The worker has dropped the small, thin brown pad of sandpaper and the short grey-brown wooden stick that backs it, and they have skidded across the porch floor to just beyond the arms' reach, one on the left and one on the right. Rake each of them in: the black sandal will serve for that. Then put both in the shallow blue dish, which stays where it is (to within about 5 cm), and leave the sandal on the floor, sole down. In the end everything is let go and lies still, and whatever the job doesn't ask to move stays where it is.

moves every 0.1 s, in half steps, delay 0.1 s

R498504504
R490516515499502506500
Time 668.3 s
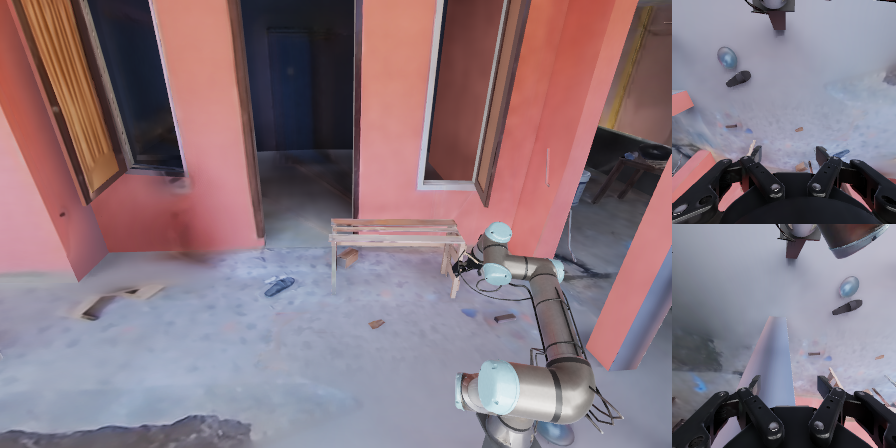C528 R905705571492588547401499485087 L631705537496588548401502489087

R478534533496504514500
R461556555493506523500
R438582575490508531500
R414610588485512538500
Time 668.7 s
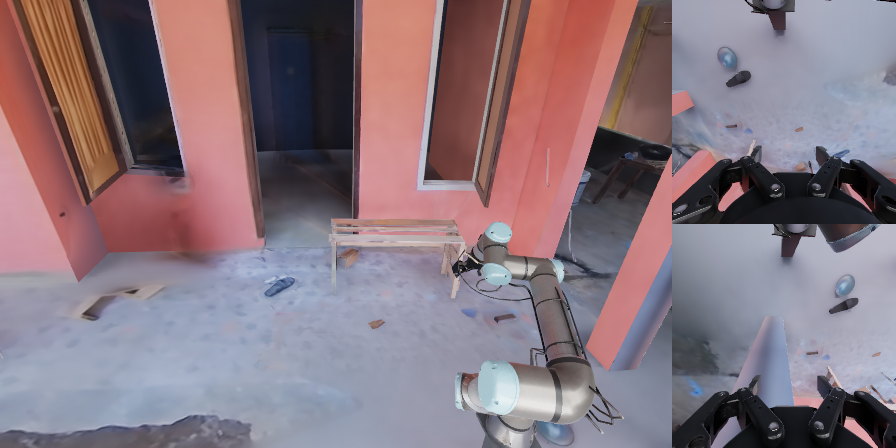C528 R903709574488588546401494487087 L631705537496588548401502489087

R385636594480514546500
R355660594473516551500
R322684584467518554500
R353646560473514541500
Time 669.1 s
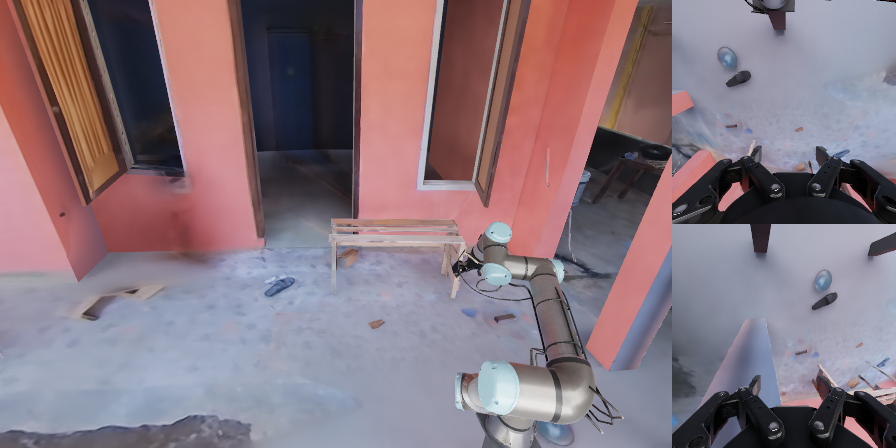C528 R890724585474588540403475493087 L631705537496588548401502489087

R333660541466514542500
R312674518460516541500
R346640508468512532500
R320660487459514533500
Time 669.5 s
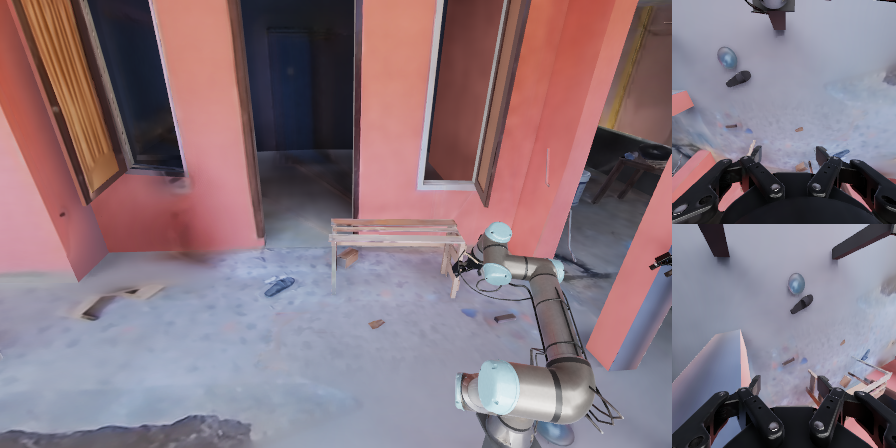C528 R870744592460587530410457504087 L631705537496588548401502489087

R301674462454516532500
R339640463460514525500
R323654437454514526500
R314662410449516524500
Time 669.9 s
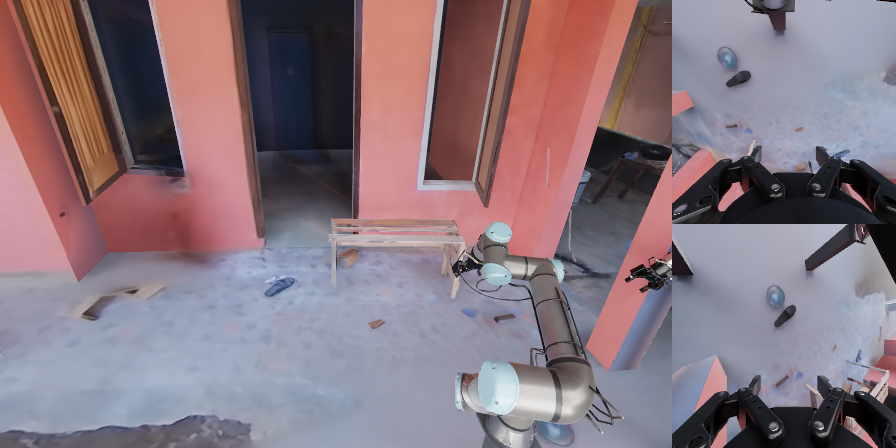C528 R849763589450585518417448517087 L631705537496588548401502489087

R353628423459512519500
R344636397454512516500
R348636380452512514500
R347640359448512511500
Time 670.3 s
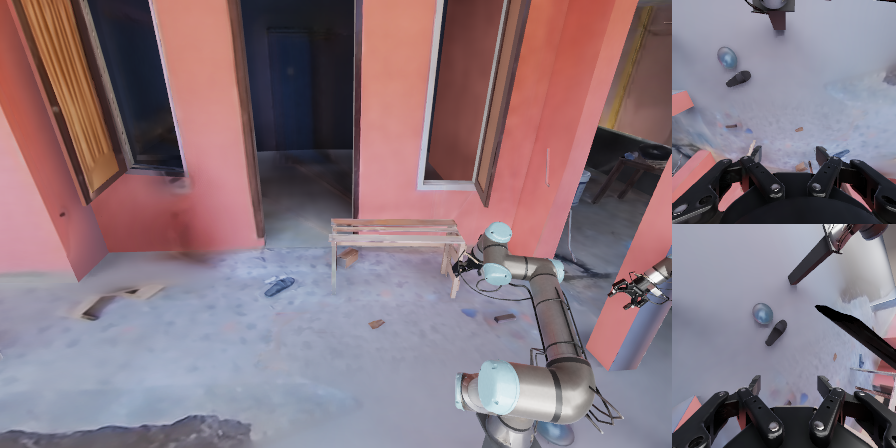C528 R829780579444582505423445532087 L631705537496588548401502489087

R356634350448512510500
R375618355451510506500
R403596373459508503500
R432570403470506500500
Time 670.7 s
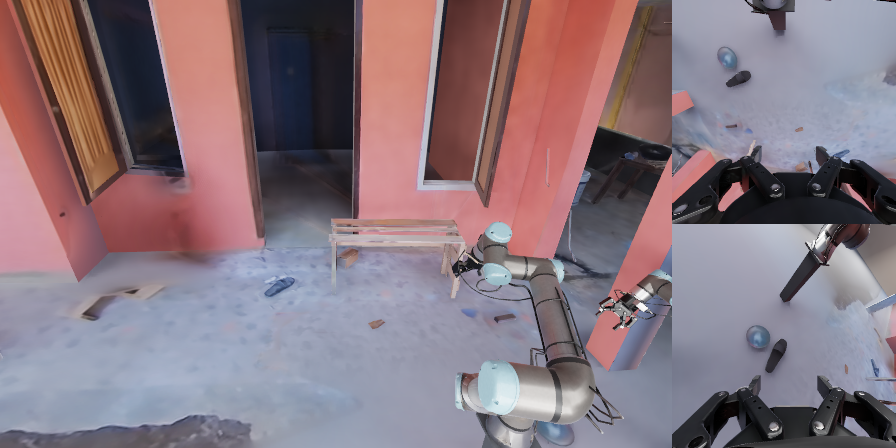C528 R812796563440579491427450547087 L631705537496588548401502489087

R458544436480504499500
R477524463490502501500
R486512480
R493506489
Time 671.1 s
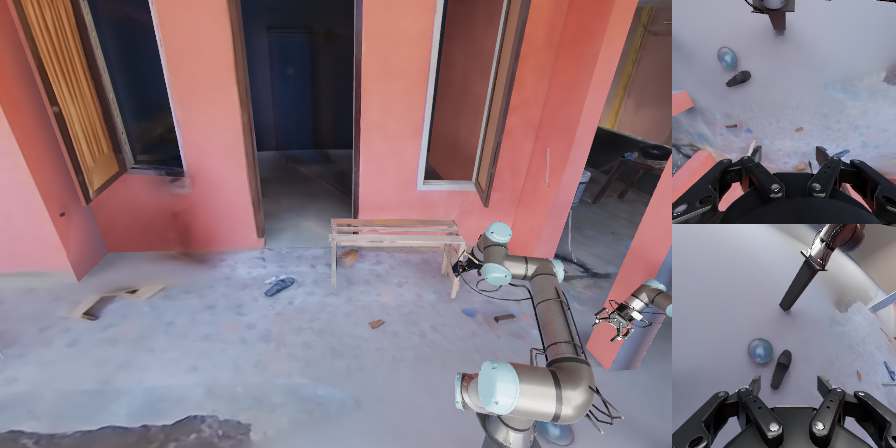C528 R806802554440578484428455553087 L631705537496588548401502489087

R497504496
hold
hold
hold
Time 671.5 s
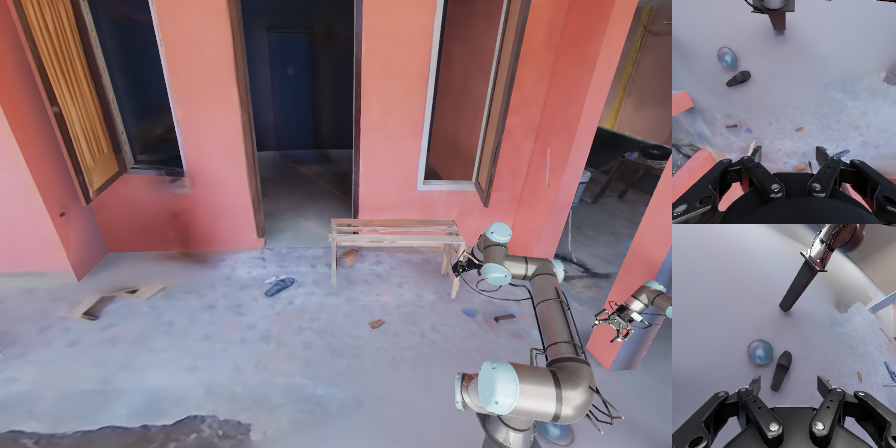C528 R805803553439578484428455553087 L631705537496588548401502489087

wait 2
R498502504498502500500
R492508517496502499500
R481520536492504501500
R470536559486506502500
R458558579481508504500
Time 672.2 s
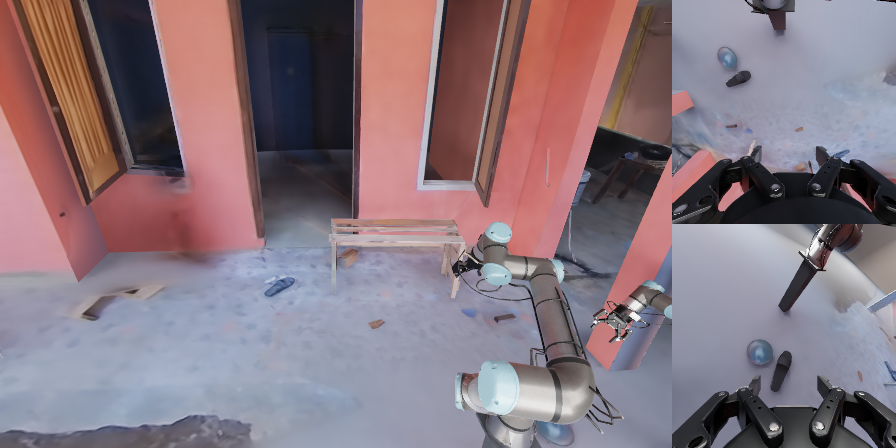C528 R804804555439577483429456555087 L631705537496588548401502489087

R447584598475510505500
R437610611469510504500
R430640620465512506500
R424670621461514505500
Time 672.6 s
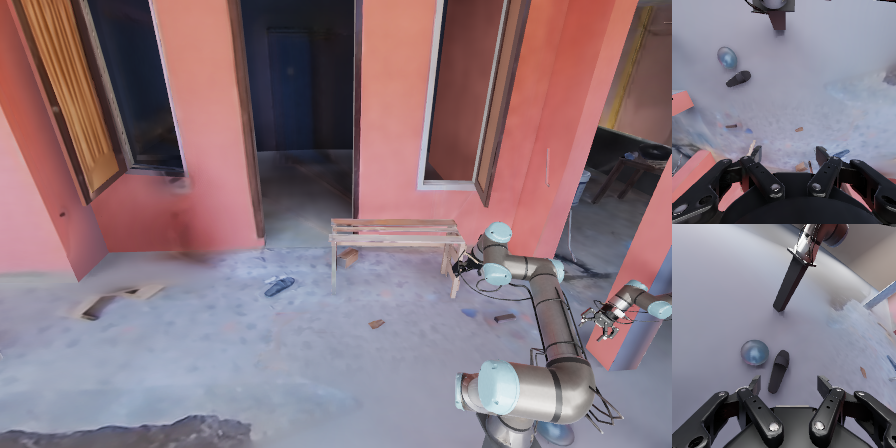C528 R798813566437574478432460561087 L631705537496588548401502489087

R423698615459514505500
R422726603457516505500
R442680573467512502500
R446696558467512502500
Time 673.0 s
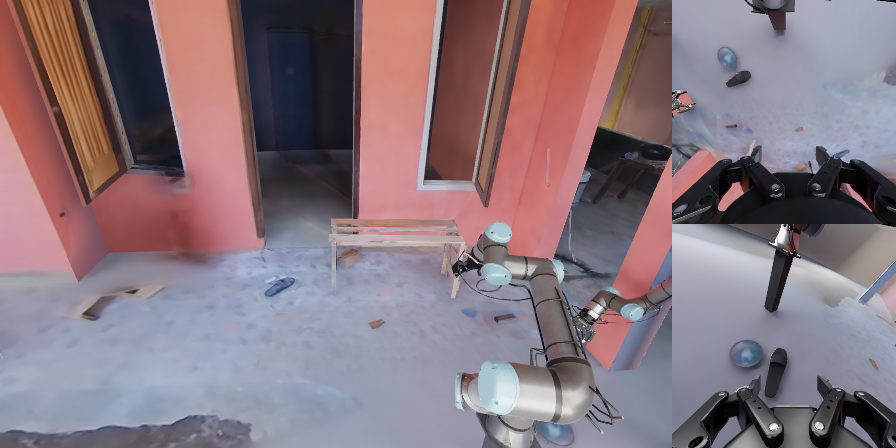C528 R789835580434569470436470571087 L631705537496588548401502489087

R450710542466512502500
R450736530464514501500
R452754514460514501500
R465698504469512502500
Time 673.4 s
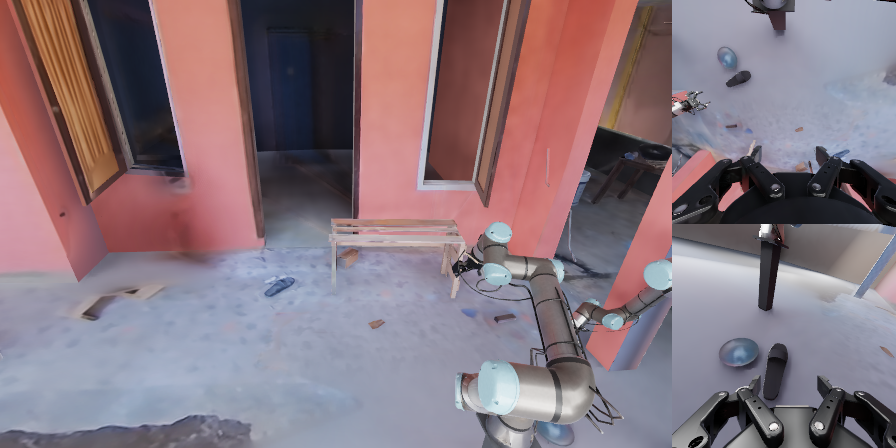C528 R782860586432563464441480578087 L631705537496588548401502489087

R471696490470510500500
R477688479472510500500
R480688469472510500500
R483678463474510501500
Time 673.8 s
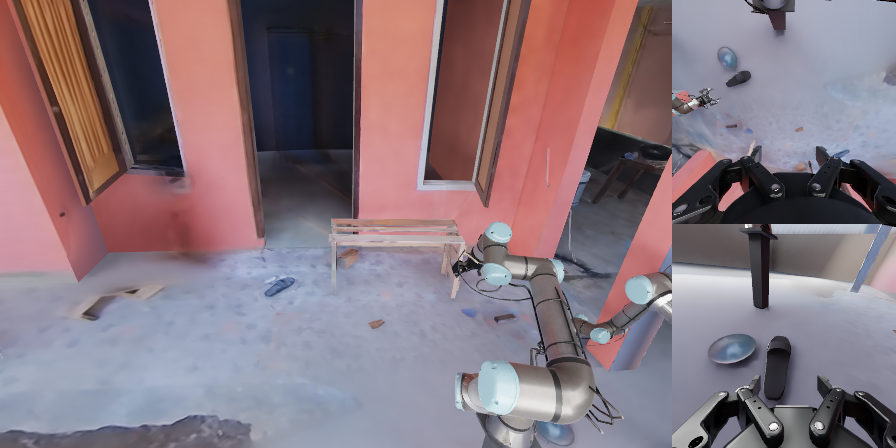C528 R778885586429558459445490583087 L631705537496588548401502489087

R487652462478508499500
R492612469484506500500
R495572477488504500500
R498542488494502499500
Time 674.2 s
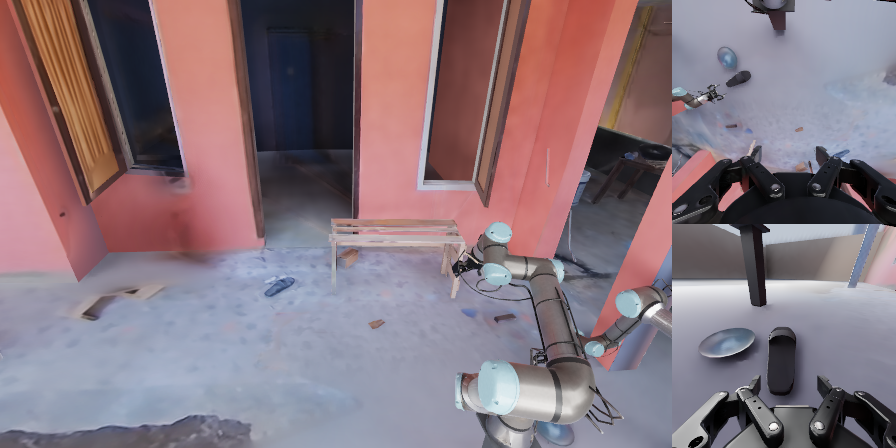C528 R776904582428554457447498585087 L631705537496588548401502489087

R499522494
R501510496
R500504498
hold
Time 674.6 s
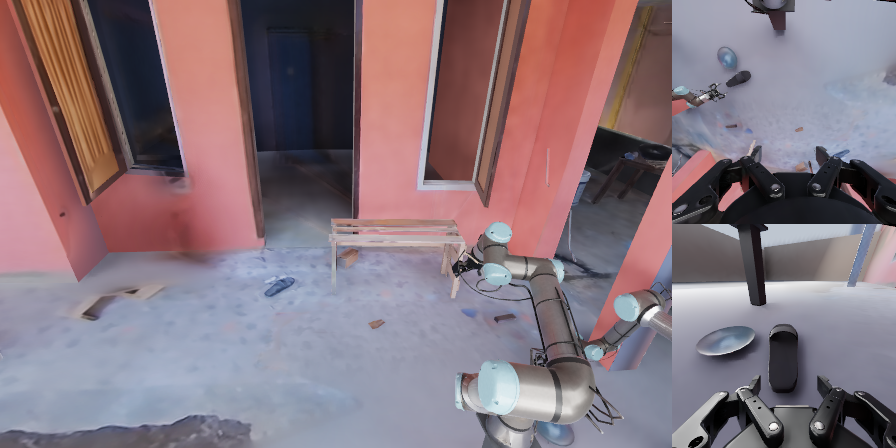C528 R776907580428553456448500585087 L631705537496588548401502489087

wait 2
R495508493
R488516486
R484520484
R480524479
R479526477498500502500
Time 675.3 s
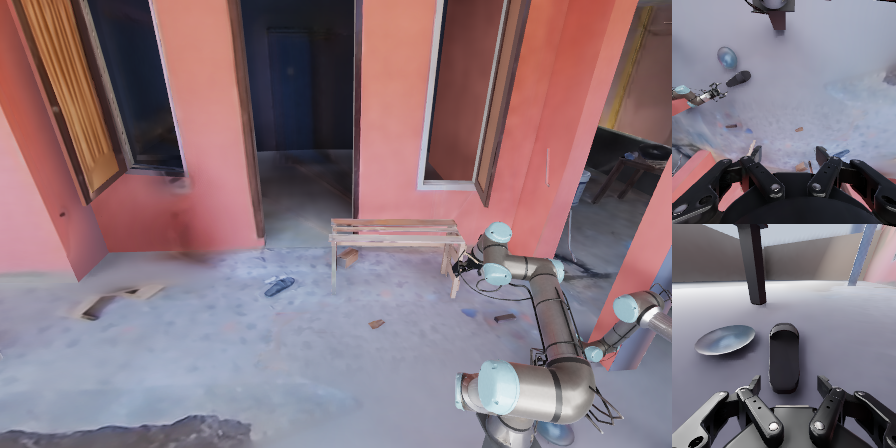C528 R775909579428554456448500585087 L631705537496588548401502489087

R482522482
R482522484
R482522486
R480524485
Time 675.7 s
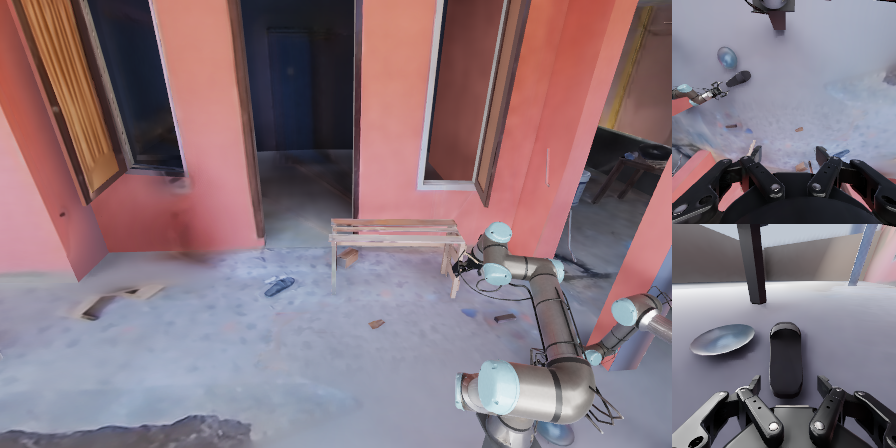C528 R773912577428553456448500585087 L631705537496588548401502489087

R480526485
R479526487
R479526487
R485520490
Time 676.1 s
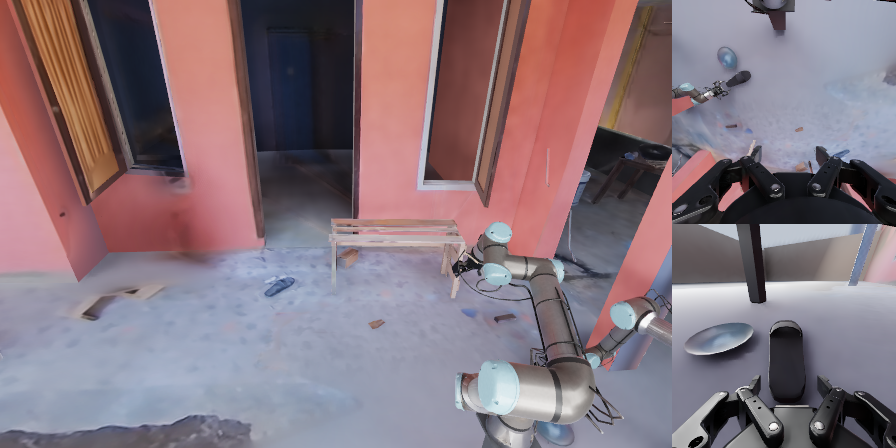C528 R771915575428553456448500585087 L631705537496588548401502489087

R489512495
R494506497
R496502499
R498500500500500500460
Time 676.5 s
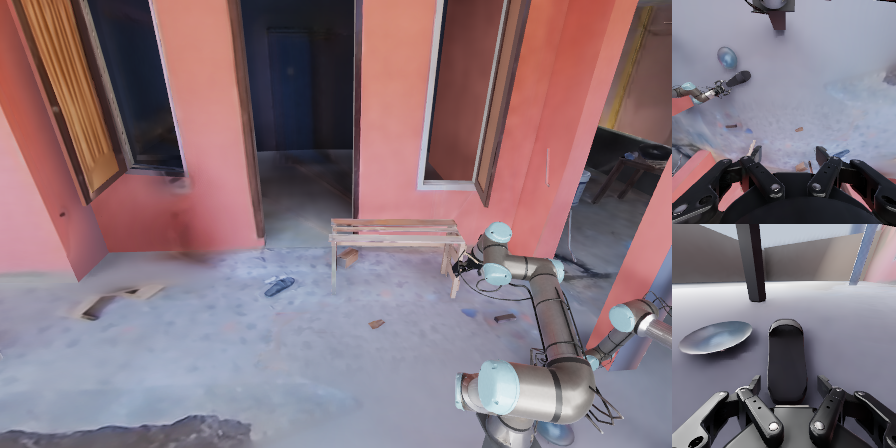C528 R769917574428553456448500585087 L631705537496588548401502489087

R498500500500500500460
R500500500500500500460
hold
R500500500500500500460
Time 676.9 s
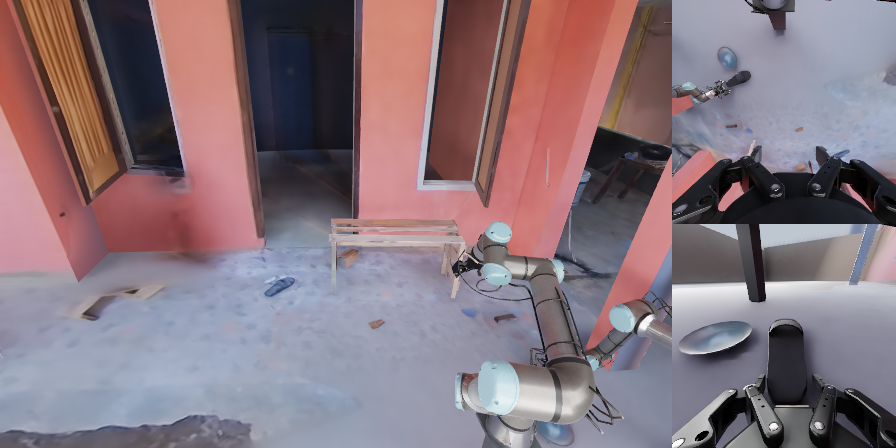C528 R769917574428553456448500585068 L631705537496588548401502489087

R500500500500500500460
R500500500500500500460
R500500500500500500460
hold
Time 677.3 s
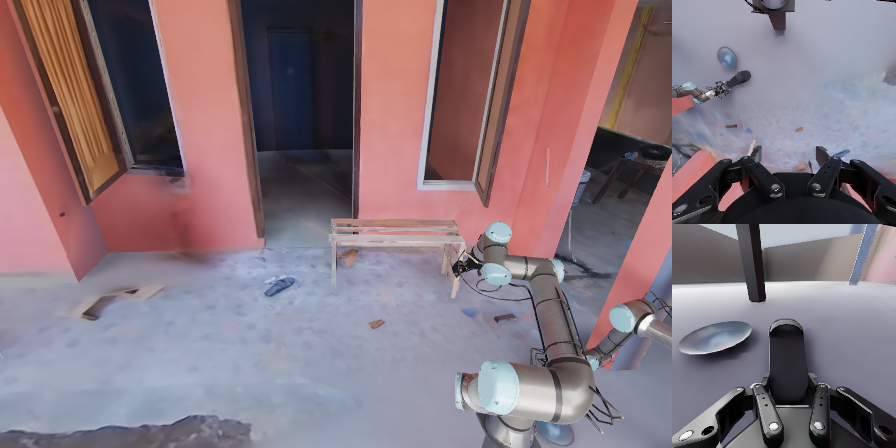C528 R769917574428553456448501585061 L631705537496588548401502489087

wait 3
R500478500
R500456502
R508426529499514496490
R512400562499524494490
R522388596497538490490
R529380621498548488490
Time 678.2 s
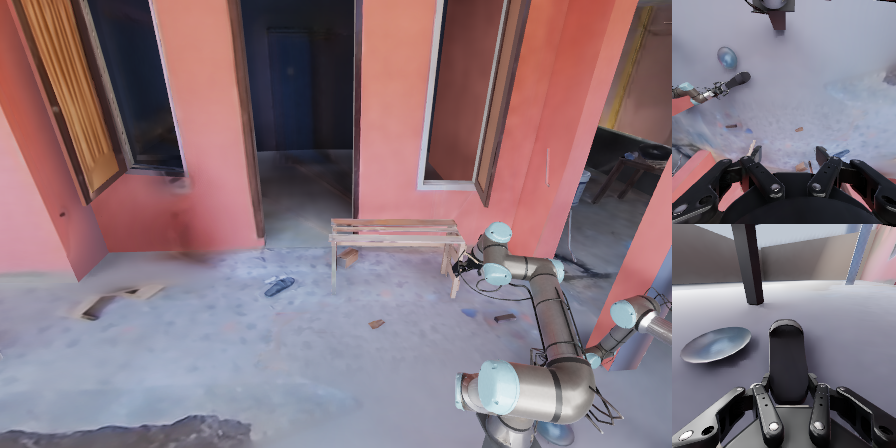C528 R769910576427553458452502587061 L631705537496588548401502489087

R533380635496554487490
R526406608497544490490
R528406610497546490490
R528406614497546490490
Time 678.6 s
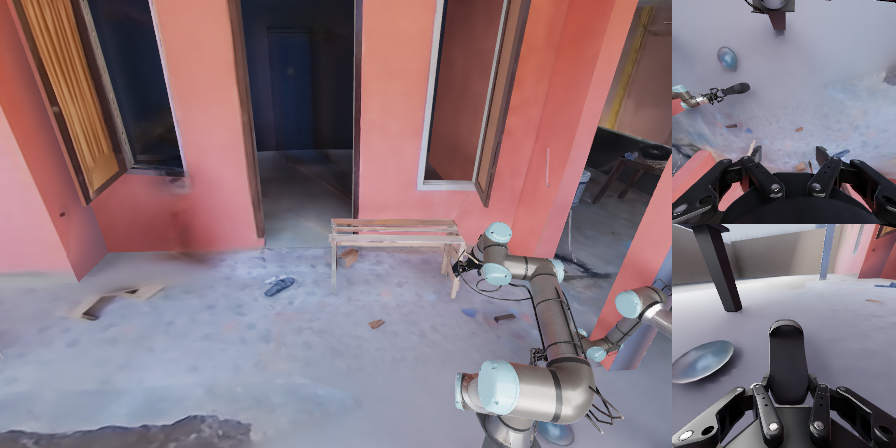C528 R773897590423557472470505595061 L631705537496588548401502489087

R530396627498552488490
R533388637496556487490
R526412608497544490490
R528410612497546490490
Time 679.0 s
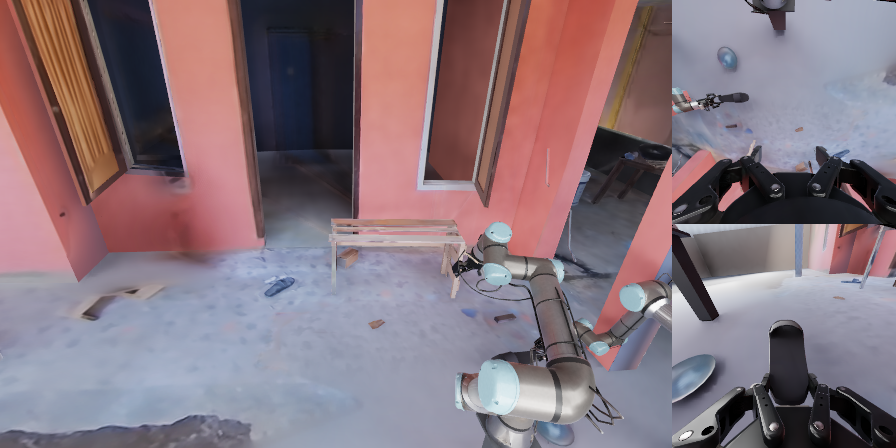C528 R776886604422561487490508599061 L631705537496588548401502489087

R526420598497540492490
R524424594497538492490
R519442569499528494490
R512460548499518496490
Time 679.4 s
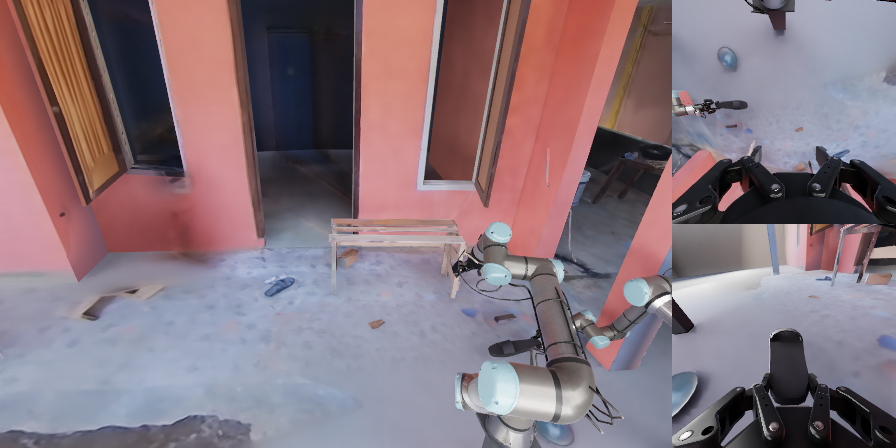C528 R779877616423564500508509599061 L631705537496588548401502489087

R509476527500510498490
R504486517
R503490510
R501494506
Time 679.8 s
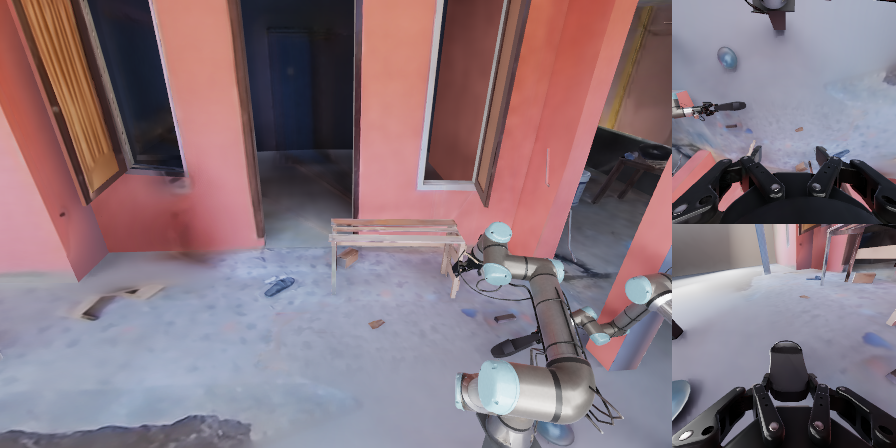C528 R780874620424565504514510599061 L631705537496588548401502489087

R501494504
R502496502
hold
hold
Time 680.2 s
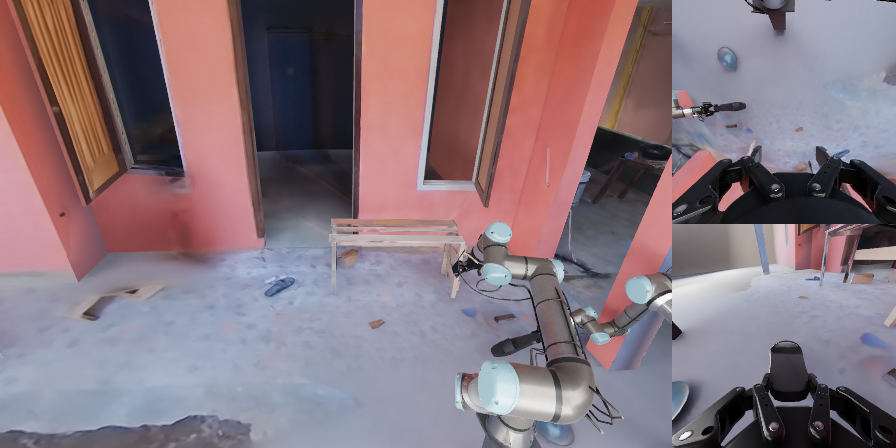C528 R780873621424565505514509599061 L631705537496588548401502489087

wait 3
R500482502
R499464504
R506440531500512500490
R515422558502524498490
R521412585502538498490
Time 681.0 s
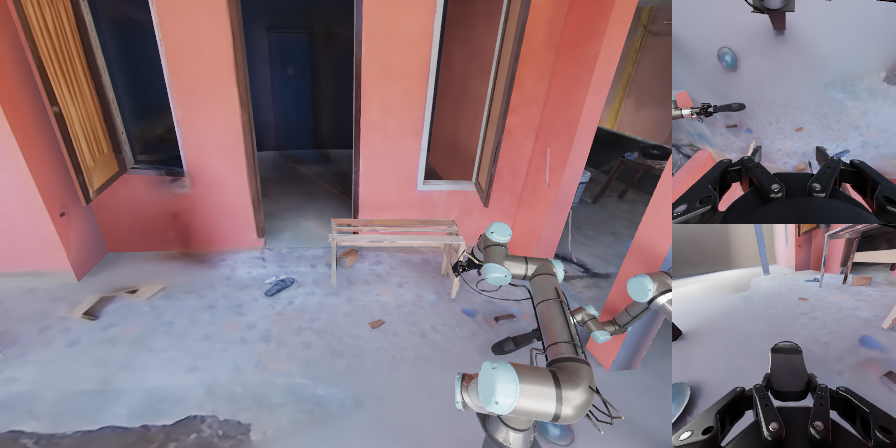C528 R780869622424565506515509598061 L631705537496588548401502489087

R527404606504546499490
R525414600504544499490
R523424592504540501490
R516446565502528500490
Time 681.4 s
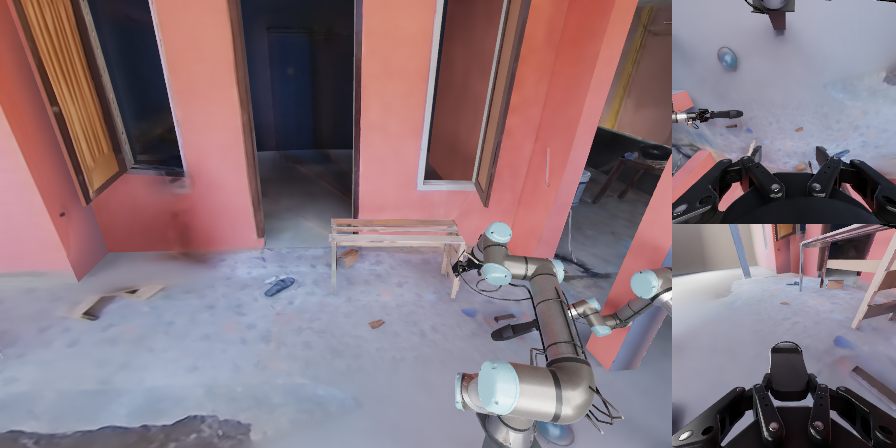C528 R783859633427565519531508595061 L631705537496588548401502489087

R511464542502518500490
R505480525502510500490
R502490512
R501494506
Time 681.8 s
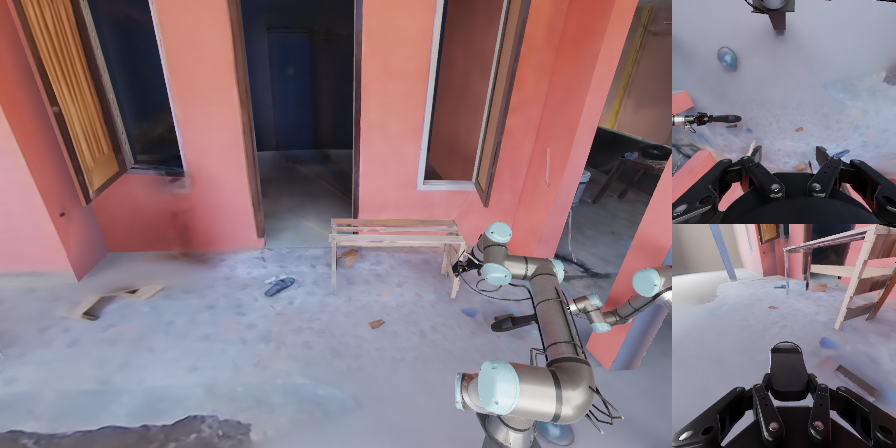C528 R785854639429565526540507592061 L631705537496588548401502489087

R501496504
hold
hold
hold
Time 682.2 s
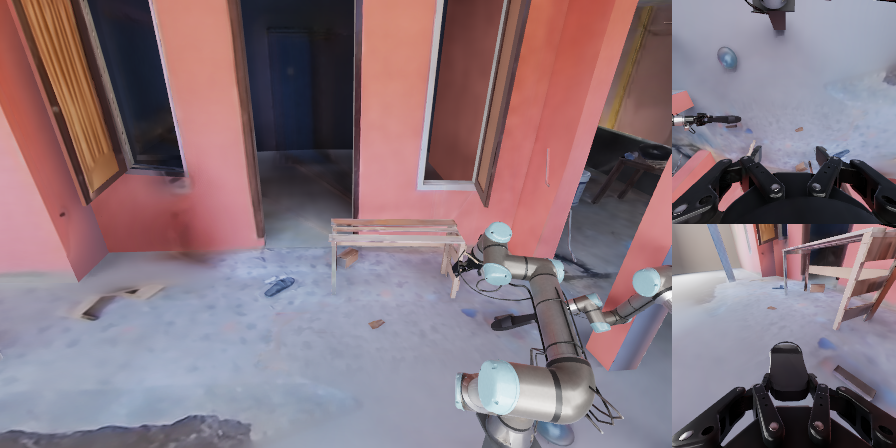C528 R785853640429565527541506591061 L631705537496588548401502489087

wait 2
R501510510498504498490
R505530541499516494490
R511560584499534490490
R520590628500556486490
R530606661504576486490
R539608680507590491490
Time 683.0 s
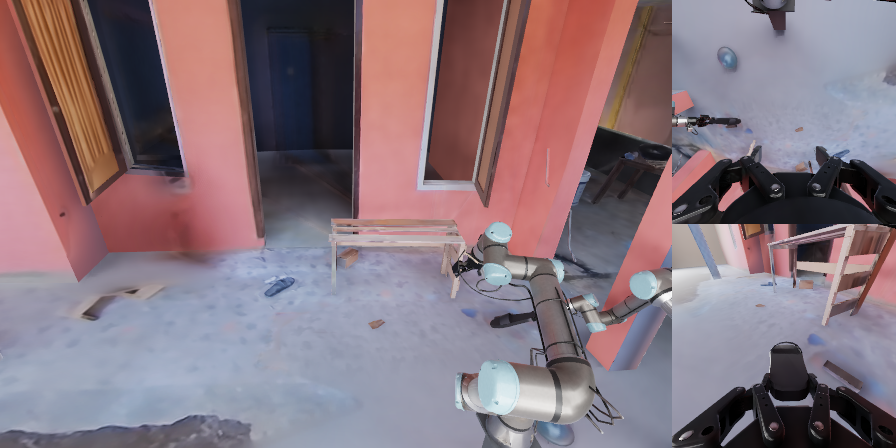C528 R787858649436568536552504585061 L631705537496588548401502489087

R547598681512598498490
R552582664516598504490
R549562633517588508490
R540542594515570510490
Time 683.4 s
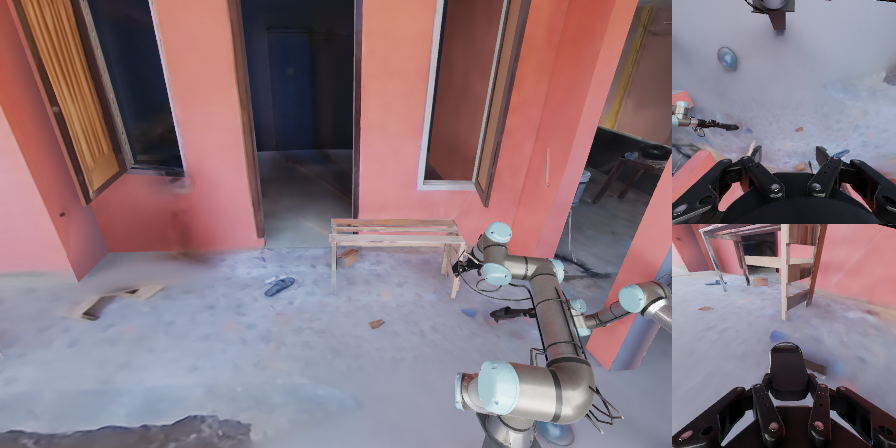C528 R792870671457567560581500559061 L631705537496588548401502489087

R527526558511546507490
R516516530507528505490
R506512513504514502490
R502510502502506502490
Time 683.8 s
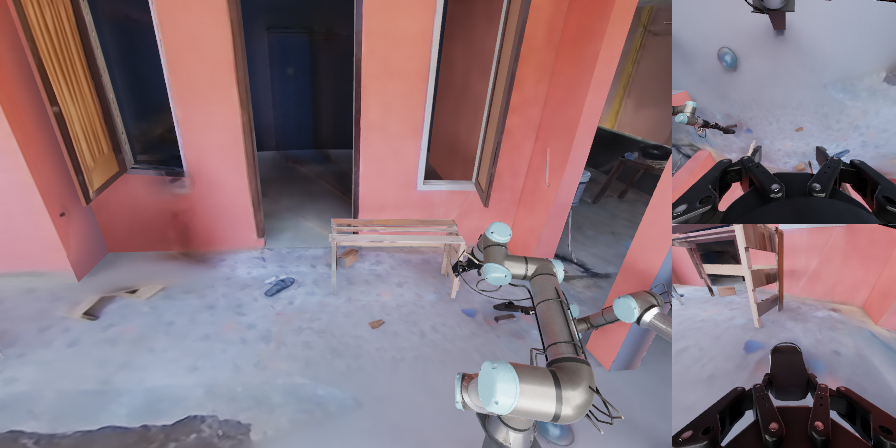C528 R796873681470562572592500539061 L631705537496588548401502489087

R500508498
R499508496
R499506496
R499504496
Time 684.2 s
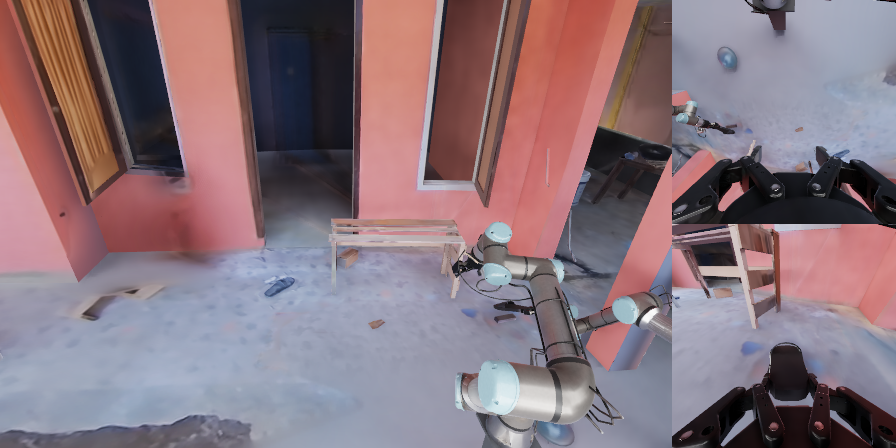C528 R796874681471562573593500537061 L631705537496588548401502489087

R498502498
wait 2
R500512500
R500524500
R502526502
R502532502
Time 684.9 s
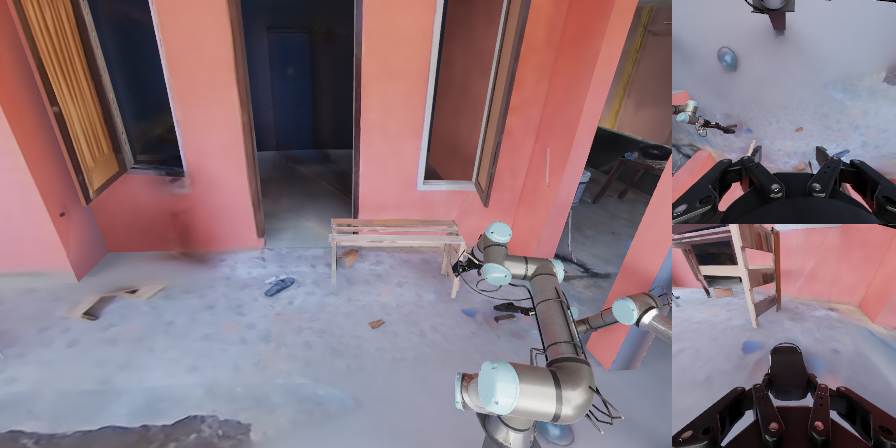C528 R796875681471562573593500537061 L631705537496588548401502489087

R502536502
R502532502
R503536504
R503538504
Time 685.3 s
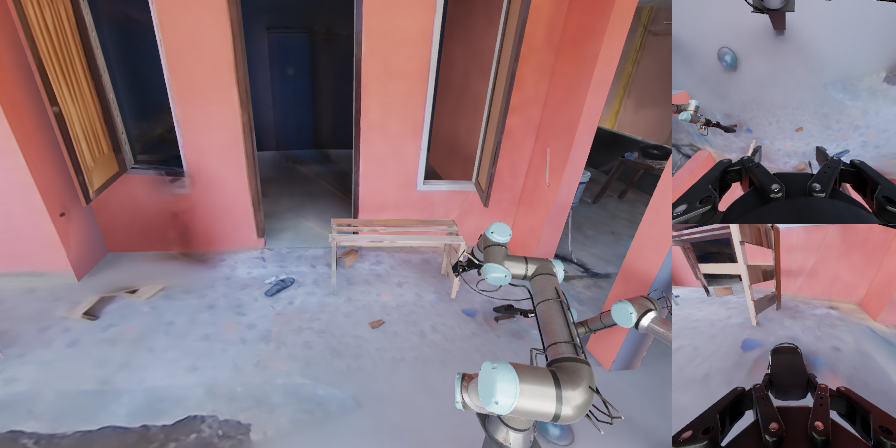C528 R796879681471562573593500537061 L631705537496588548401502489087

R503532504
R503536504
R503538504
R504532502
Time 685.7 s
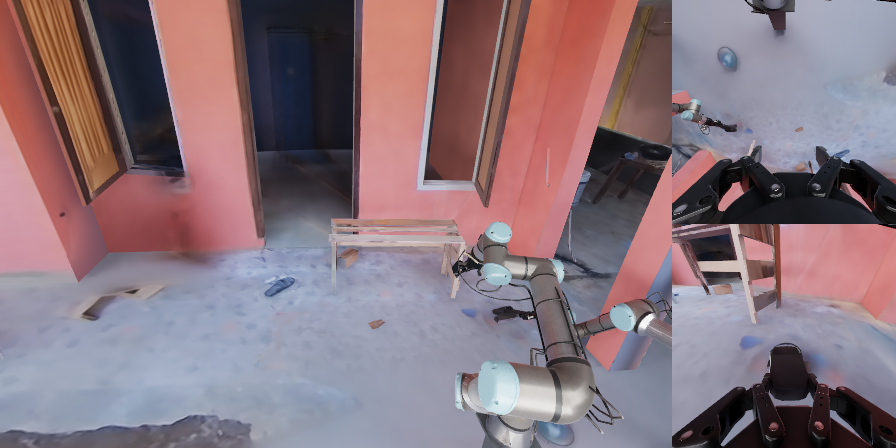C528 R796884681470562573593500537061 L631705537496588548401502489087

R509518495496500498490
R512504483493500495490
R518484466481500492490
R524464455472502486490
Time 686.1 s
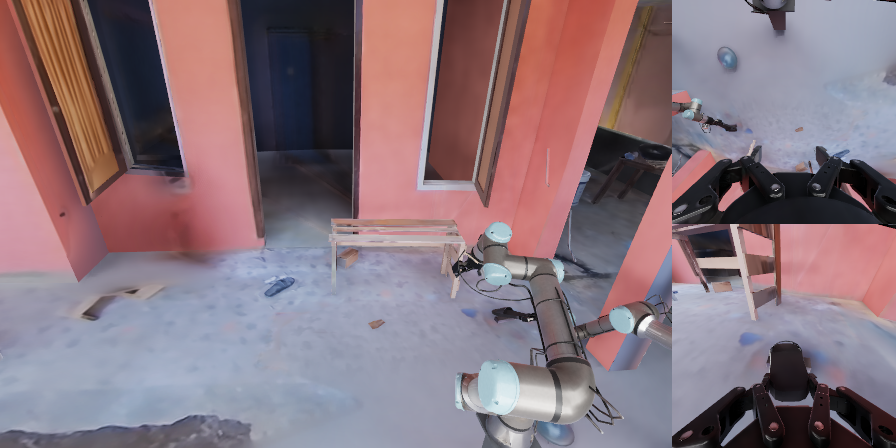C528 R796887680471563572593500537061 L631705537496588548401502489087

R527452445460502483490
R530446437452502480490
R531446433446500479490
R529446431445500477490
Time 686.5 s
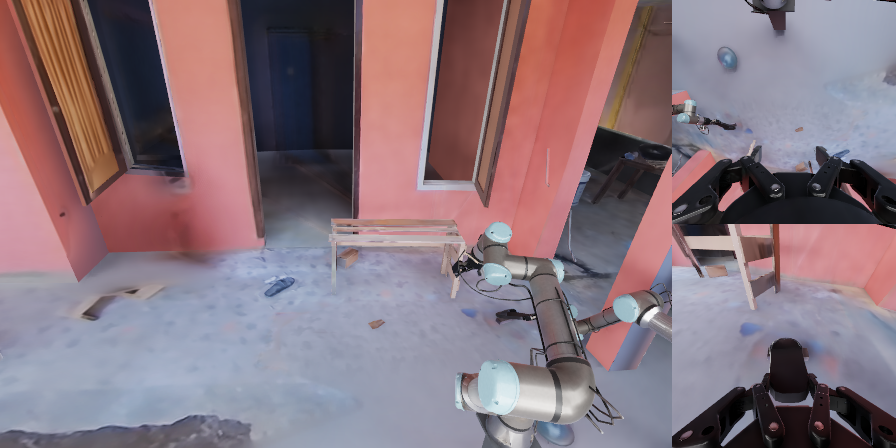C528 R799882674476575562593500537061 L631705537496588548401502489087

R529446431443500476490
R529446433443500476490
R527448433441500476490
R527450435441500476490
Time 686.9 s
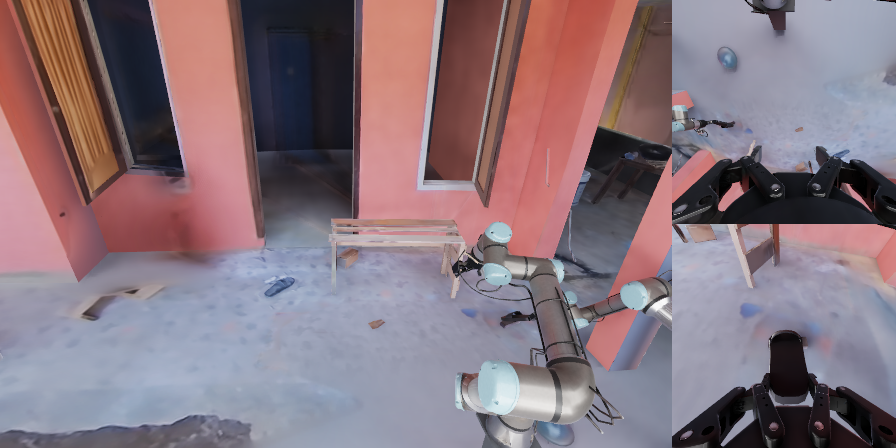C528 R803877666483589542593500537061 L631705537496588548401502489087

R526450437441500476490
R526452439443500476490
R524452443443500476490
R524452443443500476490
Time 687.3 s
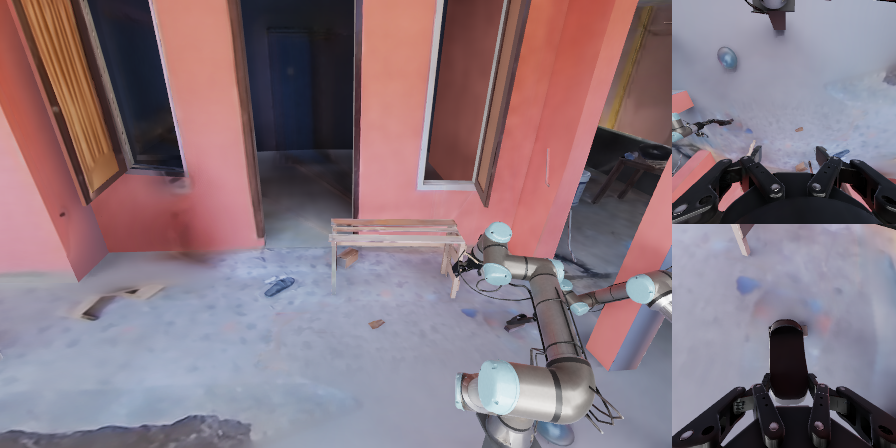C528 R806872658493598518593500537061 L631705537496588548401502489087

R523456446445500477490
R521458450446500479490
R518464458456500482490
R517470460456500482490
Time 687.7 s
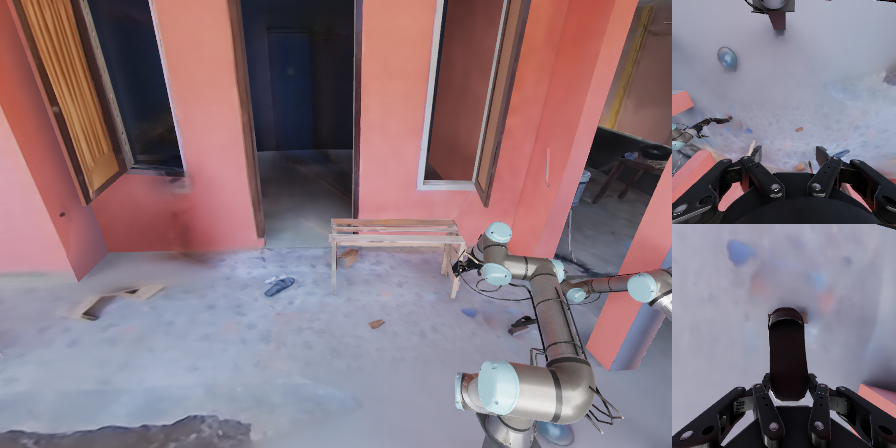C528 R808867651502600495593500537060 L631705537496588548401502489087

R518476458456500482490
R515480464462500485490
R514482468466500486490
R514484470468500486490
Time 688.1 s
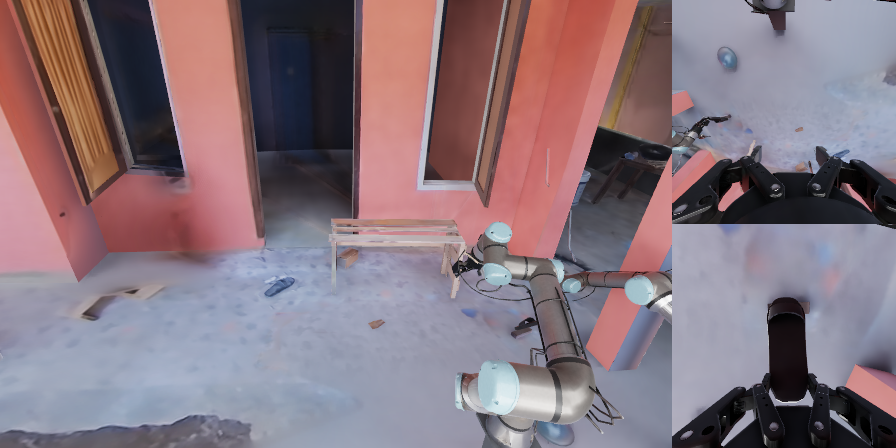C528 R810864647509597478593500537060 L631705537496588548401502489087

R505470489477500491490
R499454508485500494490
R473430509500498500490
R449408506513496508490
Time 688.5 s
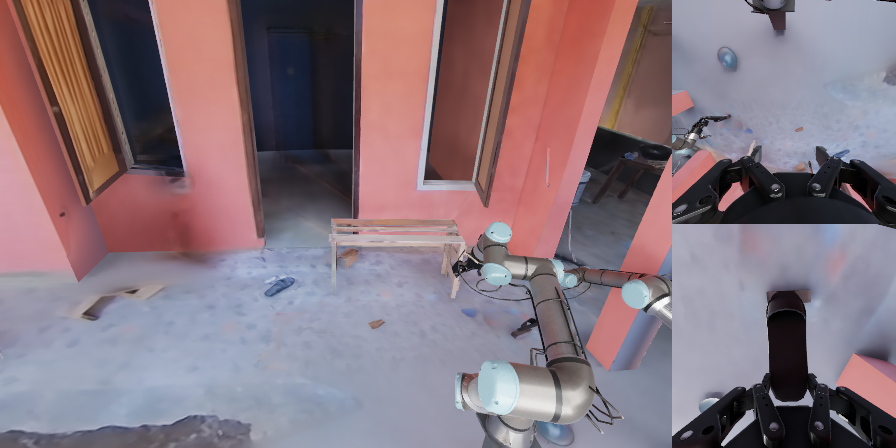C528 R811861645513594468593500537060 L631705537496588548401502489087

R424396482526494515490
R401382467538492521490
R404394460538492521490
R413406457536492521490
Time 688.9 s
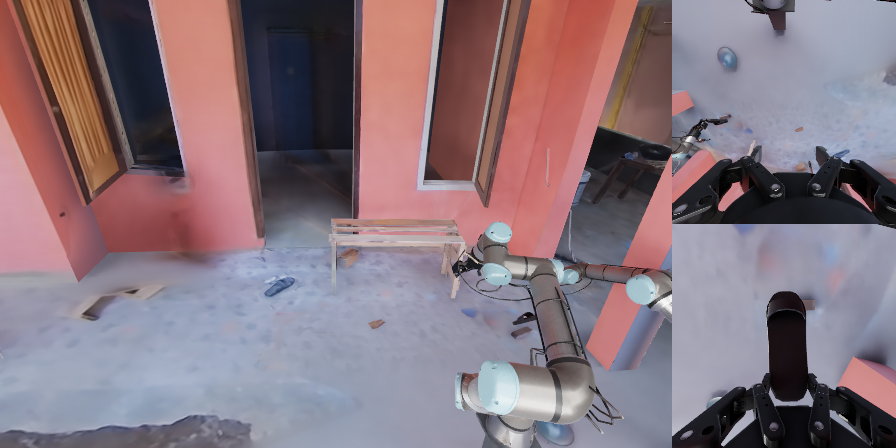C528 R803850644509597476592501539060 L631705537496588548401502489087

R440432466527494513490
R462454479517496510490
R479472489509498505490
R491484495506498503490
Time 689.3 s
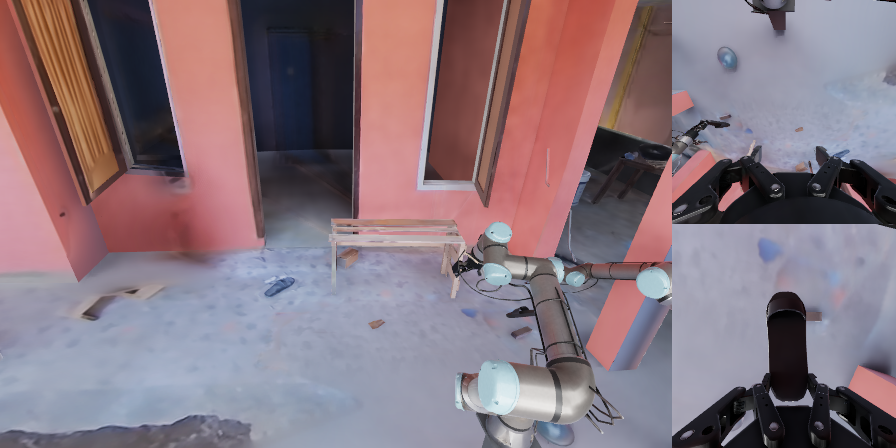C528 R794842639503599488591503542060 L631705537496588548401502489087

R496490499
R498492500
R500492502
R500494502
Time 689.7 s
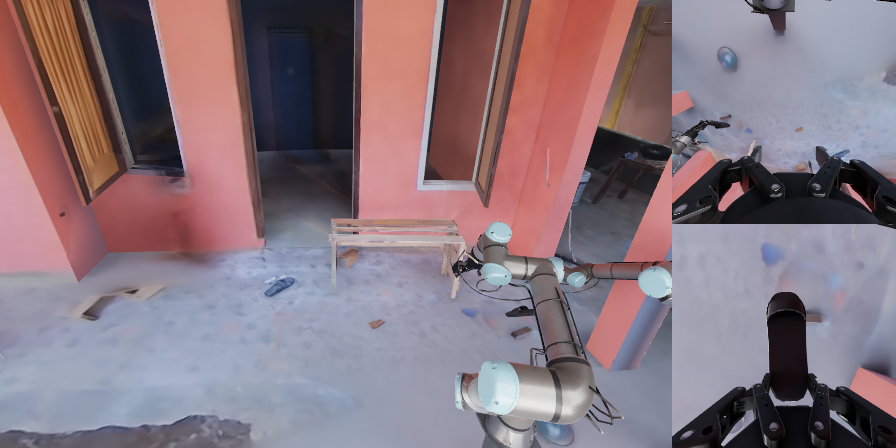C528 R793841639502599490590503543060 L631705537496588548401502489087

hold
hold
hold
hold
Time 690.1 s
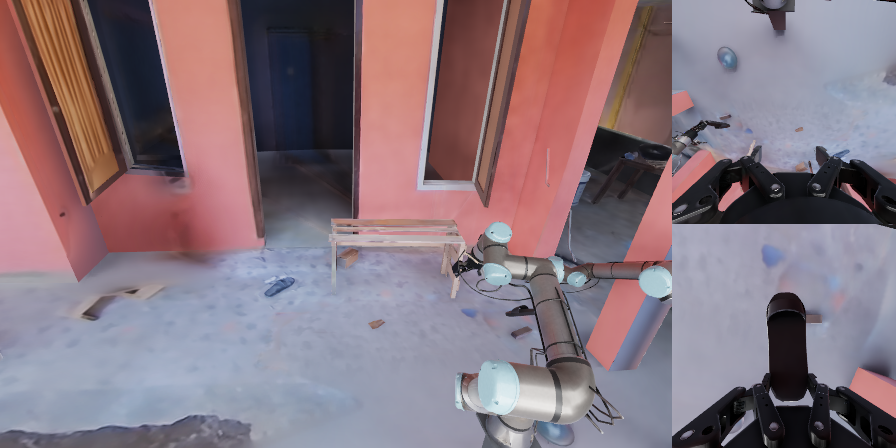C528 R793840639502599490590503543060 L631705537496588548401502489087

R522536519502500500490
R574612552506496501490
R629686581512494502490
R622672572510496501490
R621668562510496499490
R584616539506498499490
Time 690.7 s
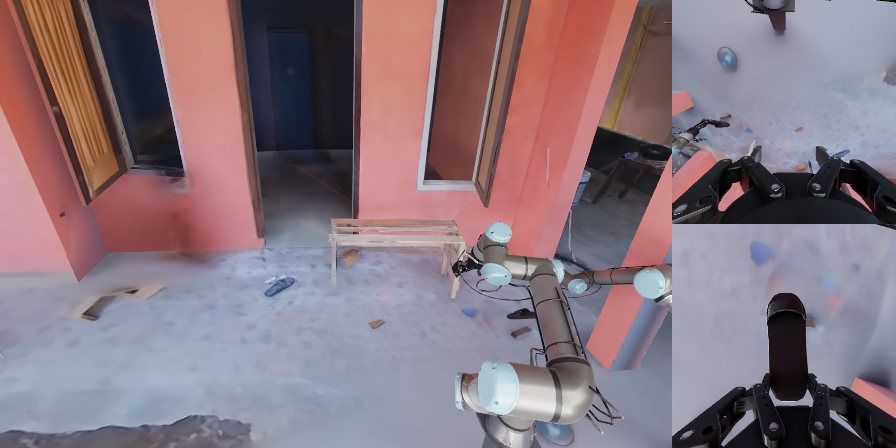C528 R804855647501600494589501545060 L631705537496588548401502489087

R556576521
R533546510
R518526504
R510516501
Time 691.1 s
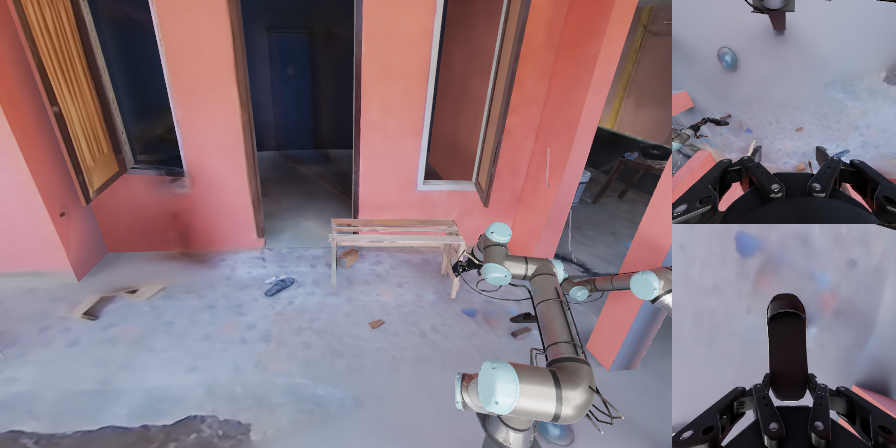C528 R812865651502600496589500545060 L631705537496588548401502489087

R506512499
R504508499
R502504498
hold
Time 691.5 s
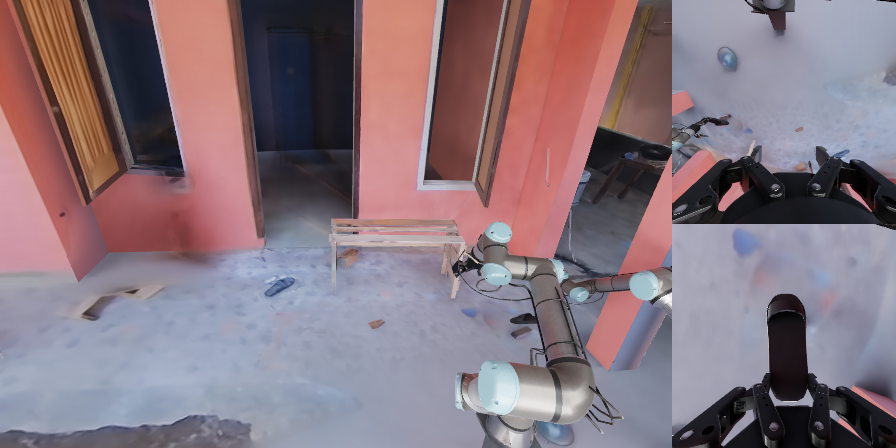C528 R812867651502600496589500545060 L631705537496588548401502489087

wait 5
R498510502
R498522502502498500490
R498534502
R498542502
R498536502
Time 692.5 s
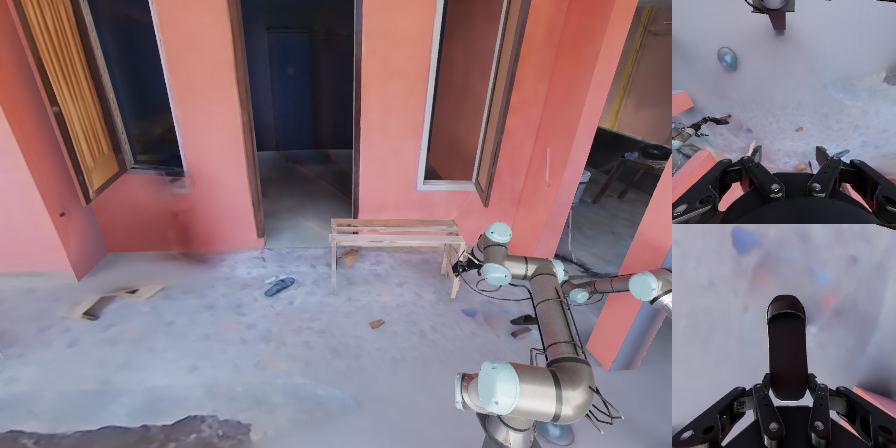C528 R813869651502600496589500545060 L631705537496588548401502489087

R498538500502500502490
R498540500
R498532500
R498534502
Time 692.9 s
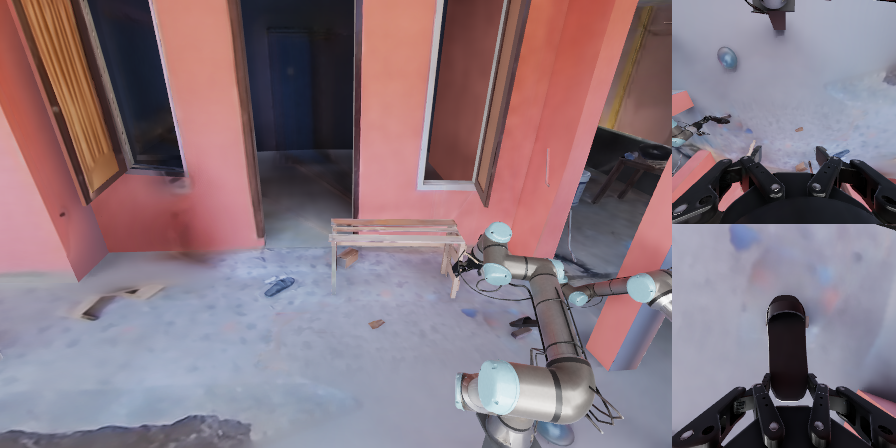C528 R813874650502600497589500546060 L631705537496588548401502489087

R498538502
R498530502
R503518494
R508504487496500498490
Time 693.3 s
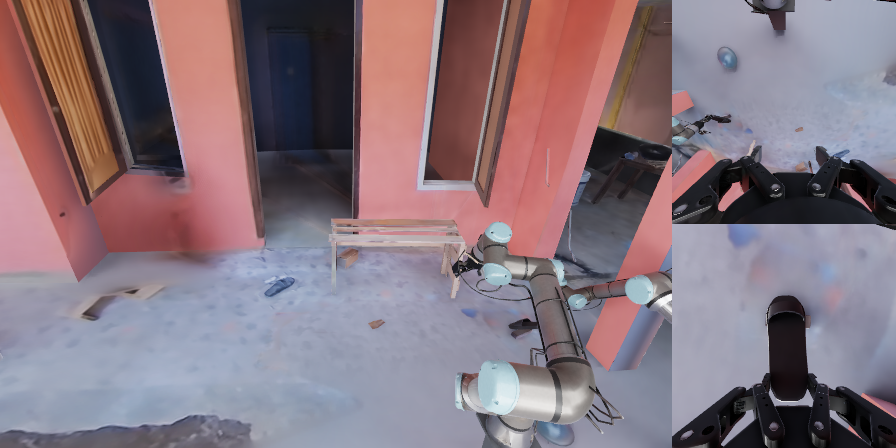C528 R812878650501600497589500546060 L631705537496588548401502489087

R516490472487500492490
R521478458477500487490
R527466449466500482490
R529460445460500479490
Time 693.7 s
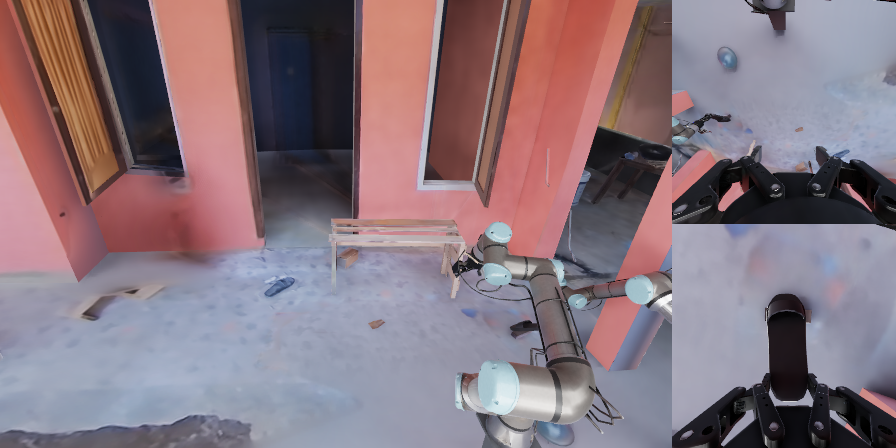C528 R814878647504600492589500546060 L631705537496588548401502489087

R527458443455500476490
R530456441451500476490
R525466447456500478490
R522472452460498481490
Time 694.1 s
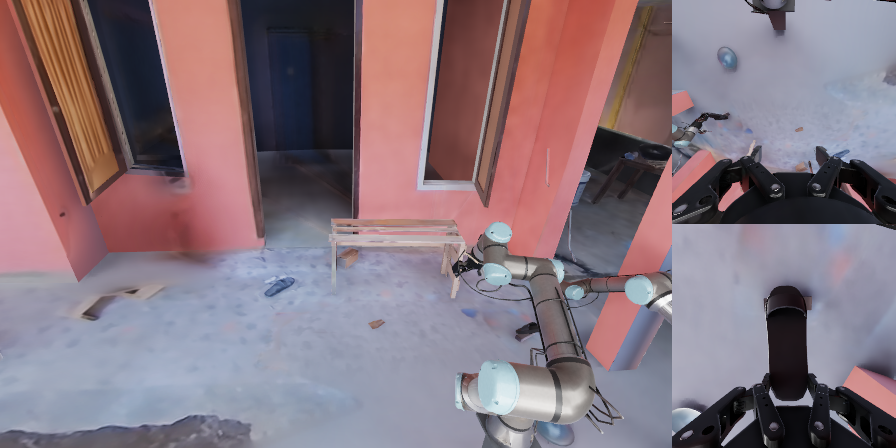C528 R817873641513596475589500545060 L631705537496588548401502489087

R509464477473498487490
R498454498483498492490
R471432508498498500490
R446412513509496507460
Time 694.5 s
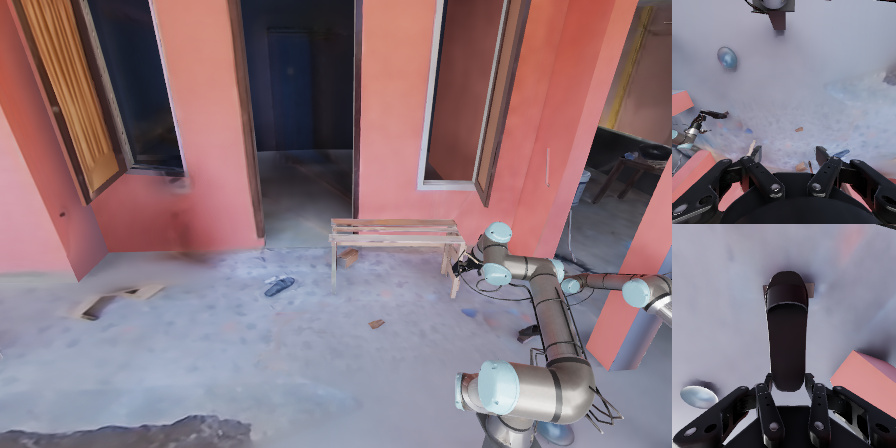C528 R819868638519591463589500546051 L631705537496588548401502489087

R433414507517496510460
R425416502523494513460
R500500500500500500475
R500500500500500500484
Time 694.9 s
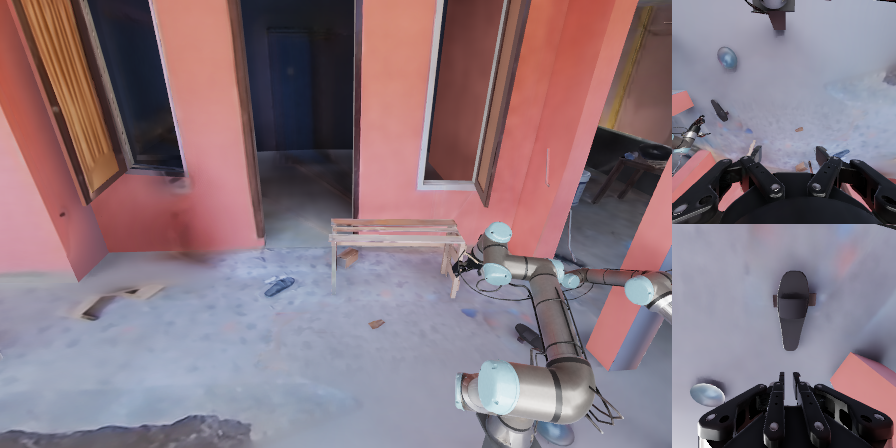C528 R813859639516593468588501547013 L631705537496588548401502489087

R512512500496502498491
R510510499
R506504499
R504502501
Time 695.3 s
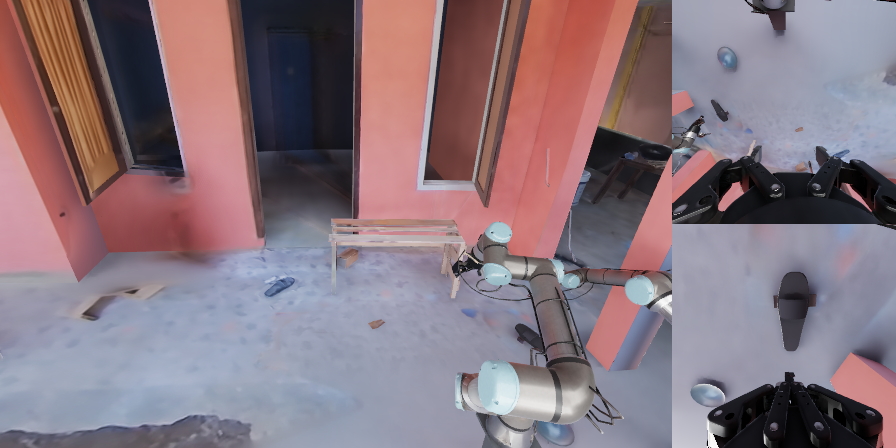C528 R813859639517593467588501547000 L631705537496588548401502489087

hold
hold
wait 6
R498498500506500503514
R498498500513500508505
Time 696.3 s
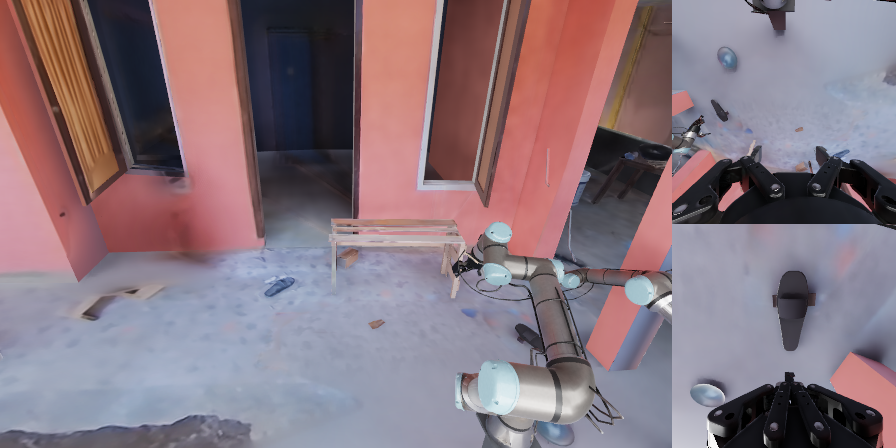C528 R813860639517593467588501547000 L631705537496588548401502489087

R498494502525500513516
R495484505536500521516
R497482508545500524517
R497480508549500526520
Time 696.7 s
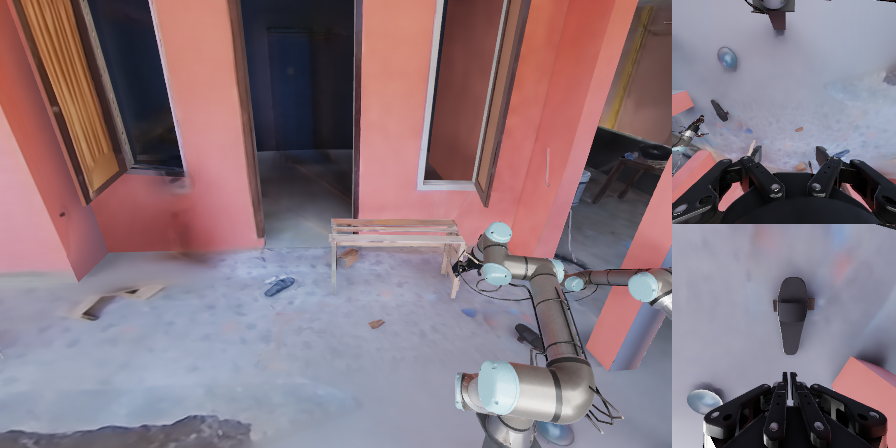C528 R813860639512596475588501547010 L631705537496588548401502489087

R497478506553500527524
R497476506553500527523
R495476505555500527524
R495476505555500527522
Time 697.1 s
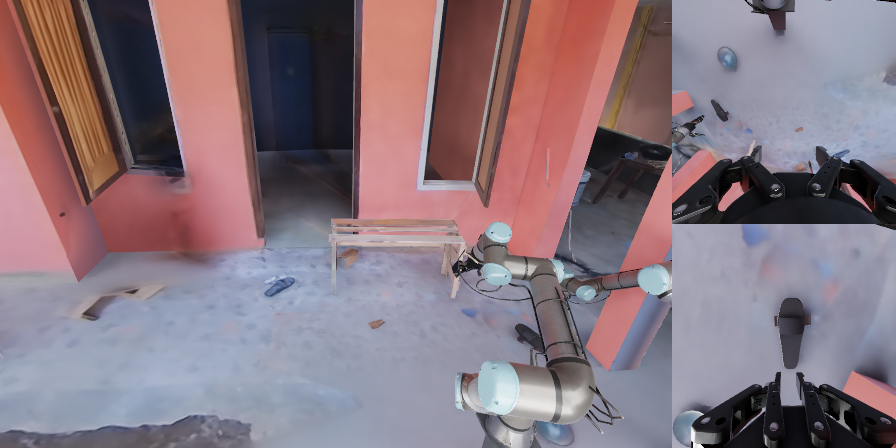C528 R813859640502600496589501547031 L631705537496588548401502489087

R495474505555498529525
R497474506555498529522
R498474504555498529524
R498474504555500529522
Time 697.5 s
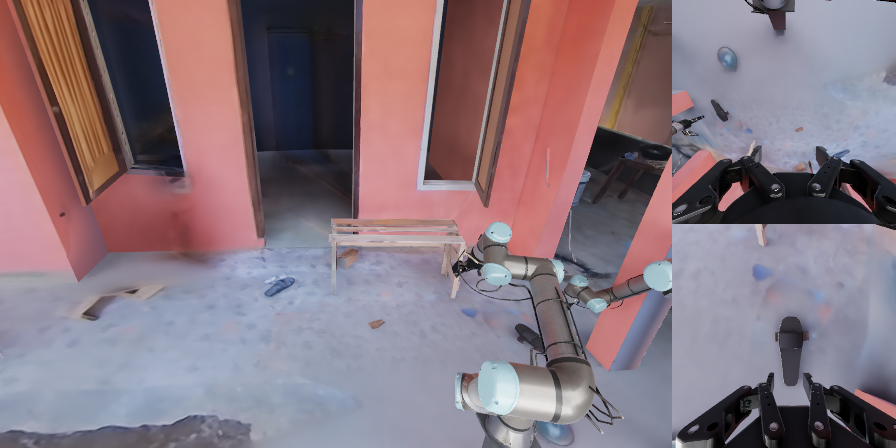C528 R813857640490598518588500547053 L631705537496588548401502489087

R498472504553500527524
R498472504553500527522
R498478502547500524519
R498482500540500521517
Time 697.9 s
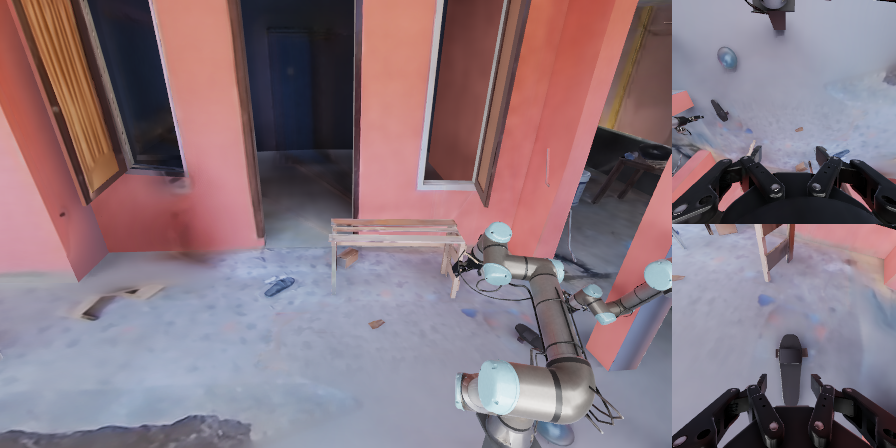C528 R812854641479590539588500547075 L631705537496588548401502489087

R498488500528500516508
R500492500519500510505
R500494500509500505500
hold
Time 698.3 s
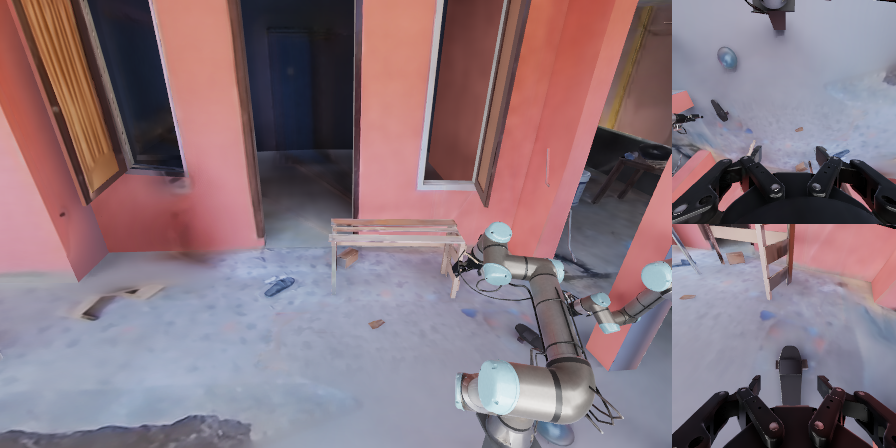C528 R812852641473582551588500547087 L631705537496588548401502489087

hold
hold
hold
hold
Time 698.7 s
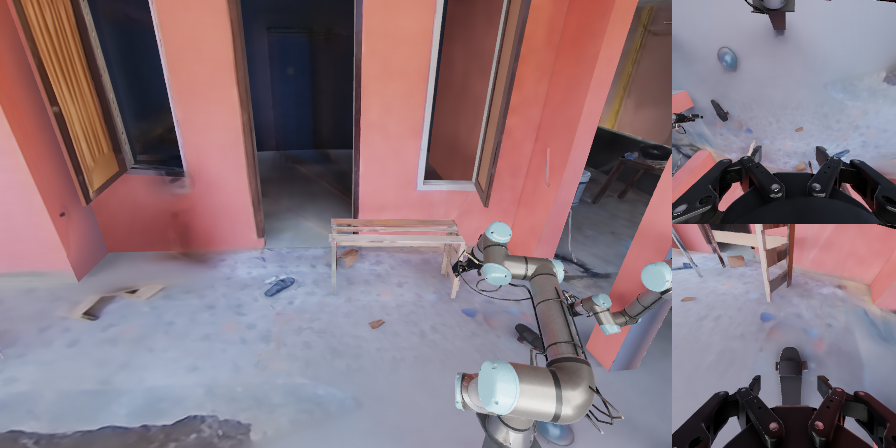C528 R812852641472581552588500547087 L631705537496588548401502489087

R502508500502500500500
R505534507506500503500
R513574510511500507500
R521616511517500510500
R532656504522500515500
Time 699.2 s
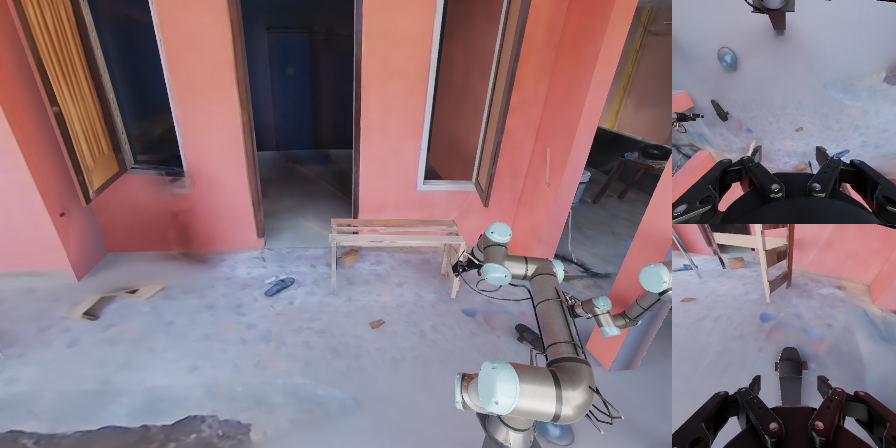C528 R813856642471579554588500547087 L631705537496588548401502489087

R544686487528500516500
R553704462532500518500
R558708437534500516500
R562698411534500516500
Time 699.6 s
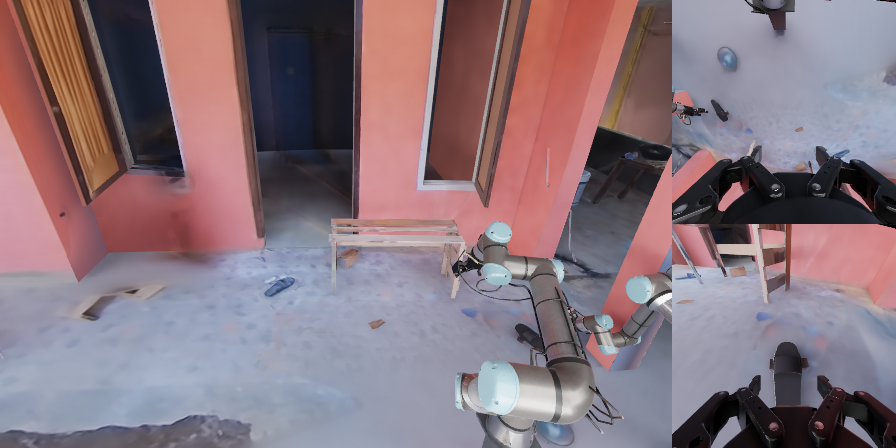C528 R817877641466571562588501547087 L631705537496588548401502489087

R558676396530500514500
R552644396527500511500
R539606412521500509500
R526568439513500506500
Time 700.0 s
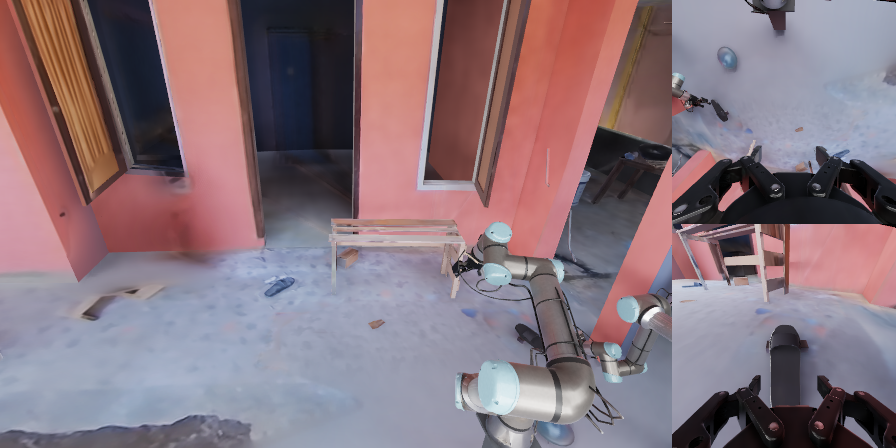C528 R824898630462560570588501547087 L631705537496588548401502489087

R515538464508500503500
R507520481
R503510492
R501504496
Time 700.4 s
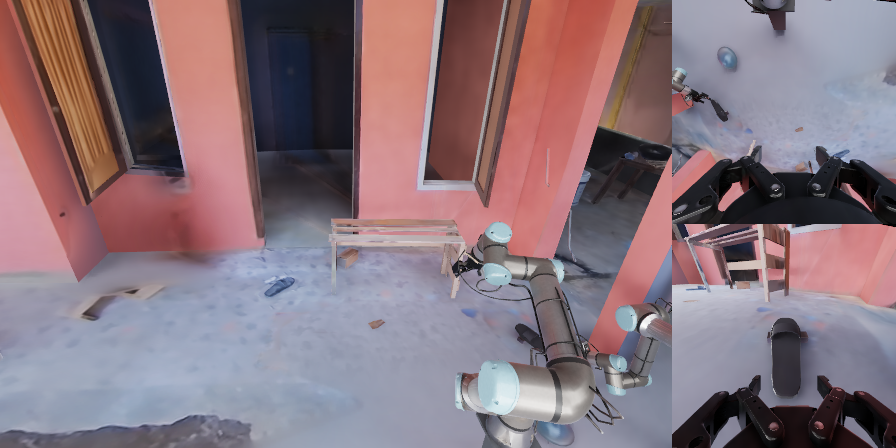C528 R827905624461556573588500547087 L631705537496588548401502489087

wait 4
R500502502
R499504504
R498506504
R498508504
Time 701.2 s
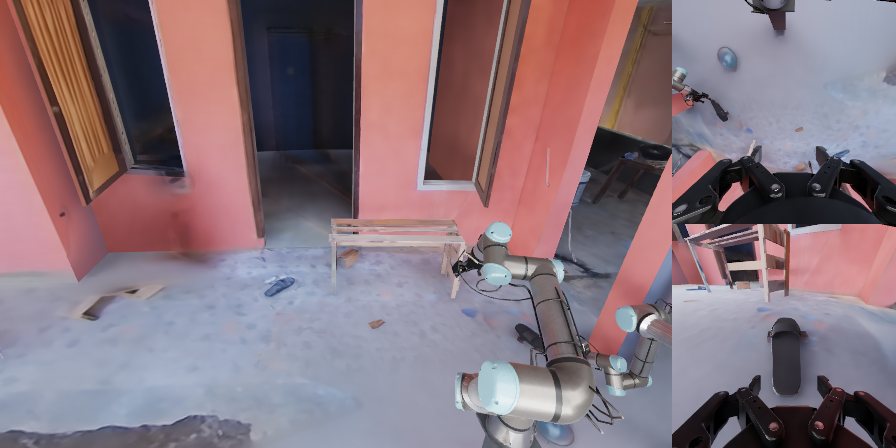C528 R827905624461556573588500547087 L631705537496588548401502489087

R498508504
R498508504
R496508503
R496508501498500498500
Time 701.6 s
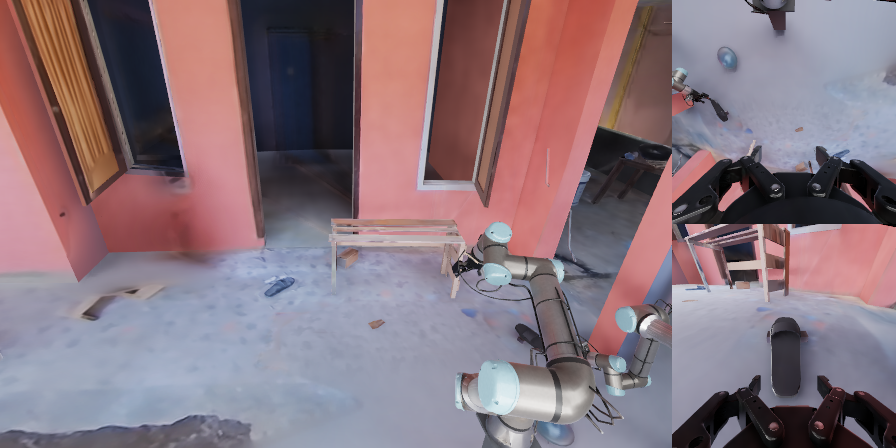C528 R827906625461556573588500547087 L631705537496588548401502489087

R496508501
R498506502
R498506502
R498506502
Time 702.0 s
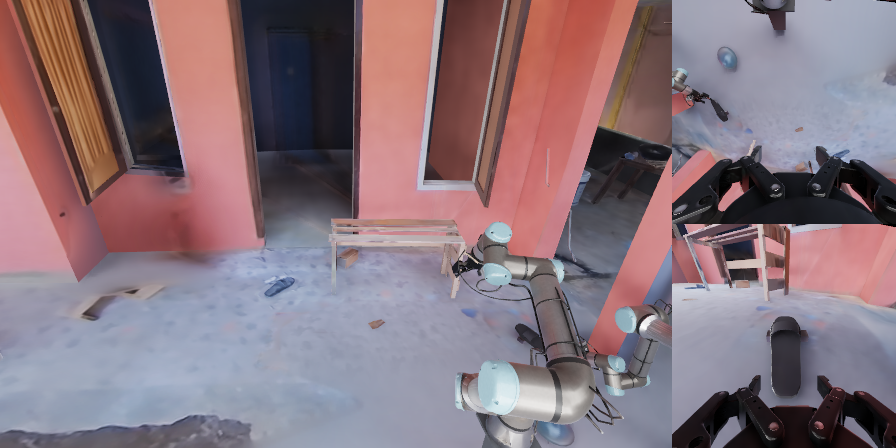C528 R827906625462556573588500547087 L631705537496588548401502489087

R496508503
R496508501
R496508503
R496508503498500500500
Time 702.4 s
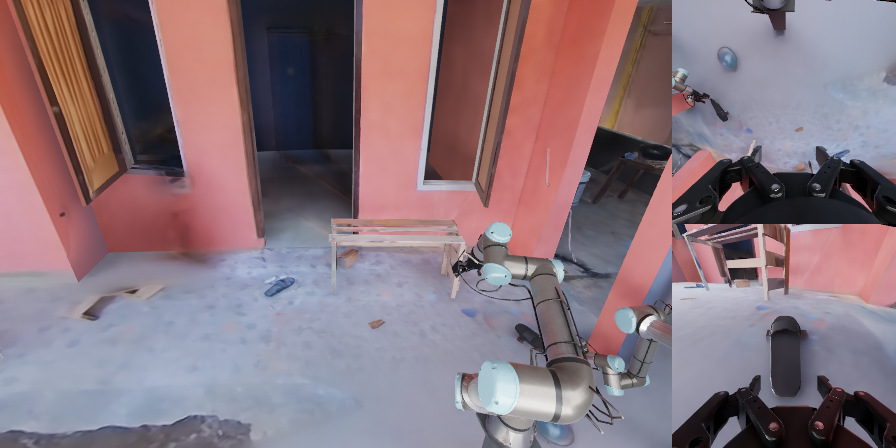C528 R826907626462557573588499547087 L631705537496588548401502489087

R496508503
R498510502
R498510502
R498508502
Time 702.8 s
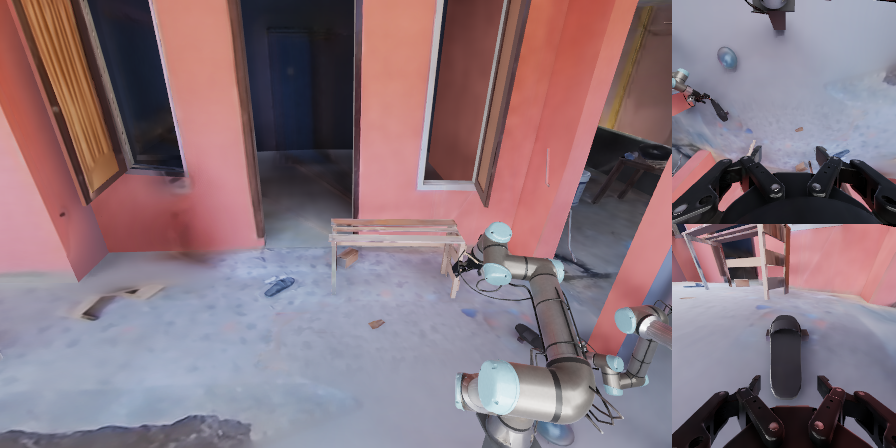C528 R826908626462557573588499547087 L631705537496588548401502489087

R498508502498500500500
R496506501
R496508501
R496508501
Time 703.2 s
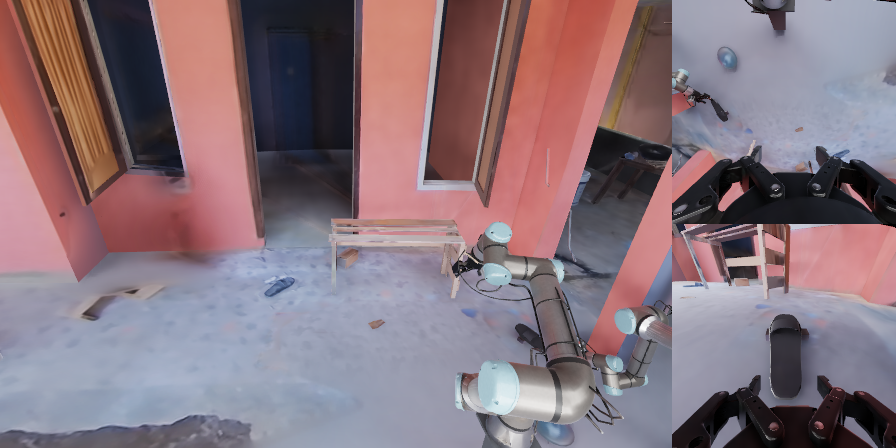C528 R826909627462557573588499547087 L631705537496588548401502489087

R496508503496500499500
R496508503
R496508503
R496506503
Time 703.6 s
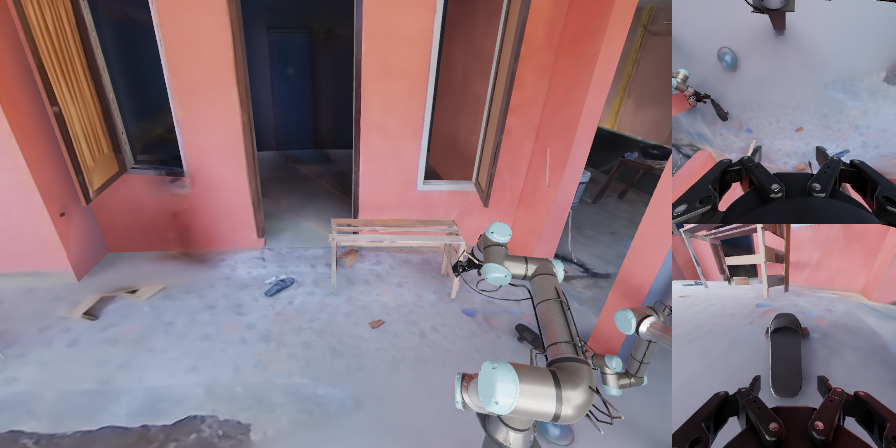C528 R826910627462558572588500547087 L631705537496588548401502489087

R498506504
R498504504
R498506502
R498508502
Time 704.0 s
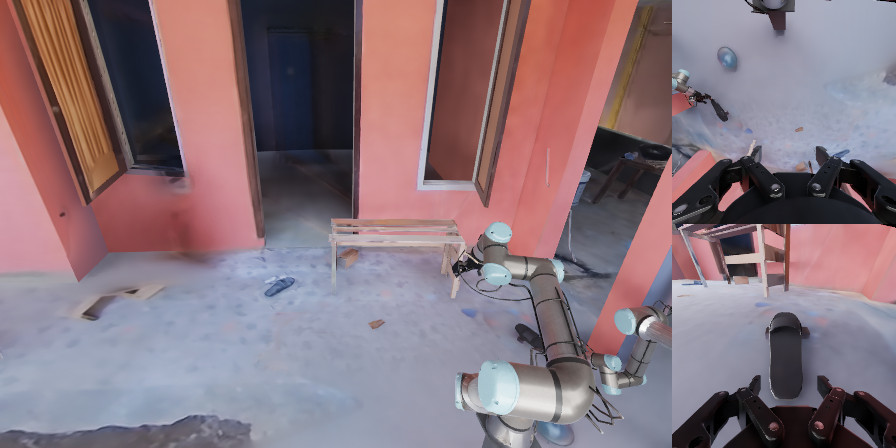C528 R825910628462558572588500547087 L631705537496588548401502489087

R496508501
R496508503
R496508503
R496508503498500500500
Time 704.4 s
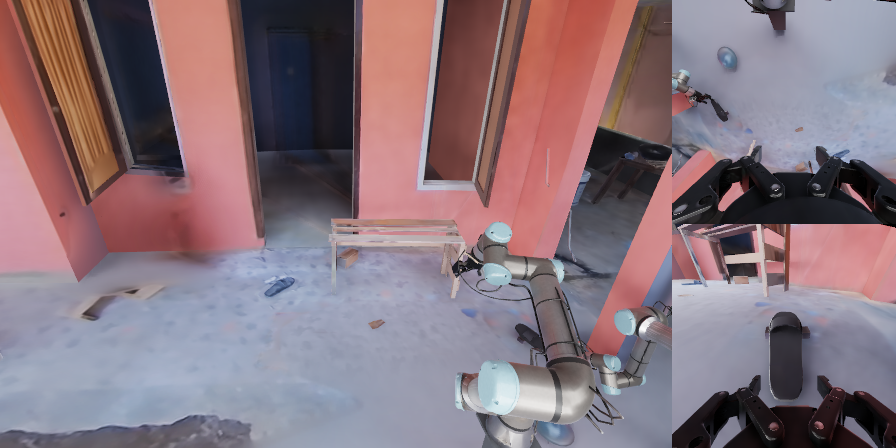C528 R825911628462558572588500547087 L631705537496588548401502489087

R496508501
R498508502
R498508502
R498508502
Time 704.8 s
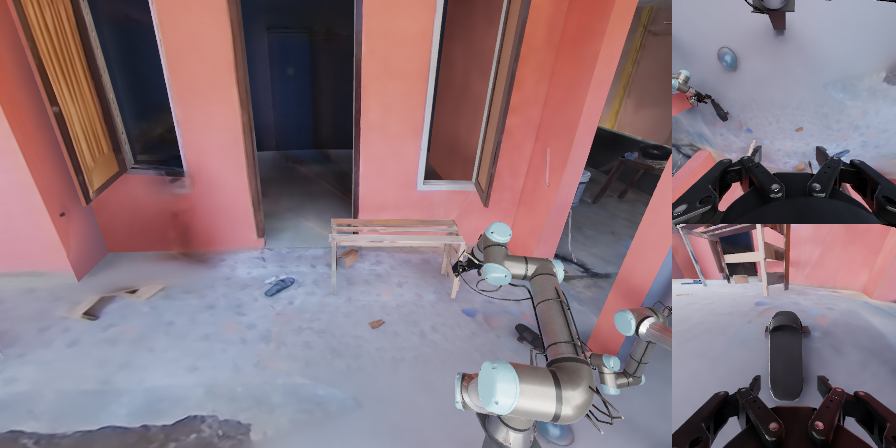C528 R825912629462559572588500547087 L631705537496588548401502489087

R498508502498500498500
R496508501
R496508501
R496508503
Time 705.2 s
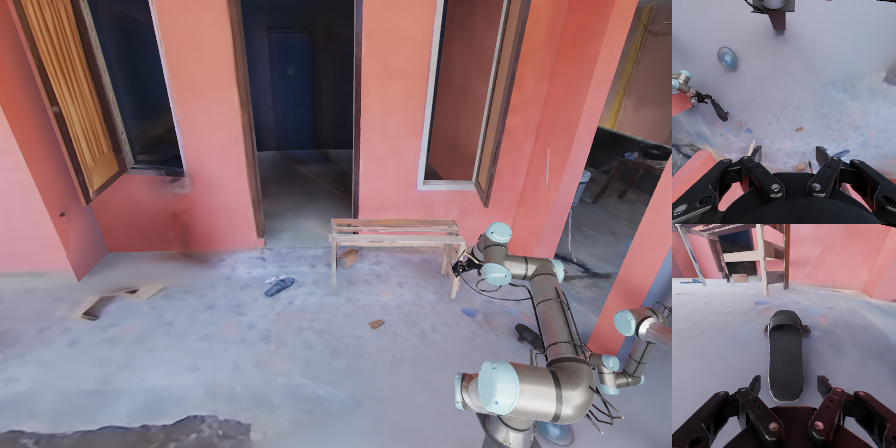C528 R825912629463559572589500546087 L631705537496588548401502489087

R496508503
R496508503
R496508503
R496508501
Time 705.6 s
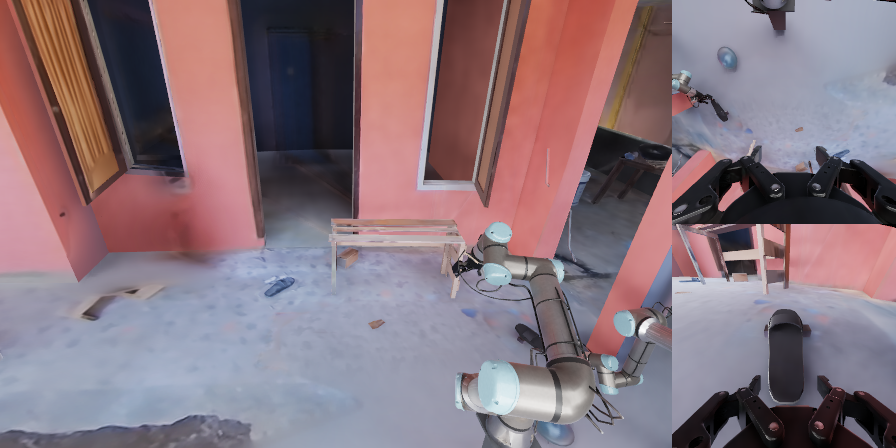C528 R824913630463559572589499546087 L631705537496588548401502489087

R498508502
R498508502
R498508502
R496508501498498500500
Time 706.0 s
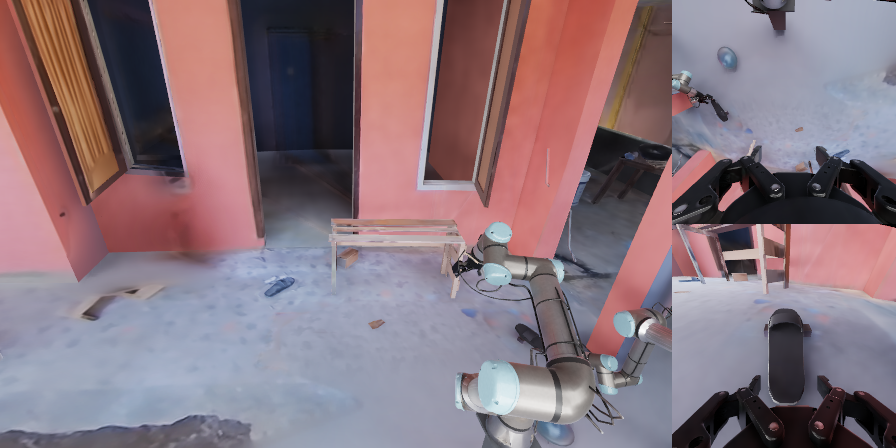C528 R824914630463559572589499547087 L631705537496588548401502489087

R496508503
R496508503
R496508503
R498508504
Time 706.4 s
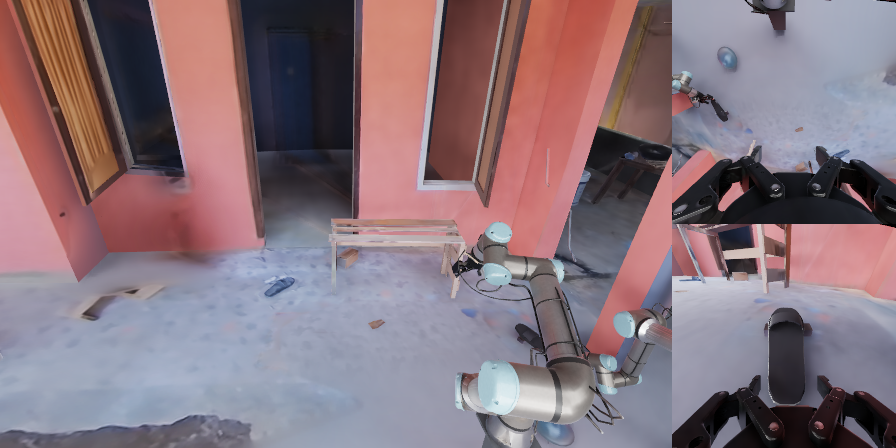C528 R824915631463560571588499547087 L631705537496588548401502489087

R498508504
R498508504
R498508504
R496508503
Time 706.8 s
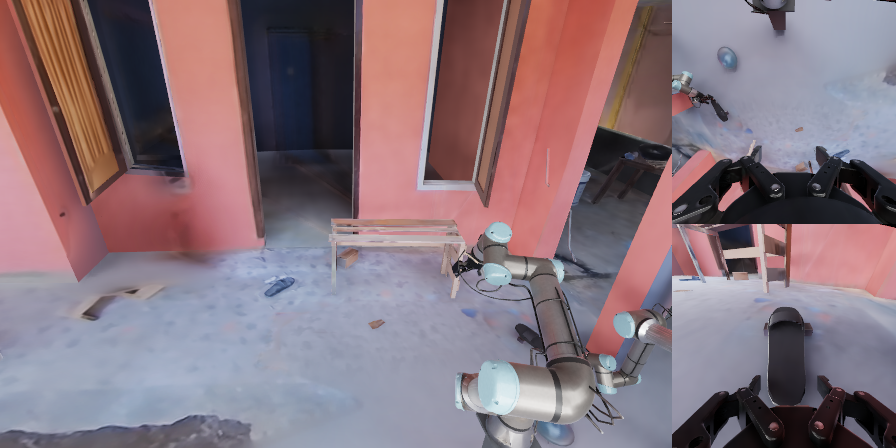C528 R823915631463560571588499547087 L631705537496588548401502489087

R496508501
R496508501
R496508501
R496508503
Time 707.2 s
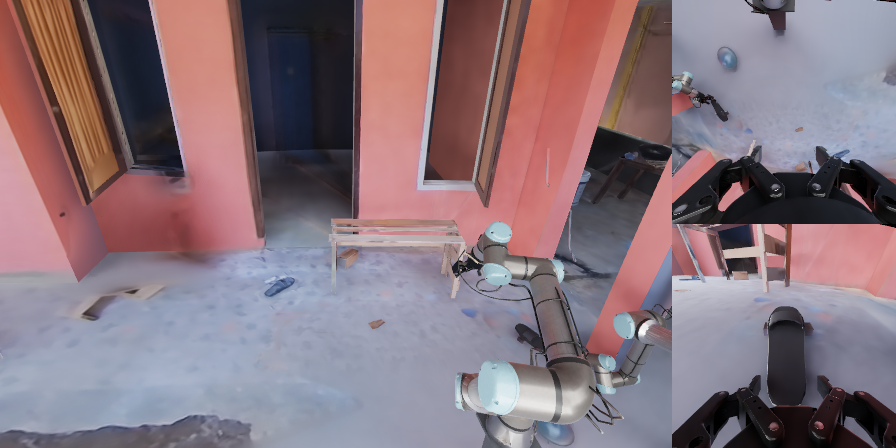C528 R823916632462560571588499547087 L631705537496588548401502489087

R496506501
R496506501
R498508502
R498508504
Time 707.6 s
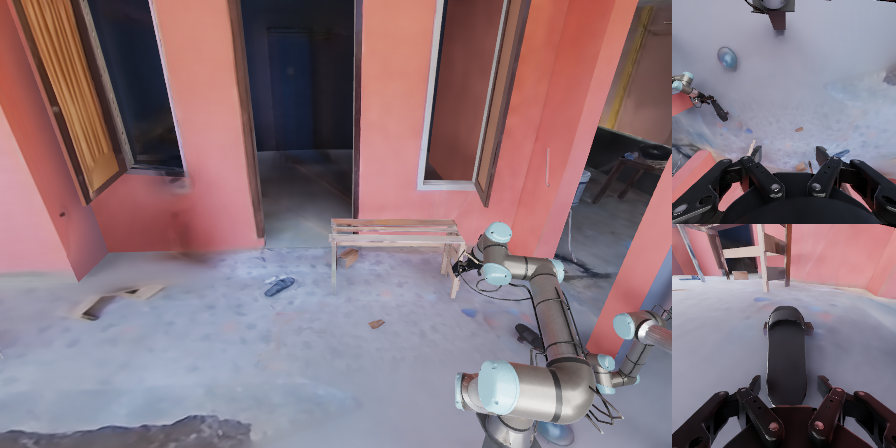C528 R823917632462560571588499547087 L631705537496588548401502489087

R498508504
R496508503
R496508503
R496508503
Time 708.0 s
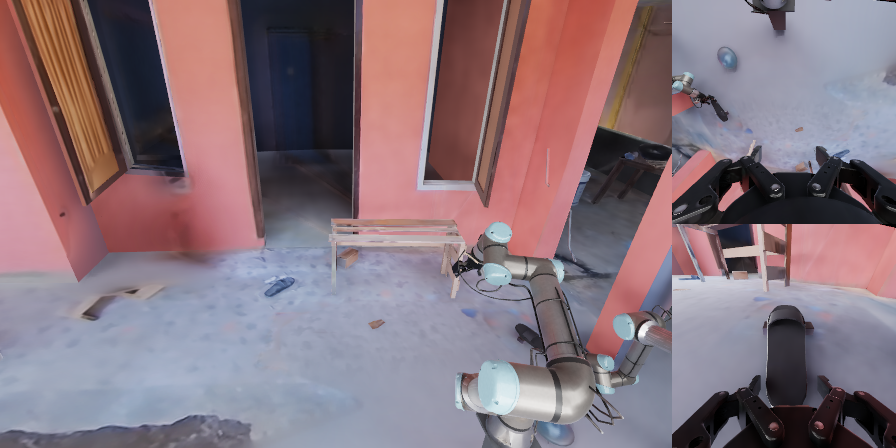C528 R823918633462560571588499547087 L631705537496588548401502489087

R496508501
R498508502
R498508500
R498508500
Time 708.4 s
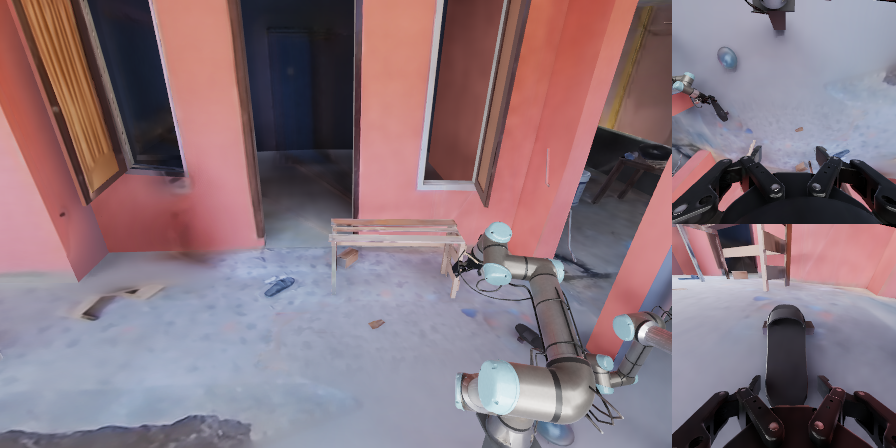C528 R822918633462560571588499547087 L631705537496588548401502489087

R498508498
R498508498
R498508498
R498508498
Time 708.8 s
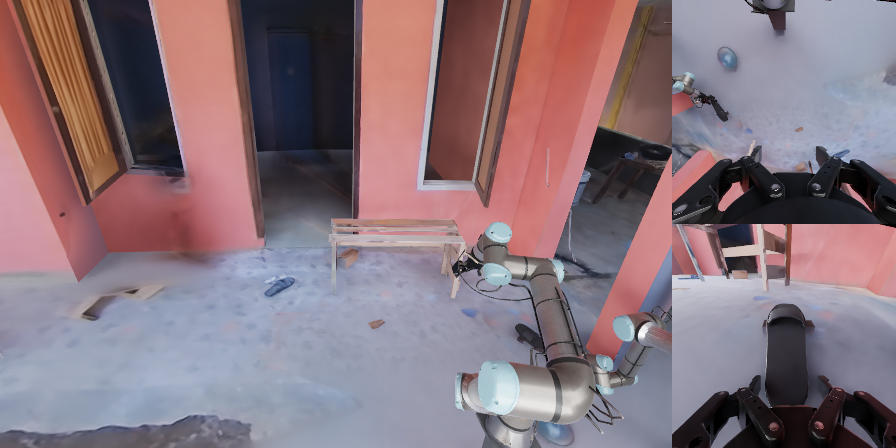C528 R822919633462560571588499547087 L631705537496588548401502489087

R498508498
R498508498
R498508498
R498508498
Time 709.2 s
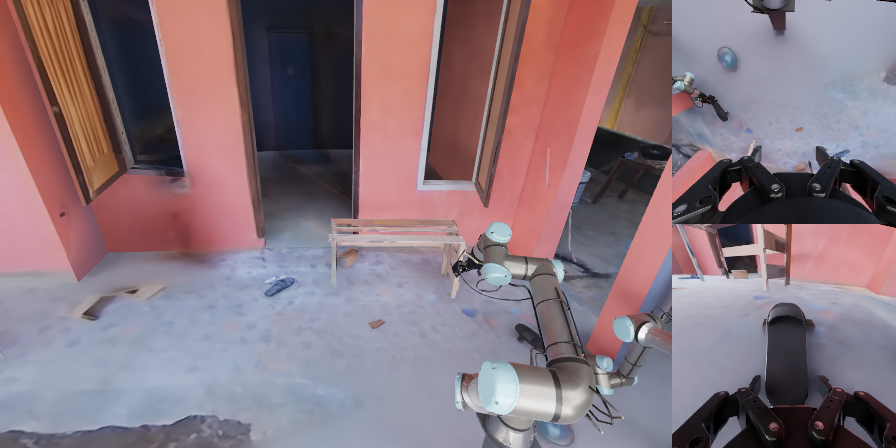C528 R822920633462560571588499547087 L631705537496588548401502489087

R498508498
R498508498
R498508498
R500508498
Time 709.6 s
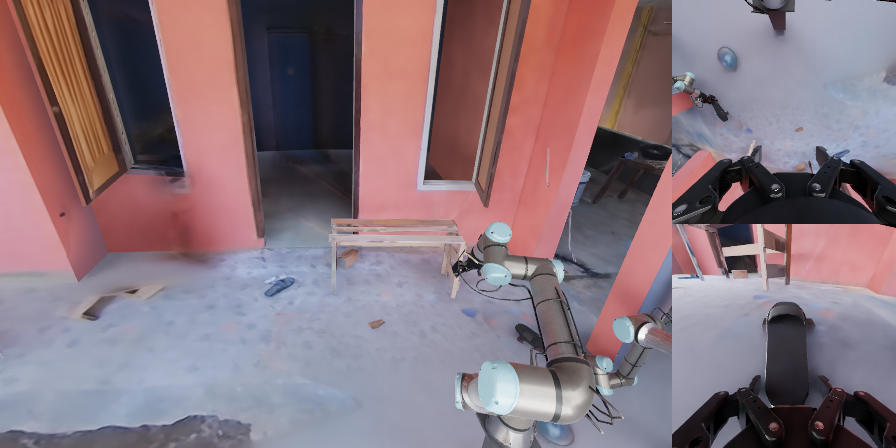C528 R822921633462560571588499547087 L631705537496588548401502489087

R500508498
R500508498
R500500500
hold
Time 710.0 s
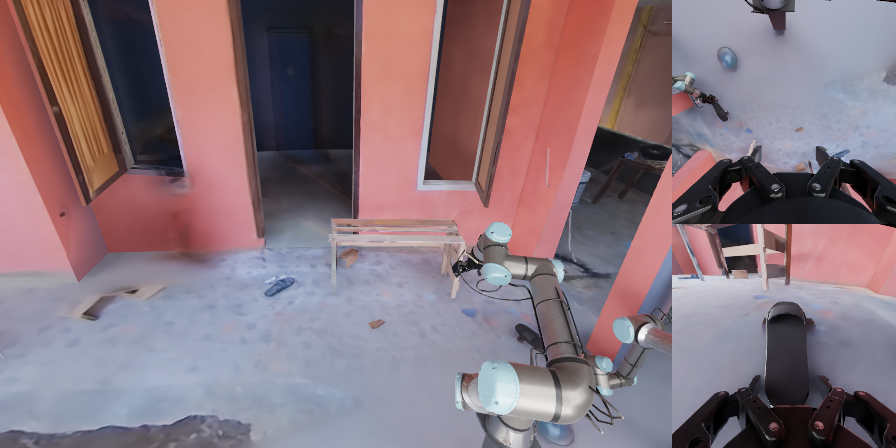C528 R822921634462559571588499547088 L631705537496588548401502489087

R500498498
R500496500
R500494500
R500494502
R500488502
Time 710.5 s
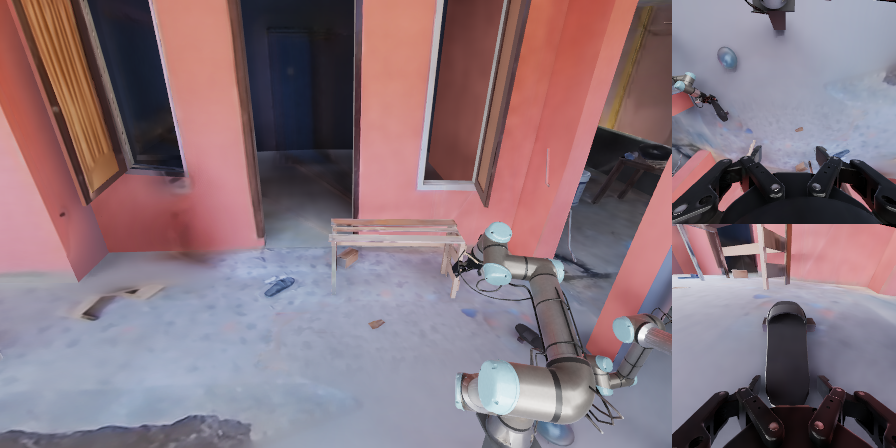C528 R822921633462560571588499547087 L631705537496588548401502489087

R499482504
R500484502502500500460
R499486504502500500460
R499490504502500500460
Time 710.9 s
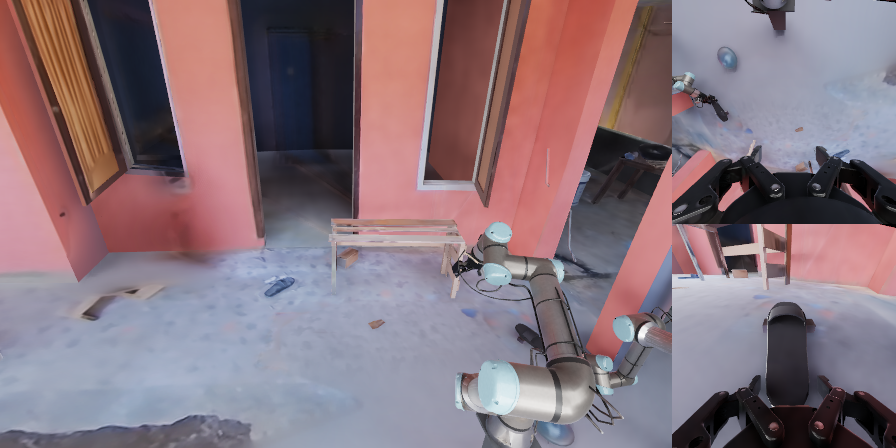C528 R822920633462560571588499547087 L631705537496588548401502489087

R499492504
R500494502500500500460
R500496502500500500460
R500496502500500500460
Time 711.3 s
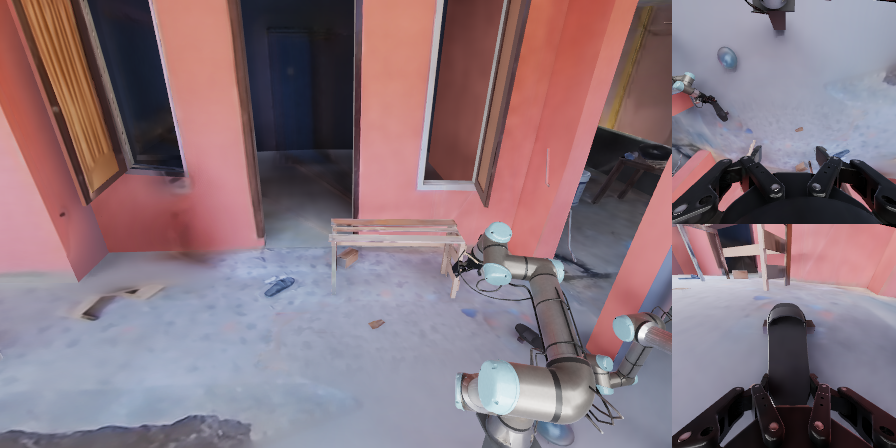C528 R822919633462560571588499547063 L631705537496588548401502489087

R500496502500500500460
hold
hold
hold
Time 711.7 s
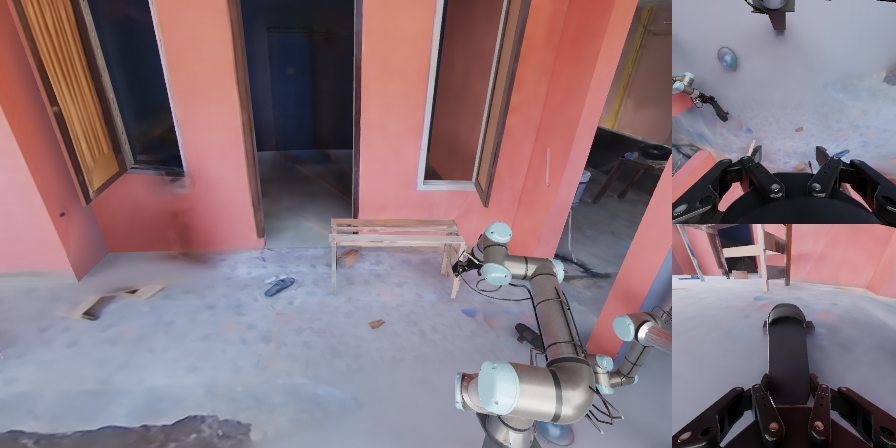C528 R822918633462560571588499547063 L631705537496588548401502489087

hold
R500486498494500497490
R502470496491500495490
R503440494475500487490
R503416494462502481490
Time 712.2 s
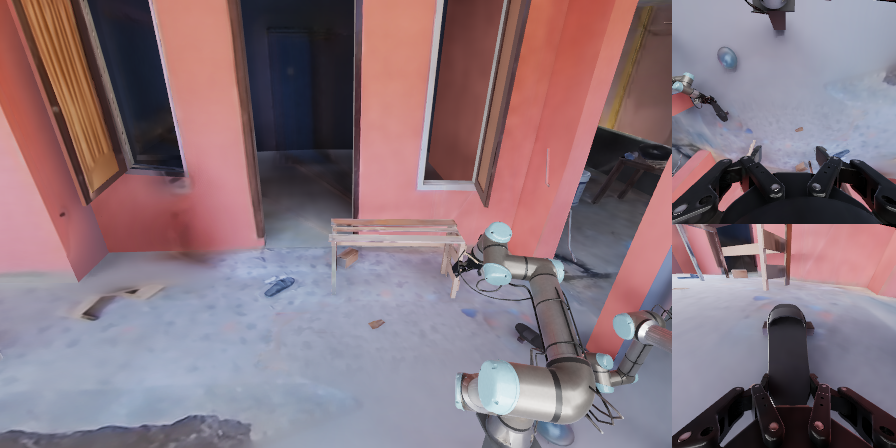C528 R822917633463561570588499547063 L631705537496588548401502489087

R501400496453502476490
R500390500445502471490
R495388505443502471490
R493388509442502468490
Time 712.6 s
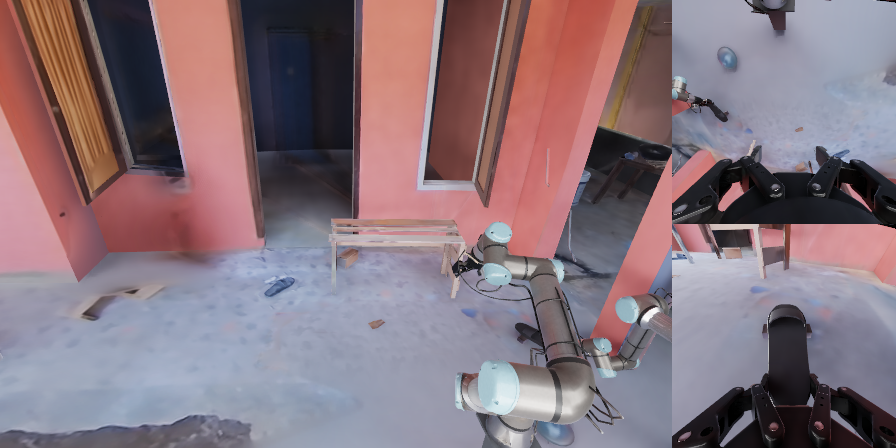C528 R823906634470576558589500547063 L631705537496588548401502489087

R488392519440502468490
R485394526440502468490
R481398536440502468490
R476398543439502470490
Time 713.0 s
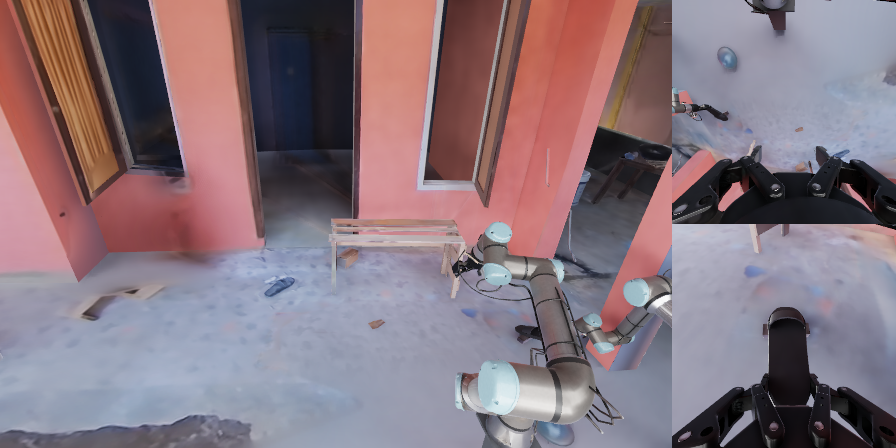C528 R821893637482591537589499546063 L631705537496588548401502489087

R481422536454500478490
R485444524470500484490
R490466513483500492490
R495482505491500495490
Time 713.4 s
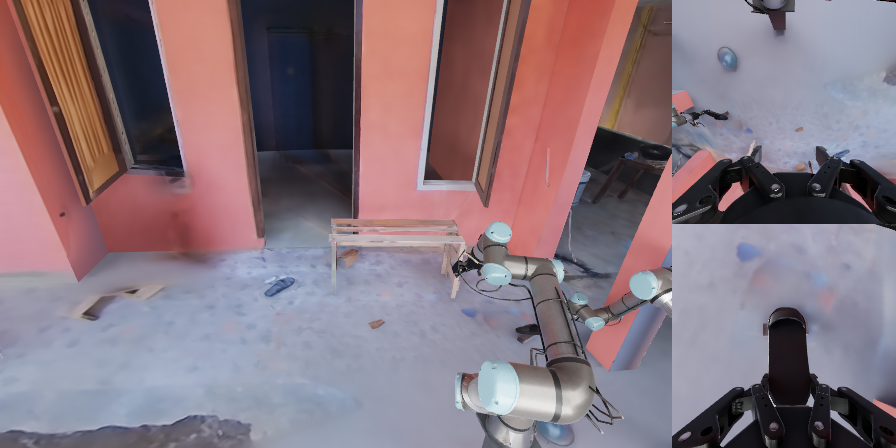C528 R819884641491598518589500546063 L631705537496588548401502489087

R496492501
R498496502
hold
hold
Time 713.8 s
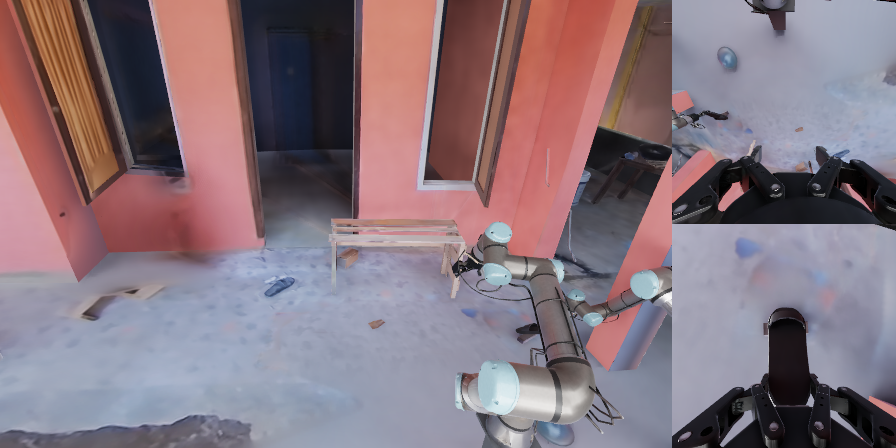C528 R819882642493599514589500546063 L631705537496588548401502489087

hold
hold
hold
R500510498506500503490
R500518498507502505490
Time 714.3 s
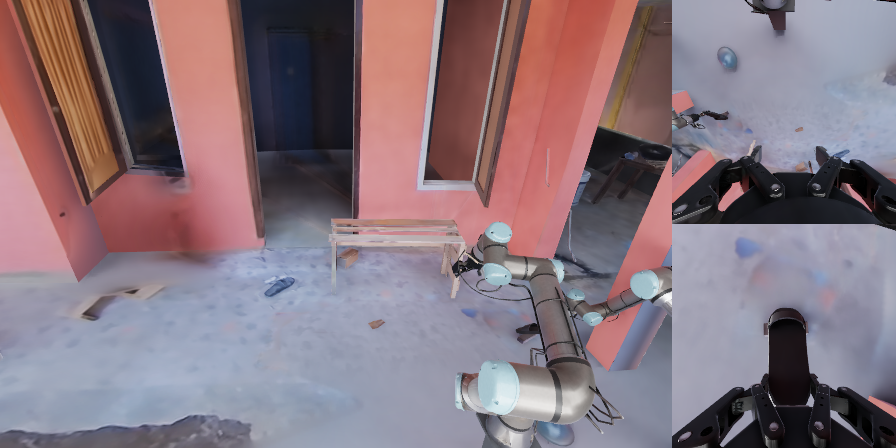C528 R819882642493599514589499546063 L631705537496588548401502489087

R501528496511502507490
R501536494511502507490
R508524485505502505490
R513512477500502500490
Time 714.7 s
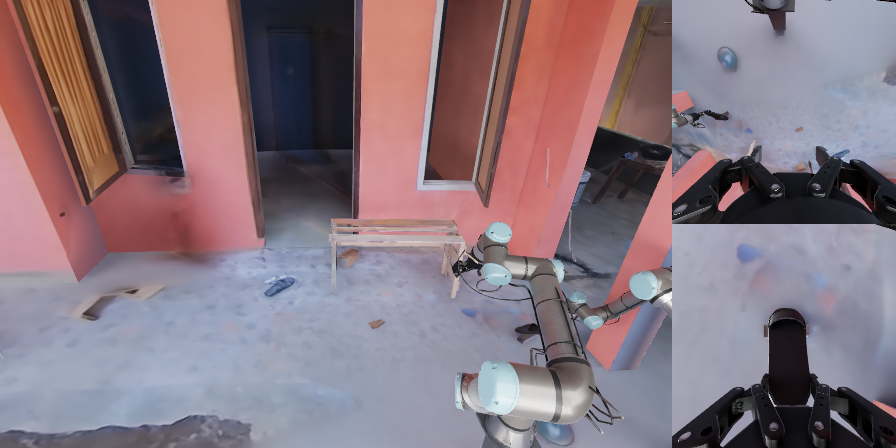C528 R818884642491598519589500545063 L631705537496588548401502489087

R521494460485500494490
R529478445473500487490
R534466436462500481490
R537460430454500478490
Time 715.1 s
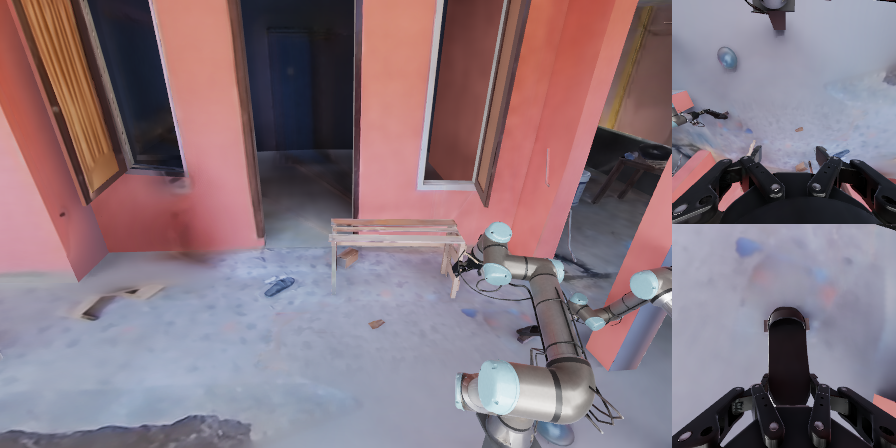C528 R820884638493599515589500545063 L631705537496588548401502489087

R534462436456500478490
R527466443460500481490
R516458472472500486490
R503448494483500492490
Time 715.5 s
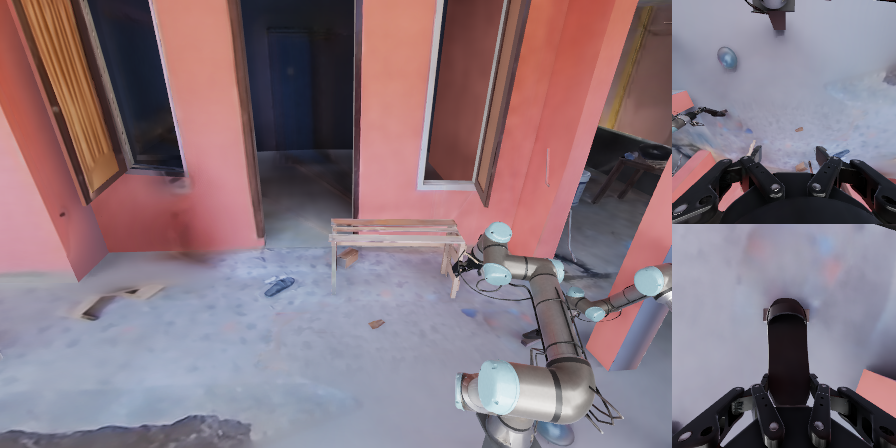C528 R824880630501600497589500545063 L631705537496588548401502489087

R472428511498498500490
R445408521511496505490
R431410517519494510490
R426418509523494513490
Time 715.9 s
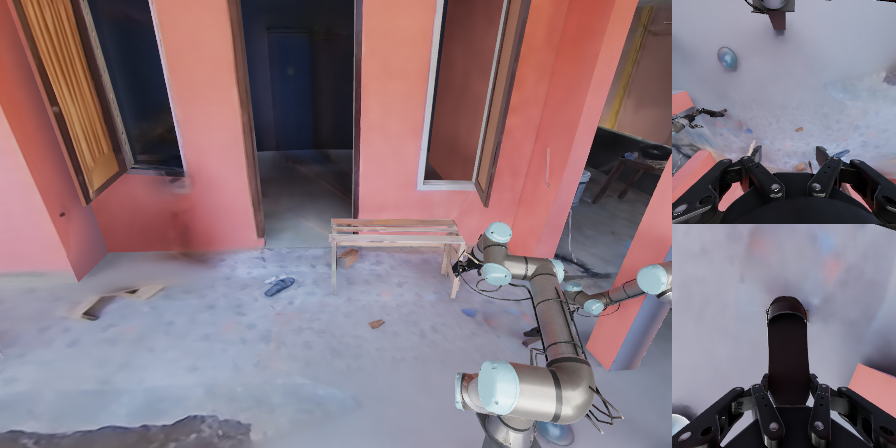C528 R822872631503600494589500545063 L631705537496588548401502489087

R443442505517496510490
R462462501511496507490
R480480499507498505490
R490490499
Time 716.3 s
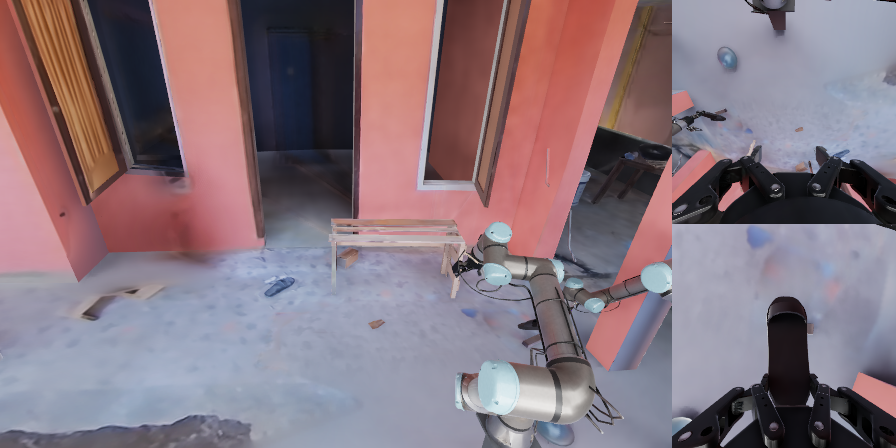C528 R815864632498600502588501547063 L631705537496588548401502489087

R496496499
hold
hold
hold
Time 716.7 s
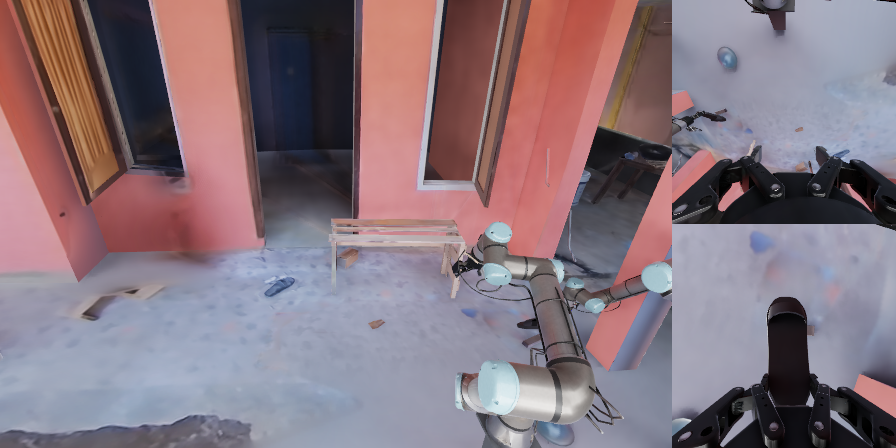C528 R814863632497600503588501547063 L631705537496588548401502489087

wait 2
R489508507502500500490
R455530524510498503490
R401564546521494507490
R341606560533492512490
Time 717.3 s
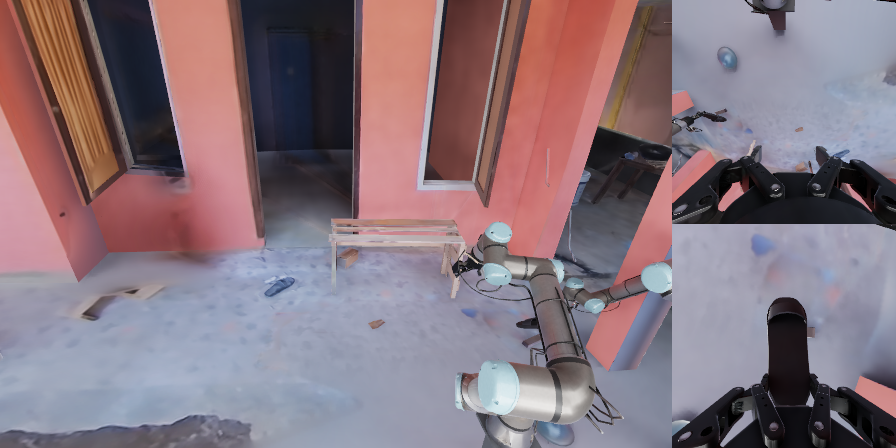C528 R812864633497600505588501548063 L631705537496588548401502489087

R284640561544488518490
R317618545536490515490
R287634527542490521490
R268646500547488526490
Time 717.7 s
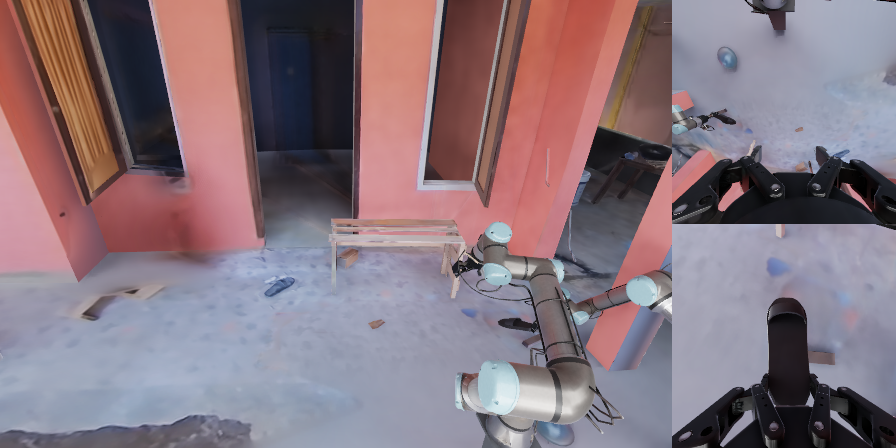C528 R791877640490598520586498552063 L631705537496588548401502489087

R313618492537490523490
R297628464541490527490
R301628436541488529490
R303626414540488533490
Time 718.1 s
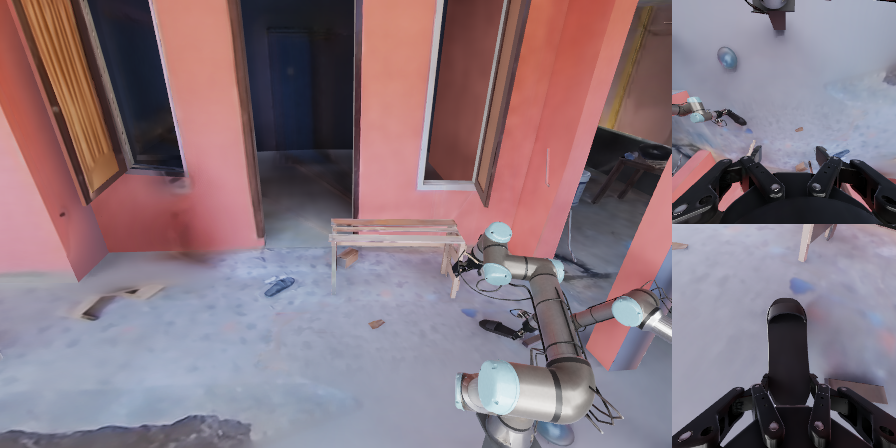C528 R765892640479591536583497555063 L631705537496588548401502489087

R325614403536488533490
R368588413527490526490
R416560435518494518490
R453538458511496511490
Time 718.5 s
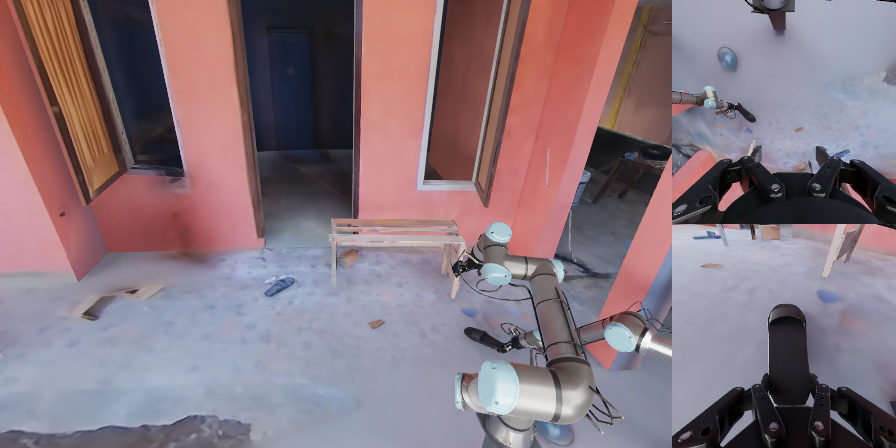C528 R744905631466581548581499559063 L631705537496588548401502489087

R477522477505498505490
R491514489
R497510494
R501508496
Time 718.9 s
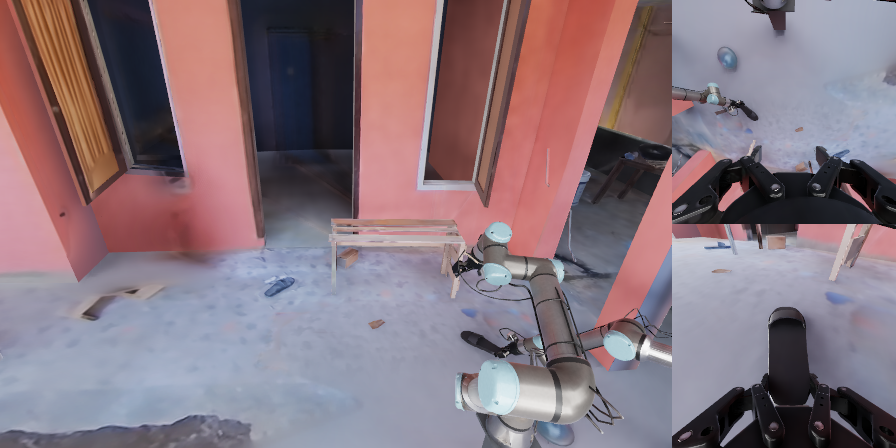C528 R739908627463578550580500560063 L631705537496588548401502489087

R502506496
R502504498
hold
hold
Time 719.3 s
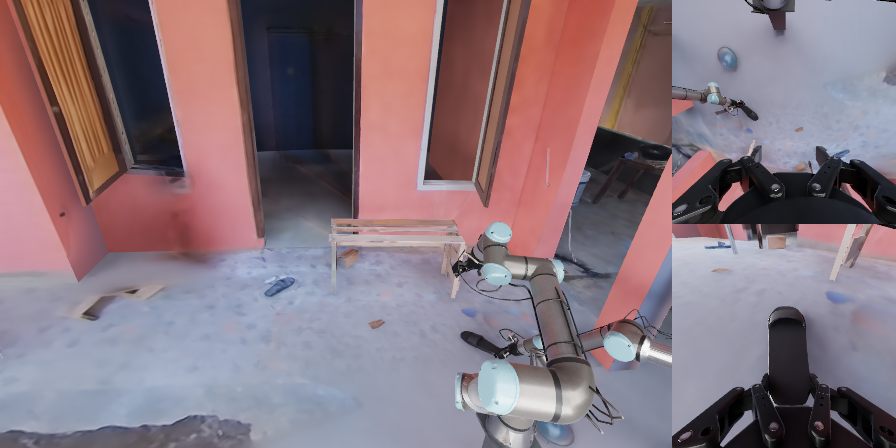C528 R739909627463578550580500560063 L631705537496588548401502489087

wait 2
R500508500502502502490
R500514500505502505490
R500522502509502507490
R500524502513500510490
R498526502513500512490
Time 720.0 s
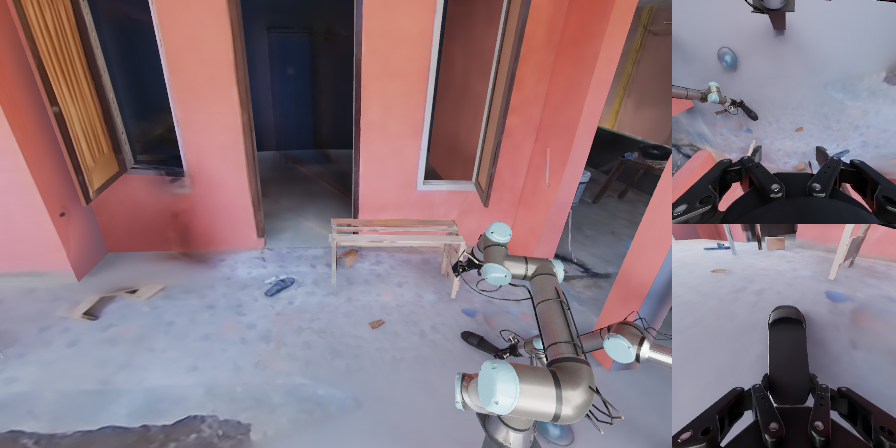C528 R740911627462577551580500559063 L631705537496588548401502489087

R498526502513500512490
R498526502513500512490
R498526502515500512490
R500520502511500507514
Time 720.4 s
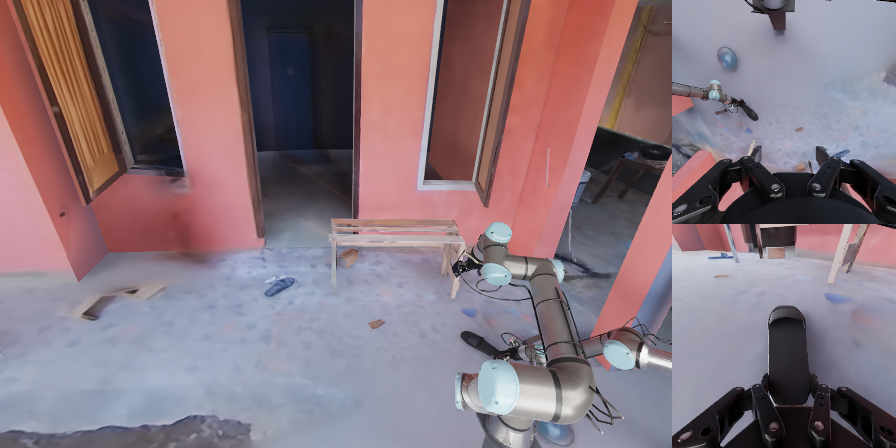C528 R740914626459572555580500559063 L631705537496588548401502489087

R500512502507500505512
R500506502506500503512
R500502502504500502512
R498498502502500502510
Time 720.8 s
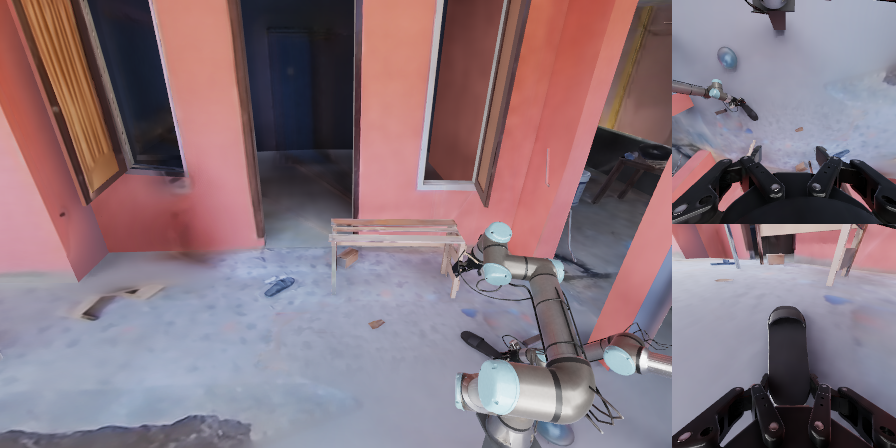C528 R740916627457569558581500559070 L631705537496588548401502489087

hold
hold
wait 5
R502478500
R502456500
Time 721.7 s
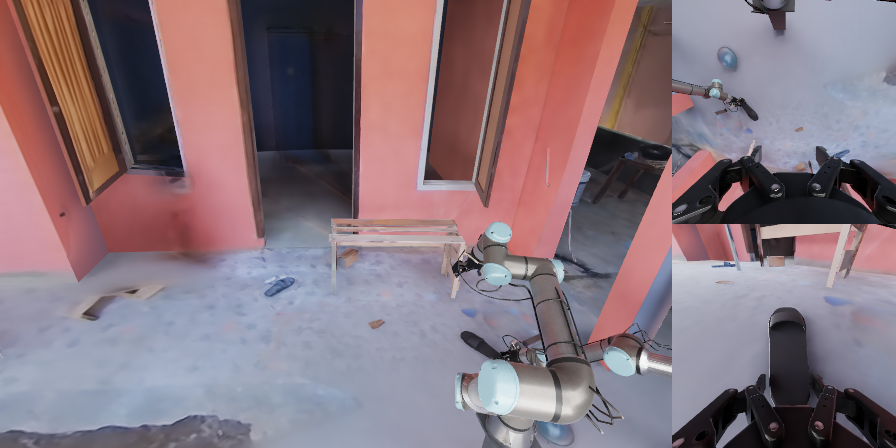C528 R739916627456569558580501559074 L631705537496588548401502489087

R525422513499490494500
R547394524498482488500
R578382540497470479500
R601376549495460473500
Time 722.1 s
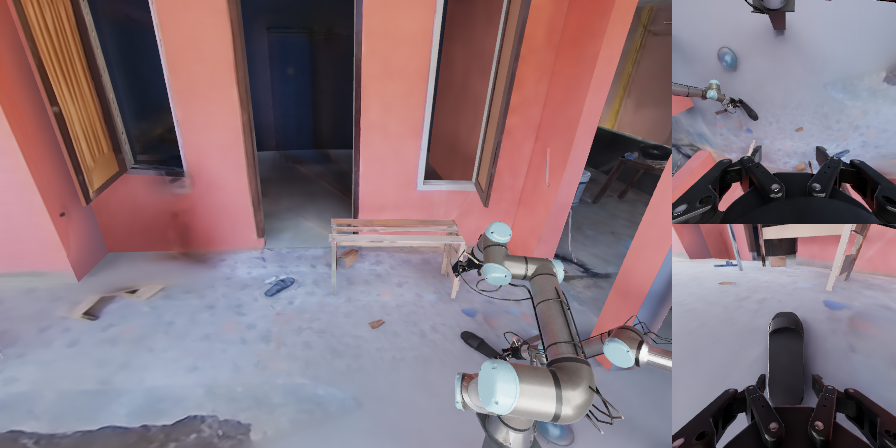C528 R742909628456570556578499562074 L631705537496588548401502489087

R618376555494454469500
R595404542495462477500
R601406543493460475500
R605406546493460475500
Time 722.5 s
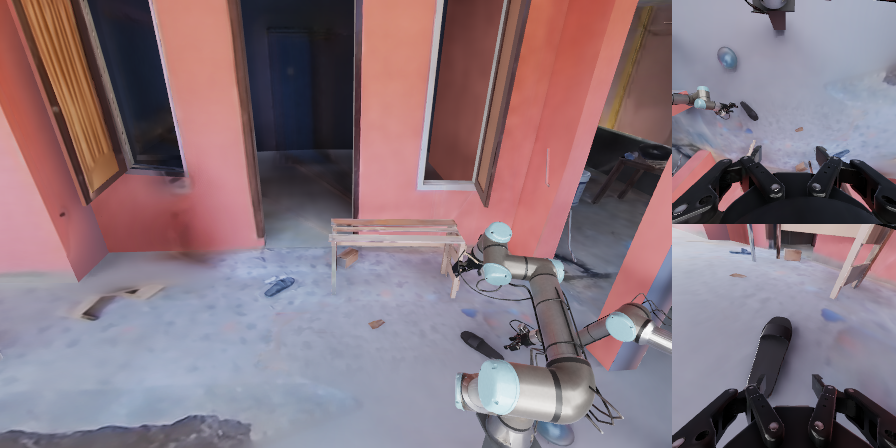C528 R754895634456576547567493574074 L631705537496588548401502489087

R616398551494456471500
R626390556492452469500
R632384559492450467500
R601410545493460475500
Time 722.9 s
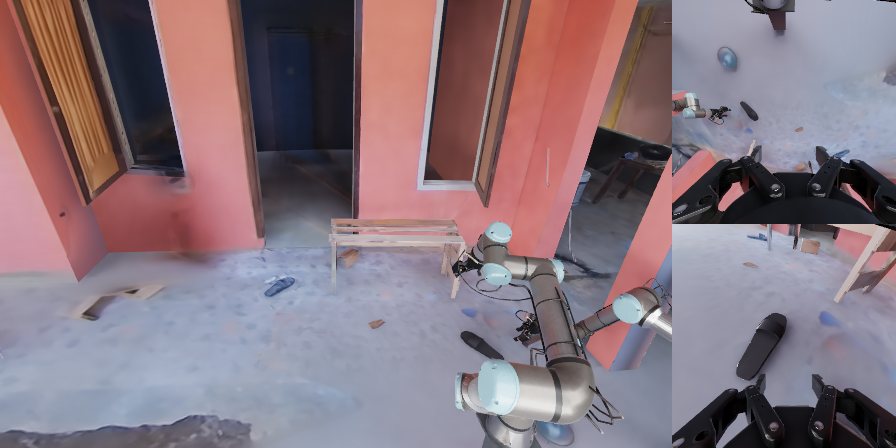C528 R767884640458583537551488585074 L631705537496588548401502489087

R586422539495466479500
R573434531496472483500
R552454523498480488500
R536468517497486492500
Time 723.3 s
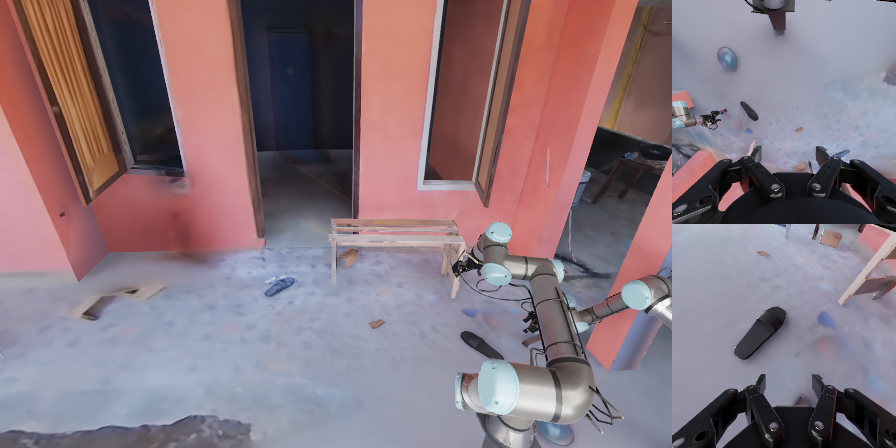C528 R778874645461587529536486592074 L631705537496588548401502489087

R521480509499492496500
R511490505
R506494503
R504496502
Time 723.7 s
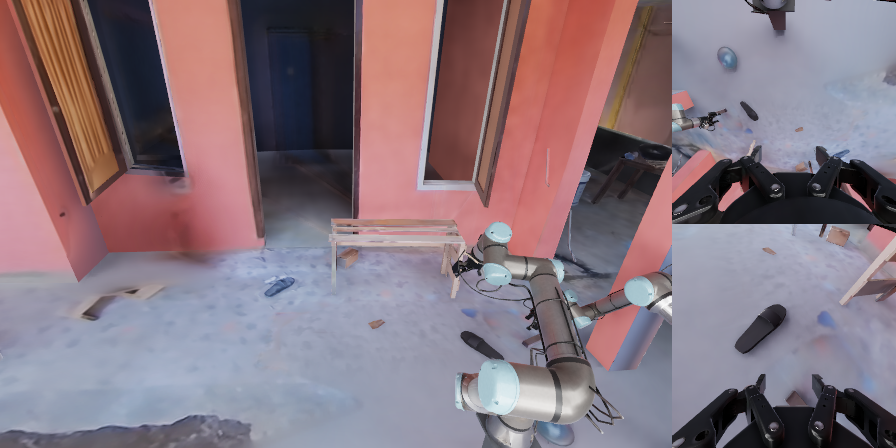C528 R782871646462589526532486594074 L631705537496588548401502489087

R502496502
hold
hold
hold
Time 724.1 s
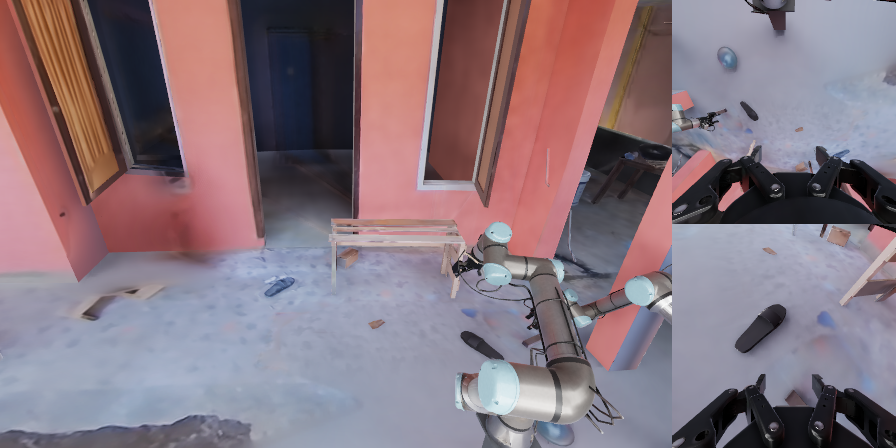C528 R782871646462589526531486594074 L631705537496588548401502489087

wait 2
R502508502500498498500
R511524511501492490500
R523548525500482482500
R541580540500468470500
R558606550497456461500
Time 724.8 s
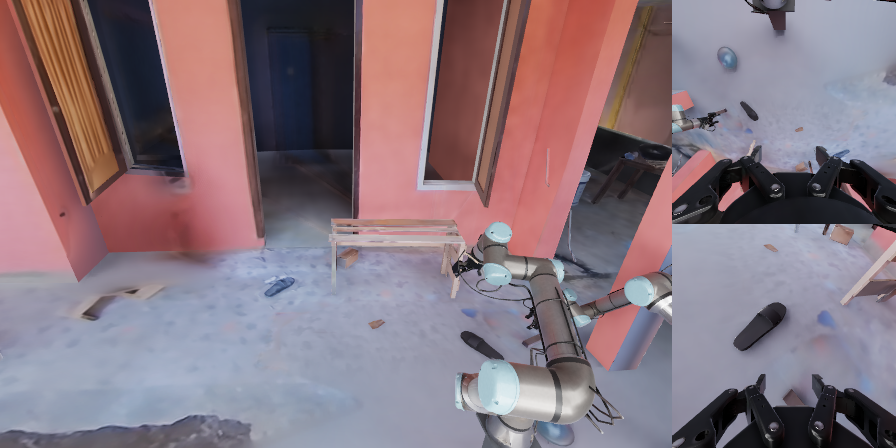C528 R783872648464590525528484595074 L631705537496588548401502489087

R574624554496444453500
R588636554492434449500
R599638547489426448500
R604634538484424450500
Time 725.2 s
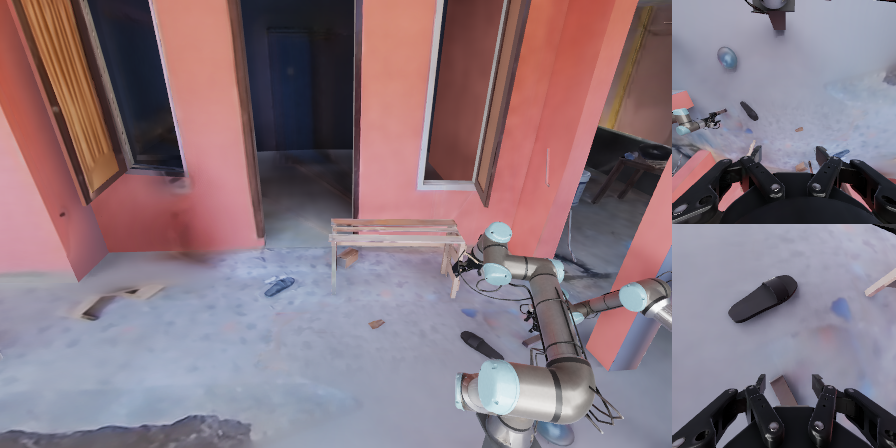C528 R791886655476596518504483598074 L631705537496588548401502489087

R604622525482424453500
R597606514481430459500
R584586507480440467500
R564562500485454476500
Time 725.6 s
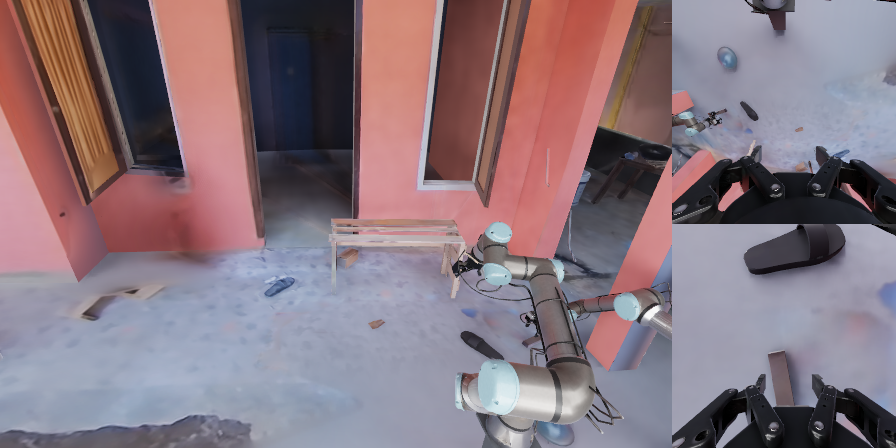C528 R803900659492599506471492595074 L631705537496588548401502489087

R543542497488470484500
R527526497493482491500
R514516498497492496500
R508510497
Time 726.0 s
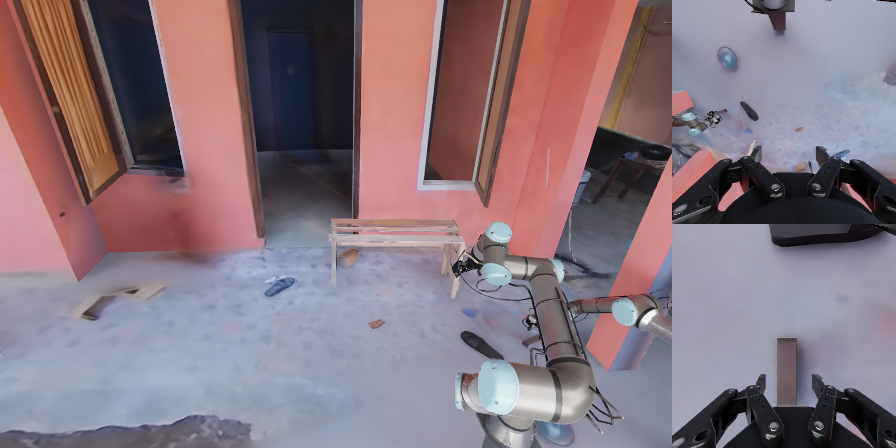C528 R809906659500600501456499590074 L631705537496588548401502489087

R504508497
R502506496
R502506496
R502504498
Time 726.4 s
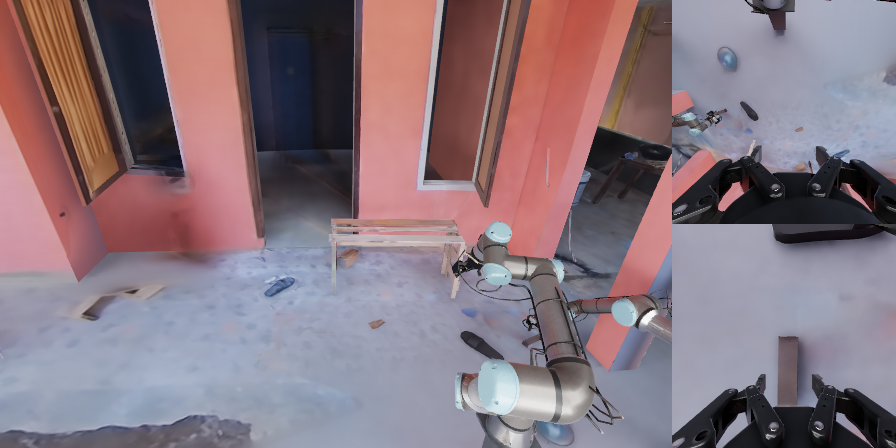C528 R809906659500600500455500589074 L631705537496588548401502489087

hold
hold
hold
hold
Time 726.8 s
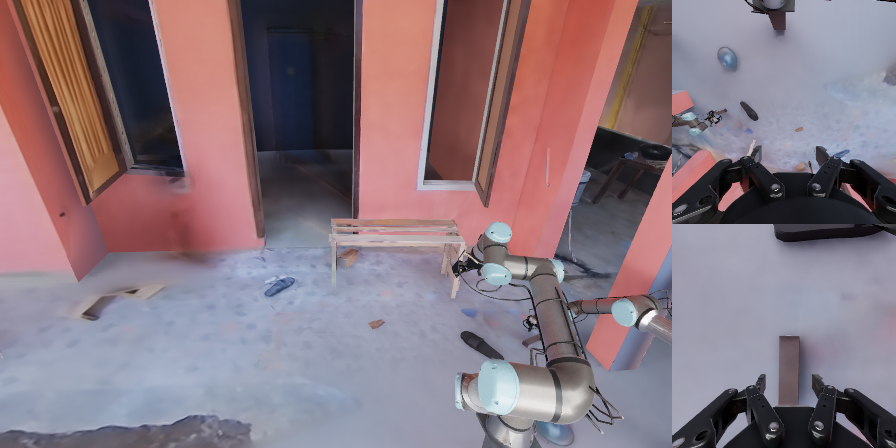C528 R810907659500600500455500589074 L631706537496588548401502489087

hold
L501500504
L504500517499504504500
L510500536499510508500
L516500563498516514500
L525502590496522518500
L535506617495530524500
L546512643492536529500
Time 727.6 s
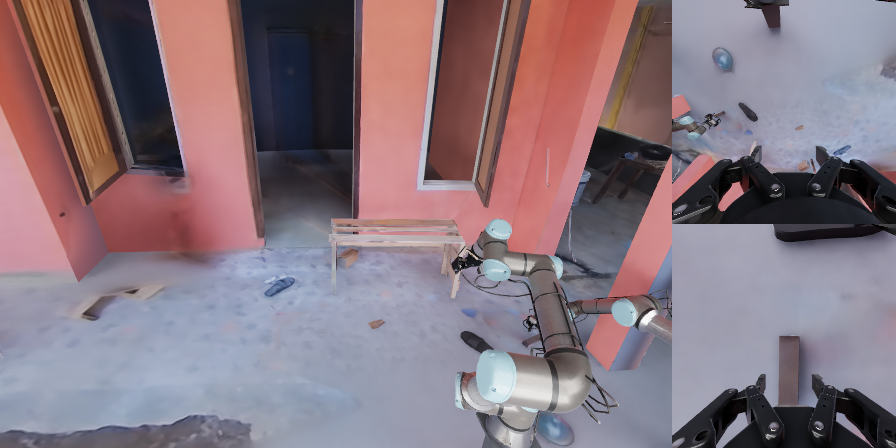C528 R810907659500600500455500589074 L632706544495588547400497495087

L559522669491542535500
L574534691491548539500
L590552711490554543500
L608570728488560547500
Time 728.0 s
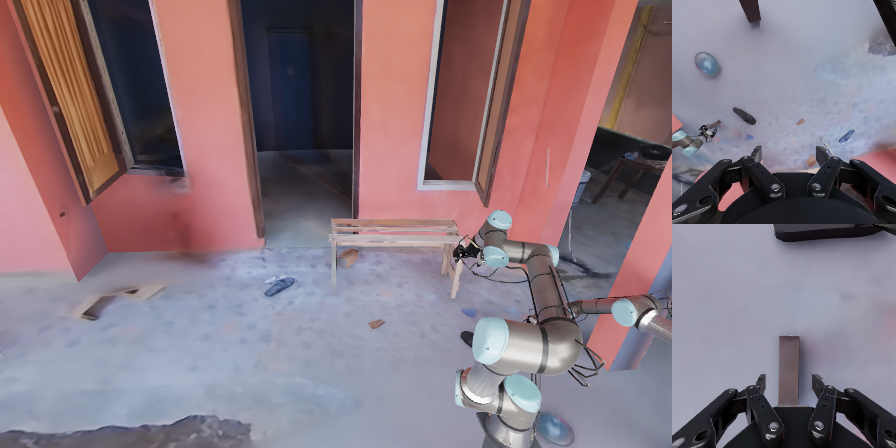C528 R810907659500600500455500589074 L639708563490589545402483512087

L588560677491546537500
L603578685489550541500
L618602693488554543500
L597586654489544535500
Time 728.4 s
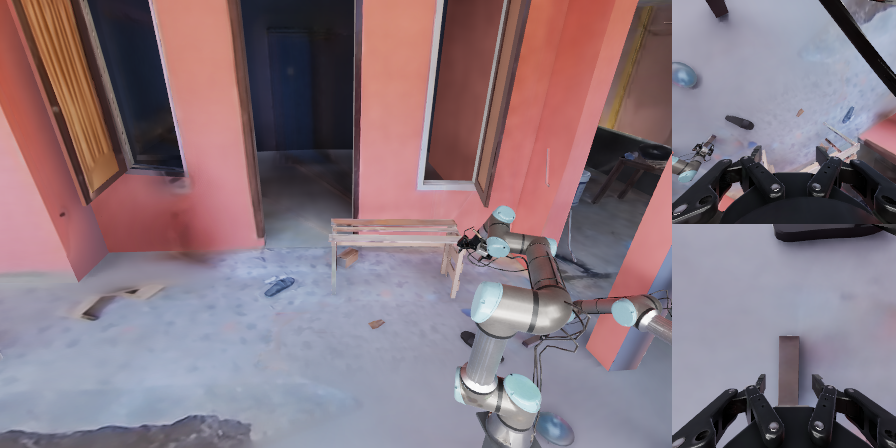C528 R810907659500600500455500589074 L651716587485588544412468534087

L619612671489552541500
L640642681486558547500
L617620644489546537500
L639652657486554543500
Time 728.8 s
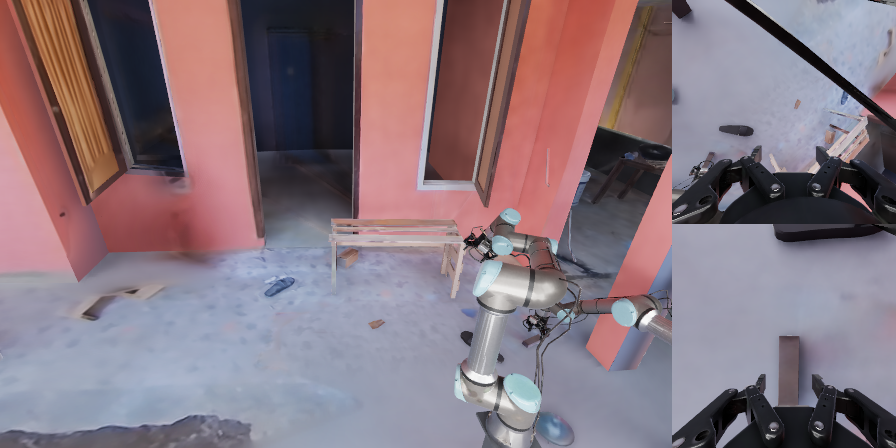C528 R810907659500600500455500589074 L665729608479588543428456553087

L659686660486560549500
L631654626489548539500
L651692628486556545500
L612646589490540533500
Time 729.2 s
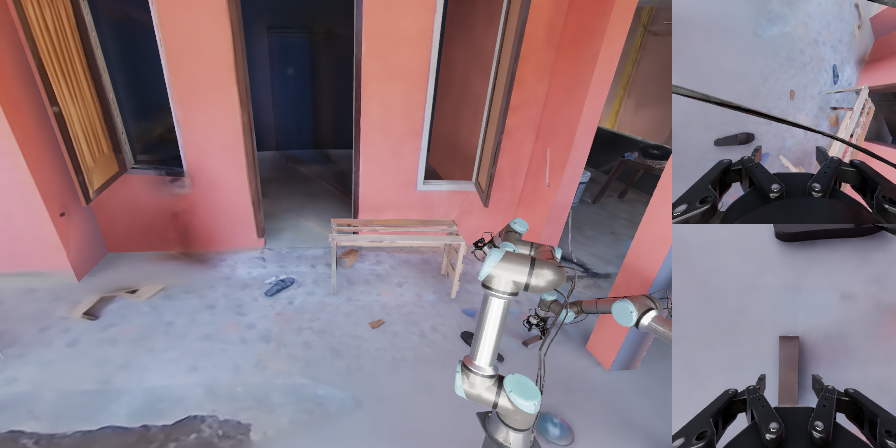C528 R810907659500600500455500589074 L681748626473586544450448570087

L635686596487550541500
L655728595484556548500
L628692575487548539500
L644730569484554546500
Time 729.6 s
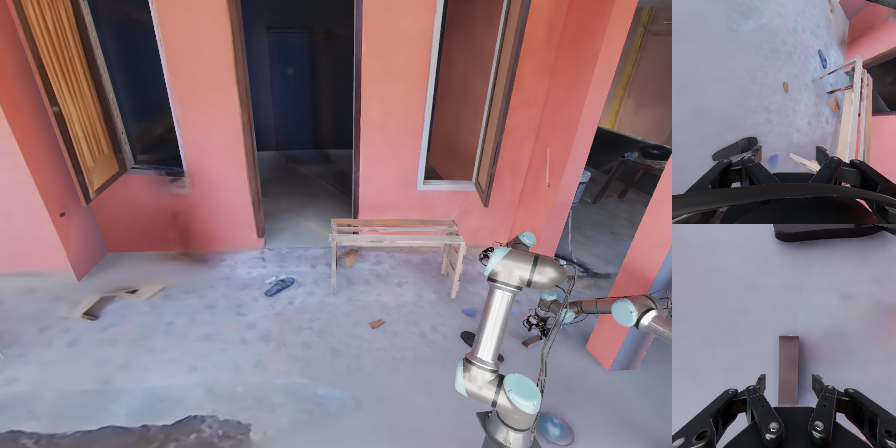C528 R810907659500600500455500589074 L697770638468583545475446581087

L605674546490540533500
L620714540487548541500
L631754529484554546500
L606710520487544539500
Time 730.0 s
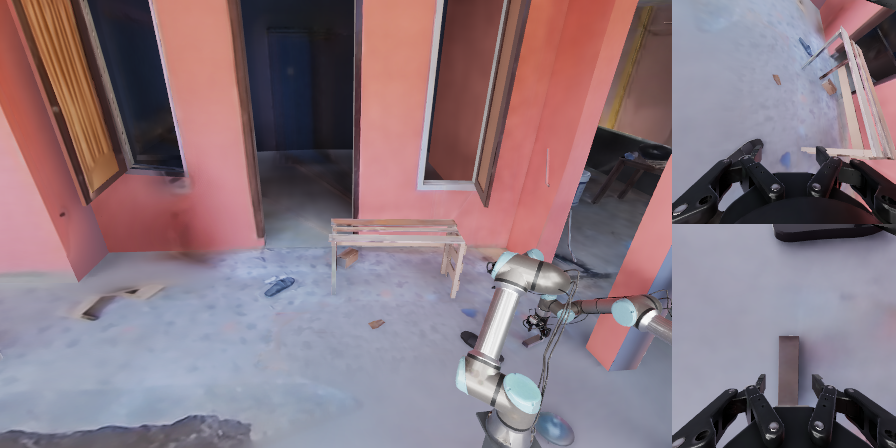C528 R810907659500600500455500589074 L712794645464580548501449586087

L614746509486550545500
L612768492484552548500
L586716489487542539500
L586740475486546543500
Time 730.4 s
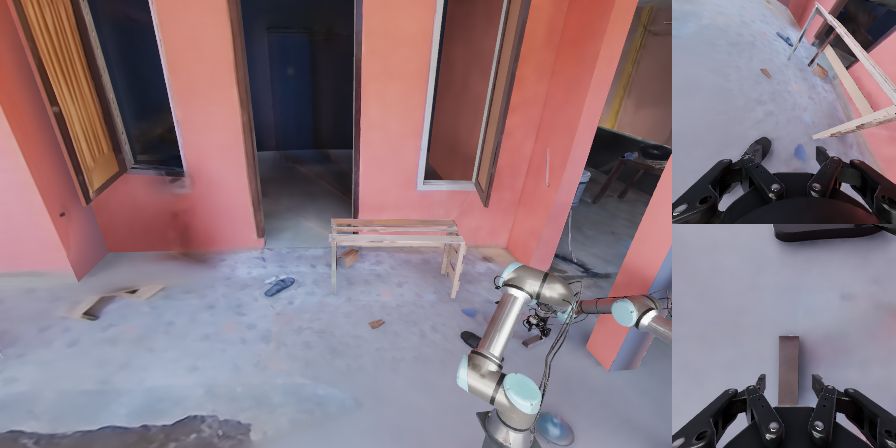C528 R810907659500600500455500589074 L726824647460576551527457586087

L580752462486548547500
L559700465489538537500
L554716453487542541500
L546722441487542541500
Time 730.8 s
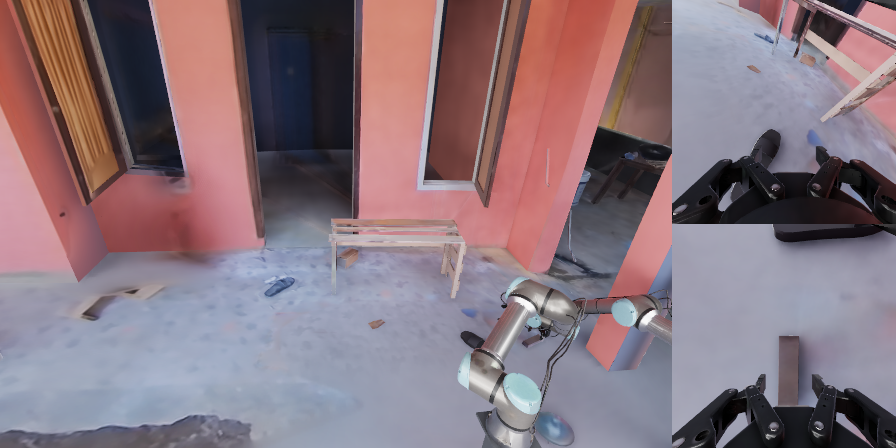C528 R810907659500600500455500589074 L736852643456571555550469581087

L541734431486544543500
L532734423486544545500
L522718422488540543500
L512694425489536539500
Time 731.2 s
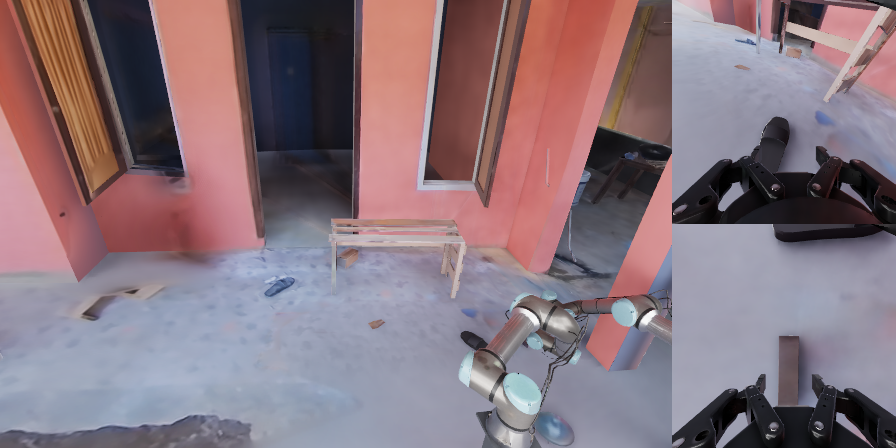C528 R810907659500600500455500589074 L741878636454567559568483572087

L505662432492530533500
L499628443493524525500
L497592459496518518500
L497558473496512512500
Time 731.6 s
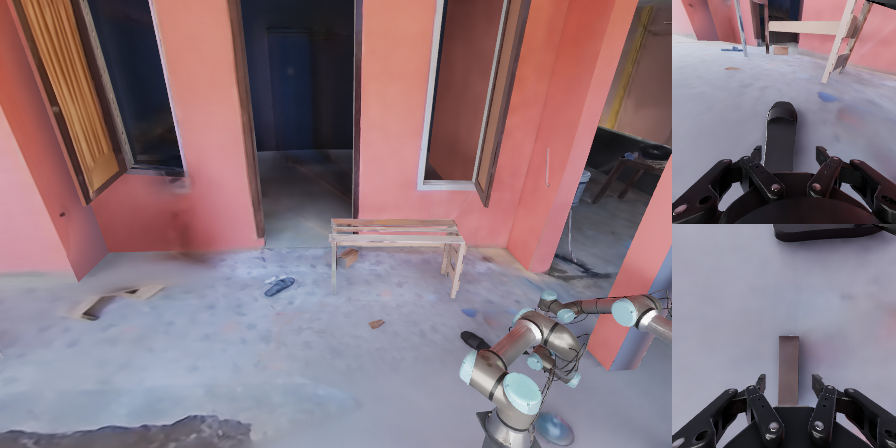C528 R810907659500600500455500589074 L742899628453563562578496562087

L498534486497506506500
L499518492
L501510496
L500506498
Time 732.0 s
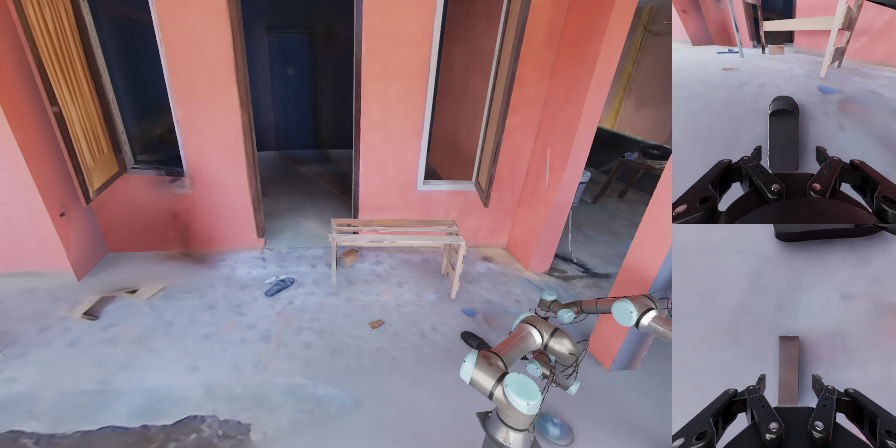C528 R810907659500600500455500589074 L742904626453562563580500560087

L500504498
hold
hold
hold
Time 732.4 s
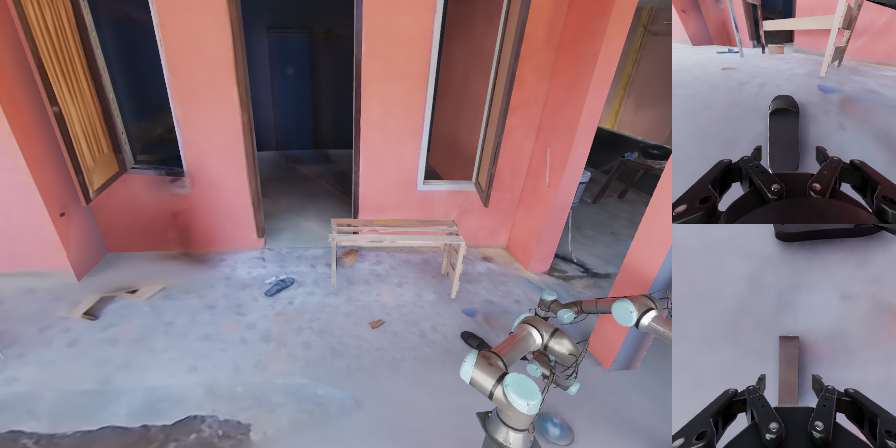C528 R810907659500600500455500589074 L742905625453562563580500560087

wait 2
L496510503
L491520505
L489528509502500502500
L484534512
L482538514
L484532512
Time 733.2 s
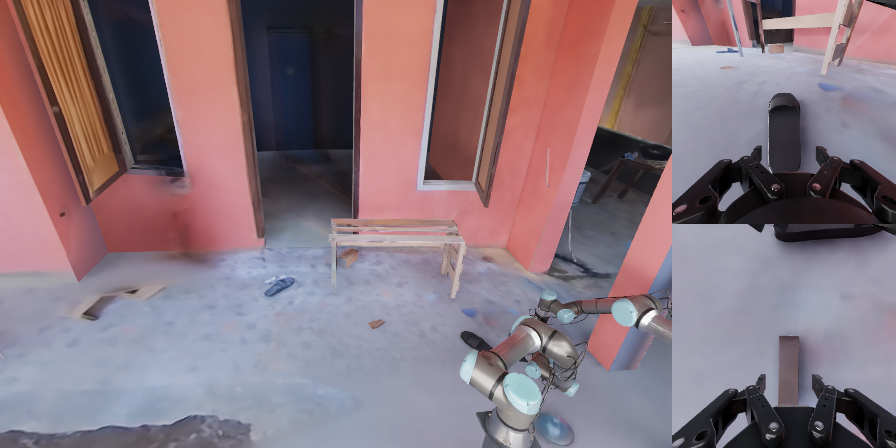C528 R810907659500600500455500589074 L741908626453562563580500559087

L484532514
L484530516
L484530518
L484530518
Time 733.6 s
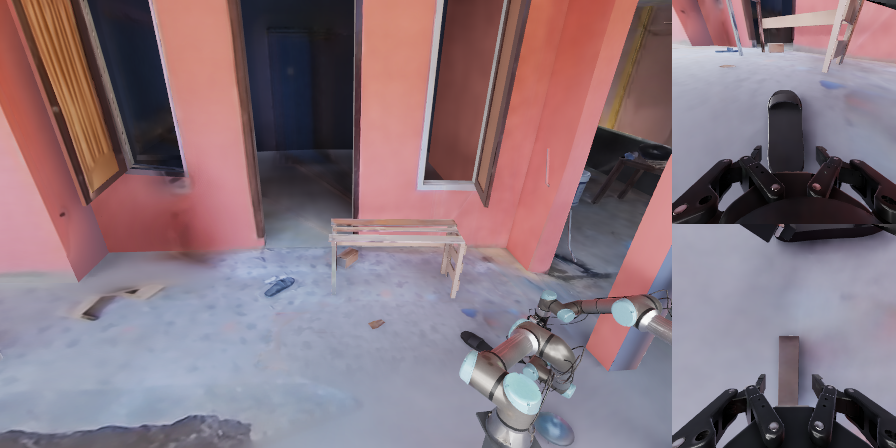C528 R810907659500600500455500589074 L739912627453561563580501559087

L484530518
L483530520
L486522514
L491514511
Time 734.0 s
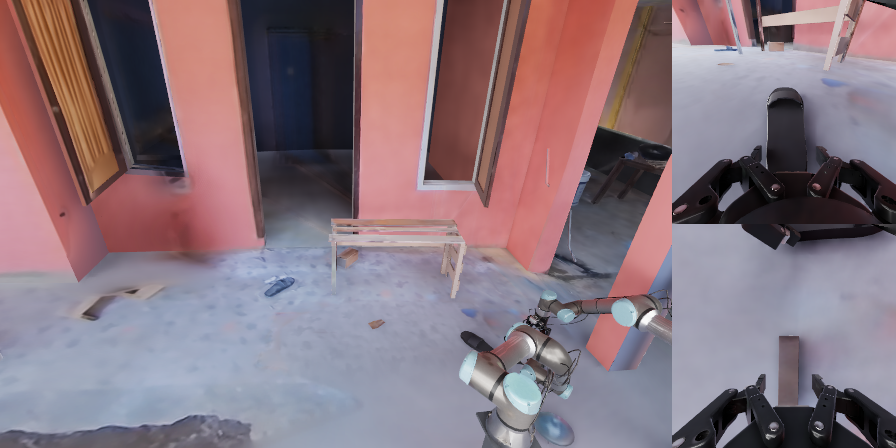C528 R810907659500600500455500589074 L738916629453561563580500559087

L493508507
L496504503
L498502504500498500460
L498500502500498500460
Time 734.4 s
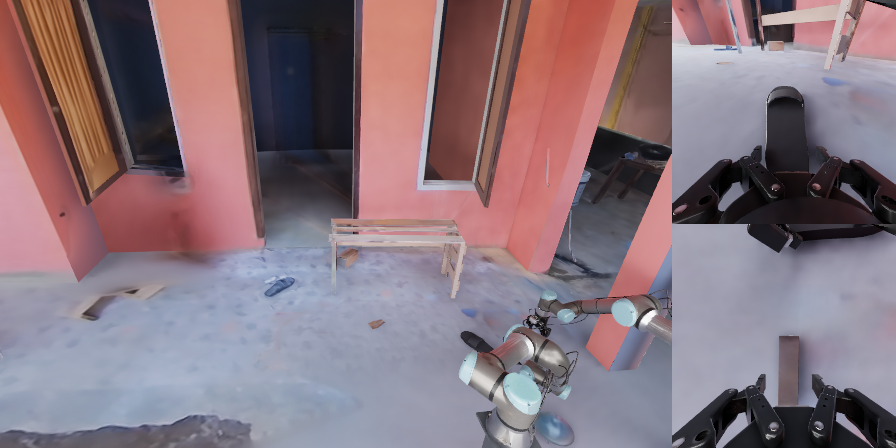C528 R810907659500600500455500589074 L737917630453561563580500559087

L498500502500498500460
hold
L498500500500498500460
L498500500500500500460
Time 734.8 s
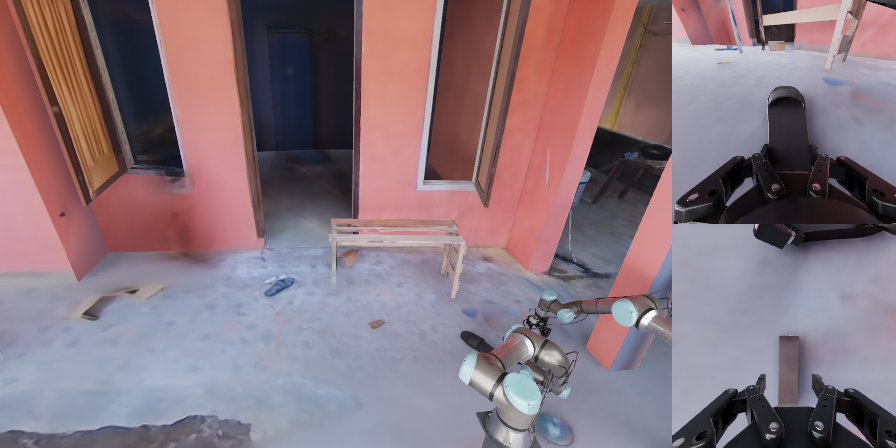C528 R810907659500600500455500589074 L737917631452561563580501560066

L500500500500500500460
L500498500500500500460
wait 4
L502474502
L502452502
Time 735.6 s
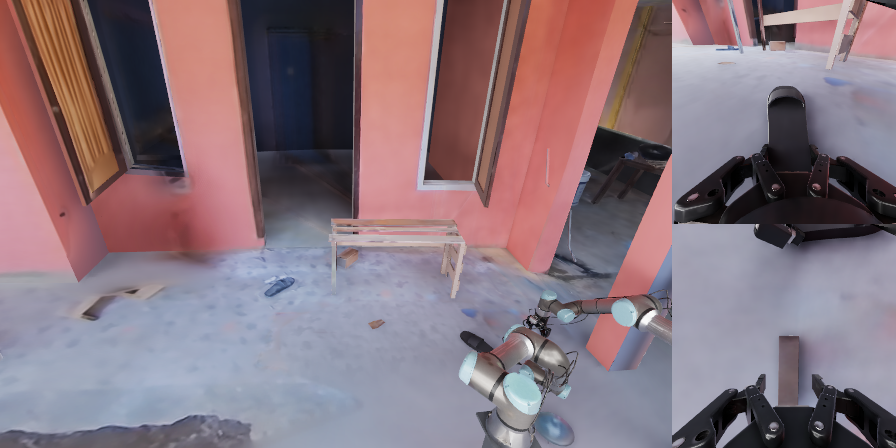C528 R810907659500600500455500589074 L736917630452561563580501560066

L473420509494510497490
L442396515491518495490
L407384520485528492490
L384378525481536490490
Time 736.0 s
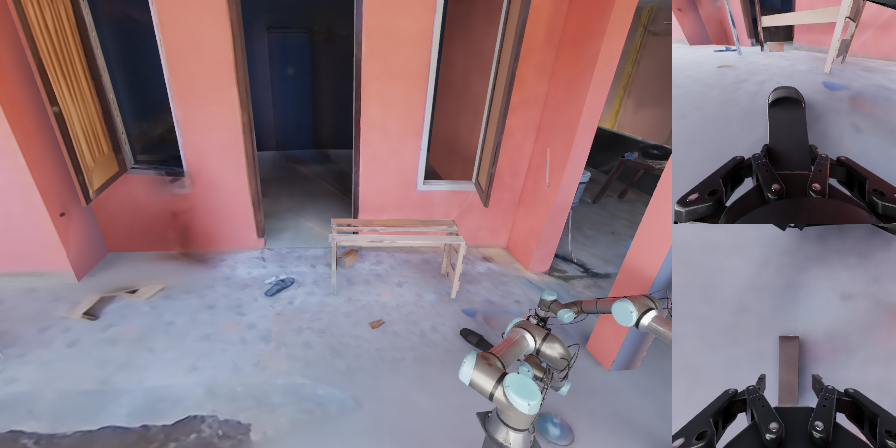C528 R810907659500600500455500589074 L733910631454563563582501558066

L369374528479540487490
L396404523483532490490
L392402522483534490490
L407416520485530492490
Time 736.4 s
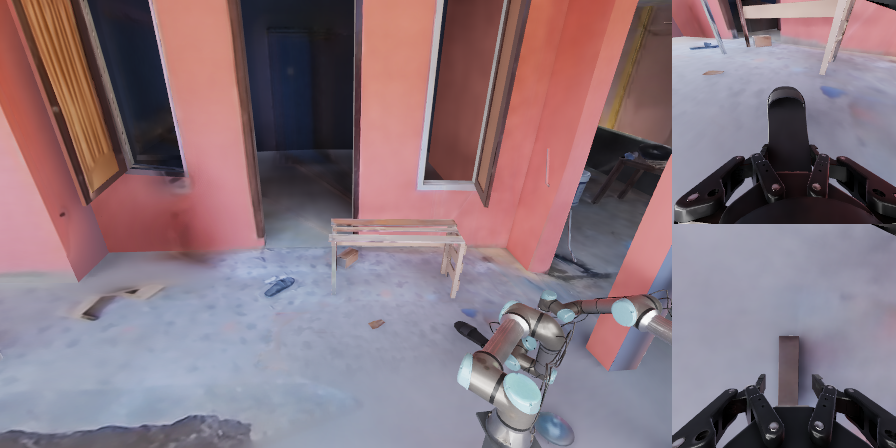C528 R810907659500600500455500589074 L719896634467570563589502545066

L413422519487528492490
L436442514491520495490
L458460511495514495490
L477476505498508498490
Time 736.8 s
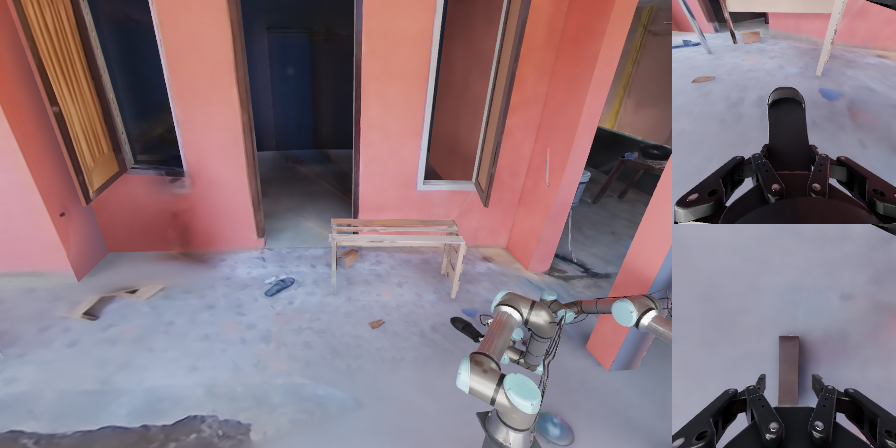C528 R810907659500600500455500589074 L709887636476575562594501535066

L489488505
L496492503
L500496502
hold
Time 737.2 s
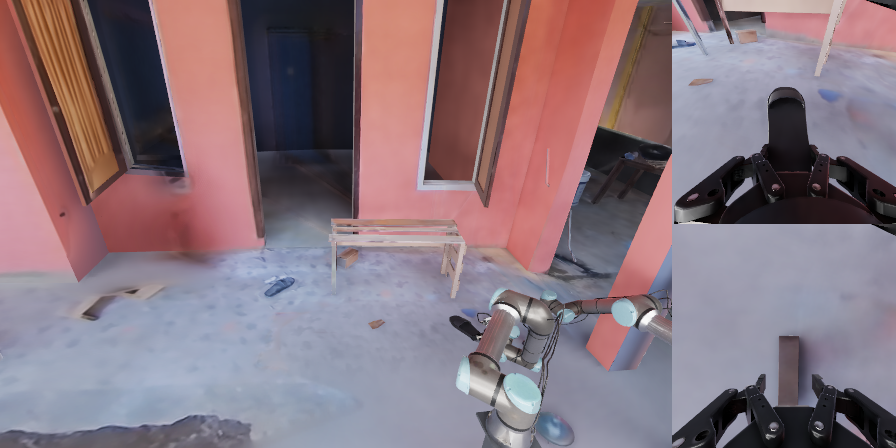C528 R810907659500600500455500589074 L707885637478575562595501532066

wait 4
L485504510
L441512537496498499490
L370526574494498497490
L280542609490498497490
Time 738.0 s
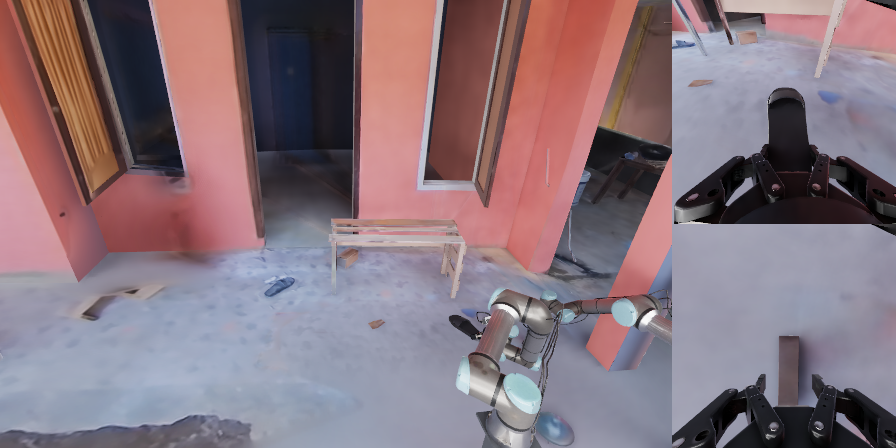C528 R810907659500600500455500589074 L705885639478575562595500532066

L302538594492498497490
L234542609492498497490
L294534578494498497490
L220536589
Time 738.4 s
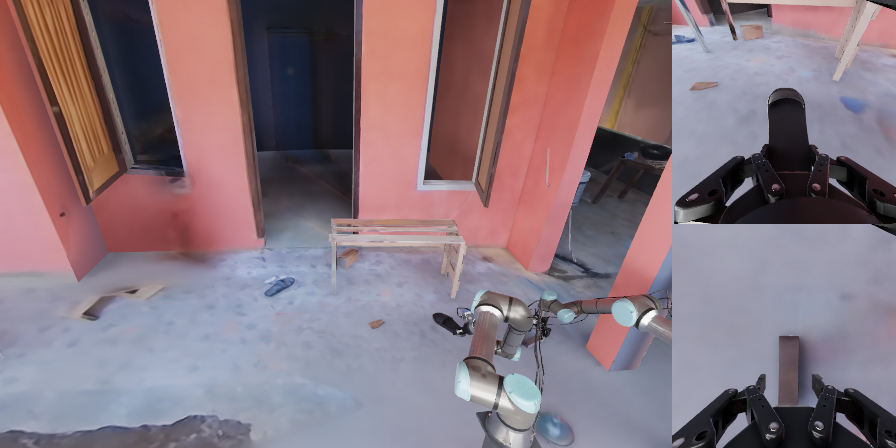C528 R810907659500600500455500589074 L680889651479577560594500533066

L280528563
L201530567
L266524545
L194524539500502500490
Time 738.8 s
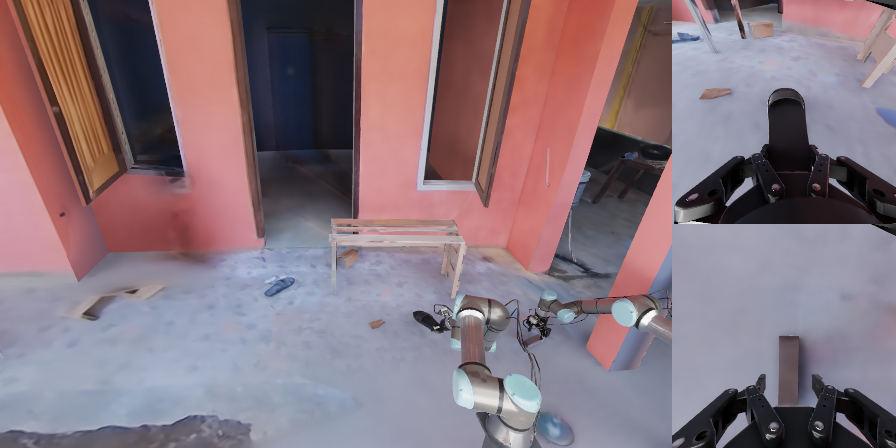C528 R810907659500600500455500589074 L650892661479578559594500534066

L263518524
L208518513502502500490
L278514502
L243512491504502502490
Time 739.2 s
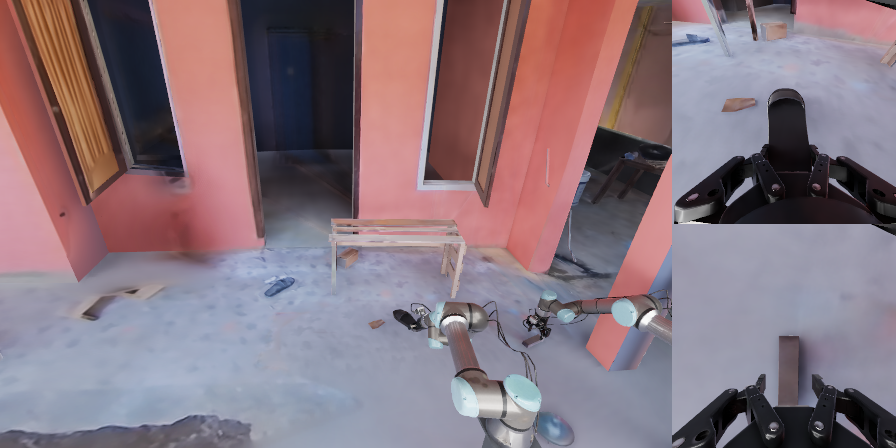C528 R810907659500600500455500589074 L618893665480578559594499533066

L247510480506502503490
L301508481
L338506477
L397506483
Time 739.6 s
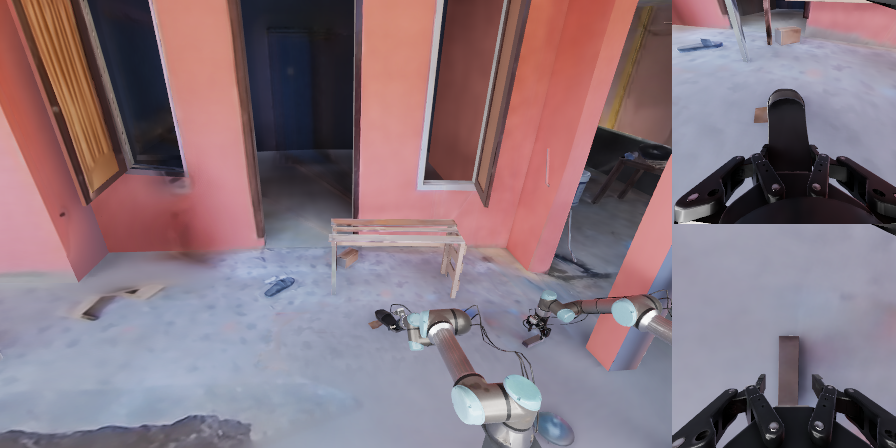C528 R810907659500600500455500589074 L590894665479576561594499533066

L439506486
L467508490
L485508492
L493508495
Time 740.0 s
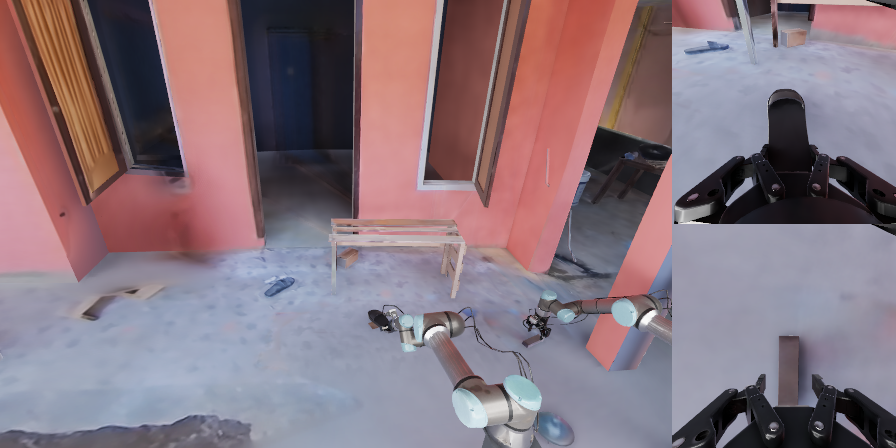C528 R810907659500600500455500589074 L580893663479576562595500532066

L497508496
L499508496
L501506496
L500504498
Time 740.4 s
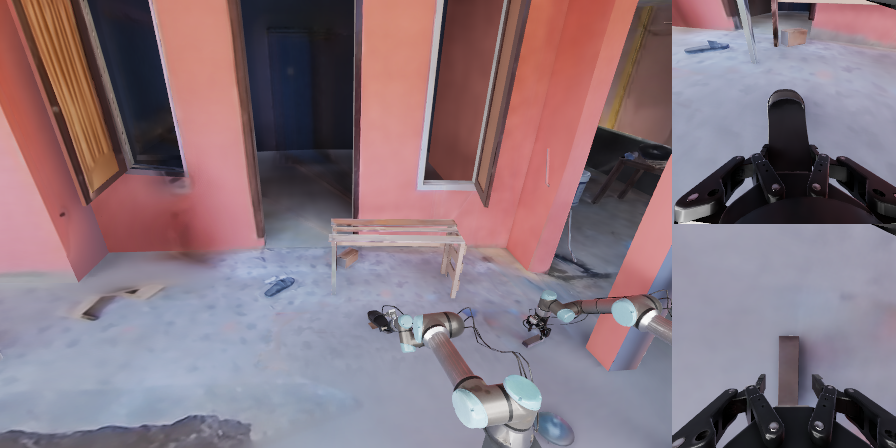C528 R810907659500600500455500589074 L579894663479576562595500532066

hold
hold
hold
hold
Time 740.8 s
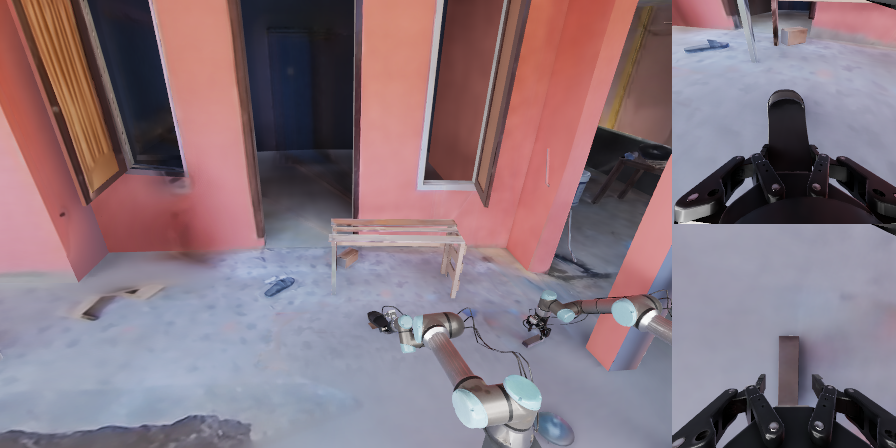C528 R810907659500600500455500589074 L579895662479576561595500532066

hold
L502510502
L502522502
L502524502
L502532500500498502490
L502538500
L502532500
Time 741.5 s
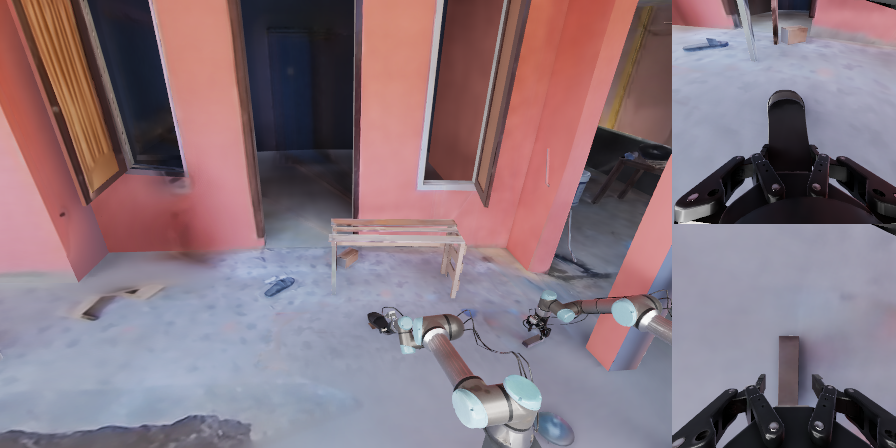C528 R810907659500600500455500589074 L579897663479576561595500533066

L502536500
L502538500
L508520483492500497490
L513500465486500496490
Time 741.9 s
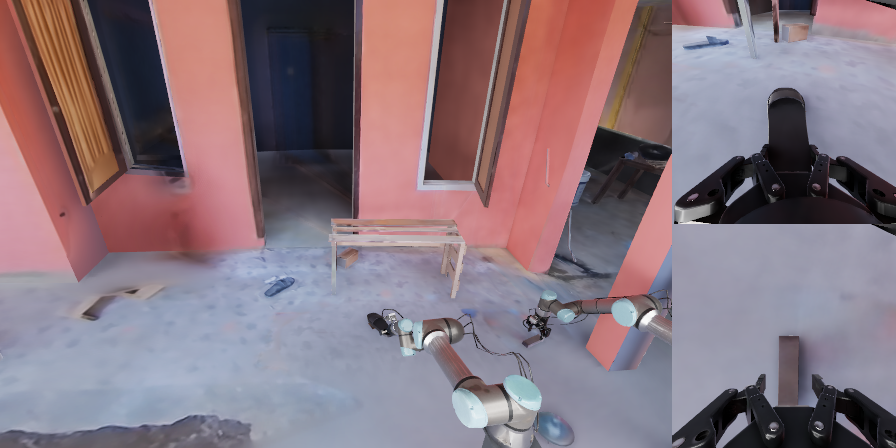C528 R810907659500600500455500589074 L580901663478576561594500533066

L525472433473500490490
L534442410463500487490
L540424392456500484490
L544414381450500481490
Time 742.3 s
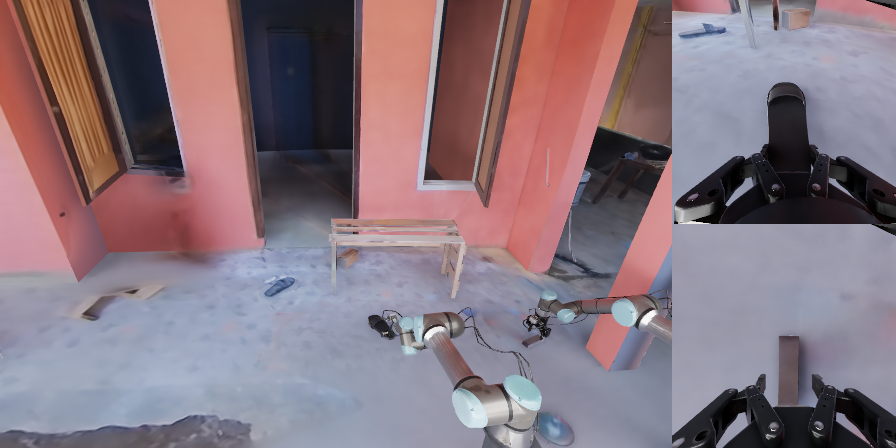C528 R810907659500600500455500589074 L582900656481582554594501533066

L544412377448500481490
L544412377446500481490
L544414379446500481490
L543416383444500481490
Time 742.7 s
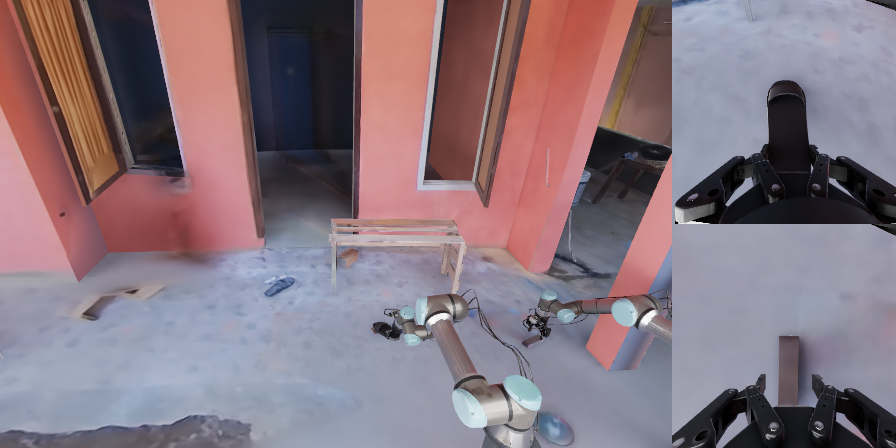C528 R810907659500600500455500589074 L587890642487593534594501533066

L537426400452500484490
L531438415458500484490
L516444456471500490490
L503446492483500494490
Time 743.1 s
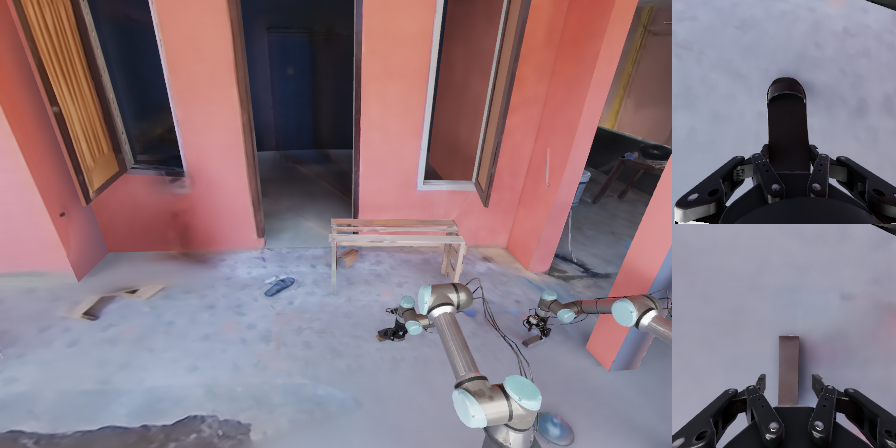C528 R810907659500600500455500589074 L591882629494599514595501533066

L491448523490500497490
L484446544
L481444556
L480444560
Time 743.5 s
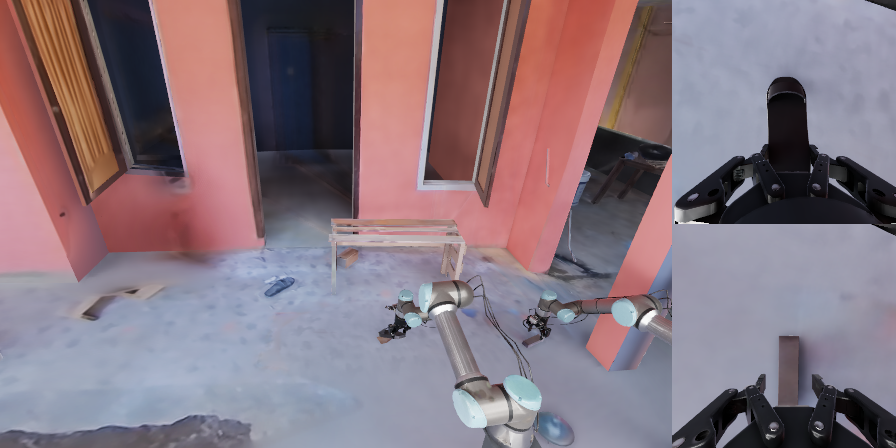C528 R810907659500600500455500589074 L591876630496600508595501533066

L484456546
L490468533
L494482517
L497490510
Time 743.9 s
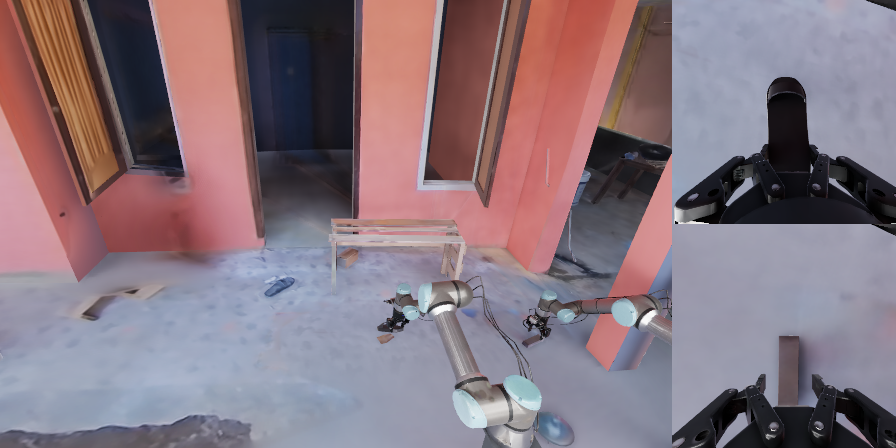C528 R810907659500600500455500589074 L589871636496600508595501533066

L498496504
hold
hold
hold
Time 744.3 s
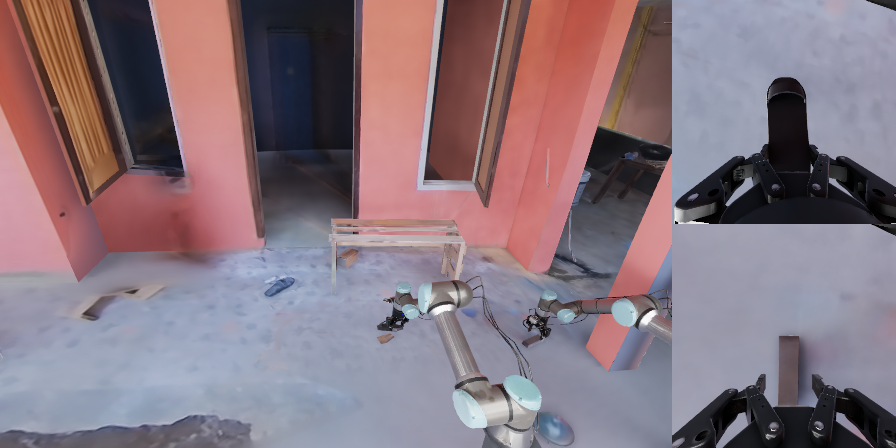C528 R810907659500600500455500589074 L589870637496600508595501533066

hold
L502512496504500501490
L503524494506500501490
L503526494508500501490
L505536491508500503490
L505540491510500503490
L505536491508500503490
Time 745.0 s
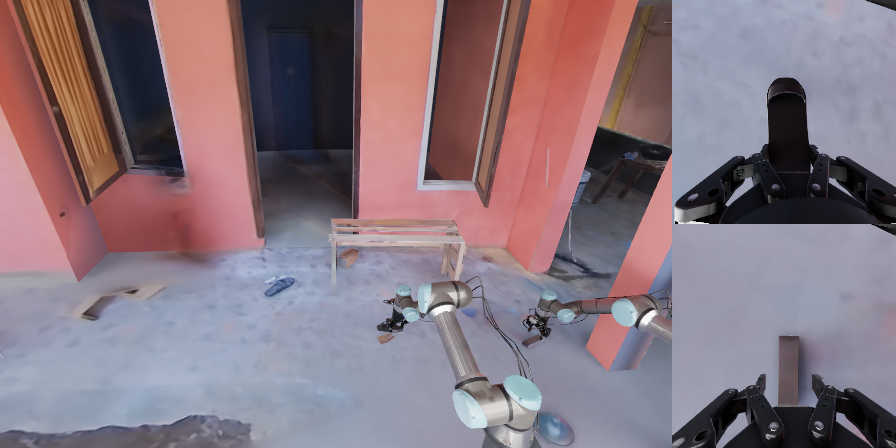C528 R810907659500600500455500589074 L589873636496599511595500533066

L505538491510500503490
L505540489510500503490
L505536491510500503490
L505540489510500503490
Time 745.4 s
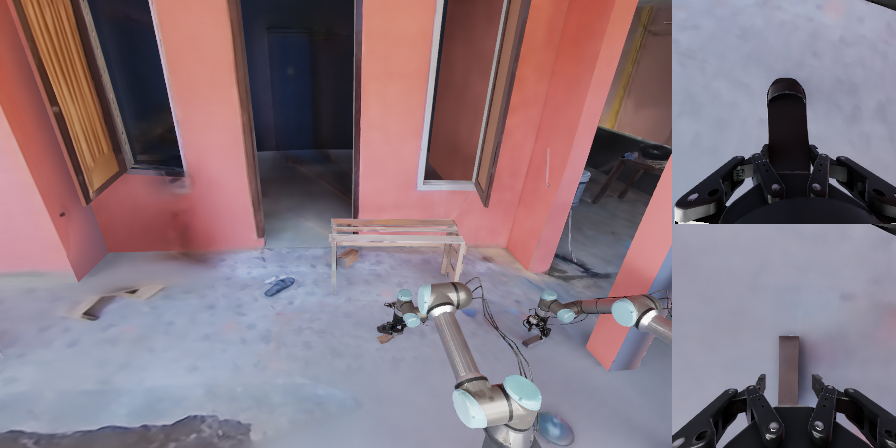C528 R810907659500600500455500589074 L589877635495599515595500533066

L505542489510500503490
L505536491510500503490
L505540491510500503490
L505542491510500503490
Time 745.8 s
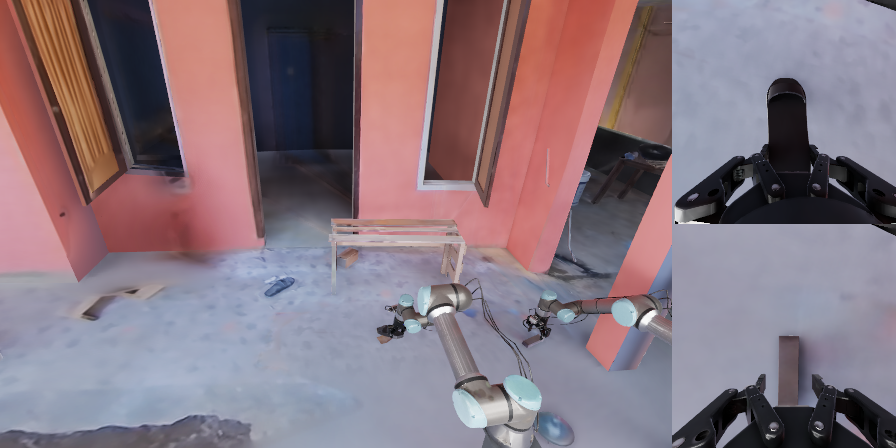C528 R810907659500600500455500589074 L590881634494598519595500533066

L505536493508500503490
L505540493
L505542495
L502534496
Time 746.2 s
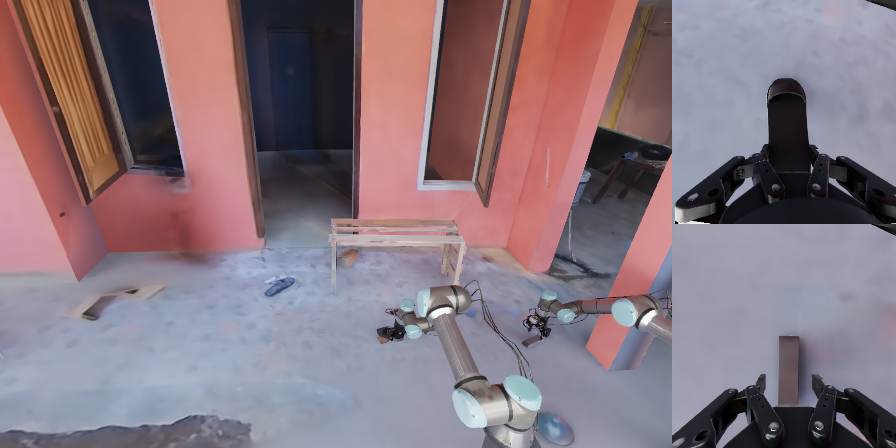C528 R810907659500600500455500589074 L590886633492597523595500532066

L508514481492500497490
L513492465484500496490
L525466435471500490490
L534440410459500487490
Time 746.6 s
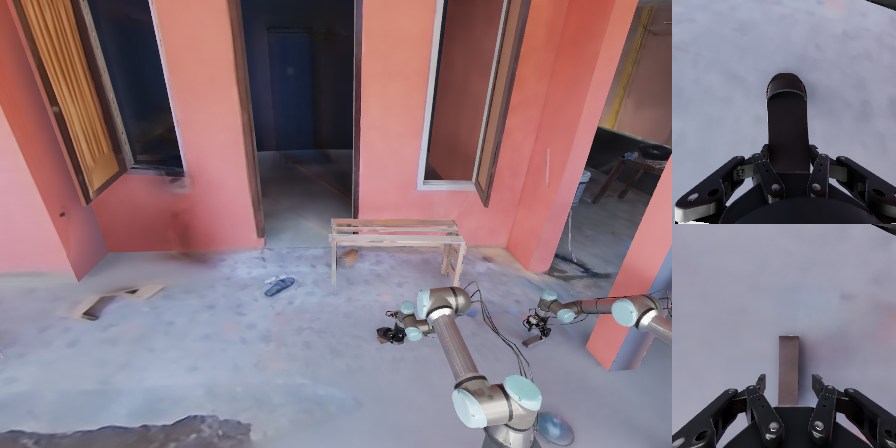C528 R810907659500600500455500589074 L591889631493598520595500532066

L540424394452500484490
L543418385446500481490
L543416383442500480490
L541418382440500478490
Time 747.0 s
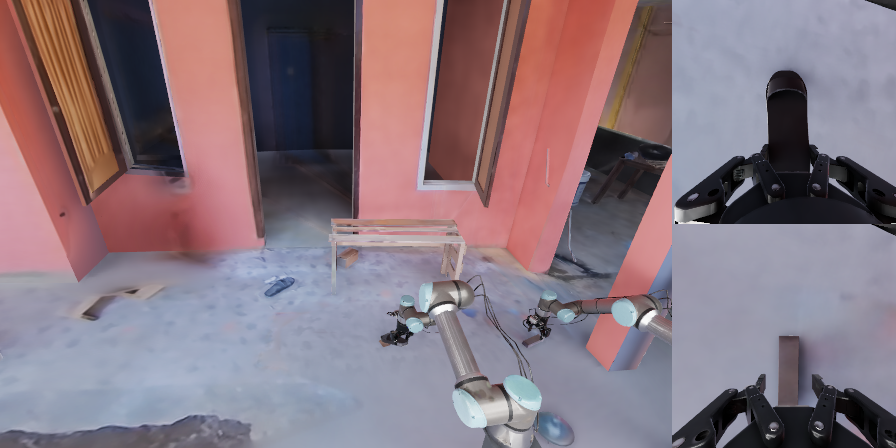C528 R810907659500600500455500589074 L595881620499600502595500532066

L535432400448500481490
L527444419458500484490
L520458442469500490490
L507460479481500493490
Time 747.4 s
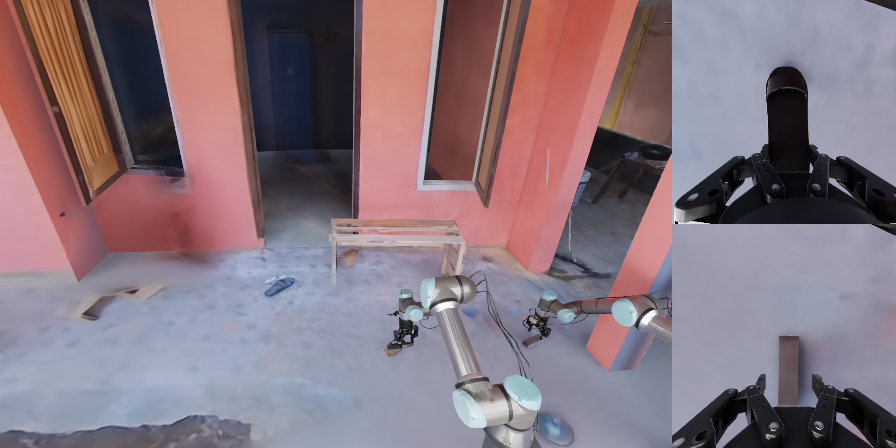C528 R810907659500600500455500589074 L599873607507598479595500532066

L497458508488500496490
L492442545496500499490
L489426571502500500490
L510414580513498506490
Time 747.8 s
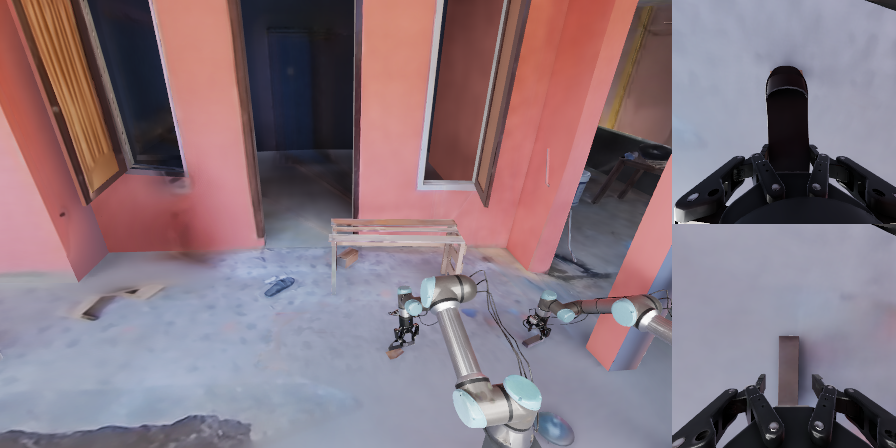C528 R810907659500600500455500589074 L600868606509596473595500532066

L534404581523498509490
L563400575532496514490
L584398567540496517490
L586410553538496515490
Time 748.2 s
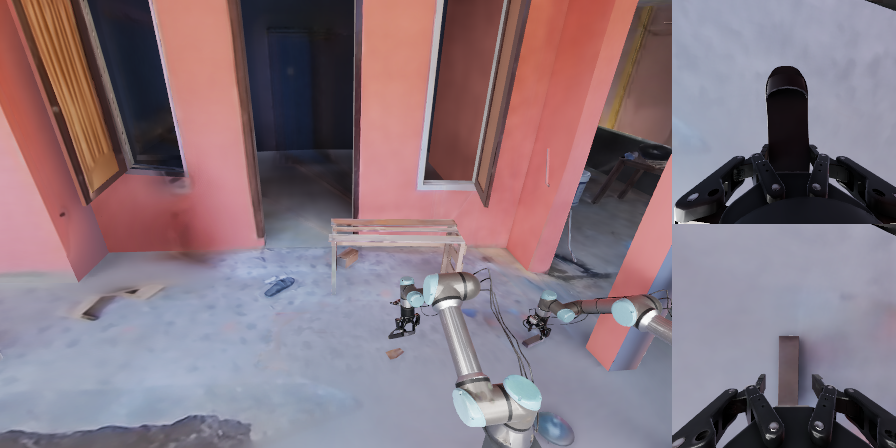C528 R810907659500600500455500589074 L603858616506598481594500533066

L579422544536496515490
L557444529525496509490
L536464519517498506490
L521478511510498503490
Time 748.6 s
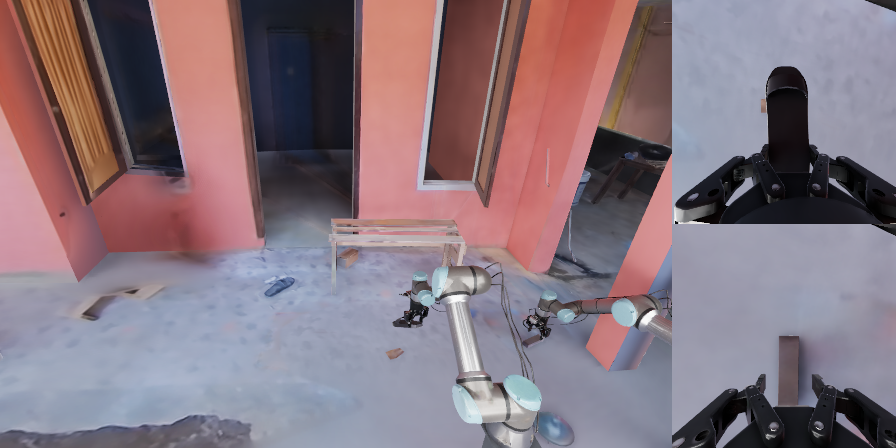C528 R810907659500600500455500589074 L612849622501600495594501535066

L511488505
L506492503
L504494502
L502496502
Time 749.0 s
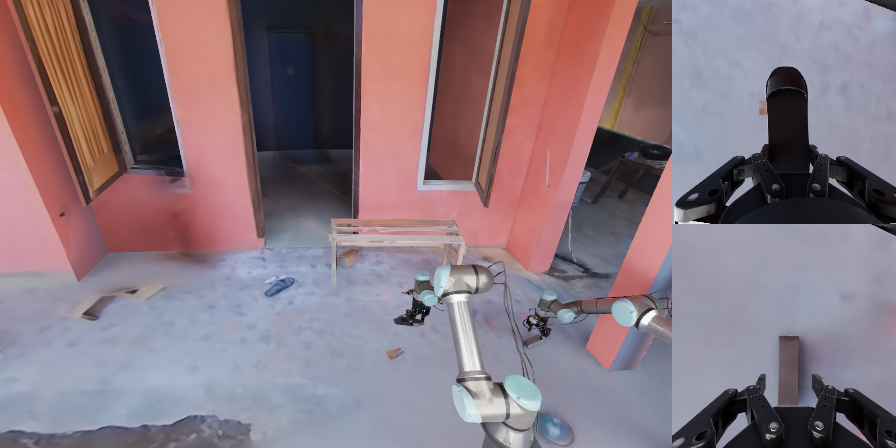C528 R810907659500600500455500589074 L614847622500600498593501536066

hold
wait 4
L502508502
L506526513504500502490
L513556528509500507490
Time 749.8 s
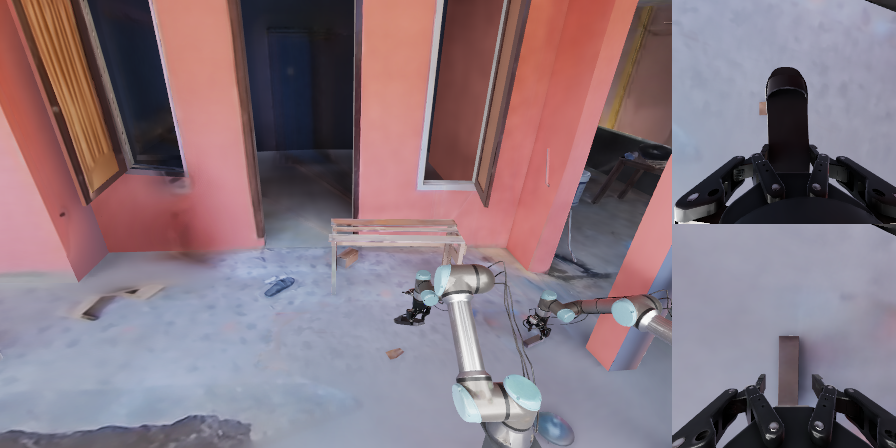C528 R810907659500600500455500589074 L614846623500600499593501536066

L523592543517500512490
L533626555524500515490
L544652562532500518490
L554672563538500521490
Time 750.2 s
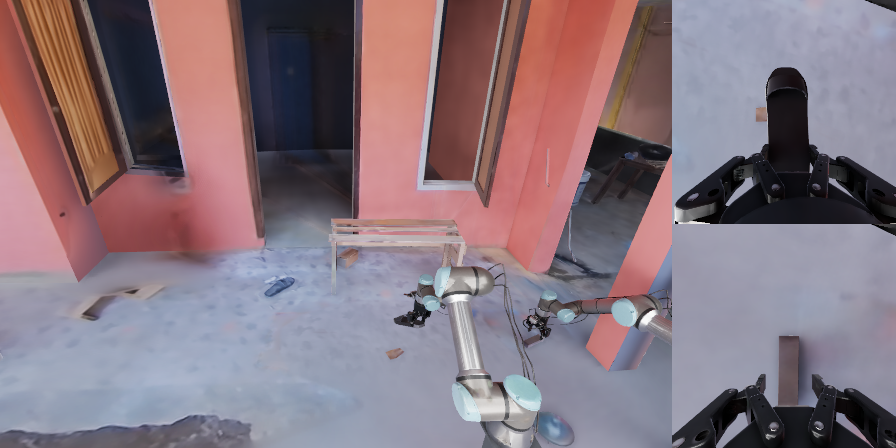C528 R810907659500600500455500589074 L616855628495600505593503536066

L561684558542498521490
L567688547544496520490
L569684531546496518490
L569674515546494516490
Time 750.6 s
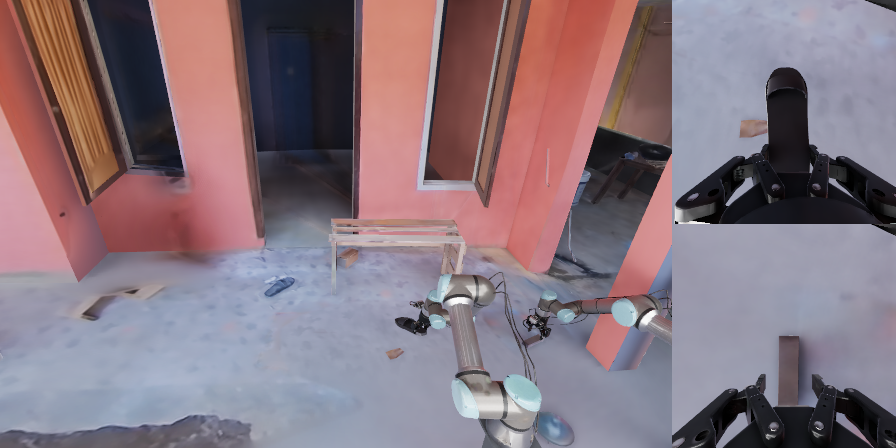C528 R810907659500600500455500589074 L623876635487597521593505537066

L563658498547494514490
L556640485543494512490
L547616476539494509490
L538592473531496506490
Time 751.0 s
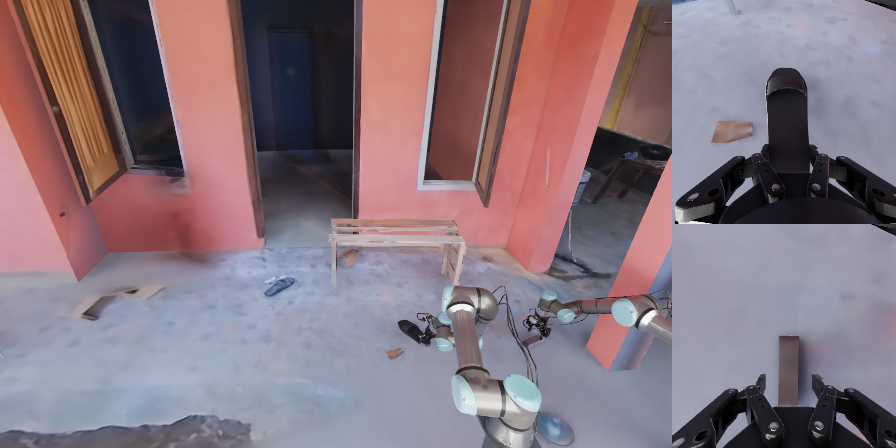C528 R810907659500600500455500589074 L631896637480590539592503540066

L527568475524496503490
L516544482516498502490
L510528487510498501490
L505516493
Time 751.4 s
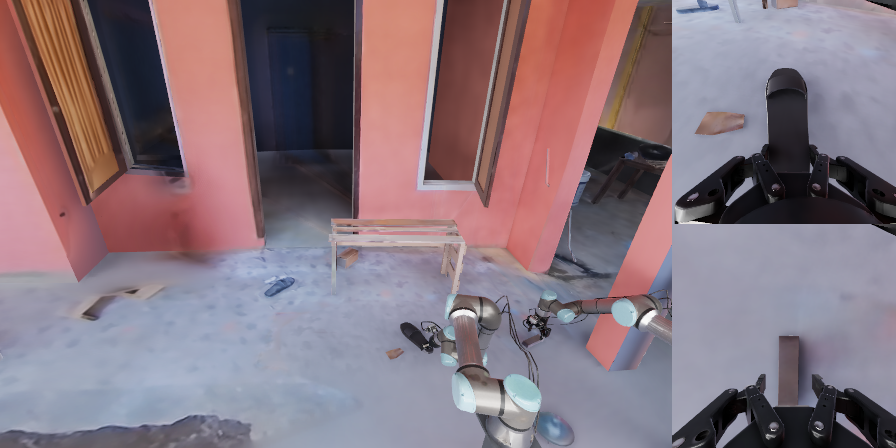C528 R810907659500600500455500589074 L635904634478585549591500541066

L503510494
L501506496
L501506496
L500504498
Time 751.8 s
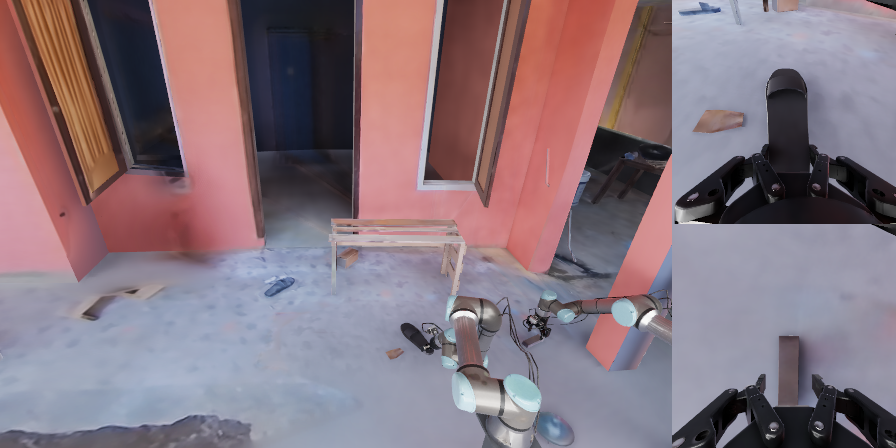C528 R810907659500600500455500589074 L635905634477584550591500542066

L500504498
hold
hold
hold
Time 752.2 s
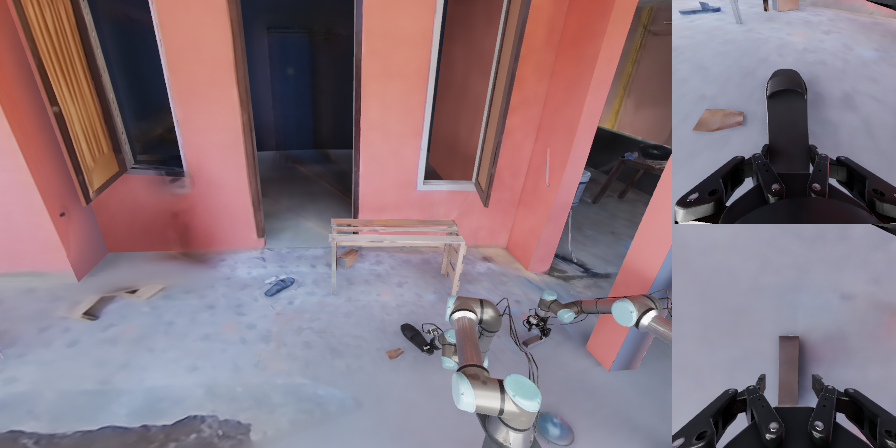C528 R810907659500600500455500589074 L635906633477584550591500542066

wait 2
L500506500
L500514500
L500522500502500502490
L498528498
L498532500
L500532500504500502490
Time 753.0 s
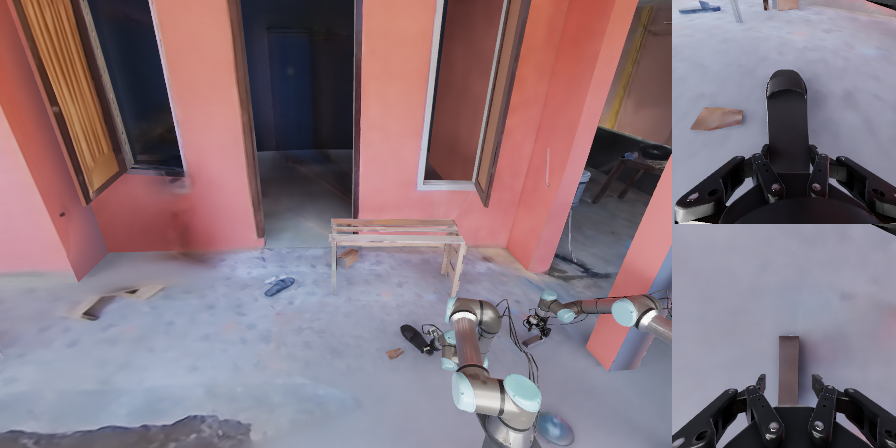C528 R810907659500600500455500589074 L635908633477583550591500542066

L500532500
L500532500
L500524500504500501518
L500518498502500500518
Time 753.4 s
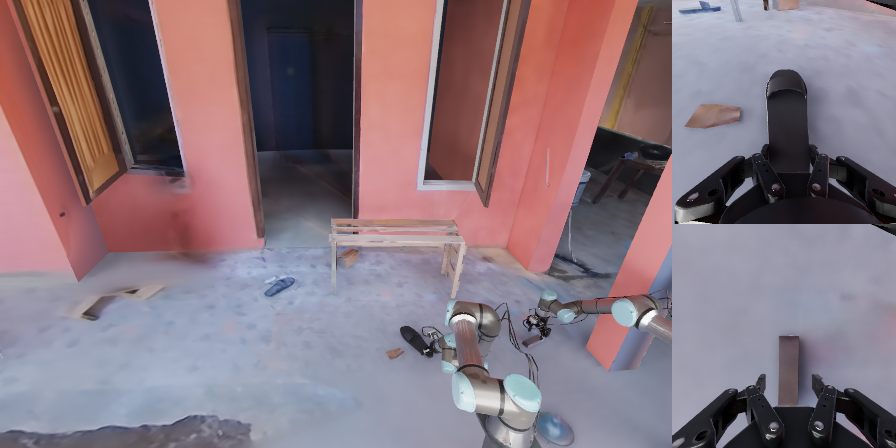C528 R810907659500600500455500589074 L635912633476582551591500542066

L500510498502500500518
L500506498500500500518
L500502500500500500517
hold
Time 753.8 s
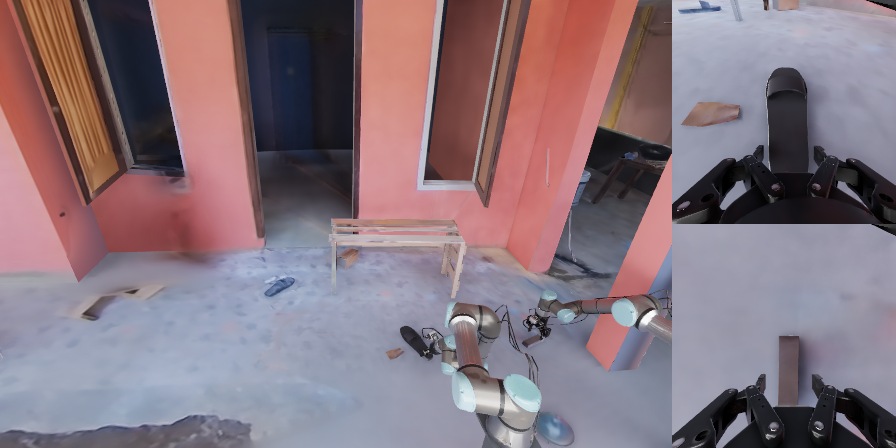C528 R810907659500600500455500589074 L635914633476582552591500542083

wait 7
L500476500
L500452500
L500406500499490496500
L500364502497478492500
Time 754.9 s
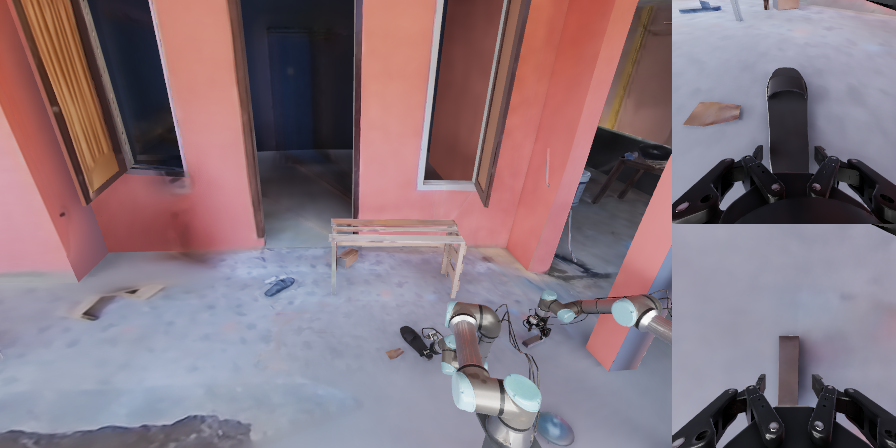C528 R810907659500600500455500589074 L635912633476582551591500542084

L500358502495472489500
L500364502496470487500
L500400500497476490500
L500434500499484494500
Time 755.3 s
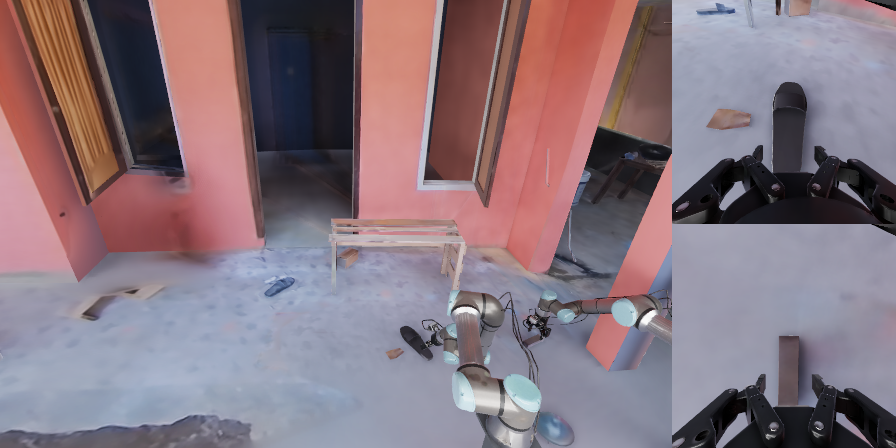C528 R810907659500600500455500589074 L635897633474584548586498551084

L500460500499490496500
L502478502
L502488502
L502492502
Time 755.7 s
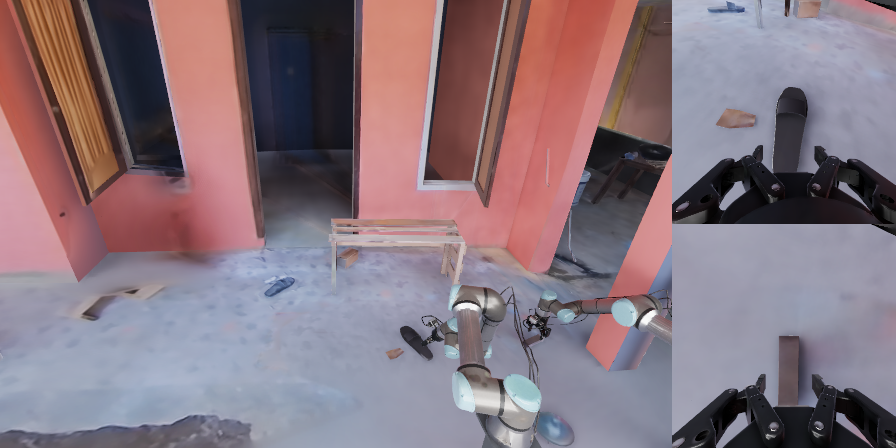C528 R810907659500600500455500589074 L635891633474585545583496555084

L502494502
L500496502
hold
hold
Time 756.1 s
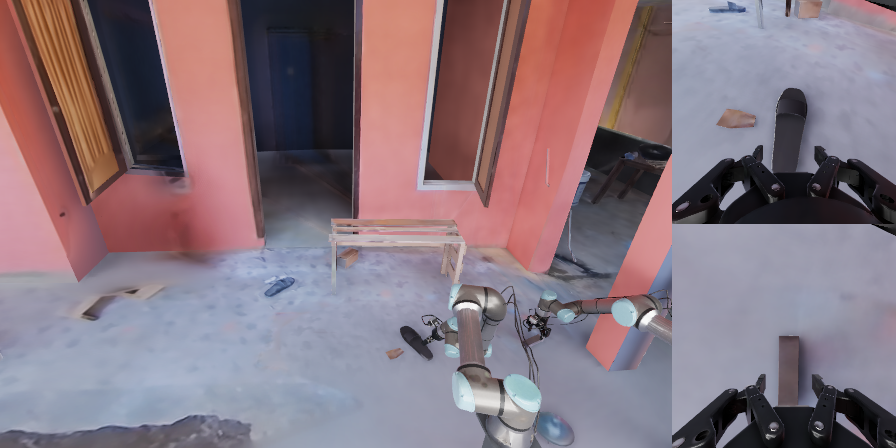C528 R810907659500600500455500589074 L635890633474585545583496556084

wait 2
L496504501500498498500
L485514506499490494500
L468526510496478485500
L446542513493462477500
L426556515488446468500
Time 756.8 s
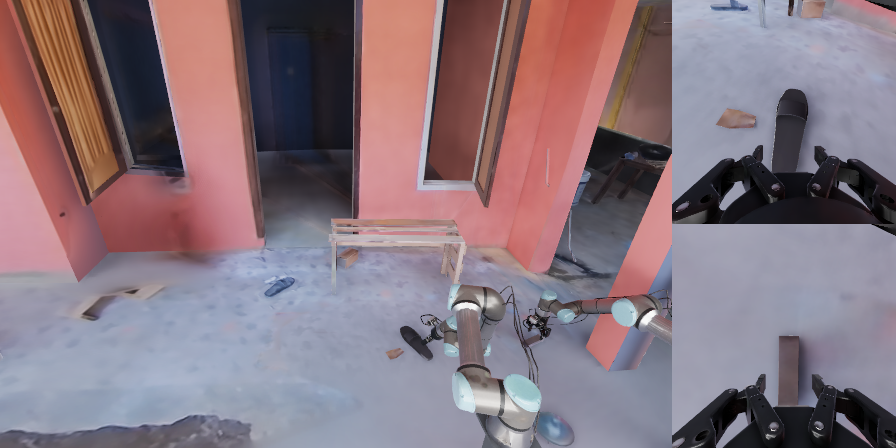C528 R810907659500600500455500589074 L633891634474586544581494559084

L403564516485430462500
L387568514484416456500
L372568508480404453500
L363564501478396451500
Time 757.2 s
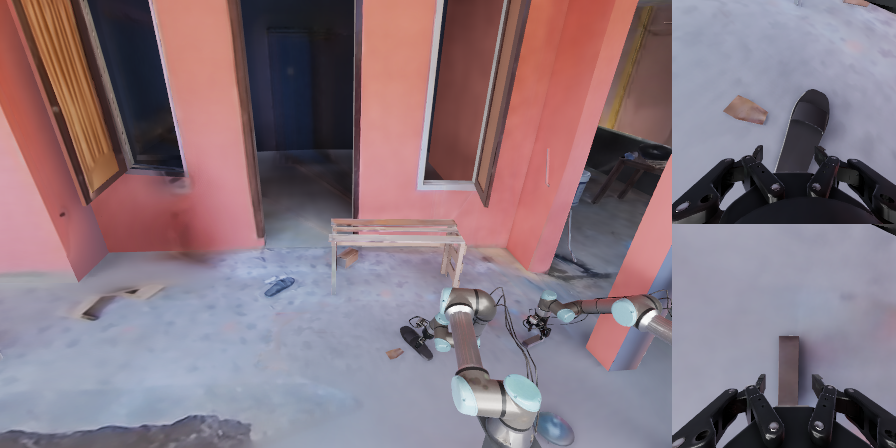C528 R810907659500600500455500589074 L623897637478592533561487578084

L358556492478390453500
L359546484476390455500
L364534476475392458500
L375524470477398463500
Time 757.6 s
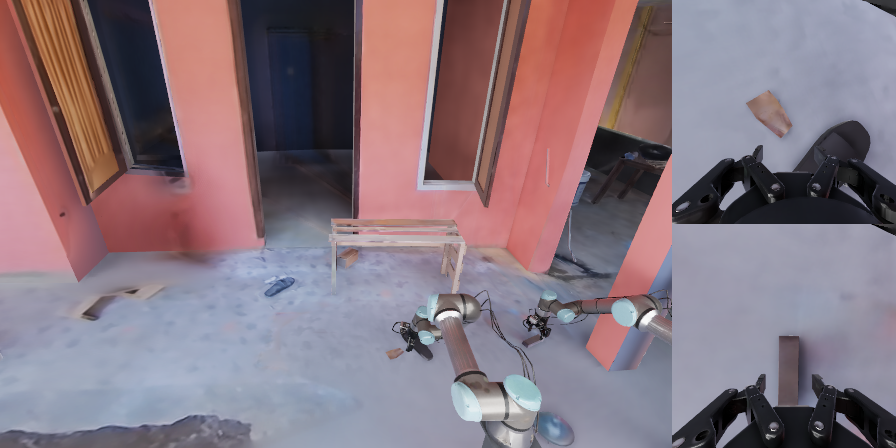C528 R810907659500600500455500589074 L606904637486598516518487597084

L389516468478410469500
L409510470481424475500
L435508475486444482500
L458506482489464489500
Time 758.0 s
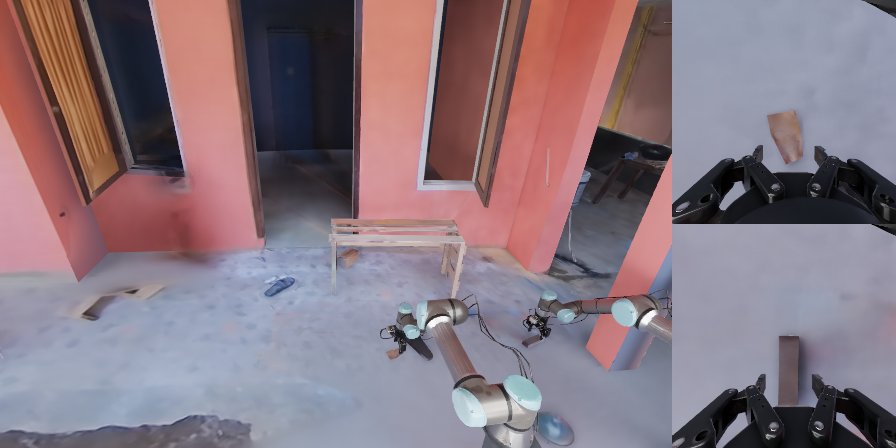C528 R810907659500600500455500589074 L592906634496600503479496598084

L475506487495478493500
L487506490497488496500
L495506493498494498500
L499506496
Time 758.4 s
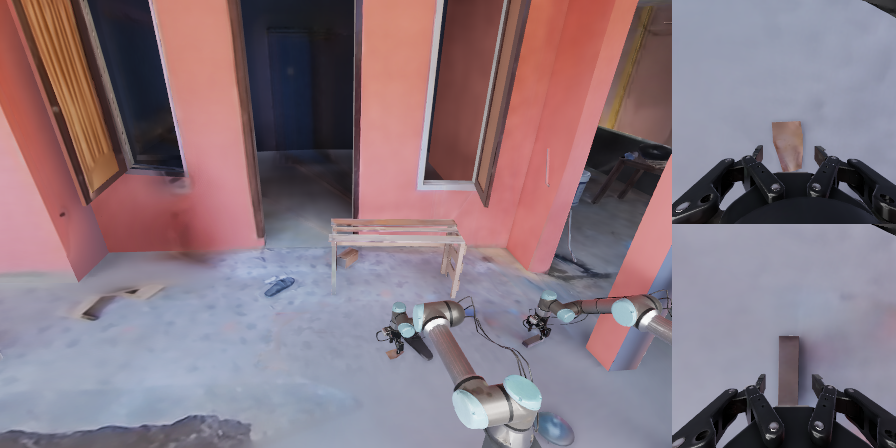C528 R810907659500600500455500589074 L589906632499600500467499594084

L501506496
L501506496
L501504496
hold
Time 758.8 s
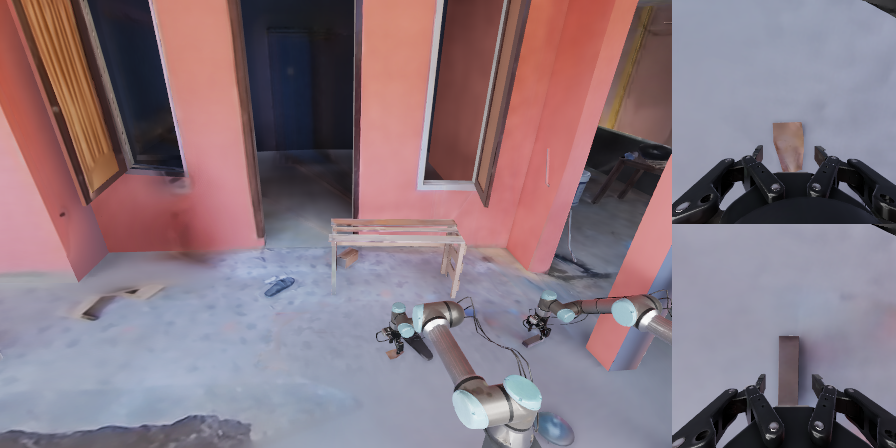C528 R810907659500600500455500589074 L588906632500600500466500594084

hold
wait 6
L499506504500500500495
L499512504500500500495
L499518504500500500495
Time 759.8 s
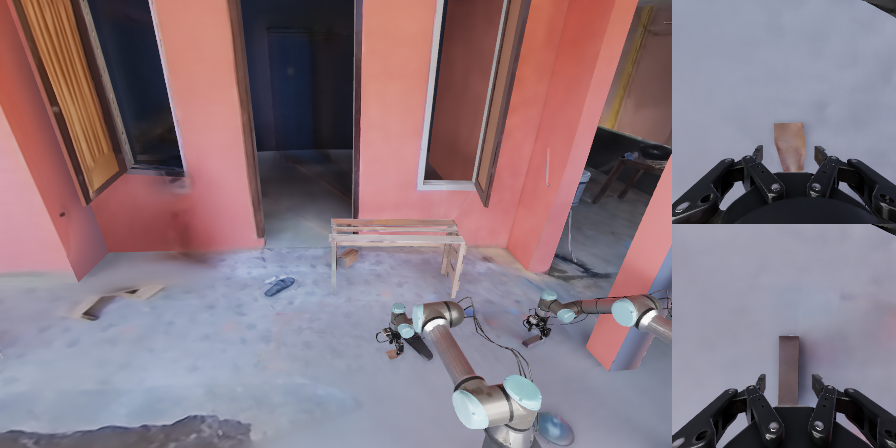C528 R810907659500600500455500589074 L588907632500600500466500594084

L500522502
L500524502500498500494
L498522502
L498522500
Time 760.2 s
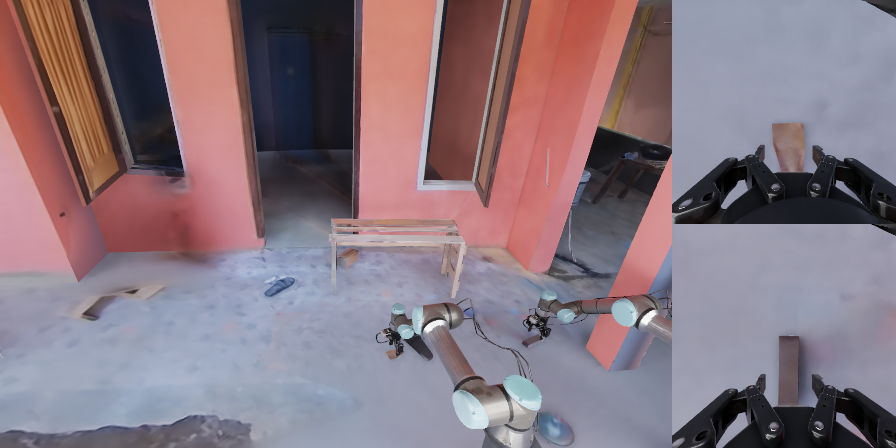C528 R810907659500600500455500589074 L588909632500600500466500594079

L498520500
L498520500
L498516500
L500516500
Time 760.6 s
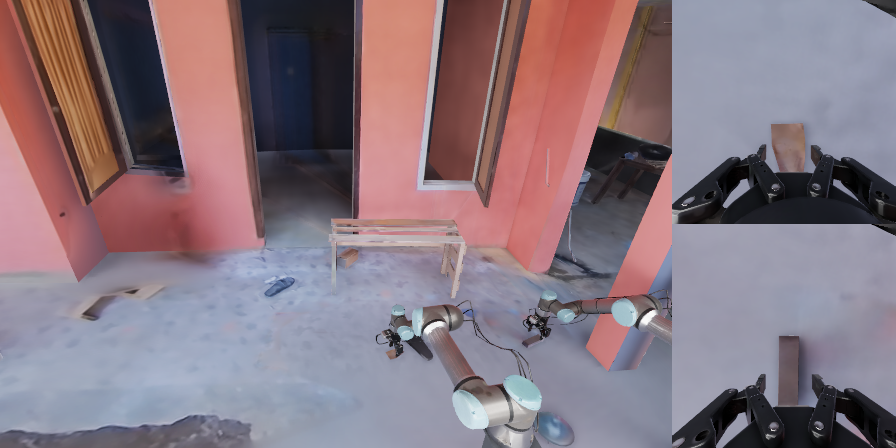C528 R810907659500600500455500589074 L588911632500600500466500594074

L500514500
L500514500
L500512500
L500512500
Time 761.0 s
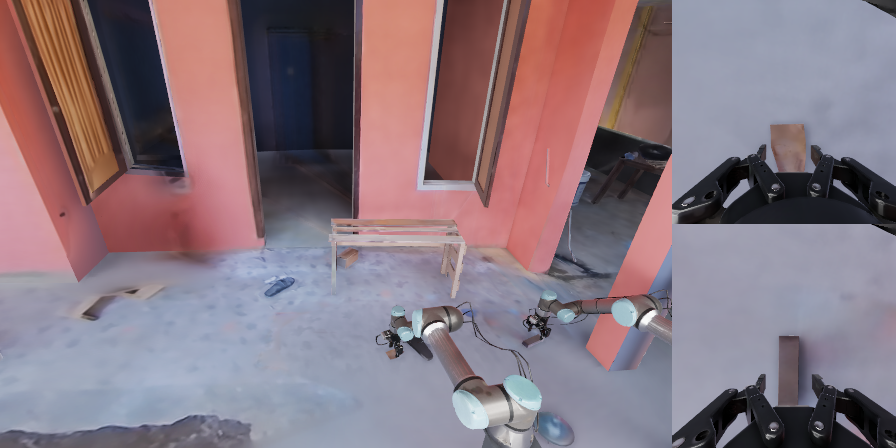C528 R810907659500600500455500589074 L588913632500600500466500594074

L500510500
L500510500
L500508498
L500508498
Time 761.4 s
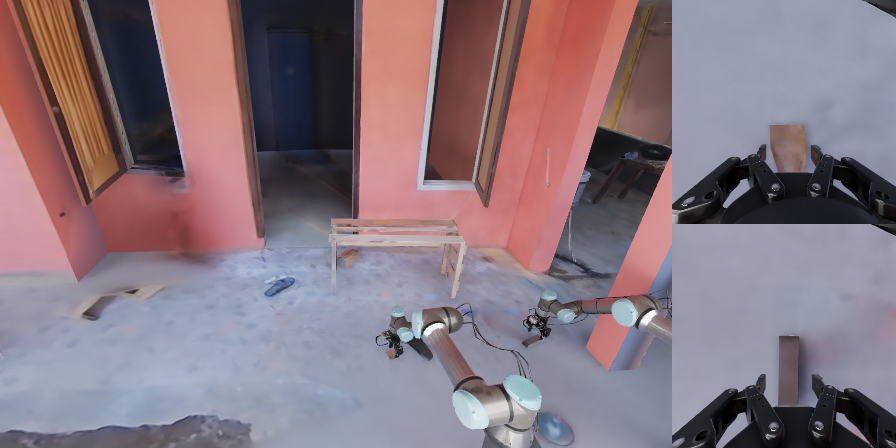C528 R810907659500600500455500589074 L588914633500600500466500594074

L500508498
L500510500
L500510500
L500510500
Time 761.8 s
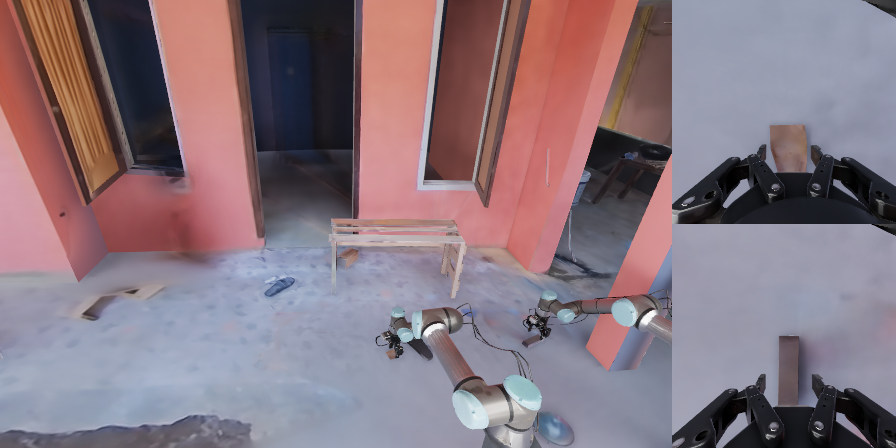C528 R810907659500600500455500589074 L588915632500600500466500594074

L500510500
L500508498
L500506498
L500504498
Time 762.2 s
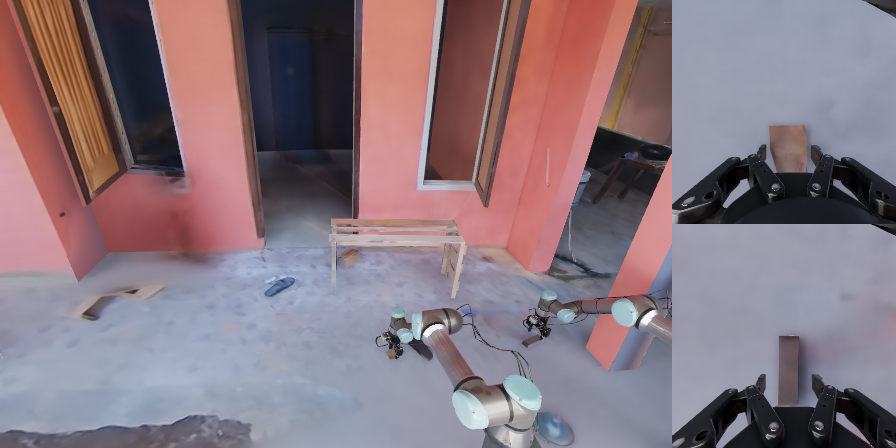C528 R810907659500600500455500589074 L588916632500600500466500594074

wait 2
L500504500
L500504500
L500506500
L500506500
L500506500
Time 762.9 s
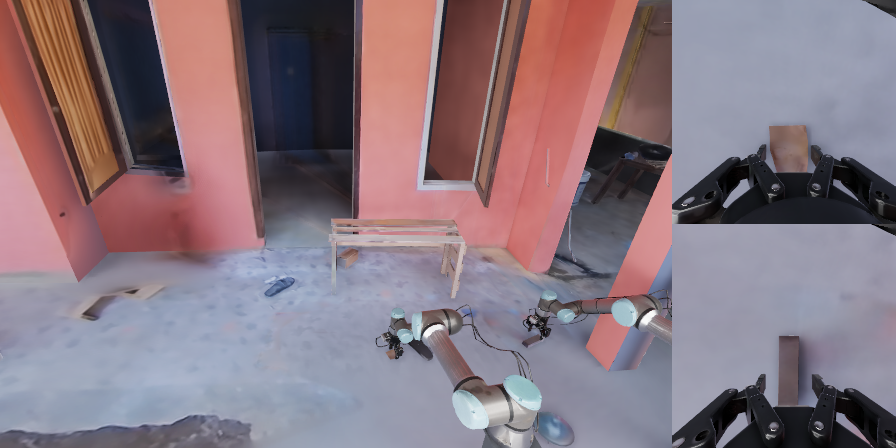C528 R810907659500600500455500589074 L588916632500600500465500594074

L500504500
L500504500
L500504500
L500504500
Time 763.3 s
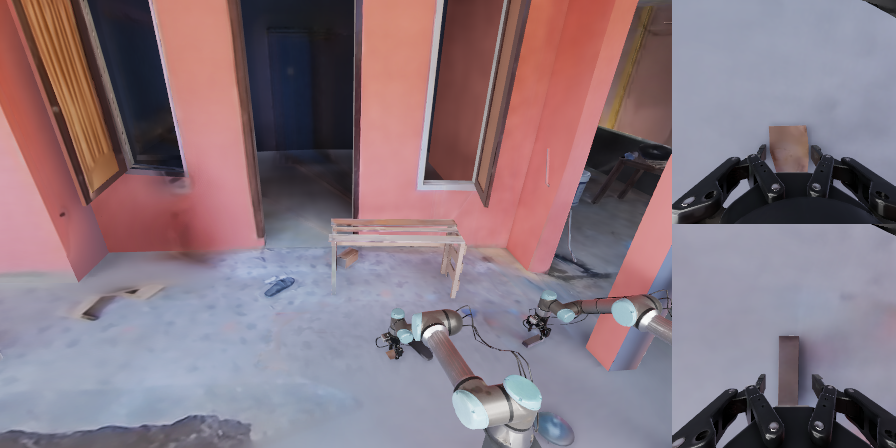C528 R810907659500600500455500589074 L588917632500600500465500594074

L500504500
L500504500
L500500500
hold
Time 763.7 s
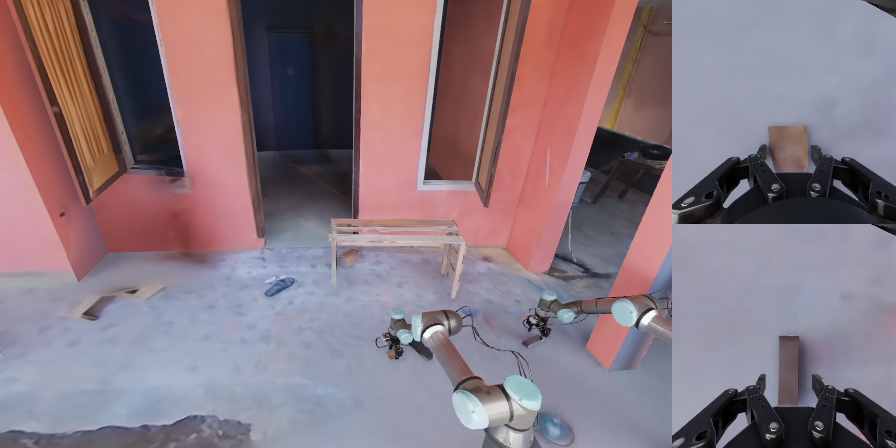C528 R810907659500600500455500589074 L588917633500600500465500594074

L500498498
hold
L500494498
L500490498
L500490498500500500460
L500490500500500500460
L500492502500500500460
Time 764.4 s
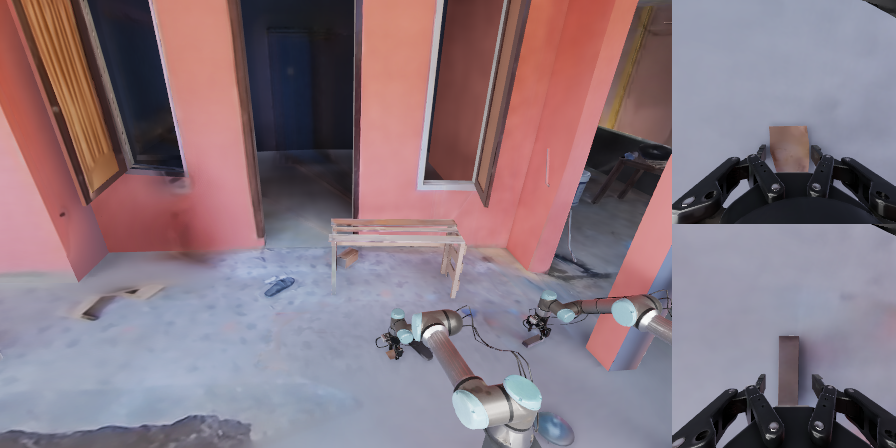C528 R810907659500600500455500589074 L588917632500600500465500594075

L499492504
L500496500500500500460
L500498500500500500460
L500498500500500500460
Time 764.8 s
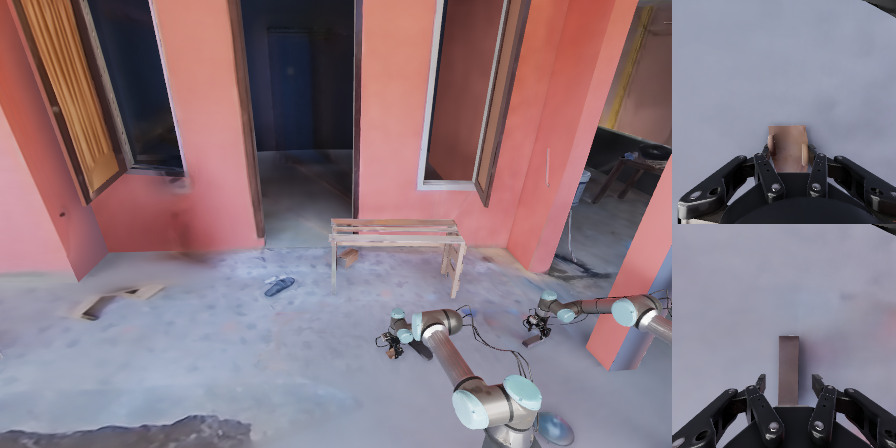C528 R810907659500600500455500589074 L588917633500600500465500594062

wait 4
L500478500
L502458498
L524430485500512500490
L545406476500522500490
L572394461500536500490
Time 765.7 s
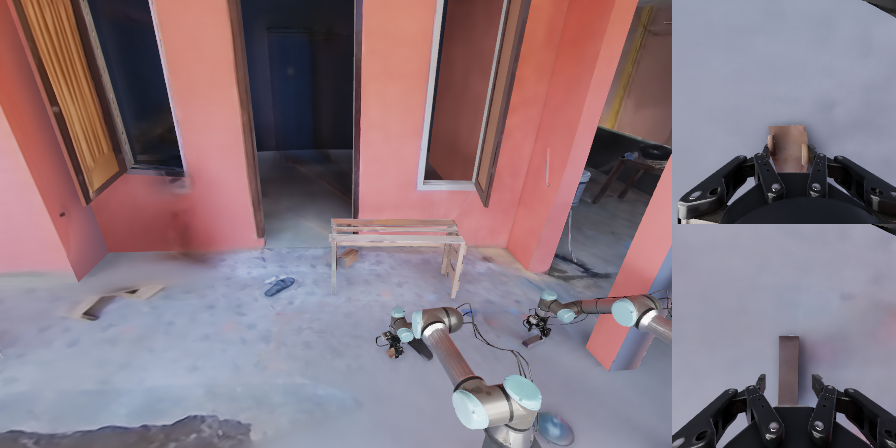C528 R810907659500600500455500589074 L589913631500600500466500594062

L589390447500544500490
L585400448500544500490
L579412452502540500490
L555438467502528500490
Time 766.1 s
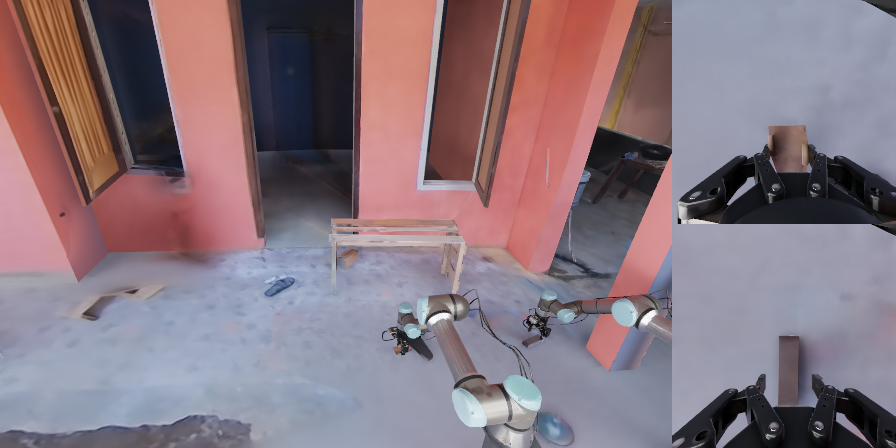C528 R810907659500600500455500589074 L598901626500600499482501598062

L535458478502518500490
L519474490502510500490
L510484497
L506490501
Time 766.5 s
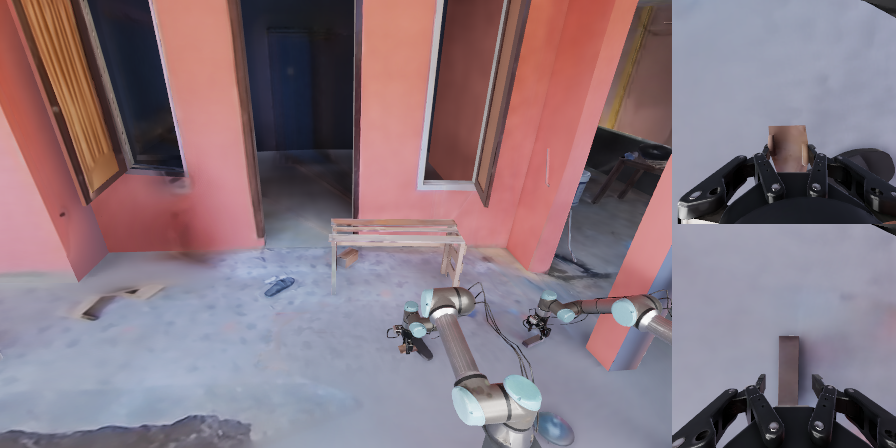C528 R810907659500600500455500589074 L603896622500600500491500600062

L504492502
L502494502
L500494502
hold
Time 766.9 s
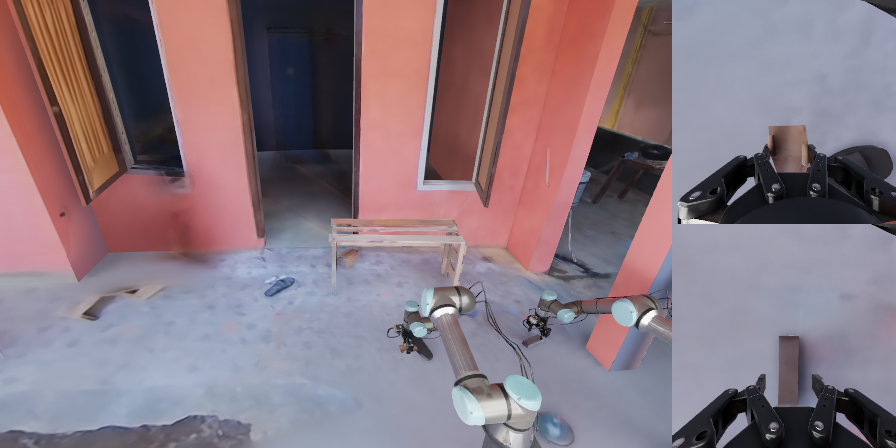C528 R810907659500600500455500589074 L604895622500600500492500600062

hold
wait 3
L512504502498502500490
L548508502498508500490
L604514503498516500490
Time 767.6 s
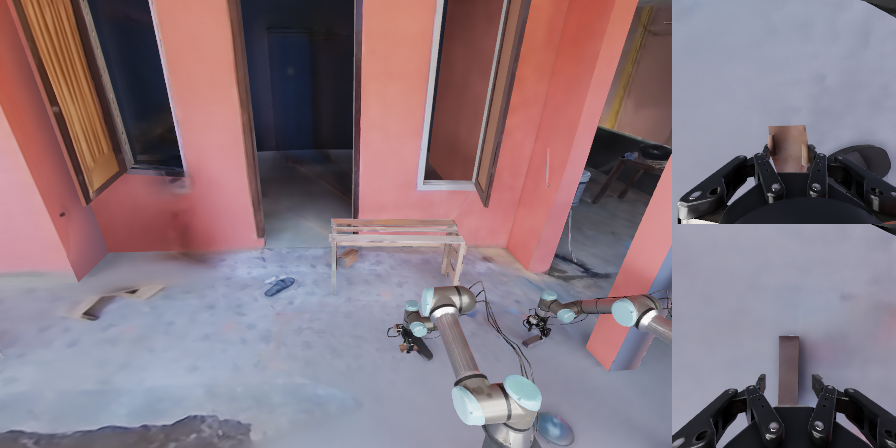C528 R810907659500600500455500589074 L604895623500600500492500600062

L673522500500526500490
L743532489500538500490
L707526488500532500490
L751528474500540500490
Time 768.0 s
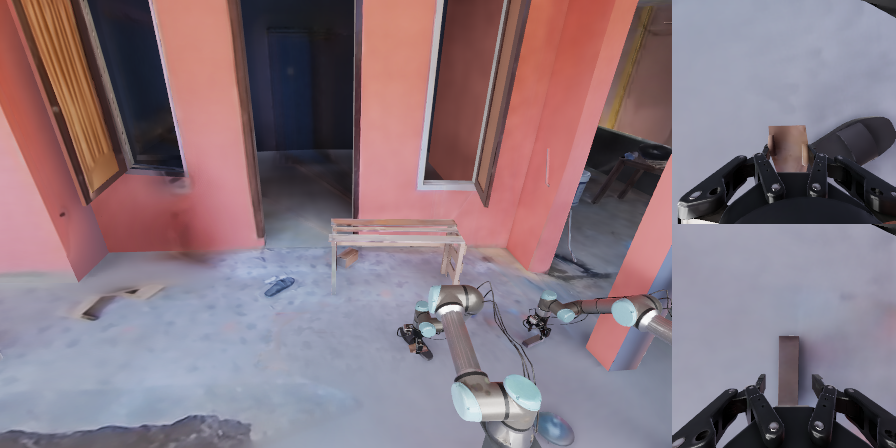C528 R810907659500600500455500589074 L622897623500600500502500600062

L795530451500548500490
L744524455500540500490
L790528424500550500490
L714520437500536500490
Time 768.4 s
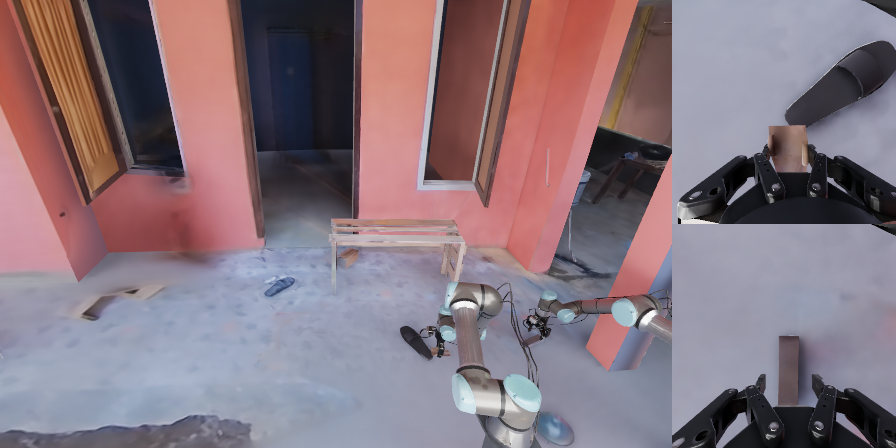C528 R810907659500600500455500589074 L653900619500600500519500598062

L763524403500546500490
L698518421500536500490
L749522381500548500490
L690516403500538500490
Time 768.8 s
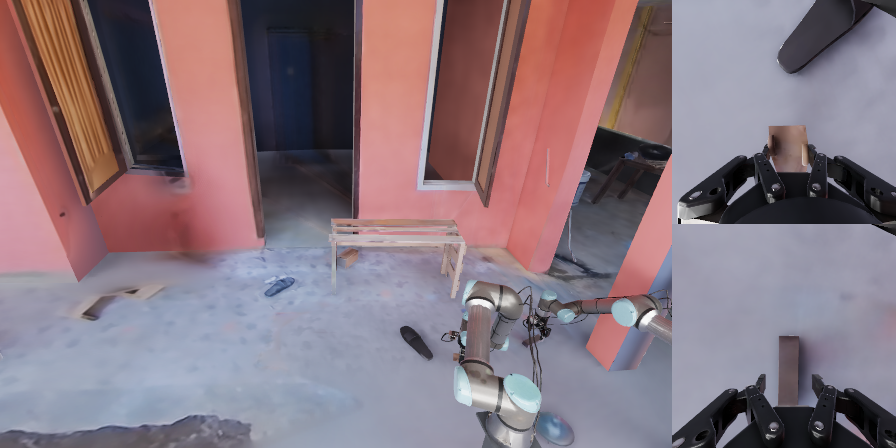C528 R810907659500600500455500589074 L682903609500600500536500593062

L736520357500548500490
L678514386500538500490
L716516338500548500490
L662512372500536500490
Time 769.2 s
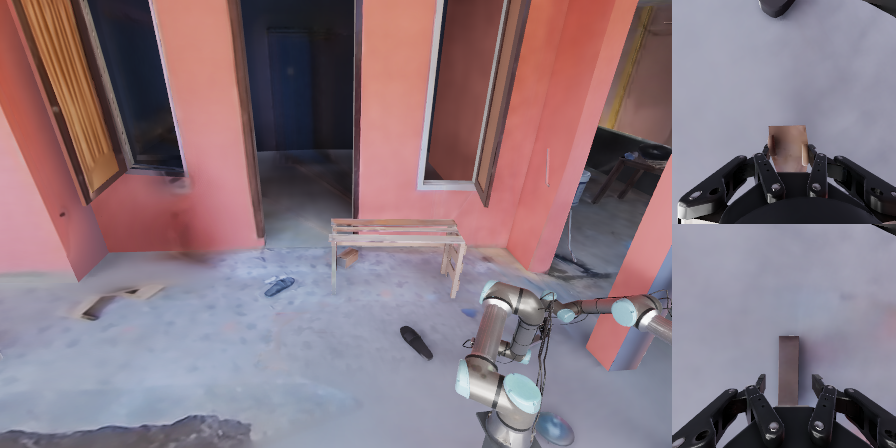C528 R810907659500600500455500589074 L708905595500600500552500585062

L692512325500548500490
L705512284500556500490
L665510317500546500490
L666508287500552500490
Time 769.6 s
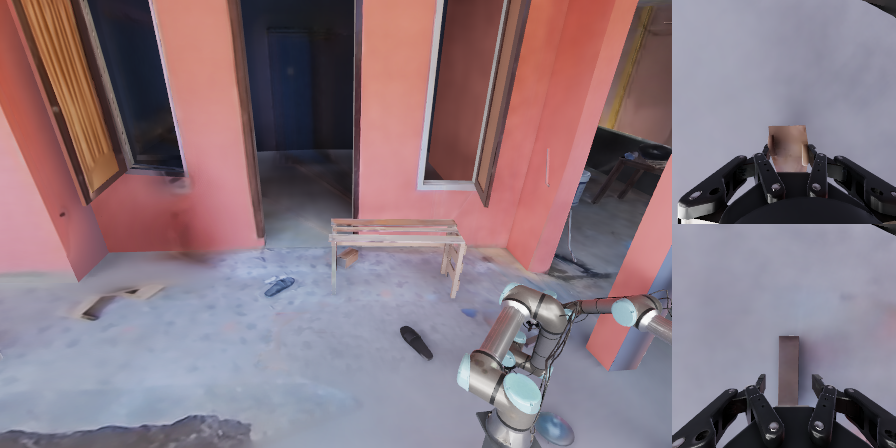C528 R810907659500600500455500589074 L731907575500600500568500573062

L652506274500554500490
L616504319500542500490
L607504308500544500490
L593502310500542500490
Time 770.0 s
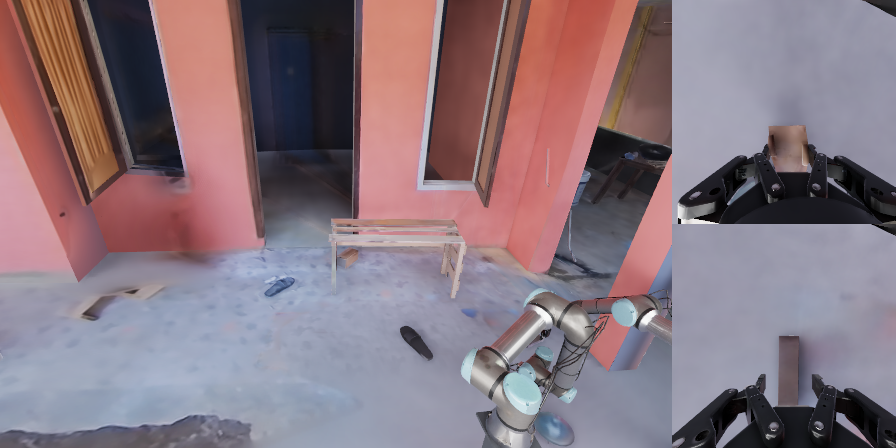C528 R810907659500600500455500589074 L750908551500600500582500558062

L580500315500542500490
L566498333500538500490
L547498371500530500490
L529498415500520500490
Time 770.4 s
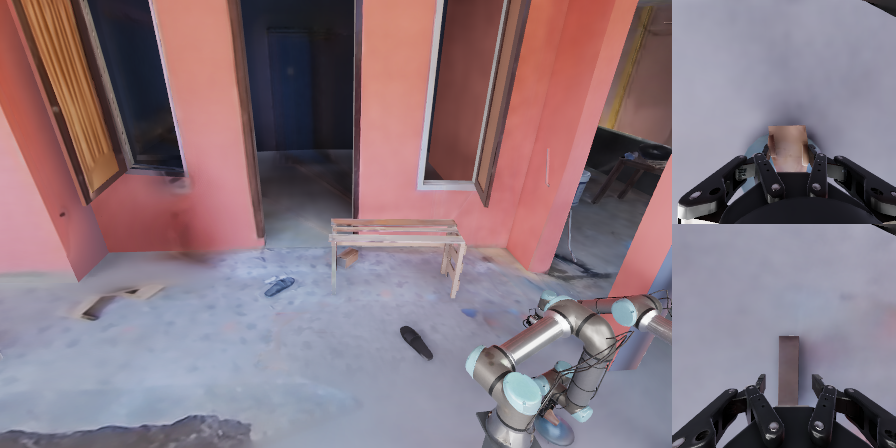C528 R810907659500600500455500589074 L760908529500600500590500543062

L515500449500512500490
L507500475
L504500488
L501500494
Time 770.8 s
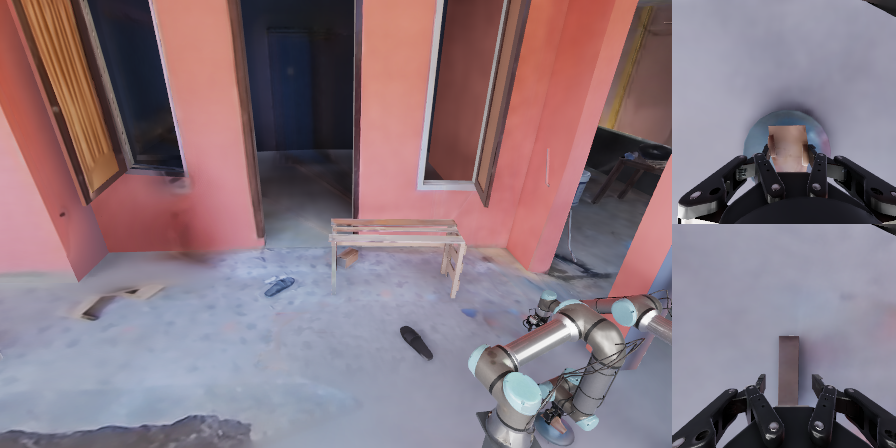C528 R810907659500600500455500589074 L762908521500600500593500537062

hold
hold
hold
hold
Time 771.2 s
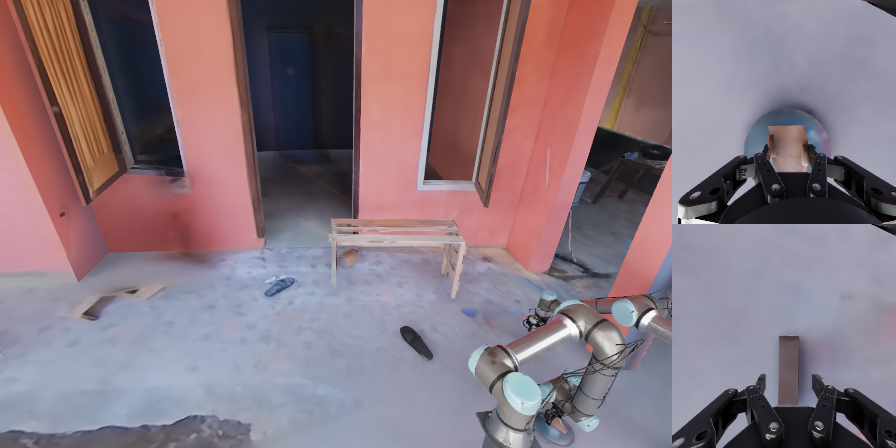C528 R810907659500600500455500589074 L762908521500600500593500537062

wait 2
L500512500
L500524500
L500526500
L498534498
L498538498
L498540498
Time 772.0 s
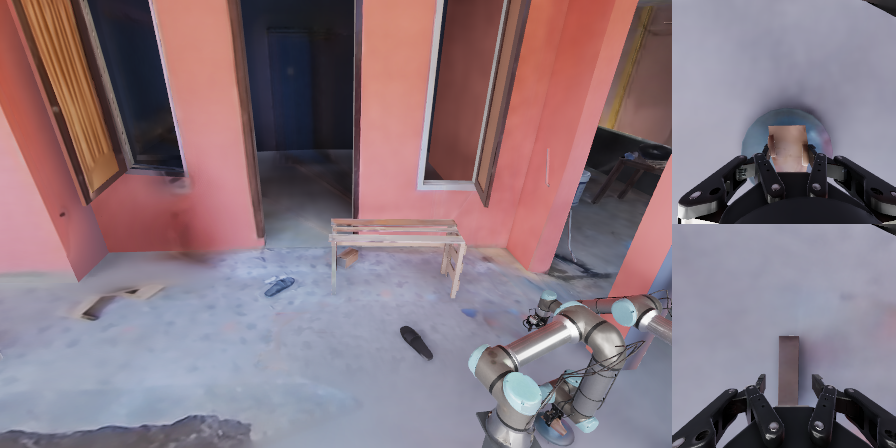C528 R810907659500600500455500589074 L763910521500600500593500536062

L498540498
L498532498500498500515
L498522500500498500515
L498514500500498500515
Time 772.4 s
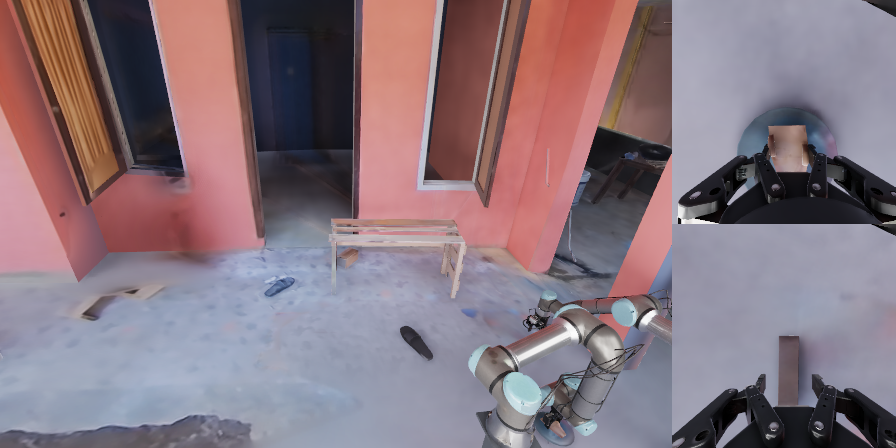C528 R810907659500600500455500589074 L763914521500600500593500537062

L498508500500500500515
L498506500500500500515
L496504499
L496504499
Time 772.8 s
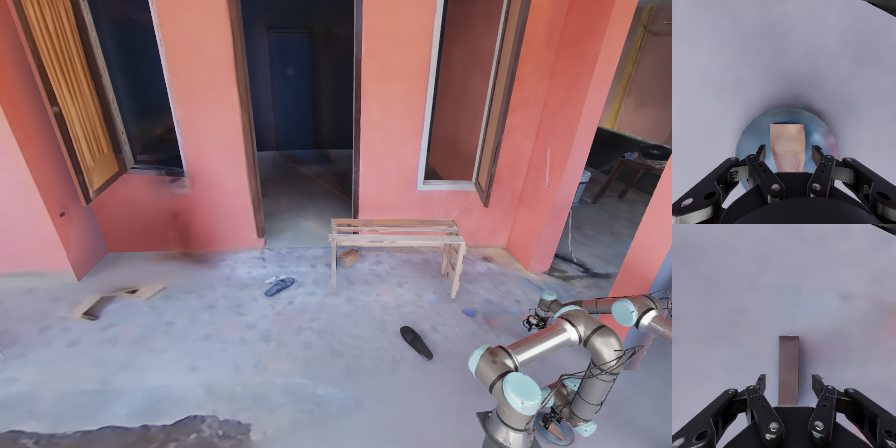C528 R810907659500600500455500589074 L763915521500600500593500537076

hold
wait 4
L500476500
L500454500
L478420497
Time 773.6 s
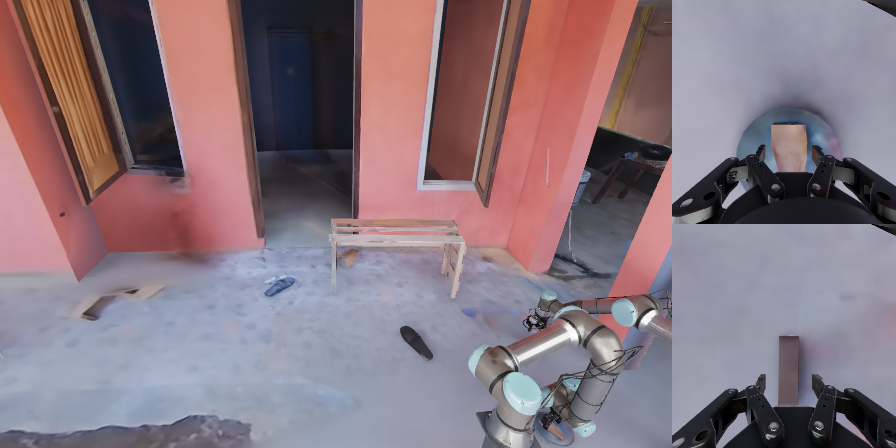C528 R810907659500600500455500589074 L762915520500600500593500537077

L458392495
L424380492
L397378489
L377378486
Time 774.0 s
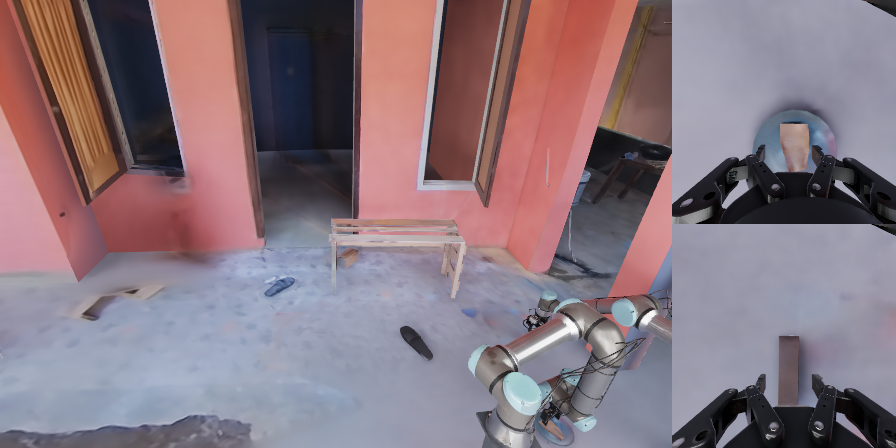C528 R810907659500600500455500589074 L757905520500600500593500537077

L363380484
L395410487500500500505
L391410486500500500505
L387408485500500500505
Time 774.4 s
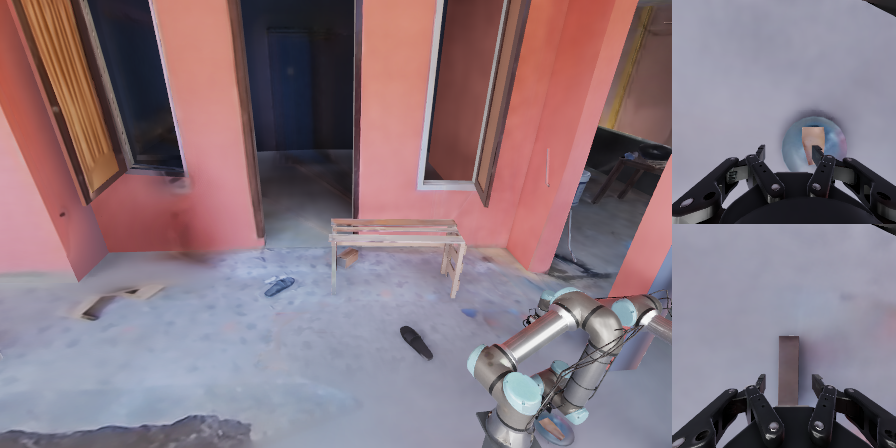C528 R810907659500600500455500589074 L742891518500600500593500537077

L375400486500500498507
L365392485
L359388484
L355386483
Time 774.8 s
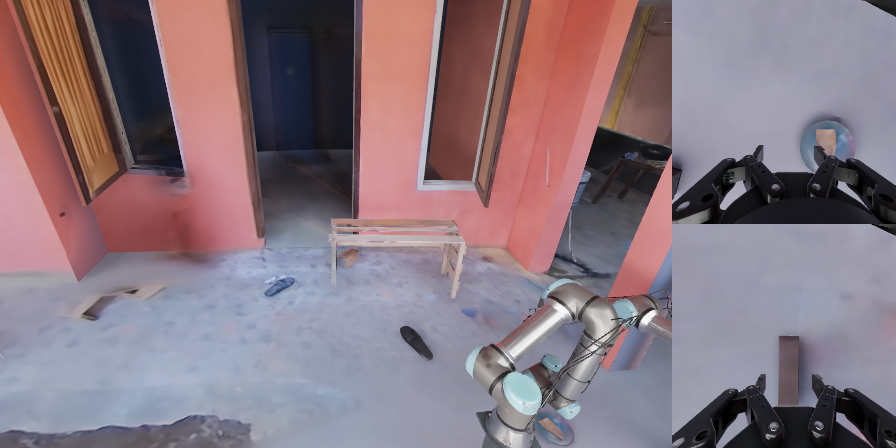C528 R810907659500600500455500589074 L727880516500600500593500537083

L389412486
L389412486
L387410485
L393416486
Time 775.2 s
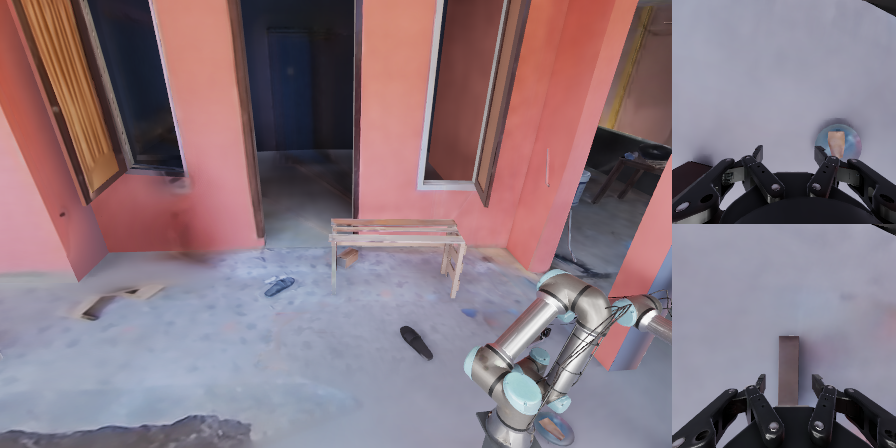C528 R810907659500600500455500589074 L712868515500600500593500537084

L401422487
L429444491
L455462492
L476478495
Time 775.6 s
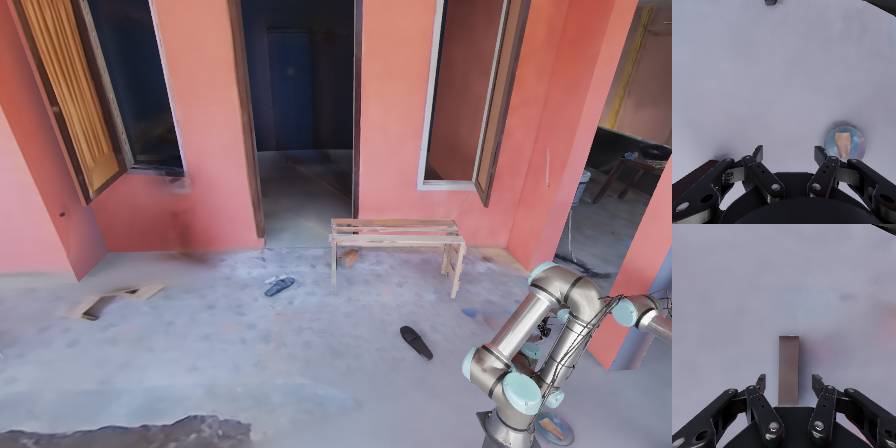C528 R810907659500600500455500589074 L700859513500600500593500537084

L490488499
L496494499
hold
hold
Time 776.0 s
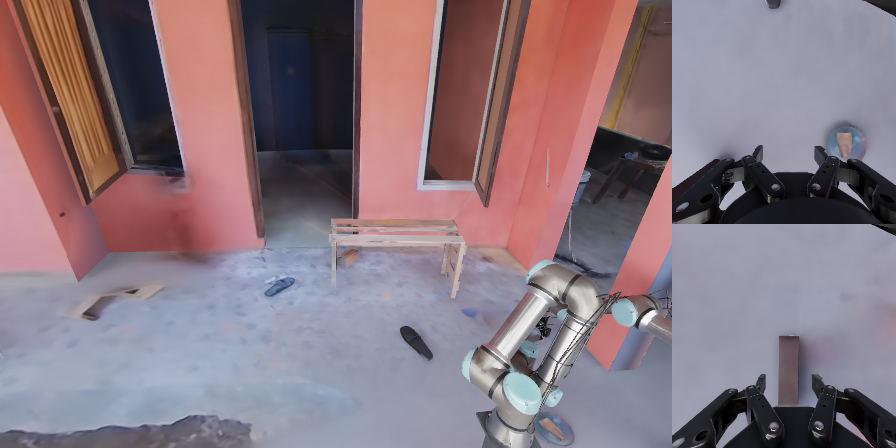C528 R810907659500600500455500589074 L698857513500600500593500537084

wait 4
R500512502
R499524504500502500500
R499526504
R502534502
R502538502498504500500
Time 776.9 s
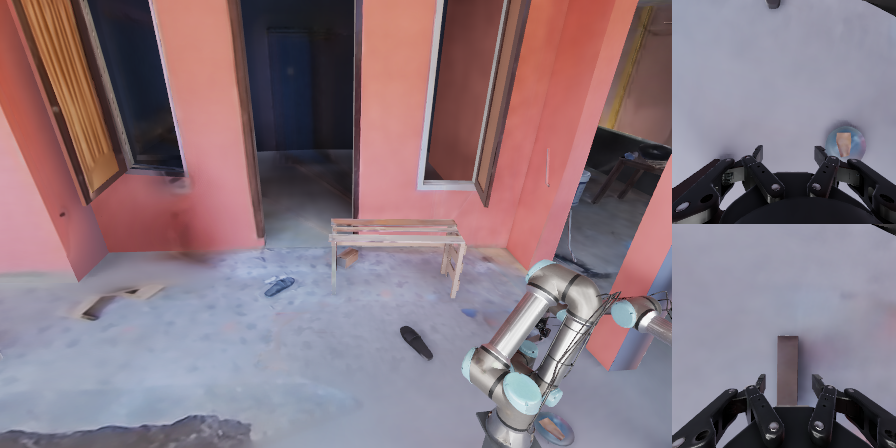C528 R809908659500600500456500590074 L698857513501600500593499537084

R504540502
R504540502
R504540501
R502538500
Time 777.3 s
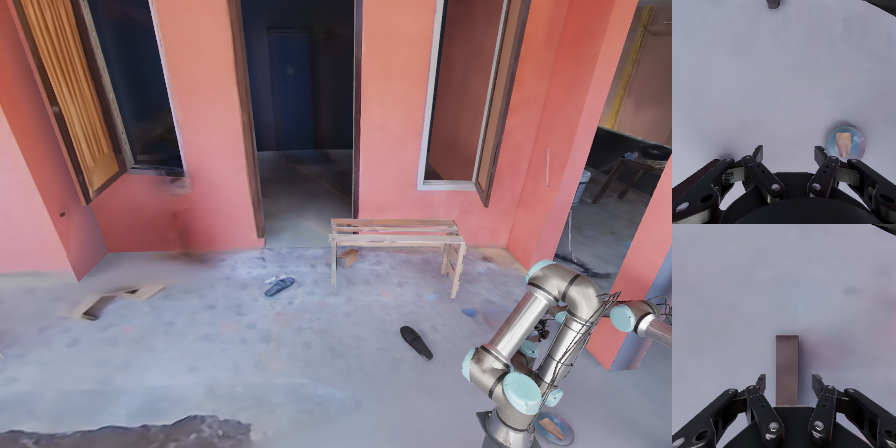C528 R809913660500600500457500590074 L698857513501600500593499537084

R502538498
R502536498
R502528498
R502520498
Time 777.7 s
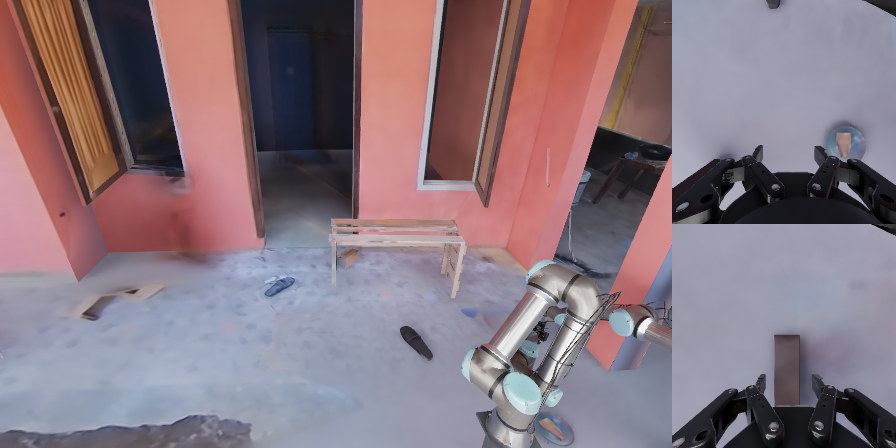C528 R810917660500600500457500590074 L698857513501600500593499537084

R502512498500500500460
R502508498500500500460
R502506498500500500460
hold
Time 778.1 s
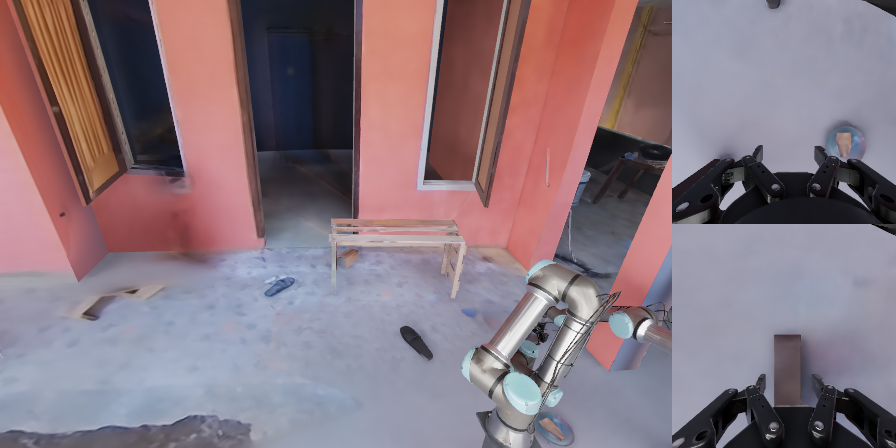C528 R810919660500600500457500590068 L698857513501600500593499537084

R500502500500500500460
R500500502500500500460
R500500502500500500460
R500500500500500500460
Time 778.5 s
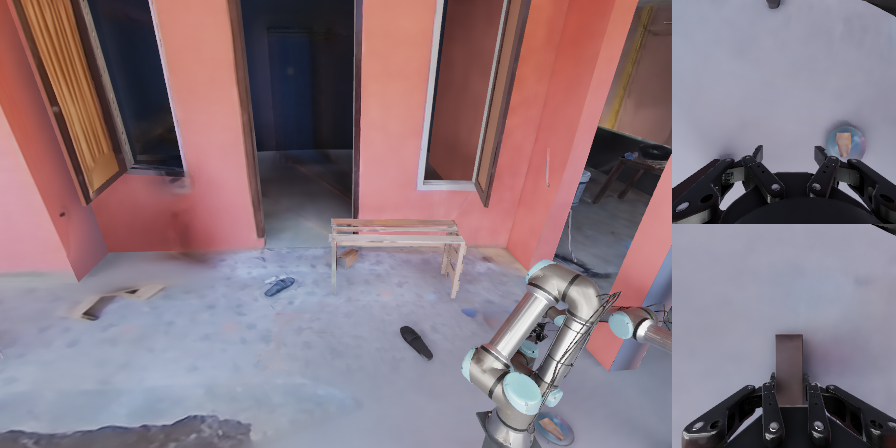C528 R810919660500600500457500590041 L698857513501600500593499537084

R500500500500500500460
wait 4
R500480498
R501460496
R492432471500488500490
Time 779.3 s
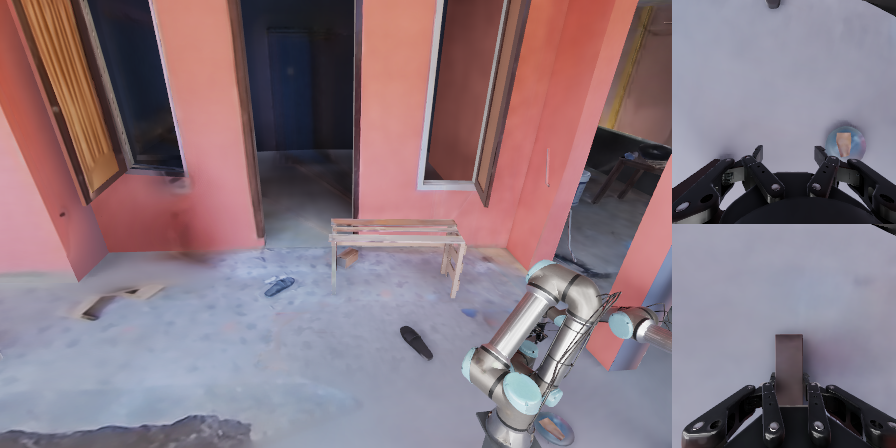C528 R810919659500600500457500590041 L698857513500600500593500537084

R482406451500476500490
R471394426502464500490
R462388402500454500490
R464400405502456500490
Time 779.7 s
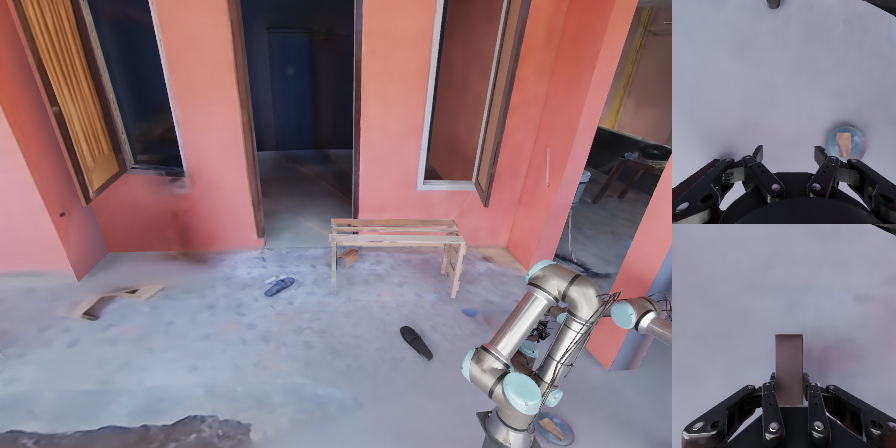C528 R809910654500600499450501587041 L698857513500600500593500537084

R469412413502460500490
R478438439502472502490
R485458462500482500490
R488474480500490500490
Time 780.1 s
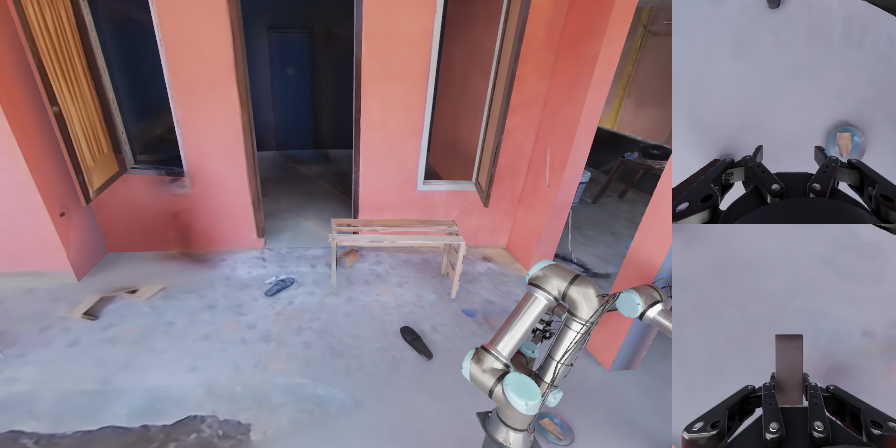C528 R805900644500600499437501577041 L698857513500600500593500537084

R491484493
R494488499
R494490501
R496492501
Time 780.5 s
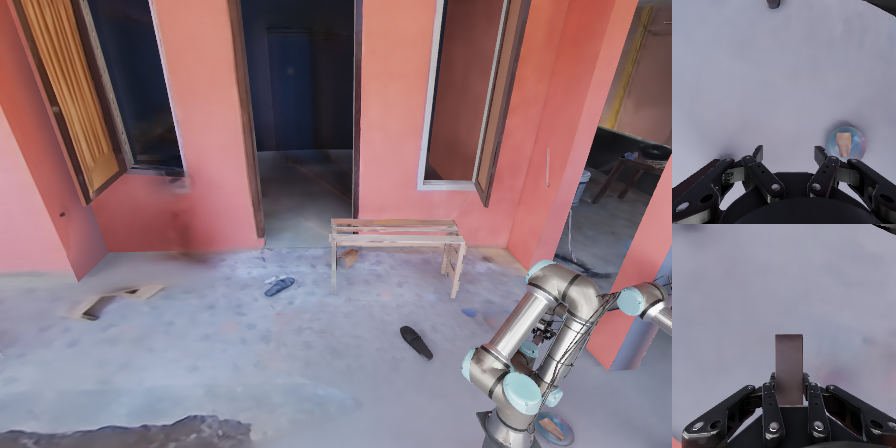C528 R805898642500600499434501575041 L698857513500600500593500537084

R498496502
hold
hold
hold
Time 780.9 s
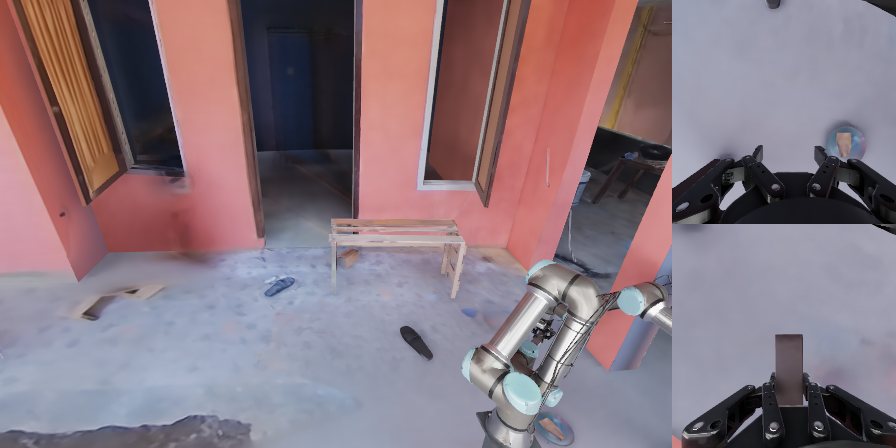C528 R804897642500600499434501575041 L698857513500600500593500537084

hold
R479506475500496502490
R423516407500482500490
R352532304500466500490
R360526317502468500490
R318534219502452500490
R366526275502462500490
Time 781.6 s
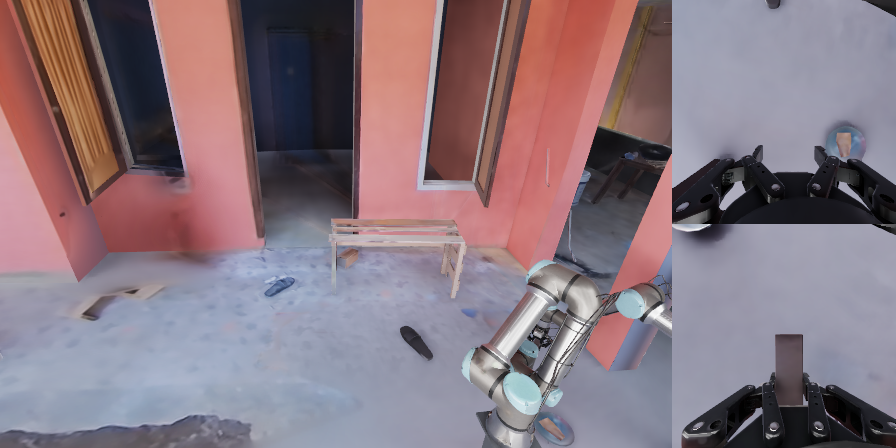C528 R791900625500600499427501568041 L698857513500600500593500537084

R344530176500448500490
R386522243500458500490
R420514304500468502490
R418514227500458502490
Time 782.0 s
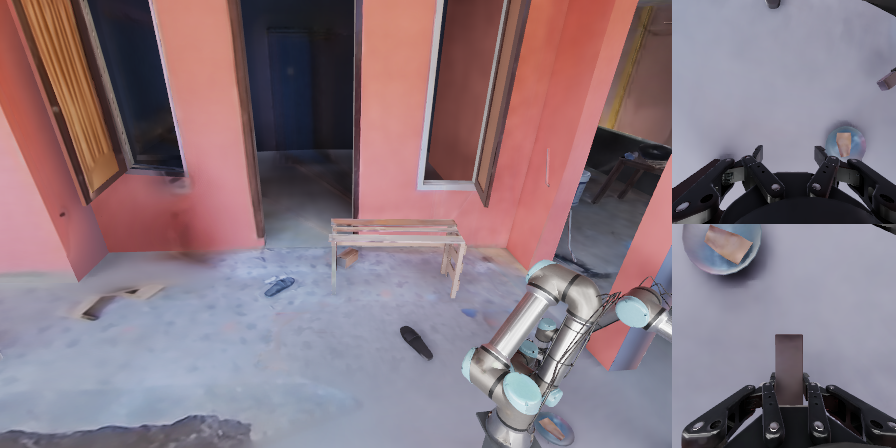C528 R773904593501600500415501553041 L698857513500600500593500537084

R443510285500466502490
R441510186500452500490
R461506251500462500490
R476502199500454500490
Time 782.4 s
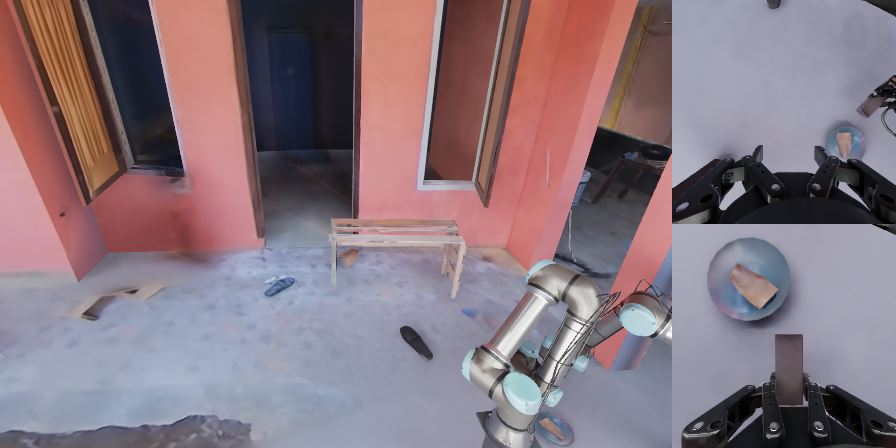C528 R765905564500600500408500539041 L698857513500600500593500537084

R489498273500464500490
R503496260500462500490
R512494300500468500490
R513494352500476500490
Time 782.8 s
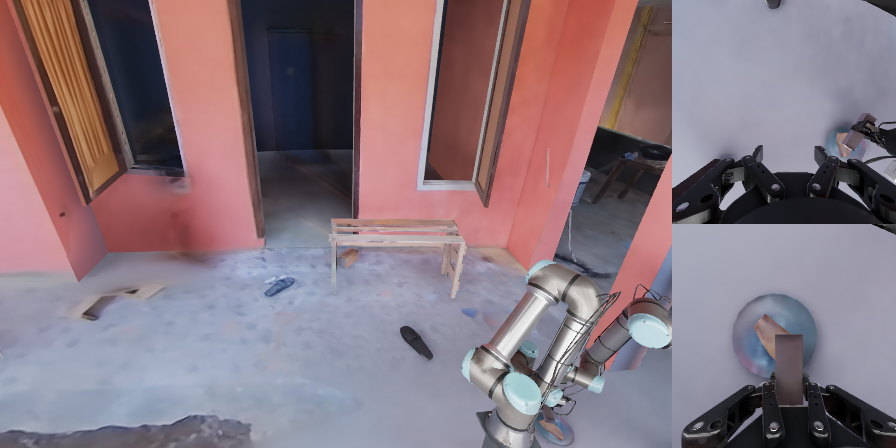C528 R763905533501600500403501523041 L698857513500600500593500537084

R510496407502484500490
R507496448502492502490
R503498476
R502498488
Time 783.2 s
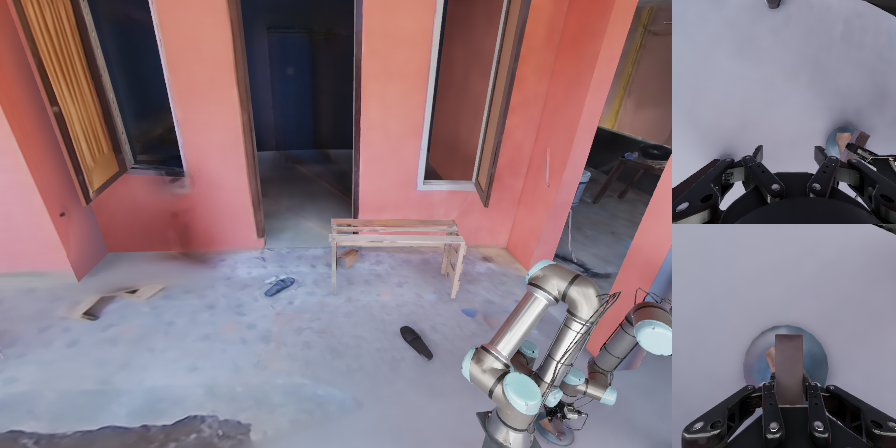C528 R764905519501600500401501515041 L698857513500600500593500537084

R501500494
hold
hold
hold
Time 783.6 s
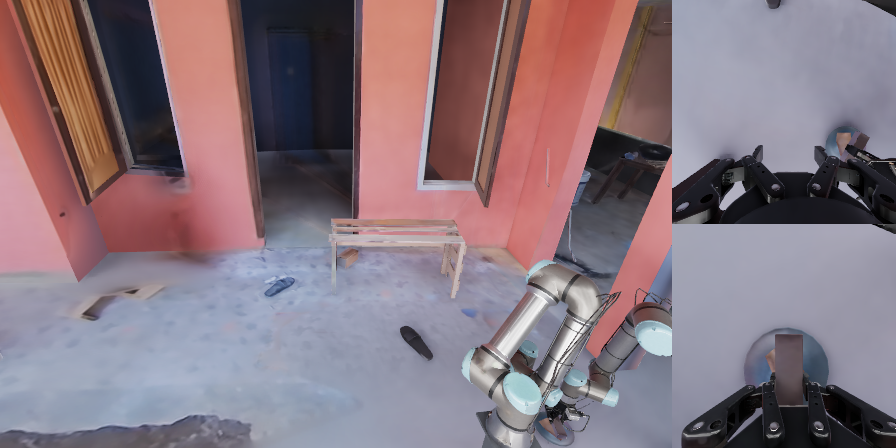C528 R764905517500600500401500515041 L698857513500600500593500537084

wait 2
R500512502
R500524502498500498490
R500528502
R504534501
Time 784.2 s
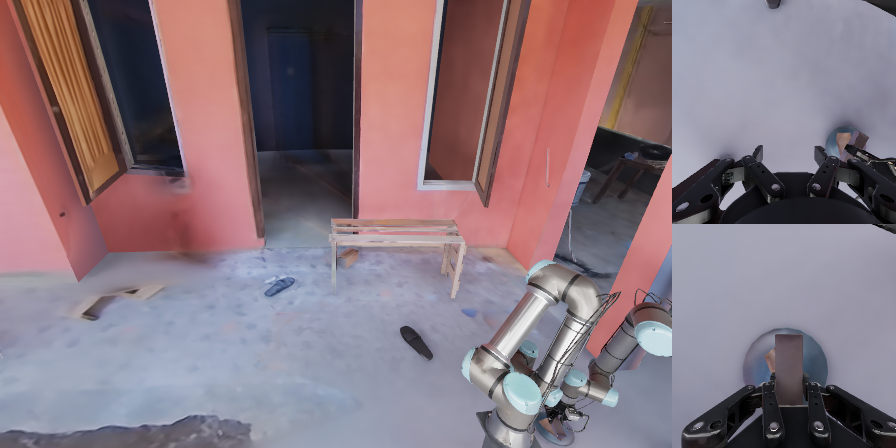C528 R763906518499600500401499515041 L698857513500600500593500537084

R504538501
R504538501
R504540501
R504530501500500498524
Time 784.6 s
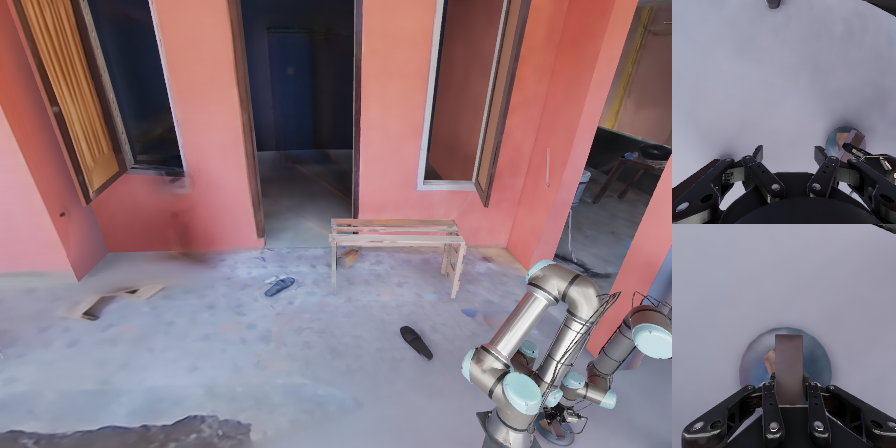C528 R763909518500600500401500515041 L698857513500600500593500537084

R504522501500500500524
R502514502500500500524
R502508502500500500524
R502506502500500500522
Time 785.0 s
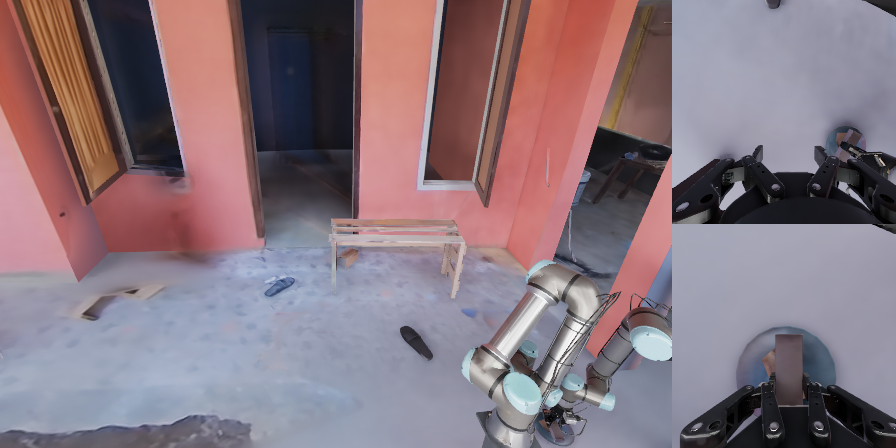C528 R764912517500600500401500515051 L698857513500600500593500537084

R502504500500500500506
R502504500
hold
hold
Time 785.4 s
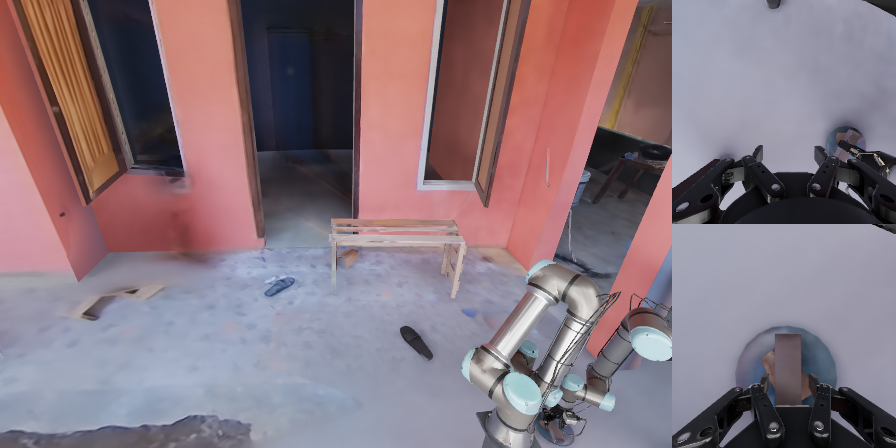C528 R764913518500600500401500515065 L698857513500600500593500537084

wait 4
R500478500
R500456500
R513422510
R524394519
R546380536500500500508
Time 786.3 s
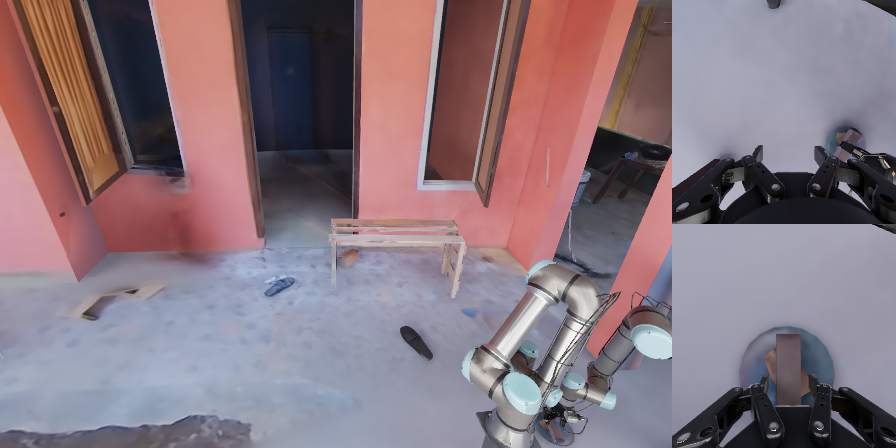C528 R764909518500600500401500515065 L698857513500600500593500537084

R564374551500500500508
R579372561500500500514
R586372568500500500514
R590372572500500500513
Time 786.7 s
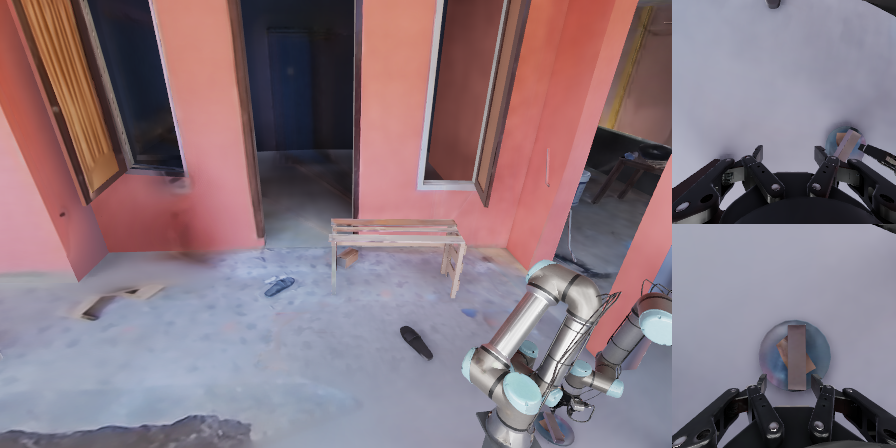C528 R771894523500600500401500515072 L698857513500600500593500537084

R592374572500500500511
R582390565500500500509
R572404556500500500508
R550434537
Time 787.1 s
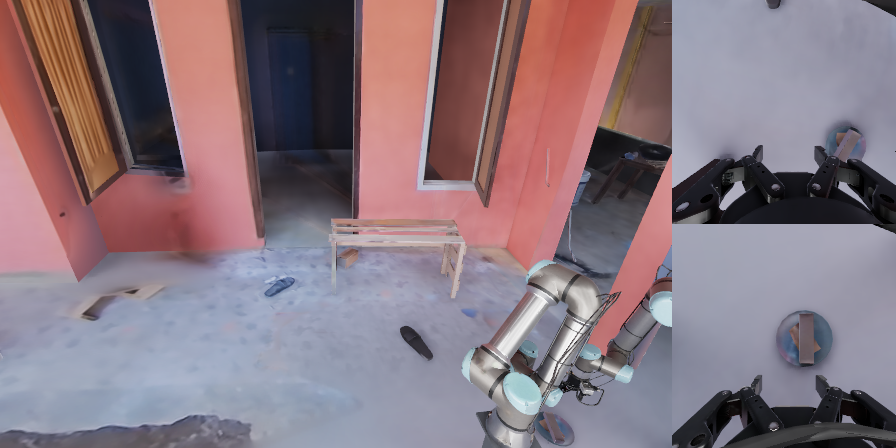C528 R782880532500600500401500515084 L698857513500600500593500537084

R531458522
R519476512
R509488505
R506492503
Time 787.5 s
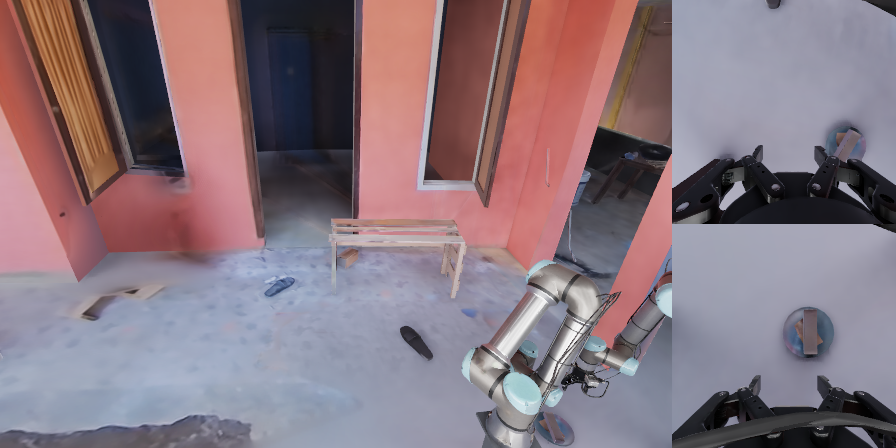C528 R786874535500600500401500515087 L698857513500600500593500537084

R502496500
hold
hold
hold
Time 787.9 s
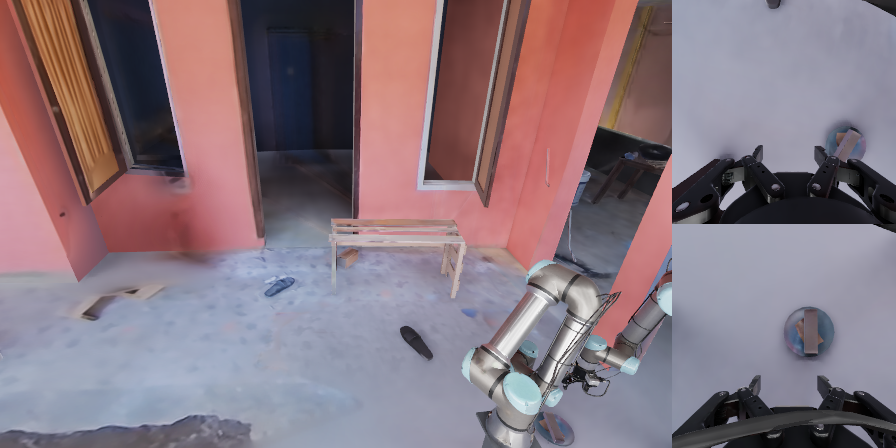C528 R787873536500600500401500515087 L698857513500600500593500537084

hold
hold
hold
hold
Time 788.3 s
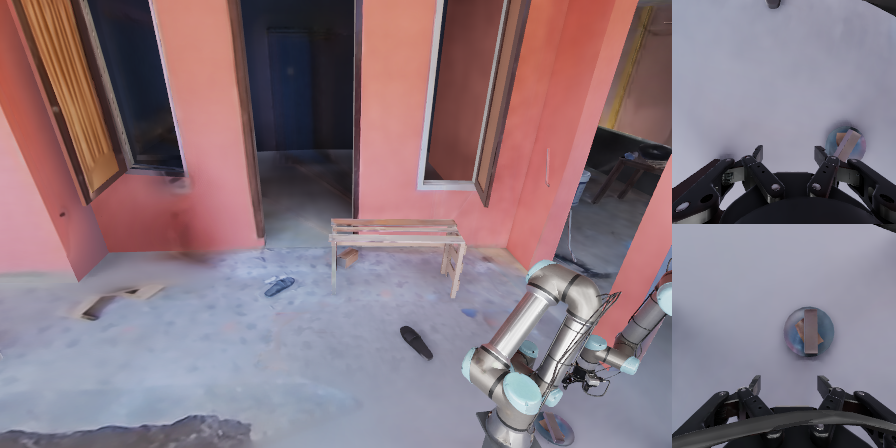C528 R787873536500600500401500515087 L698857513500600500593500537084

hold
hold
hold
hold
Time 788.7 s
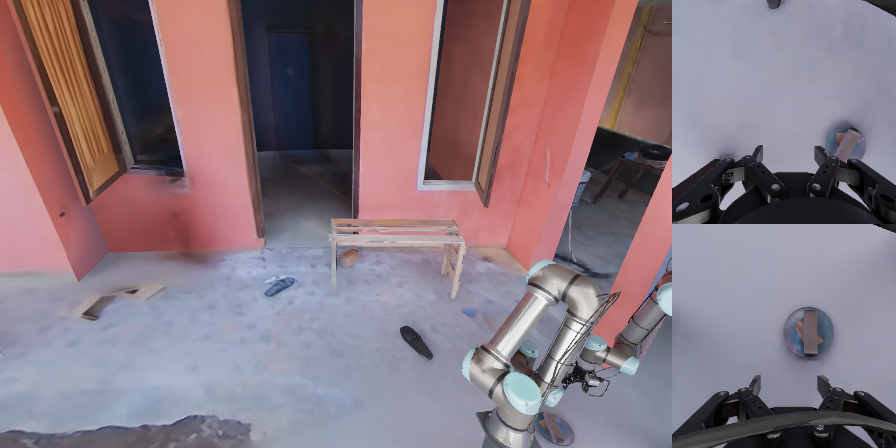C528 R787873536500600500401500515087 L698857513500600500593500537084

hold
hold
hold
hold
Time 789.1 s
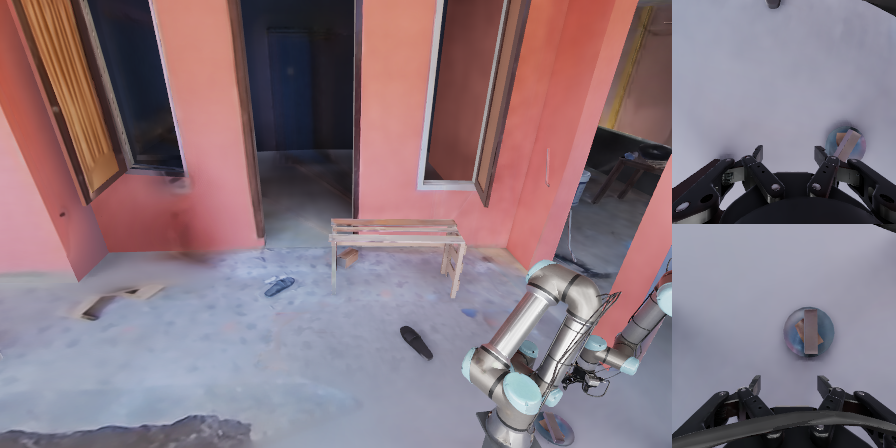C528 R787873536500600500401500515087 L698857513500600500593500537084

done
